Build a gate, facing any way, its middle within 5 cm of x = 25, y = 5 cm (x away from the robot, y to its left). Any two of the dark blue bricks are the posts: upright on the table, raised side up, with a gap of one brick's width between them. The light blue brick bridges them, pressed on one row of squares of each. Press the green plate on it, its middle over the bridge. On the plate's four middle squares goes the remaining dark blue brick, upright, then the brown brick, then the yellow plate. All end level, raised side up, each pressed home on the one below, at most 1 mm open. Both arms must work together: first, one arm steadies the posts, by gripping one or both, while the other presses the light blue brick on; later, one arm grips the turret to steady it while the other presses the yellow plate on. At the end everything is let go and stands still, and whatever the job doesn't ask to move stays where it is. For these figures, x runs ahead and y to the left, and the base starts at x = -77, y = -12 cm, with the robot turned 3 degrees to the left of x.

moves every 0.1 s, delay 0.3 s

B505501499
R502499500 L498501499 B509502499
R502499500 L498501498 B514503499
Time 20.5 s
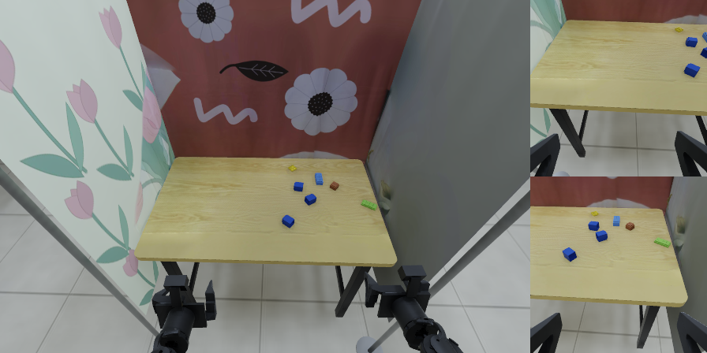C544 R569661324497538593600502502089e565649166 L449664321500540591600499501089e455647163 E500542

R502499500 L498500499 B518504499
R502499500 B519505499
B519505499
B519505498
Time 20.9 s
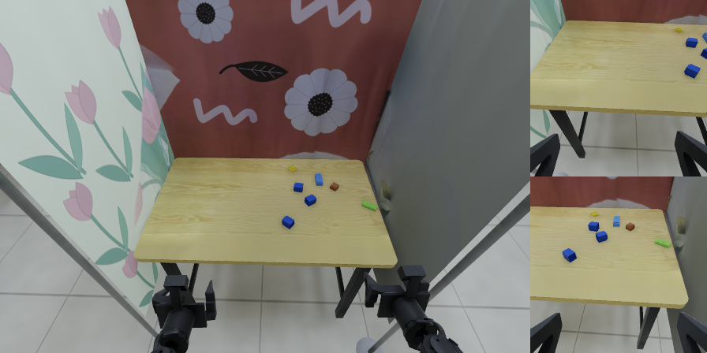C544 R571658325495538592600502504089e571645166 L452661319498540591600499503089e462644160 E500542

B519506498
B519506499
B519506499
B519506499
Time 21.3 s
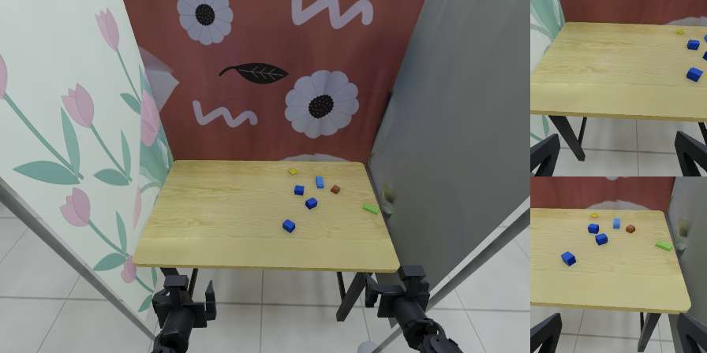C544 R572659326497538593600502503089e569646167 L452662321499540591600499501089e460645163 E500542

B519505499
B519505499
B519505499
B519506498
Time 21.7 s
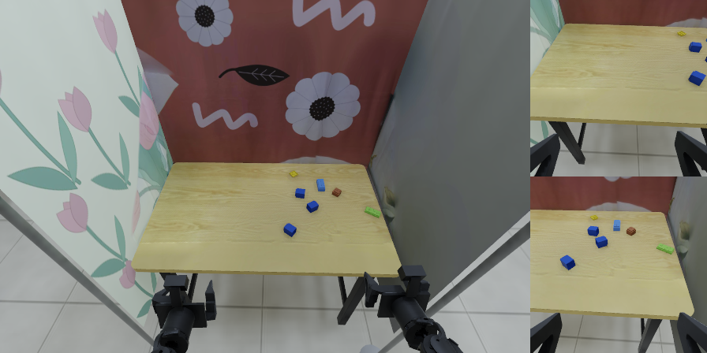C544 R573658326497538593600502503089e571646168 L453661322499540591600499501089e461645164 E500542

B519506498
B519506499
B519506499
B519505499
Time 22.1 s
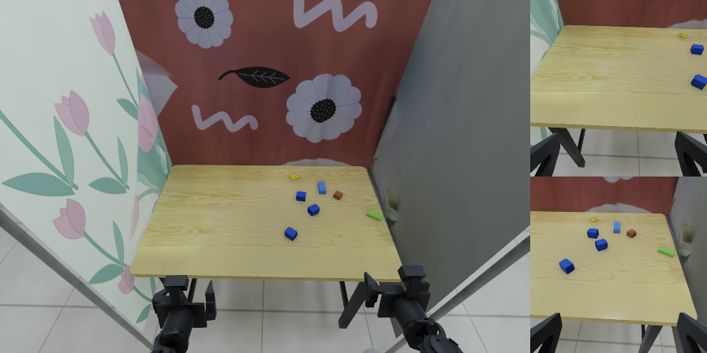C544 R571662327496538593600502503089e570649168 L452665322499540591600499502089e460648163 E500542

B519505499
B519505499
B519506499
B519506498
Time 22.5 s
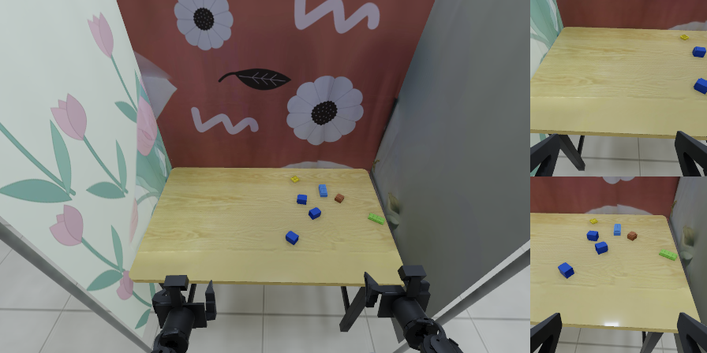C543 R573654327496538593600502503089e571641168 L453657322499540591600499502089e461640164 E500542

B519506498
B519506499
B519505499
B519505499
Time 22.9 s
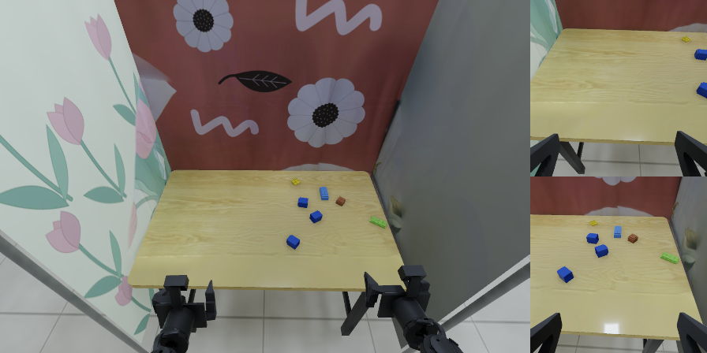C544 R573660325497538593600502502089e570647166 L454663322500540591600499501089e460646163 E500542

B519505499
B519506499
B519506499
B519506498
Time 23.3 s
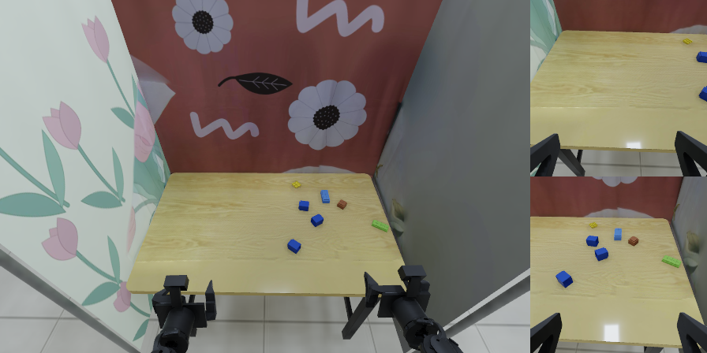C544 R574661328496538593600502503089e572648169 L454664323499540591600499502089e462647165 E500542

B519506498
B519505499
B519505499
B519505499
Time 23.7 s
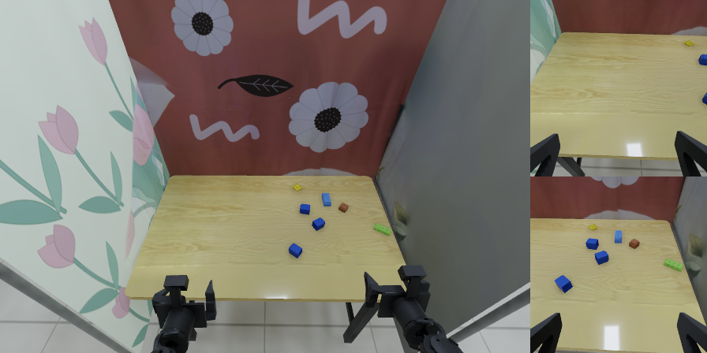C544 R574657327496538593600502503089e572644168 L454660323499540591600499502089e462643164 E500542

B519506499
B519506499
B519506499
B519506499
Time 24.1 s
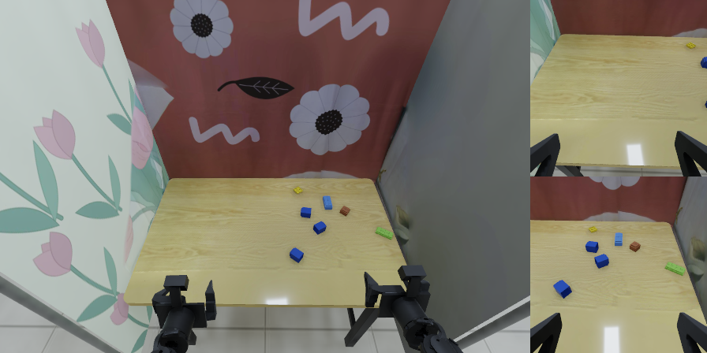C544 R572660326498538593600502501089e568648167 L453663323501540591600499500089e458646165 E500542

B519505499
B519505499
B519505498
B519506498
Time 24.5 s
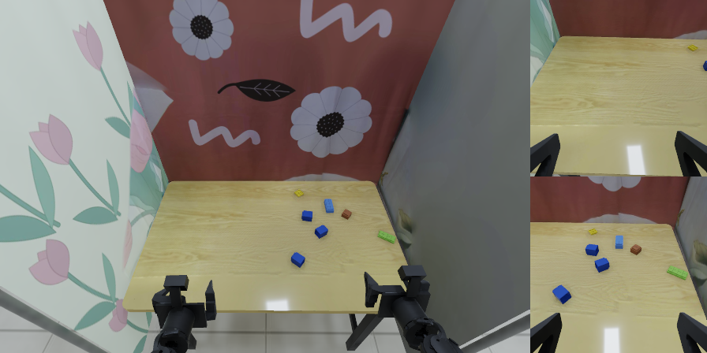C544 R574658325497538593600502502089e571646166 L454661321500540591600499501089e461644163 E500542

B519506499
B519506499
B519506499
B519505499
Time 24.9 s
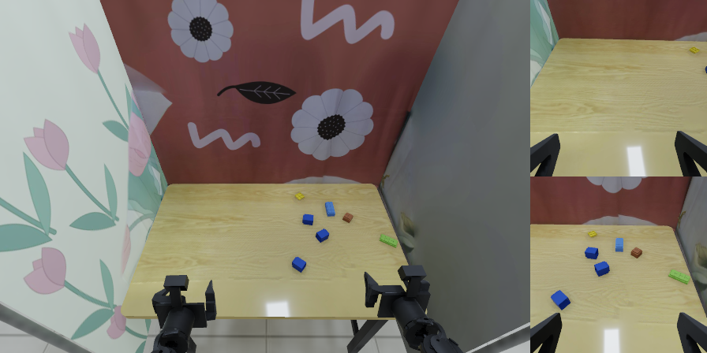C544 R571663328496538593600502503089e569651170 L451666324499540591600499502089e459650165 E500542

B519505499
B519505499
B519506499
B519506498
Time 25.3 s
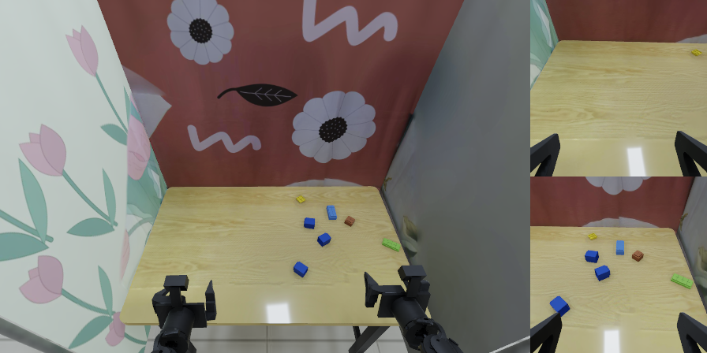C544 R572660328497538593600502502089e569647169 L453663324500540591600499501089e459646165 E500542

B519506498
B519506499
B519506499
B519505499
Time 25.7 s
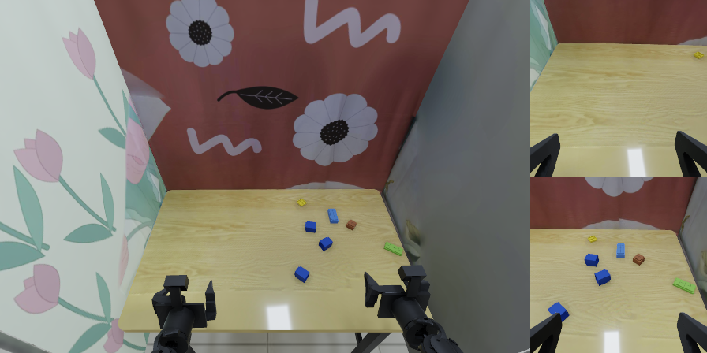C544 R570663328498538593600502502089e567650169 L451666324500540591600499500089e457649166 E500542

B519505499
B519505499
B519506499
B519506498
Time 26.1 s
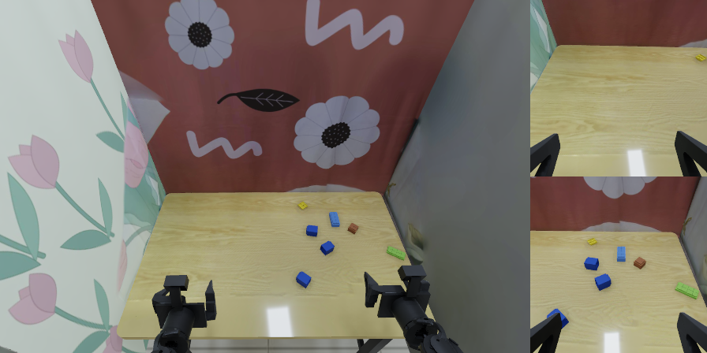C544 R575660324497538593600502502089e572647165 L456663321500540591600499500089e462646162 E500542

B519506498
B519506498
B519505499
B519505499
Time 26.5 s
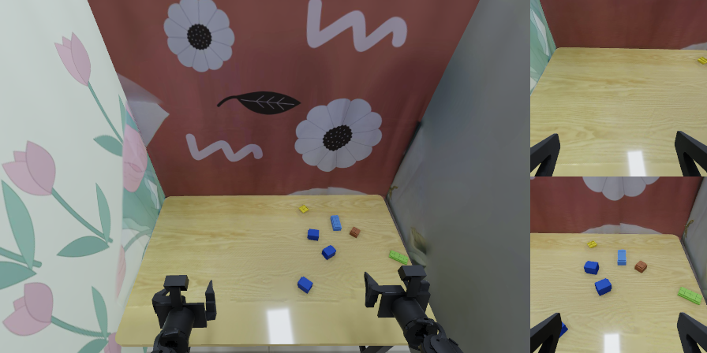C544 R569659326497538593600502502089e565647167 L449662322500540591600499501089e455645164 E500542

B519505499
B519506499
B519506499
B519506499
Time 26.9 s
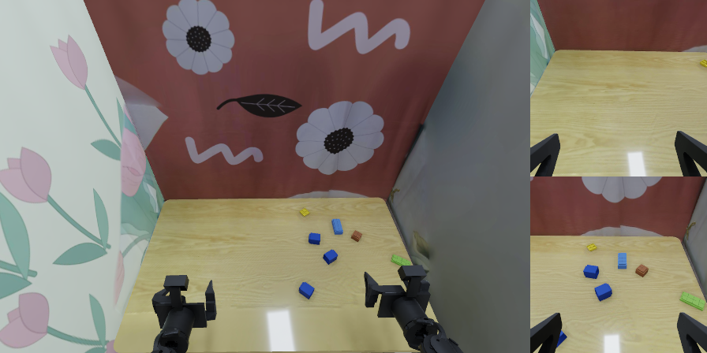C544 R573658326496538593600502503089e571645168 L453661322499540591600499502089e461644163 E500542

B519506498
B519506499
B519506499
B519505499
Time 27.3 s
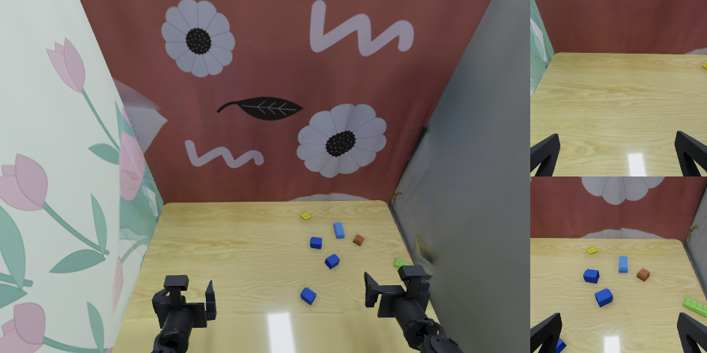C544 R571660325498538593600502502089e567647166 L451663322500540591600499500089e457646163 E500542

B519505499
B519505499
B519506499
B519506498
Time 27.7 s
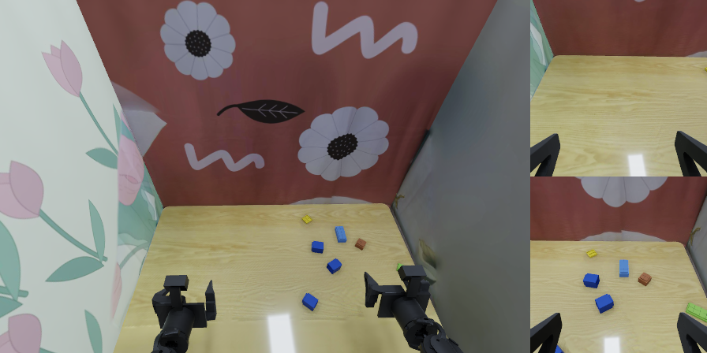C543 R573658326497538593600502502089e569645168 L453661323500540591600499501089e459644164 E500542

B519506498
B519506499
B519505499
B519505499
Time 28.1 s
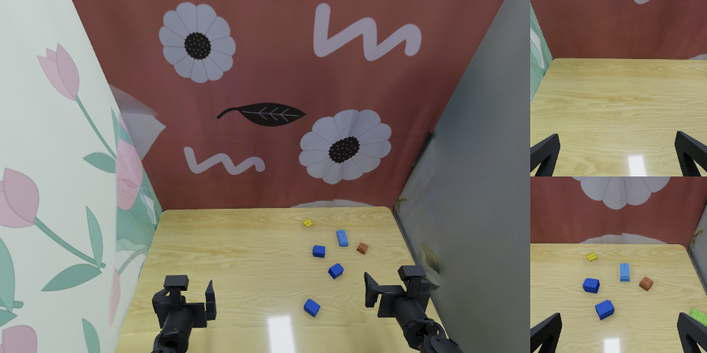C544 R571659328496538593600502503089e570646169 L452662322499540591600499502089e460645164 E500542

B519505499
B519506499
B519506498
B519506498
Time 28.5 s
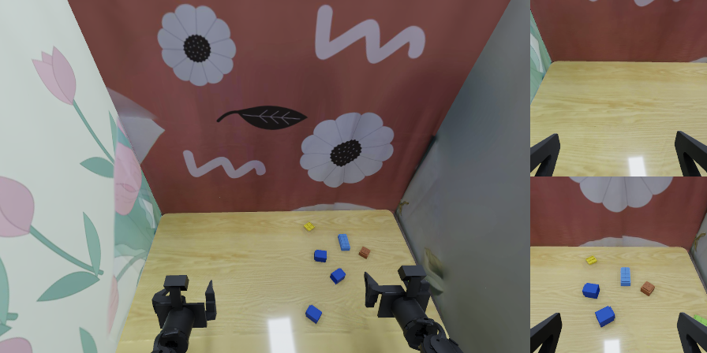C545 R570661326497538593600502502089e567648168 L450664322499540591600499501089e457647164 E500542

B519506499
B519505499
B518505499
B518505499
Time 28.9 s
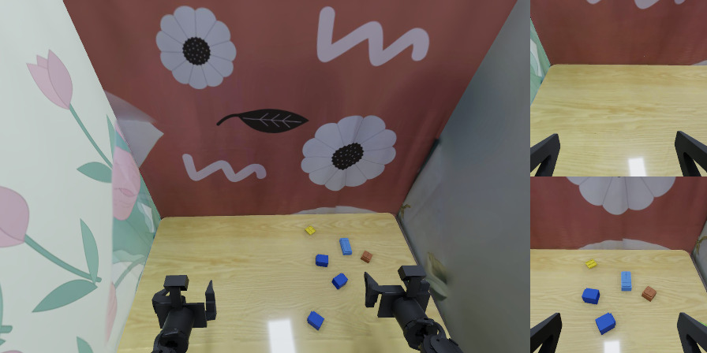C544 R574659328496538593600502504089e573647169 L455662323499540591600499502089e463645165 E500542

B519506499
B519506499
B519506499
B519506499
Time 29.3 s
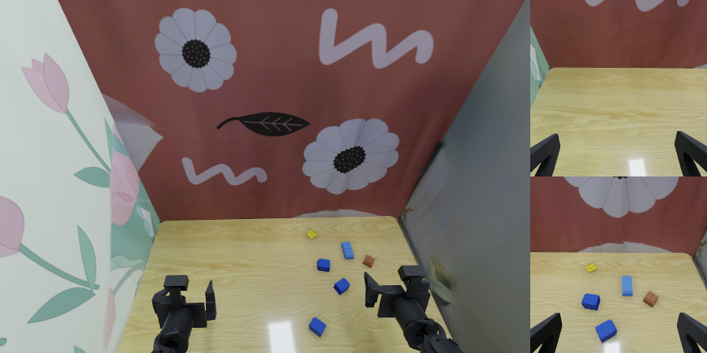C544 R573660324497538593600502503089e571647166 L453663320499540591600499501089e461646162 E500542

B519505498
B519505498
B519505499
B519506499
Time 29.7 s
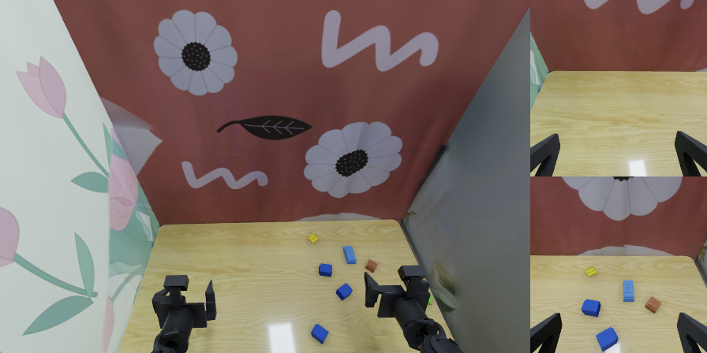C543 R572657329497538593600502503089e569644170 L452660325499540591600499501089e459643167 E500542

B519506499
B519506499
B519506499
B514504499
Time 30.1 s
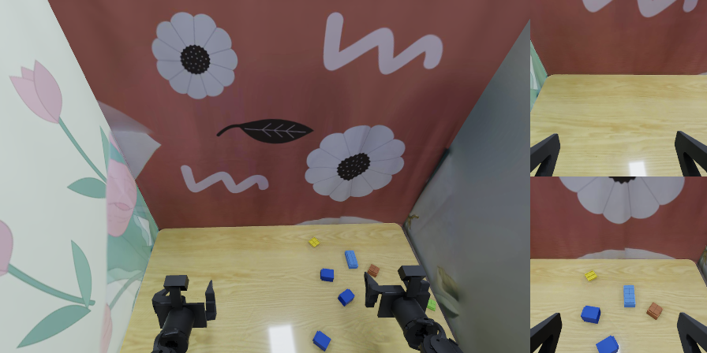C544 R575659332497538593600502503089e573647174 L456662328499540591600499501089e463645170 E500542

B509503499
B505502499
hold
hold
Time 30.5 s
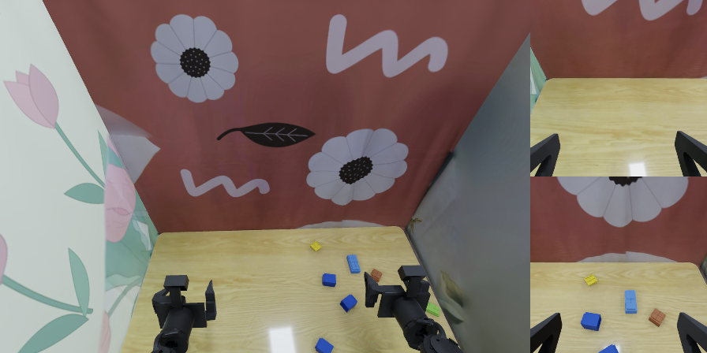C544 R574659326497538593600502502089e570646168 L454662323500540591600499500089e460645165 E500542

E501599
E501599
E500555
E500510
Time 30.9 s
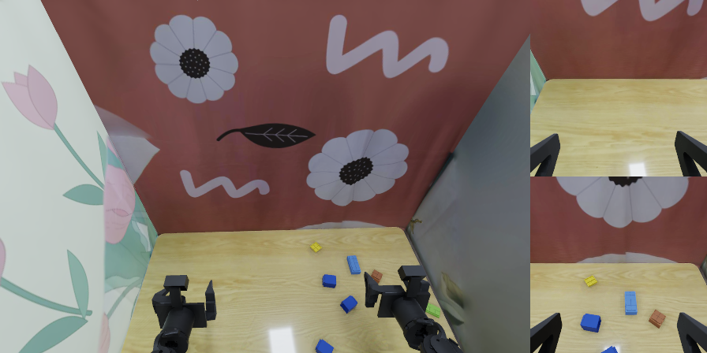C545 R576664325498538593600502501089e572651166 L457667322501540591600499500089e462650164 E500545

hold
hold
R496504500500498499500e501500500
R486513500498492498500e506500501
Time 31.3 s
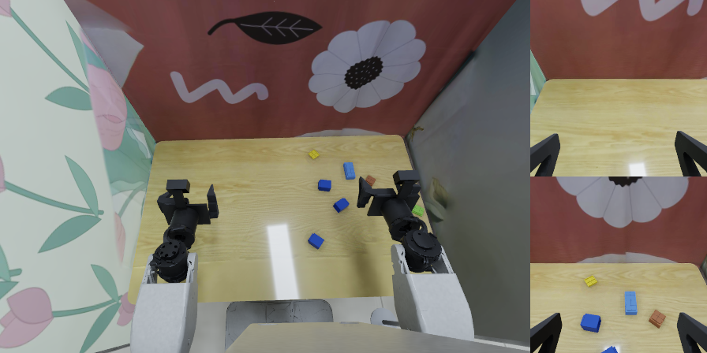C564 R574654324496538593600502504089e574642165 L455657319499540591600499502089e464641160 E500562

R474526499496484495500e512501503
R463540495493478493500e517501504
R459550488491474492500e521501505
R458558479489470491500e524501505
R463564469487469490500e525500505
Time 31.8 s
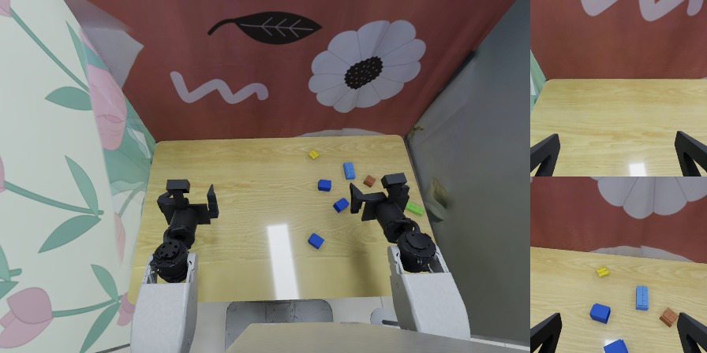C564 R569659323487540591599499515089e575642165 L455657319499540591600499502089e464641160 E500562

R471566461485470490500e525499506
R479561457485473491500e523499505
R489552459486477493500e520499505
R495539466489483494500e516499504
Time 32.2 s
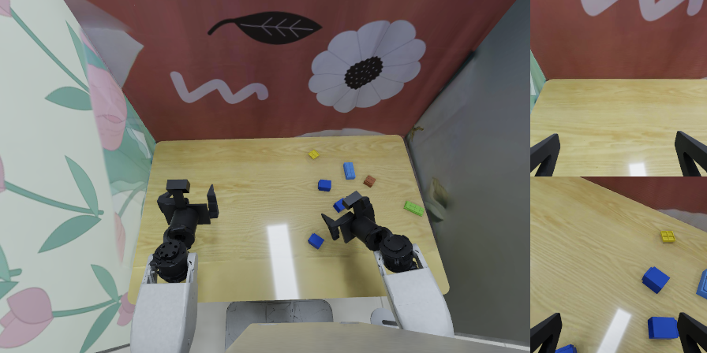C564 R550685312455559567581494559089e585642167 L455657319499540591600499502089e464641160 E500562

R500524480493490496500e510499503
R500510492497496498500e505500502
hold
R500499502
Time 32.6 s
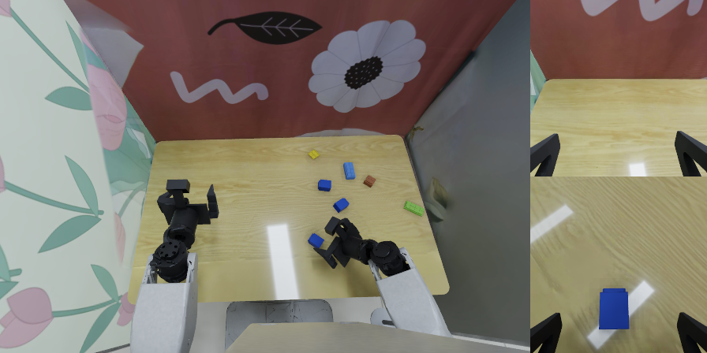C564 R546705296446574540559500580089e591642169 L455657319499540591600499502089e464641160 E500562

R499499501
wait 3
R500499501501500500465
R500499501501500500465
R500500500500500500478
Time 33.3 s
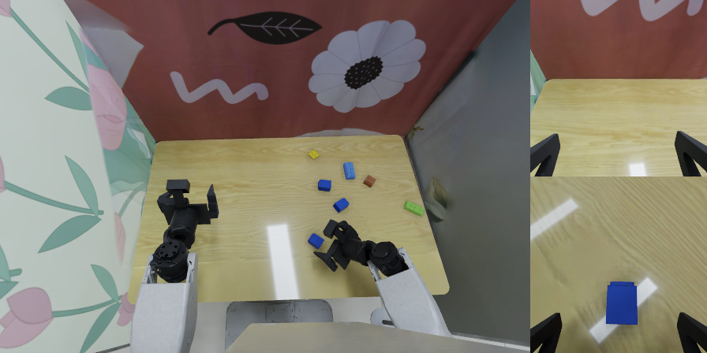C564 R545706294445575537557501582089e592641169 L455657319499540591600499502089e464641160 E500562

hold
hold
hold
hold
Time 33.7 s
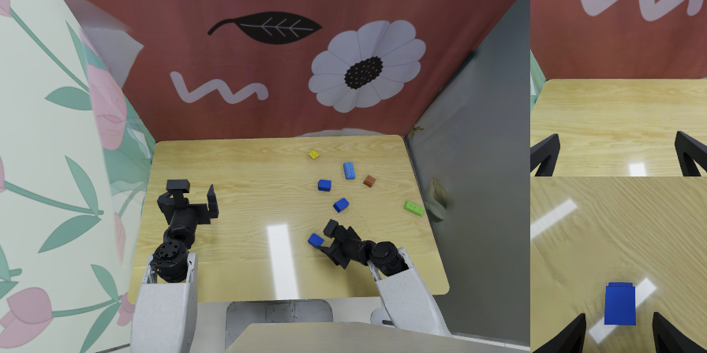C564 R545706295445575538558501582052e592642170 L455657319499540591600499502089e464641160 E500562

hold
R498508502
R496514504500501500500
R495516506
R495509504
R497507502
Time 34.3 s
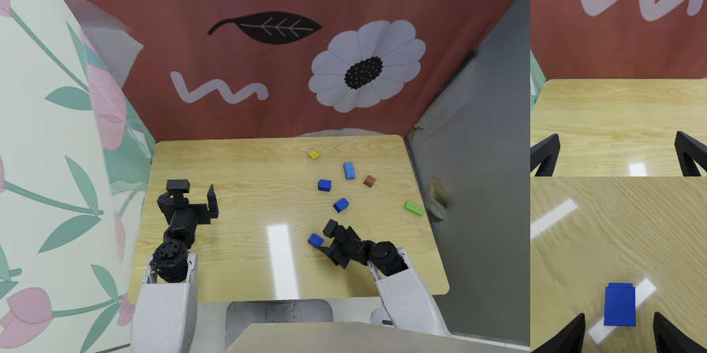C564 R545707295446575538558500582053e592642170 L455657319499540591600499502089e464641160 E500562

R500508502
R500509501
R499508501
R498507501
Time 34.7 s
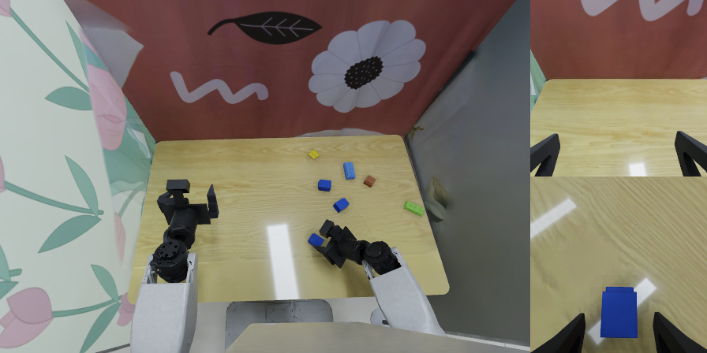C564 R544712296446575538558500582053e591643172 L455657319499540591600499502089e464641160 E500562

R498508501501501500500
R499507501
R499504500
hold
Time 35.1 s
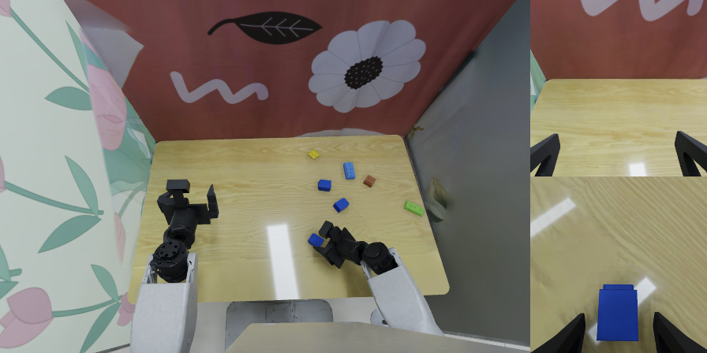C564 R544715296446575539558500581053e590643172 L455657319499540591600499502089e464641160 E500562

hold
hold
R500500501500500500467
R500500501500500500467
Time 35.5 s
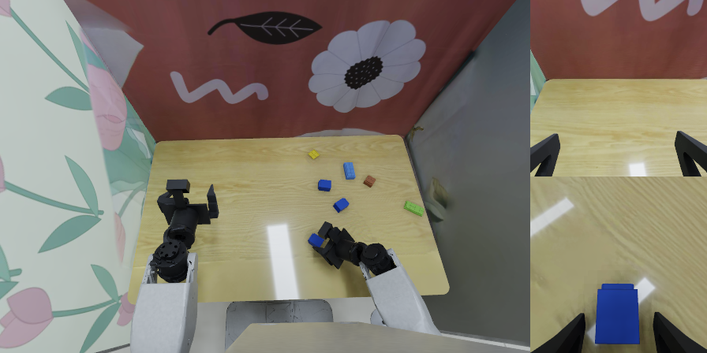C564 R544716296446575539559500581053e589643172 L455657319499540591600499502089e464641160 E500562

R500500500500500500480
R500500500500500500490
R500500499500500500490
R500500499500500500490
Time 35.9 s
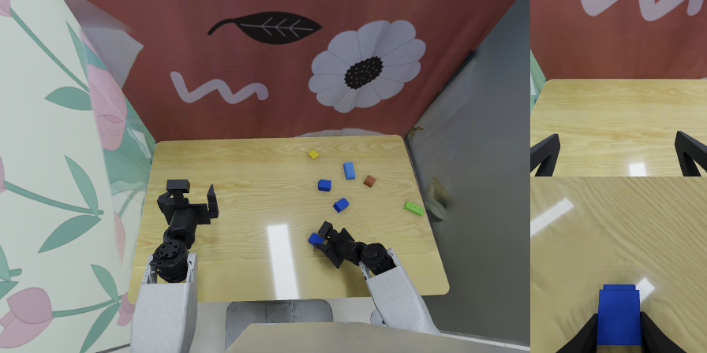C564 R544716297446575539559500581031e589643173 L455657319499540591600499502089e464641160 E500562

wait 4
R500485500 L507504500499504496463
R500470500 L515509500498508492463
R499466501 L515510500497508491478
R499471502498500504490 L514512500497509491500
R499475503496500507490 L519511501497511489500
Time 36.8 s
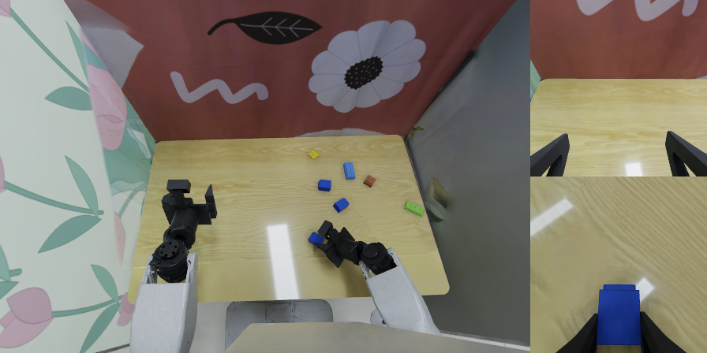C564 R543713297446574540559499581031e589643172 L457658318503541591600495499064e463641160 E500562

R496481508495500511490 L522513501497513488500
R491487511494499513490 L521514501496513487500
R491491515493500514490 L520514501496512487500
R491493515493500515490 L520513501496512488500
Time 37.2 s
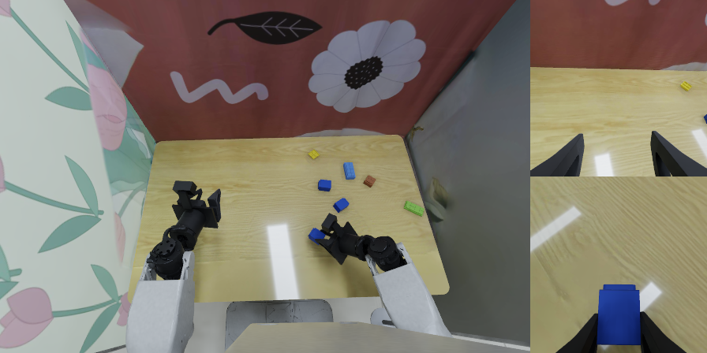C564 R542703297443573538559505581031e590643171 L464662318521543588597481486052e460641161 E500562

R490494513493500516490 L521513501497512488500
R490494513493500516490 L520514502497513488500
R490493514493500515490 L521514502497513488500
R490493514492499515490 L521514502496512488500
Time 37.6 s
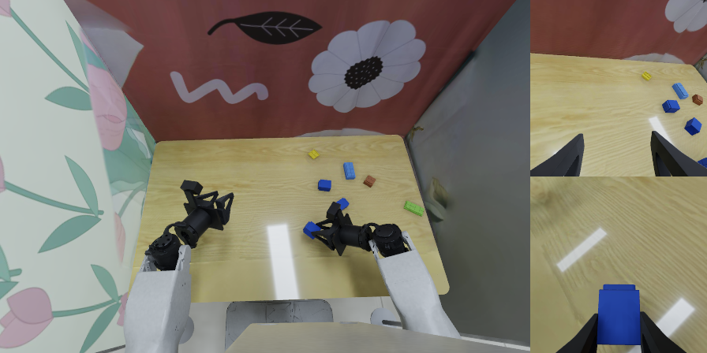C564 R538698302427562529554526580031e588646179 L474668318547540579586460469052e454643166 E500562

R491493514493499515490 L521513502496512488500
R492493515493500515490 L522514501496513487500
R491493514493500516490 L520514502497513487500
R489493513492500516490 L519514503497512488500
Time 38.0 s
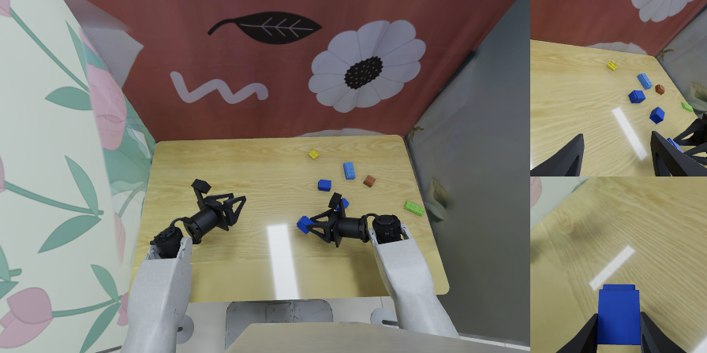C564 R534696306415547522545546576031e584648187 L484674318567532567570444457052e449645173 E500562

R489493514492500515490 L519513503496512488500
R490492514493500515490 L520512503496512488500
R491491514493500516490 L520512504497512488500
R491492514493500516490 L520513504497512488500
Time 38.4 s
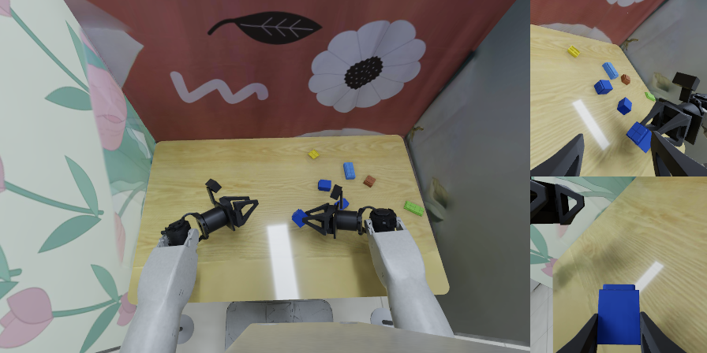C564 R530694310406530518534563570031e580650196 L494679317583520551549429449052e446647183 E500562

R494495509495500509490 L510508504498507493500
R494495508496499508490 L508506505499505494500
R495494508496499510490 L510504503499507492500
R495497508495500510490 L512511501497508492500
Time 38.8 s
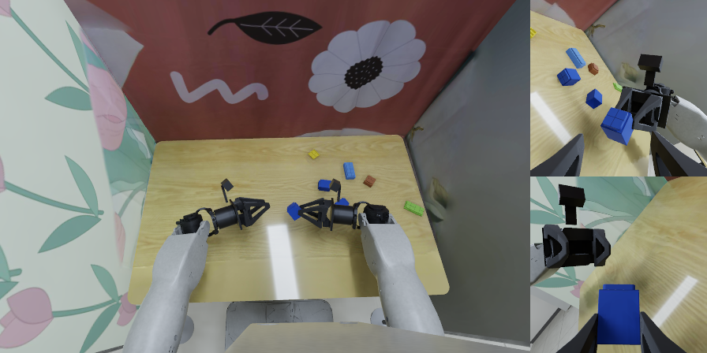C564 R526691315402513516520575563031e576651203 L503684317593507535526420446052e444649194 E500562

R496496507497500506490 L507505503499504496500
R497495505498500505490e506500506 L504502505500502497500
R498496504498500506490e509500506 L505501503500503496500
R500499504498499504490 L506504501499504496500
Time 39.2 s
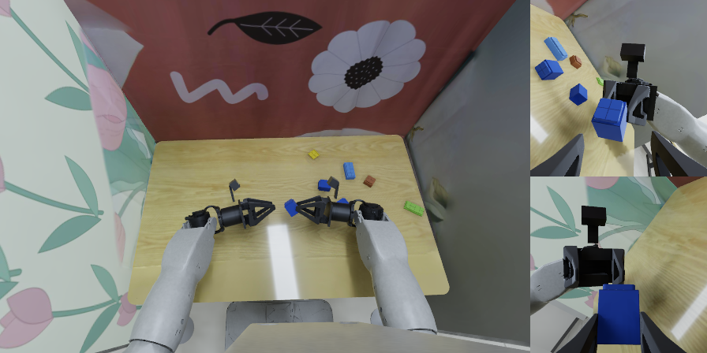C564 R524690317401503515511580559031e574651208 L508687317597498526513416447052e445649202 E500562

R501499505497500504490 L508503501499504496500
R499497505498500504490 L507502502500503496500
R498496504498500505490 L506502503500503496500
R499497503498500504490e506500505 L506502502499503497500
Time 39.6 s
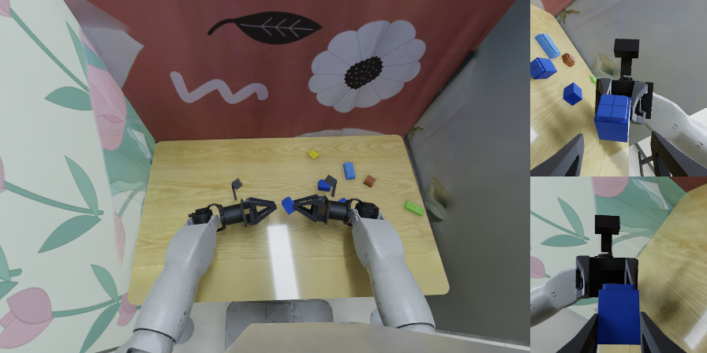C564 R522689318401496514505583556031e575651210 L509688317598494521506415447052e445649206 E500562

R499497502499500503490e507500503 L503501502
L501499502
R505500502
R503500501
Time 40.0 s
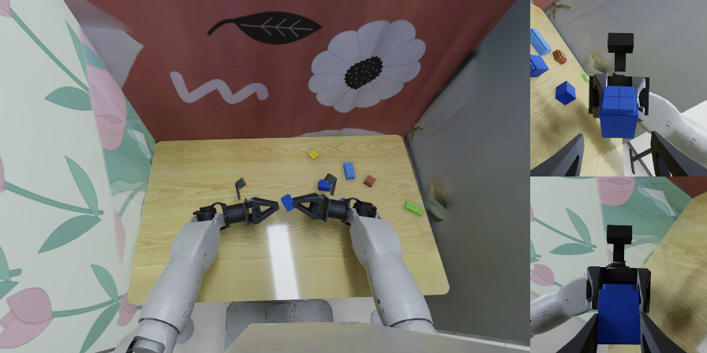C564 R522688320402490515500584554031e575651212 L511689317598490517501415448052e446650210 E500562

R502500501
hold
hold
L506499501501500500500
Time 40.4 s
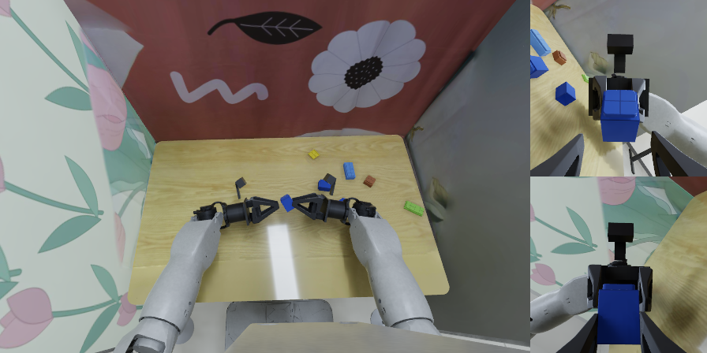C564 R521688319401490514499584554031e576651212 L511689318598490517500415448052e446650211 E500562

L511498502502501500500
L513498502
L511497502
L507499501501501501500
L506500501
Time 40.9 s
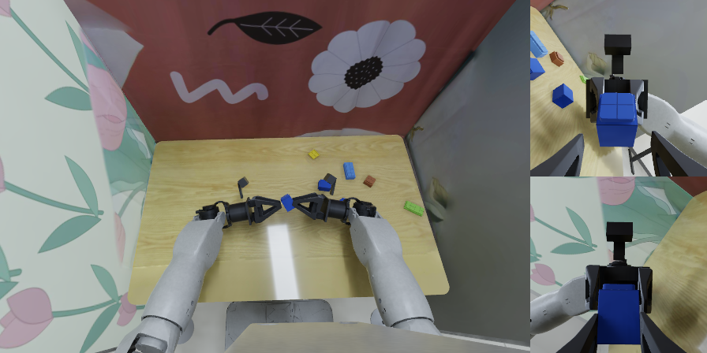C564 R521688320401490514500584554031e576651212 L514689318598489516499415447052e447650211 E500562

L506499502
L507499503
L507500501
L505500500
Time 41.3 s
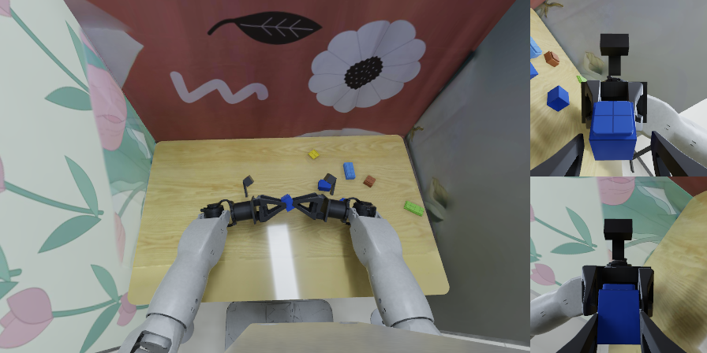C564 R521688320401490514500584554031e576651212 L517688318598489515499416446052e448650212 E500562

hold
hold
hold
hold
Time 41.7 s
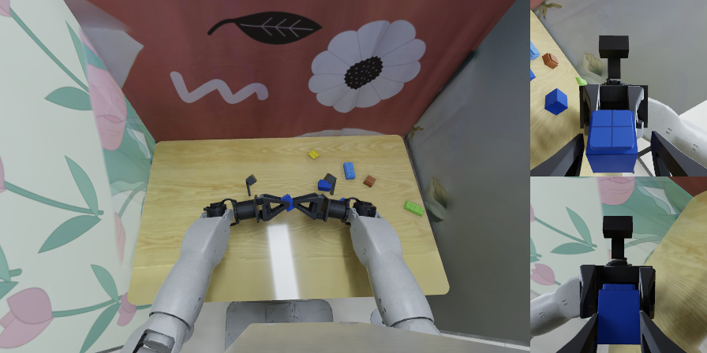C564 R521688320401490514500584554031e576651212 L519687319598488515498416446052e450650213 E500562

hold
L499500500500500500468
L499500500500500500468
L500500500500500500482
L500500500500500500490
L500500500500500500490
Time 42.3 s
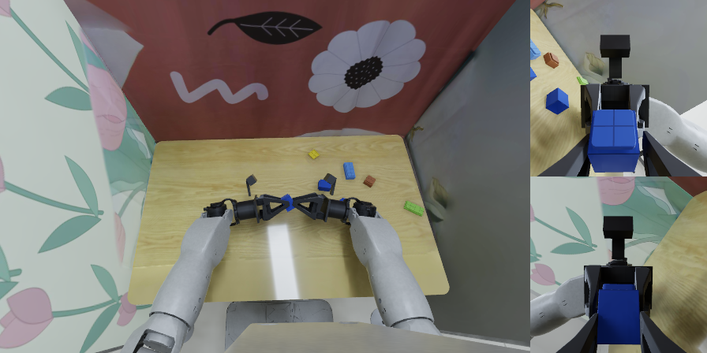C564 R521688320401490514499584554031e576651212 L519688319598489515499416446035e450650213 E500562

L500500500500500500490
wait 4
R500500500500500500516
R500500500500500500516
R500500500500500500513
hold
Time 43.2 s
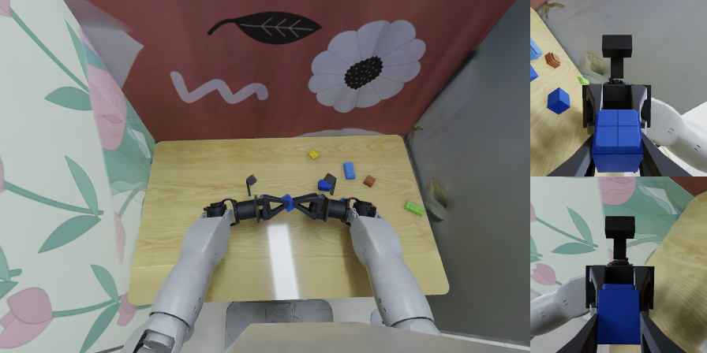C564 R521688320401490514499584554032e576651212 L519688319598489515499416446031e450650213 E500562

hold
hold
hold
R503500500 L498499500
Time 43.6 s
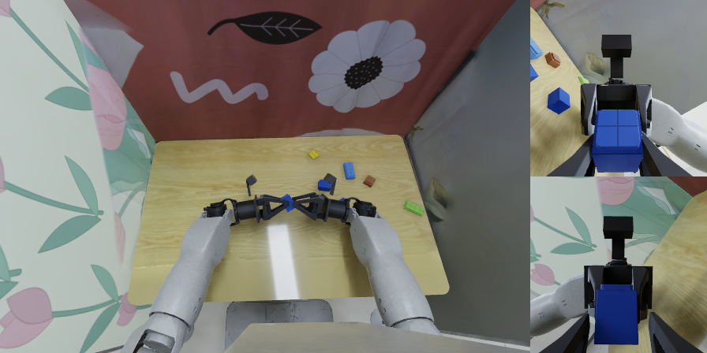C564 R522688320401491514500584554046e576651212 L519688319598490515500416446031e449650213 E500562

R505500499 L496500500
R516502498500501498520 L488503501503500502490
R526504497501501496520 L480506502505499504490
R527507499503503490512e522498490 L480511507510499508490
R524510500504505486500e520498486 L484514512514499511490
R521510500505505484500 L489513516515499512490
R518510499505505484500 L491511516515499511490
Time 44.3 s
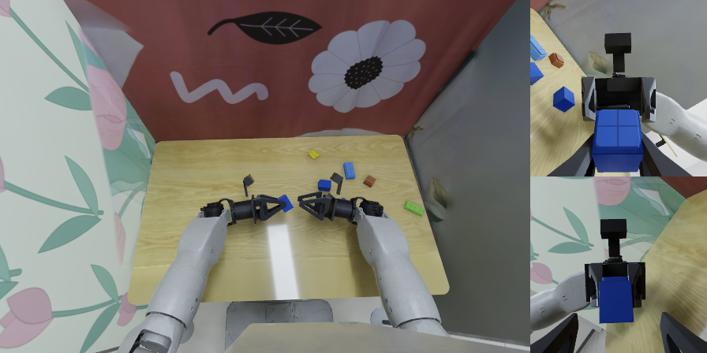C564 R528689321401495516504584555064e580651211 L515689319598492515503419441031e447650213 E500562

R517510500505505484500 L491511515515499511490
R517509500505505485500 L490513515515499512490
R518509500505505484500 L488514515515499512490
R520509501505506484500 L489513515515499511490
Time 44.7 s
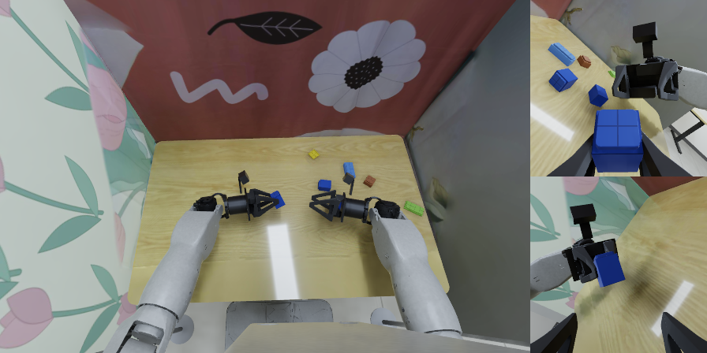C564 R537693322404515524526576560065e586650206 L511695325599505516515435425031e444649217 E500562

R519509500506506484500 L490512515515499511490
R518510500505505484500 L491512514515499511490
R518510499505505484500 L490512515515498512490
R518509501505505484500 L489513515515498512490
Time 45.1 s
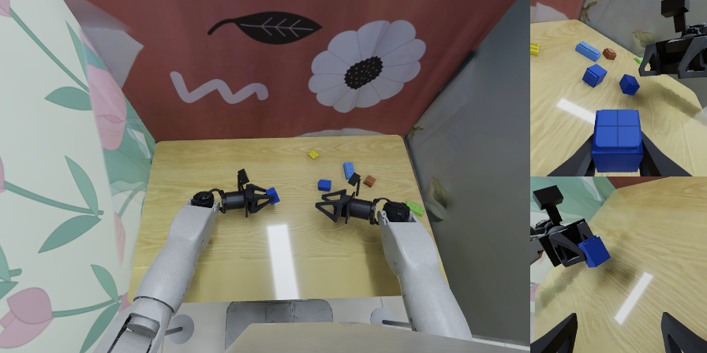C564 R544696324412533534548562562065e588650201 L507700330596517520526456414031e441648220 E500562

R518508500505505485500 L490512514515499511490
R518509500505505485500 L490512514515499511490
R519509500505506484500 L492516512511499509490
R518509500505505484500 L494519509507500506490
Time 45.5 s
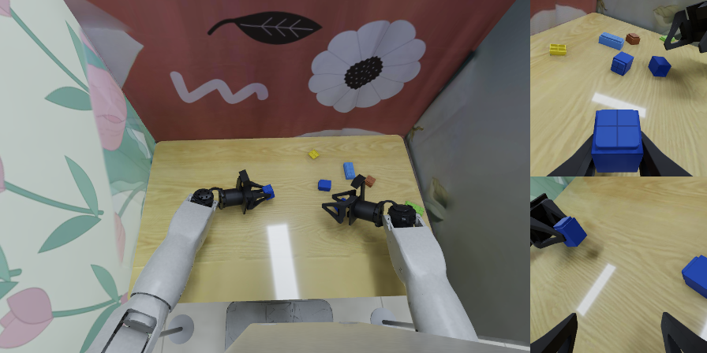C564 R552700325425549544565545562065e590649196 L504706336592528528533481408031e439647222 E500562

R510504499503503491500 L496514505503500503490
R508504499502502493500 L498511503
R510505501503503491500 L501511501
R510505501503503490500 L502512502
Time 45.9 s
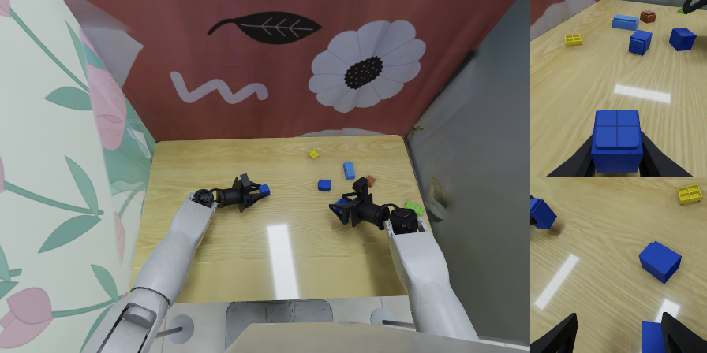C564 R559704327439559552576526559065e590648192 L501712339588534532535498406031e438647224 E500562

R505503498502502494500 L503508501
R503503498501501496500 L502504501
R505504499502502495500 L501502502
R506504500502502494500 L501503502
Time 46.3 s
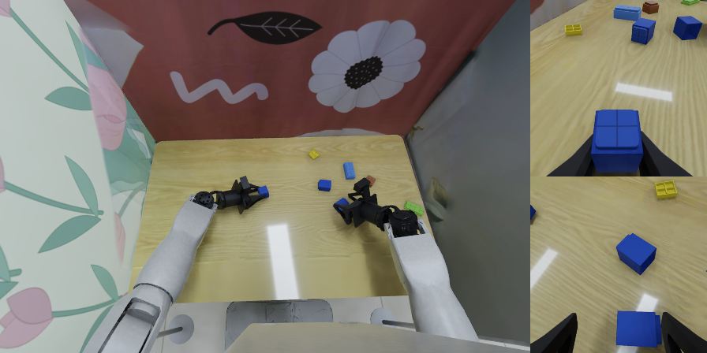C564 R565705328450564558582514556065e590648190 L500717339588535533535498406031e440647226 E500562

R504504499502502494500 L501504501
R503503499502501494500 L501504501
R502502499501501496500 L501504500
L501504499
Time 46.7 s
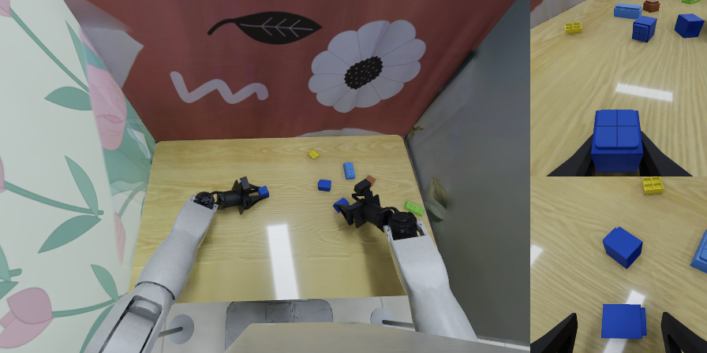C564 R567707328455566561584507554065e590648189 L500718340588534533535499406031e441647227 E500562

L501504499
R498500498 L500503499
R498500499 L500502499
L500502499
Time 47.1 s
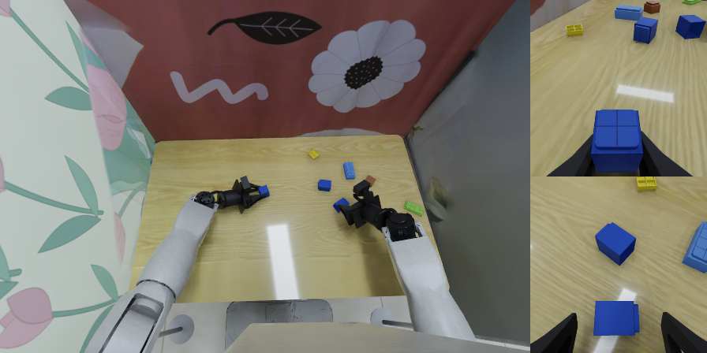C564 R569707328460567562585501553065e590648188 L500718341588534533535500406031e441647228 E500562

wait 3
R498509501
R497516503
R496518503
R497513504
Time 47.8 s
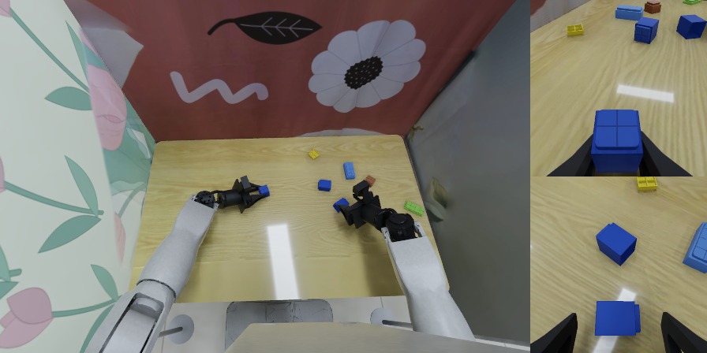C564 R569708328460567563585501553065e589648188 L500718341588534533535500406031e441646228 E500562

R499505505
R500504504
R500506503
R500508501
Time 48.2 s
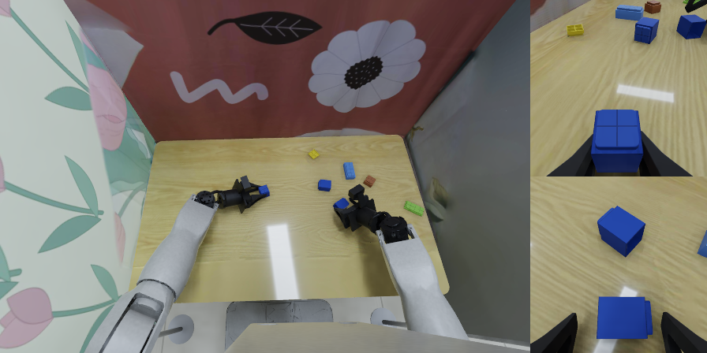C564 R567714328460568562585501553065e588648189 L500718341588534533535500406031e441646228 E500562

R499508501
R500507502
R500506502
R500502502
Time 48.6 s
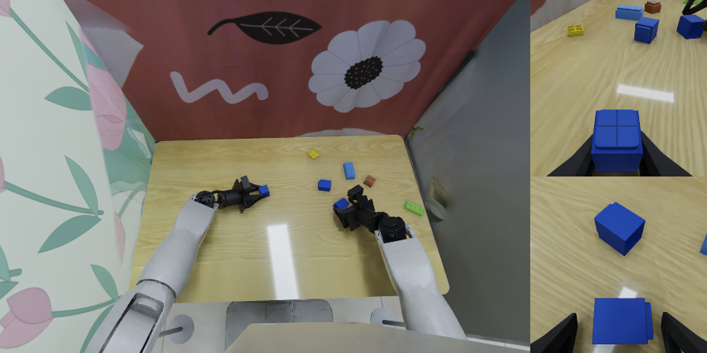C564 R567717328460568562585501553065e588648190 L500718341588534533535500406031e441646228 E500562

hold
hold
R500499502
R500499502
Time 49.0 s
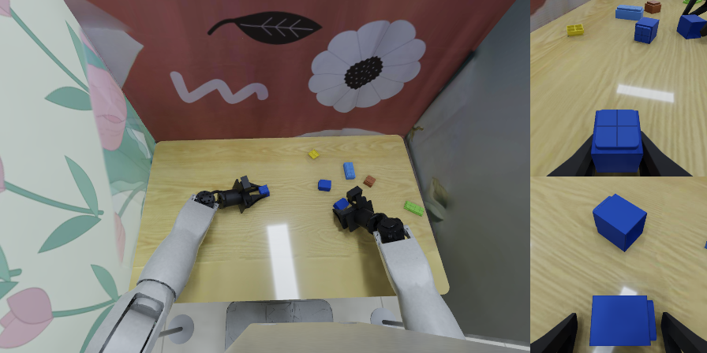C564 R567719328460568562585501553065e587649191 L500718341588534533535500406031e441646228 E500562

hold
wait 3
R500500500501500499467
R500500500501500499467
R500500499500500500479
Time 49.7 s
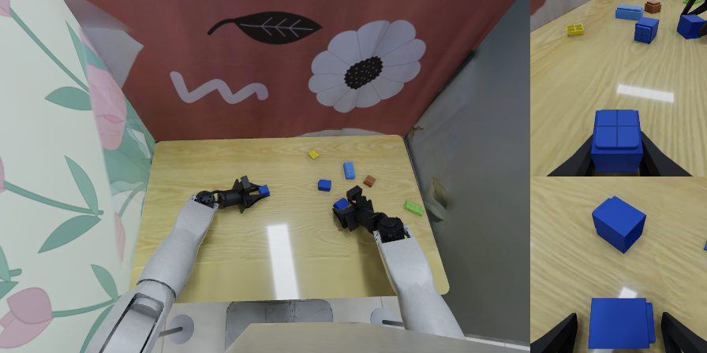C564 R567719329460567562585501553065e587649191 L500718341588534533535500406031e441646228 E500562

R500500499500500500490
R500500500500500500490
R500500500500500500490
hold
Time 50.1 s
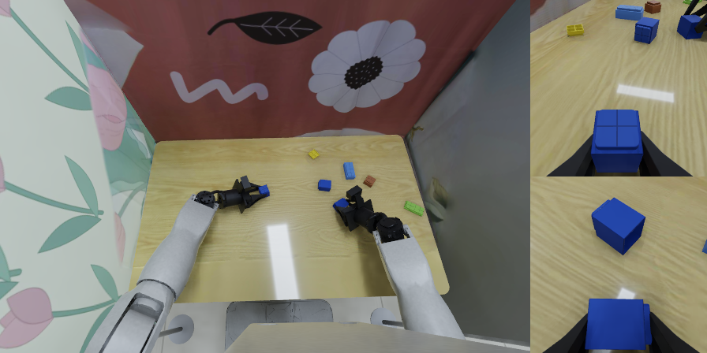C564 R567718329461567563585500553043e587649191 L500718341588534533535500406031e441646228 E500562

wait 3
R500484500 L500500500
R500469500 L500499501
R500461501 L501498501501500500490
R498468501505497497490 L501497501501500500517
R495474501508495495490 L501496501501500499517
R490485501512492493490 L501496500501500498513
R485493501514491492490 L501494502
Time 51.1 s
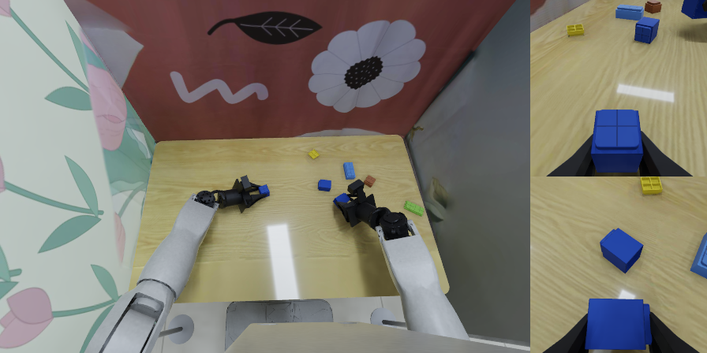C564 R566707330461566564585499553043e588648189 L500718341588534533535500406033e441646228 E500562

R485496501514490492490 L501494502
R487497501514490491490 L502493502
R489497502514491491490 L502493502
R488497502514491491490 L501495502
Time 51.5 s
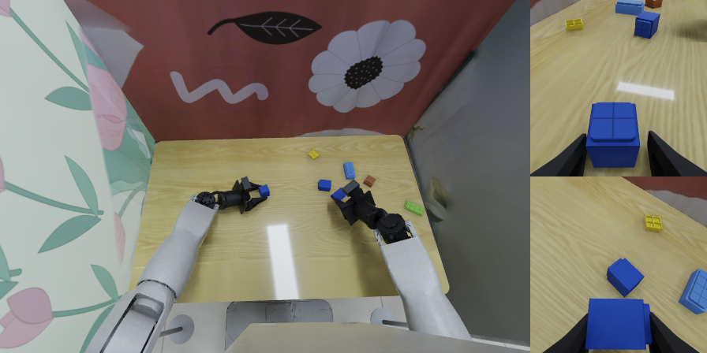C564 R561701331459559570579484560043e591647187 L500719341587535533536500407047e441647228 E500562

R487497502514491492490 L500496501
R487496502514490492490 L500497501
R488496503514491491490 L495495499
R488494505515491491490 L489494497
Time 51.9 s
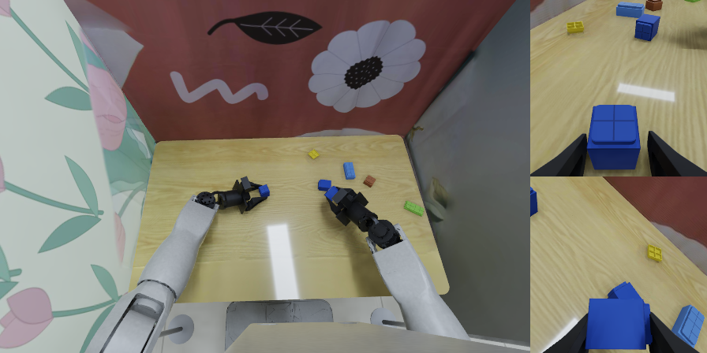C564 R554699332455547576565460564043e595646186 L500719341588534534536500407047e441647228 E500562

R486493505515490492490 L487493495
R486494504515490492490 L483495494
R488495505515491491490 L485492495
R488495505514491491490 L489489496
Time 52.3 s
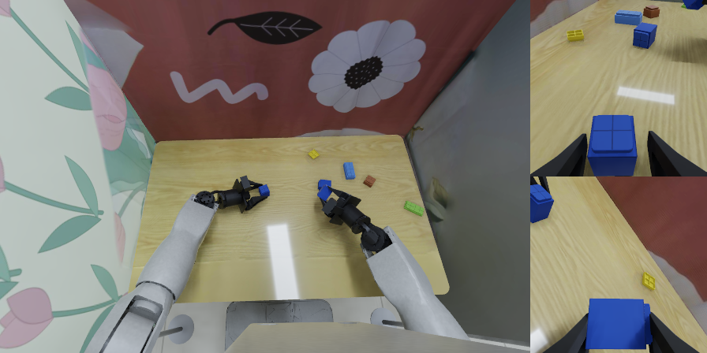C564 R549698332450538578553442562042e598646187 L501716341588532533535500406047e441647227 E500562

R487495505514491492490 L493484497
R487494505515491492490 L496481498
R487494505515490492490 L501481498501501500505
R487494505515490491490 L504482498501502500505
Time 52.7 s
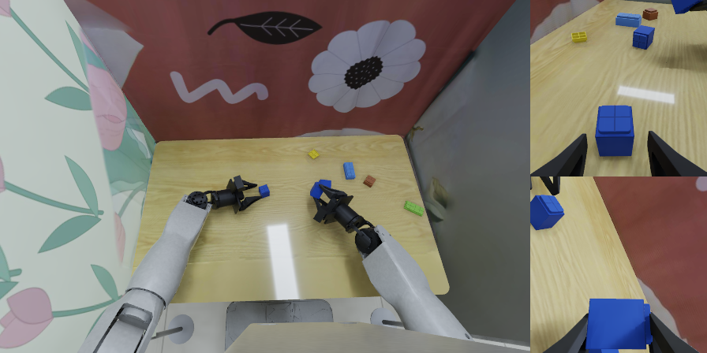C564 R542695333442526578535422552042e601646192 L495712339588533534536500407047e437646223 E500562

R488494506515491491490 L509483497502503499500
R488494506515491492490 L512483497502504498500
R487495505514490492490 L514484497503505498500
R487495506514491491490 L515484498503505498500
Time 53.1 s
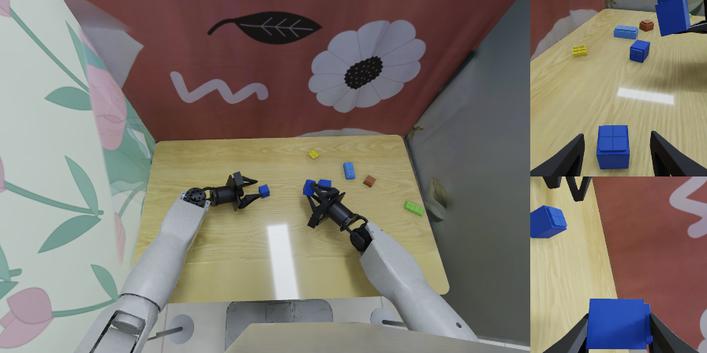C564 R535693334434516574520409537042e604646197 L497704338589532533534502406051e434646221 E500562

R488493507515491491490 L516484498503504498500
R487493507515491492490 L515483499503504498500
R494496505509495495490 L511488500503503499500
R496496505508495495490 L510489500502503499500
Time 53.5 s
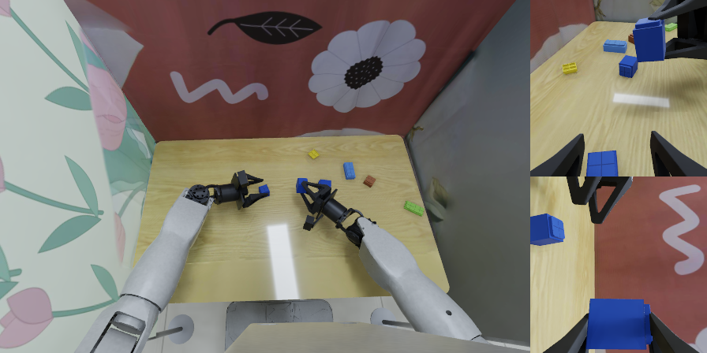C564 R529691335426509567505402519042e606645204 L502699337591529528528504404051e434646221 E500562

R494497503509494495490 L509490499502502498500
R493499502508494494490 L510490499502503498500
R497497505505497497490 L507493500
R498496504505498498490 L506494500
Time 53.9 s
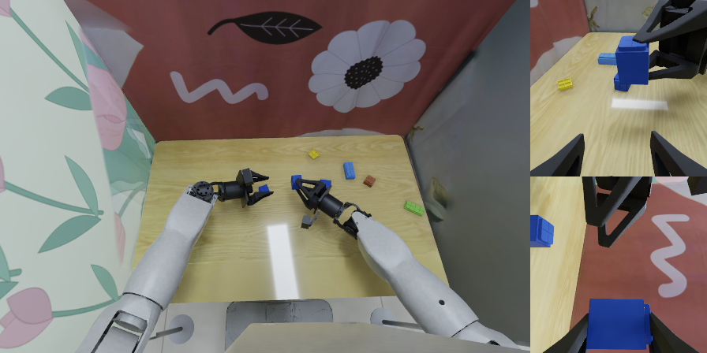C564 R524689336420505560497400504042e608645210 L506694336593526525524506403051e435646221 E500562

R497497502505498497490 L505493501502501500500
R496499501505497497490 L506493500
R496498502505497497490 L506494499501502499500
R497498504505497497490 L506494499
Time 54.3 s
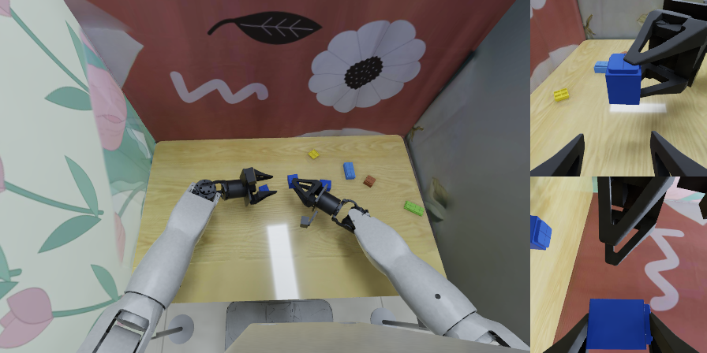C564 R522688336418504557492400495042e609645214 L509692336594524523522508403051e436646222 E500562

R498497504505497497490 L506495500501501499500
R500498503503499498490 L504497500
R502499502 L502498500
hold
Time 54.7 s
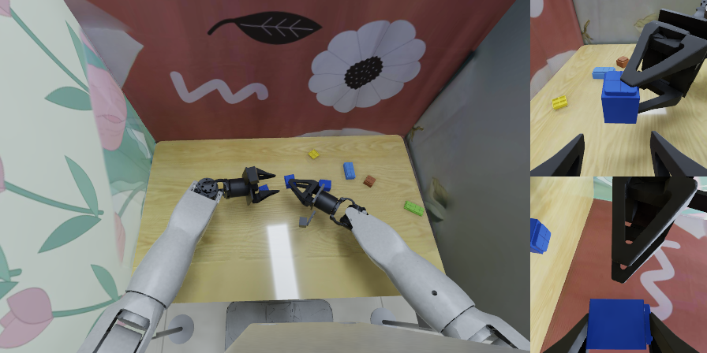C564 R520688336415503553489401488042e609644217 L511689336595523522520509402051e436646222 E500562

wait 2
L507500502501501500500
L512501504
L514500505
L512500504501501500500
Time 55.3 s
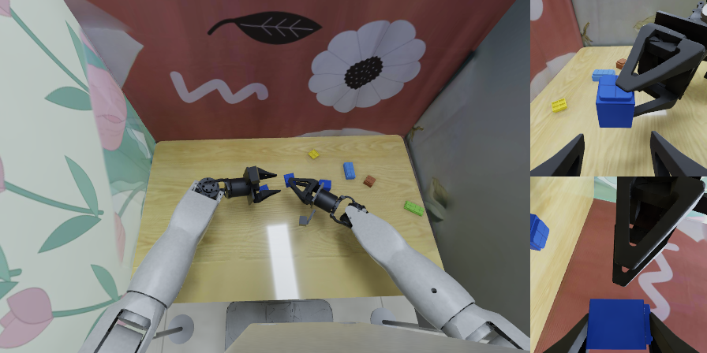C564 R520688337415503553488402487042e610644218 L512689336595523522520509402051e437646222 E500562

L508501503
L506502503
L506502503
L507502502
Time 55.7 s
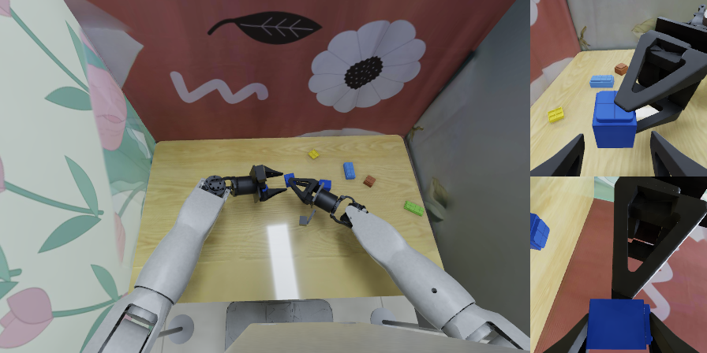C564 R520688337415503553488402487042e610644218 L517688337596522520518511402051e439647224 E500562

L507502502
L504501502
L501501501
hold
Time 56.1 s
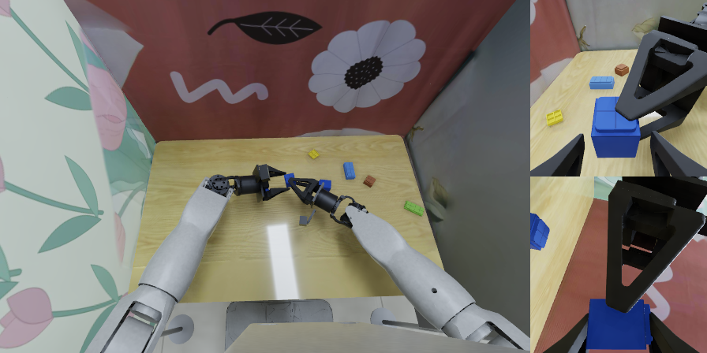C564 R520688337415503553488402487042e610644218 L519689338596522520518511402051e441647225 E500562

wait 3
L499503501
L499504501
L499503501
hold
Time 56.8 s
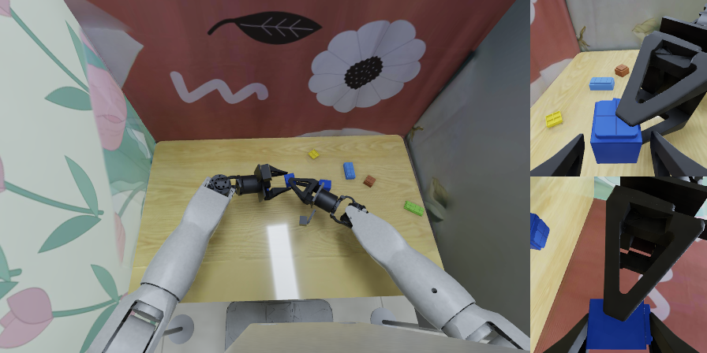C564 R520688337415503553488402487042e610644218 L520689338595522520518511402051e441647226 E500562

hold
hold
hold
L501499500500500500469
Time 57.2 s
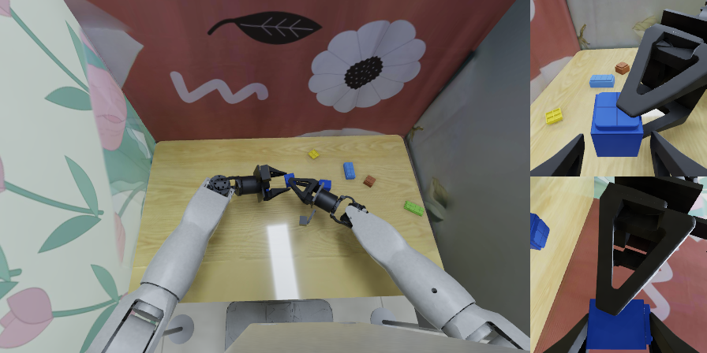C564 R520688337415503553488402487042e610644218 L519690338595522520518511402051e441647226 E500562

L501499500500500500469
L500500500500500500482
L500500501500499500490
L500500501500499500490
L500500501500500500490
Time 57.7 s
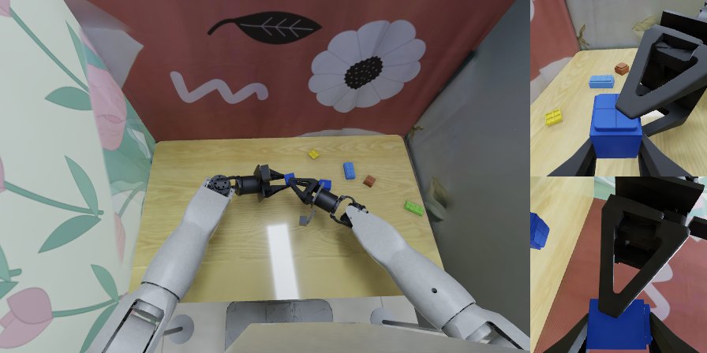C564 R520688337415503553488402486042e610644218 L520690338595522520518511402031e441647226 E500562

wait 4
R499500500500500500516
R500500500500500500516
R500500500500500500512
hold
hold
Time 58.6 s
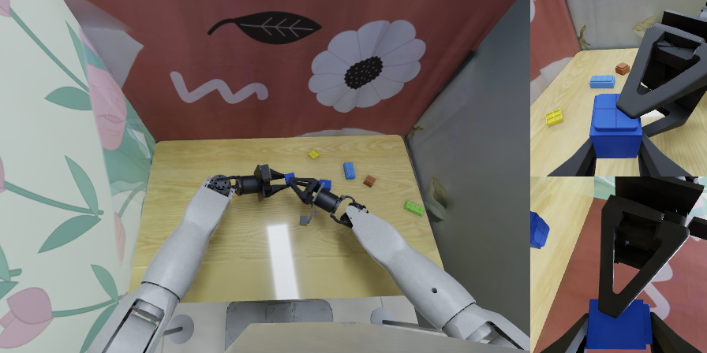C564 R520688337415503553488402486050e610644218 L520690338595522520518511402031e441647226 E500562

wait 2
L499499499
L497499499
L484504501499499501490
L472507504498497501490
R502500498 L467515512497495502490
R505500497 L468524517496495504490
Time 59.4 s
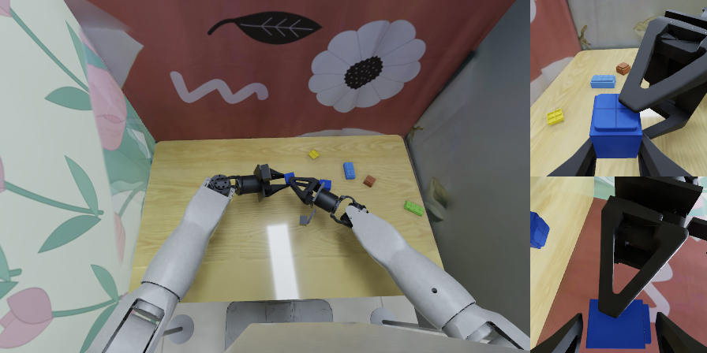C564 R520688337415503553488402486056e610644218 L520690339595522521519511402031e441647226 E500562

R507500496 L475526518495495504490
R508500495 L479522520496495503490
R509499494 L479520521496495503490
R510497494 L479521521496495503490
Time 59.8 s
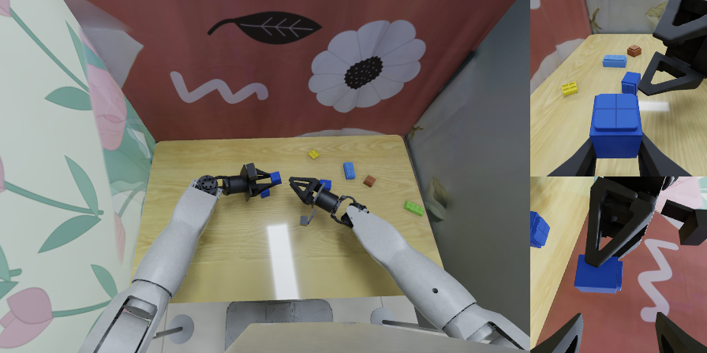C564 R521688337415503553488402486056e610644217 L507698342593527525524506403031e439646228 E500562

R508492495 L479521518497495503490
R506490497 L484519515498496503490
R503490498 L488516512498497502490
R503493499 L492512510498498501490
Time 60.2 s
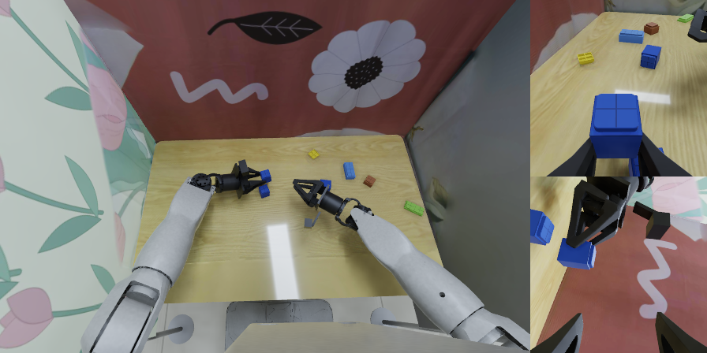C564 R524687335415503553487402486056e613643216 L499707349590532529530502405031e439645235 E500562

R502497498 L496506507
R501495498 L499506504
R501493499 L500508502
R501491500 L500509501
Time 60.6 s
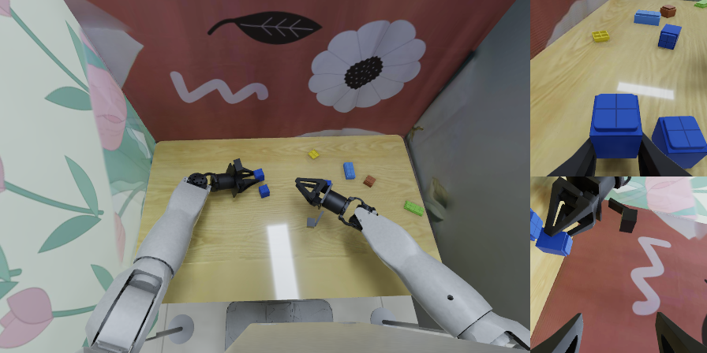C564 R525683334415503553488402485056e615642214 L494713353588535531534500406031e441643239 E500562

R502492500 L500507501
R501494500 L501506501
R501494499 L501507501500499500490
R501494499 L501507501
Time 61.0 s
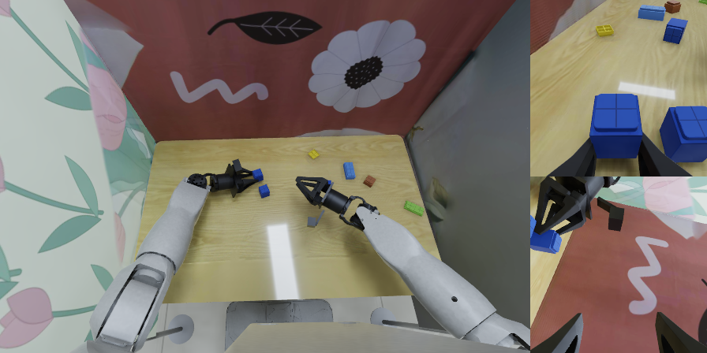C564 R525680334415503553488402486056e616642214 L493716354588535532534500406031e442643242 E500562

R501496499 L501505500
hold
hold
hold
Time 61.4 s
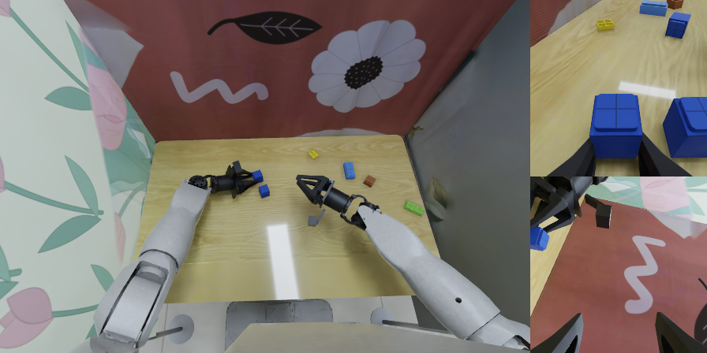C564 R525677334415503553488402485056e617641213 L493719354588535532535499406031e444642244 E500562

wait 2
R502500503e500500502
R505503509499502498500e499500504
R511506518497504497500e497501506
R518510527495507495500e495502509
R525512536494509494500e494502513
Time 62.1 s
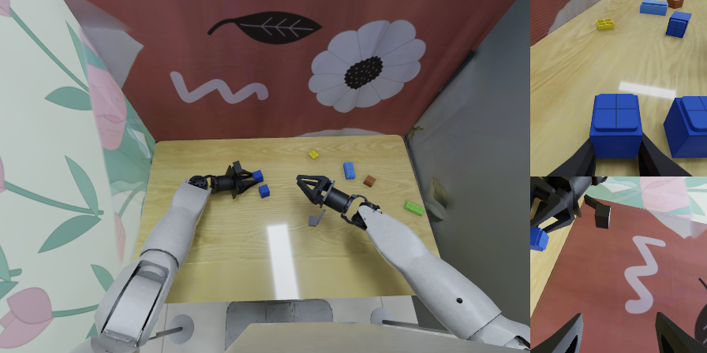C564 R525678334415503552488402486056e617641213 L493719354588535533535499406031e444642244 E500562

R528513541493511494500e492502517
R533517544491512494500e491502519
R539518546489514493500e490502520
R543519546486515493500e488502522
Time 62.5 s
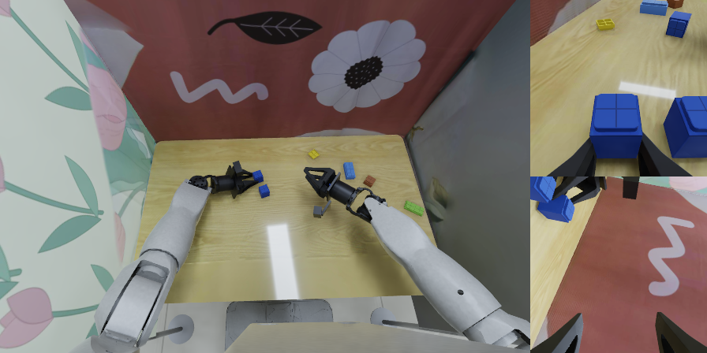C564 R534684344422515560478402497056e616641216 L493719354588535533535499406031e444642244 E500562

R545519544485515494500e487502524
R546519541484515495500e487501526
R547520536482515496500e487500527
R546520530481515498500e486499528
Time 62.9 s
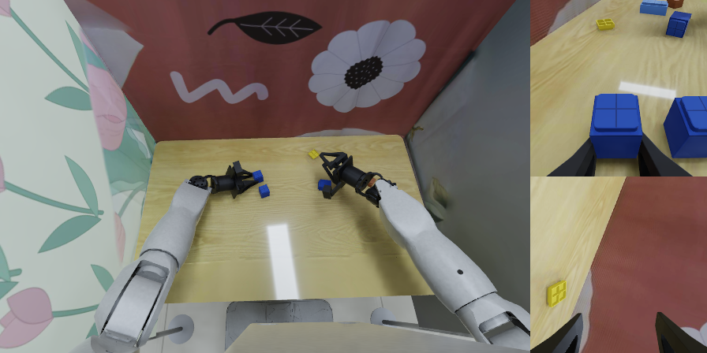C564 R551693362438536569469407520056e613642223 L493719354588535533535499406031e444642244 E500562

R544519524480514499500e486498528
R538518517479513501500e485498528
R532516511478512503500e485497529
R525514506478510505500e485496529
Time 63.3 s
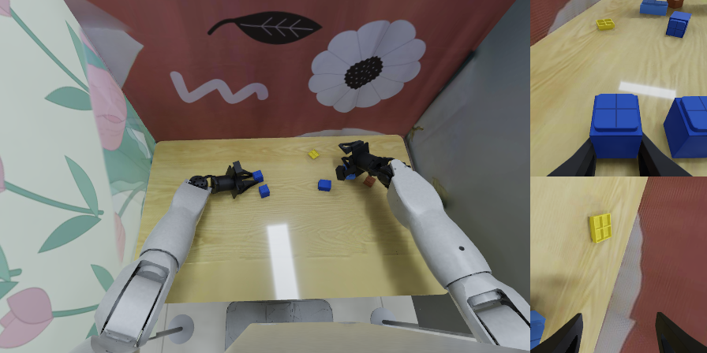C564 R571703374456559567471419551056e608642233 L493719354588535533535499406031e444642244 E500562

R518512501478508506500e485495528
R512509497478507508500e486494527
R504505493479506509500e486493526
R499502491480504509500e487493524
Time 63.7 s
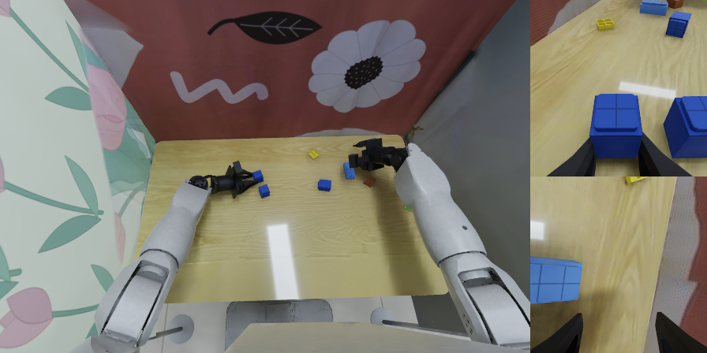C564 R586711376464578551483441579056e602641243 L493719354588535533535499406031e444642244 E500562

R494500490481502510500e487493523
R490497490483501511500e488492522
R488493491485501511500e489493520
R487492491487500510500e490493517
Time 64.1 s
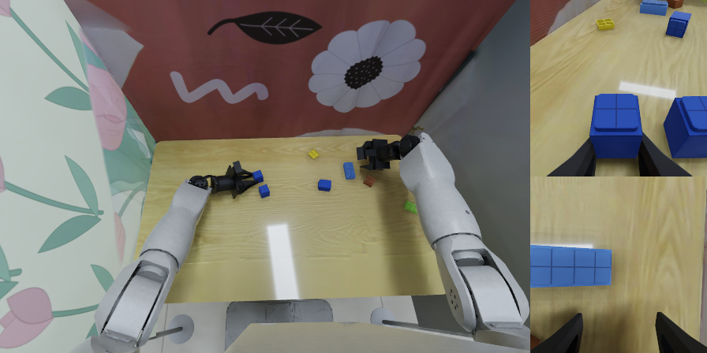C564 R589713371457586527495468595056e598639253 L493719354588535533535499406031e444642244 E500562

R486492492488499509500e491493516
R487492493490499508500e492494514
R489492496493499507500e493495511
R491493498495499505500e495496508
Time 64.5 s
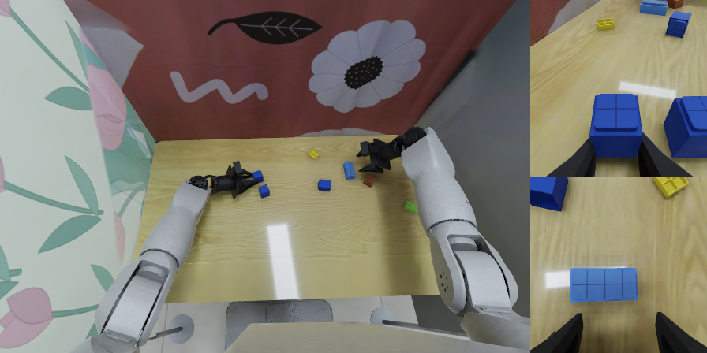C564 R586712366445583508498490599056e594636259 L493719354588535533535499406031e444642244 E500562

R494496498497499503500e497497506
R496498501e498499503
R498499501
R498499501
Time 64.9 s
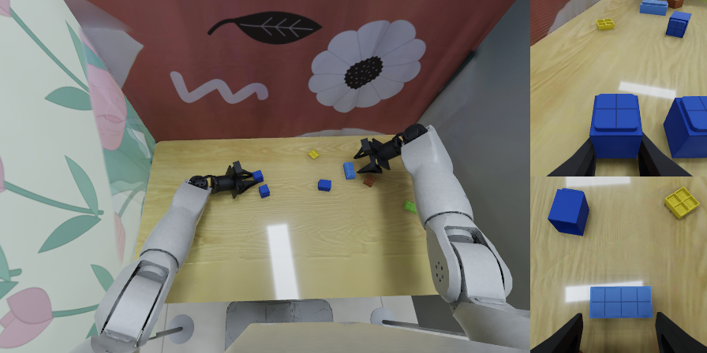C564 R583709363439579498497500600056e592634263 L493719354588535533535499406031e444642244 E500562

R498499502
hold
R499499501
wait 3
L500502501
L500504502
L501505503
L502505503
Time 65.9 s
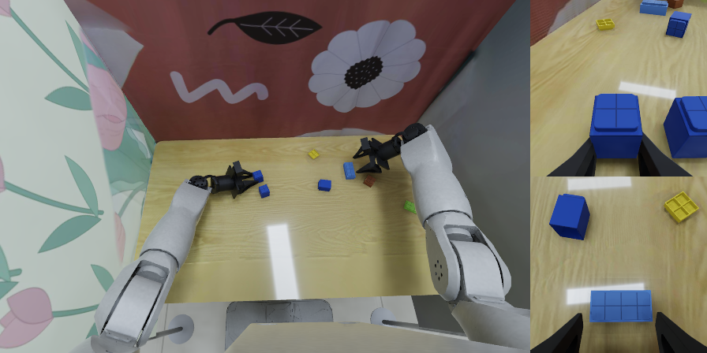C564 R582709363438578498497500600056e591634264 L493719354588535533535500406031e444642245 E500562

L501504501
L500503499
hold
L500502499
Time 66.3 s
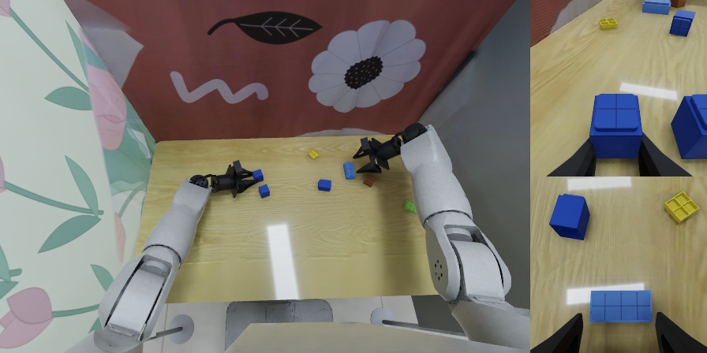C564 R582709363438578498497500600056e591634264 L493720356588535533535500406031e445642247 E500562

L500502499
L500502499
L500501498
hold
L500502498
L499503497499499501490
L500503497
L499505495
L499504496
L499503496
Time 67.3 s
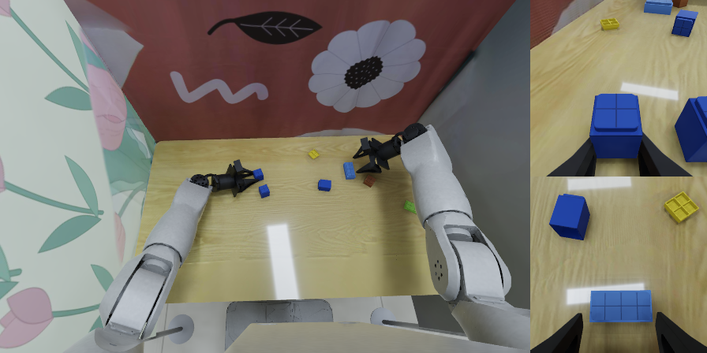C564 R582709363438578498497500600056e591634264 L493720357588535533535501406031e446641247 E500562

L499503496
L499504496
L499503497
L499503497
L499503498
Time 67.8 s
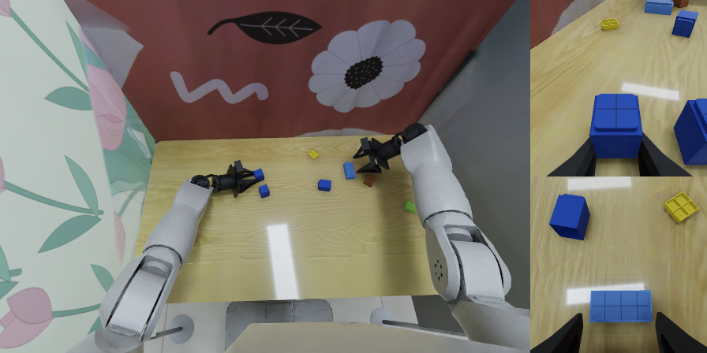C564 R582709363438578498497500600056e591634264 L494720356587535534536501407031e446642246 E500562

L500503498
L499501497500500500490
L497499497501500499490
L498499497
L499500498
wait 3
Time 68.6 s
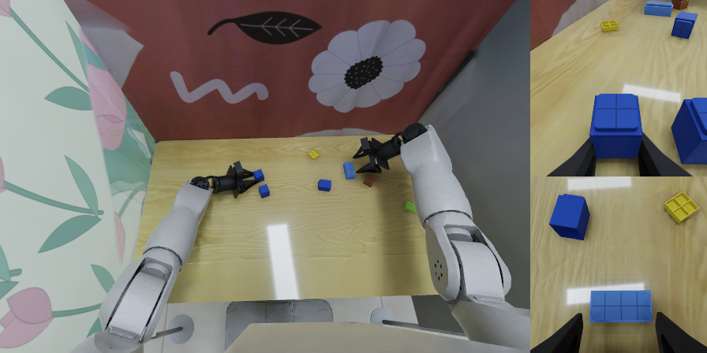C564 R582709363438578498497500600056e591634264 L494720356588534535537501407031e446642246 E500562

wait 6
L498499502
L496498503
L497498502
L498498502
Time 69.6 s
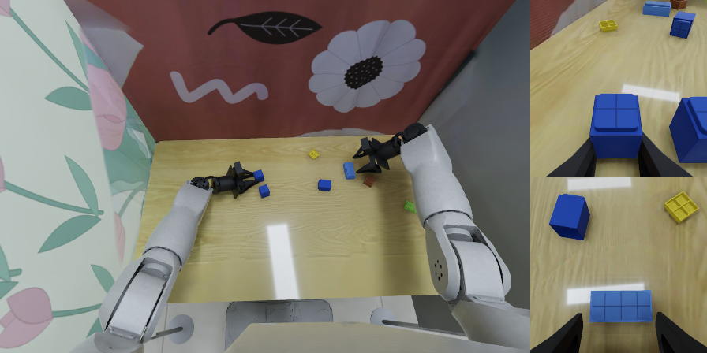C564 R582709363438578498497500600056e591634264 L494720355588534534536501407031e445642246 E500562

L498498503
L499498503
L499498503
L500498502
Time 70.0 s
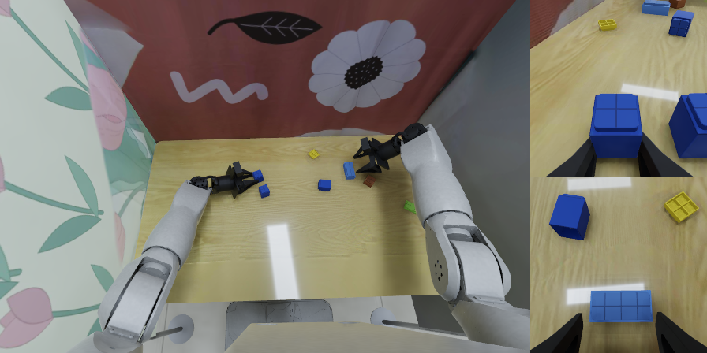C564 R582709363438578498497500600056e591634264 L493720355588534534535501406031e445642246 E500562

L500498502
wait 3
R500500500500500500530
R500499501500500500530
R500500500500500500518
hold
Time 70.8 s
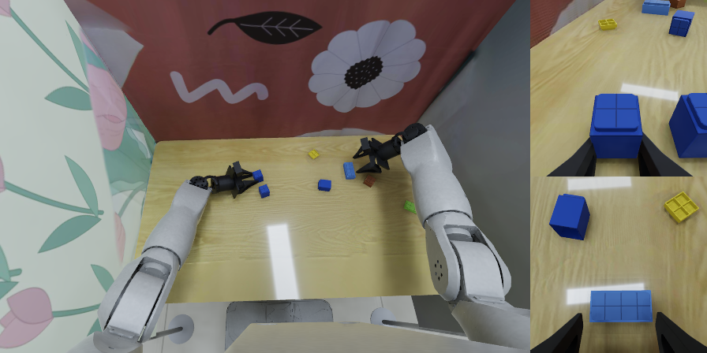C564 R582709363438578498497500600062e591634264 L493720355588534534535501406031e445642246 E500562

hold
hold
hold
R498502501
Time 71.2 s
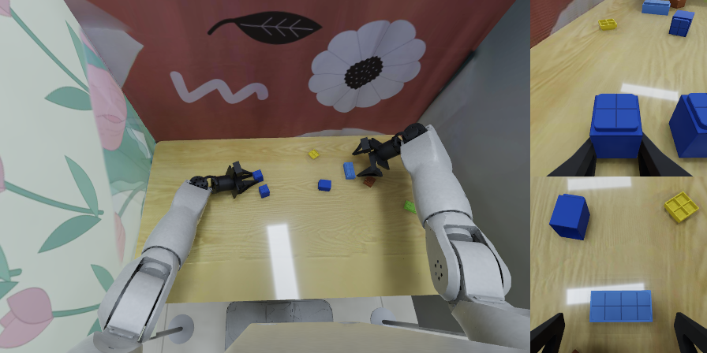C564 R582709363438578498497500600085e591634264 L493720355588534534535501406031e445642246 E500562

R497504500
R494511501
R491515501
R490515500
R492511501
R496506502
R499505502
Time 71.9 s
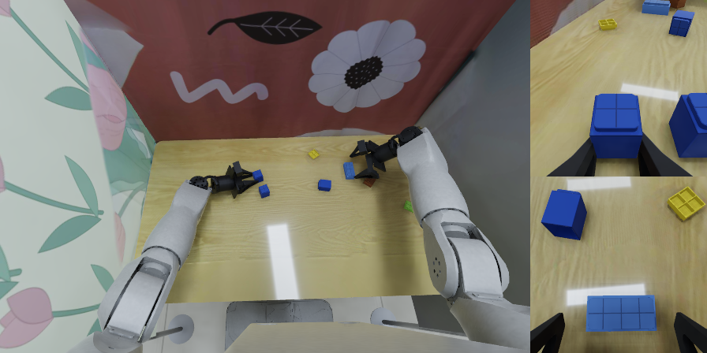C564 R580713363437578498497500600085e590633265 L493720355588534534535501406031e445642246 E500562

R500506501
R500507500
R500508500
R500508500
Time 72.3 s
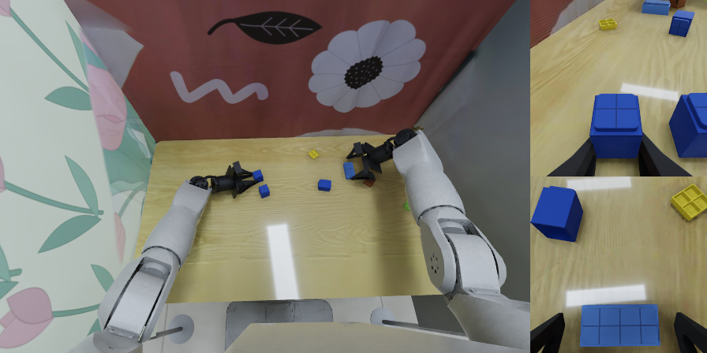C564 R579716363437578498497500600085e589632267 L493720355588534534535501406031e445642246 E500562

R500504501
hold
hold
hold
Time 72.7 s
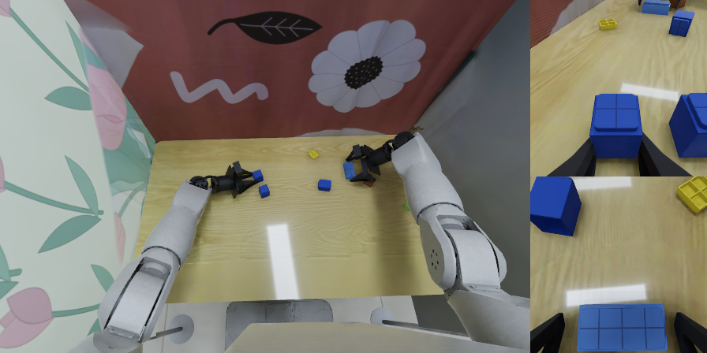C564 R579719363437578498497501600085e589631269 L493720355588534534535501406031e445642246 E500562

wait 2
R500500501499500500467
R500500500499500500467
R499499501500499500480
R499500500500499500489
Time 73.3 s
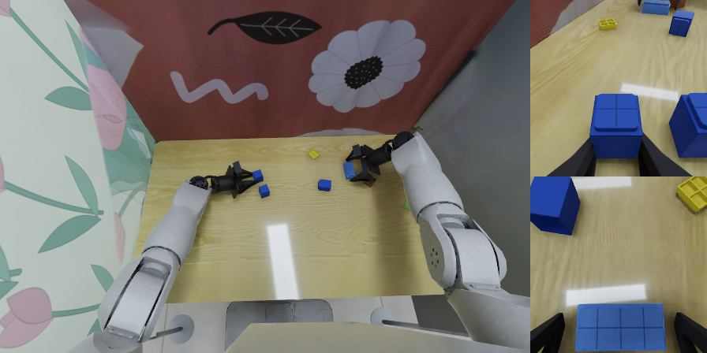C564 R579719363437578498497501600085e589631269 L493720355588534534535501406031e445642246 E500562

R500500499500500500489
R500499500500500500489
hold
hold
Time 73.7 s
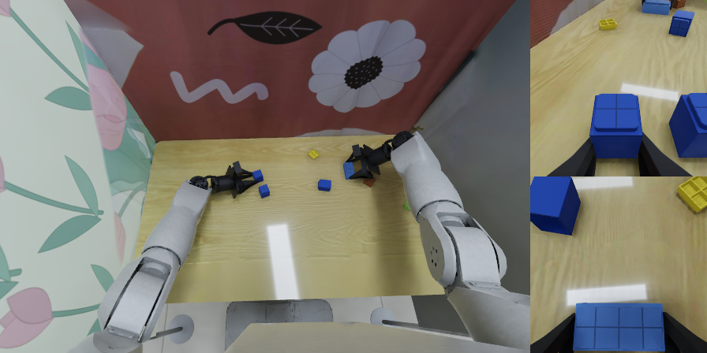C564 R579720363437578497496501600063e589631270 L493720355588534534535501406031e445642246 E500562

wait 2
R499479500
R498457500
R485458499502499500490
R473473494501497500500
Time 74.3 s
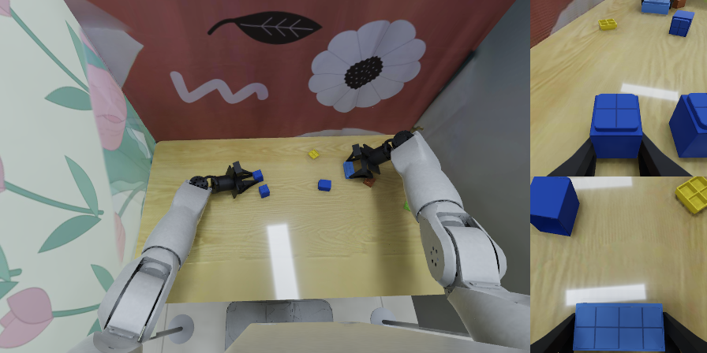C564 R579718364438578497496501600063e589631269 L493720355588534534535501406031e445642246 E500562

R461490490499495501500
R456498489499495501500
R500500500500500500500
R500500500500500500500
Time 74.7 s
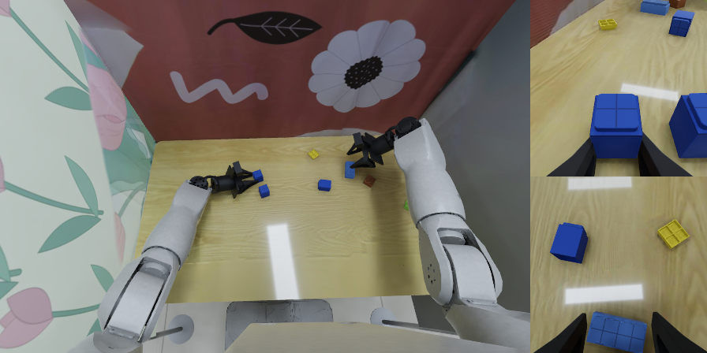C564 R573703364438579497494499600050e588636262 L493720355588534534535501406031e445642246 E500562

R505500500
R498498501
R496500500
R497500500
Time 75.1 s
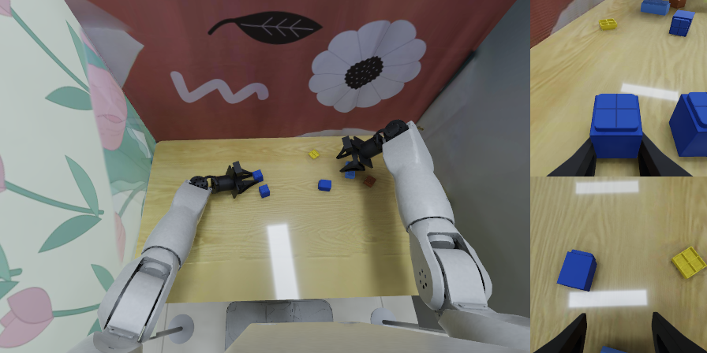C564 R567704361437578494492501600050e585637260 L493720355588534534535501406031e445642246 E500562

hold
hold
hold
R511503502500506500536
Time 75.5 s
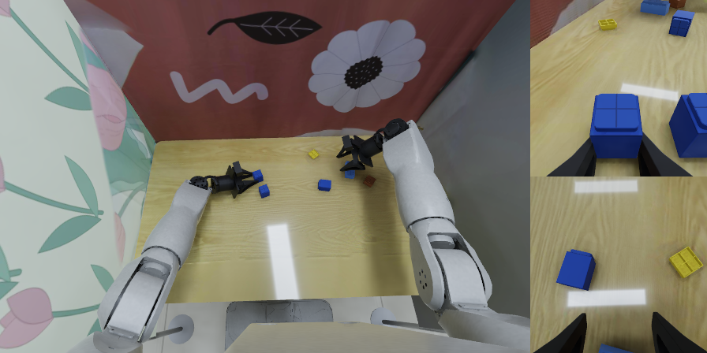C564 R566704362437578494491500600050e585637260 L493720355588534534535501406031e445642246 E500562

R520506503500510500536
R524508502500510500522
R517507498499506500505
R513506499500505500500
R511505501500506500500e511501495
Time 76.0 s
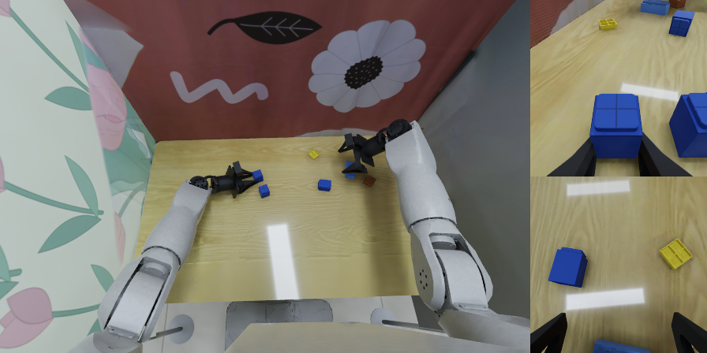C564 R568704363437577498497500600081e585637260 L493720355588534534535501406031e445642246 E500562

R511505500500505500500e511501495
R513505498499504499500
R513504499500505499500
R510503500500504500500
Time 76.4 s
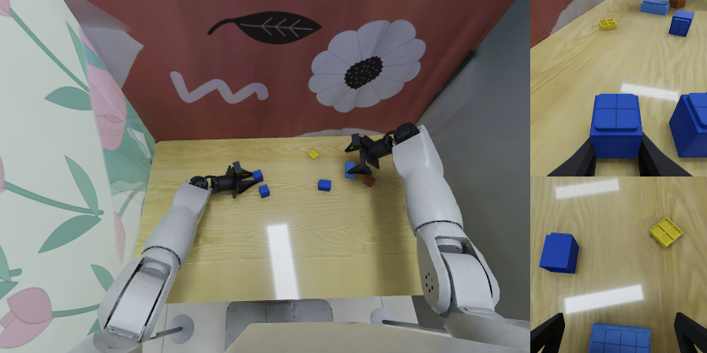C564 R573706364437577504507500600085e588638258 L493720355588534534535501406031e445642246 E500562

R508504499500503500500
R508504500500503500500
R506502500
R504502499
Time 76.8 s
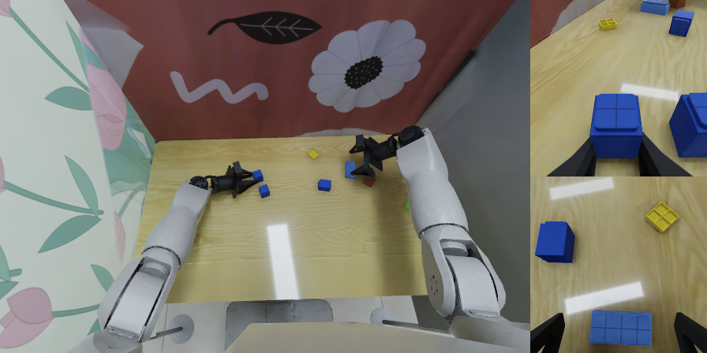C564 R578707364438578508512500599085e590638257 L493720355588534534535501406031e445642246 E500562

R502502499
R502501499
hold
hold
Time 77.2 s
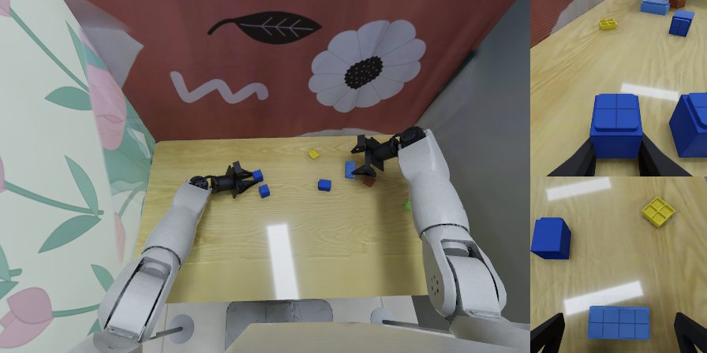C564 R579707365438578509514500599085e590638257 L493720355588534534535501406031e445642246 E500562

R502510500500502500500
R503518499
R502520498
R501515499499501500500
R500508502
R499505504
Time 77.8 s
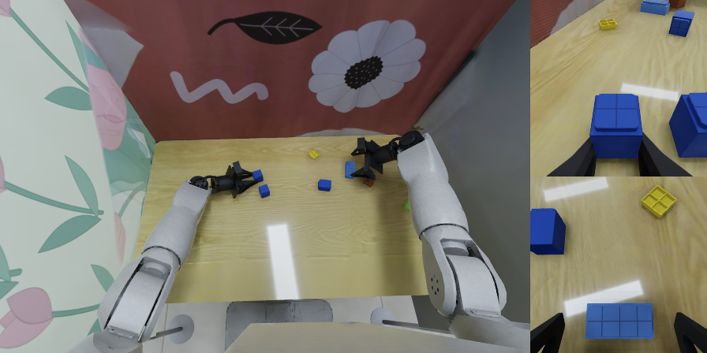C564 R580713364438578510517500599085e590638258 L493720355588534534535501406031e445642246 E500562

R499505503
R499506501
R499507500
R499507501
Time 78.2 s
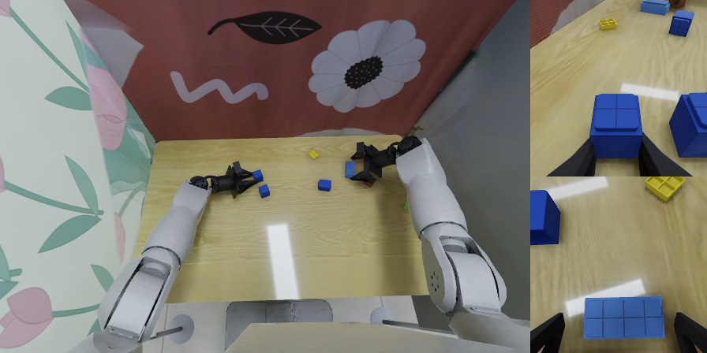C564 R581717364438578511518501598085e590637259 L493720355588534534535501406031e445642246 E500562

R499505502
R499501502
R499499502
R499499501
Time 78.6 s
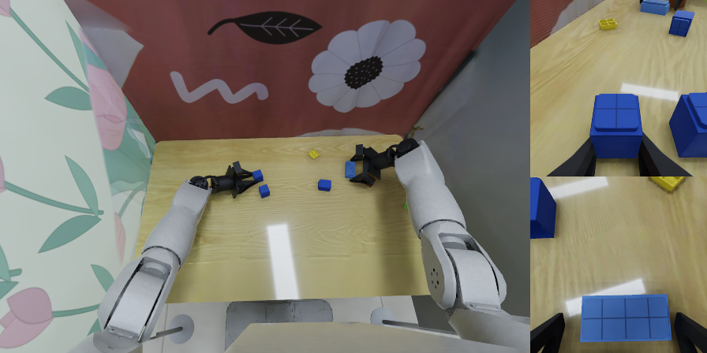C564 R581720363438578510518501598085e590636260 L493720355588534534535501406031e445642246 E500562

R499499501
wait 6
R499500500500500500467
R499500500500500500467
R500500500500500500479
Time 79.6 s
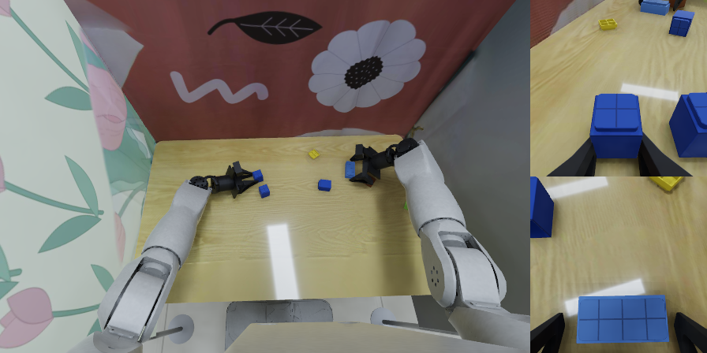C564 R581720364438578510518501598085e590636261 L493720355588534534535501406031e445642246 E500562

R500500500500500500489
R500500500500500500489
R500500500500500500489
hold
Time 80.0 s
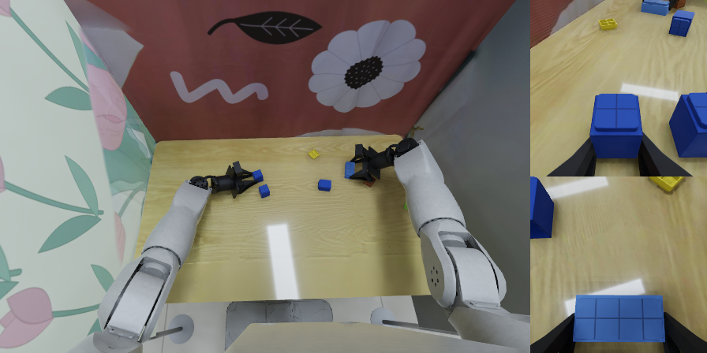C564 R581720364438578510518501598063e590636261 L493720355588534534535501406031e445642246 E500562

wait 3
R499478500
R498456500
R484456499501497500490
R473471494501495500490
R462488490500493501490
R457498489499492501490
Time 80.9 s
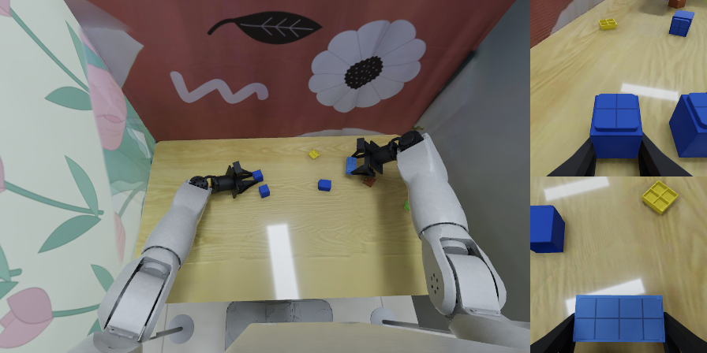C564 R580709365439578510517500599063e589638257 L493720355588534534535501406031e445642246 E500562

R460501490499493501490
R478499495500496500490
R478497495500496500490e499502496
R473498493500495500490e499502497
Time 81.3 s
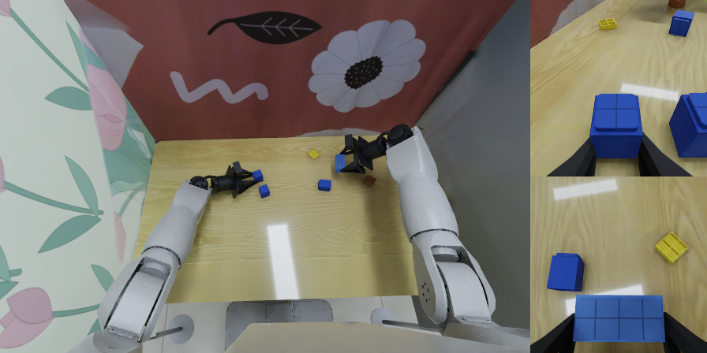C564 R566704362437578505507500600063e586640254 L493720355588534534535501406031e445642246 E500562

R468498493500494500490
R479499495500496500490
R475498495500496500490
R470497494500494500490
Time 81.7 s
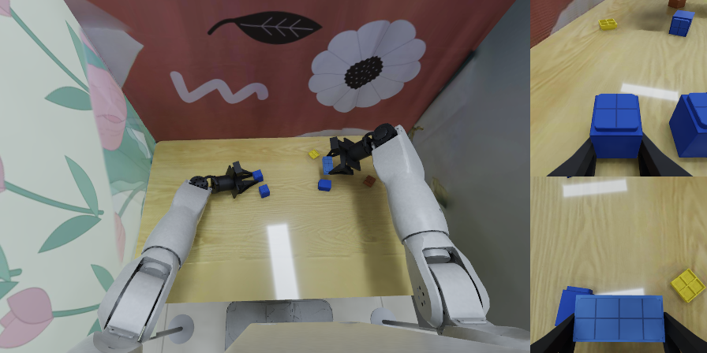C564 R555703360438578500500500600063e583641253 L493720355588534534535501406031e445642246 E500562

R464497493500493500490
R475498495499496501490
R474496496500496501490e498499502
R471496495500494500490e498499503
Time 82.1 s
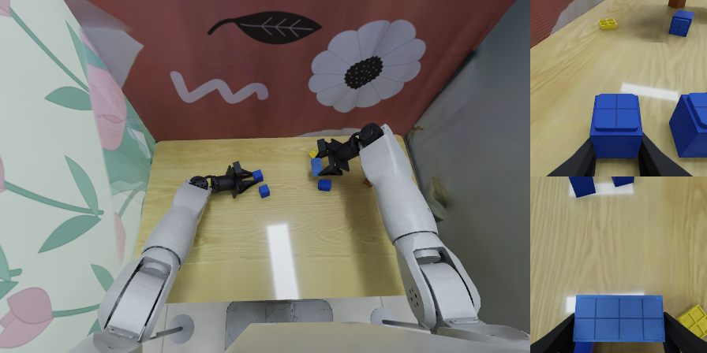C564 R545703357438578496493500600063e580642253 L493720355588534534535501406031e445642246 E500562

R469496495500493499490
R480495499500497501490
R476496498500496501490
R470498495500494500490
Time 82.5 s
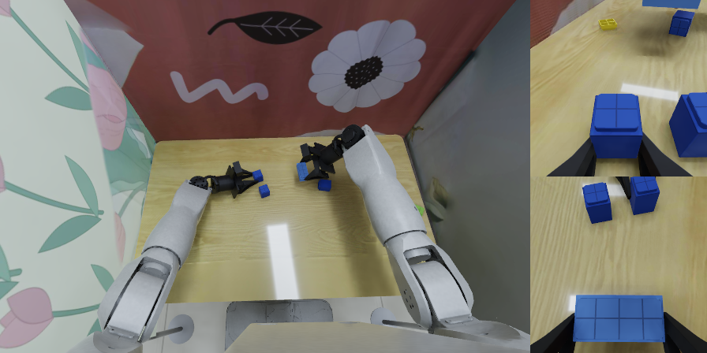C564 R533703354439578490485501599063e577642253 L493720355588534534535501406031e445642246 E500562

R464498493500493500490
R474495497500496501490e497497505
R474495497500496501490e498497506
R475497497500495499490
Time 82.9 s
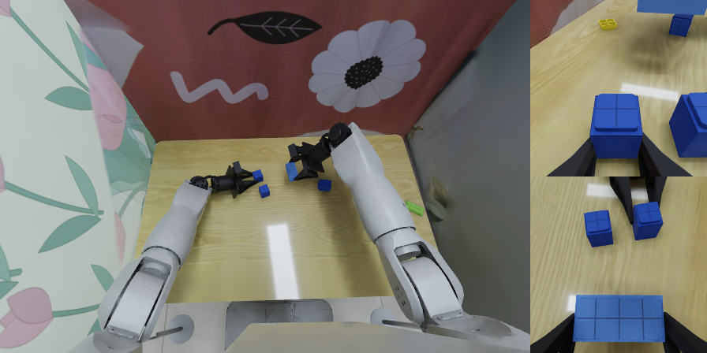C564 R523702353439578487479500598063e573641254 L493720355588534534535501406031e445642246 E500562

R472497498500494499490
R477496498500496500490
R475497497500496501490
R479501496500496500490e497496507
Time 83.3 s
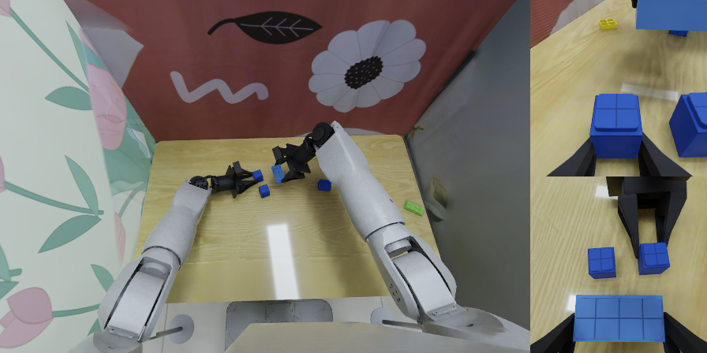C564 R512702350440578482471501596063e570640256 L493720355588534534535501406031e445642246 E500562

R482503497500496500490e500495508
R486500499
R494499502
R497504501500499500490
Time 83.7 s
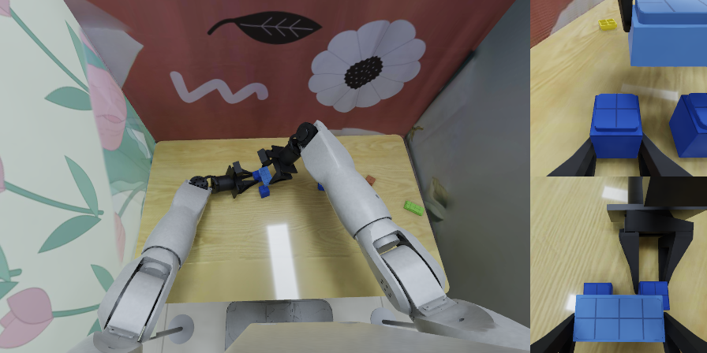C564 R501702348442578477465500593063e566639259 L493720355588534534535501406031e445642246 E500562

R499508500
R498508500
R498507500e505497505
R498507500e506497505
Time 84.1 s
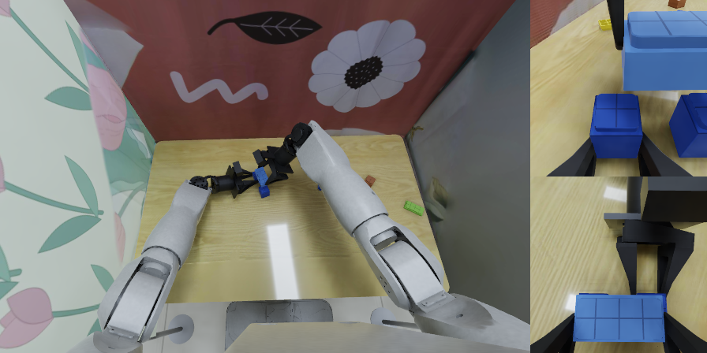C564 R498703348442578477464500593063e565638260 L493720355588534534535501406031e445642246 E500562

R501506501
R504506503
R503503502
hold
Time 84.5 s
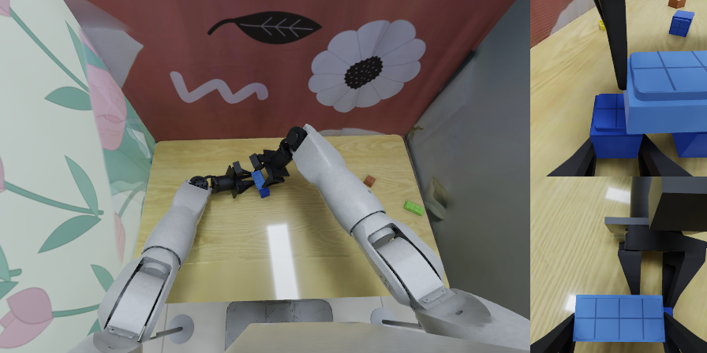C564 R496706347442578476462500593063e565637262 L493720355588534534535501406031e445642246 E500562

hold
hold
R501501501
R502504502
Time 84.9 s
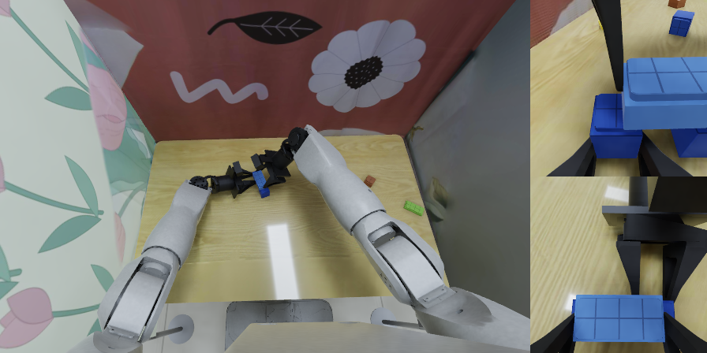C564 R497707347442578476463501593063e565637262 L493720355588534534535501406031e445642246 E500562

R502505503
R502505502
R501504501
R500504500500501500490
R500502499
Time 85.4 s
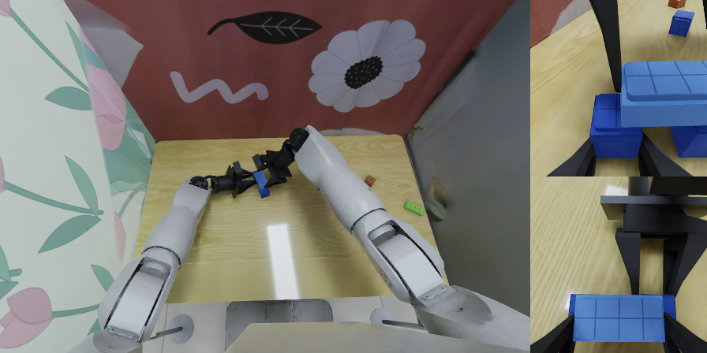C564 R498709348442578476463501593063e565636263 L493720355588534534535501406031e445642246 E500562

R501502499
hold
hold
hold
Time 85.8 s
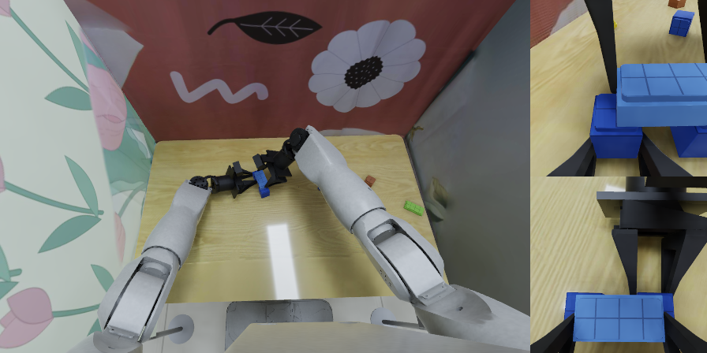C564 R498709349442578477463500593063e565636263 L493720355588534534535501406031e445642246 E500562

hold
R499502498
R497503497499500499490
R498502498
R498502499
R499502498
R500502498
R500502497
R500502498
R500502498
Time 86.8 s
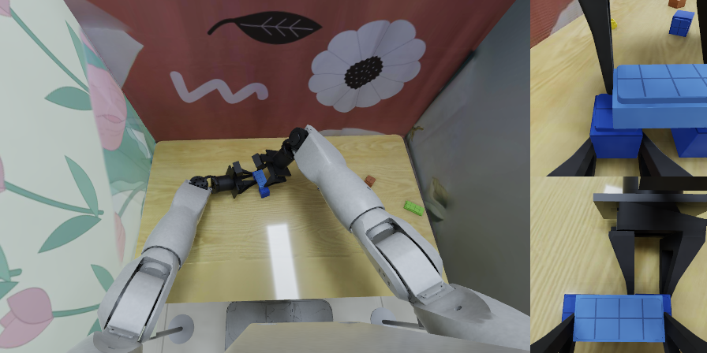C564 R497709349442578477464500593063e565636264 L493720355588534534535501406031e445642246 E500562

R500502498
R500501498
R500501498
R500501498
R500501499
hold
R500500498
R500500497
R500500498
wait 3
R502499501
R503499501
R503499502
R504499503
R504499503
R504499503
R504499503
R504498503
R503499502
R502499501
R501499501
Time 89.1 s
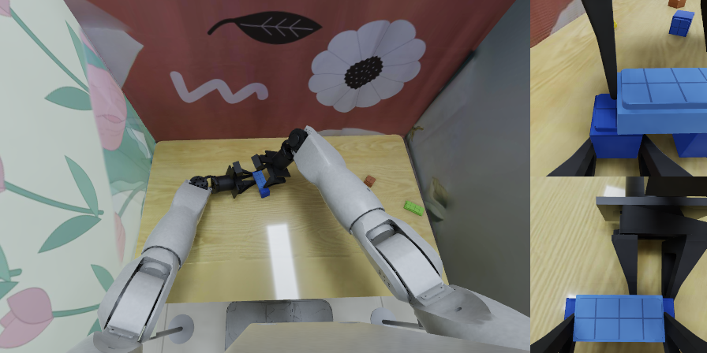C564 R497710348442578477463500593063e565636263 L493720355588534534535501406031e445642246 E500562

hold
hold
hold
R501501500
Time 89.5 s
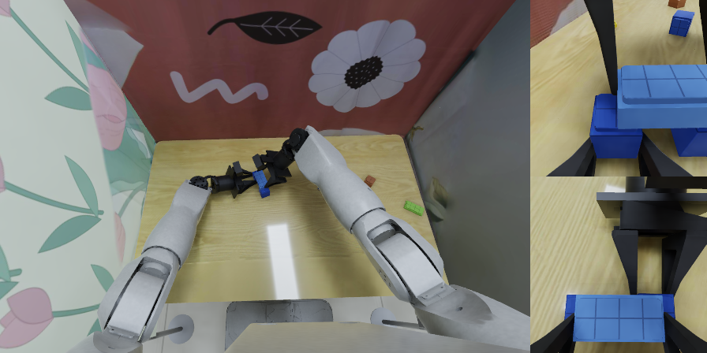C564 R498710348442578477464500593063e565636263 L493720355588534534535501406031e445642246 E500562

R501503499
R502505498
R502507498500501499490
R503508497499501498490
R504510496
R505512496
R506513495499500497490
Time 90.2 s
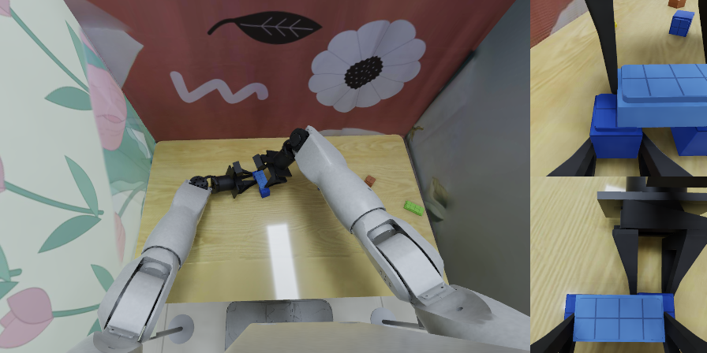C564 R498710349442578477463500593063e565636263 L493720355588534534535501406031e445642246 E500562

R506513495499501497490
R505512495499501497490
R505513495499501497490
R505512495499501497490
R506512495499501497490
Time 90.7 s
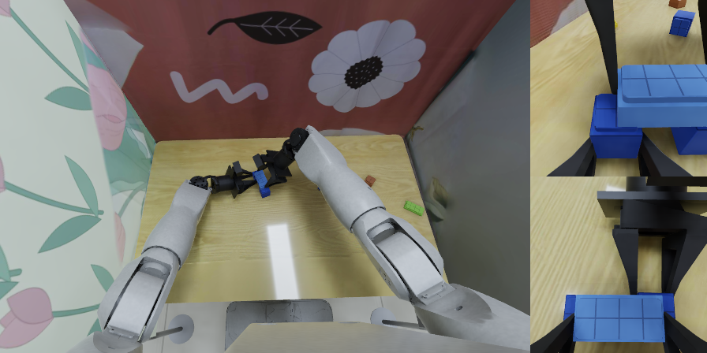C564 R498710349442578477463500593063e565636264 L493720355588534534536501407031e445642246 E500562

R506513495499501497490
R505512495499501497490
R506513495499501497490
R504510496
R503507497500501498490
R502505498
R500502498500501499490
R500500499500501500490
R498498500501500501490
R498499499
R498500499
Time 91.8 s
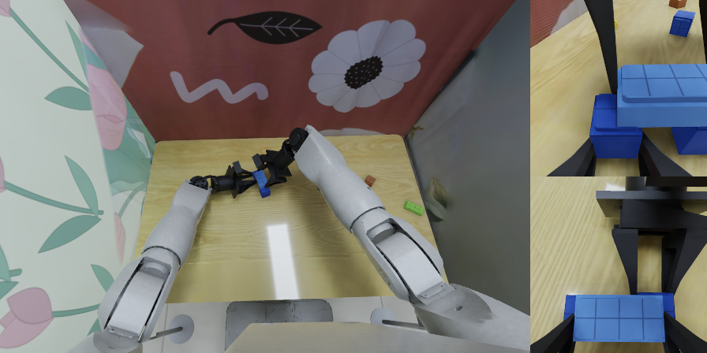C564 R498710349443578477463501593063e565636264 L493720355588534534536500407031e445642246 E500562

R498499500
R498499500
R498500500
R498500500
hold
R498500499
hold
R498500500
R496500500499499500490
R496501501499498500490
R497500502
R497500502
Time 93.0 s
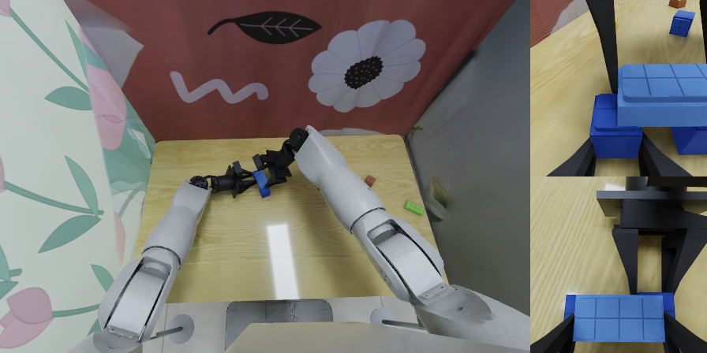C564 R498710349442578477463500593063e565636264 L493720355588534534536500407031e445642246 E500562

hold
hold
hold
R500503500
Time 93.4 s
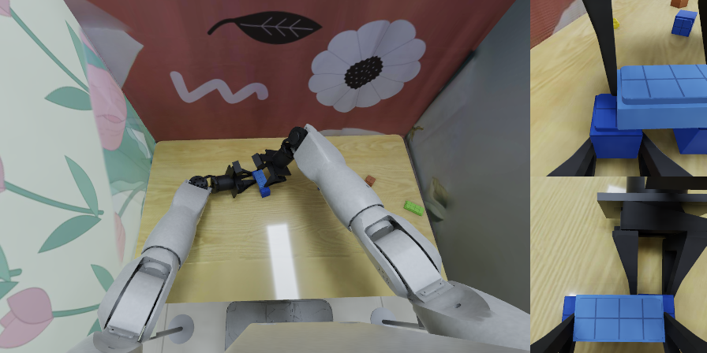C564 R497710349442578475462501592063e564635265 L492720356587534534536501407031e445642246 E500562

R502505499500499499490
R503507498
R504509497500499498490
R505511496
R505512496499500497490
R505514495499500497490
R507516494499500496490
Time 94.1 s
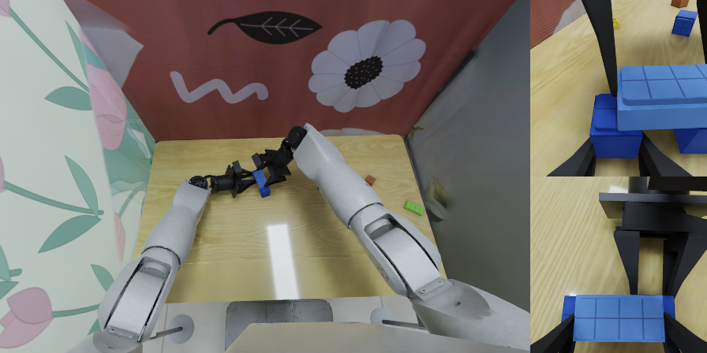C564 R497710349443578474460501592063e564634266 L492720356587534534536501407031e445642246 E500562

R507515494500500497490
R507515494500501497490e506501499
R507515494499501497490e506501499
R508515495499501497490
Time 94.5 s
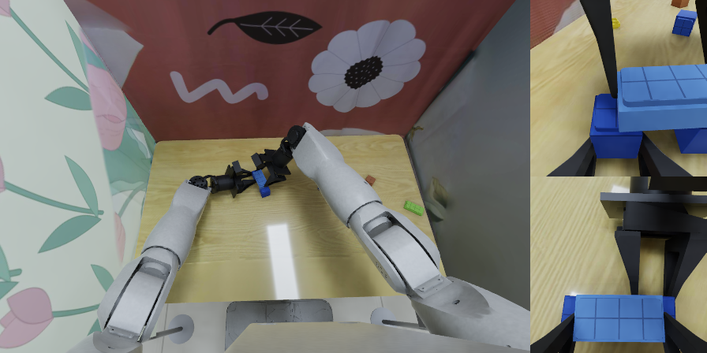C564 R497710349443578473459502591063e563634267 L492720356587534535537501407031e445642246 E500562

R508515495500501497490
R508515494500501497490
R508515494500501497490
R508515495500501497490
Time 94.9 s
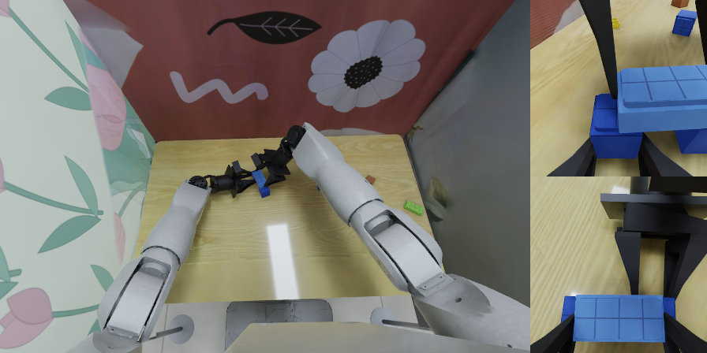C564 R497710349443578473459502591063e564633267 L492720356587534535537501407031e445642246 E500562

R506512496
R504509497500502498490
R503507498501502498490
R501504499501502499490
R500502500
R499499501501501501490
hold
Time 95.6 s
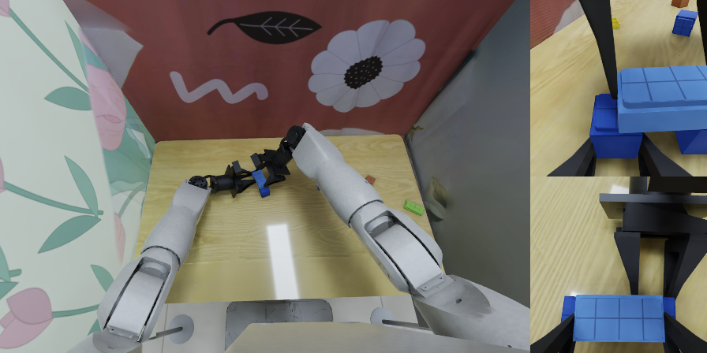C564 R497710349444578474460502592063e564634267 L492720356587534535537501407031e445642246 E500562

hold
hold
hold
R502500501
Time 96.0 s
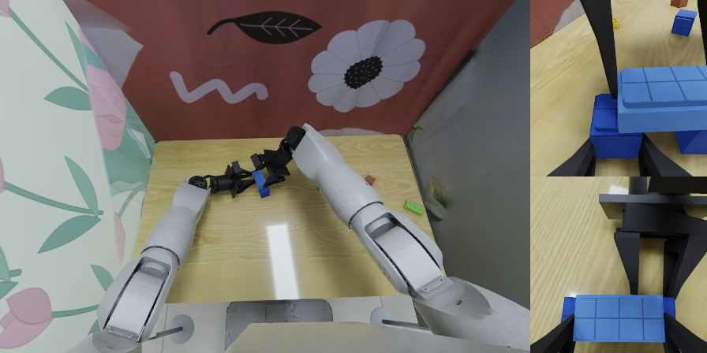C564 R496710349443578474460501592063e564634266 L492720356587534534536501407031e445642246 E500562

R503501501
R504501501
R505502501
R505502501
R505502500
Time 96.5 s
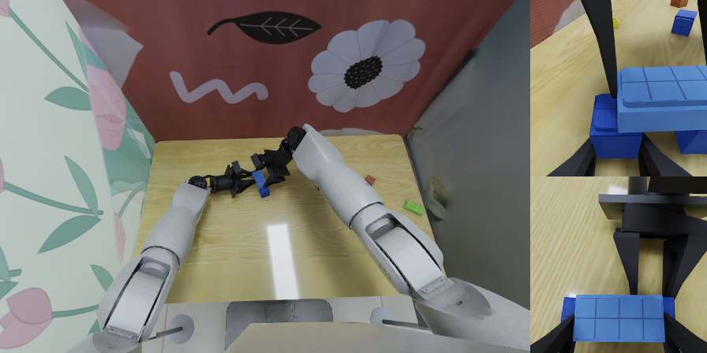C564 R496710349443578475461501592063e565634266 L492720356587534534536501407031e445642246 E500562

R504502500
R504502500
R504502500
R504502500
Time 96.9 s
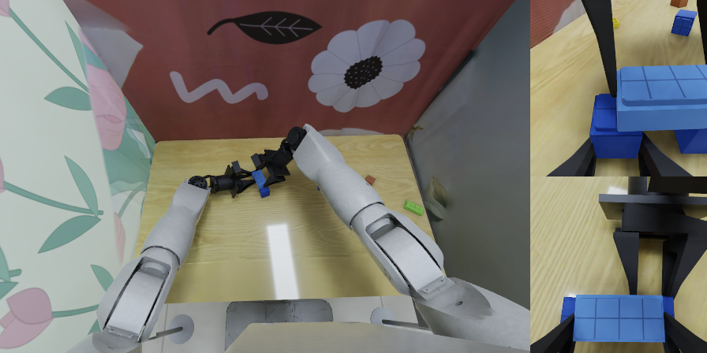C564 R496710349442578475461500592063e565634266 L492720356587534534536501407031e445642246 E500562

R504502500
R503502500
R504504499499500498490
R505507498498500497490
R507509497497500497490
R507510495497500496490
R507512492496500496490
R509515491496500496490
R509514492497500496490
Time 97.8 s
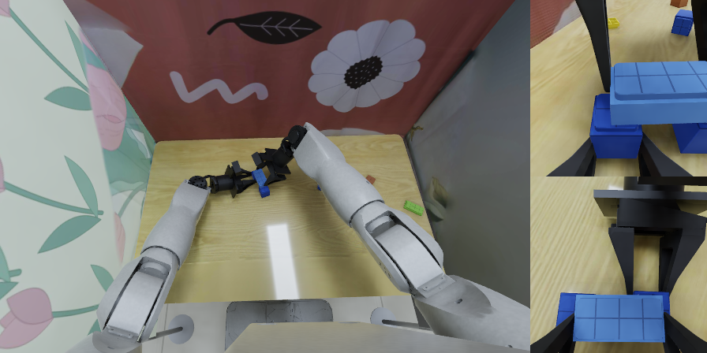C564 R497709350442578475461501592063e565634267 L492720356587534534536501407031e445642246 E500562

R508514491498500496490
R508514491498500496490
R508514491498500496490
R508514491498500496490
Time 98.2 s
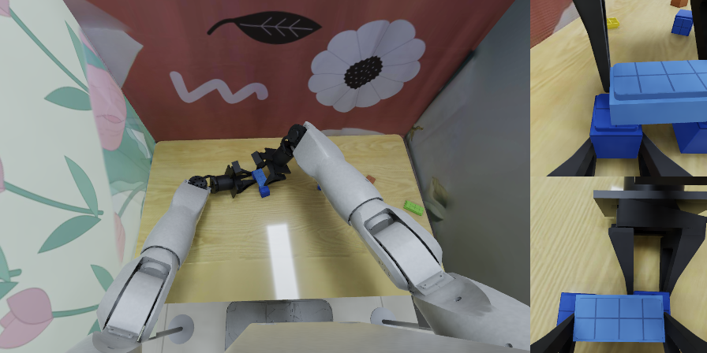C564 R497709350443578473461503592063e564633268 L492720356587535534536501407031e445642246 E500562

R508514491498500496490
R508514491498500496490
R508514491498500496490
R507512492498500497490
R506509493499500497490
R505507494500500498490
R504505495501500499490
R503503496
R502501497500499500490
R502501497
R502501497
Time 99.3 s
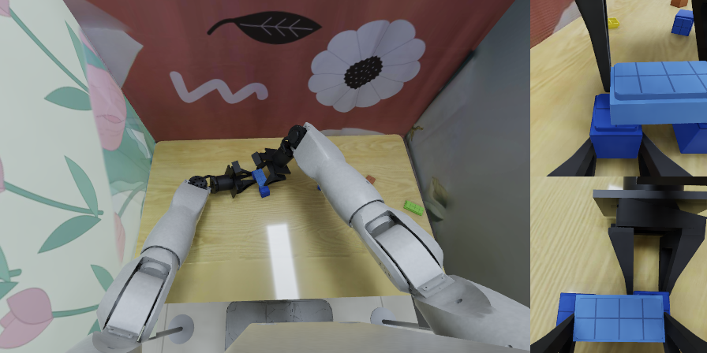C564 R497710350443578475461501592063e565634267 L492720356587534534536501407031e445642246 E500562

R502501497
R501501497
R501501497
R501501498
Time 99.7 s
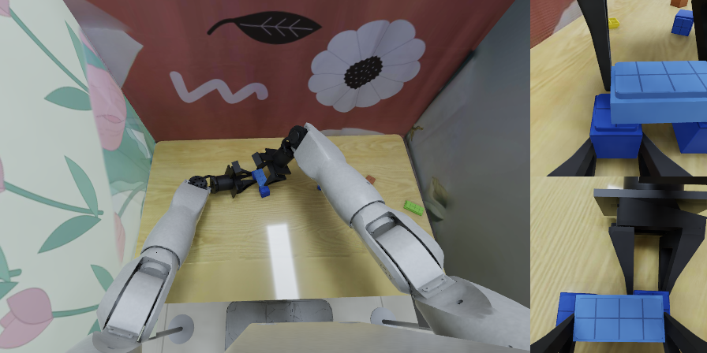C564 R497710350442578476461500592063e565634266 L492720356587534534536501407031e445642246 E500562

R501501498
R501501498
R501501498
R501501498
hold
R499500498
R497500496
R496500495499501499490
R495499495498500500490
R496499497
R496499498
R497499498
R497499498
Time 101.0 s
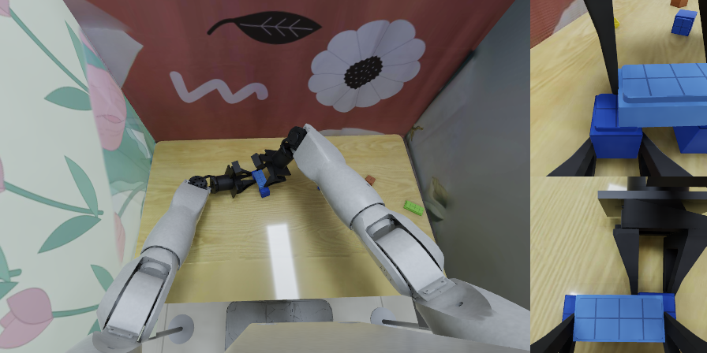C564 R497710349443578475462501592063e565635266 L492720356587534534536501407031e445642246 E500562

R497499498
R496499498
R497499498
hold
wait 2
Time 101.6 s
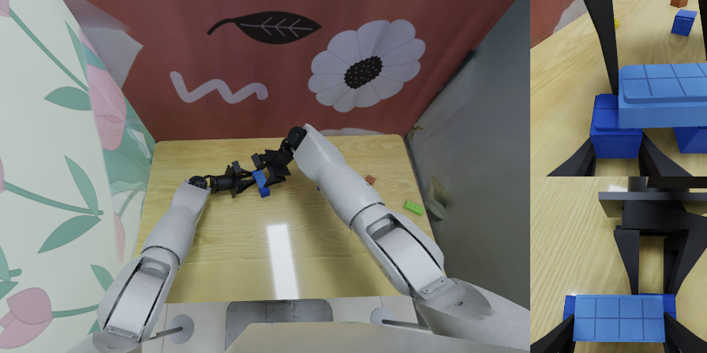C564 R497710349443578475462502592063e565635266 L492720356587534534536501407031e445642246 E500562

hold
R499499502
R499499504
R499498506
R499498508502500500490
R499497507
R499497506
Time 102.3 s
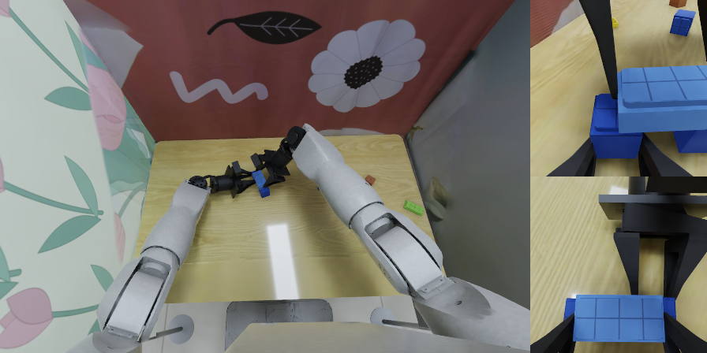C564 R496710349443578473461503592063e564634266 L492720356588534534536501407031e445642246 E500562

R499498506
R499497506
R500498506
R500498506
R499497506
R500498504
R500498503
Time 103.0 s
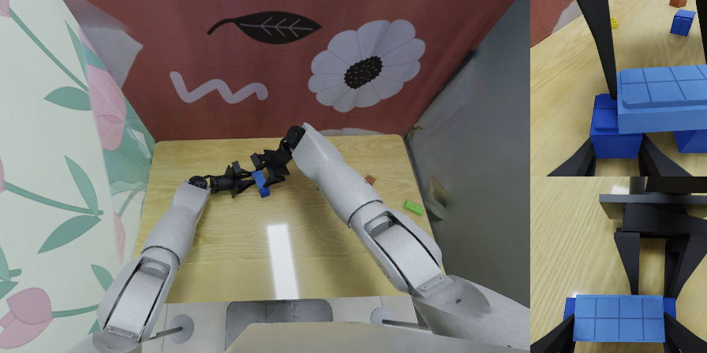C564 R496710349444578473460503592063e564634267 L492720356587534534536501407031e445642246 E500562

R500498503
R499498502
R499498502
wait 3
R501502499
R502504498499500499490
R503505498
R504506498
R505508497499500498490
R505509497
R506510496
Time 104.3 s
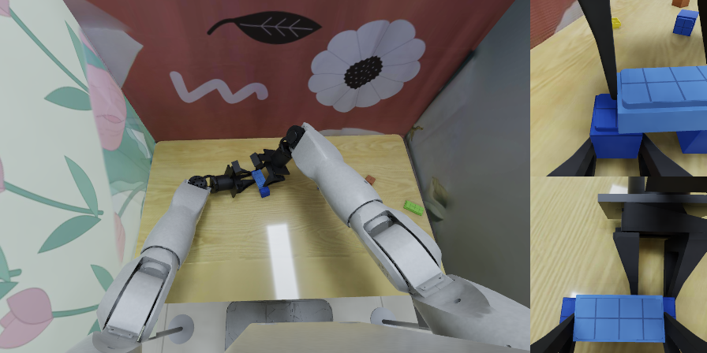C564 R496710349444578474460502592063e564634267 L492720356587535535537501407031e445642246 E500562

R508512495499500498490
R509514494498500497490
R510516494498500497490
R509515494499500497490e506500501
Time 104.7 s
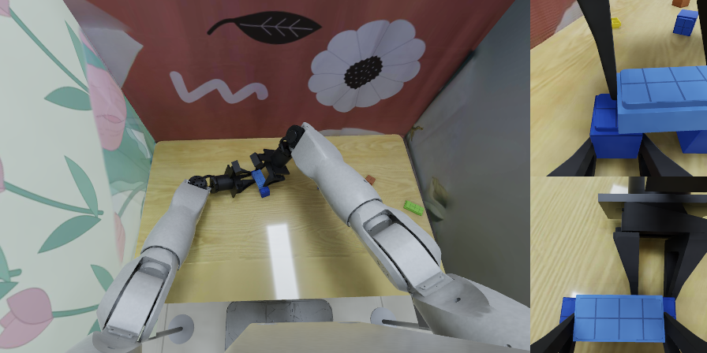C564 R496710349444578473460503592063e564633268 L491720356587535535537501407031e445642246 E500562

R509515494499500497490e507501499
R510515494500500497490
R509515494500500497490
R509515494500500497490
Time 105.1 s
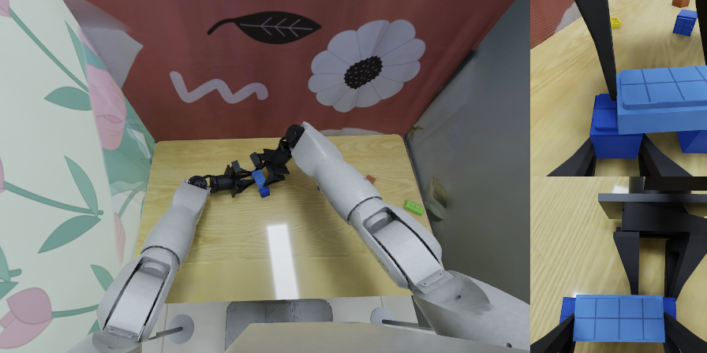C564 R496710349444578472460504591063e564633269 L491720356587535535537501407031e445642246 E500562

R510515494500501497490
R510515494500501497490
R510515494499500497490
R510515494499500497490
R509515494499500497490
R510515494500501497490
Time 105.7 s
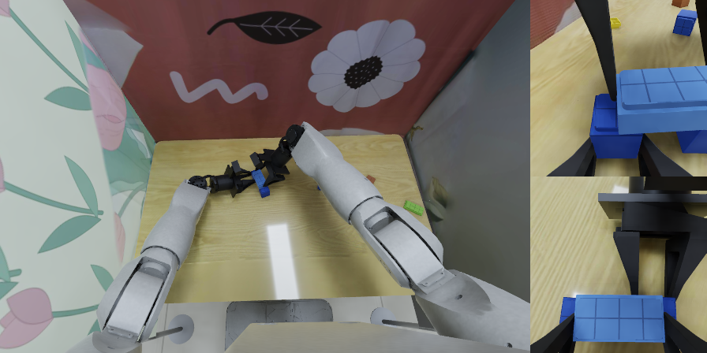C564 R496710349444578472460504591063e564632269 L491720356587534535537501407031e445642246 E500562

R510515494500501497490
R508512495
R507510496
R506507497500500498490
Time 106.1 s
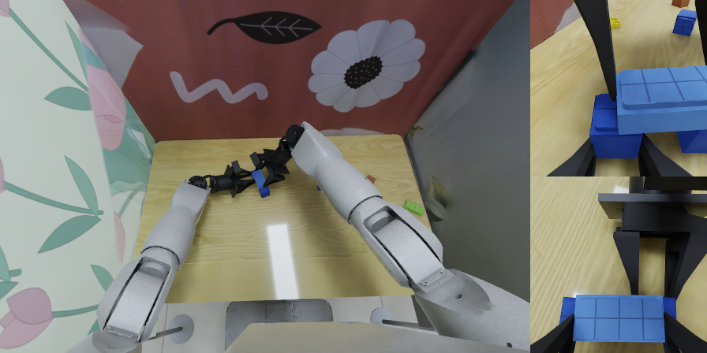C564 R496710349444578472459504591063e564632269 L491720356587534535537501407031e445642246 E500562

R504505499501500499490
R503503500
R502501500501501500490
R501499502
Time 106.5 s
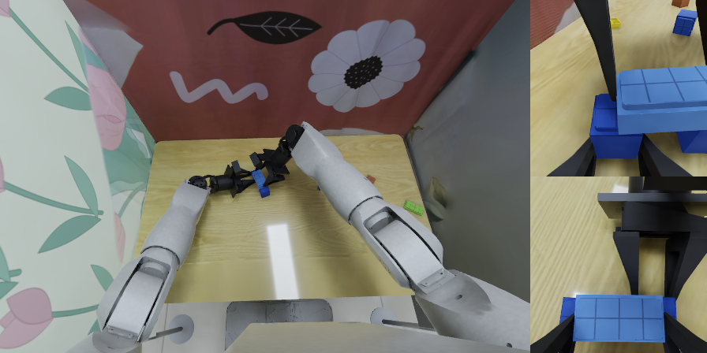C564 R496710349444578472460504591063e564633269 L491720356587534535537501407031e445642246 E500562

R499497502501500501490
R499497502
R500498501
hold
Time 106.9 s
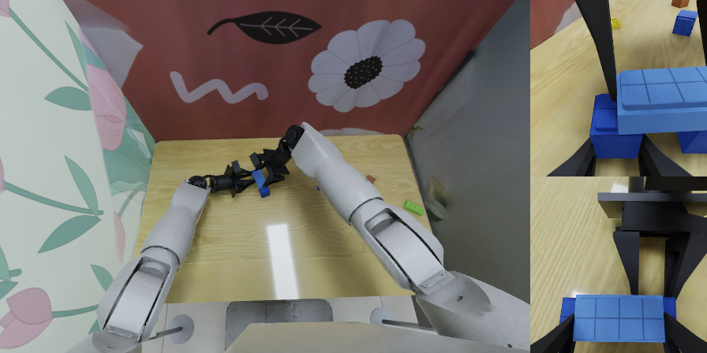C564 R496710349444579473460503592063e565633268 L491720356587534535537501407031e445642246 E500562

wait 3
R501495501
R501492500
R500493500
R500495500
R499496500 L498501501
R499496500 L498501501
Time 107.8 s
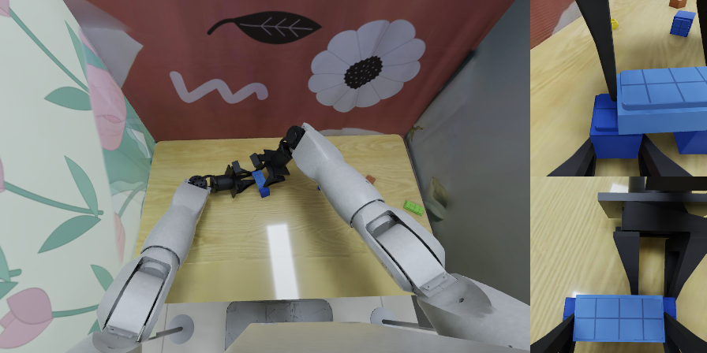C564 R497710349444579474461503592063e566634267 L492720356588534534536501407031e445642246 E500562

R499496500 L498501501
R499496501
R499497501
R499497501
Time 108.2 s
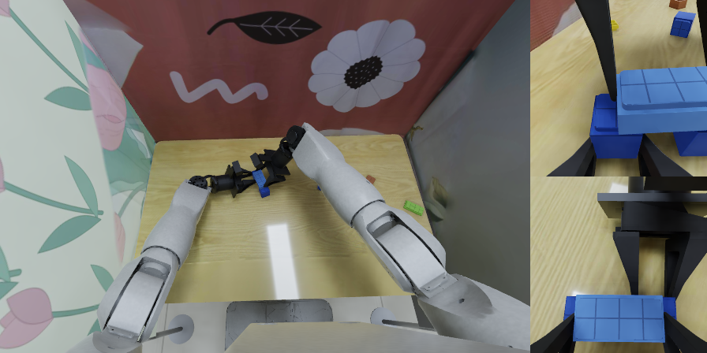C564 R497709349444579474461503592063e566634267 L492719356588534534536501407031e445642246 E500562

R500498500
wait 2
R500502499
R501505496
R501504497
R501503498
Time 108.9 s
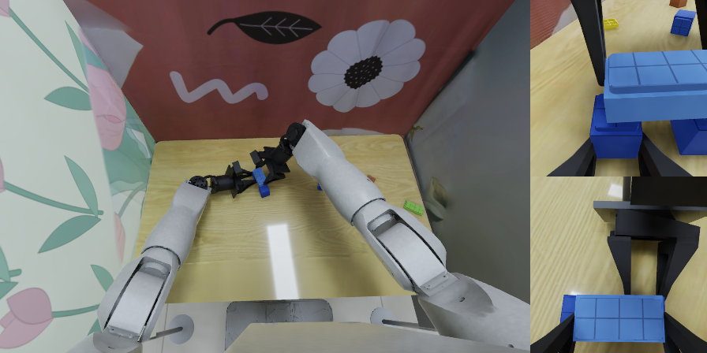C564 R497707350444579474460502592063e566633268 L492720356588534534536501407031e445642246 E500562

R500502498
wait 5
L502500500
L502501501
hold
hold
hold
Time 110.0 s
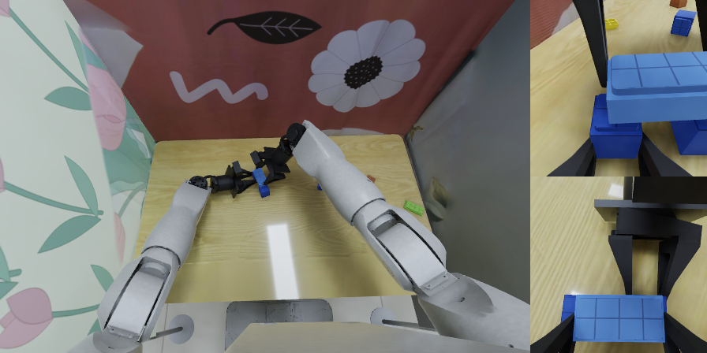C564 R497708350444579474460502592063e566633268 L492720356588534534536501407031e445642246 E500562

hold
L502500500500499500490
L503500500
L503500499
L502500499
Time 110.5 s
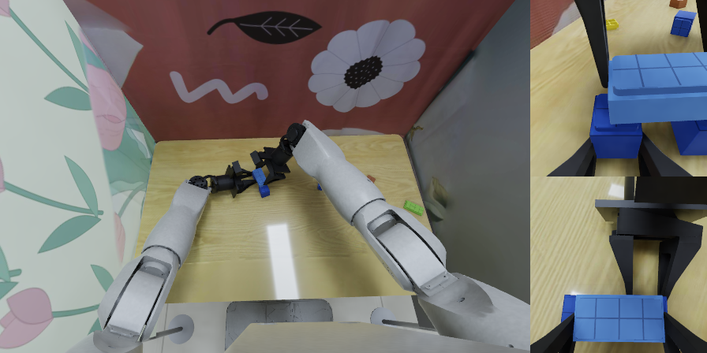C564 R497708350444579474460502592063e566633268 L492720356588534534536501407031e445642246 E500562

hold
hold
hold
R501502499500502500490
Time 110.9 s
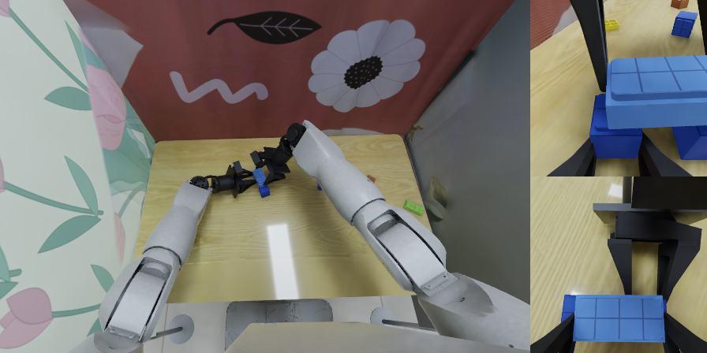C564 R497708350444579474460502592063e566633268 L493720356587534535537501407031e445642246 E500562

R501503497501503500490
R502505495501503500490
R504506495500503500490
R504505498
R503503500
R502502501
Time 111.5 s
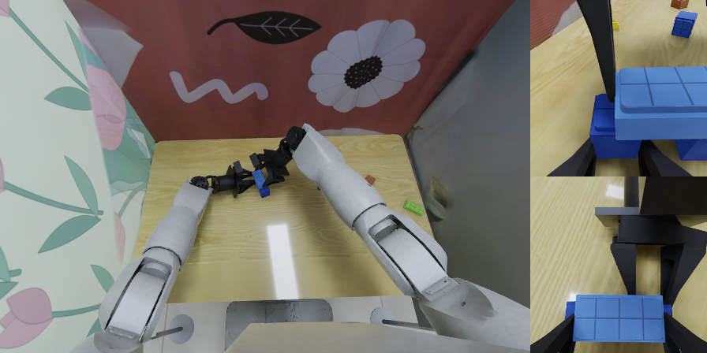C564 R496709348443578476463502593063e567635265 L493720356587534535537501407031e445642246 E500562

R502501501
R502501501
hold
R501501501
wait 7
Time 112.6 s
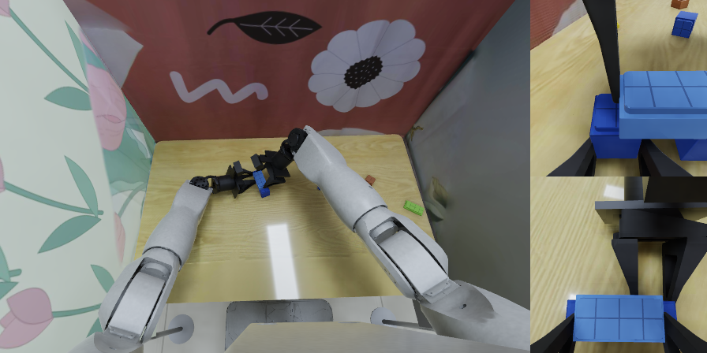C564 R497709348442578477464501593063e567636264 L493720356587534535537501407031e445642246 E500562

R502500502
R504501503
R504501503
R502500501
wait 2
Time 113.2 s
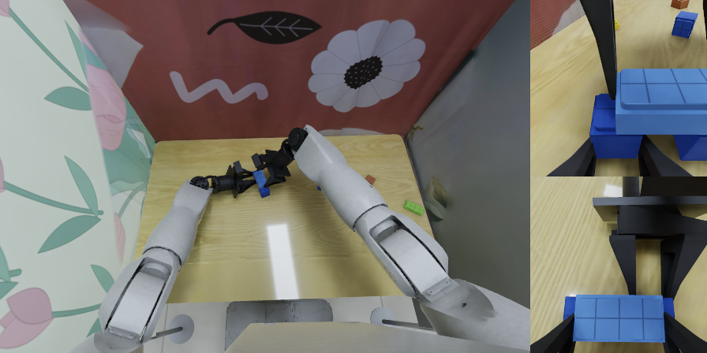C564 R497710349442578477464501593063e567635265 L493720356587534535537501407031e445642246 E500562

R502502500
R503504498500500499490
R504506498499500498490
R505507497
R506508497
R507509496499501498490
R507511495499500497490
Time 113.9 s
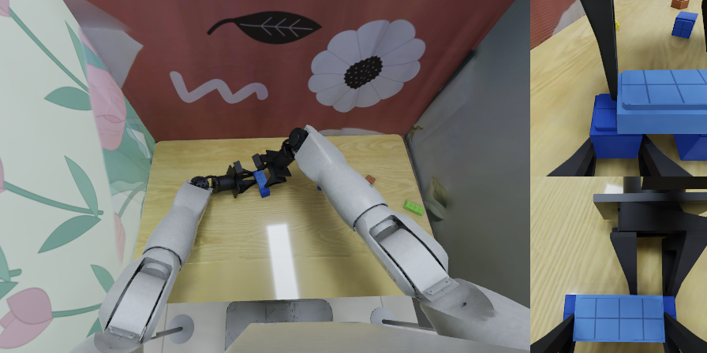C564 R498710349443578477464502593063e567635265 L493720356587534535537501407031e445642246 E500562

R508512494498500497490
R510514493498501497490
R510516492498501496490
R510516492498501496490
R510515492498501497490
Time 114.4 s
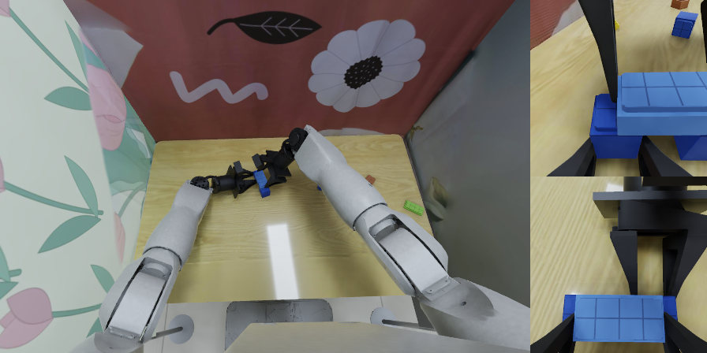C564 R498710349443579476464502593063e567635266 L493720356587534535537501407031e446642246 E500562

R510515492498501497490
R510515492498501496490
R510515492498501496490
R510515492498501497490
R510515492498501497490
R510515492498501496490
R508512493499501497490
R506510494
R505508495499500499490
R503505496
R503505496499500499517
R503504497499500499517
R502504497499500500513
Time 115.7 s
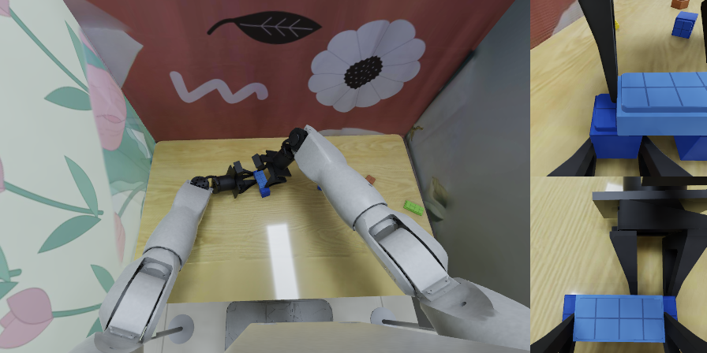C564 R498711349443579476464502593063e567635266 L493720356587534535537501407031e446642246 E500562

R501503497
R504492497
R507482499
R509473501
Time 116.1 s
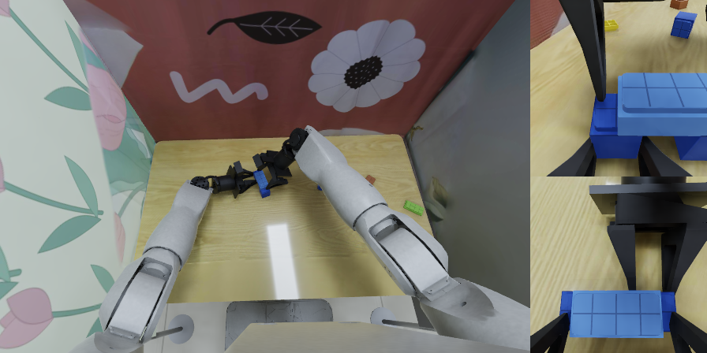C564 R498711349443579477465502594078e568635265 L493720356588534535537501407031e446642246 E500562

R509469505
R504478504
R500490503
R498497500
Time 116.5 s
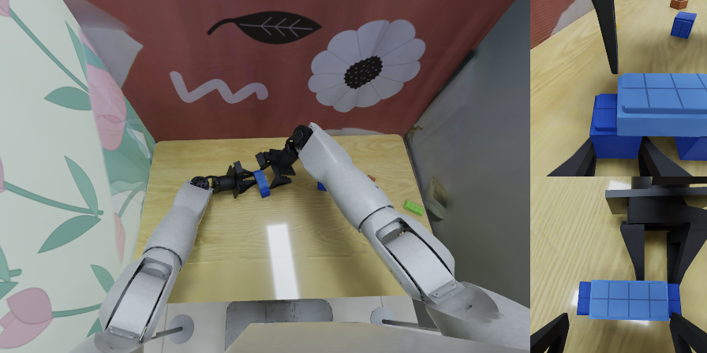C564 R502706348445579475464504593078e571636264 L493720356588534535536501407031e446642246 E500562

R497498499
R496498499
R497498499
R498498499
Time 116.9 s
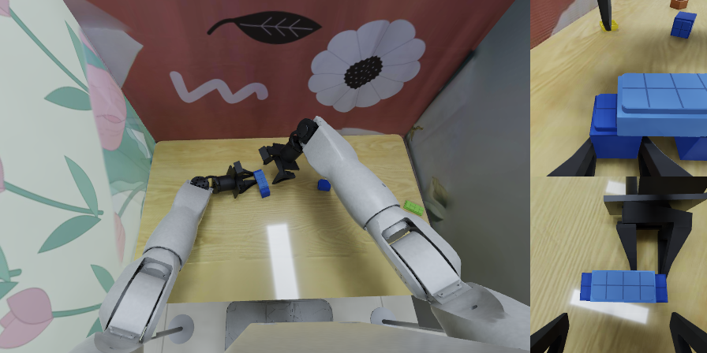C564 R504702350444580476464503593078e573636264 L493720356588534535536501407031e446642246 E500562

hold
hold
hold
hold
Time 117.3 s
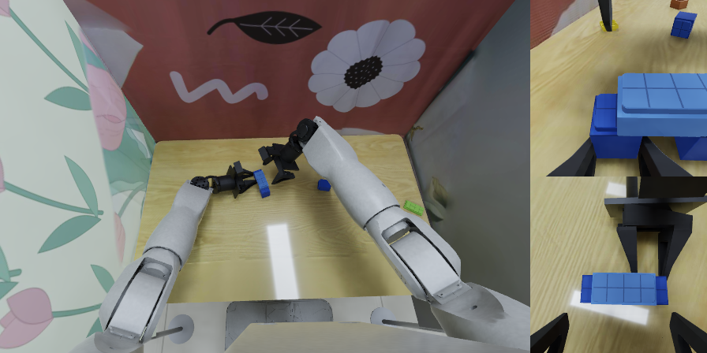C564 R503702350444579476464503593078e573636264 L493720356588534535537501407031e446642246 E500562

R499499501500501500500e500500499
R498499502501503502500e501502497
R496499504502506504500e501504494
R495499505502509506500e502506490
R495499507501512508500e503507487
R496498509502515510500e504508485
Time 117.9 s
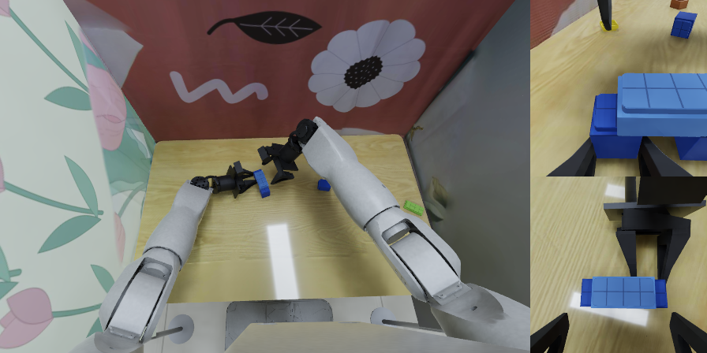C564 R502701350442578477466502594078e573636263 L493720356588534535537501407031e446642246 E500562

R500497512502517510500e505510481
R506498513502520511500e506511478
R511498515502523511500e506511475
R517498515502524511500e507512473
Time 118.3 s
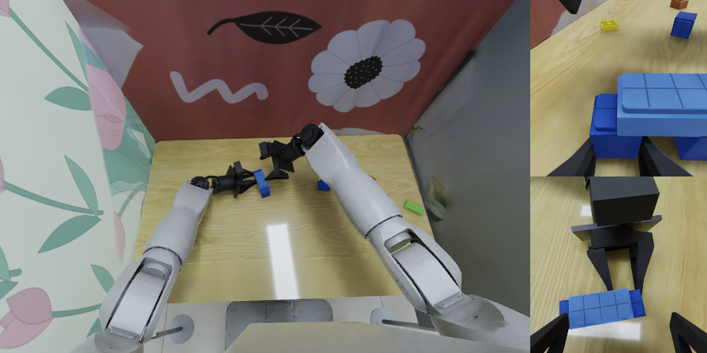C564 R499699354429570492484496599078e574639258 L493720356587534535537501407031e446642246 E500562

R525499516501526511500e507511471
R533499516500528510500e507511470
R543501515499529509500e508510468
R551503512499530508500e509510466
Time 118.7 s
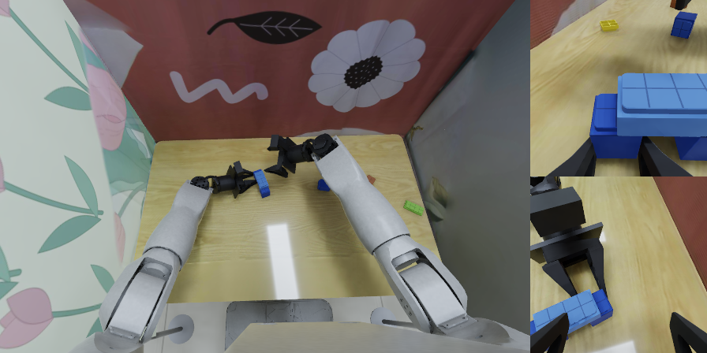C564 R503696362420557519519493598078e576643249 L493720356587534535537501407031e446642246 E500562

R560506509498531507500e509509465
R568510503497531506500e509508463
R574513497496532505500e509507462
R579515490495532503500e509506462
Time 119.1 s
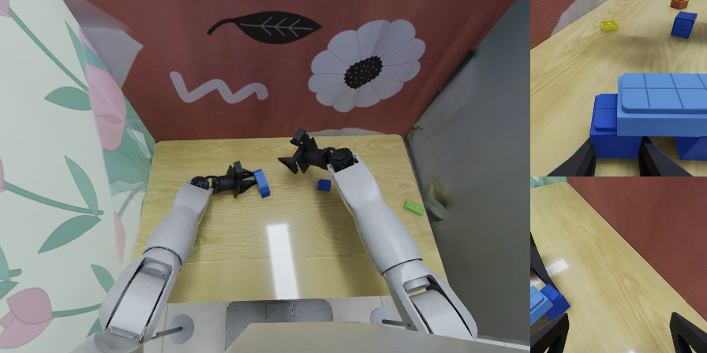C564 R521695370429546553559498581078e579647237 L493720356587534535537501407031e446642246 E500562

R581516482494530502500e509504462
R582517476493529502500e509503463
R582517470493528501500e509501464
R580517464492527500500e508500464
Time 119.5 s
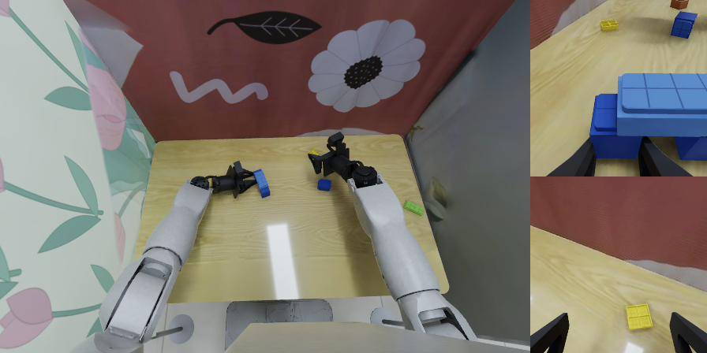C564 R551698371457546578589507545078e583650223 L493720356587534535537501407031e446642246 E500562

R576516459491525499500e508499465
R572515456491524499500e508498467
R567512455492522498500e508497469
R561510454492519498500e507496471
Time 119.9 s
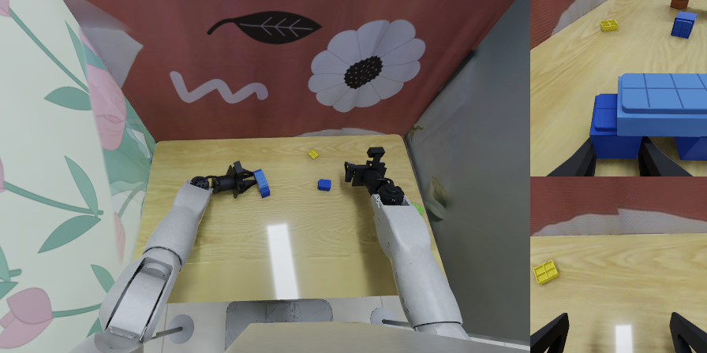C564 R585704361490554584599510505078e586650209 L493720356587534535537501407031e446642246 E500562

R554508455492517498500e506496473
R547506458493515498500e506496476
R540504462494513498500e505496479
R533503467494511498500e505496483
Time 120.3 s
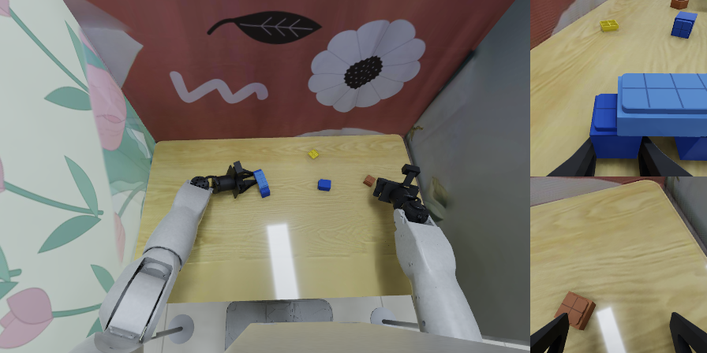C564 R612708344517563576596507473078e589649198 L493720356587534535537501407031e446642246 E500562

R526501473495509498500e504497487
R518500481497506499500e503497490
R511499489499503499500e502498494
R506500495e501499498
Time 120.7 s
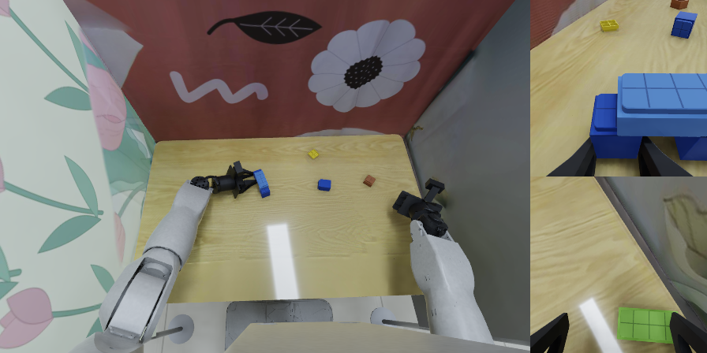C564 R628710330531568566590502456078e591648190 L493720356587534535537501407031e446642246 E500562

R503499499
R502499500
R502499501
R502498501
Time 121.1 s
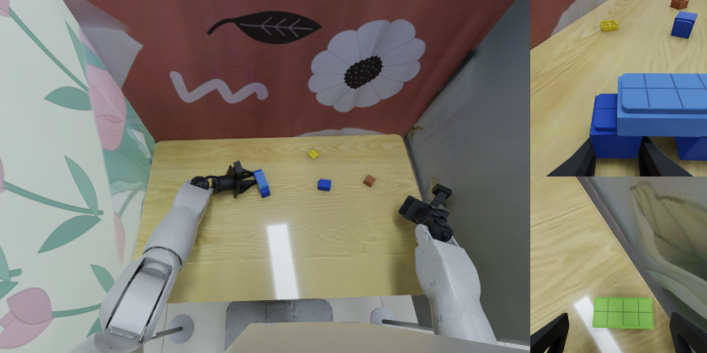C564 R631710326534569563588500452078e591647188 L493720356587534535537501407031e446642246 E500562

R502499500
hold
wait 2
R502505502
R503510503499501500500
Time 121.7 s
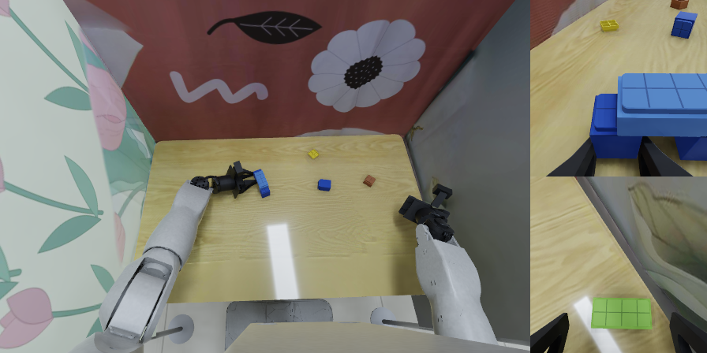C564 R632710326534569563588500452078e591647188 L493720356587534535537501407031e446642246 E500562

R504511504
R503507506
R503506505
R502507503
R502508503500501500500
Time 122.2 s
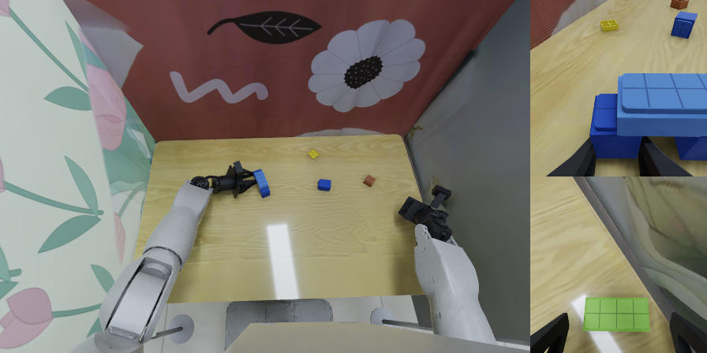C564 R633714326535570562587499451078e591648190 L493720356587534535537501407031e446642246 E500562

R501507504
R500504504
R499501503
R498501501
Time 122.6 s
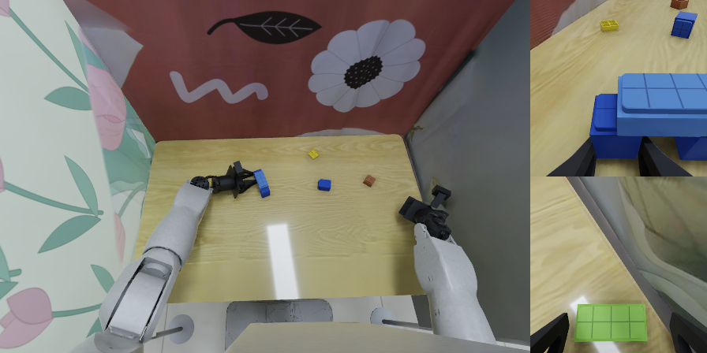C564 R635716327536570561587499450078e592648191 L493720356587534535537501407031e446642246 E500562

R498501501
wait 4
R499502501
R497505501
R496506502500499501500
R496507502
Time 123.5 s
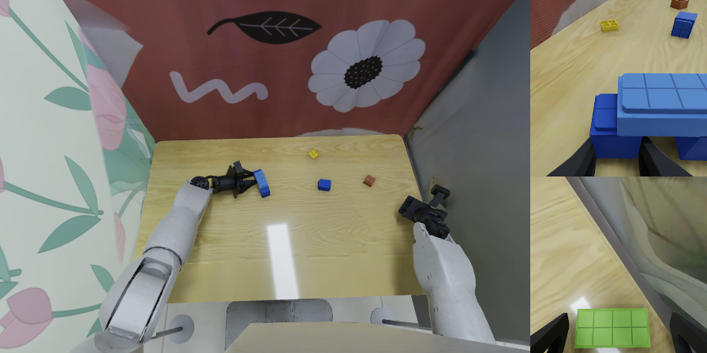C564 R635717328537570561586499450078e592648193 L493720356587534535537501407031e446642246 E500562

R497507502
R498504501
R499503501
R499504500
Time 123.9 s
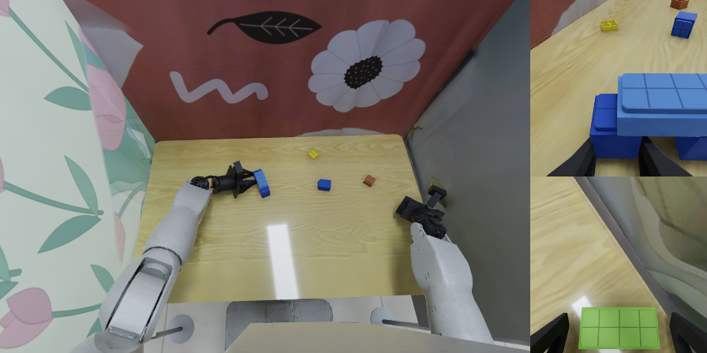C564 R634719328535570562587500451078e591648194 L493720356587534535537501407031e446642246 E500562

R499505500
R499505500
R500505500
R500505500
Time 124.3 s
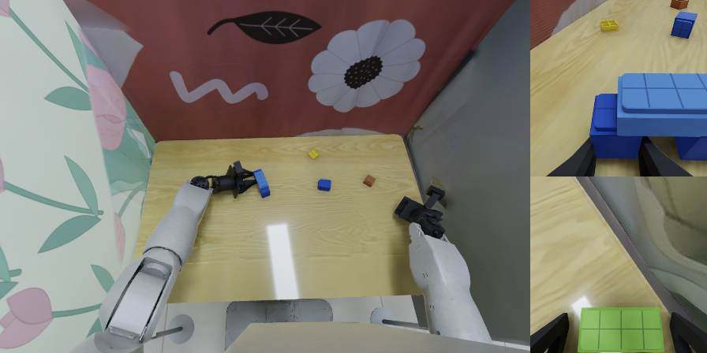C564 R633721329536570562587500451078e591648194 L493720356587534535537501407031e446642246 E500562

R500500500
R500500500500500500500
hold
hold
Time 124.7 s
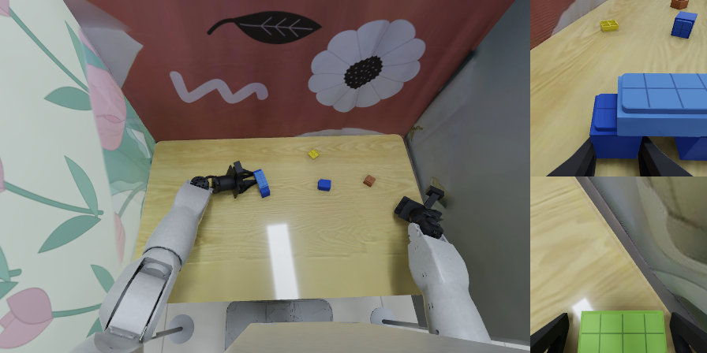C564 R634721329536569563587500450078e591649195 L493720356587534535537501407031e446642246 E500562

R500501499500500500474
R500501499500500500474
R500501499500500500485
R500501499500500500490
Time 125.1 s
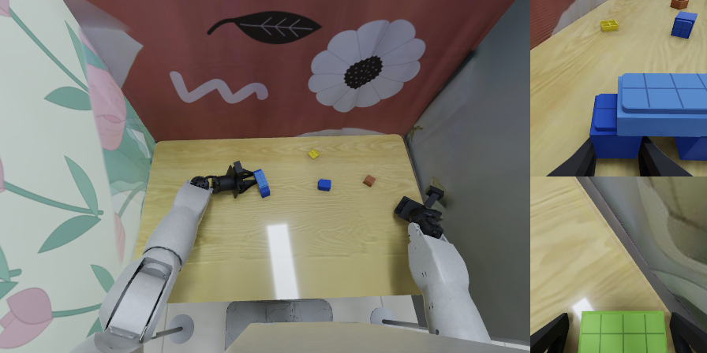C564 R633721329535569563587500451073e591649195 L493720356587534535537501407031e446642246 E500562

R500501499499500500490
R500501499499500500490
R500500500
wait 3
R500485500
R500470500
R500459502
R502458501
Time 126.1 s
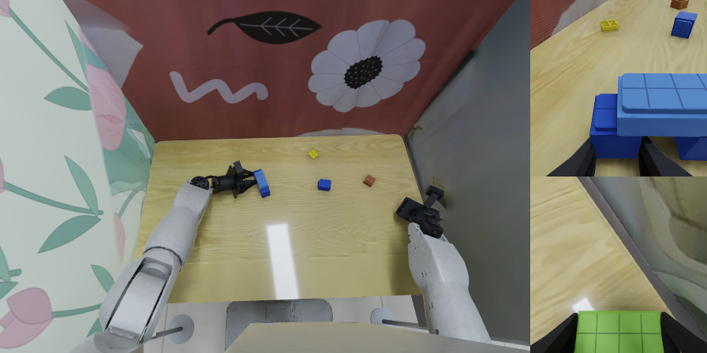C564 R633721330535569563587500451063e591649195 L493720356587534535537501407031e446642246 E500562

R501475500
R500491500
hold
hold
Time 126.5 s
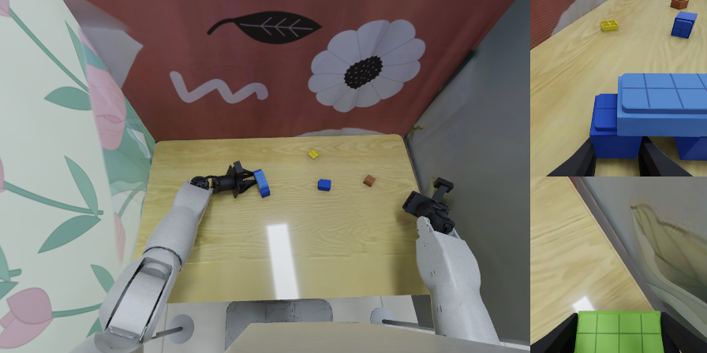C564 R633707330535570563587500451063e592648192 L493720356587534535537501407031e446642246 E500562

hold
hold
hold
R498499502e499500500
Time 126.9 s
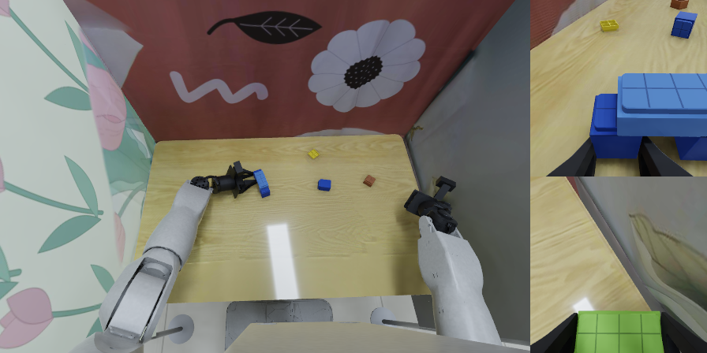C564 R633707330535570563587500451063e592648192 L493720356587534535537501407031e446642246 E500562

R493498508502498501490e499501503
R485497516503495501490e499501507
R475497524505492501490e498502511
R466494533506490502490e498503516
R460491539507488503490e498503520
R454488544508486503490e498503524
R448486547508484502490e498503526
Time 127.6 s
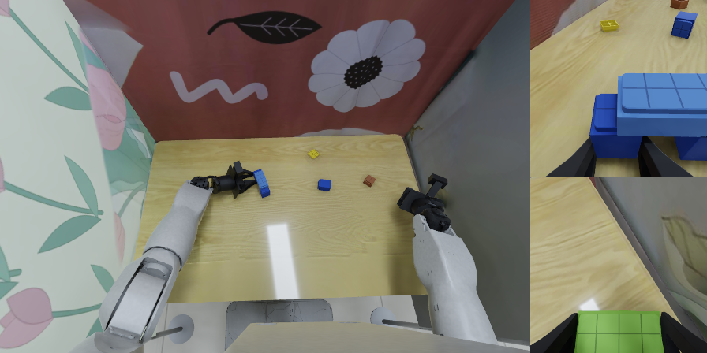C564 R626707335529568568591503458063e591648194 L493720356587534535537501407031e446642246 E500562

R441484548509482502490e498502529
R435480548510480502490e498502531
R431478546510478502490e497501532
R427477543510476502490e497500534
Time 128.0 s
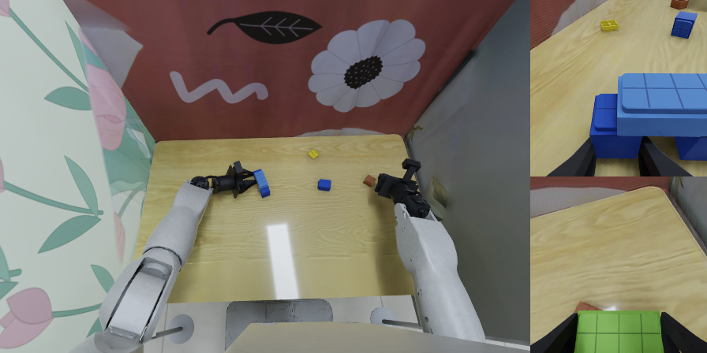C564 R604704351509562578597511479063e590649202 L493720356587534535537501407031e446642246 E500562

R423475539510475501490e498499536
R420474533509474500490e498498537
R420474526509472500490e498496537
R422474520509472499490e498495538
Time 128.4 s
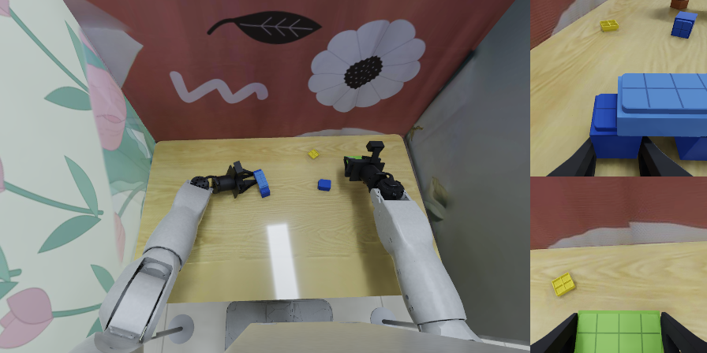C564 R573697366479551584598516514063e588650214 L493720356587534535537501407031e446642246 E500562

R425477513508472498490e498494538
R427479506507470497490e498492538
R433482500507470495490e498491538
R440485495506471494490e498490537
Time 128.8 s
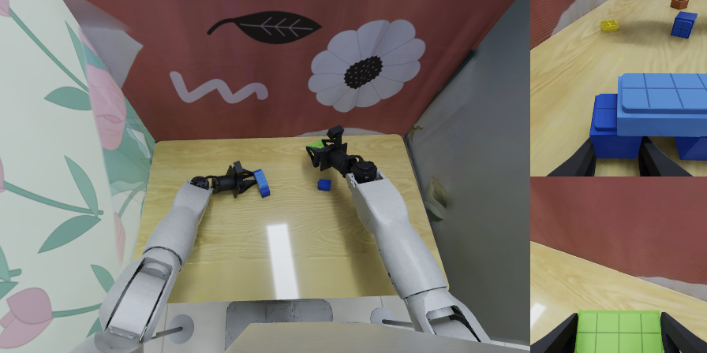C564 R538689373446541573583513554063e587649227 L493720356587534535537501407031e446642246 E500562

R447489490505471493490e499489536
R456494486504472493490e499488534
R465497485504473492490e499488533
R474500484503474490490e499487531
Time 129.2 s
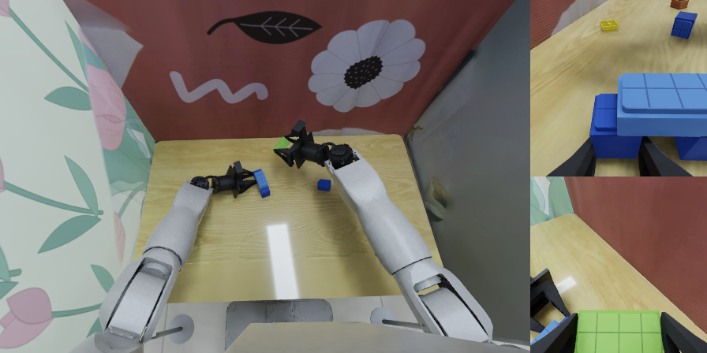C564 R510684368421541546552504585063e585646241 L493720356587534535537501407031e446642246 E500562

R481502484502475490490e499487530
R488502485502477490490e500487528
R495504487501479489490e500487525
R500505488501481490490e500488522
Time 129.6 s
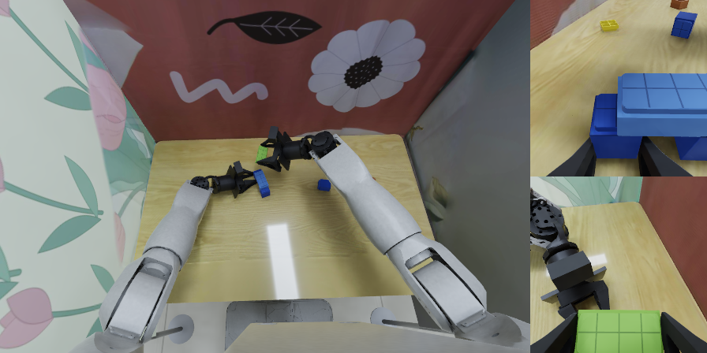C564 R495685358414549514514498599063e584641252 L493720356587534535537501407031e446642246 E500562

R503504490501484491490e501489520
R506504492500486491490e501490517
R508504494500488492490e500491515
R508502498500491493490e500492512
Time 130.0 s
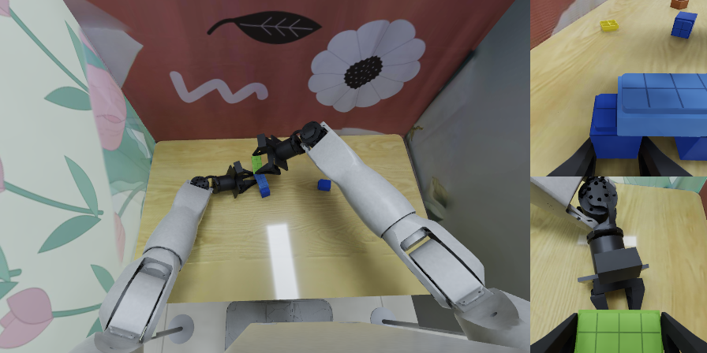C564 R492688351421560489484497599063e584637261 L493720356587534535537501407031e446642246 E500562

R506500499500493495490e500494509
R504500500501496497490e501496506
R502500501e501498503
hold
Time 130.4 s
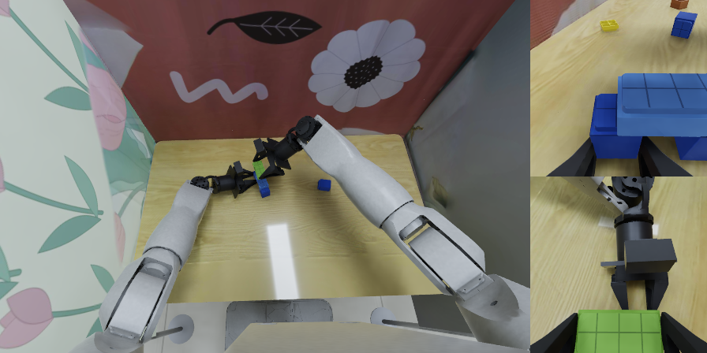C564 R494690347430568476468501595063e583634266 L493720356587534535537501407031e446642246 E500562

R502500501
R502500501
hold
hold
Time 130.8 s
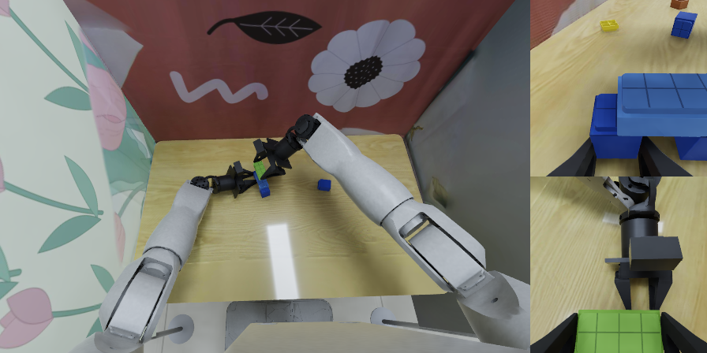C564 R495690347432569475466501594063e584633267 L493720356587534535537501407031e446642246 E500562

hold
R500511501
R499520501
R499524501
R497518499
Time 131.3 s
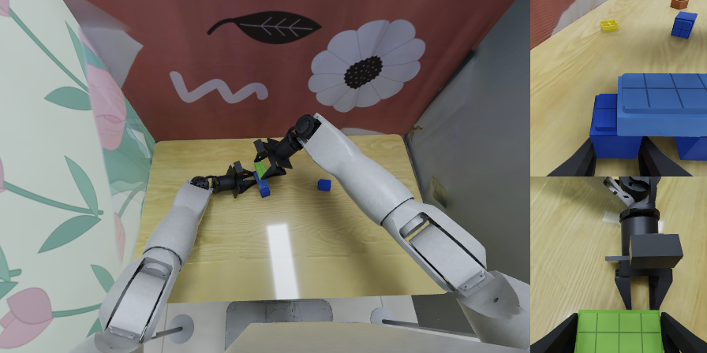C564 R495690347432569475466500594063e583633267 L493720356587534535537501407031e446642246 E500562

R496511499
R497507501
R498507501
R498507501
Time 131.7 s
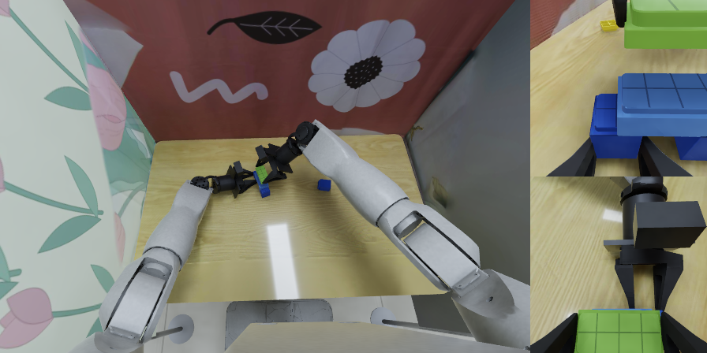C564 R496699347433570475466501594063e581633268 L493720356587534535537501407031e446642246 E500562

R498508500
R498507500
R498506500
R498505500
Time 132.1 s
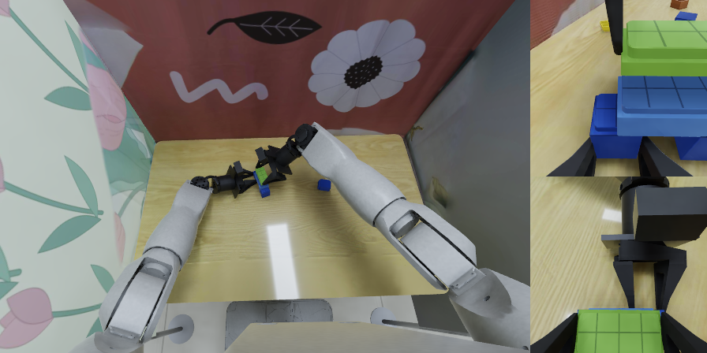C564 R496702347433570475466501594063e580633268 L493720356587534535537501407031e446642246 E500562

R498503501
R498501500
R498499501
R498499501
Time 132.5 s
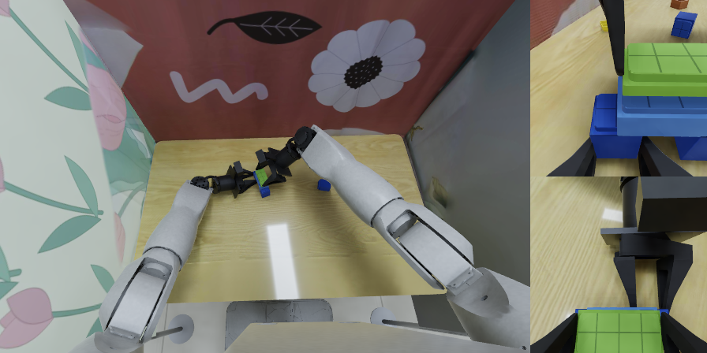C564 R496704347433569475466501594063e579633268 L493720356587534535537501407031e446642246 E500562

R498499501
R498499501
hold
hold
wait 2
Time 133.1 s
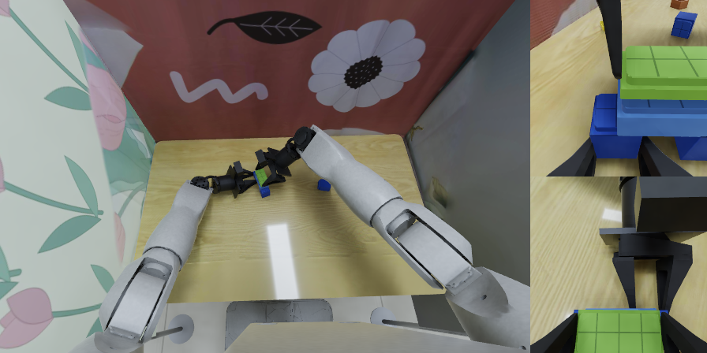C564 R496704347433569475466501594063e578633268 L493720356587534535537501407031e446642246 E500562

R498502500
R497503500
R498503499
R499503499
R500504499499500499490
R501504499
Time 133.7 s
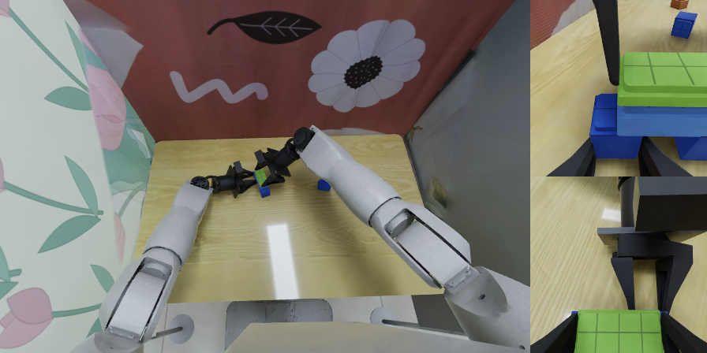C564 R495705347433569475466501594063e577633269 L493720356587534535537501407031e446642246 E500562

R500502499
R500502499
R501502499
R501502498
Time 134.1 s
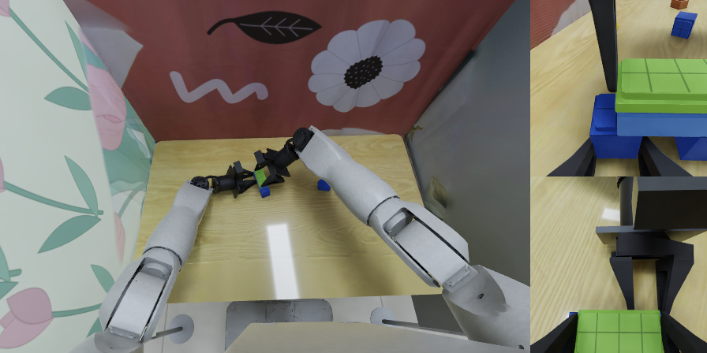C564 R495706348433570475466501594063e577633269 L493720356587534535537501407031e446642246 E500562

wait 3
R502503499
R503505498500500499490
R504506498
R505508497499500498490
R505510497
R506512496499500497490
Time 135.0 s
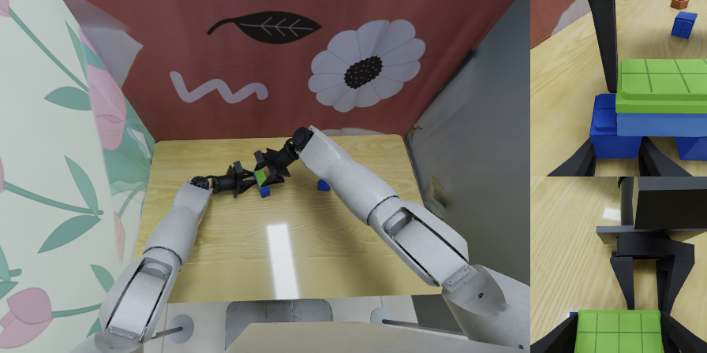C564 R495706348433570474465501594063e576632269 L493720356587534535537501407031e446642246 E500562

R507514495499501497490
R509516494499501496490
R510518494499501496490
R511519493499501496490
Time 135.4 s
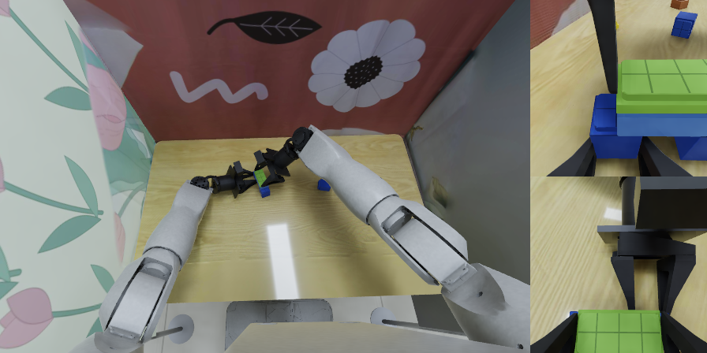C564 R495706348433570474464501593063e576632270 L493720356587534535537501407031e446642246 E500562

R511519493499501496490
R510516493498501496490
R510516493498501496490
R510516493498501496490
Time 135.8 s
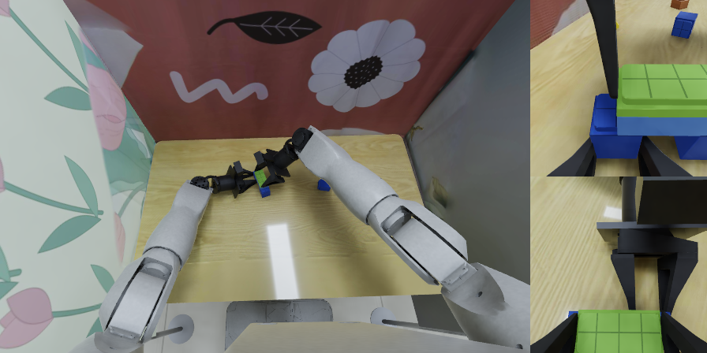C564 R495707348434570474464501593063e576632270 L493720356587534535537501407031e446642246 E500562

R510516493498501496490
R510516493498501496490
R510516493498501496490
R510516493498501496490
R508512494499501497490
R507509495
R505507495499501498517
R504505496499500499517
R504505496499500500513
R501501498
R503491502
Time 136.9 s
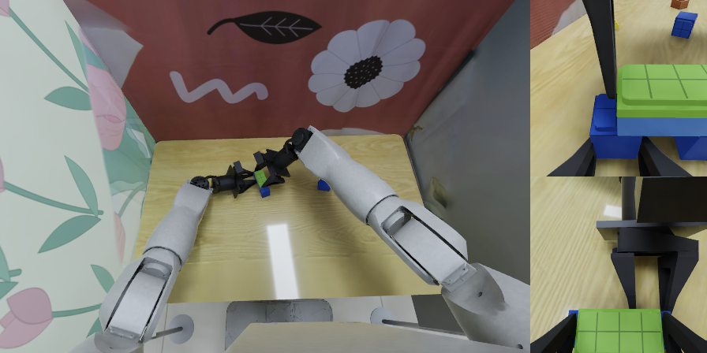C564 R495707348434571474465501594065e576632270 L493720356587534535537501407031e446642246 E500562

R507483503
R512474504
R515468506
R511479504
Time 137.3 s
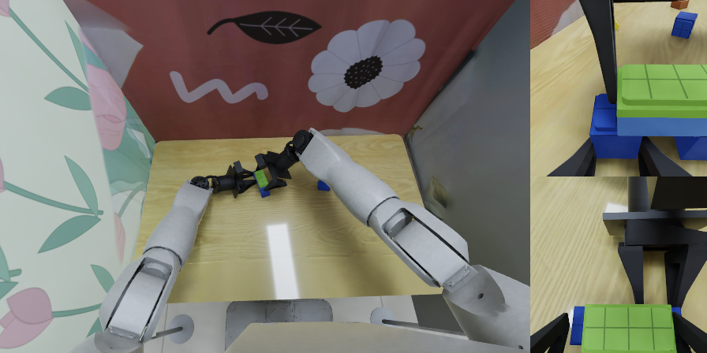C564 R497708347435572474465502594078e577633269 L493720356587534535537501407031e446642246 E500562

R505492502
hold
R498500498
R498500498
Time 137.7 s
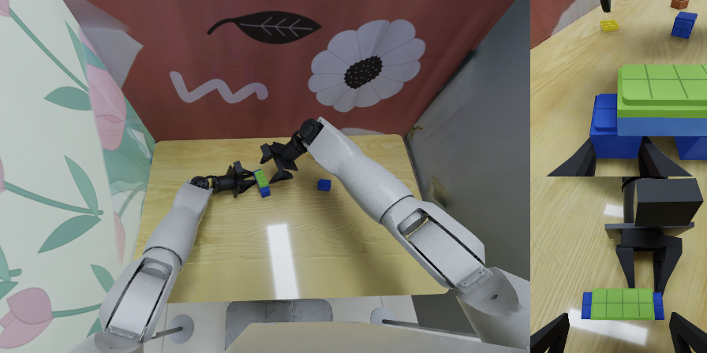C564 R501698349435572475465501594078e583632269 L493720356587534535537501407031e446642246 E500562

hold
hold
R500499500e500500499
R503498501500501501500e500502497
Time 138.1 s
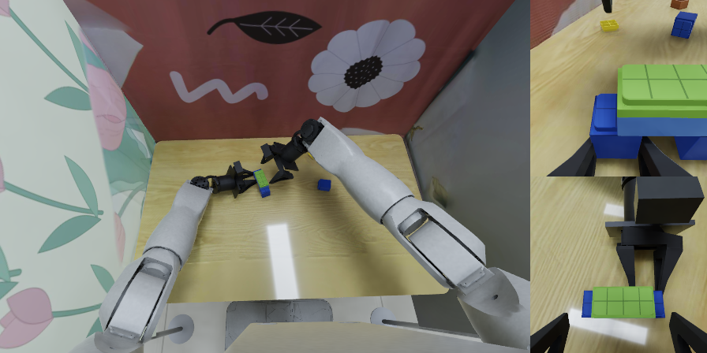C564 R501698349435572475465502594078e583632268 L493720356587534535537501407031e446642246 E500562

R506498502500503501500e500505492
R511499502500505501500e501508487
R515500501501506502500e501511482
R521502501501507502500e502512478
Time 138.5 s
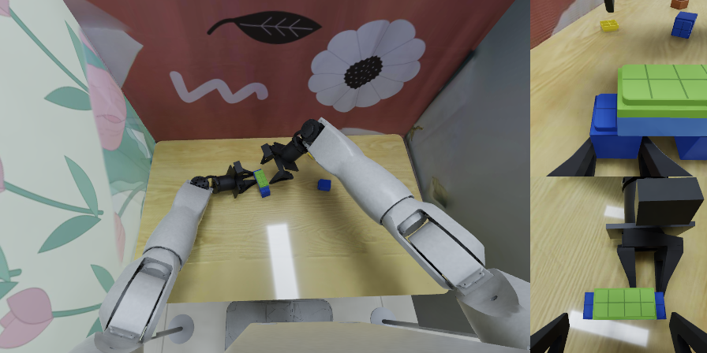C564 R501698349434571474466502594078e583633268 L493720356587534535537501407031e446642246 E500562

R527504499500508501500e503513476
R533506498500510500500e503514473
R539507499501511500500e503514471
R545509496500511500500e503513470
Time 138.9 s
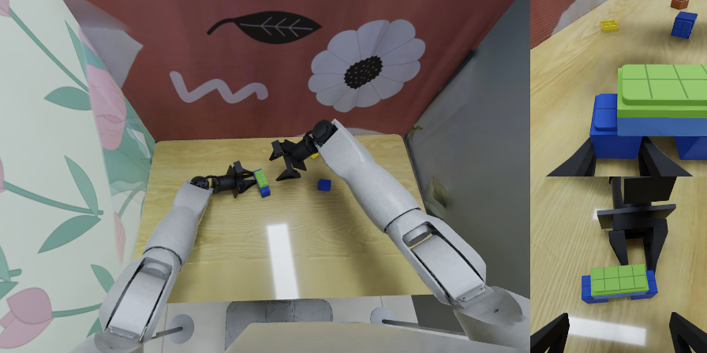C564 R508697351430569482474500597078e584636262 L493720356587534535537501407031e446642246 E500562

R548512493499511499500e504512470
R551513492499512497500e504511470
R552513490500511497500e504510471
R550512488500510497500e504509473
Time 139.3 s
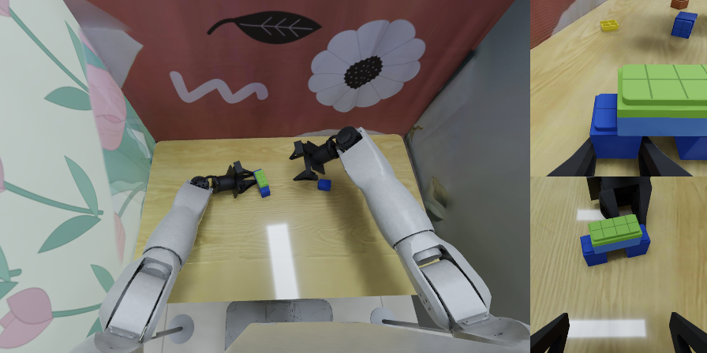C564 R526699353428569495492499600078e585642251 L493720356587534535537501407031e446642246 E500562

R545511487499509497500e503507476
R537509488499508497500e502505480
R528507490499506497500e501504485
R517504494500503498500e501502491
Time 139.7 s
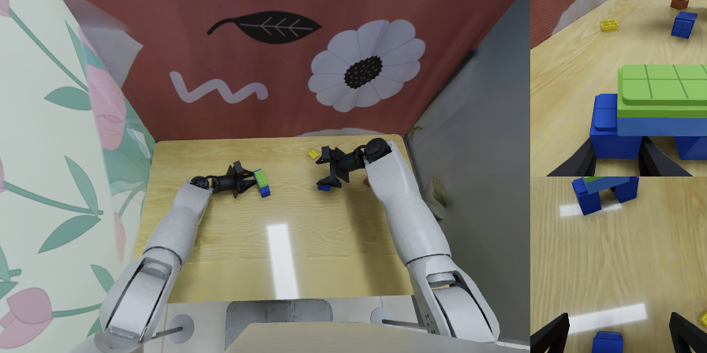C564 R548703350431572506508499600078e587645241 L493720356587534535537501407031e446642246 E500562

R505501497e500501497
hold
R500498501
R501499501
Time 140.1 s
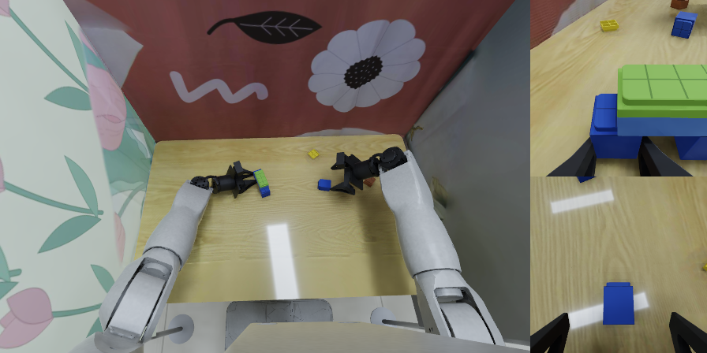C564 R558706347434574510515500599078e588647235 L493720356587534535537501407031e446642246 E500562

R501499502
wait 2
R500499500500500500476
R500499500500500500476
R500500500500500500487
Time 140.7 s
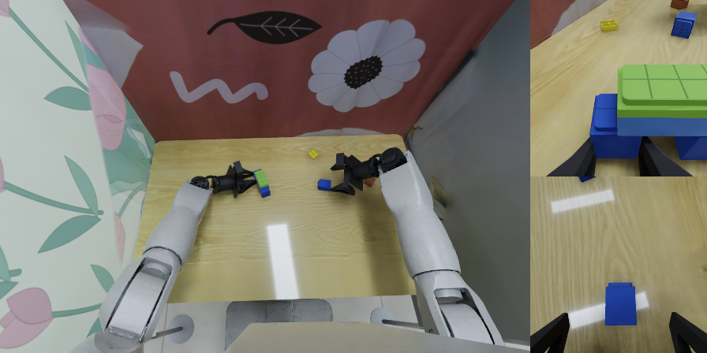C564 R558706347434575510515500599078e588647235 L493720356587534535537501407031e446642246 E500562

hold
hold
hold
R497508501
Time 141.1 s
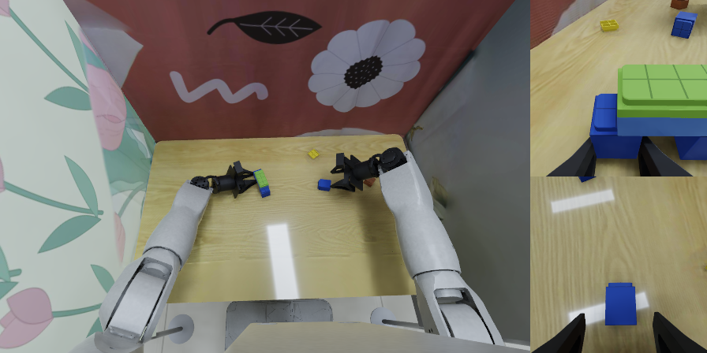C564 R558706347434575510515500599053e588647235 L493720356587534535537501407031e446642246 E500562

R495515502
R494516502499499500500
R495509501
R498506502
R499507502
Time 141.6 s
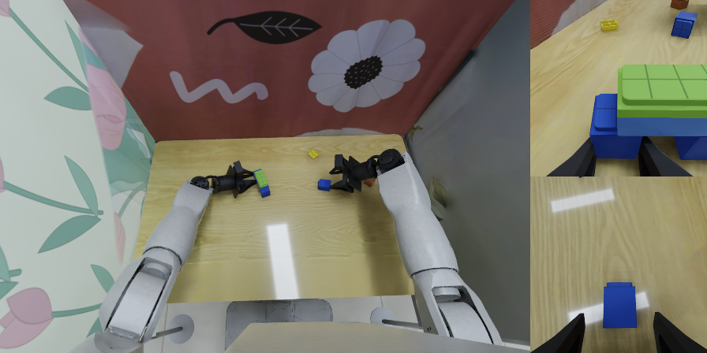C564 R558708347434575510515500599053e587647235 L493720356587534535537501407031e446642246 E500562

R500508502
R500509500
R499508501
R499507501
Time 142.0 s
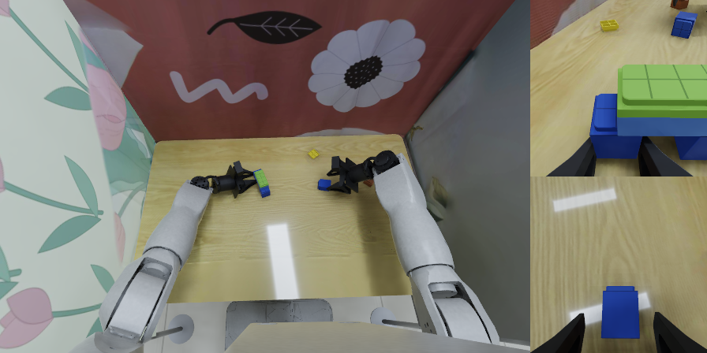C564 R556712347434575508514501599053e586646237 L493720356587534535537501407031e446642246 E500562

R499506501
R499503501
hold
hold
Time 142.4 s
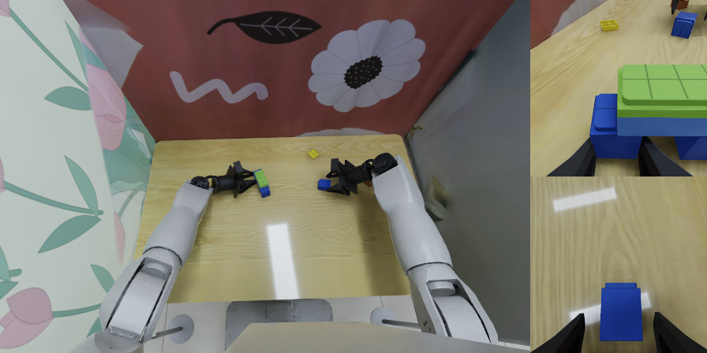C564 R556715347434575508514501599053e586646238 L493720356587534535537501407031e446642246 E500562

hold
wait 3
R500500500500500500467
R500500500500500500467
R500500500500500500479
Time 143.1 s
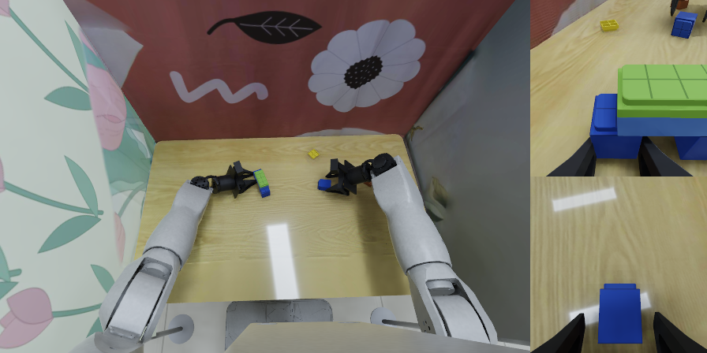C564 R556716347434575508514501599053e586646238 L493720356587534535537501407031e446642246 E500562

R500500500500500500490
R500500500500500500490
R500500500500500500490
hold
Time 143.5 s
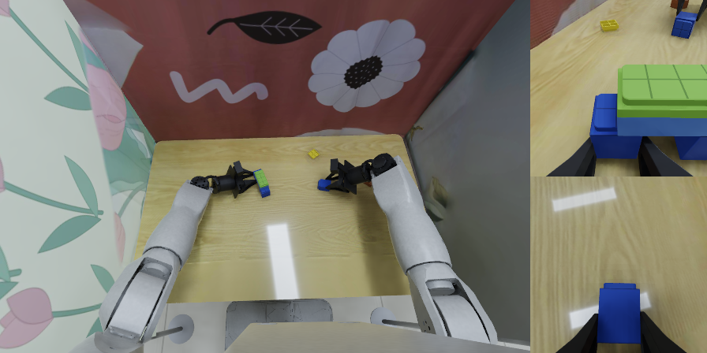C564 R556716347434575508514501599031e586646238 L493720356587534535537501407031e446642246 E500562

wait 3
R500497500 L500500500500500500517
R500495500 L500500500500500500517
R500493499 L496497499500500500512
R501492500 L492494498
R501492499 L484485495
R501494498 L477477493
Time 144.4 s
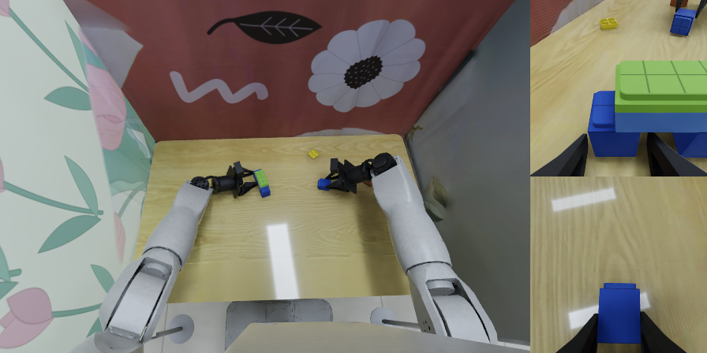C564 R556715348434575509514500599031e586646238 L493720355587534534537501407046e445642245 E500562

R501494498 L483468493499499498506
R501494498 L494465492497500496506
R501495498 L503473493498501495500
R502495498 L511476489495502491500
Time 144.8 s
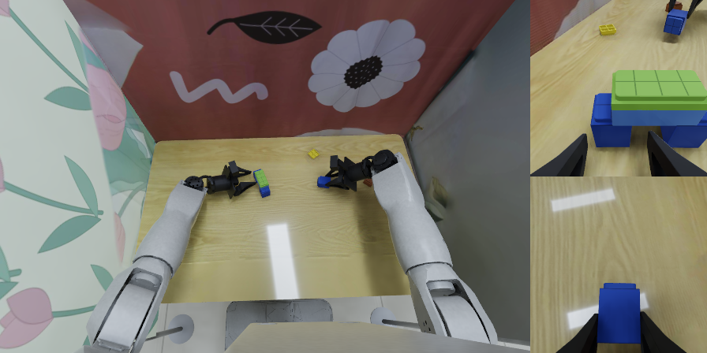C564 R555712348434575509514500599031e586646238 L489714353587534534537500407047e440643239 E500562

R503495498 L514476485491502486500
R503494499 L516473482490501484500
R503493499 L517474481490501484500
R502492499 L518473480489502483500
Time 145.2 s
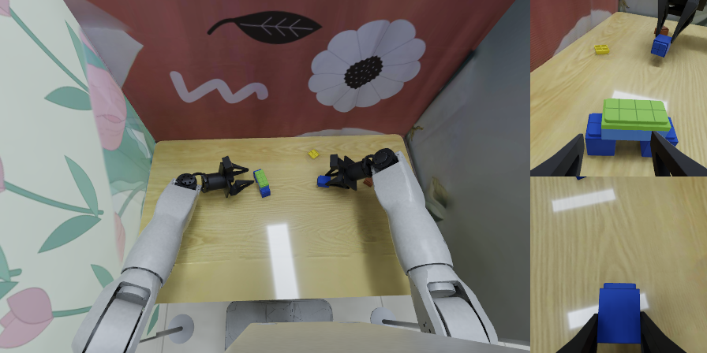C564 R555710348434575509513500599031e586646237 L489704349591528531535490407051e437644233 E500562

R502492499 L517473481489502484500
R502493498 L516473482490502484500
R502493498 L516472482490502484500
R502493498 L516473481490502484500
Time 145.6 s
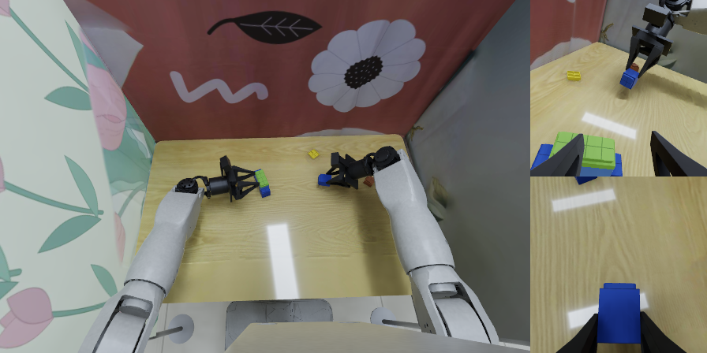C564 R555707348434575509513500599031e586647237 L495694342596511526528469409051e439646227 E500562

R502493498 L517472481490502483500
R502493499 L515475483491502485500
R502494499 L513479486492502487500
R503495499 L510482488494501489500
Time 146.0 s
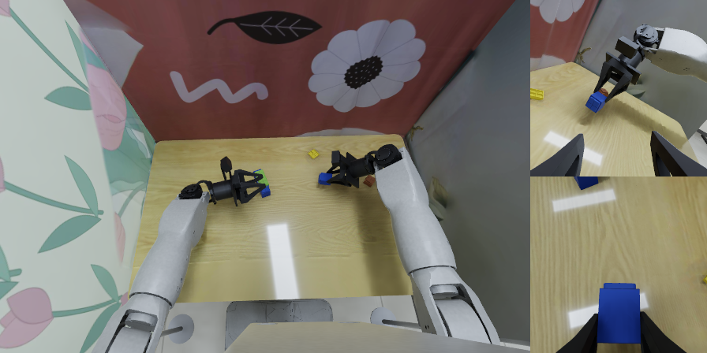C564 R555705348434575509513500599031e587647236 L501683335597492523516451415051e442648221 E500562

R502497498 L505488494497500494500
R502498498 L505490495497500495500
R502498498 L504489495497501495500
R502498498e508499498 L504488496497500494500
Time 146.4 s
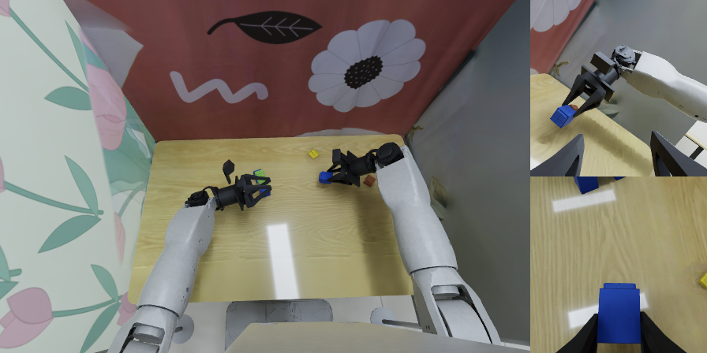C564 R555703348434575509513500599031e587647236 L505676330595480522506441420051e446649216 E500562

R502498499e508499498 L504490496498500495500
R504498499 L504491496498500495500
R503497500 L504491496498501496500
R501497499 L503490497498501496500
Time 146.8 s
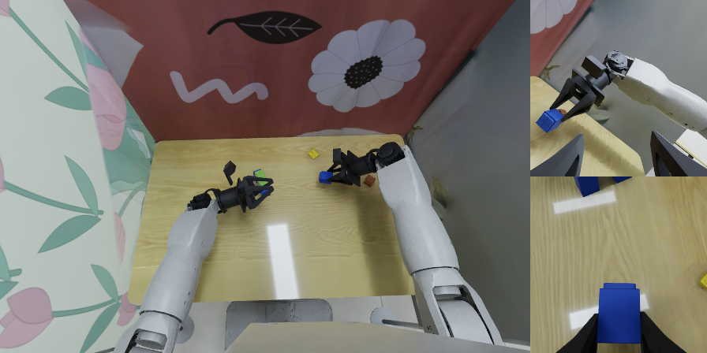C564 R555702348434575508513501599031e588647236 L507673327594474523501437422051e448650213 E500562

R501498499 L502491498498500496500
L501494499499500497500
L501497500
L500497501
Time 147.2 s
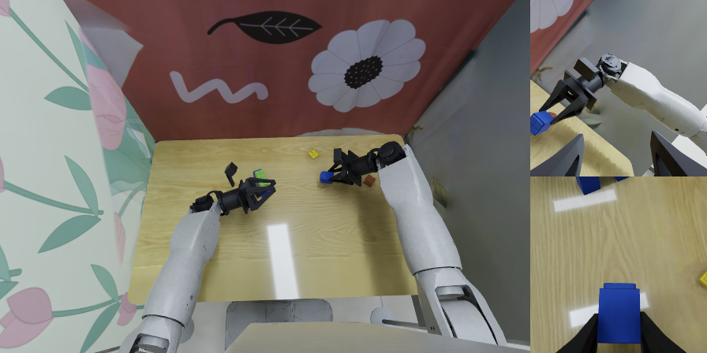C564 R555701348434575508513500599031e589646236 L508671326593471523498434425051e449650212 E500562

L500496501
L500497501
L500498501
L500498501
hold
R498499499500500501490e500500499
R492497498499501504490e500501497
R484494495498502508490e500501494
R478492491497503512490e500502491
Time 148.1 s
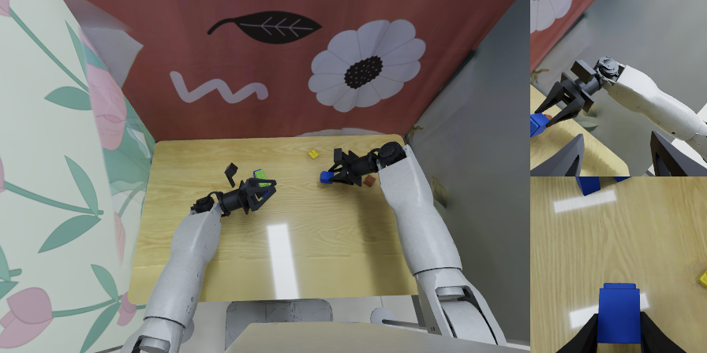C564 R555701348434575509513501599031e589646236 L509670325592469523496434425051e450650211 E500562

R472489488496504515490e500503488
R468487485494505518490e499503486
R466484484493505520490e499503484
R467481483492505521490e500503483
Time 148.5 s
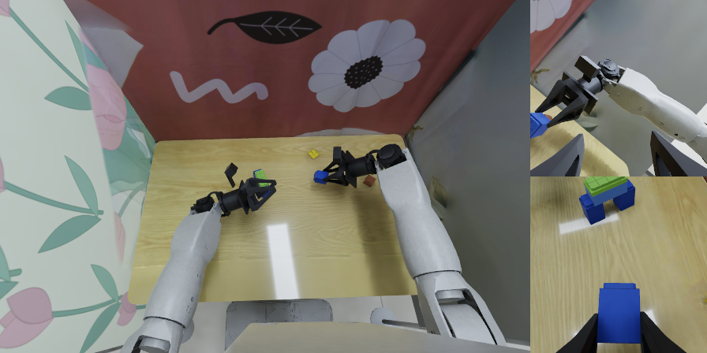C564 R548697346424565509517506598031e589647233 L509670325592469523496434425051e450650211 E500562

R468478482491506522490e500503482
R471476482489506522490e500503481
R474476481488505522490e500503482
R477475482488504522490e500502483
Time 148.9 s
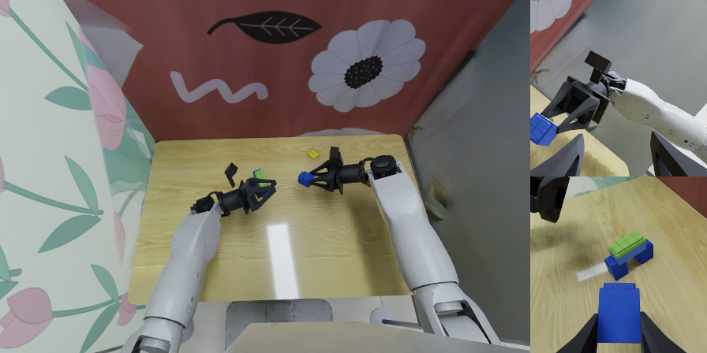C564 R536690341411544510520520596031e589648228 L509670325592469523496434425051e450650211 E500562

R481475484488504521490e500502483
R486478486489503520490e500501485
R489480487490502518490e500501486
R492484489490502515490e500501487
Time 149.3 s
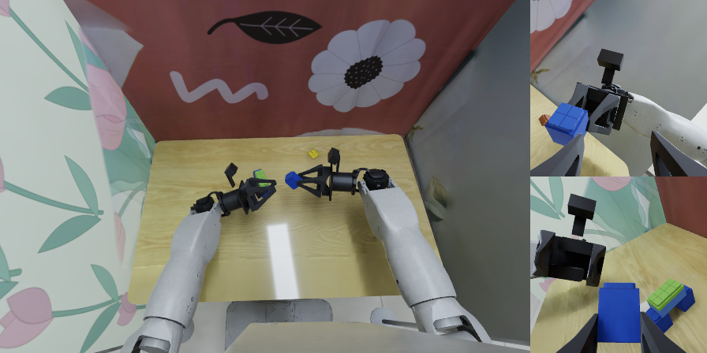C564 R524677333401510513516545588031e589649221 L509670325592469523496434425051e450650211 E500562

R494486491492501512490e500500489
R496491493494501509490e501500492
R498495496496501505490e501500495
R499499498e500500498
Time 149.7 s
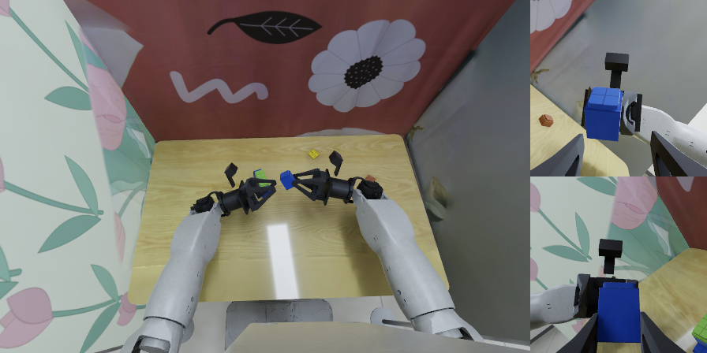C564 R520668329402488517506561579031e589650215 L509670325592469523496434425051e450650211 E500562

hold
hold
hold
hold
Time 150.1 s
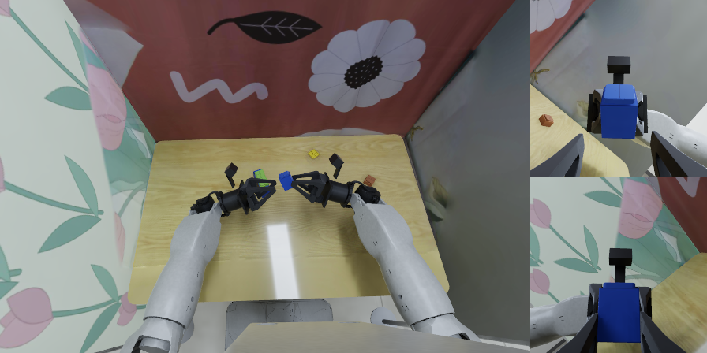C564 R519666327403482518502565576031e589650213 L509670325592469523496434425051e450650211 E500562

L506497501
L511495503501500501500
L513493503502500501500
L510494503
L508496502502501501500
L507498502
L507498503
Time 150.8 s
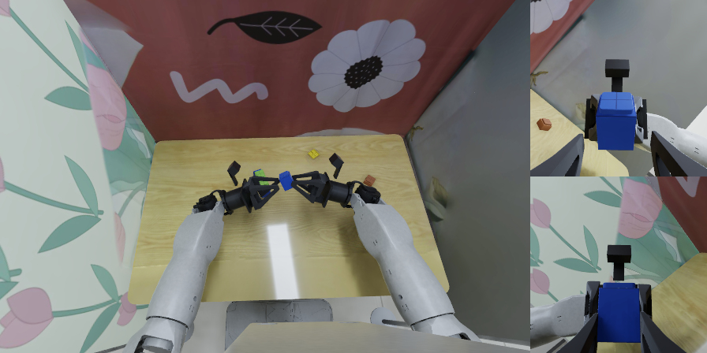C564 R519666327403482518502565576031e589650213 L511668326592468523496435424051e451650211 E500562

L507498502
L508498502
L506499501
L503499501
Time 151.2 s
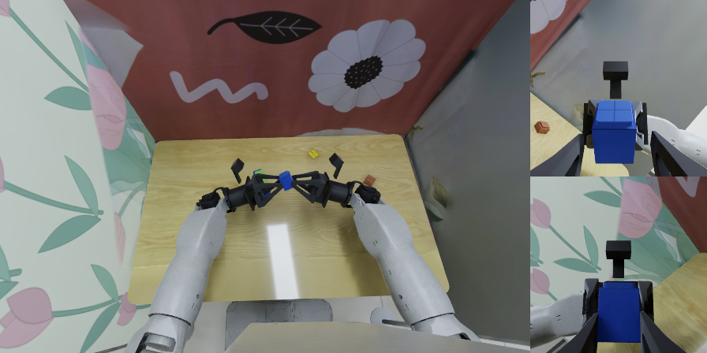C564 R519666327403482518502565576031e589650213 L513667327592468522496436424051e452650212 E500562

hold
hold
hold
hold
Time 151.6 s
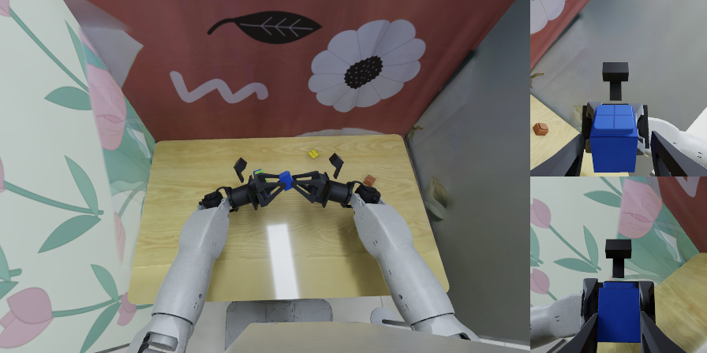C564 R519666327403482518502565576031e589650213 L515666327592468522496436424051e453650212 E500562

L500500500500500500469
L500500500500500500468
L500500500500500500482
L500500500500500500490
L500500500500500500490
L500500500500500500490
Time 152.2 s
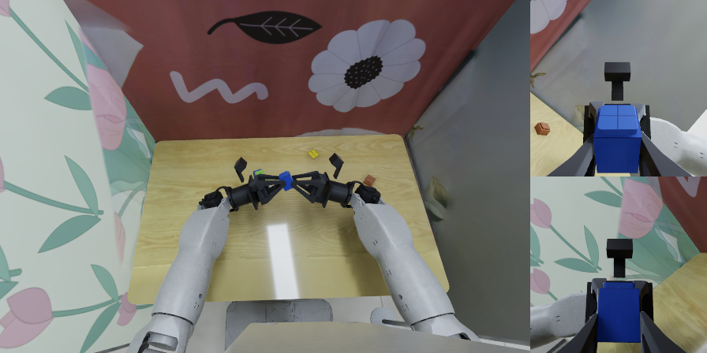C564 R519666327403482518502565576031e589650213 L515667327592469522497435424031e453650213 E500562

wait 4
R500500500500500500516
R500500500500500500516
R500500500500499500513
hold
hold
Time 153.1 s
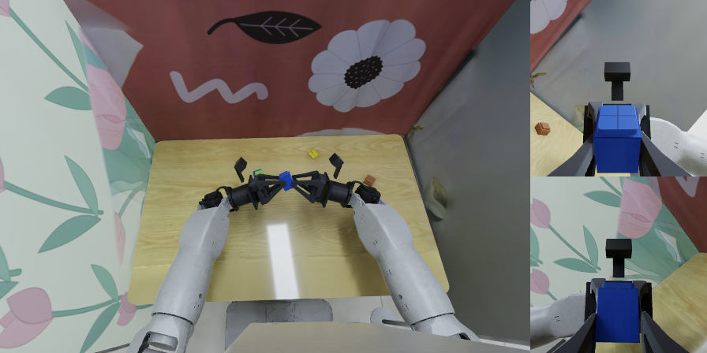C564 R519667327403482519503565576039e589650213 L515667327592469522497435424031e453650213 E500562

hold
hold
R502500499 L498500499
R505500498 L497501499
R512505498501501498500 L488507501502499502490
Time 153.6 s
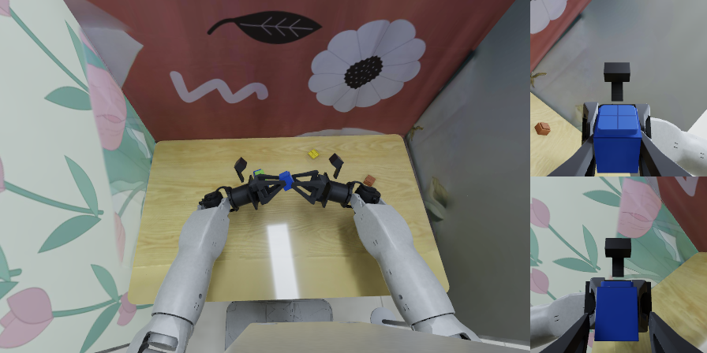C564 R519667327403483519503565576046e589650213 L515667327592469522497435424031e453650213 E500562

R518510498502501497500 L479512502505498504490
R511518503506502492500 L479518509509496509490
R500526508509502487500 L480520516512495513490
R491527511510502486500 L485518519513495513490
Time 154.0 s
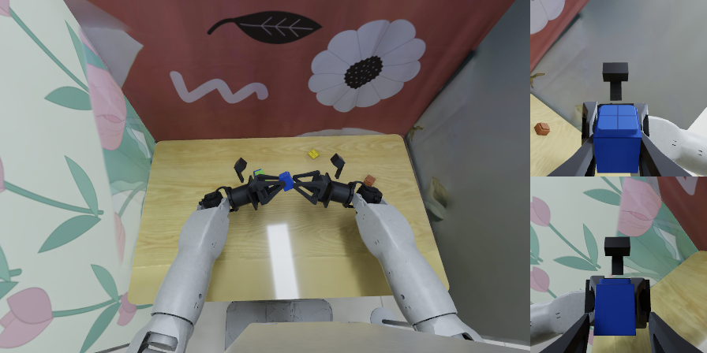C564 R521667327403483518503564576046e590650214 L514667327593469521497437422031e452650213 E500562

R488523513510502486500 L487516521513495512490
R490522514510503486500 L487517520513495512490
R491523514510503487500 L486519519513494513490
R491526512510503487500 L486519519513494513490
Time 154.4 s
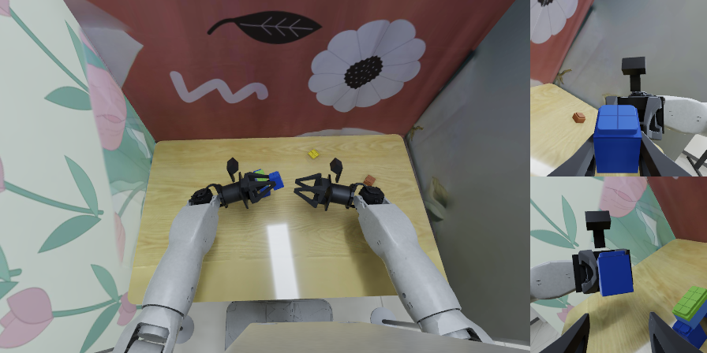C564 R522678329402498519515553583046e593649216 L508675332595481523512452413031e448650217 E500562

R491526512510503486500 L487519518513495513490
R489524512510502486500 L487519518513495513490
R489523513510502487500 L486517519514495512490
R493512509506502493500 L490510512508497507490
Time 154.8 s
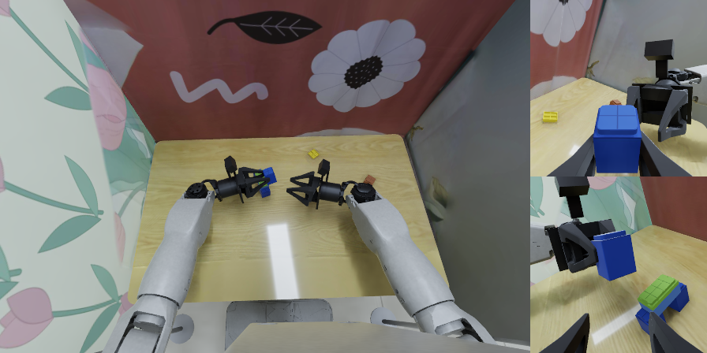C564 R519689334404514524528536589046e592649219 L503683339596494529526472408031e446649222 E500562

R494511507505502493500 L492510509505498505490
R494515507506501491500 L493513508506498506490
R493515507507501492500 L494514508506498506490
R496507506504501496500 L495507506503498503490
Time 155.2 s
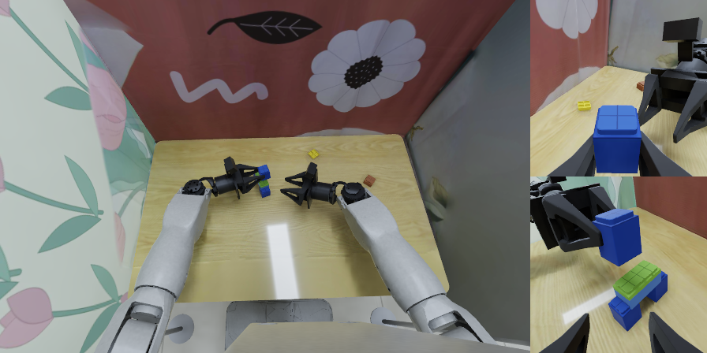C564 R515697338408526529535520591046e591649222 L499689345594503533534491406031e444648226 E500562

R496505505503501497500 L496507504
R496507504503501496500 L497509501
R497508505503501496500 L498510501
R495506503503500496500 L499509500
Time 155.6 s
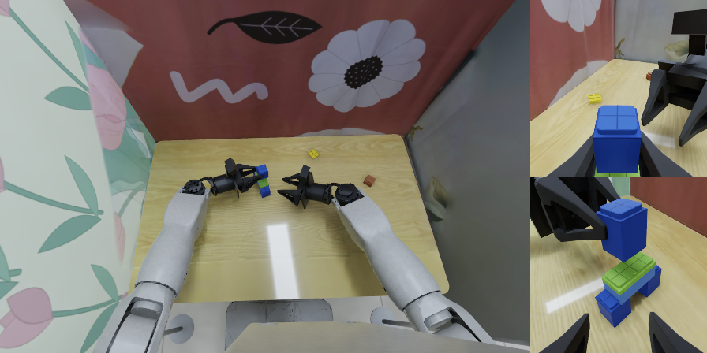C564 R513702340411532533538511592046e590649223 L498693347593507536536498407031e444647227 E500562

R496505504503501496500 L500507501
R497504504503501497500 L501507501501500501490
R496505504503501497500 L501507501
R497504502 L500504501
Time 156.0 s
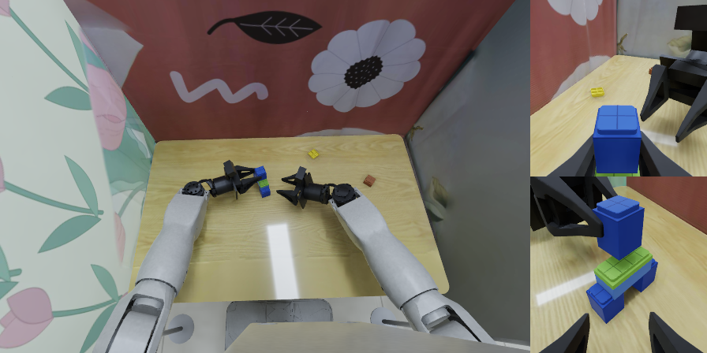C564 R513705341413536534539505592046e589649224 L496696348593507537537498407031e444647229 E500562

R497500501
R498499501
hold
hold
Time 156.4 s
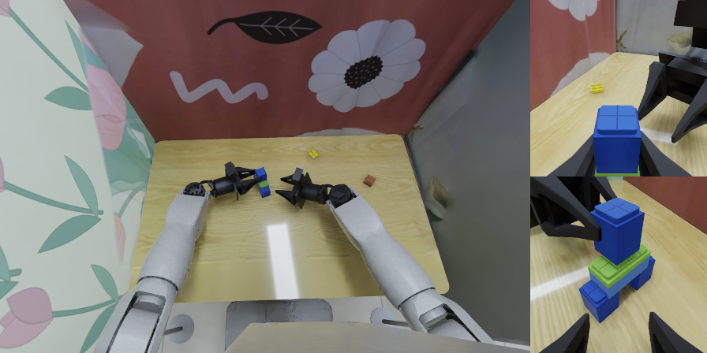C564 R512708342415539537540501592046e588649224 L497698348593508536536499407031e445647230 E500562

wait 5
L500502501
L500504502
L500505502
L501504502500501500490
L501504500
L501504499
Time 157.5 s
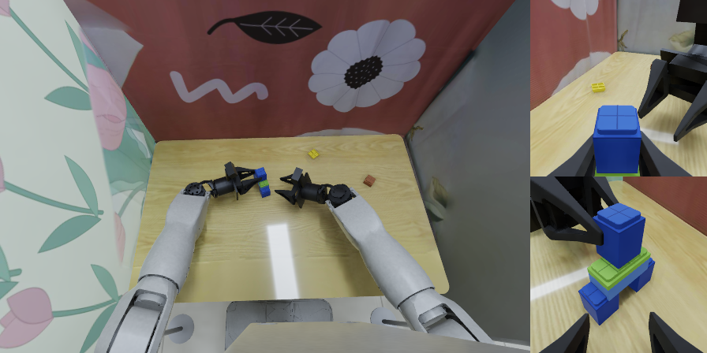C564 R512707342415538537540500592046e588649225 L496699348593508537537499407031e445647231 E500562

L500503499
L500502499
L500502499
L500503498
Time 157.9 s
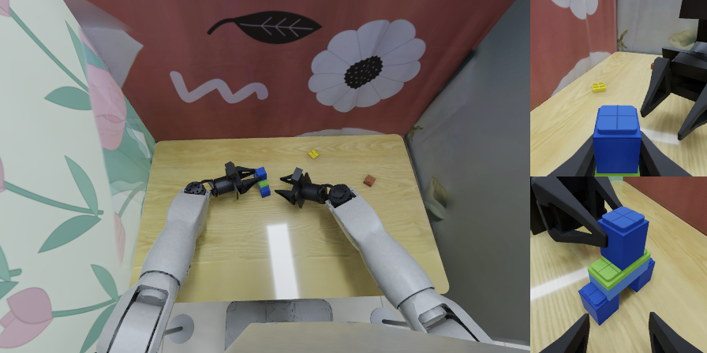C564 R512707342415538537540500592046e588649225 L496700349593507536536500407031e446646233 E500562

L500503498
L500502498
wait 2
L500501498
L501501497499500501490
L501502496
L501504495499500502490
L500502497
L500502497
L499501498
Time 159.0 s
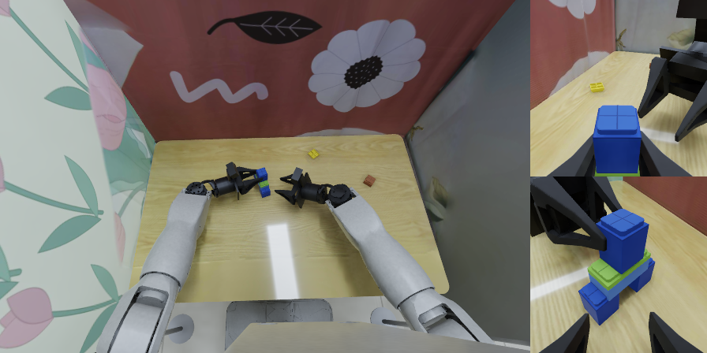C564 R512707342415538537540500592046e588649225 L497700349593508536536500407031e446647232 E500562

L498501499
L498502499
L498501499
L499501499
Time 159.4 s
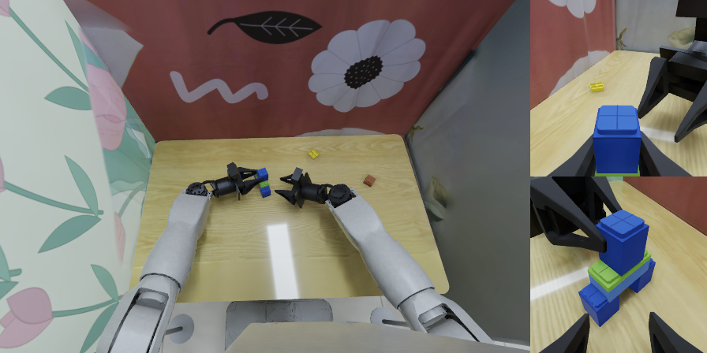C564 R512707342415538537540500592046e588649225 L498700348593508536536500407031e446647231 E500562

hold
hold
hold
hold
L500503499
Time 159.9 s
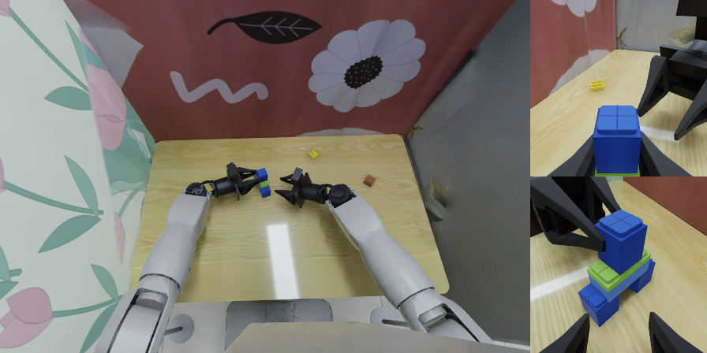C564 R512707342415538537540500592046e588649225 L497700348593509536536500407031e446647231 E500562

L499505498499501500490
L499507497498501501490
L499507498
L499509497
L498511496498500502490
L498513495497500502490
L498515494496500503490
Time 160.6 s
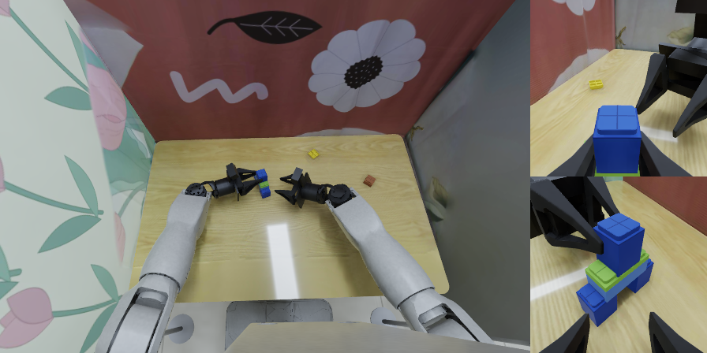C564 R512707342415538537540500592046e588649225 L497701348593509535536500407031e446647232 E500562

L498515494497500503490
L498515494497500503490
L498514494497500503490
L498514494497500503490
L498514494497500503490
L498514494497500503490
L498515494497500503490
L498515494497500503490
L498513495497500502490
L498511495497500502490
L498510496
L499509497498500502490
L499508497
L499506498499500501490
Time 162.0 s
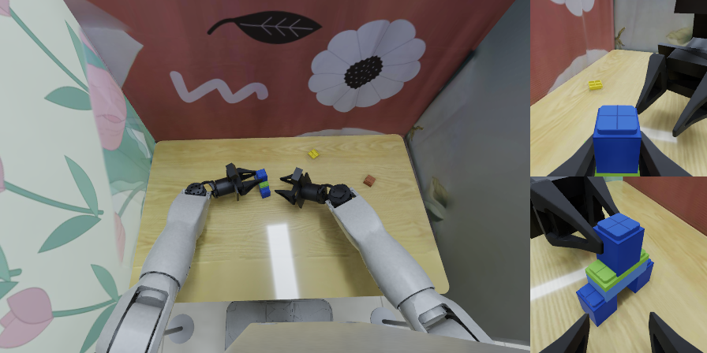C564 R512707342415538537540500592046e588649225 L497701348593508535535499406031e446646232 E500562

L499505498
L499504499
L499504499
L499504499
L499504499
L499504499
L499504499
L499504499
L499504499
L499504499
R505500502500500499500e501500501 L499504499
R520499509500500496500e501499503 L499504499
R540499517500500493500e501499505 L499504499
R561499525500502490500e502498507 L499504499
R577499527498504487500e503498508 L499504499
R587501522495505486500e503498508 L499504499
R594501515493506486500e503498508 L499504499
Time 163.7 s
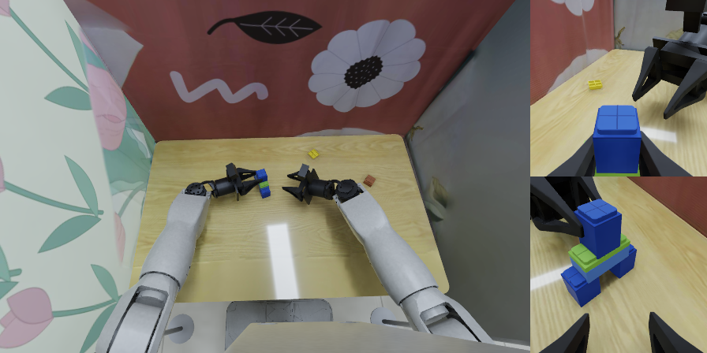C564 R522707347418544537540497592046e588649226 L497701348593508535535499406031e446646232 E500562

R596502506492507487500e503498507 L499504499
R592502498491508488500e503498506 L499504499
R584502491490508490500e503498505 L499504499
R570501487490507493500e503498504 L499504499
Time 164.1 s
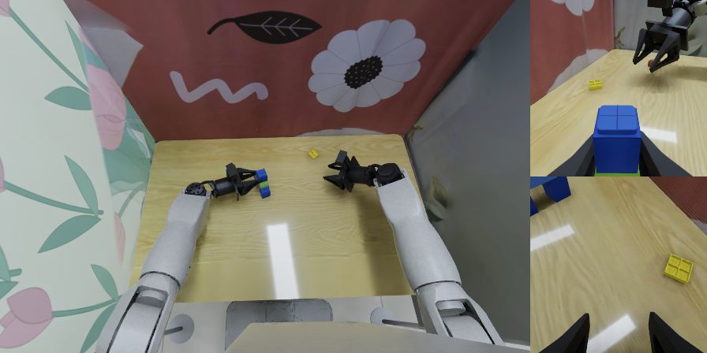C564 R555708355431560539545494589046e590648229 L497701348593508535535499406031e446646232 E500562

R551500488492506496500e502499504 L499504499
R528500492495504498500e500499502 L499504499
R508500497e499500500 L499504499
R497500499 L499504499
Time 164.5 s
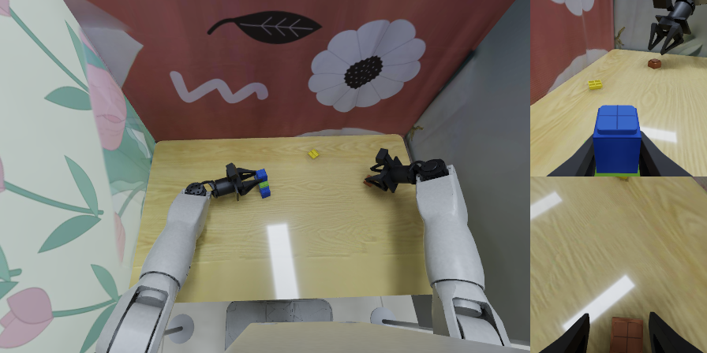C564 R595709353447576537555498584046e592647231 L497701348593508535535499406031e446646232 E500562

R496500499 L499504499
L499504499
L499504499
L499504499
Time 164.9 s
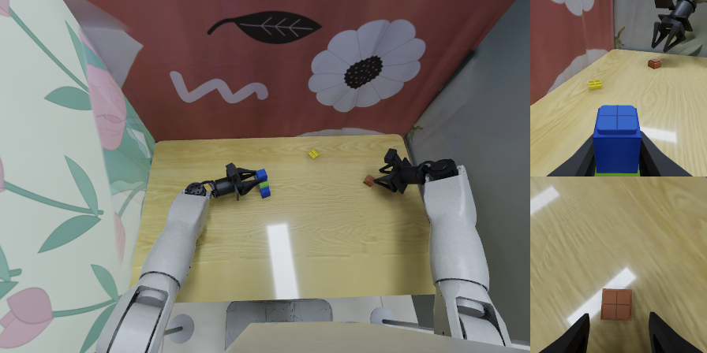C564 R600709352449578536557500582046e592647232 L497701348593508535535499406031e446646232 E500562

L499504499
L499504499
L499504499
R496509502500501500508 L499504499
R493515504500502500508 L499504499
R490517505500503500505 L499504499
R491514504 L499504499
R495508504 L499504499
R499507503 L499504499
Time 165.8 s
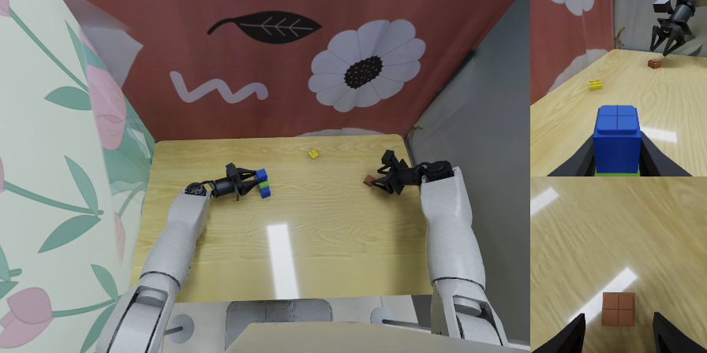C564 R598712352449578536559501581052e590647232 L497701348593508535535499406031e446646232 E500562

R501506502 L499504499
R501507501 L499504499
R501507501 L499504499
R502508501 L499504499
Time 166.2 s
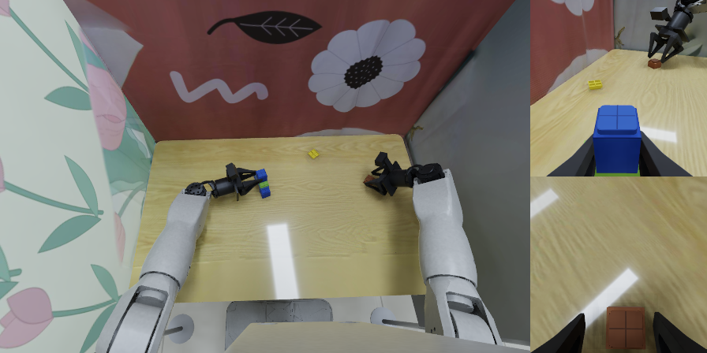C564 R595716353449578537559501580053e588647234 L497701348593508535535499406031e446646232 E500562

R502506502 L499504499
R501503502 L499504499
L499504499
L499504499
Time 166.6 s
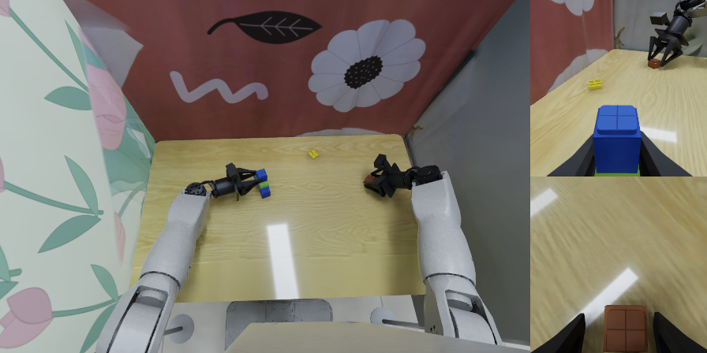C564 R596719353449578537560501580053e588647234 L497701348593508535535499406031e446646232 E500562

L499504499
L499504499
L500504499
L499504499
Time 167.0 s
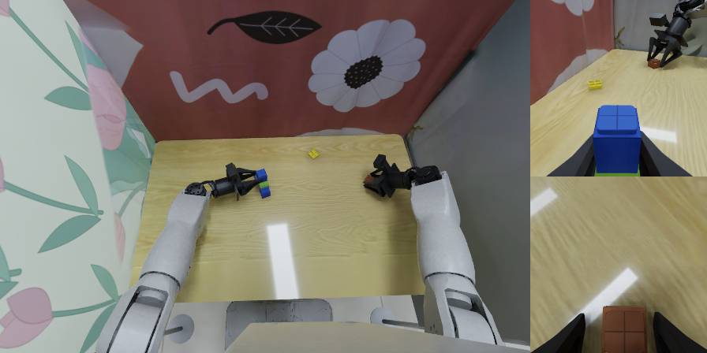C564 R596720353449578537560501580053e588647235 L497701348593508535535499406031e446646232 E500562

L499504499
R500500500500501500467 L499504499
R500500500500501500467 L499504499
R500500499500500500480 L499504499
R501500499500500500490 L499504499
R501500499500500500490 L499504499
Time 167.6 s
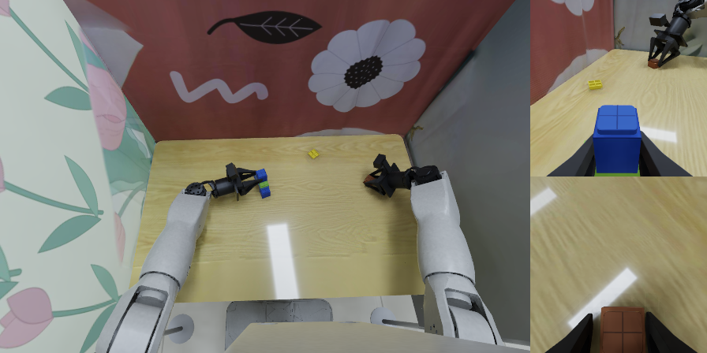C564 R596720353450578537560500580036e588647235 L497701348593509535535499406031e446646232 E500562

R500500500500500500490 L499504499
L499504499
L499504499
L499504499
L499504499
L499504499
L499504499
L500504499
L499504499
R500485500 L499504499
R500470500 L499504499
R500460501 L499504499
R501461500 L499504499
R501478499 L499504499
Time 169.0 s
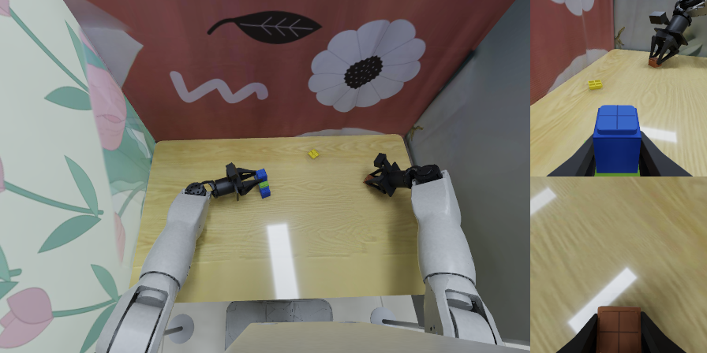C564 R595717353450578537560500580031e588647234 L497701348593509535535499406031e446646232 E500562

R502494498 L499504499
R501502498 L499504499
R501502498 L499504499
R500502499 L499504499
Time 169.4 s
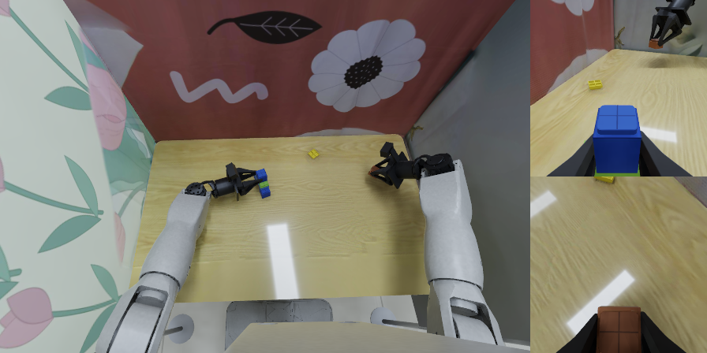C564 R595704355450578538559499581031e589647232 L497701348593509535535499406031e446646232 E500562

L499504499
L500504499
L499504499
L499504499
R499499501e499500500 L499504499
R494496507502502501490e499500500 L499504499
R488491515505503501490e499500501 L499504499
R480486523507503502490e499500502 L499504499
R474481528508504503490e498499504 L500504499
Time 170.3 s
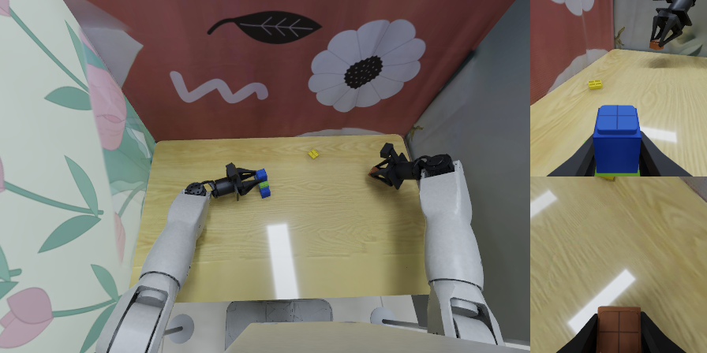C564 R595704354450578538560500580031e589648231 L497701348593509535535499406031e446646232 E500562

R470476532509506504490e498499504 L500504499
R466470536511507504490e498499505 L499504499
R460467537511507505490e498499506 L499504499
R458467534510508505490e498499507 L500504499
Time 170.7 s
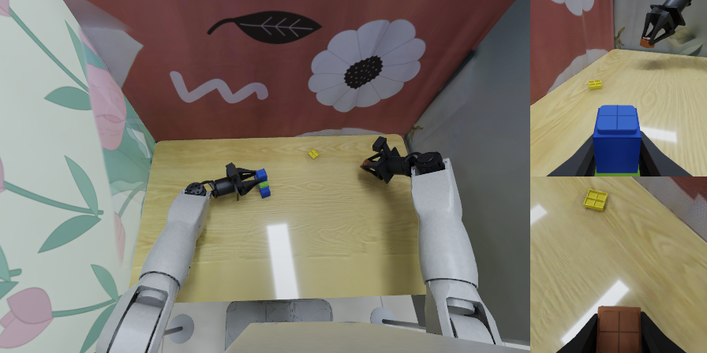C564 R587701362450572548565495576031e588648232 L497701348593509535535499406031e446646232 E500562

R457467532509509506490e498499507 L499504499
R454467528508509507490e498499507 L499504499
R452469523506510507490e498499507 L499504499
R451472518504510506490e498499507 L499504499
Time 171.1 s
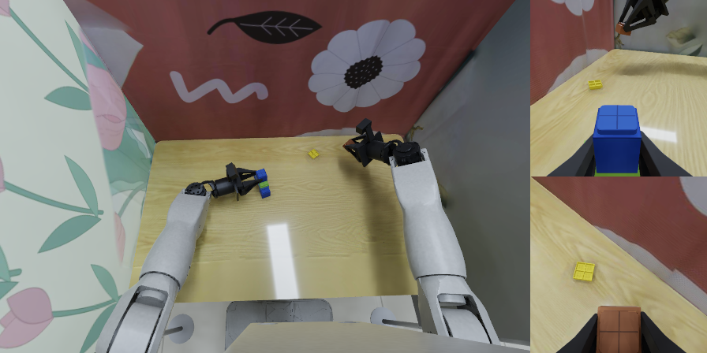C564 R570689375452561563575491566031e587647233 L497701348593509535535499406031e446646232 E500562

R450476512501509506490e498498507 L500504499
R451480506499509506490e498498507 L499504499
R452483501498509505490e499498506 L499504499
R452488494496508503490e499498506 L499504499
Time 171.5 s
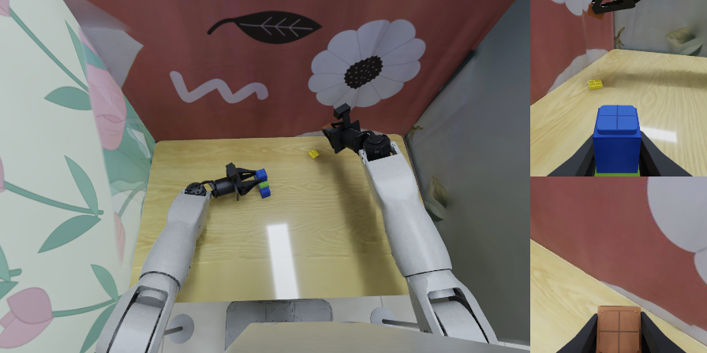C564 R550679383457552574584495553031e586647235 L497701348593509535535499406031e446646232 E500562

R453494487494506502490e499499505 L499504499
R455497483494505501490e499499505 L499504499
R458501479493504499490e500499505 L499504499
R461503474492503498490e500499505 L500504499
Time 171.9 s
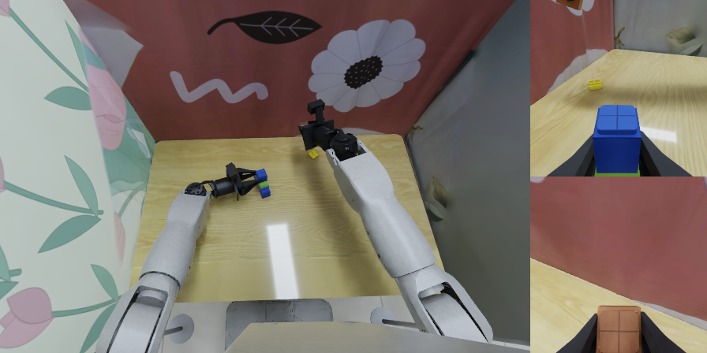C564 R532676382463553576590502543031e585647237 L497701348593509535535499406031e446646232 E500562

R464504472491502497490e500499504 L499504499
R468505471492501496490e500499504 L499504499
R472505471493500496490e501499504 L500504499
R477505472493500495490e501499504 L500504499
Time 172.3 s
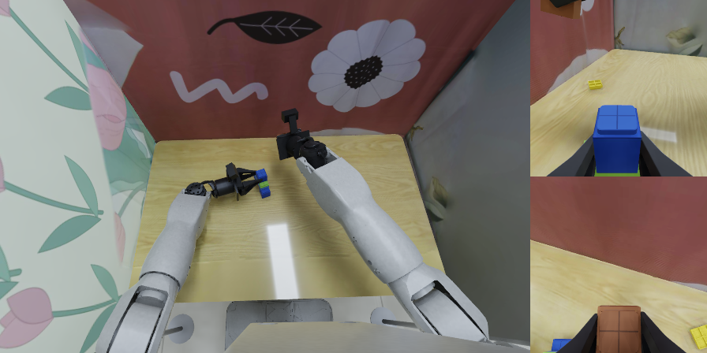C564 R515678372469562572593505536031e584647238 L497701348593509535535499406031e446646232 E500562

R482505474494499495490e501499504 L499504499
R485503479495499496490e501499503 L499504499
R488502483496499496490e501499503 L500504499
R492501488498499497490e501499503 L499504499
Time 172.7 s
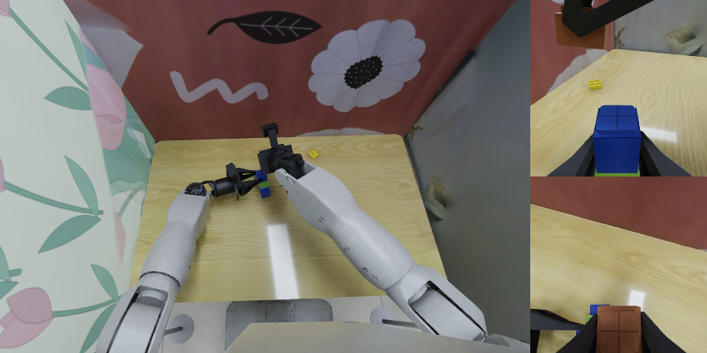C564 R502682357475574563594503534031e584646239 L497701348593509535535499406031e446646232 E500562

R495498494e501499502 L499504499
R499498499e501499501 L499504499
L500504499
R501498501 L500504499
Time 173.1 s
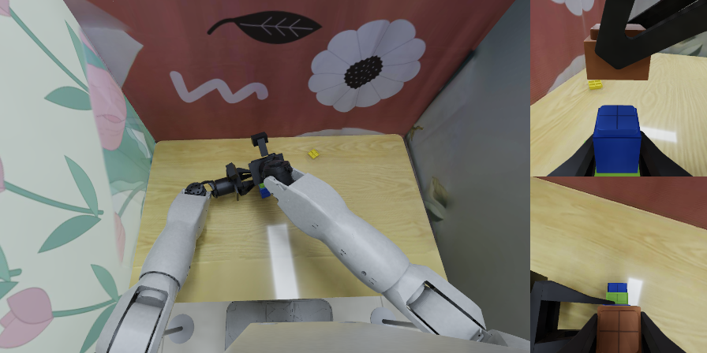C564 R497684349478578558593500536031e584646239 L497701348593509535535499406031e446646232 E500562

L499504499
R500498501 L499504499
L499504499
L499504499
L500504499
L499504499
L499504499
R499505500499500499490 L500504499
R499510500 L499504499
R499511501 L499504499
R499511499e509496510 L499504499
R498509499e511495511 L500504499
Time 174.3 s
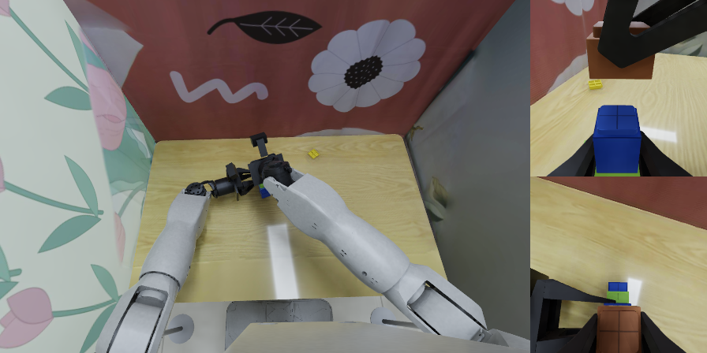C564 R498685349478578559593499536031e585646240 L497701348593509535535499406031e446646232 E500562

R502507502 L500504499
R507506506 L499504499
R503508502 L500504499
R501505500e505497505 L500504499
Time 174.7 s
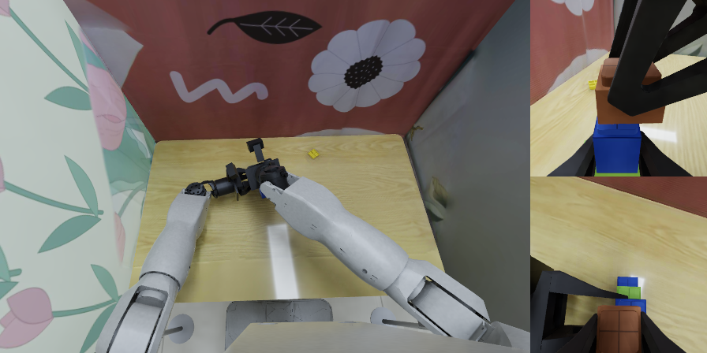C564 R495689348477579557593500537031e586645242 L497701348593509535535499406031e446646232 E500562

R499503500e505497505 L499504499
R501500502 L499504499
R503499503 L500504499
L499504499
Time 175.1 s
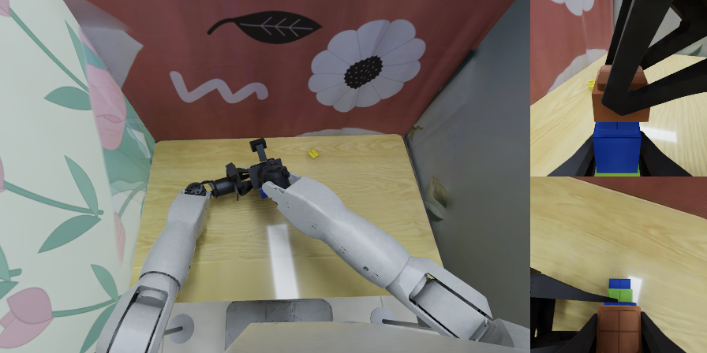C564 R497691348478579558593500536031e588644243 L497701348593509535535499406031e446646232 E500562

L499504499
L500504499
L500504499
R501503501 L499504499
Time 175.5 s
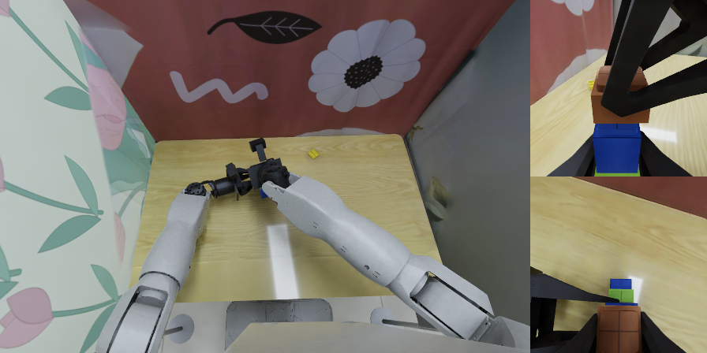C564 R497691349478579558593500536031e588644244 L497701348593509535535499406031e446646232 E500562

R501505501 L500504499
R501507500499501500490 L500504499
R501506500 L500504499
R499506499e504497505 L499504499
R499505499e506497506 L499504499
R499502499 L499504499
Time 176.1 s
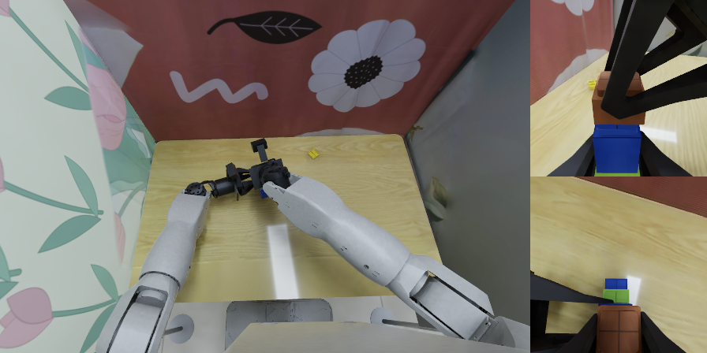C564 R498692349479579558594499535031e588644244 L497701348593509535535499406031e446646232 E500562

R502502500 L500503499
L500503499
L500503499
L500504499
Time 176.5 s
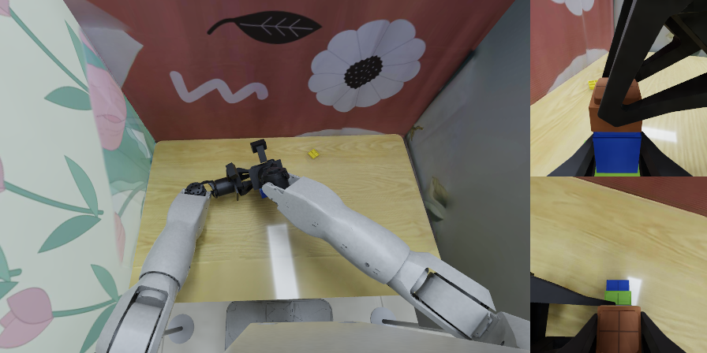C564 R497693350479578559594499535031e589643246 L497701348593509535535499406031e446646232 E500562

L499504499
L500503499
L500503499
R501503499 L499503499
R501505497499500499490 L499504499
R502506497 L500503499
R502508496498500499490 L500503499
R502510495 L500504499
R503512494498500498490e504498504 L499504499
R503513493497500498490e505497504 L500503499
R503512493497499498490 L500503499
R504515491497499498490 L500504499
R504517490497499497490 L499504499
R504516490497499497490 L499503499
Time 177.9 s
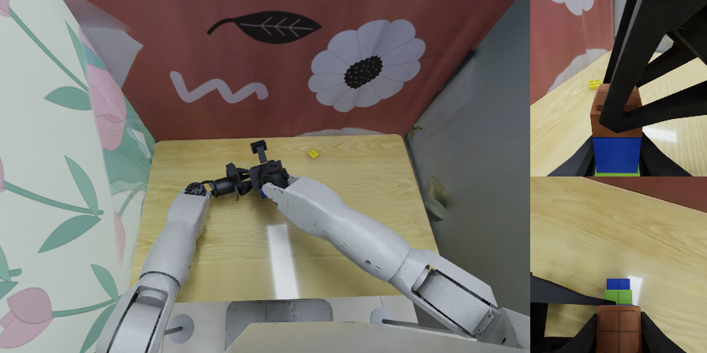C564 R497694349479579558594500534031e590643247 L497701348593509535535499406031e446646232 E500562

R504516490497499498490 L499503499
R504516490496499498490 L500504499
R505516491497499497490 L499504499
R505516491497499497490 L499503499
R504516490497499498490 L500503499
R505516490497499498490 L500503499
R505516491497499498490 L500504499
R505516491497499497490 L499503499
R505516491497500497490 L500503499
R505516490497500497490 L500504499
R503513491497499498490 L500503499
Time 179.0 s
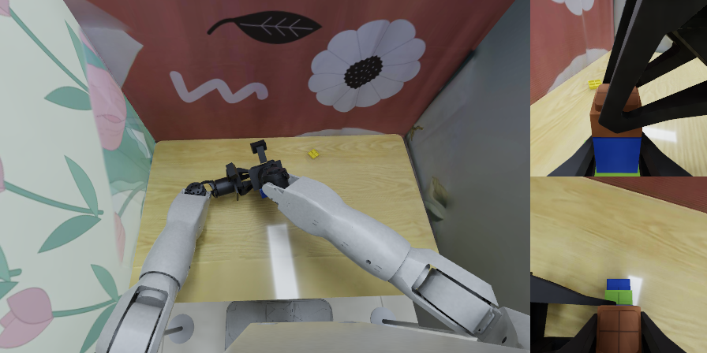C564 R497694350479579558594500535031e590642247 L497701348593509535535499406031e446646232 E500562

R502510493 L500503499
R501507494498499499490 L500504499
R501504495499500499490 L499503499
R501504496499500499517 L500503499
R500503496499500500517 L500503499
R500503496499500500513 L500503499
R499501498e503498503 L499503499
R499489496e506498502 L499504499
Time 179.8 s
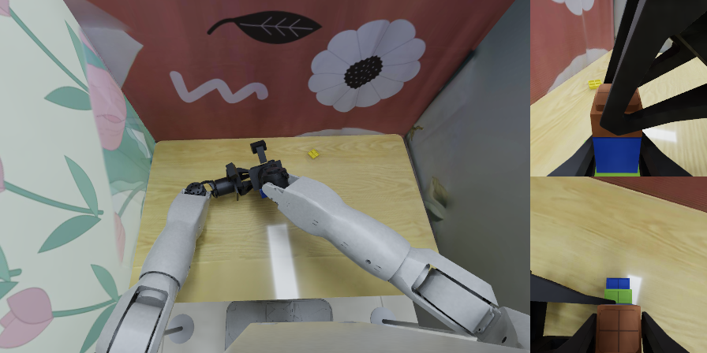C564 R497695349479579557594499535039e590642247 L497701348593509535535499406031e446646232 E500562

R501479493 L500504499
R502470492 L500503499
R501467491 L500503499
R500481492 L499504499
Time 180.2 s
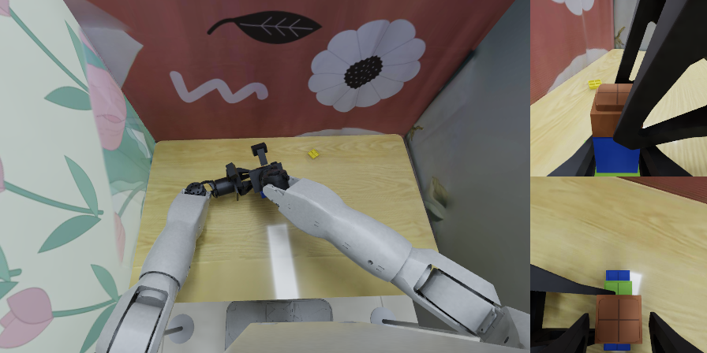C564 R498696348480580556594499535046e591642247 L497701348593509535535499406031e446646232 E500562

R498494495 L500504499
R499500498 L500503499
L500503499
L500504499
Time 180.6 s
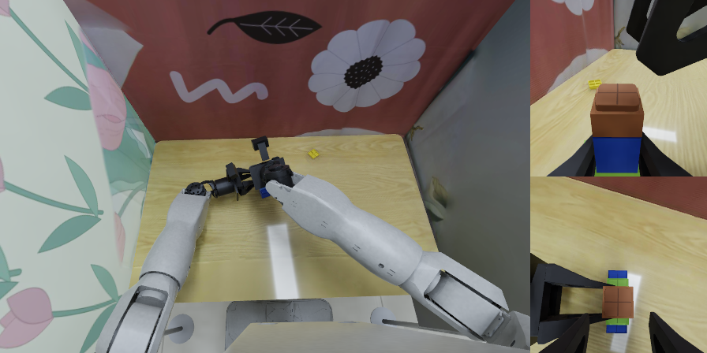C564 R499684345479580557594499535046e594642246 L497701348593509535535499406031e446646232 E500562

L500504499
L500503499
L500503499
R500500502e500500501 L500503499
R503500510502500501500e499500501 L500504499
R507498520504500502500e498500502 L500503499
R513498531505501502500e497500503 L500503499
R517498538506501502500e495500504 L500504499
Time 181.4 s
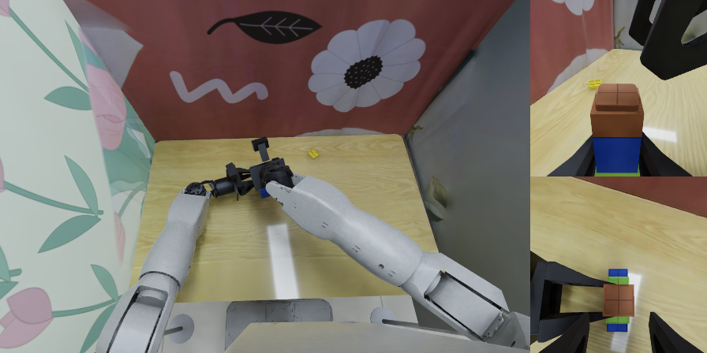C564 R499685345479580557594499535046e594642246 L497701348593509535535499406031e446646232 E500562

R520500541507500502500e494500504 L500503499
R523501543507499502500e493500504 L500503499
R528504543506498501500e492500504 L500503499
R532508541505497500500e492500504 L500503499
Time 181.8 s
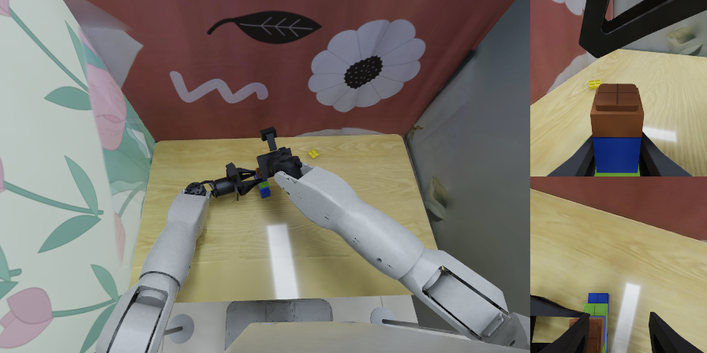C564 R504684357476575562593500536046e593642247 L497701348593509535535499406031e446646232 E500562

R534512536504496499500e492500504 L500503499
R535516530503495499500e493500503 L500503499
R537520524501494498500e493500503 L500503499
R537524518499494497500e493500503 L500504499
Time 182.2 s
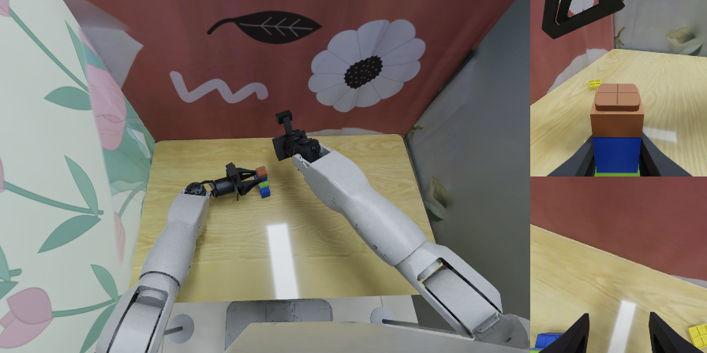C564 R516685375472569567592498540046e591642248 L497701348593509535535499406031e446646232 E500562

R536527511497494497500e493500503 L499504499
R532528505495493498500e493500503 L499504499
R530529499494493498500e494500502 L500503499
R527528495494494498500e494500502 L500503499
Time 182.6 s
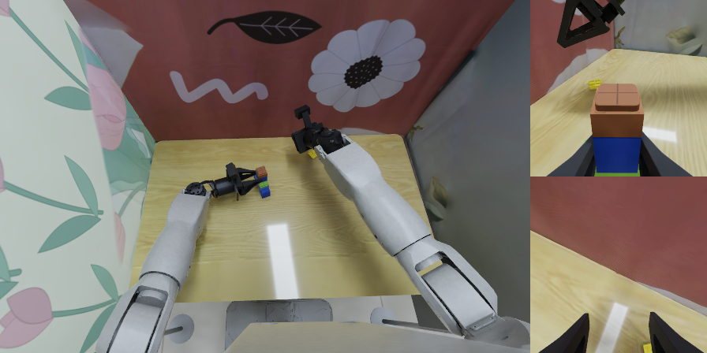C564 R531693385468569565588495548046e588642250 L497701348593509535535499406031e446646232 E500562

R522525492494495499500e495500501 L500503499
R517522491494496499500e496500501 L500504499
R512517493496496499500e497500501 L500503499
R505509496498498500500e497500501 L500503499
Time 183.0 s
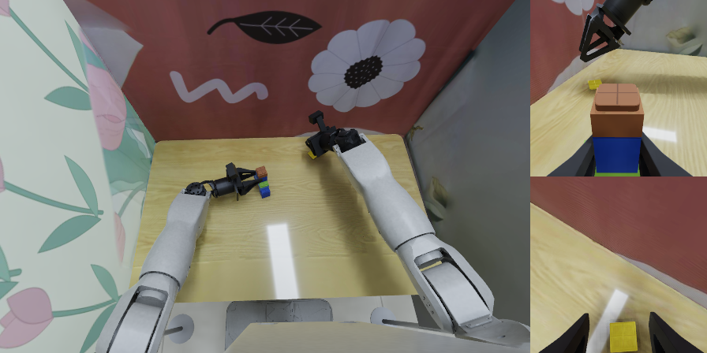C564 R544703385465575556583497556046e586642251 L497701348593509535535499406031e446646232 E500562

R501503499e498500500 L500503499
L500503499
L500504499
L500504499
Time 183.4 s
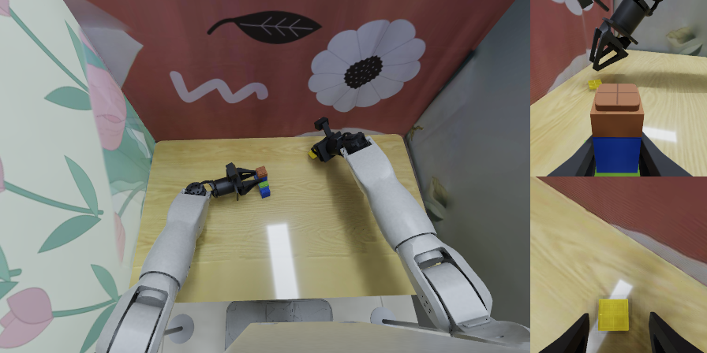C564 R549709383463578551581499559046e585642251 L497701348593509535535499406031e446646232 E500562

L500503499
L500503499
L500503499
L500503499
L500503499
R498509500500499500508 L500503499
R497516500500499500508 L499504499
R497519499499500500505 L500504499
R496515500 L500503499
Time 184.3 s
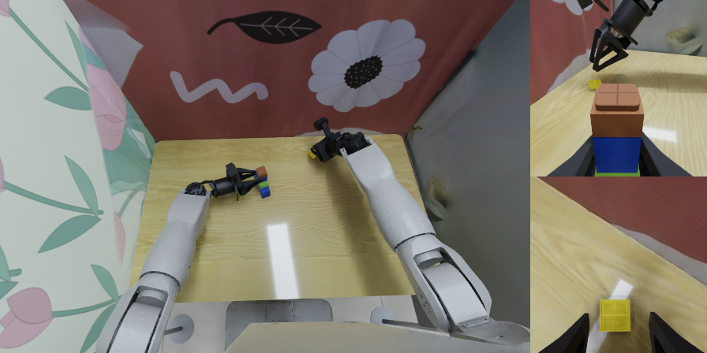C564 R548710383463578551580500560048e585642251 L497701348593509535535499406031e446646232 E500562

R495509502 L500503499
R498506503 L500503499
R500506502 L500503499
R501507501 L499503499
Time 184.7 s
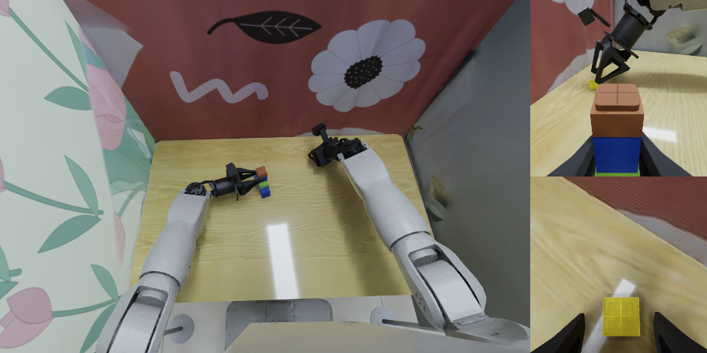C564 R548717382462578549580501560053e583642252 L497701348593509535535499406031e446646232 E500562

R500507500 L500504499
R499507501 L500504499
R499504501 L500503499
L500503499
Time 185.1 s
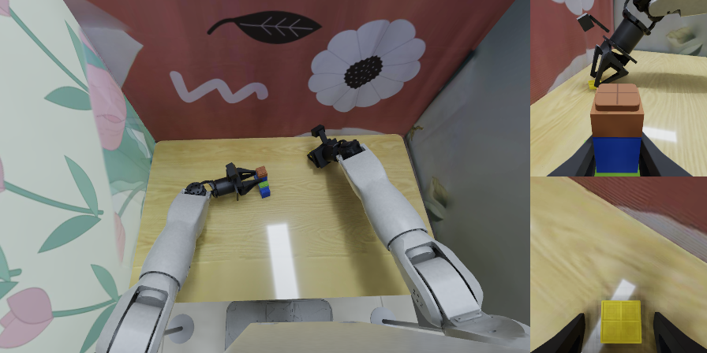C564 R547719382462578549580501560053e582641253 L497701348593509535535499406031e446646232 E500562

L500504499
L500504499
L499503499
L500503499
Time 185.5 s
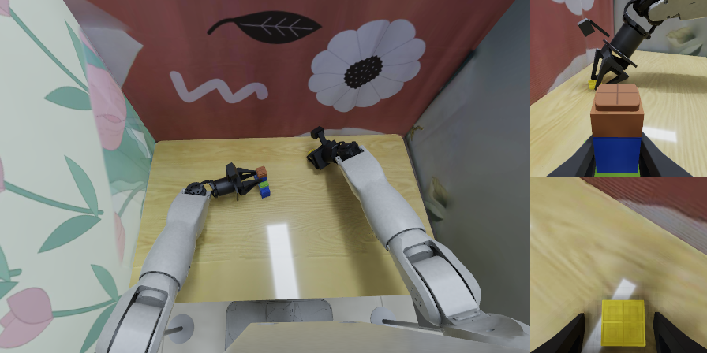C564 R547721382462578549580501560053e581641254 L497701348593509535535499406031e446646232 E500562

L500504498
L500503499
L500504499
R500501500500500499467 L500504499
R501500500500500499467 L500503499
R500500500500500500479 L500503499
R500500500500500500490 L500503499
R500500500500500500490 L500503499
R500500500500500500490 L500503499
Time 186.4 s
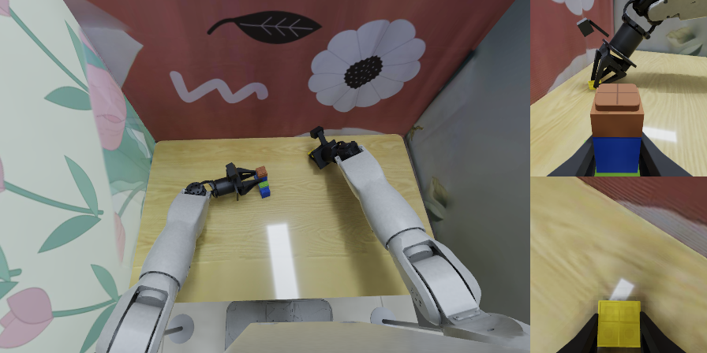C564 R547721382463578550580500560031e581641254 L497701348593509535535499406031e446646232 E500562

L500504499
L500503499
L500503499
L499503499
L500503499
L500503499
L500503499
L500503499
R500485499 L500502500500500500490
R500470499 L500500500
R499462500500500501490 L500499501501499500490
R500466493497502505490 L501497502501499499517
R498467489496504508490 L501496502501500499517
R492477481494506512490 L501496502501500499512
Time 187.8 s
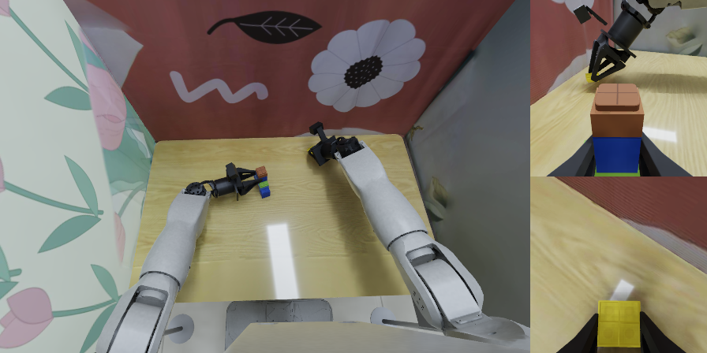C564 R545713383463578550580500560031e582642252 L497701348593509535535500406031e446646232 E500562

R488484476491507515490 L501492505
R485487473490508516490 L501491505
R483486474491508515490 L501491505
R482483476492507516490 L491489502
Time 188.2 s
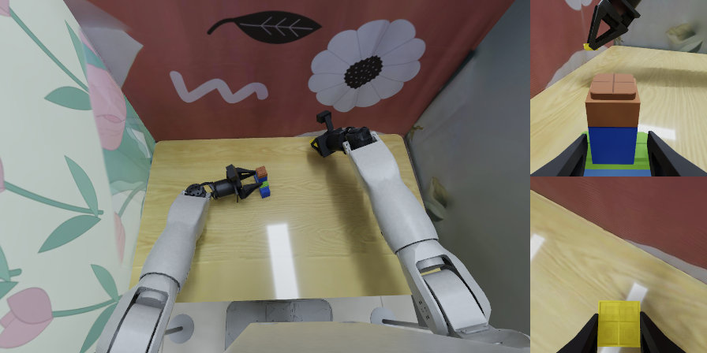C564 R546700381458576549583510555031e585643248 L497703347593510535535499406046e446647232 E500562

R483483476491507516490 L482489497
R485483477491508516490 L480483495
R484483477492508516490 L481479495
R488484475491507515490 L493471495500500497506
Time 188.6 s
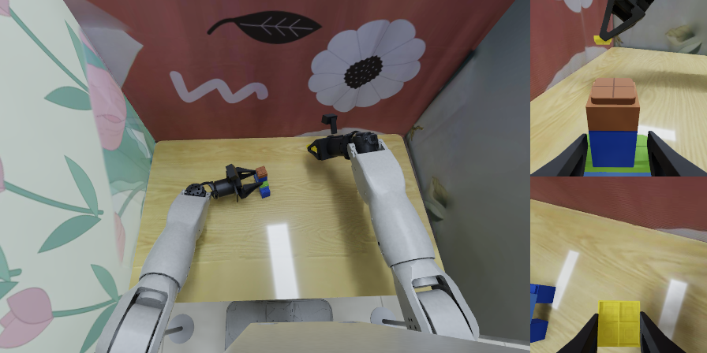C564 R540693371446572544583538541031e579647239 L496701347593509535535499406046e445647231 E500562

R497482474489509516490e552497482 L502467495500501495506
R497479472488510518490e541498478 L509470492498502491500
R491477468487510520490e527501474 L513474488497503488500
R486477465487510521490e512503469 L513477487496502486500
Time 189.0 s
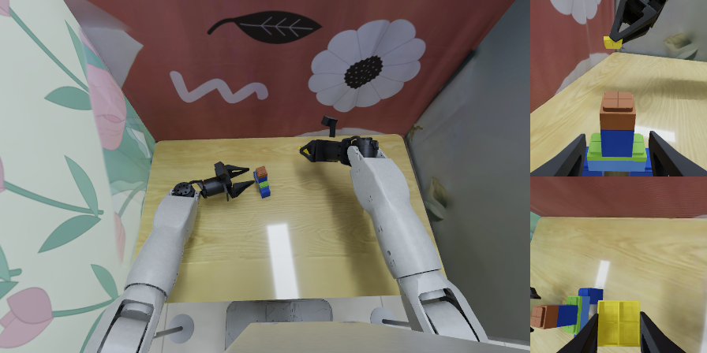C564 R533686364436564543576558529031e584648233 L490693345593508535536498407050e440647226 E500562

R483478465487509521490e499506466 L514478487496502486500
R484480468488509519490 L515477488497503487500
R486483473490508517490 L514476489497503487500
R483483475491508517490e485504471 L513476489497502486500
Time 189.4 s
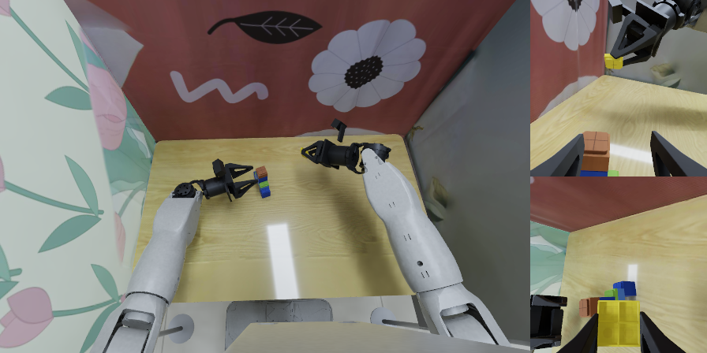C564 R532679358429556543567573514031e592648228 L493684341595496532532490406051e441648222 E500562

R483482475492507516490e492502472 L513476489496502486500
R488483476492507515490 L514478487496502486500
R492484478491508515490 L514477488496502487500
R487483478491509516490e497500472 L513476488496502487500
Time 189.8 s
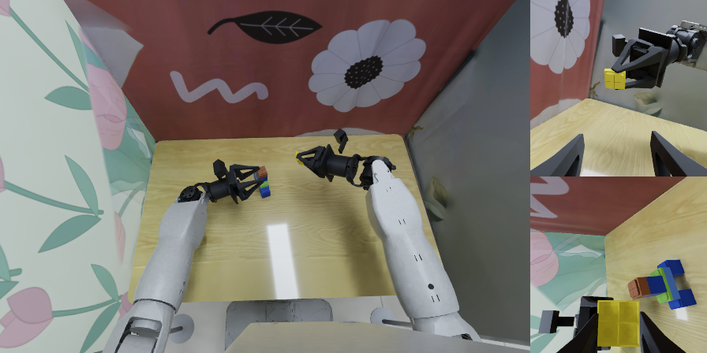C564 R525669346421542544543590492031e585650215 L499675336593479529524478406051e446649218 E500562

R482482476491508516490e508498472 L513476488497503486500
R489484475491507514490 L512476488497502486500
R497485479491508513490 L513476489496502486500
R490483478491508515490e491497470 L513476488496502486500
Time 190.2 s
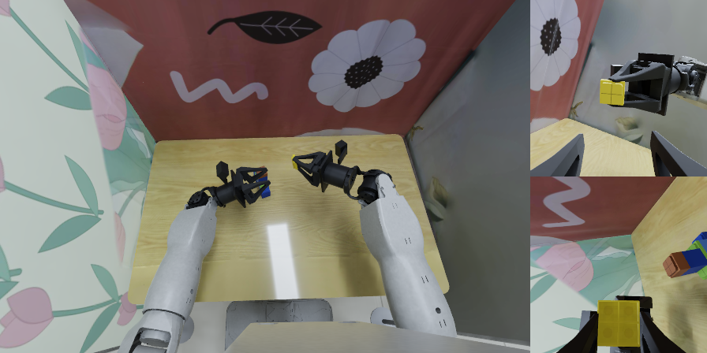C564 R520661338418530549520595477031e580651204 L504667331589464528516468407051e451650214 E500562

R483482476491507517490e487496469 L513477488497502486500
R491491484495504509490 L508485493499501492500e504500493
R501500494498502502490 L503493497500500497500e498500498
R500502499 L498498500
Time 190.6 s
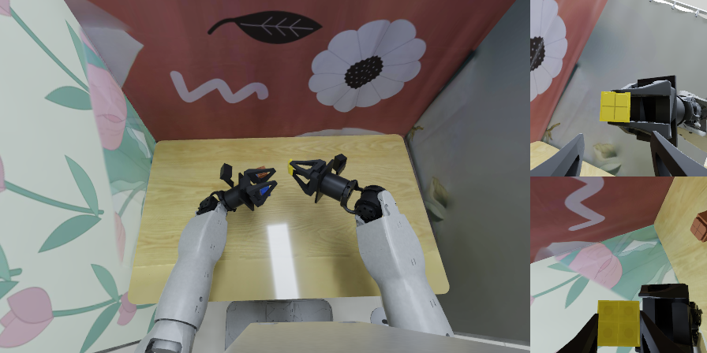C564 R517653330419520555498593464031e579650194 L509658327582450527506461408051e457651210 E500562

L495497502
L498497502
L499496502
L499498501
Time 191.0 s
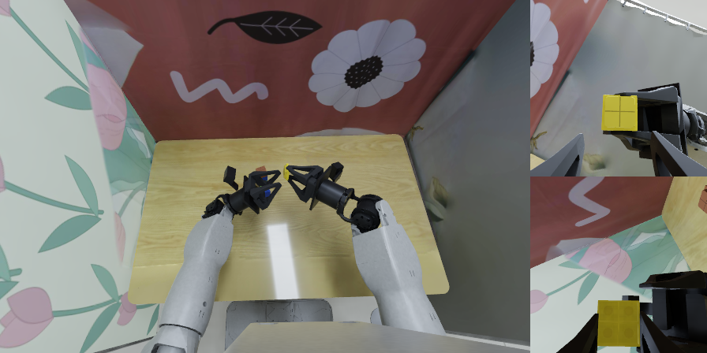C564 R515652326419517556492592461031e577649189 L511656324580446527503459409051e458651208 E500562

L499498501
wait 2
L504491503501501500500
L509482506502501500500
L512481507
L513486505
L509495502
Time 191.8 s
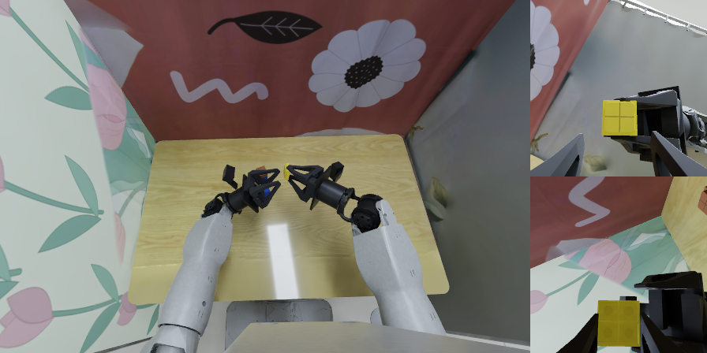C564 R515652327419517557492592461031e577649189 L510655325580446527503460409051e458651208 E500562

L505499500
L502501499
L501501499
L501501499
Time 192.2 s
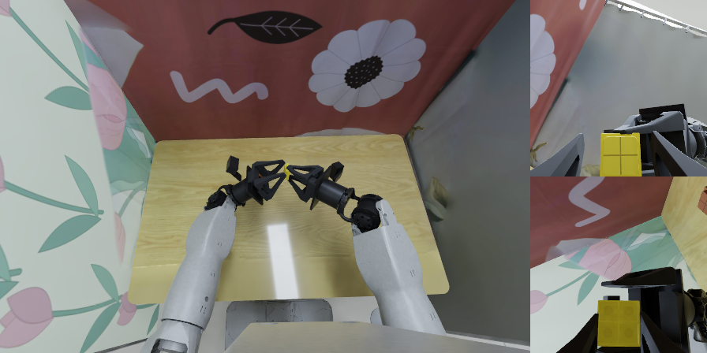C564 R515652327419517557492592461031e577649189 L514649328579445525503462407051e459651210 E500562

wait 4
L502502498
L504504497
L503503497
L501501499
hold
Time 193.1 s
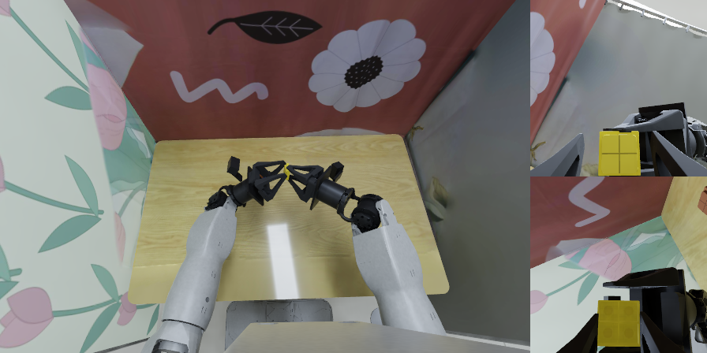C564 R515652327419517557492592461031e577649189 L514649328580445525503462408051e459651210 E500562

hold
hold
L500500500500500500469
L500500500500500500469
L500500500500500500482
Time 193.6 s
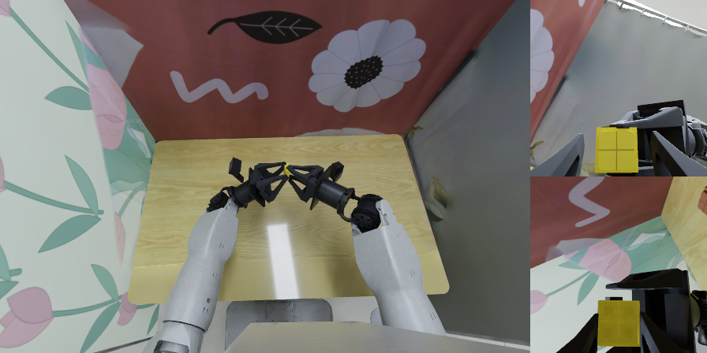C564 R515652327419517557492592461031e577649189 L515650327580445525503461408051e460651209 E500562

L500500500500500500491
L500500500500500500491
L500500500500500500491
hold
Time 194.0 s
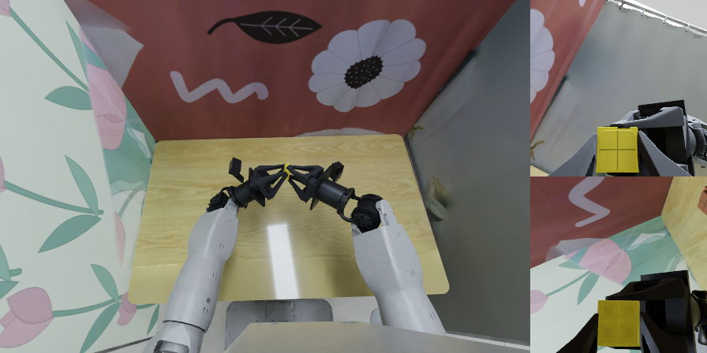C564 R515652327419517557492592461031e577649189 L515650327580445525503461408030e460651209 E500562

hold
hold
hold
R500500500500500500517
R500500500500500500517
R500500500500500500513
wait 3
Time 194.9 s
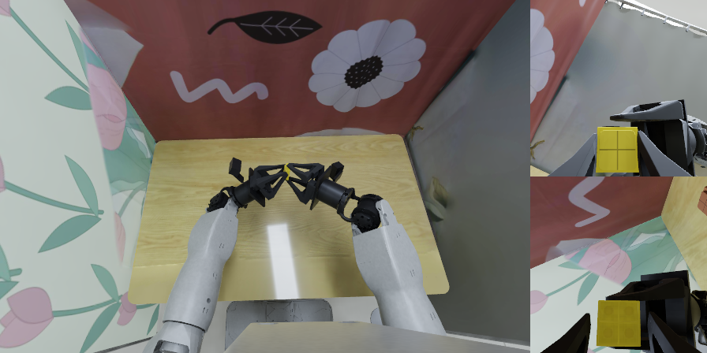C564 R515652327419517557492592461045e577649189 L515650327580445525503461408030e460651209 E500562

hold
R504499497
R509498494
R512501491503501497505 L493502498
R511504489505501494505 L486505496
R502511493507501491500 L488490496
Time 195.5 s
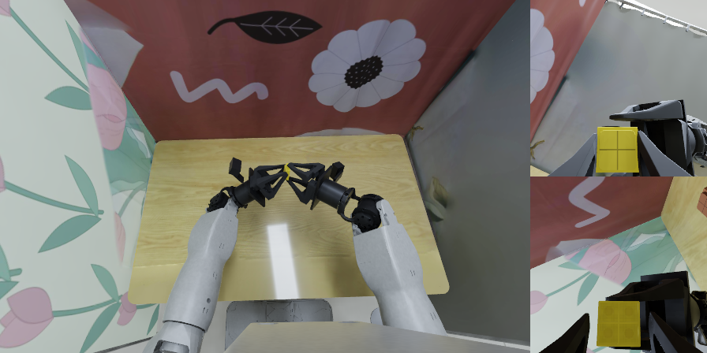C564 R516652327420518557492592461046e578649189 L515650327580445525503461408030e460651209 E500562

R495515498509501488500 L491474498
R493511500507500491500e511499500 L496472498
R493512501507501491500e513499501 L499486499
R496515504511501487500 L499497501
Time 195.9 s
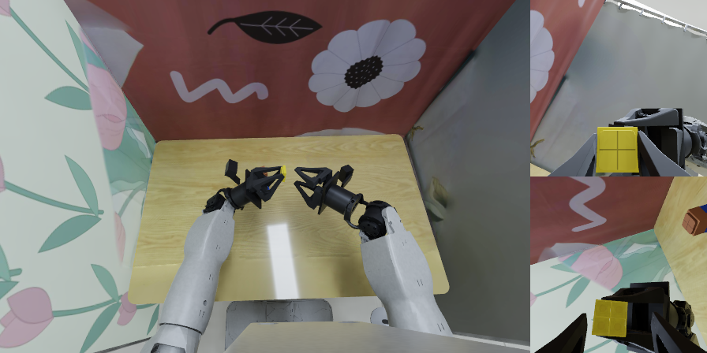C564 R521654325423521560499594467049e580648185 L513650326580445525503461408030e458651208 E500562

R496519504512502485500
R492519503511501485500
R491518503511501485500
R493517504511502486500
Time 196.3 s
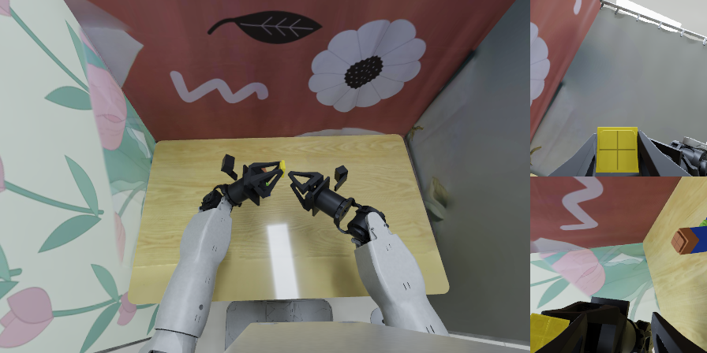C564 R518660325428524565517597482050e584648185 L512643325580445525503462407030e457651206 E500562

R494516505512502486500
R493518504512502485500
R492518503511501485500
R493517504511502486500
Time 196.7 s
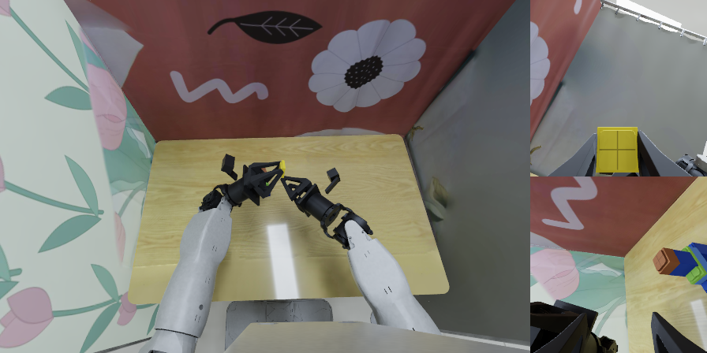C564 R515668327436527571537593498050e587648186 L512643325580445525502462408030e457651206 E500562

R494516505512502486500
R493517505512502485500
R492518504511501485500
R492517504511501486500
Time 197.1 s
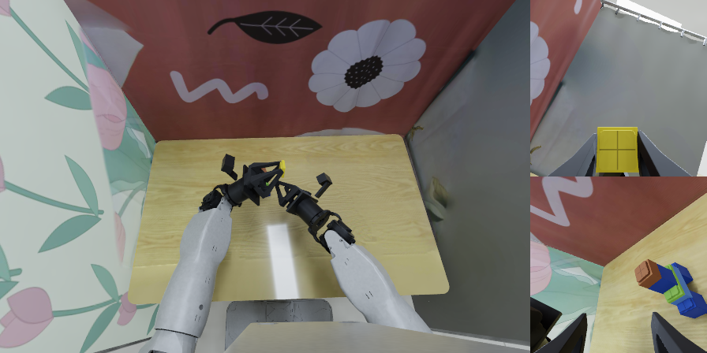C564 R512675328444527578556582512050e588648188 L512643325580445525502462408030e457651206 E500562

R493517505512502486500e493502507
R493518505512502485500e491502507
R491518504511502486500
R489516504511501486500
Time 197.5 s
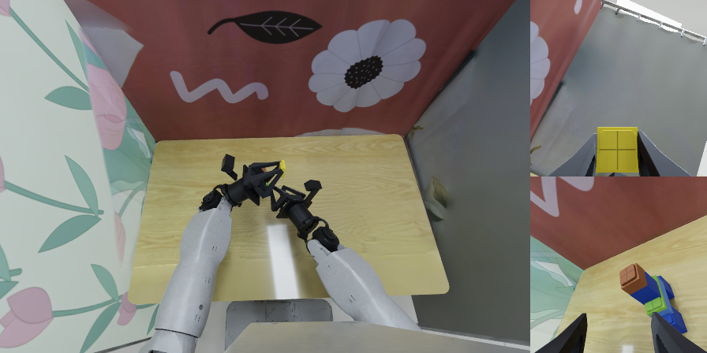C564 R509682329451524584572565524050e588648190 L512643325580445525502462408030e457651206 E500562

R491516505511502486500
R493517506512502485500
R491517506512502486500
R490517505511502486500
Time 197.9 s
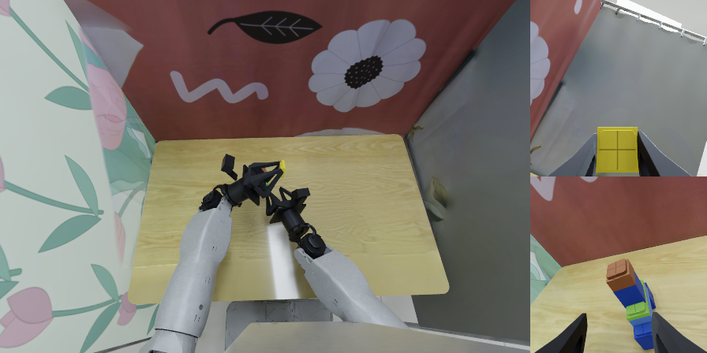C564 R507690330458519589585543531050e585649194 L512643325580445525502462408030e457651206 E500562

R490516505511502486500
R490515505511501486500
R493509504507501492500
R495504508503501497500
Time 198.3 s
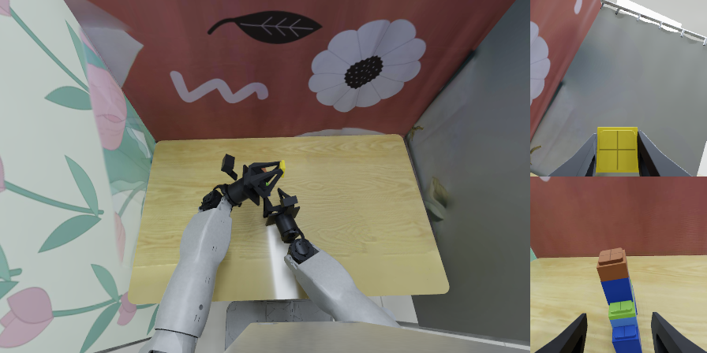C564 R505696332463512592592521534050e582650198 L512643325580445525502462408030e457651206 E500562

R494501511502500498500
R494500512
R495499511502501499500
R495500508
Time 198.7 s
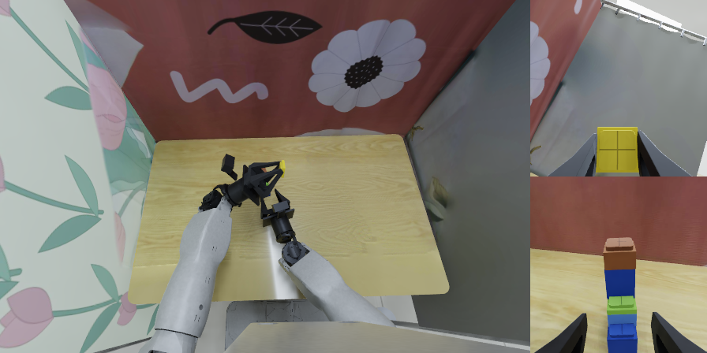C564 R503701334466507594594505534050e579651203 L512643325580445525502462408030e457651206 E500562

R494502506501500499500
R494500507501500498500
R495500507
R496499505
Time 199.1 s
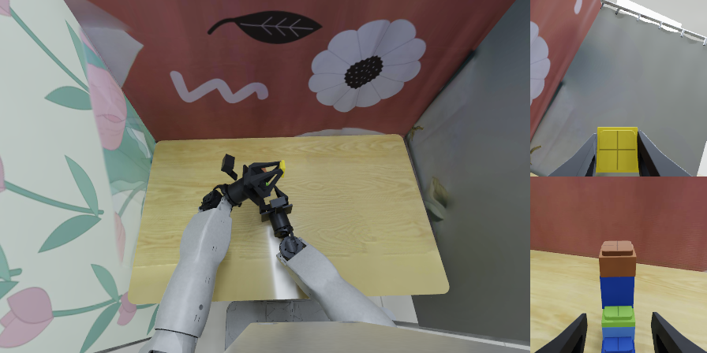C564 R502702338467505594594502533050e576651206 L512643325580445525502462408030e457651206 E500562

R497499502
R498499500
R498500500
R498499500
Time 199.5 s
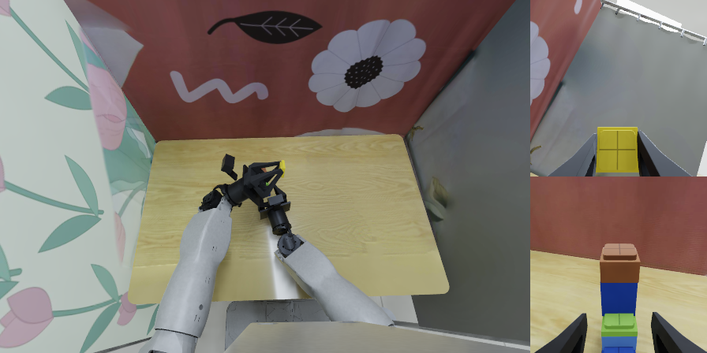C564 R501702340467505594594500533050e575651208 L512643325580445525502462408030e457651206 E500562

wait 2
L501501500500500501490e500500500
L504503499501501503490e500500501
L508505499501502507490e500500504
L512508500502504511490e500500506
L513510501502505513490e501500509
L514511503503505515490e501500511
L514514504503505518490e501500512
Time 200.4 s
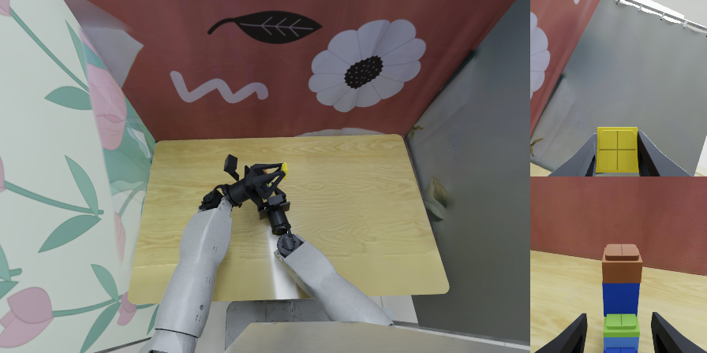C564 R500702340467505594594500533050e575651208 L514645325584451523503462408030e457651206 E500562

L514517505503505521490e501500512
L511519506503504522490e502499513
L507521509504504523490e502499514
L503524511503503524490e501499515
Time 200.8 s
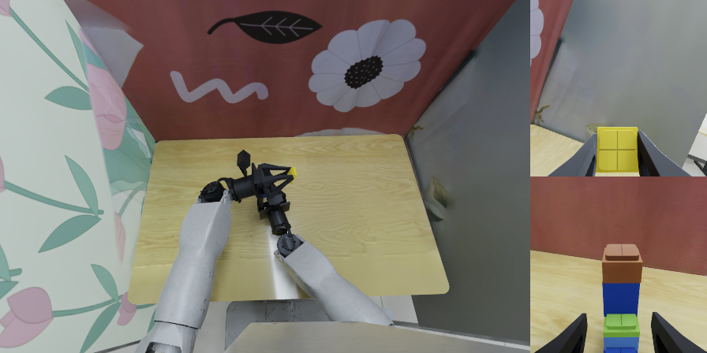C564 R500702340467505594594500533050e575651208 L519653325595473516505465407030e457651210 E500562

L499524514503502525490e502499516
L495523515503501525490e502499516
L491522518504500525490e502498516
L486520520504499524490e502498516
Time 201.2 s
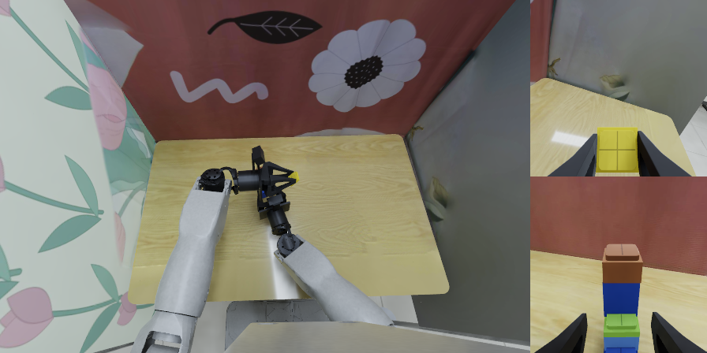C564 R500702340467505594594500533050e575651208 L521664328599507510512471405030e457651215 E500562

L482518522503498524490e502498516
L480515522503497523490e503498515
L479511522504497521490e503498513
L479507521504497519490e503498512
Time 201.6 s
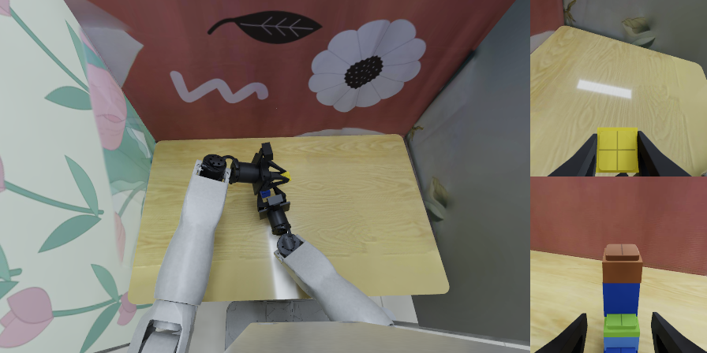C564 R500702340467505594594500533050e575651208 L517674334592538510519479404030e457650220 E500562

L479505519503496517490e502498511
L481502517503496514490e502498509
L485500514502497511490e501498508
L489500511502498508490e501499506
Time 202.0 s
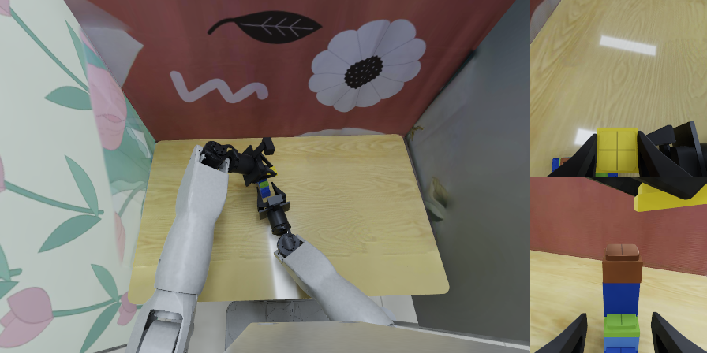C564 R500702340467505594594500533050e575651208 L506681343572567517530492405030e457649226 E500562

L494498507501499504490e502499504
L498498503e501500501
hold
hold
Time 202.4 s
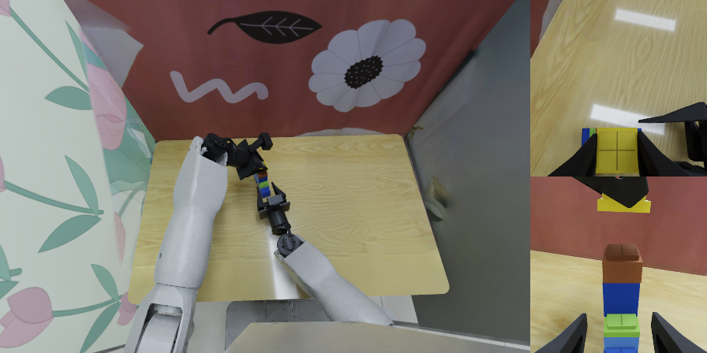C564 R500702340467505594594500533050e575651208 L500682348561577521534499406030e457649228 E500562

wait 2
L501505500
L500509501501500501490
L500511500
L500510500
L501509499
L501508499
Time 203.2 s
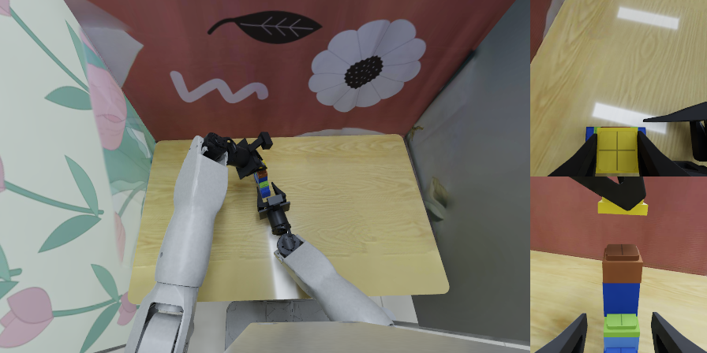C564 R500702340467505594594500533050e575651208 L499683348560577522535499406030e458649229 E500562

L501509499
L500508500
L500506499
L500502499
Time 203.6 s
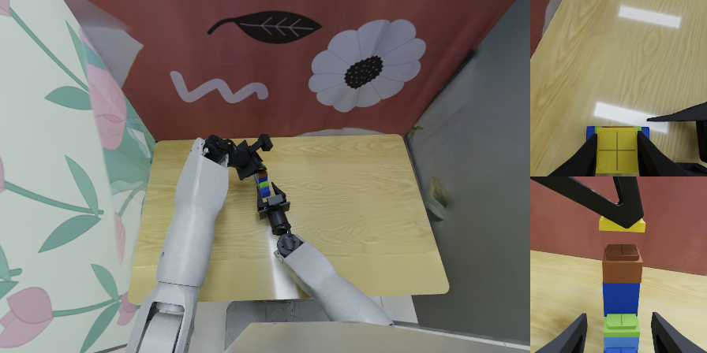C564 R500702340467505594594500533050e575651208 L499686349559577522535500406030e458649229 E500562

hold
hold
hold
hold
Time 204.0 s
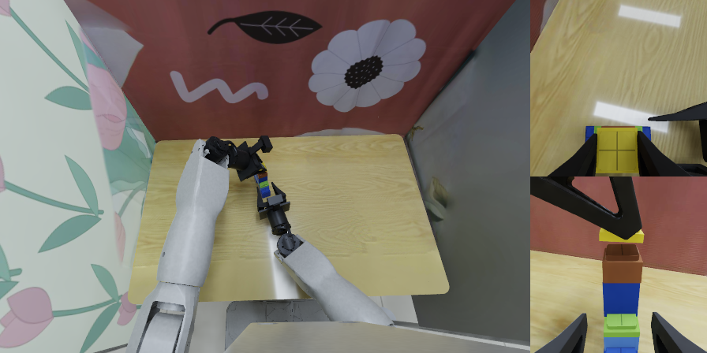C564 R500702340467505594594500533050e574651209 L499687349559578522535500406030e458649229 E500562

R498499507501499500500
R496498513
R496497516501499499500
R496496514
R497497510
R498500506501499500500
R498500506
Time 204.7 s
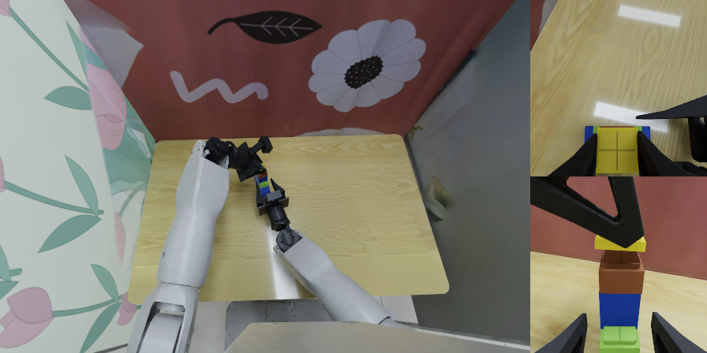C564 R499702343466505594594499534050e573651212 L499688349559577522535500406030e458649229 E500562

R498502507
R497500508
R497498507
R498498504
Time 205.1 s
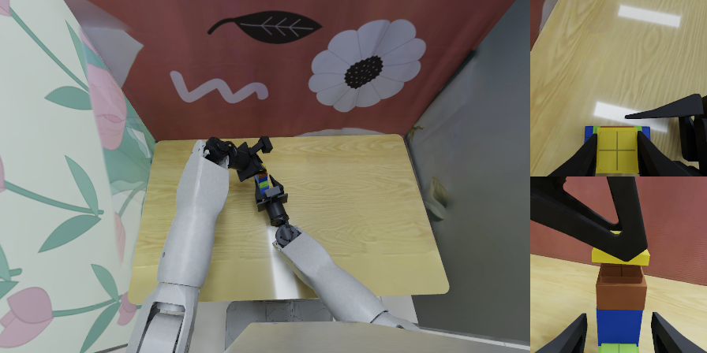C564 R498701346465504594594499535050e572651215 L499688349559577522535500406030e458649229 E500562

hold
hold
hold
hold
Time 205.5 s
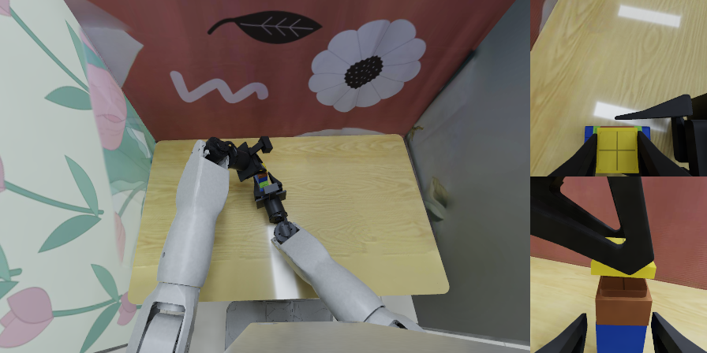C564 R497701349465503594594498535050e571651217 L499688349559577522535500406030e458649229 E500562

hold
R500500500499500500471
R500500500499500500471
R500500499500500500483
R500500500500500500490
R500500500500500500490
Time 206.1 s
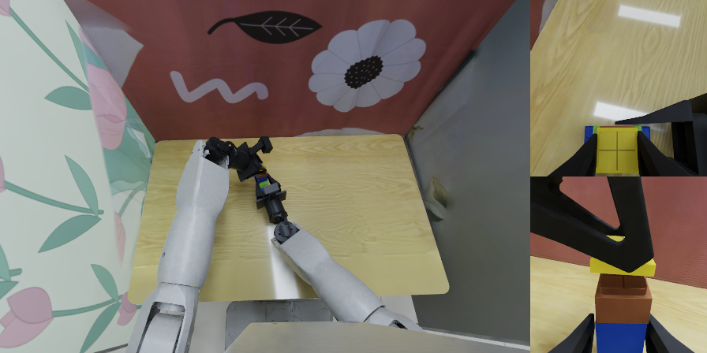C564 R497701349465503594594499535035e571651217 L499688349559577522535500406030e458649229 E500562

R500500500500500500490
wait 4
L500503501501500498490
L500505501501501496490
L499507500501501496490
L499507499500500497490
L499505499
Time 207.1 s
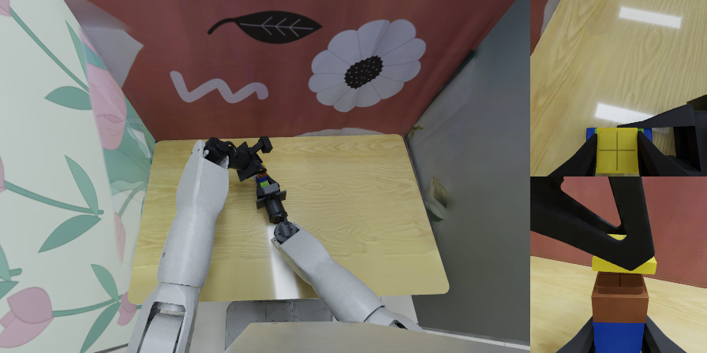C564 R497701349465504594594499535031e571651217 L499688349561576523534501406030e459649228 E500562

L500504499
L500503499
L500503499
L500503499
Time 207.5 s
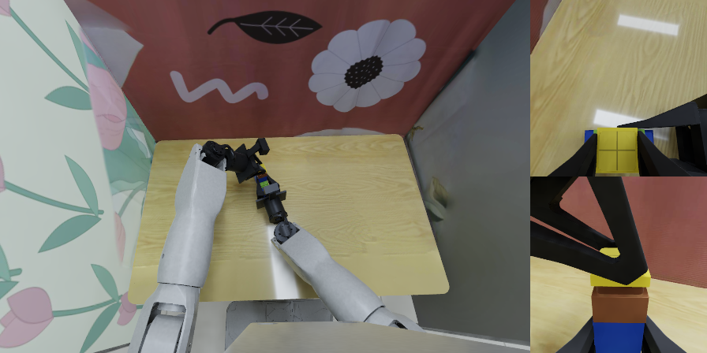C564 R497701349465504594594499535031e571651217 L499690349563574523534500406030e459649228 E500562

L500503499
L500503499
L499502499
L499502499
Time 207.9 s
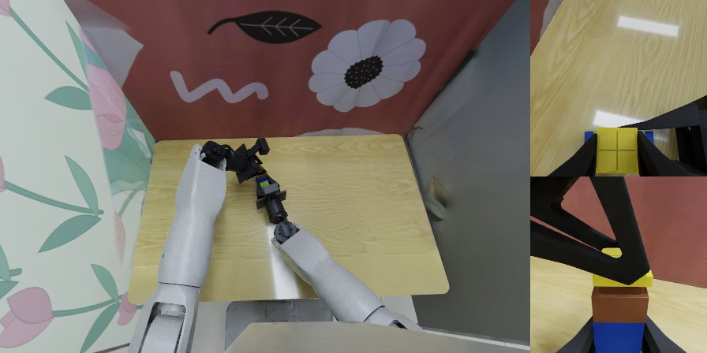C564 R497701349465504594594499535031e571651217 L499690349564573523534500406030e459649228 E500562

L499502499
L499502499
hold
hold
hold
L498500498
L498499497
L499499497
L500499498
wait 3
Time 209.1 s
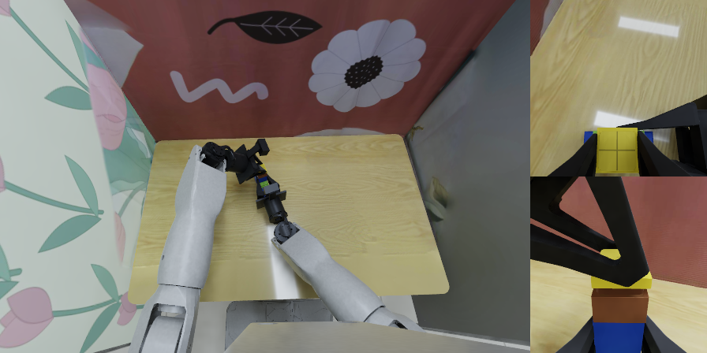C564 R497701349465504594594499535031e571651217 L499690349564573524534501406030e459649228 E500562

hold
L499501500
L498504499
L498505499499500501490
L498508498
L496509498
L495511498499499502490
L495510498
L494512496498500502490
L494512496498500502490
L494511497498500502490
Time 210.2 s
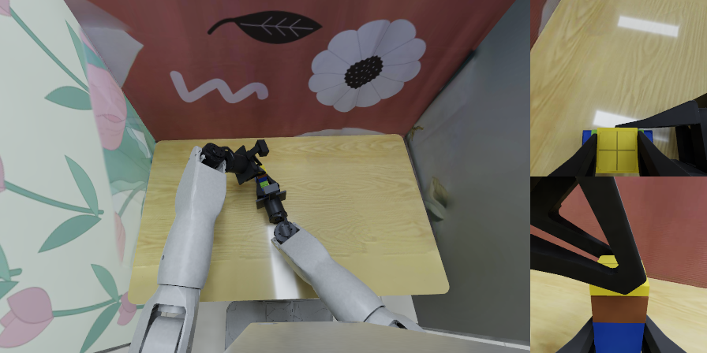C564 R497701349465504594594499535031e571651217 L499691349564573523534500406030e459649227 E500562

L494511496498500502490
L494511496
L494511496499499503490
L494511496
L494511496
L494511496
L494511496
L495508498499500502490
L496505499
L497503500500500501517
L498501501500500500517
R500500500500500500517 L498500500500500500512
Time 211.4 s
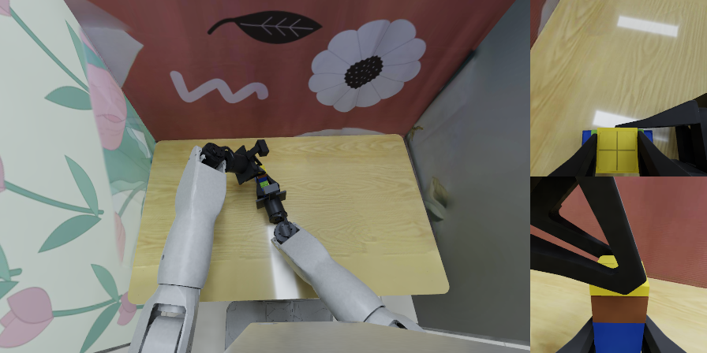C564 R497701349465504594594499535031e571651217 L499691349564573523534500406030e459649227 E500562

R500500500500500500517 L501496502
R500499500500500500513 L501495504
L501495504
L501495504
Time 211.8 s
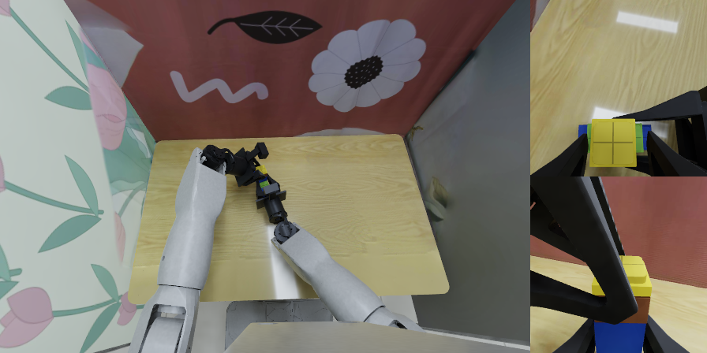C564 R497701349465504594594499535040e571651217 L498693348563575522534499406045e459649227 E500562

L501495503
L500496502
R501500497 L499493501
R502500495 L498489500
R506499482 L494480498
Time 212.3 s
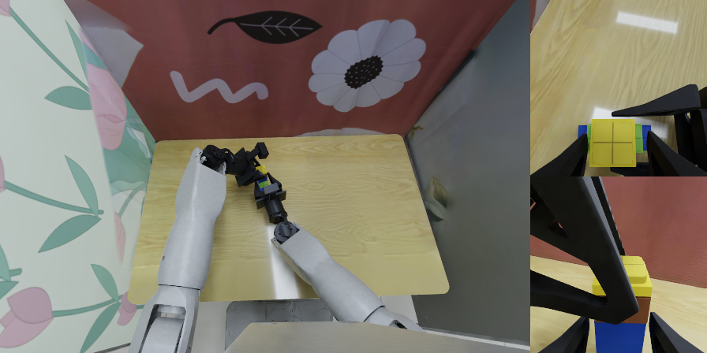C564 R497701349465504594594499535046e571651217 L498693348563575522534499406045e459649227 E500562

R510500472 L492475498
R511504474 L492480499
R508504478 L490488497
R506498482 L489492495
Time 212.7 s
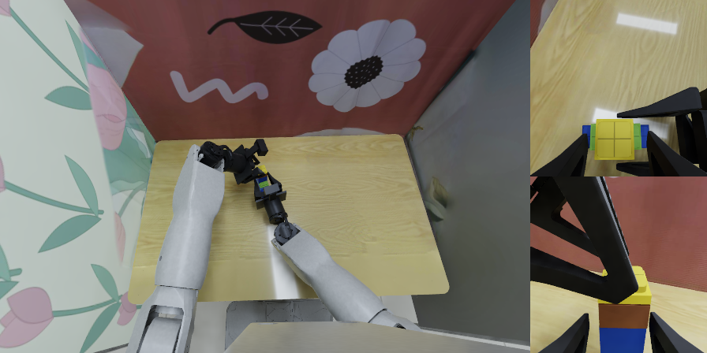C564 R498698346465502594594500535046e573651214 L497687348563574523534500406045e458649227 E500562

R505492485 L488494494
R504495487 L489494496
R505498490 L492495497
R504500490 L494496497
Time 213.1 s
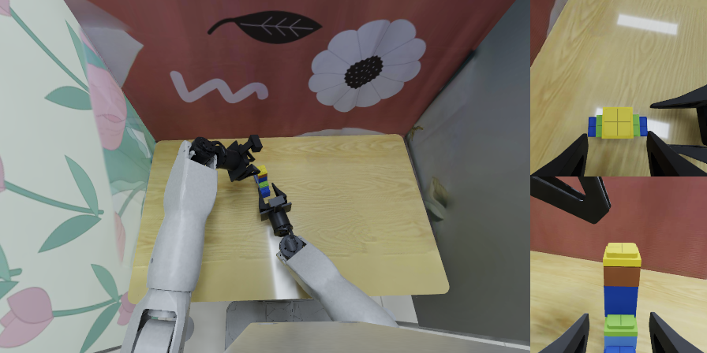C564 R501699337465503594594500535046e577651206 L493682347563574523534500406045e455649226 E500562

R503499491 L494496497
R503498492 L495496497
R502498492 L495496498
R502499492 L496497498
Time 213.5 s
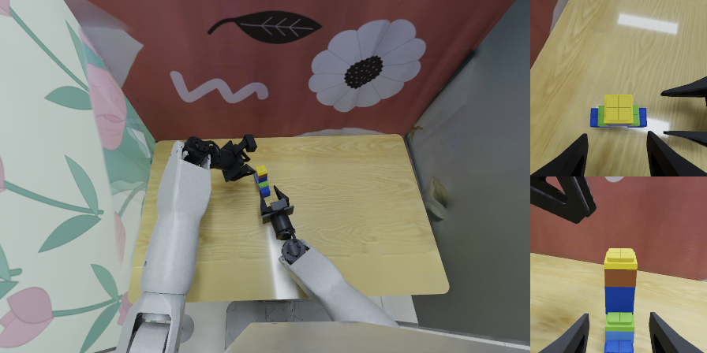C564 R502697334465503594594500535046e580651203 L490680346563574523534500406045e453649225 E500562

R501501495 L497498499
R501502497
hold
hold
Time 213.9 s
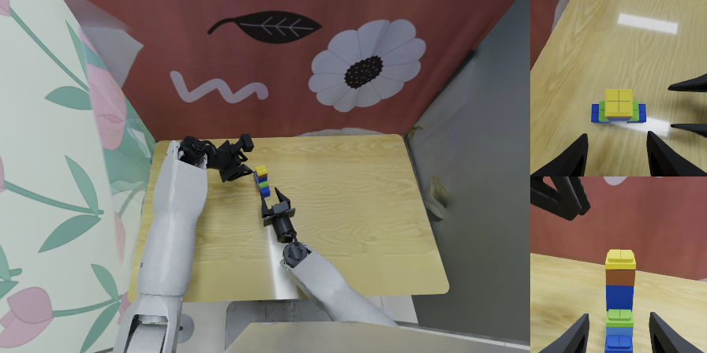C564 R503696332465503594594500535046e581650201 L488679345563574523534500406045e452649225 E500562

hold
hold
hold
hold
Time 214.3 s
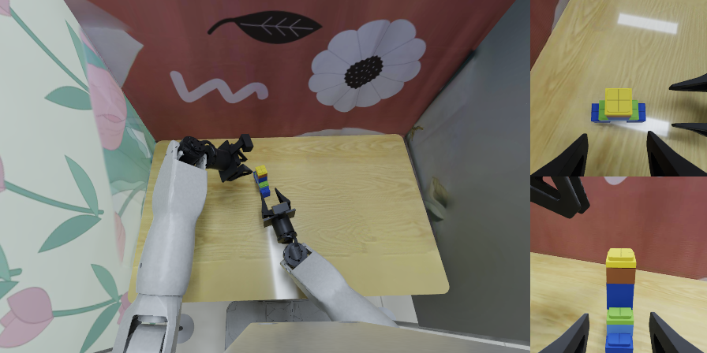C564 R503696332465503594594500535046e582650201 L488679345563574523534500406045e452649224 E500562

hold
hold
hold
hold
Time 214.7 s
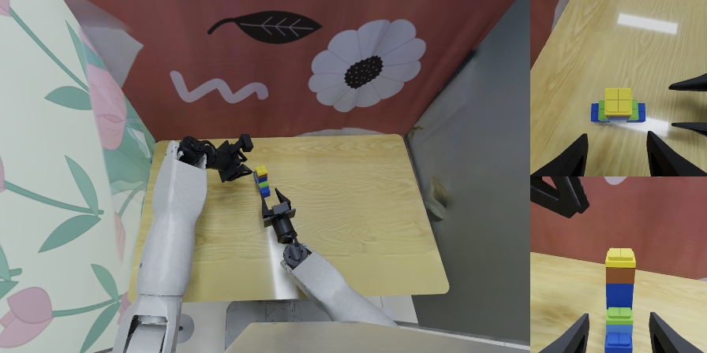C564 R503696332465503594594500535046e582650201 L488679345563574523534500406045e452649224 E500562

hold
hold
hold
hold
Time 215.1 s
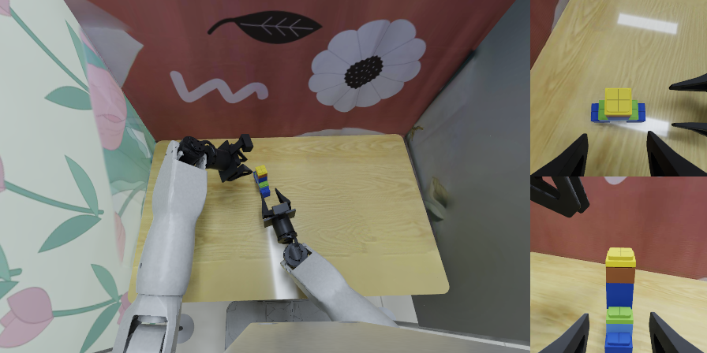C564 R503696332465503594594500535046e582650201 L488679345563574523534500406045e452649224 E500562

done
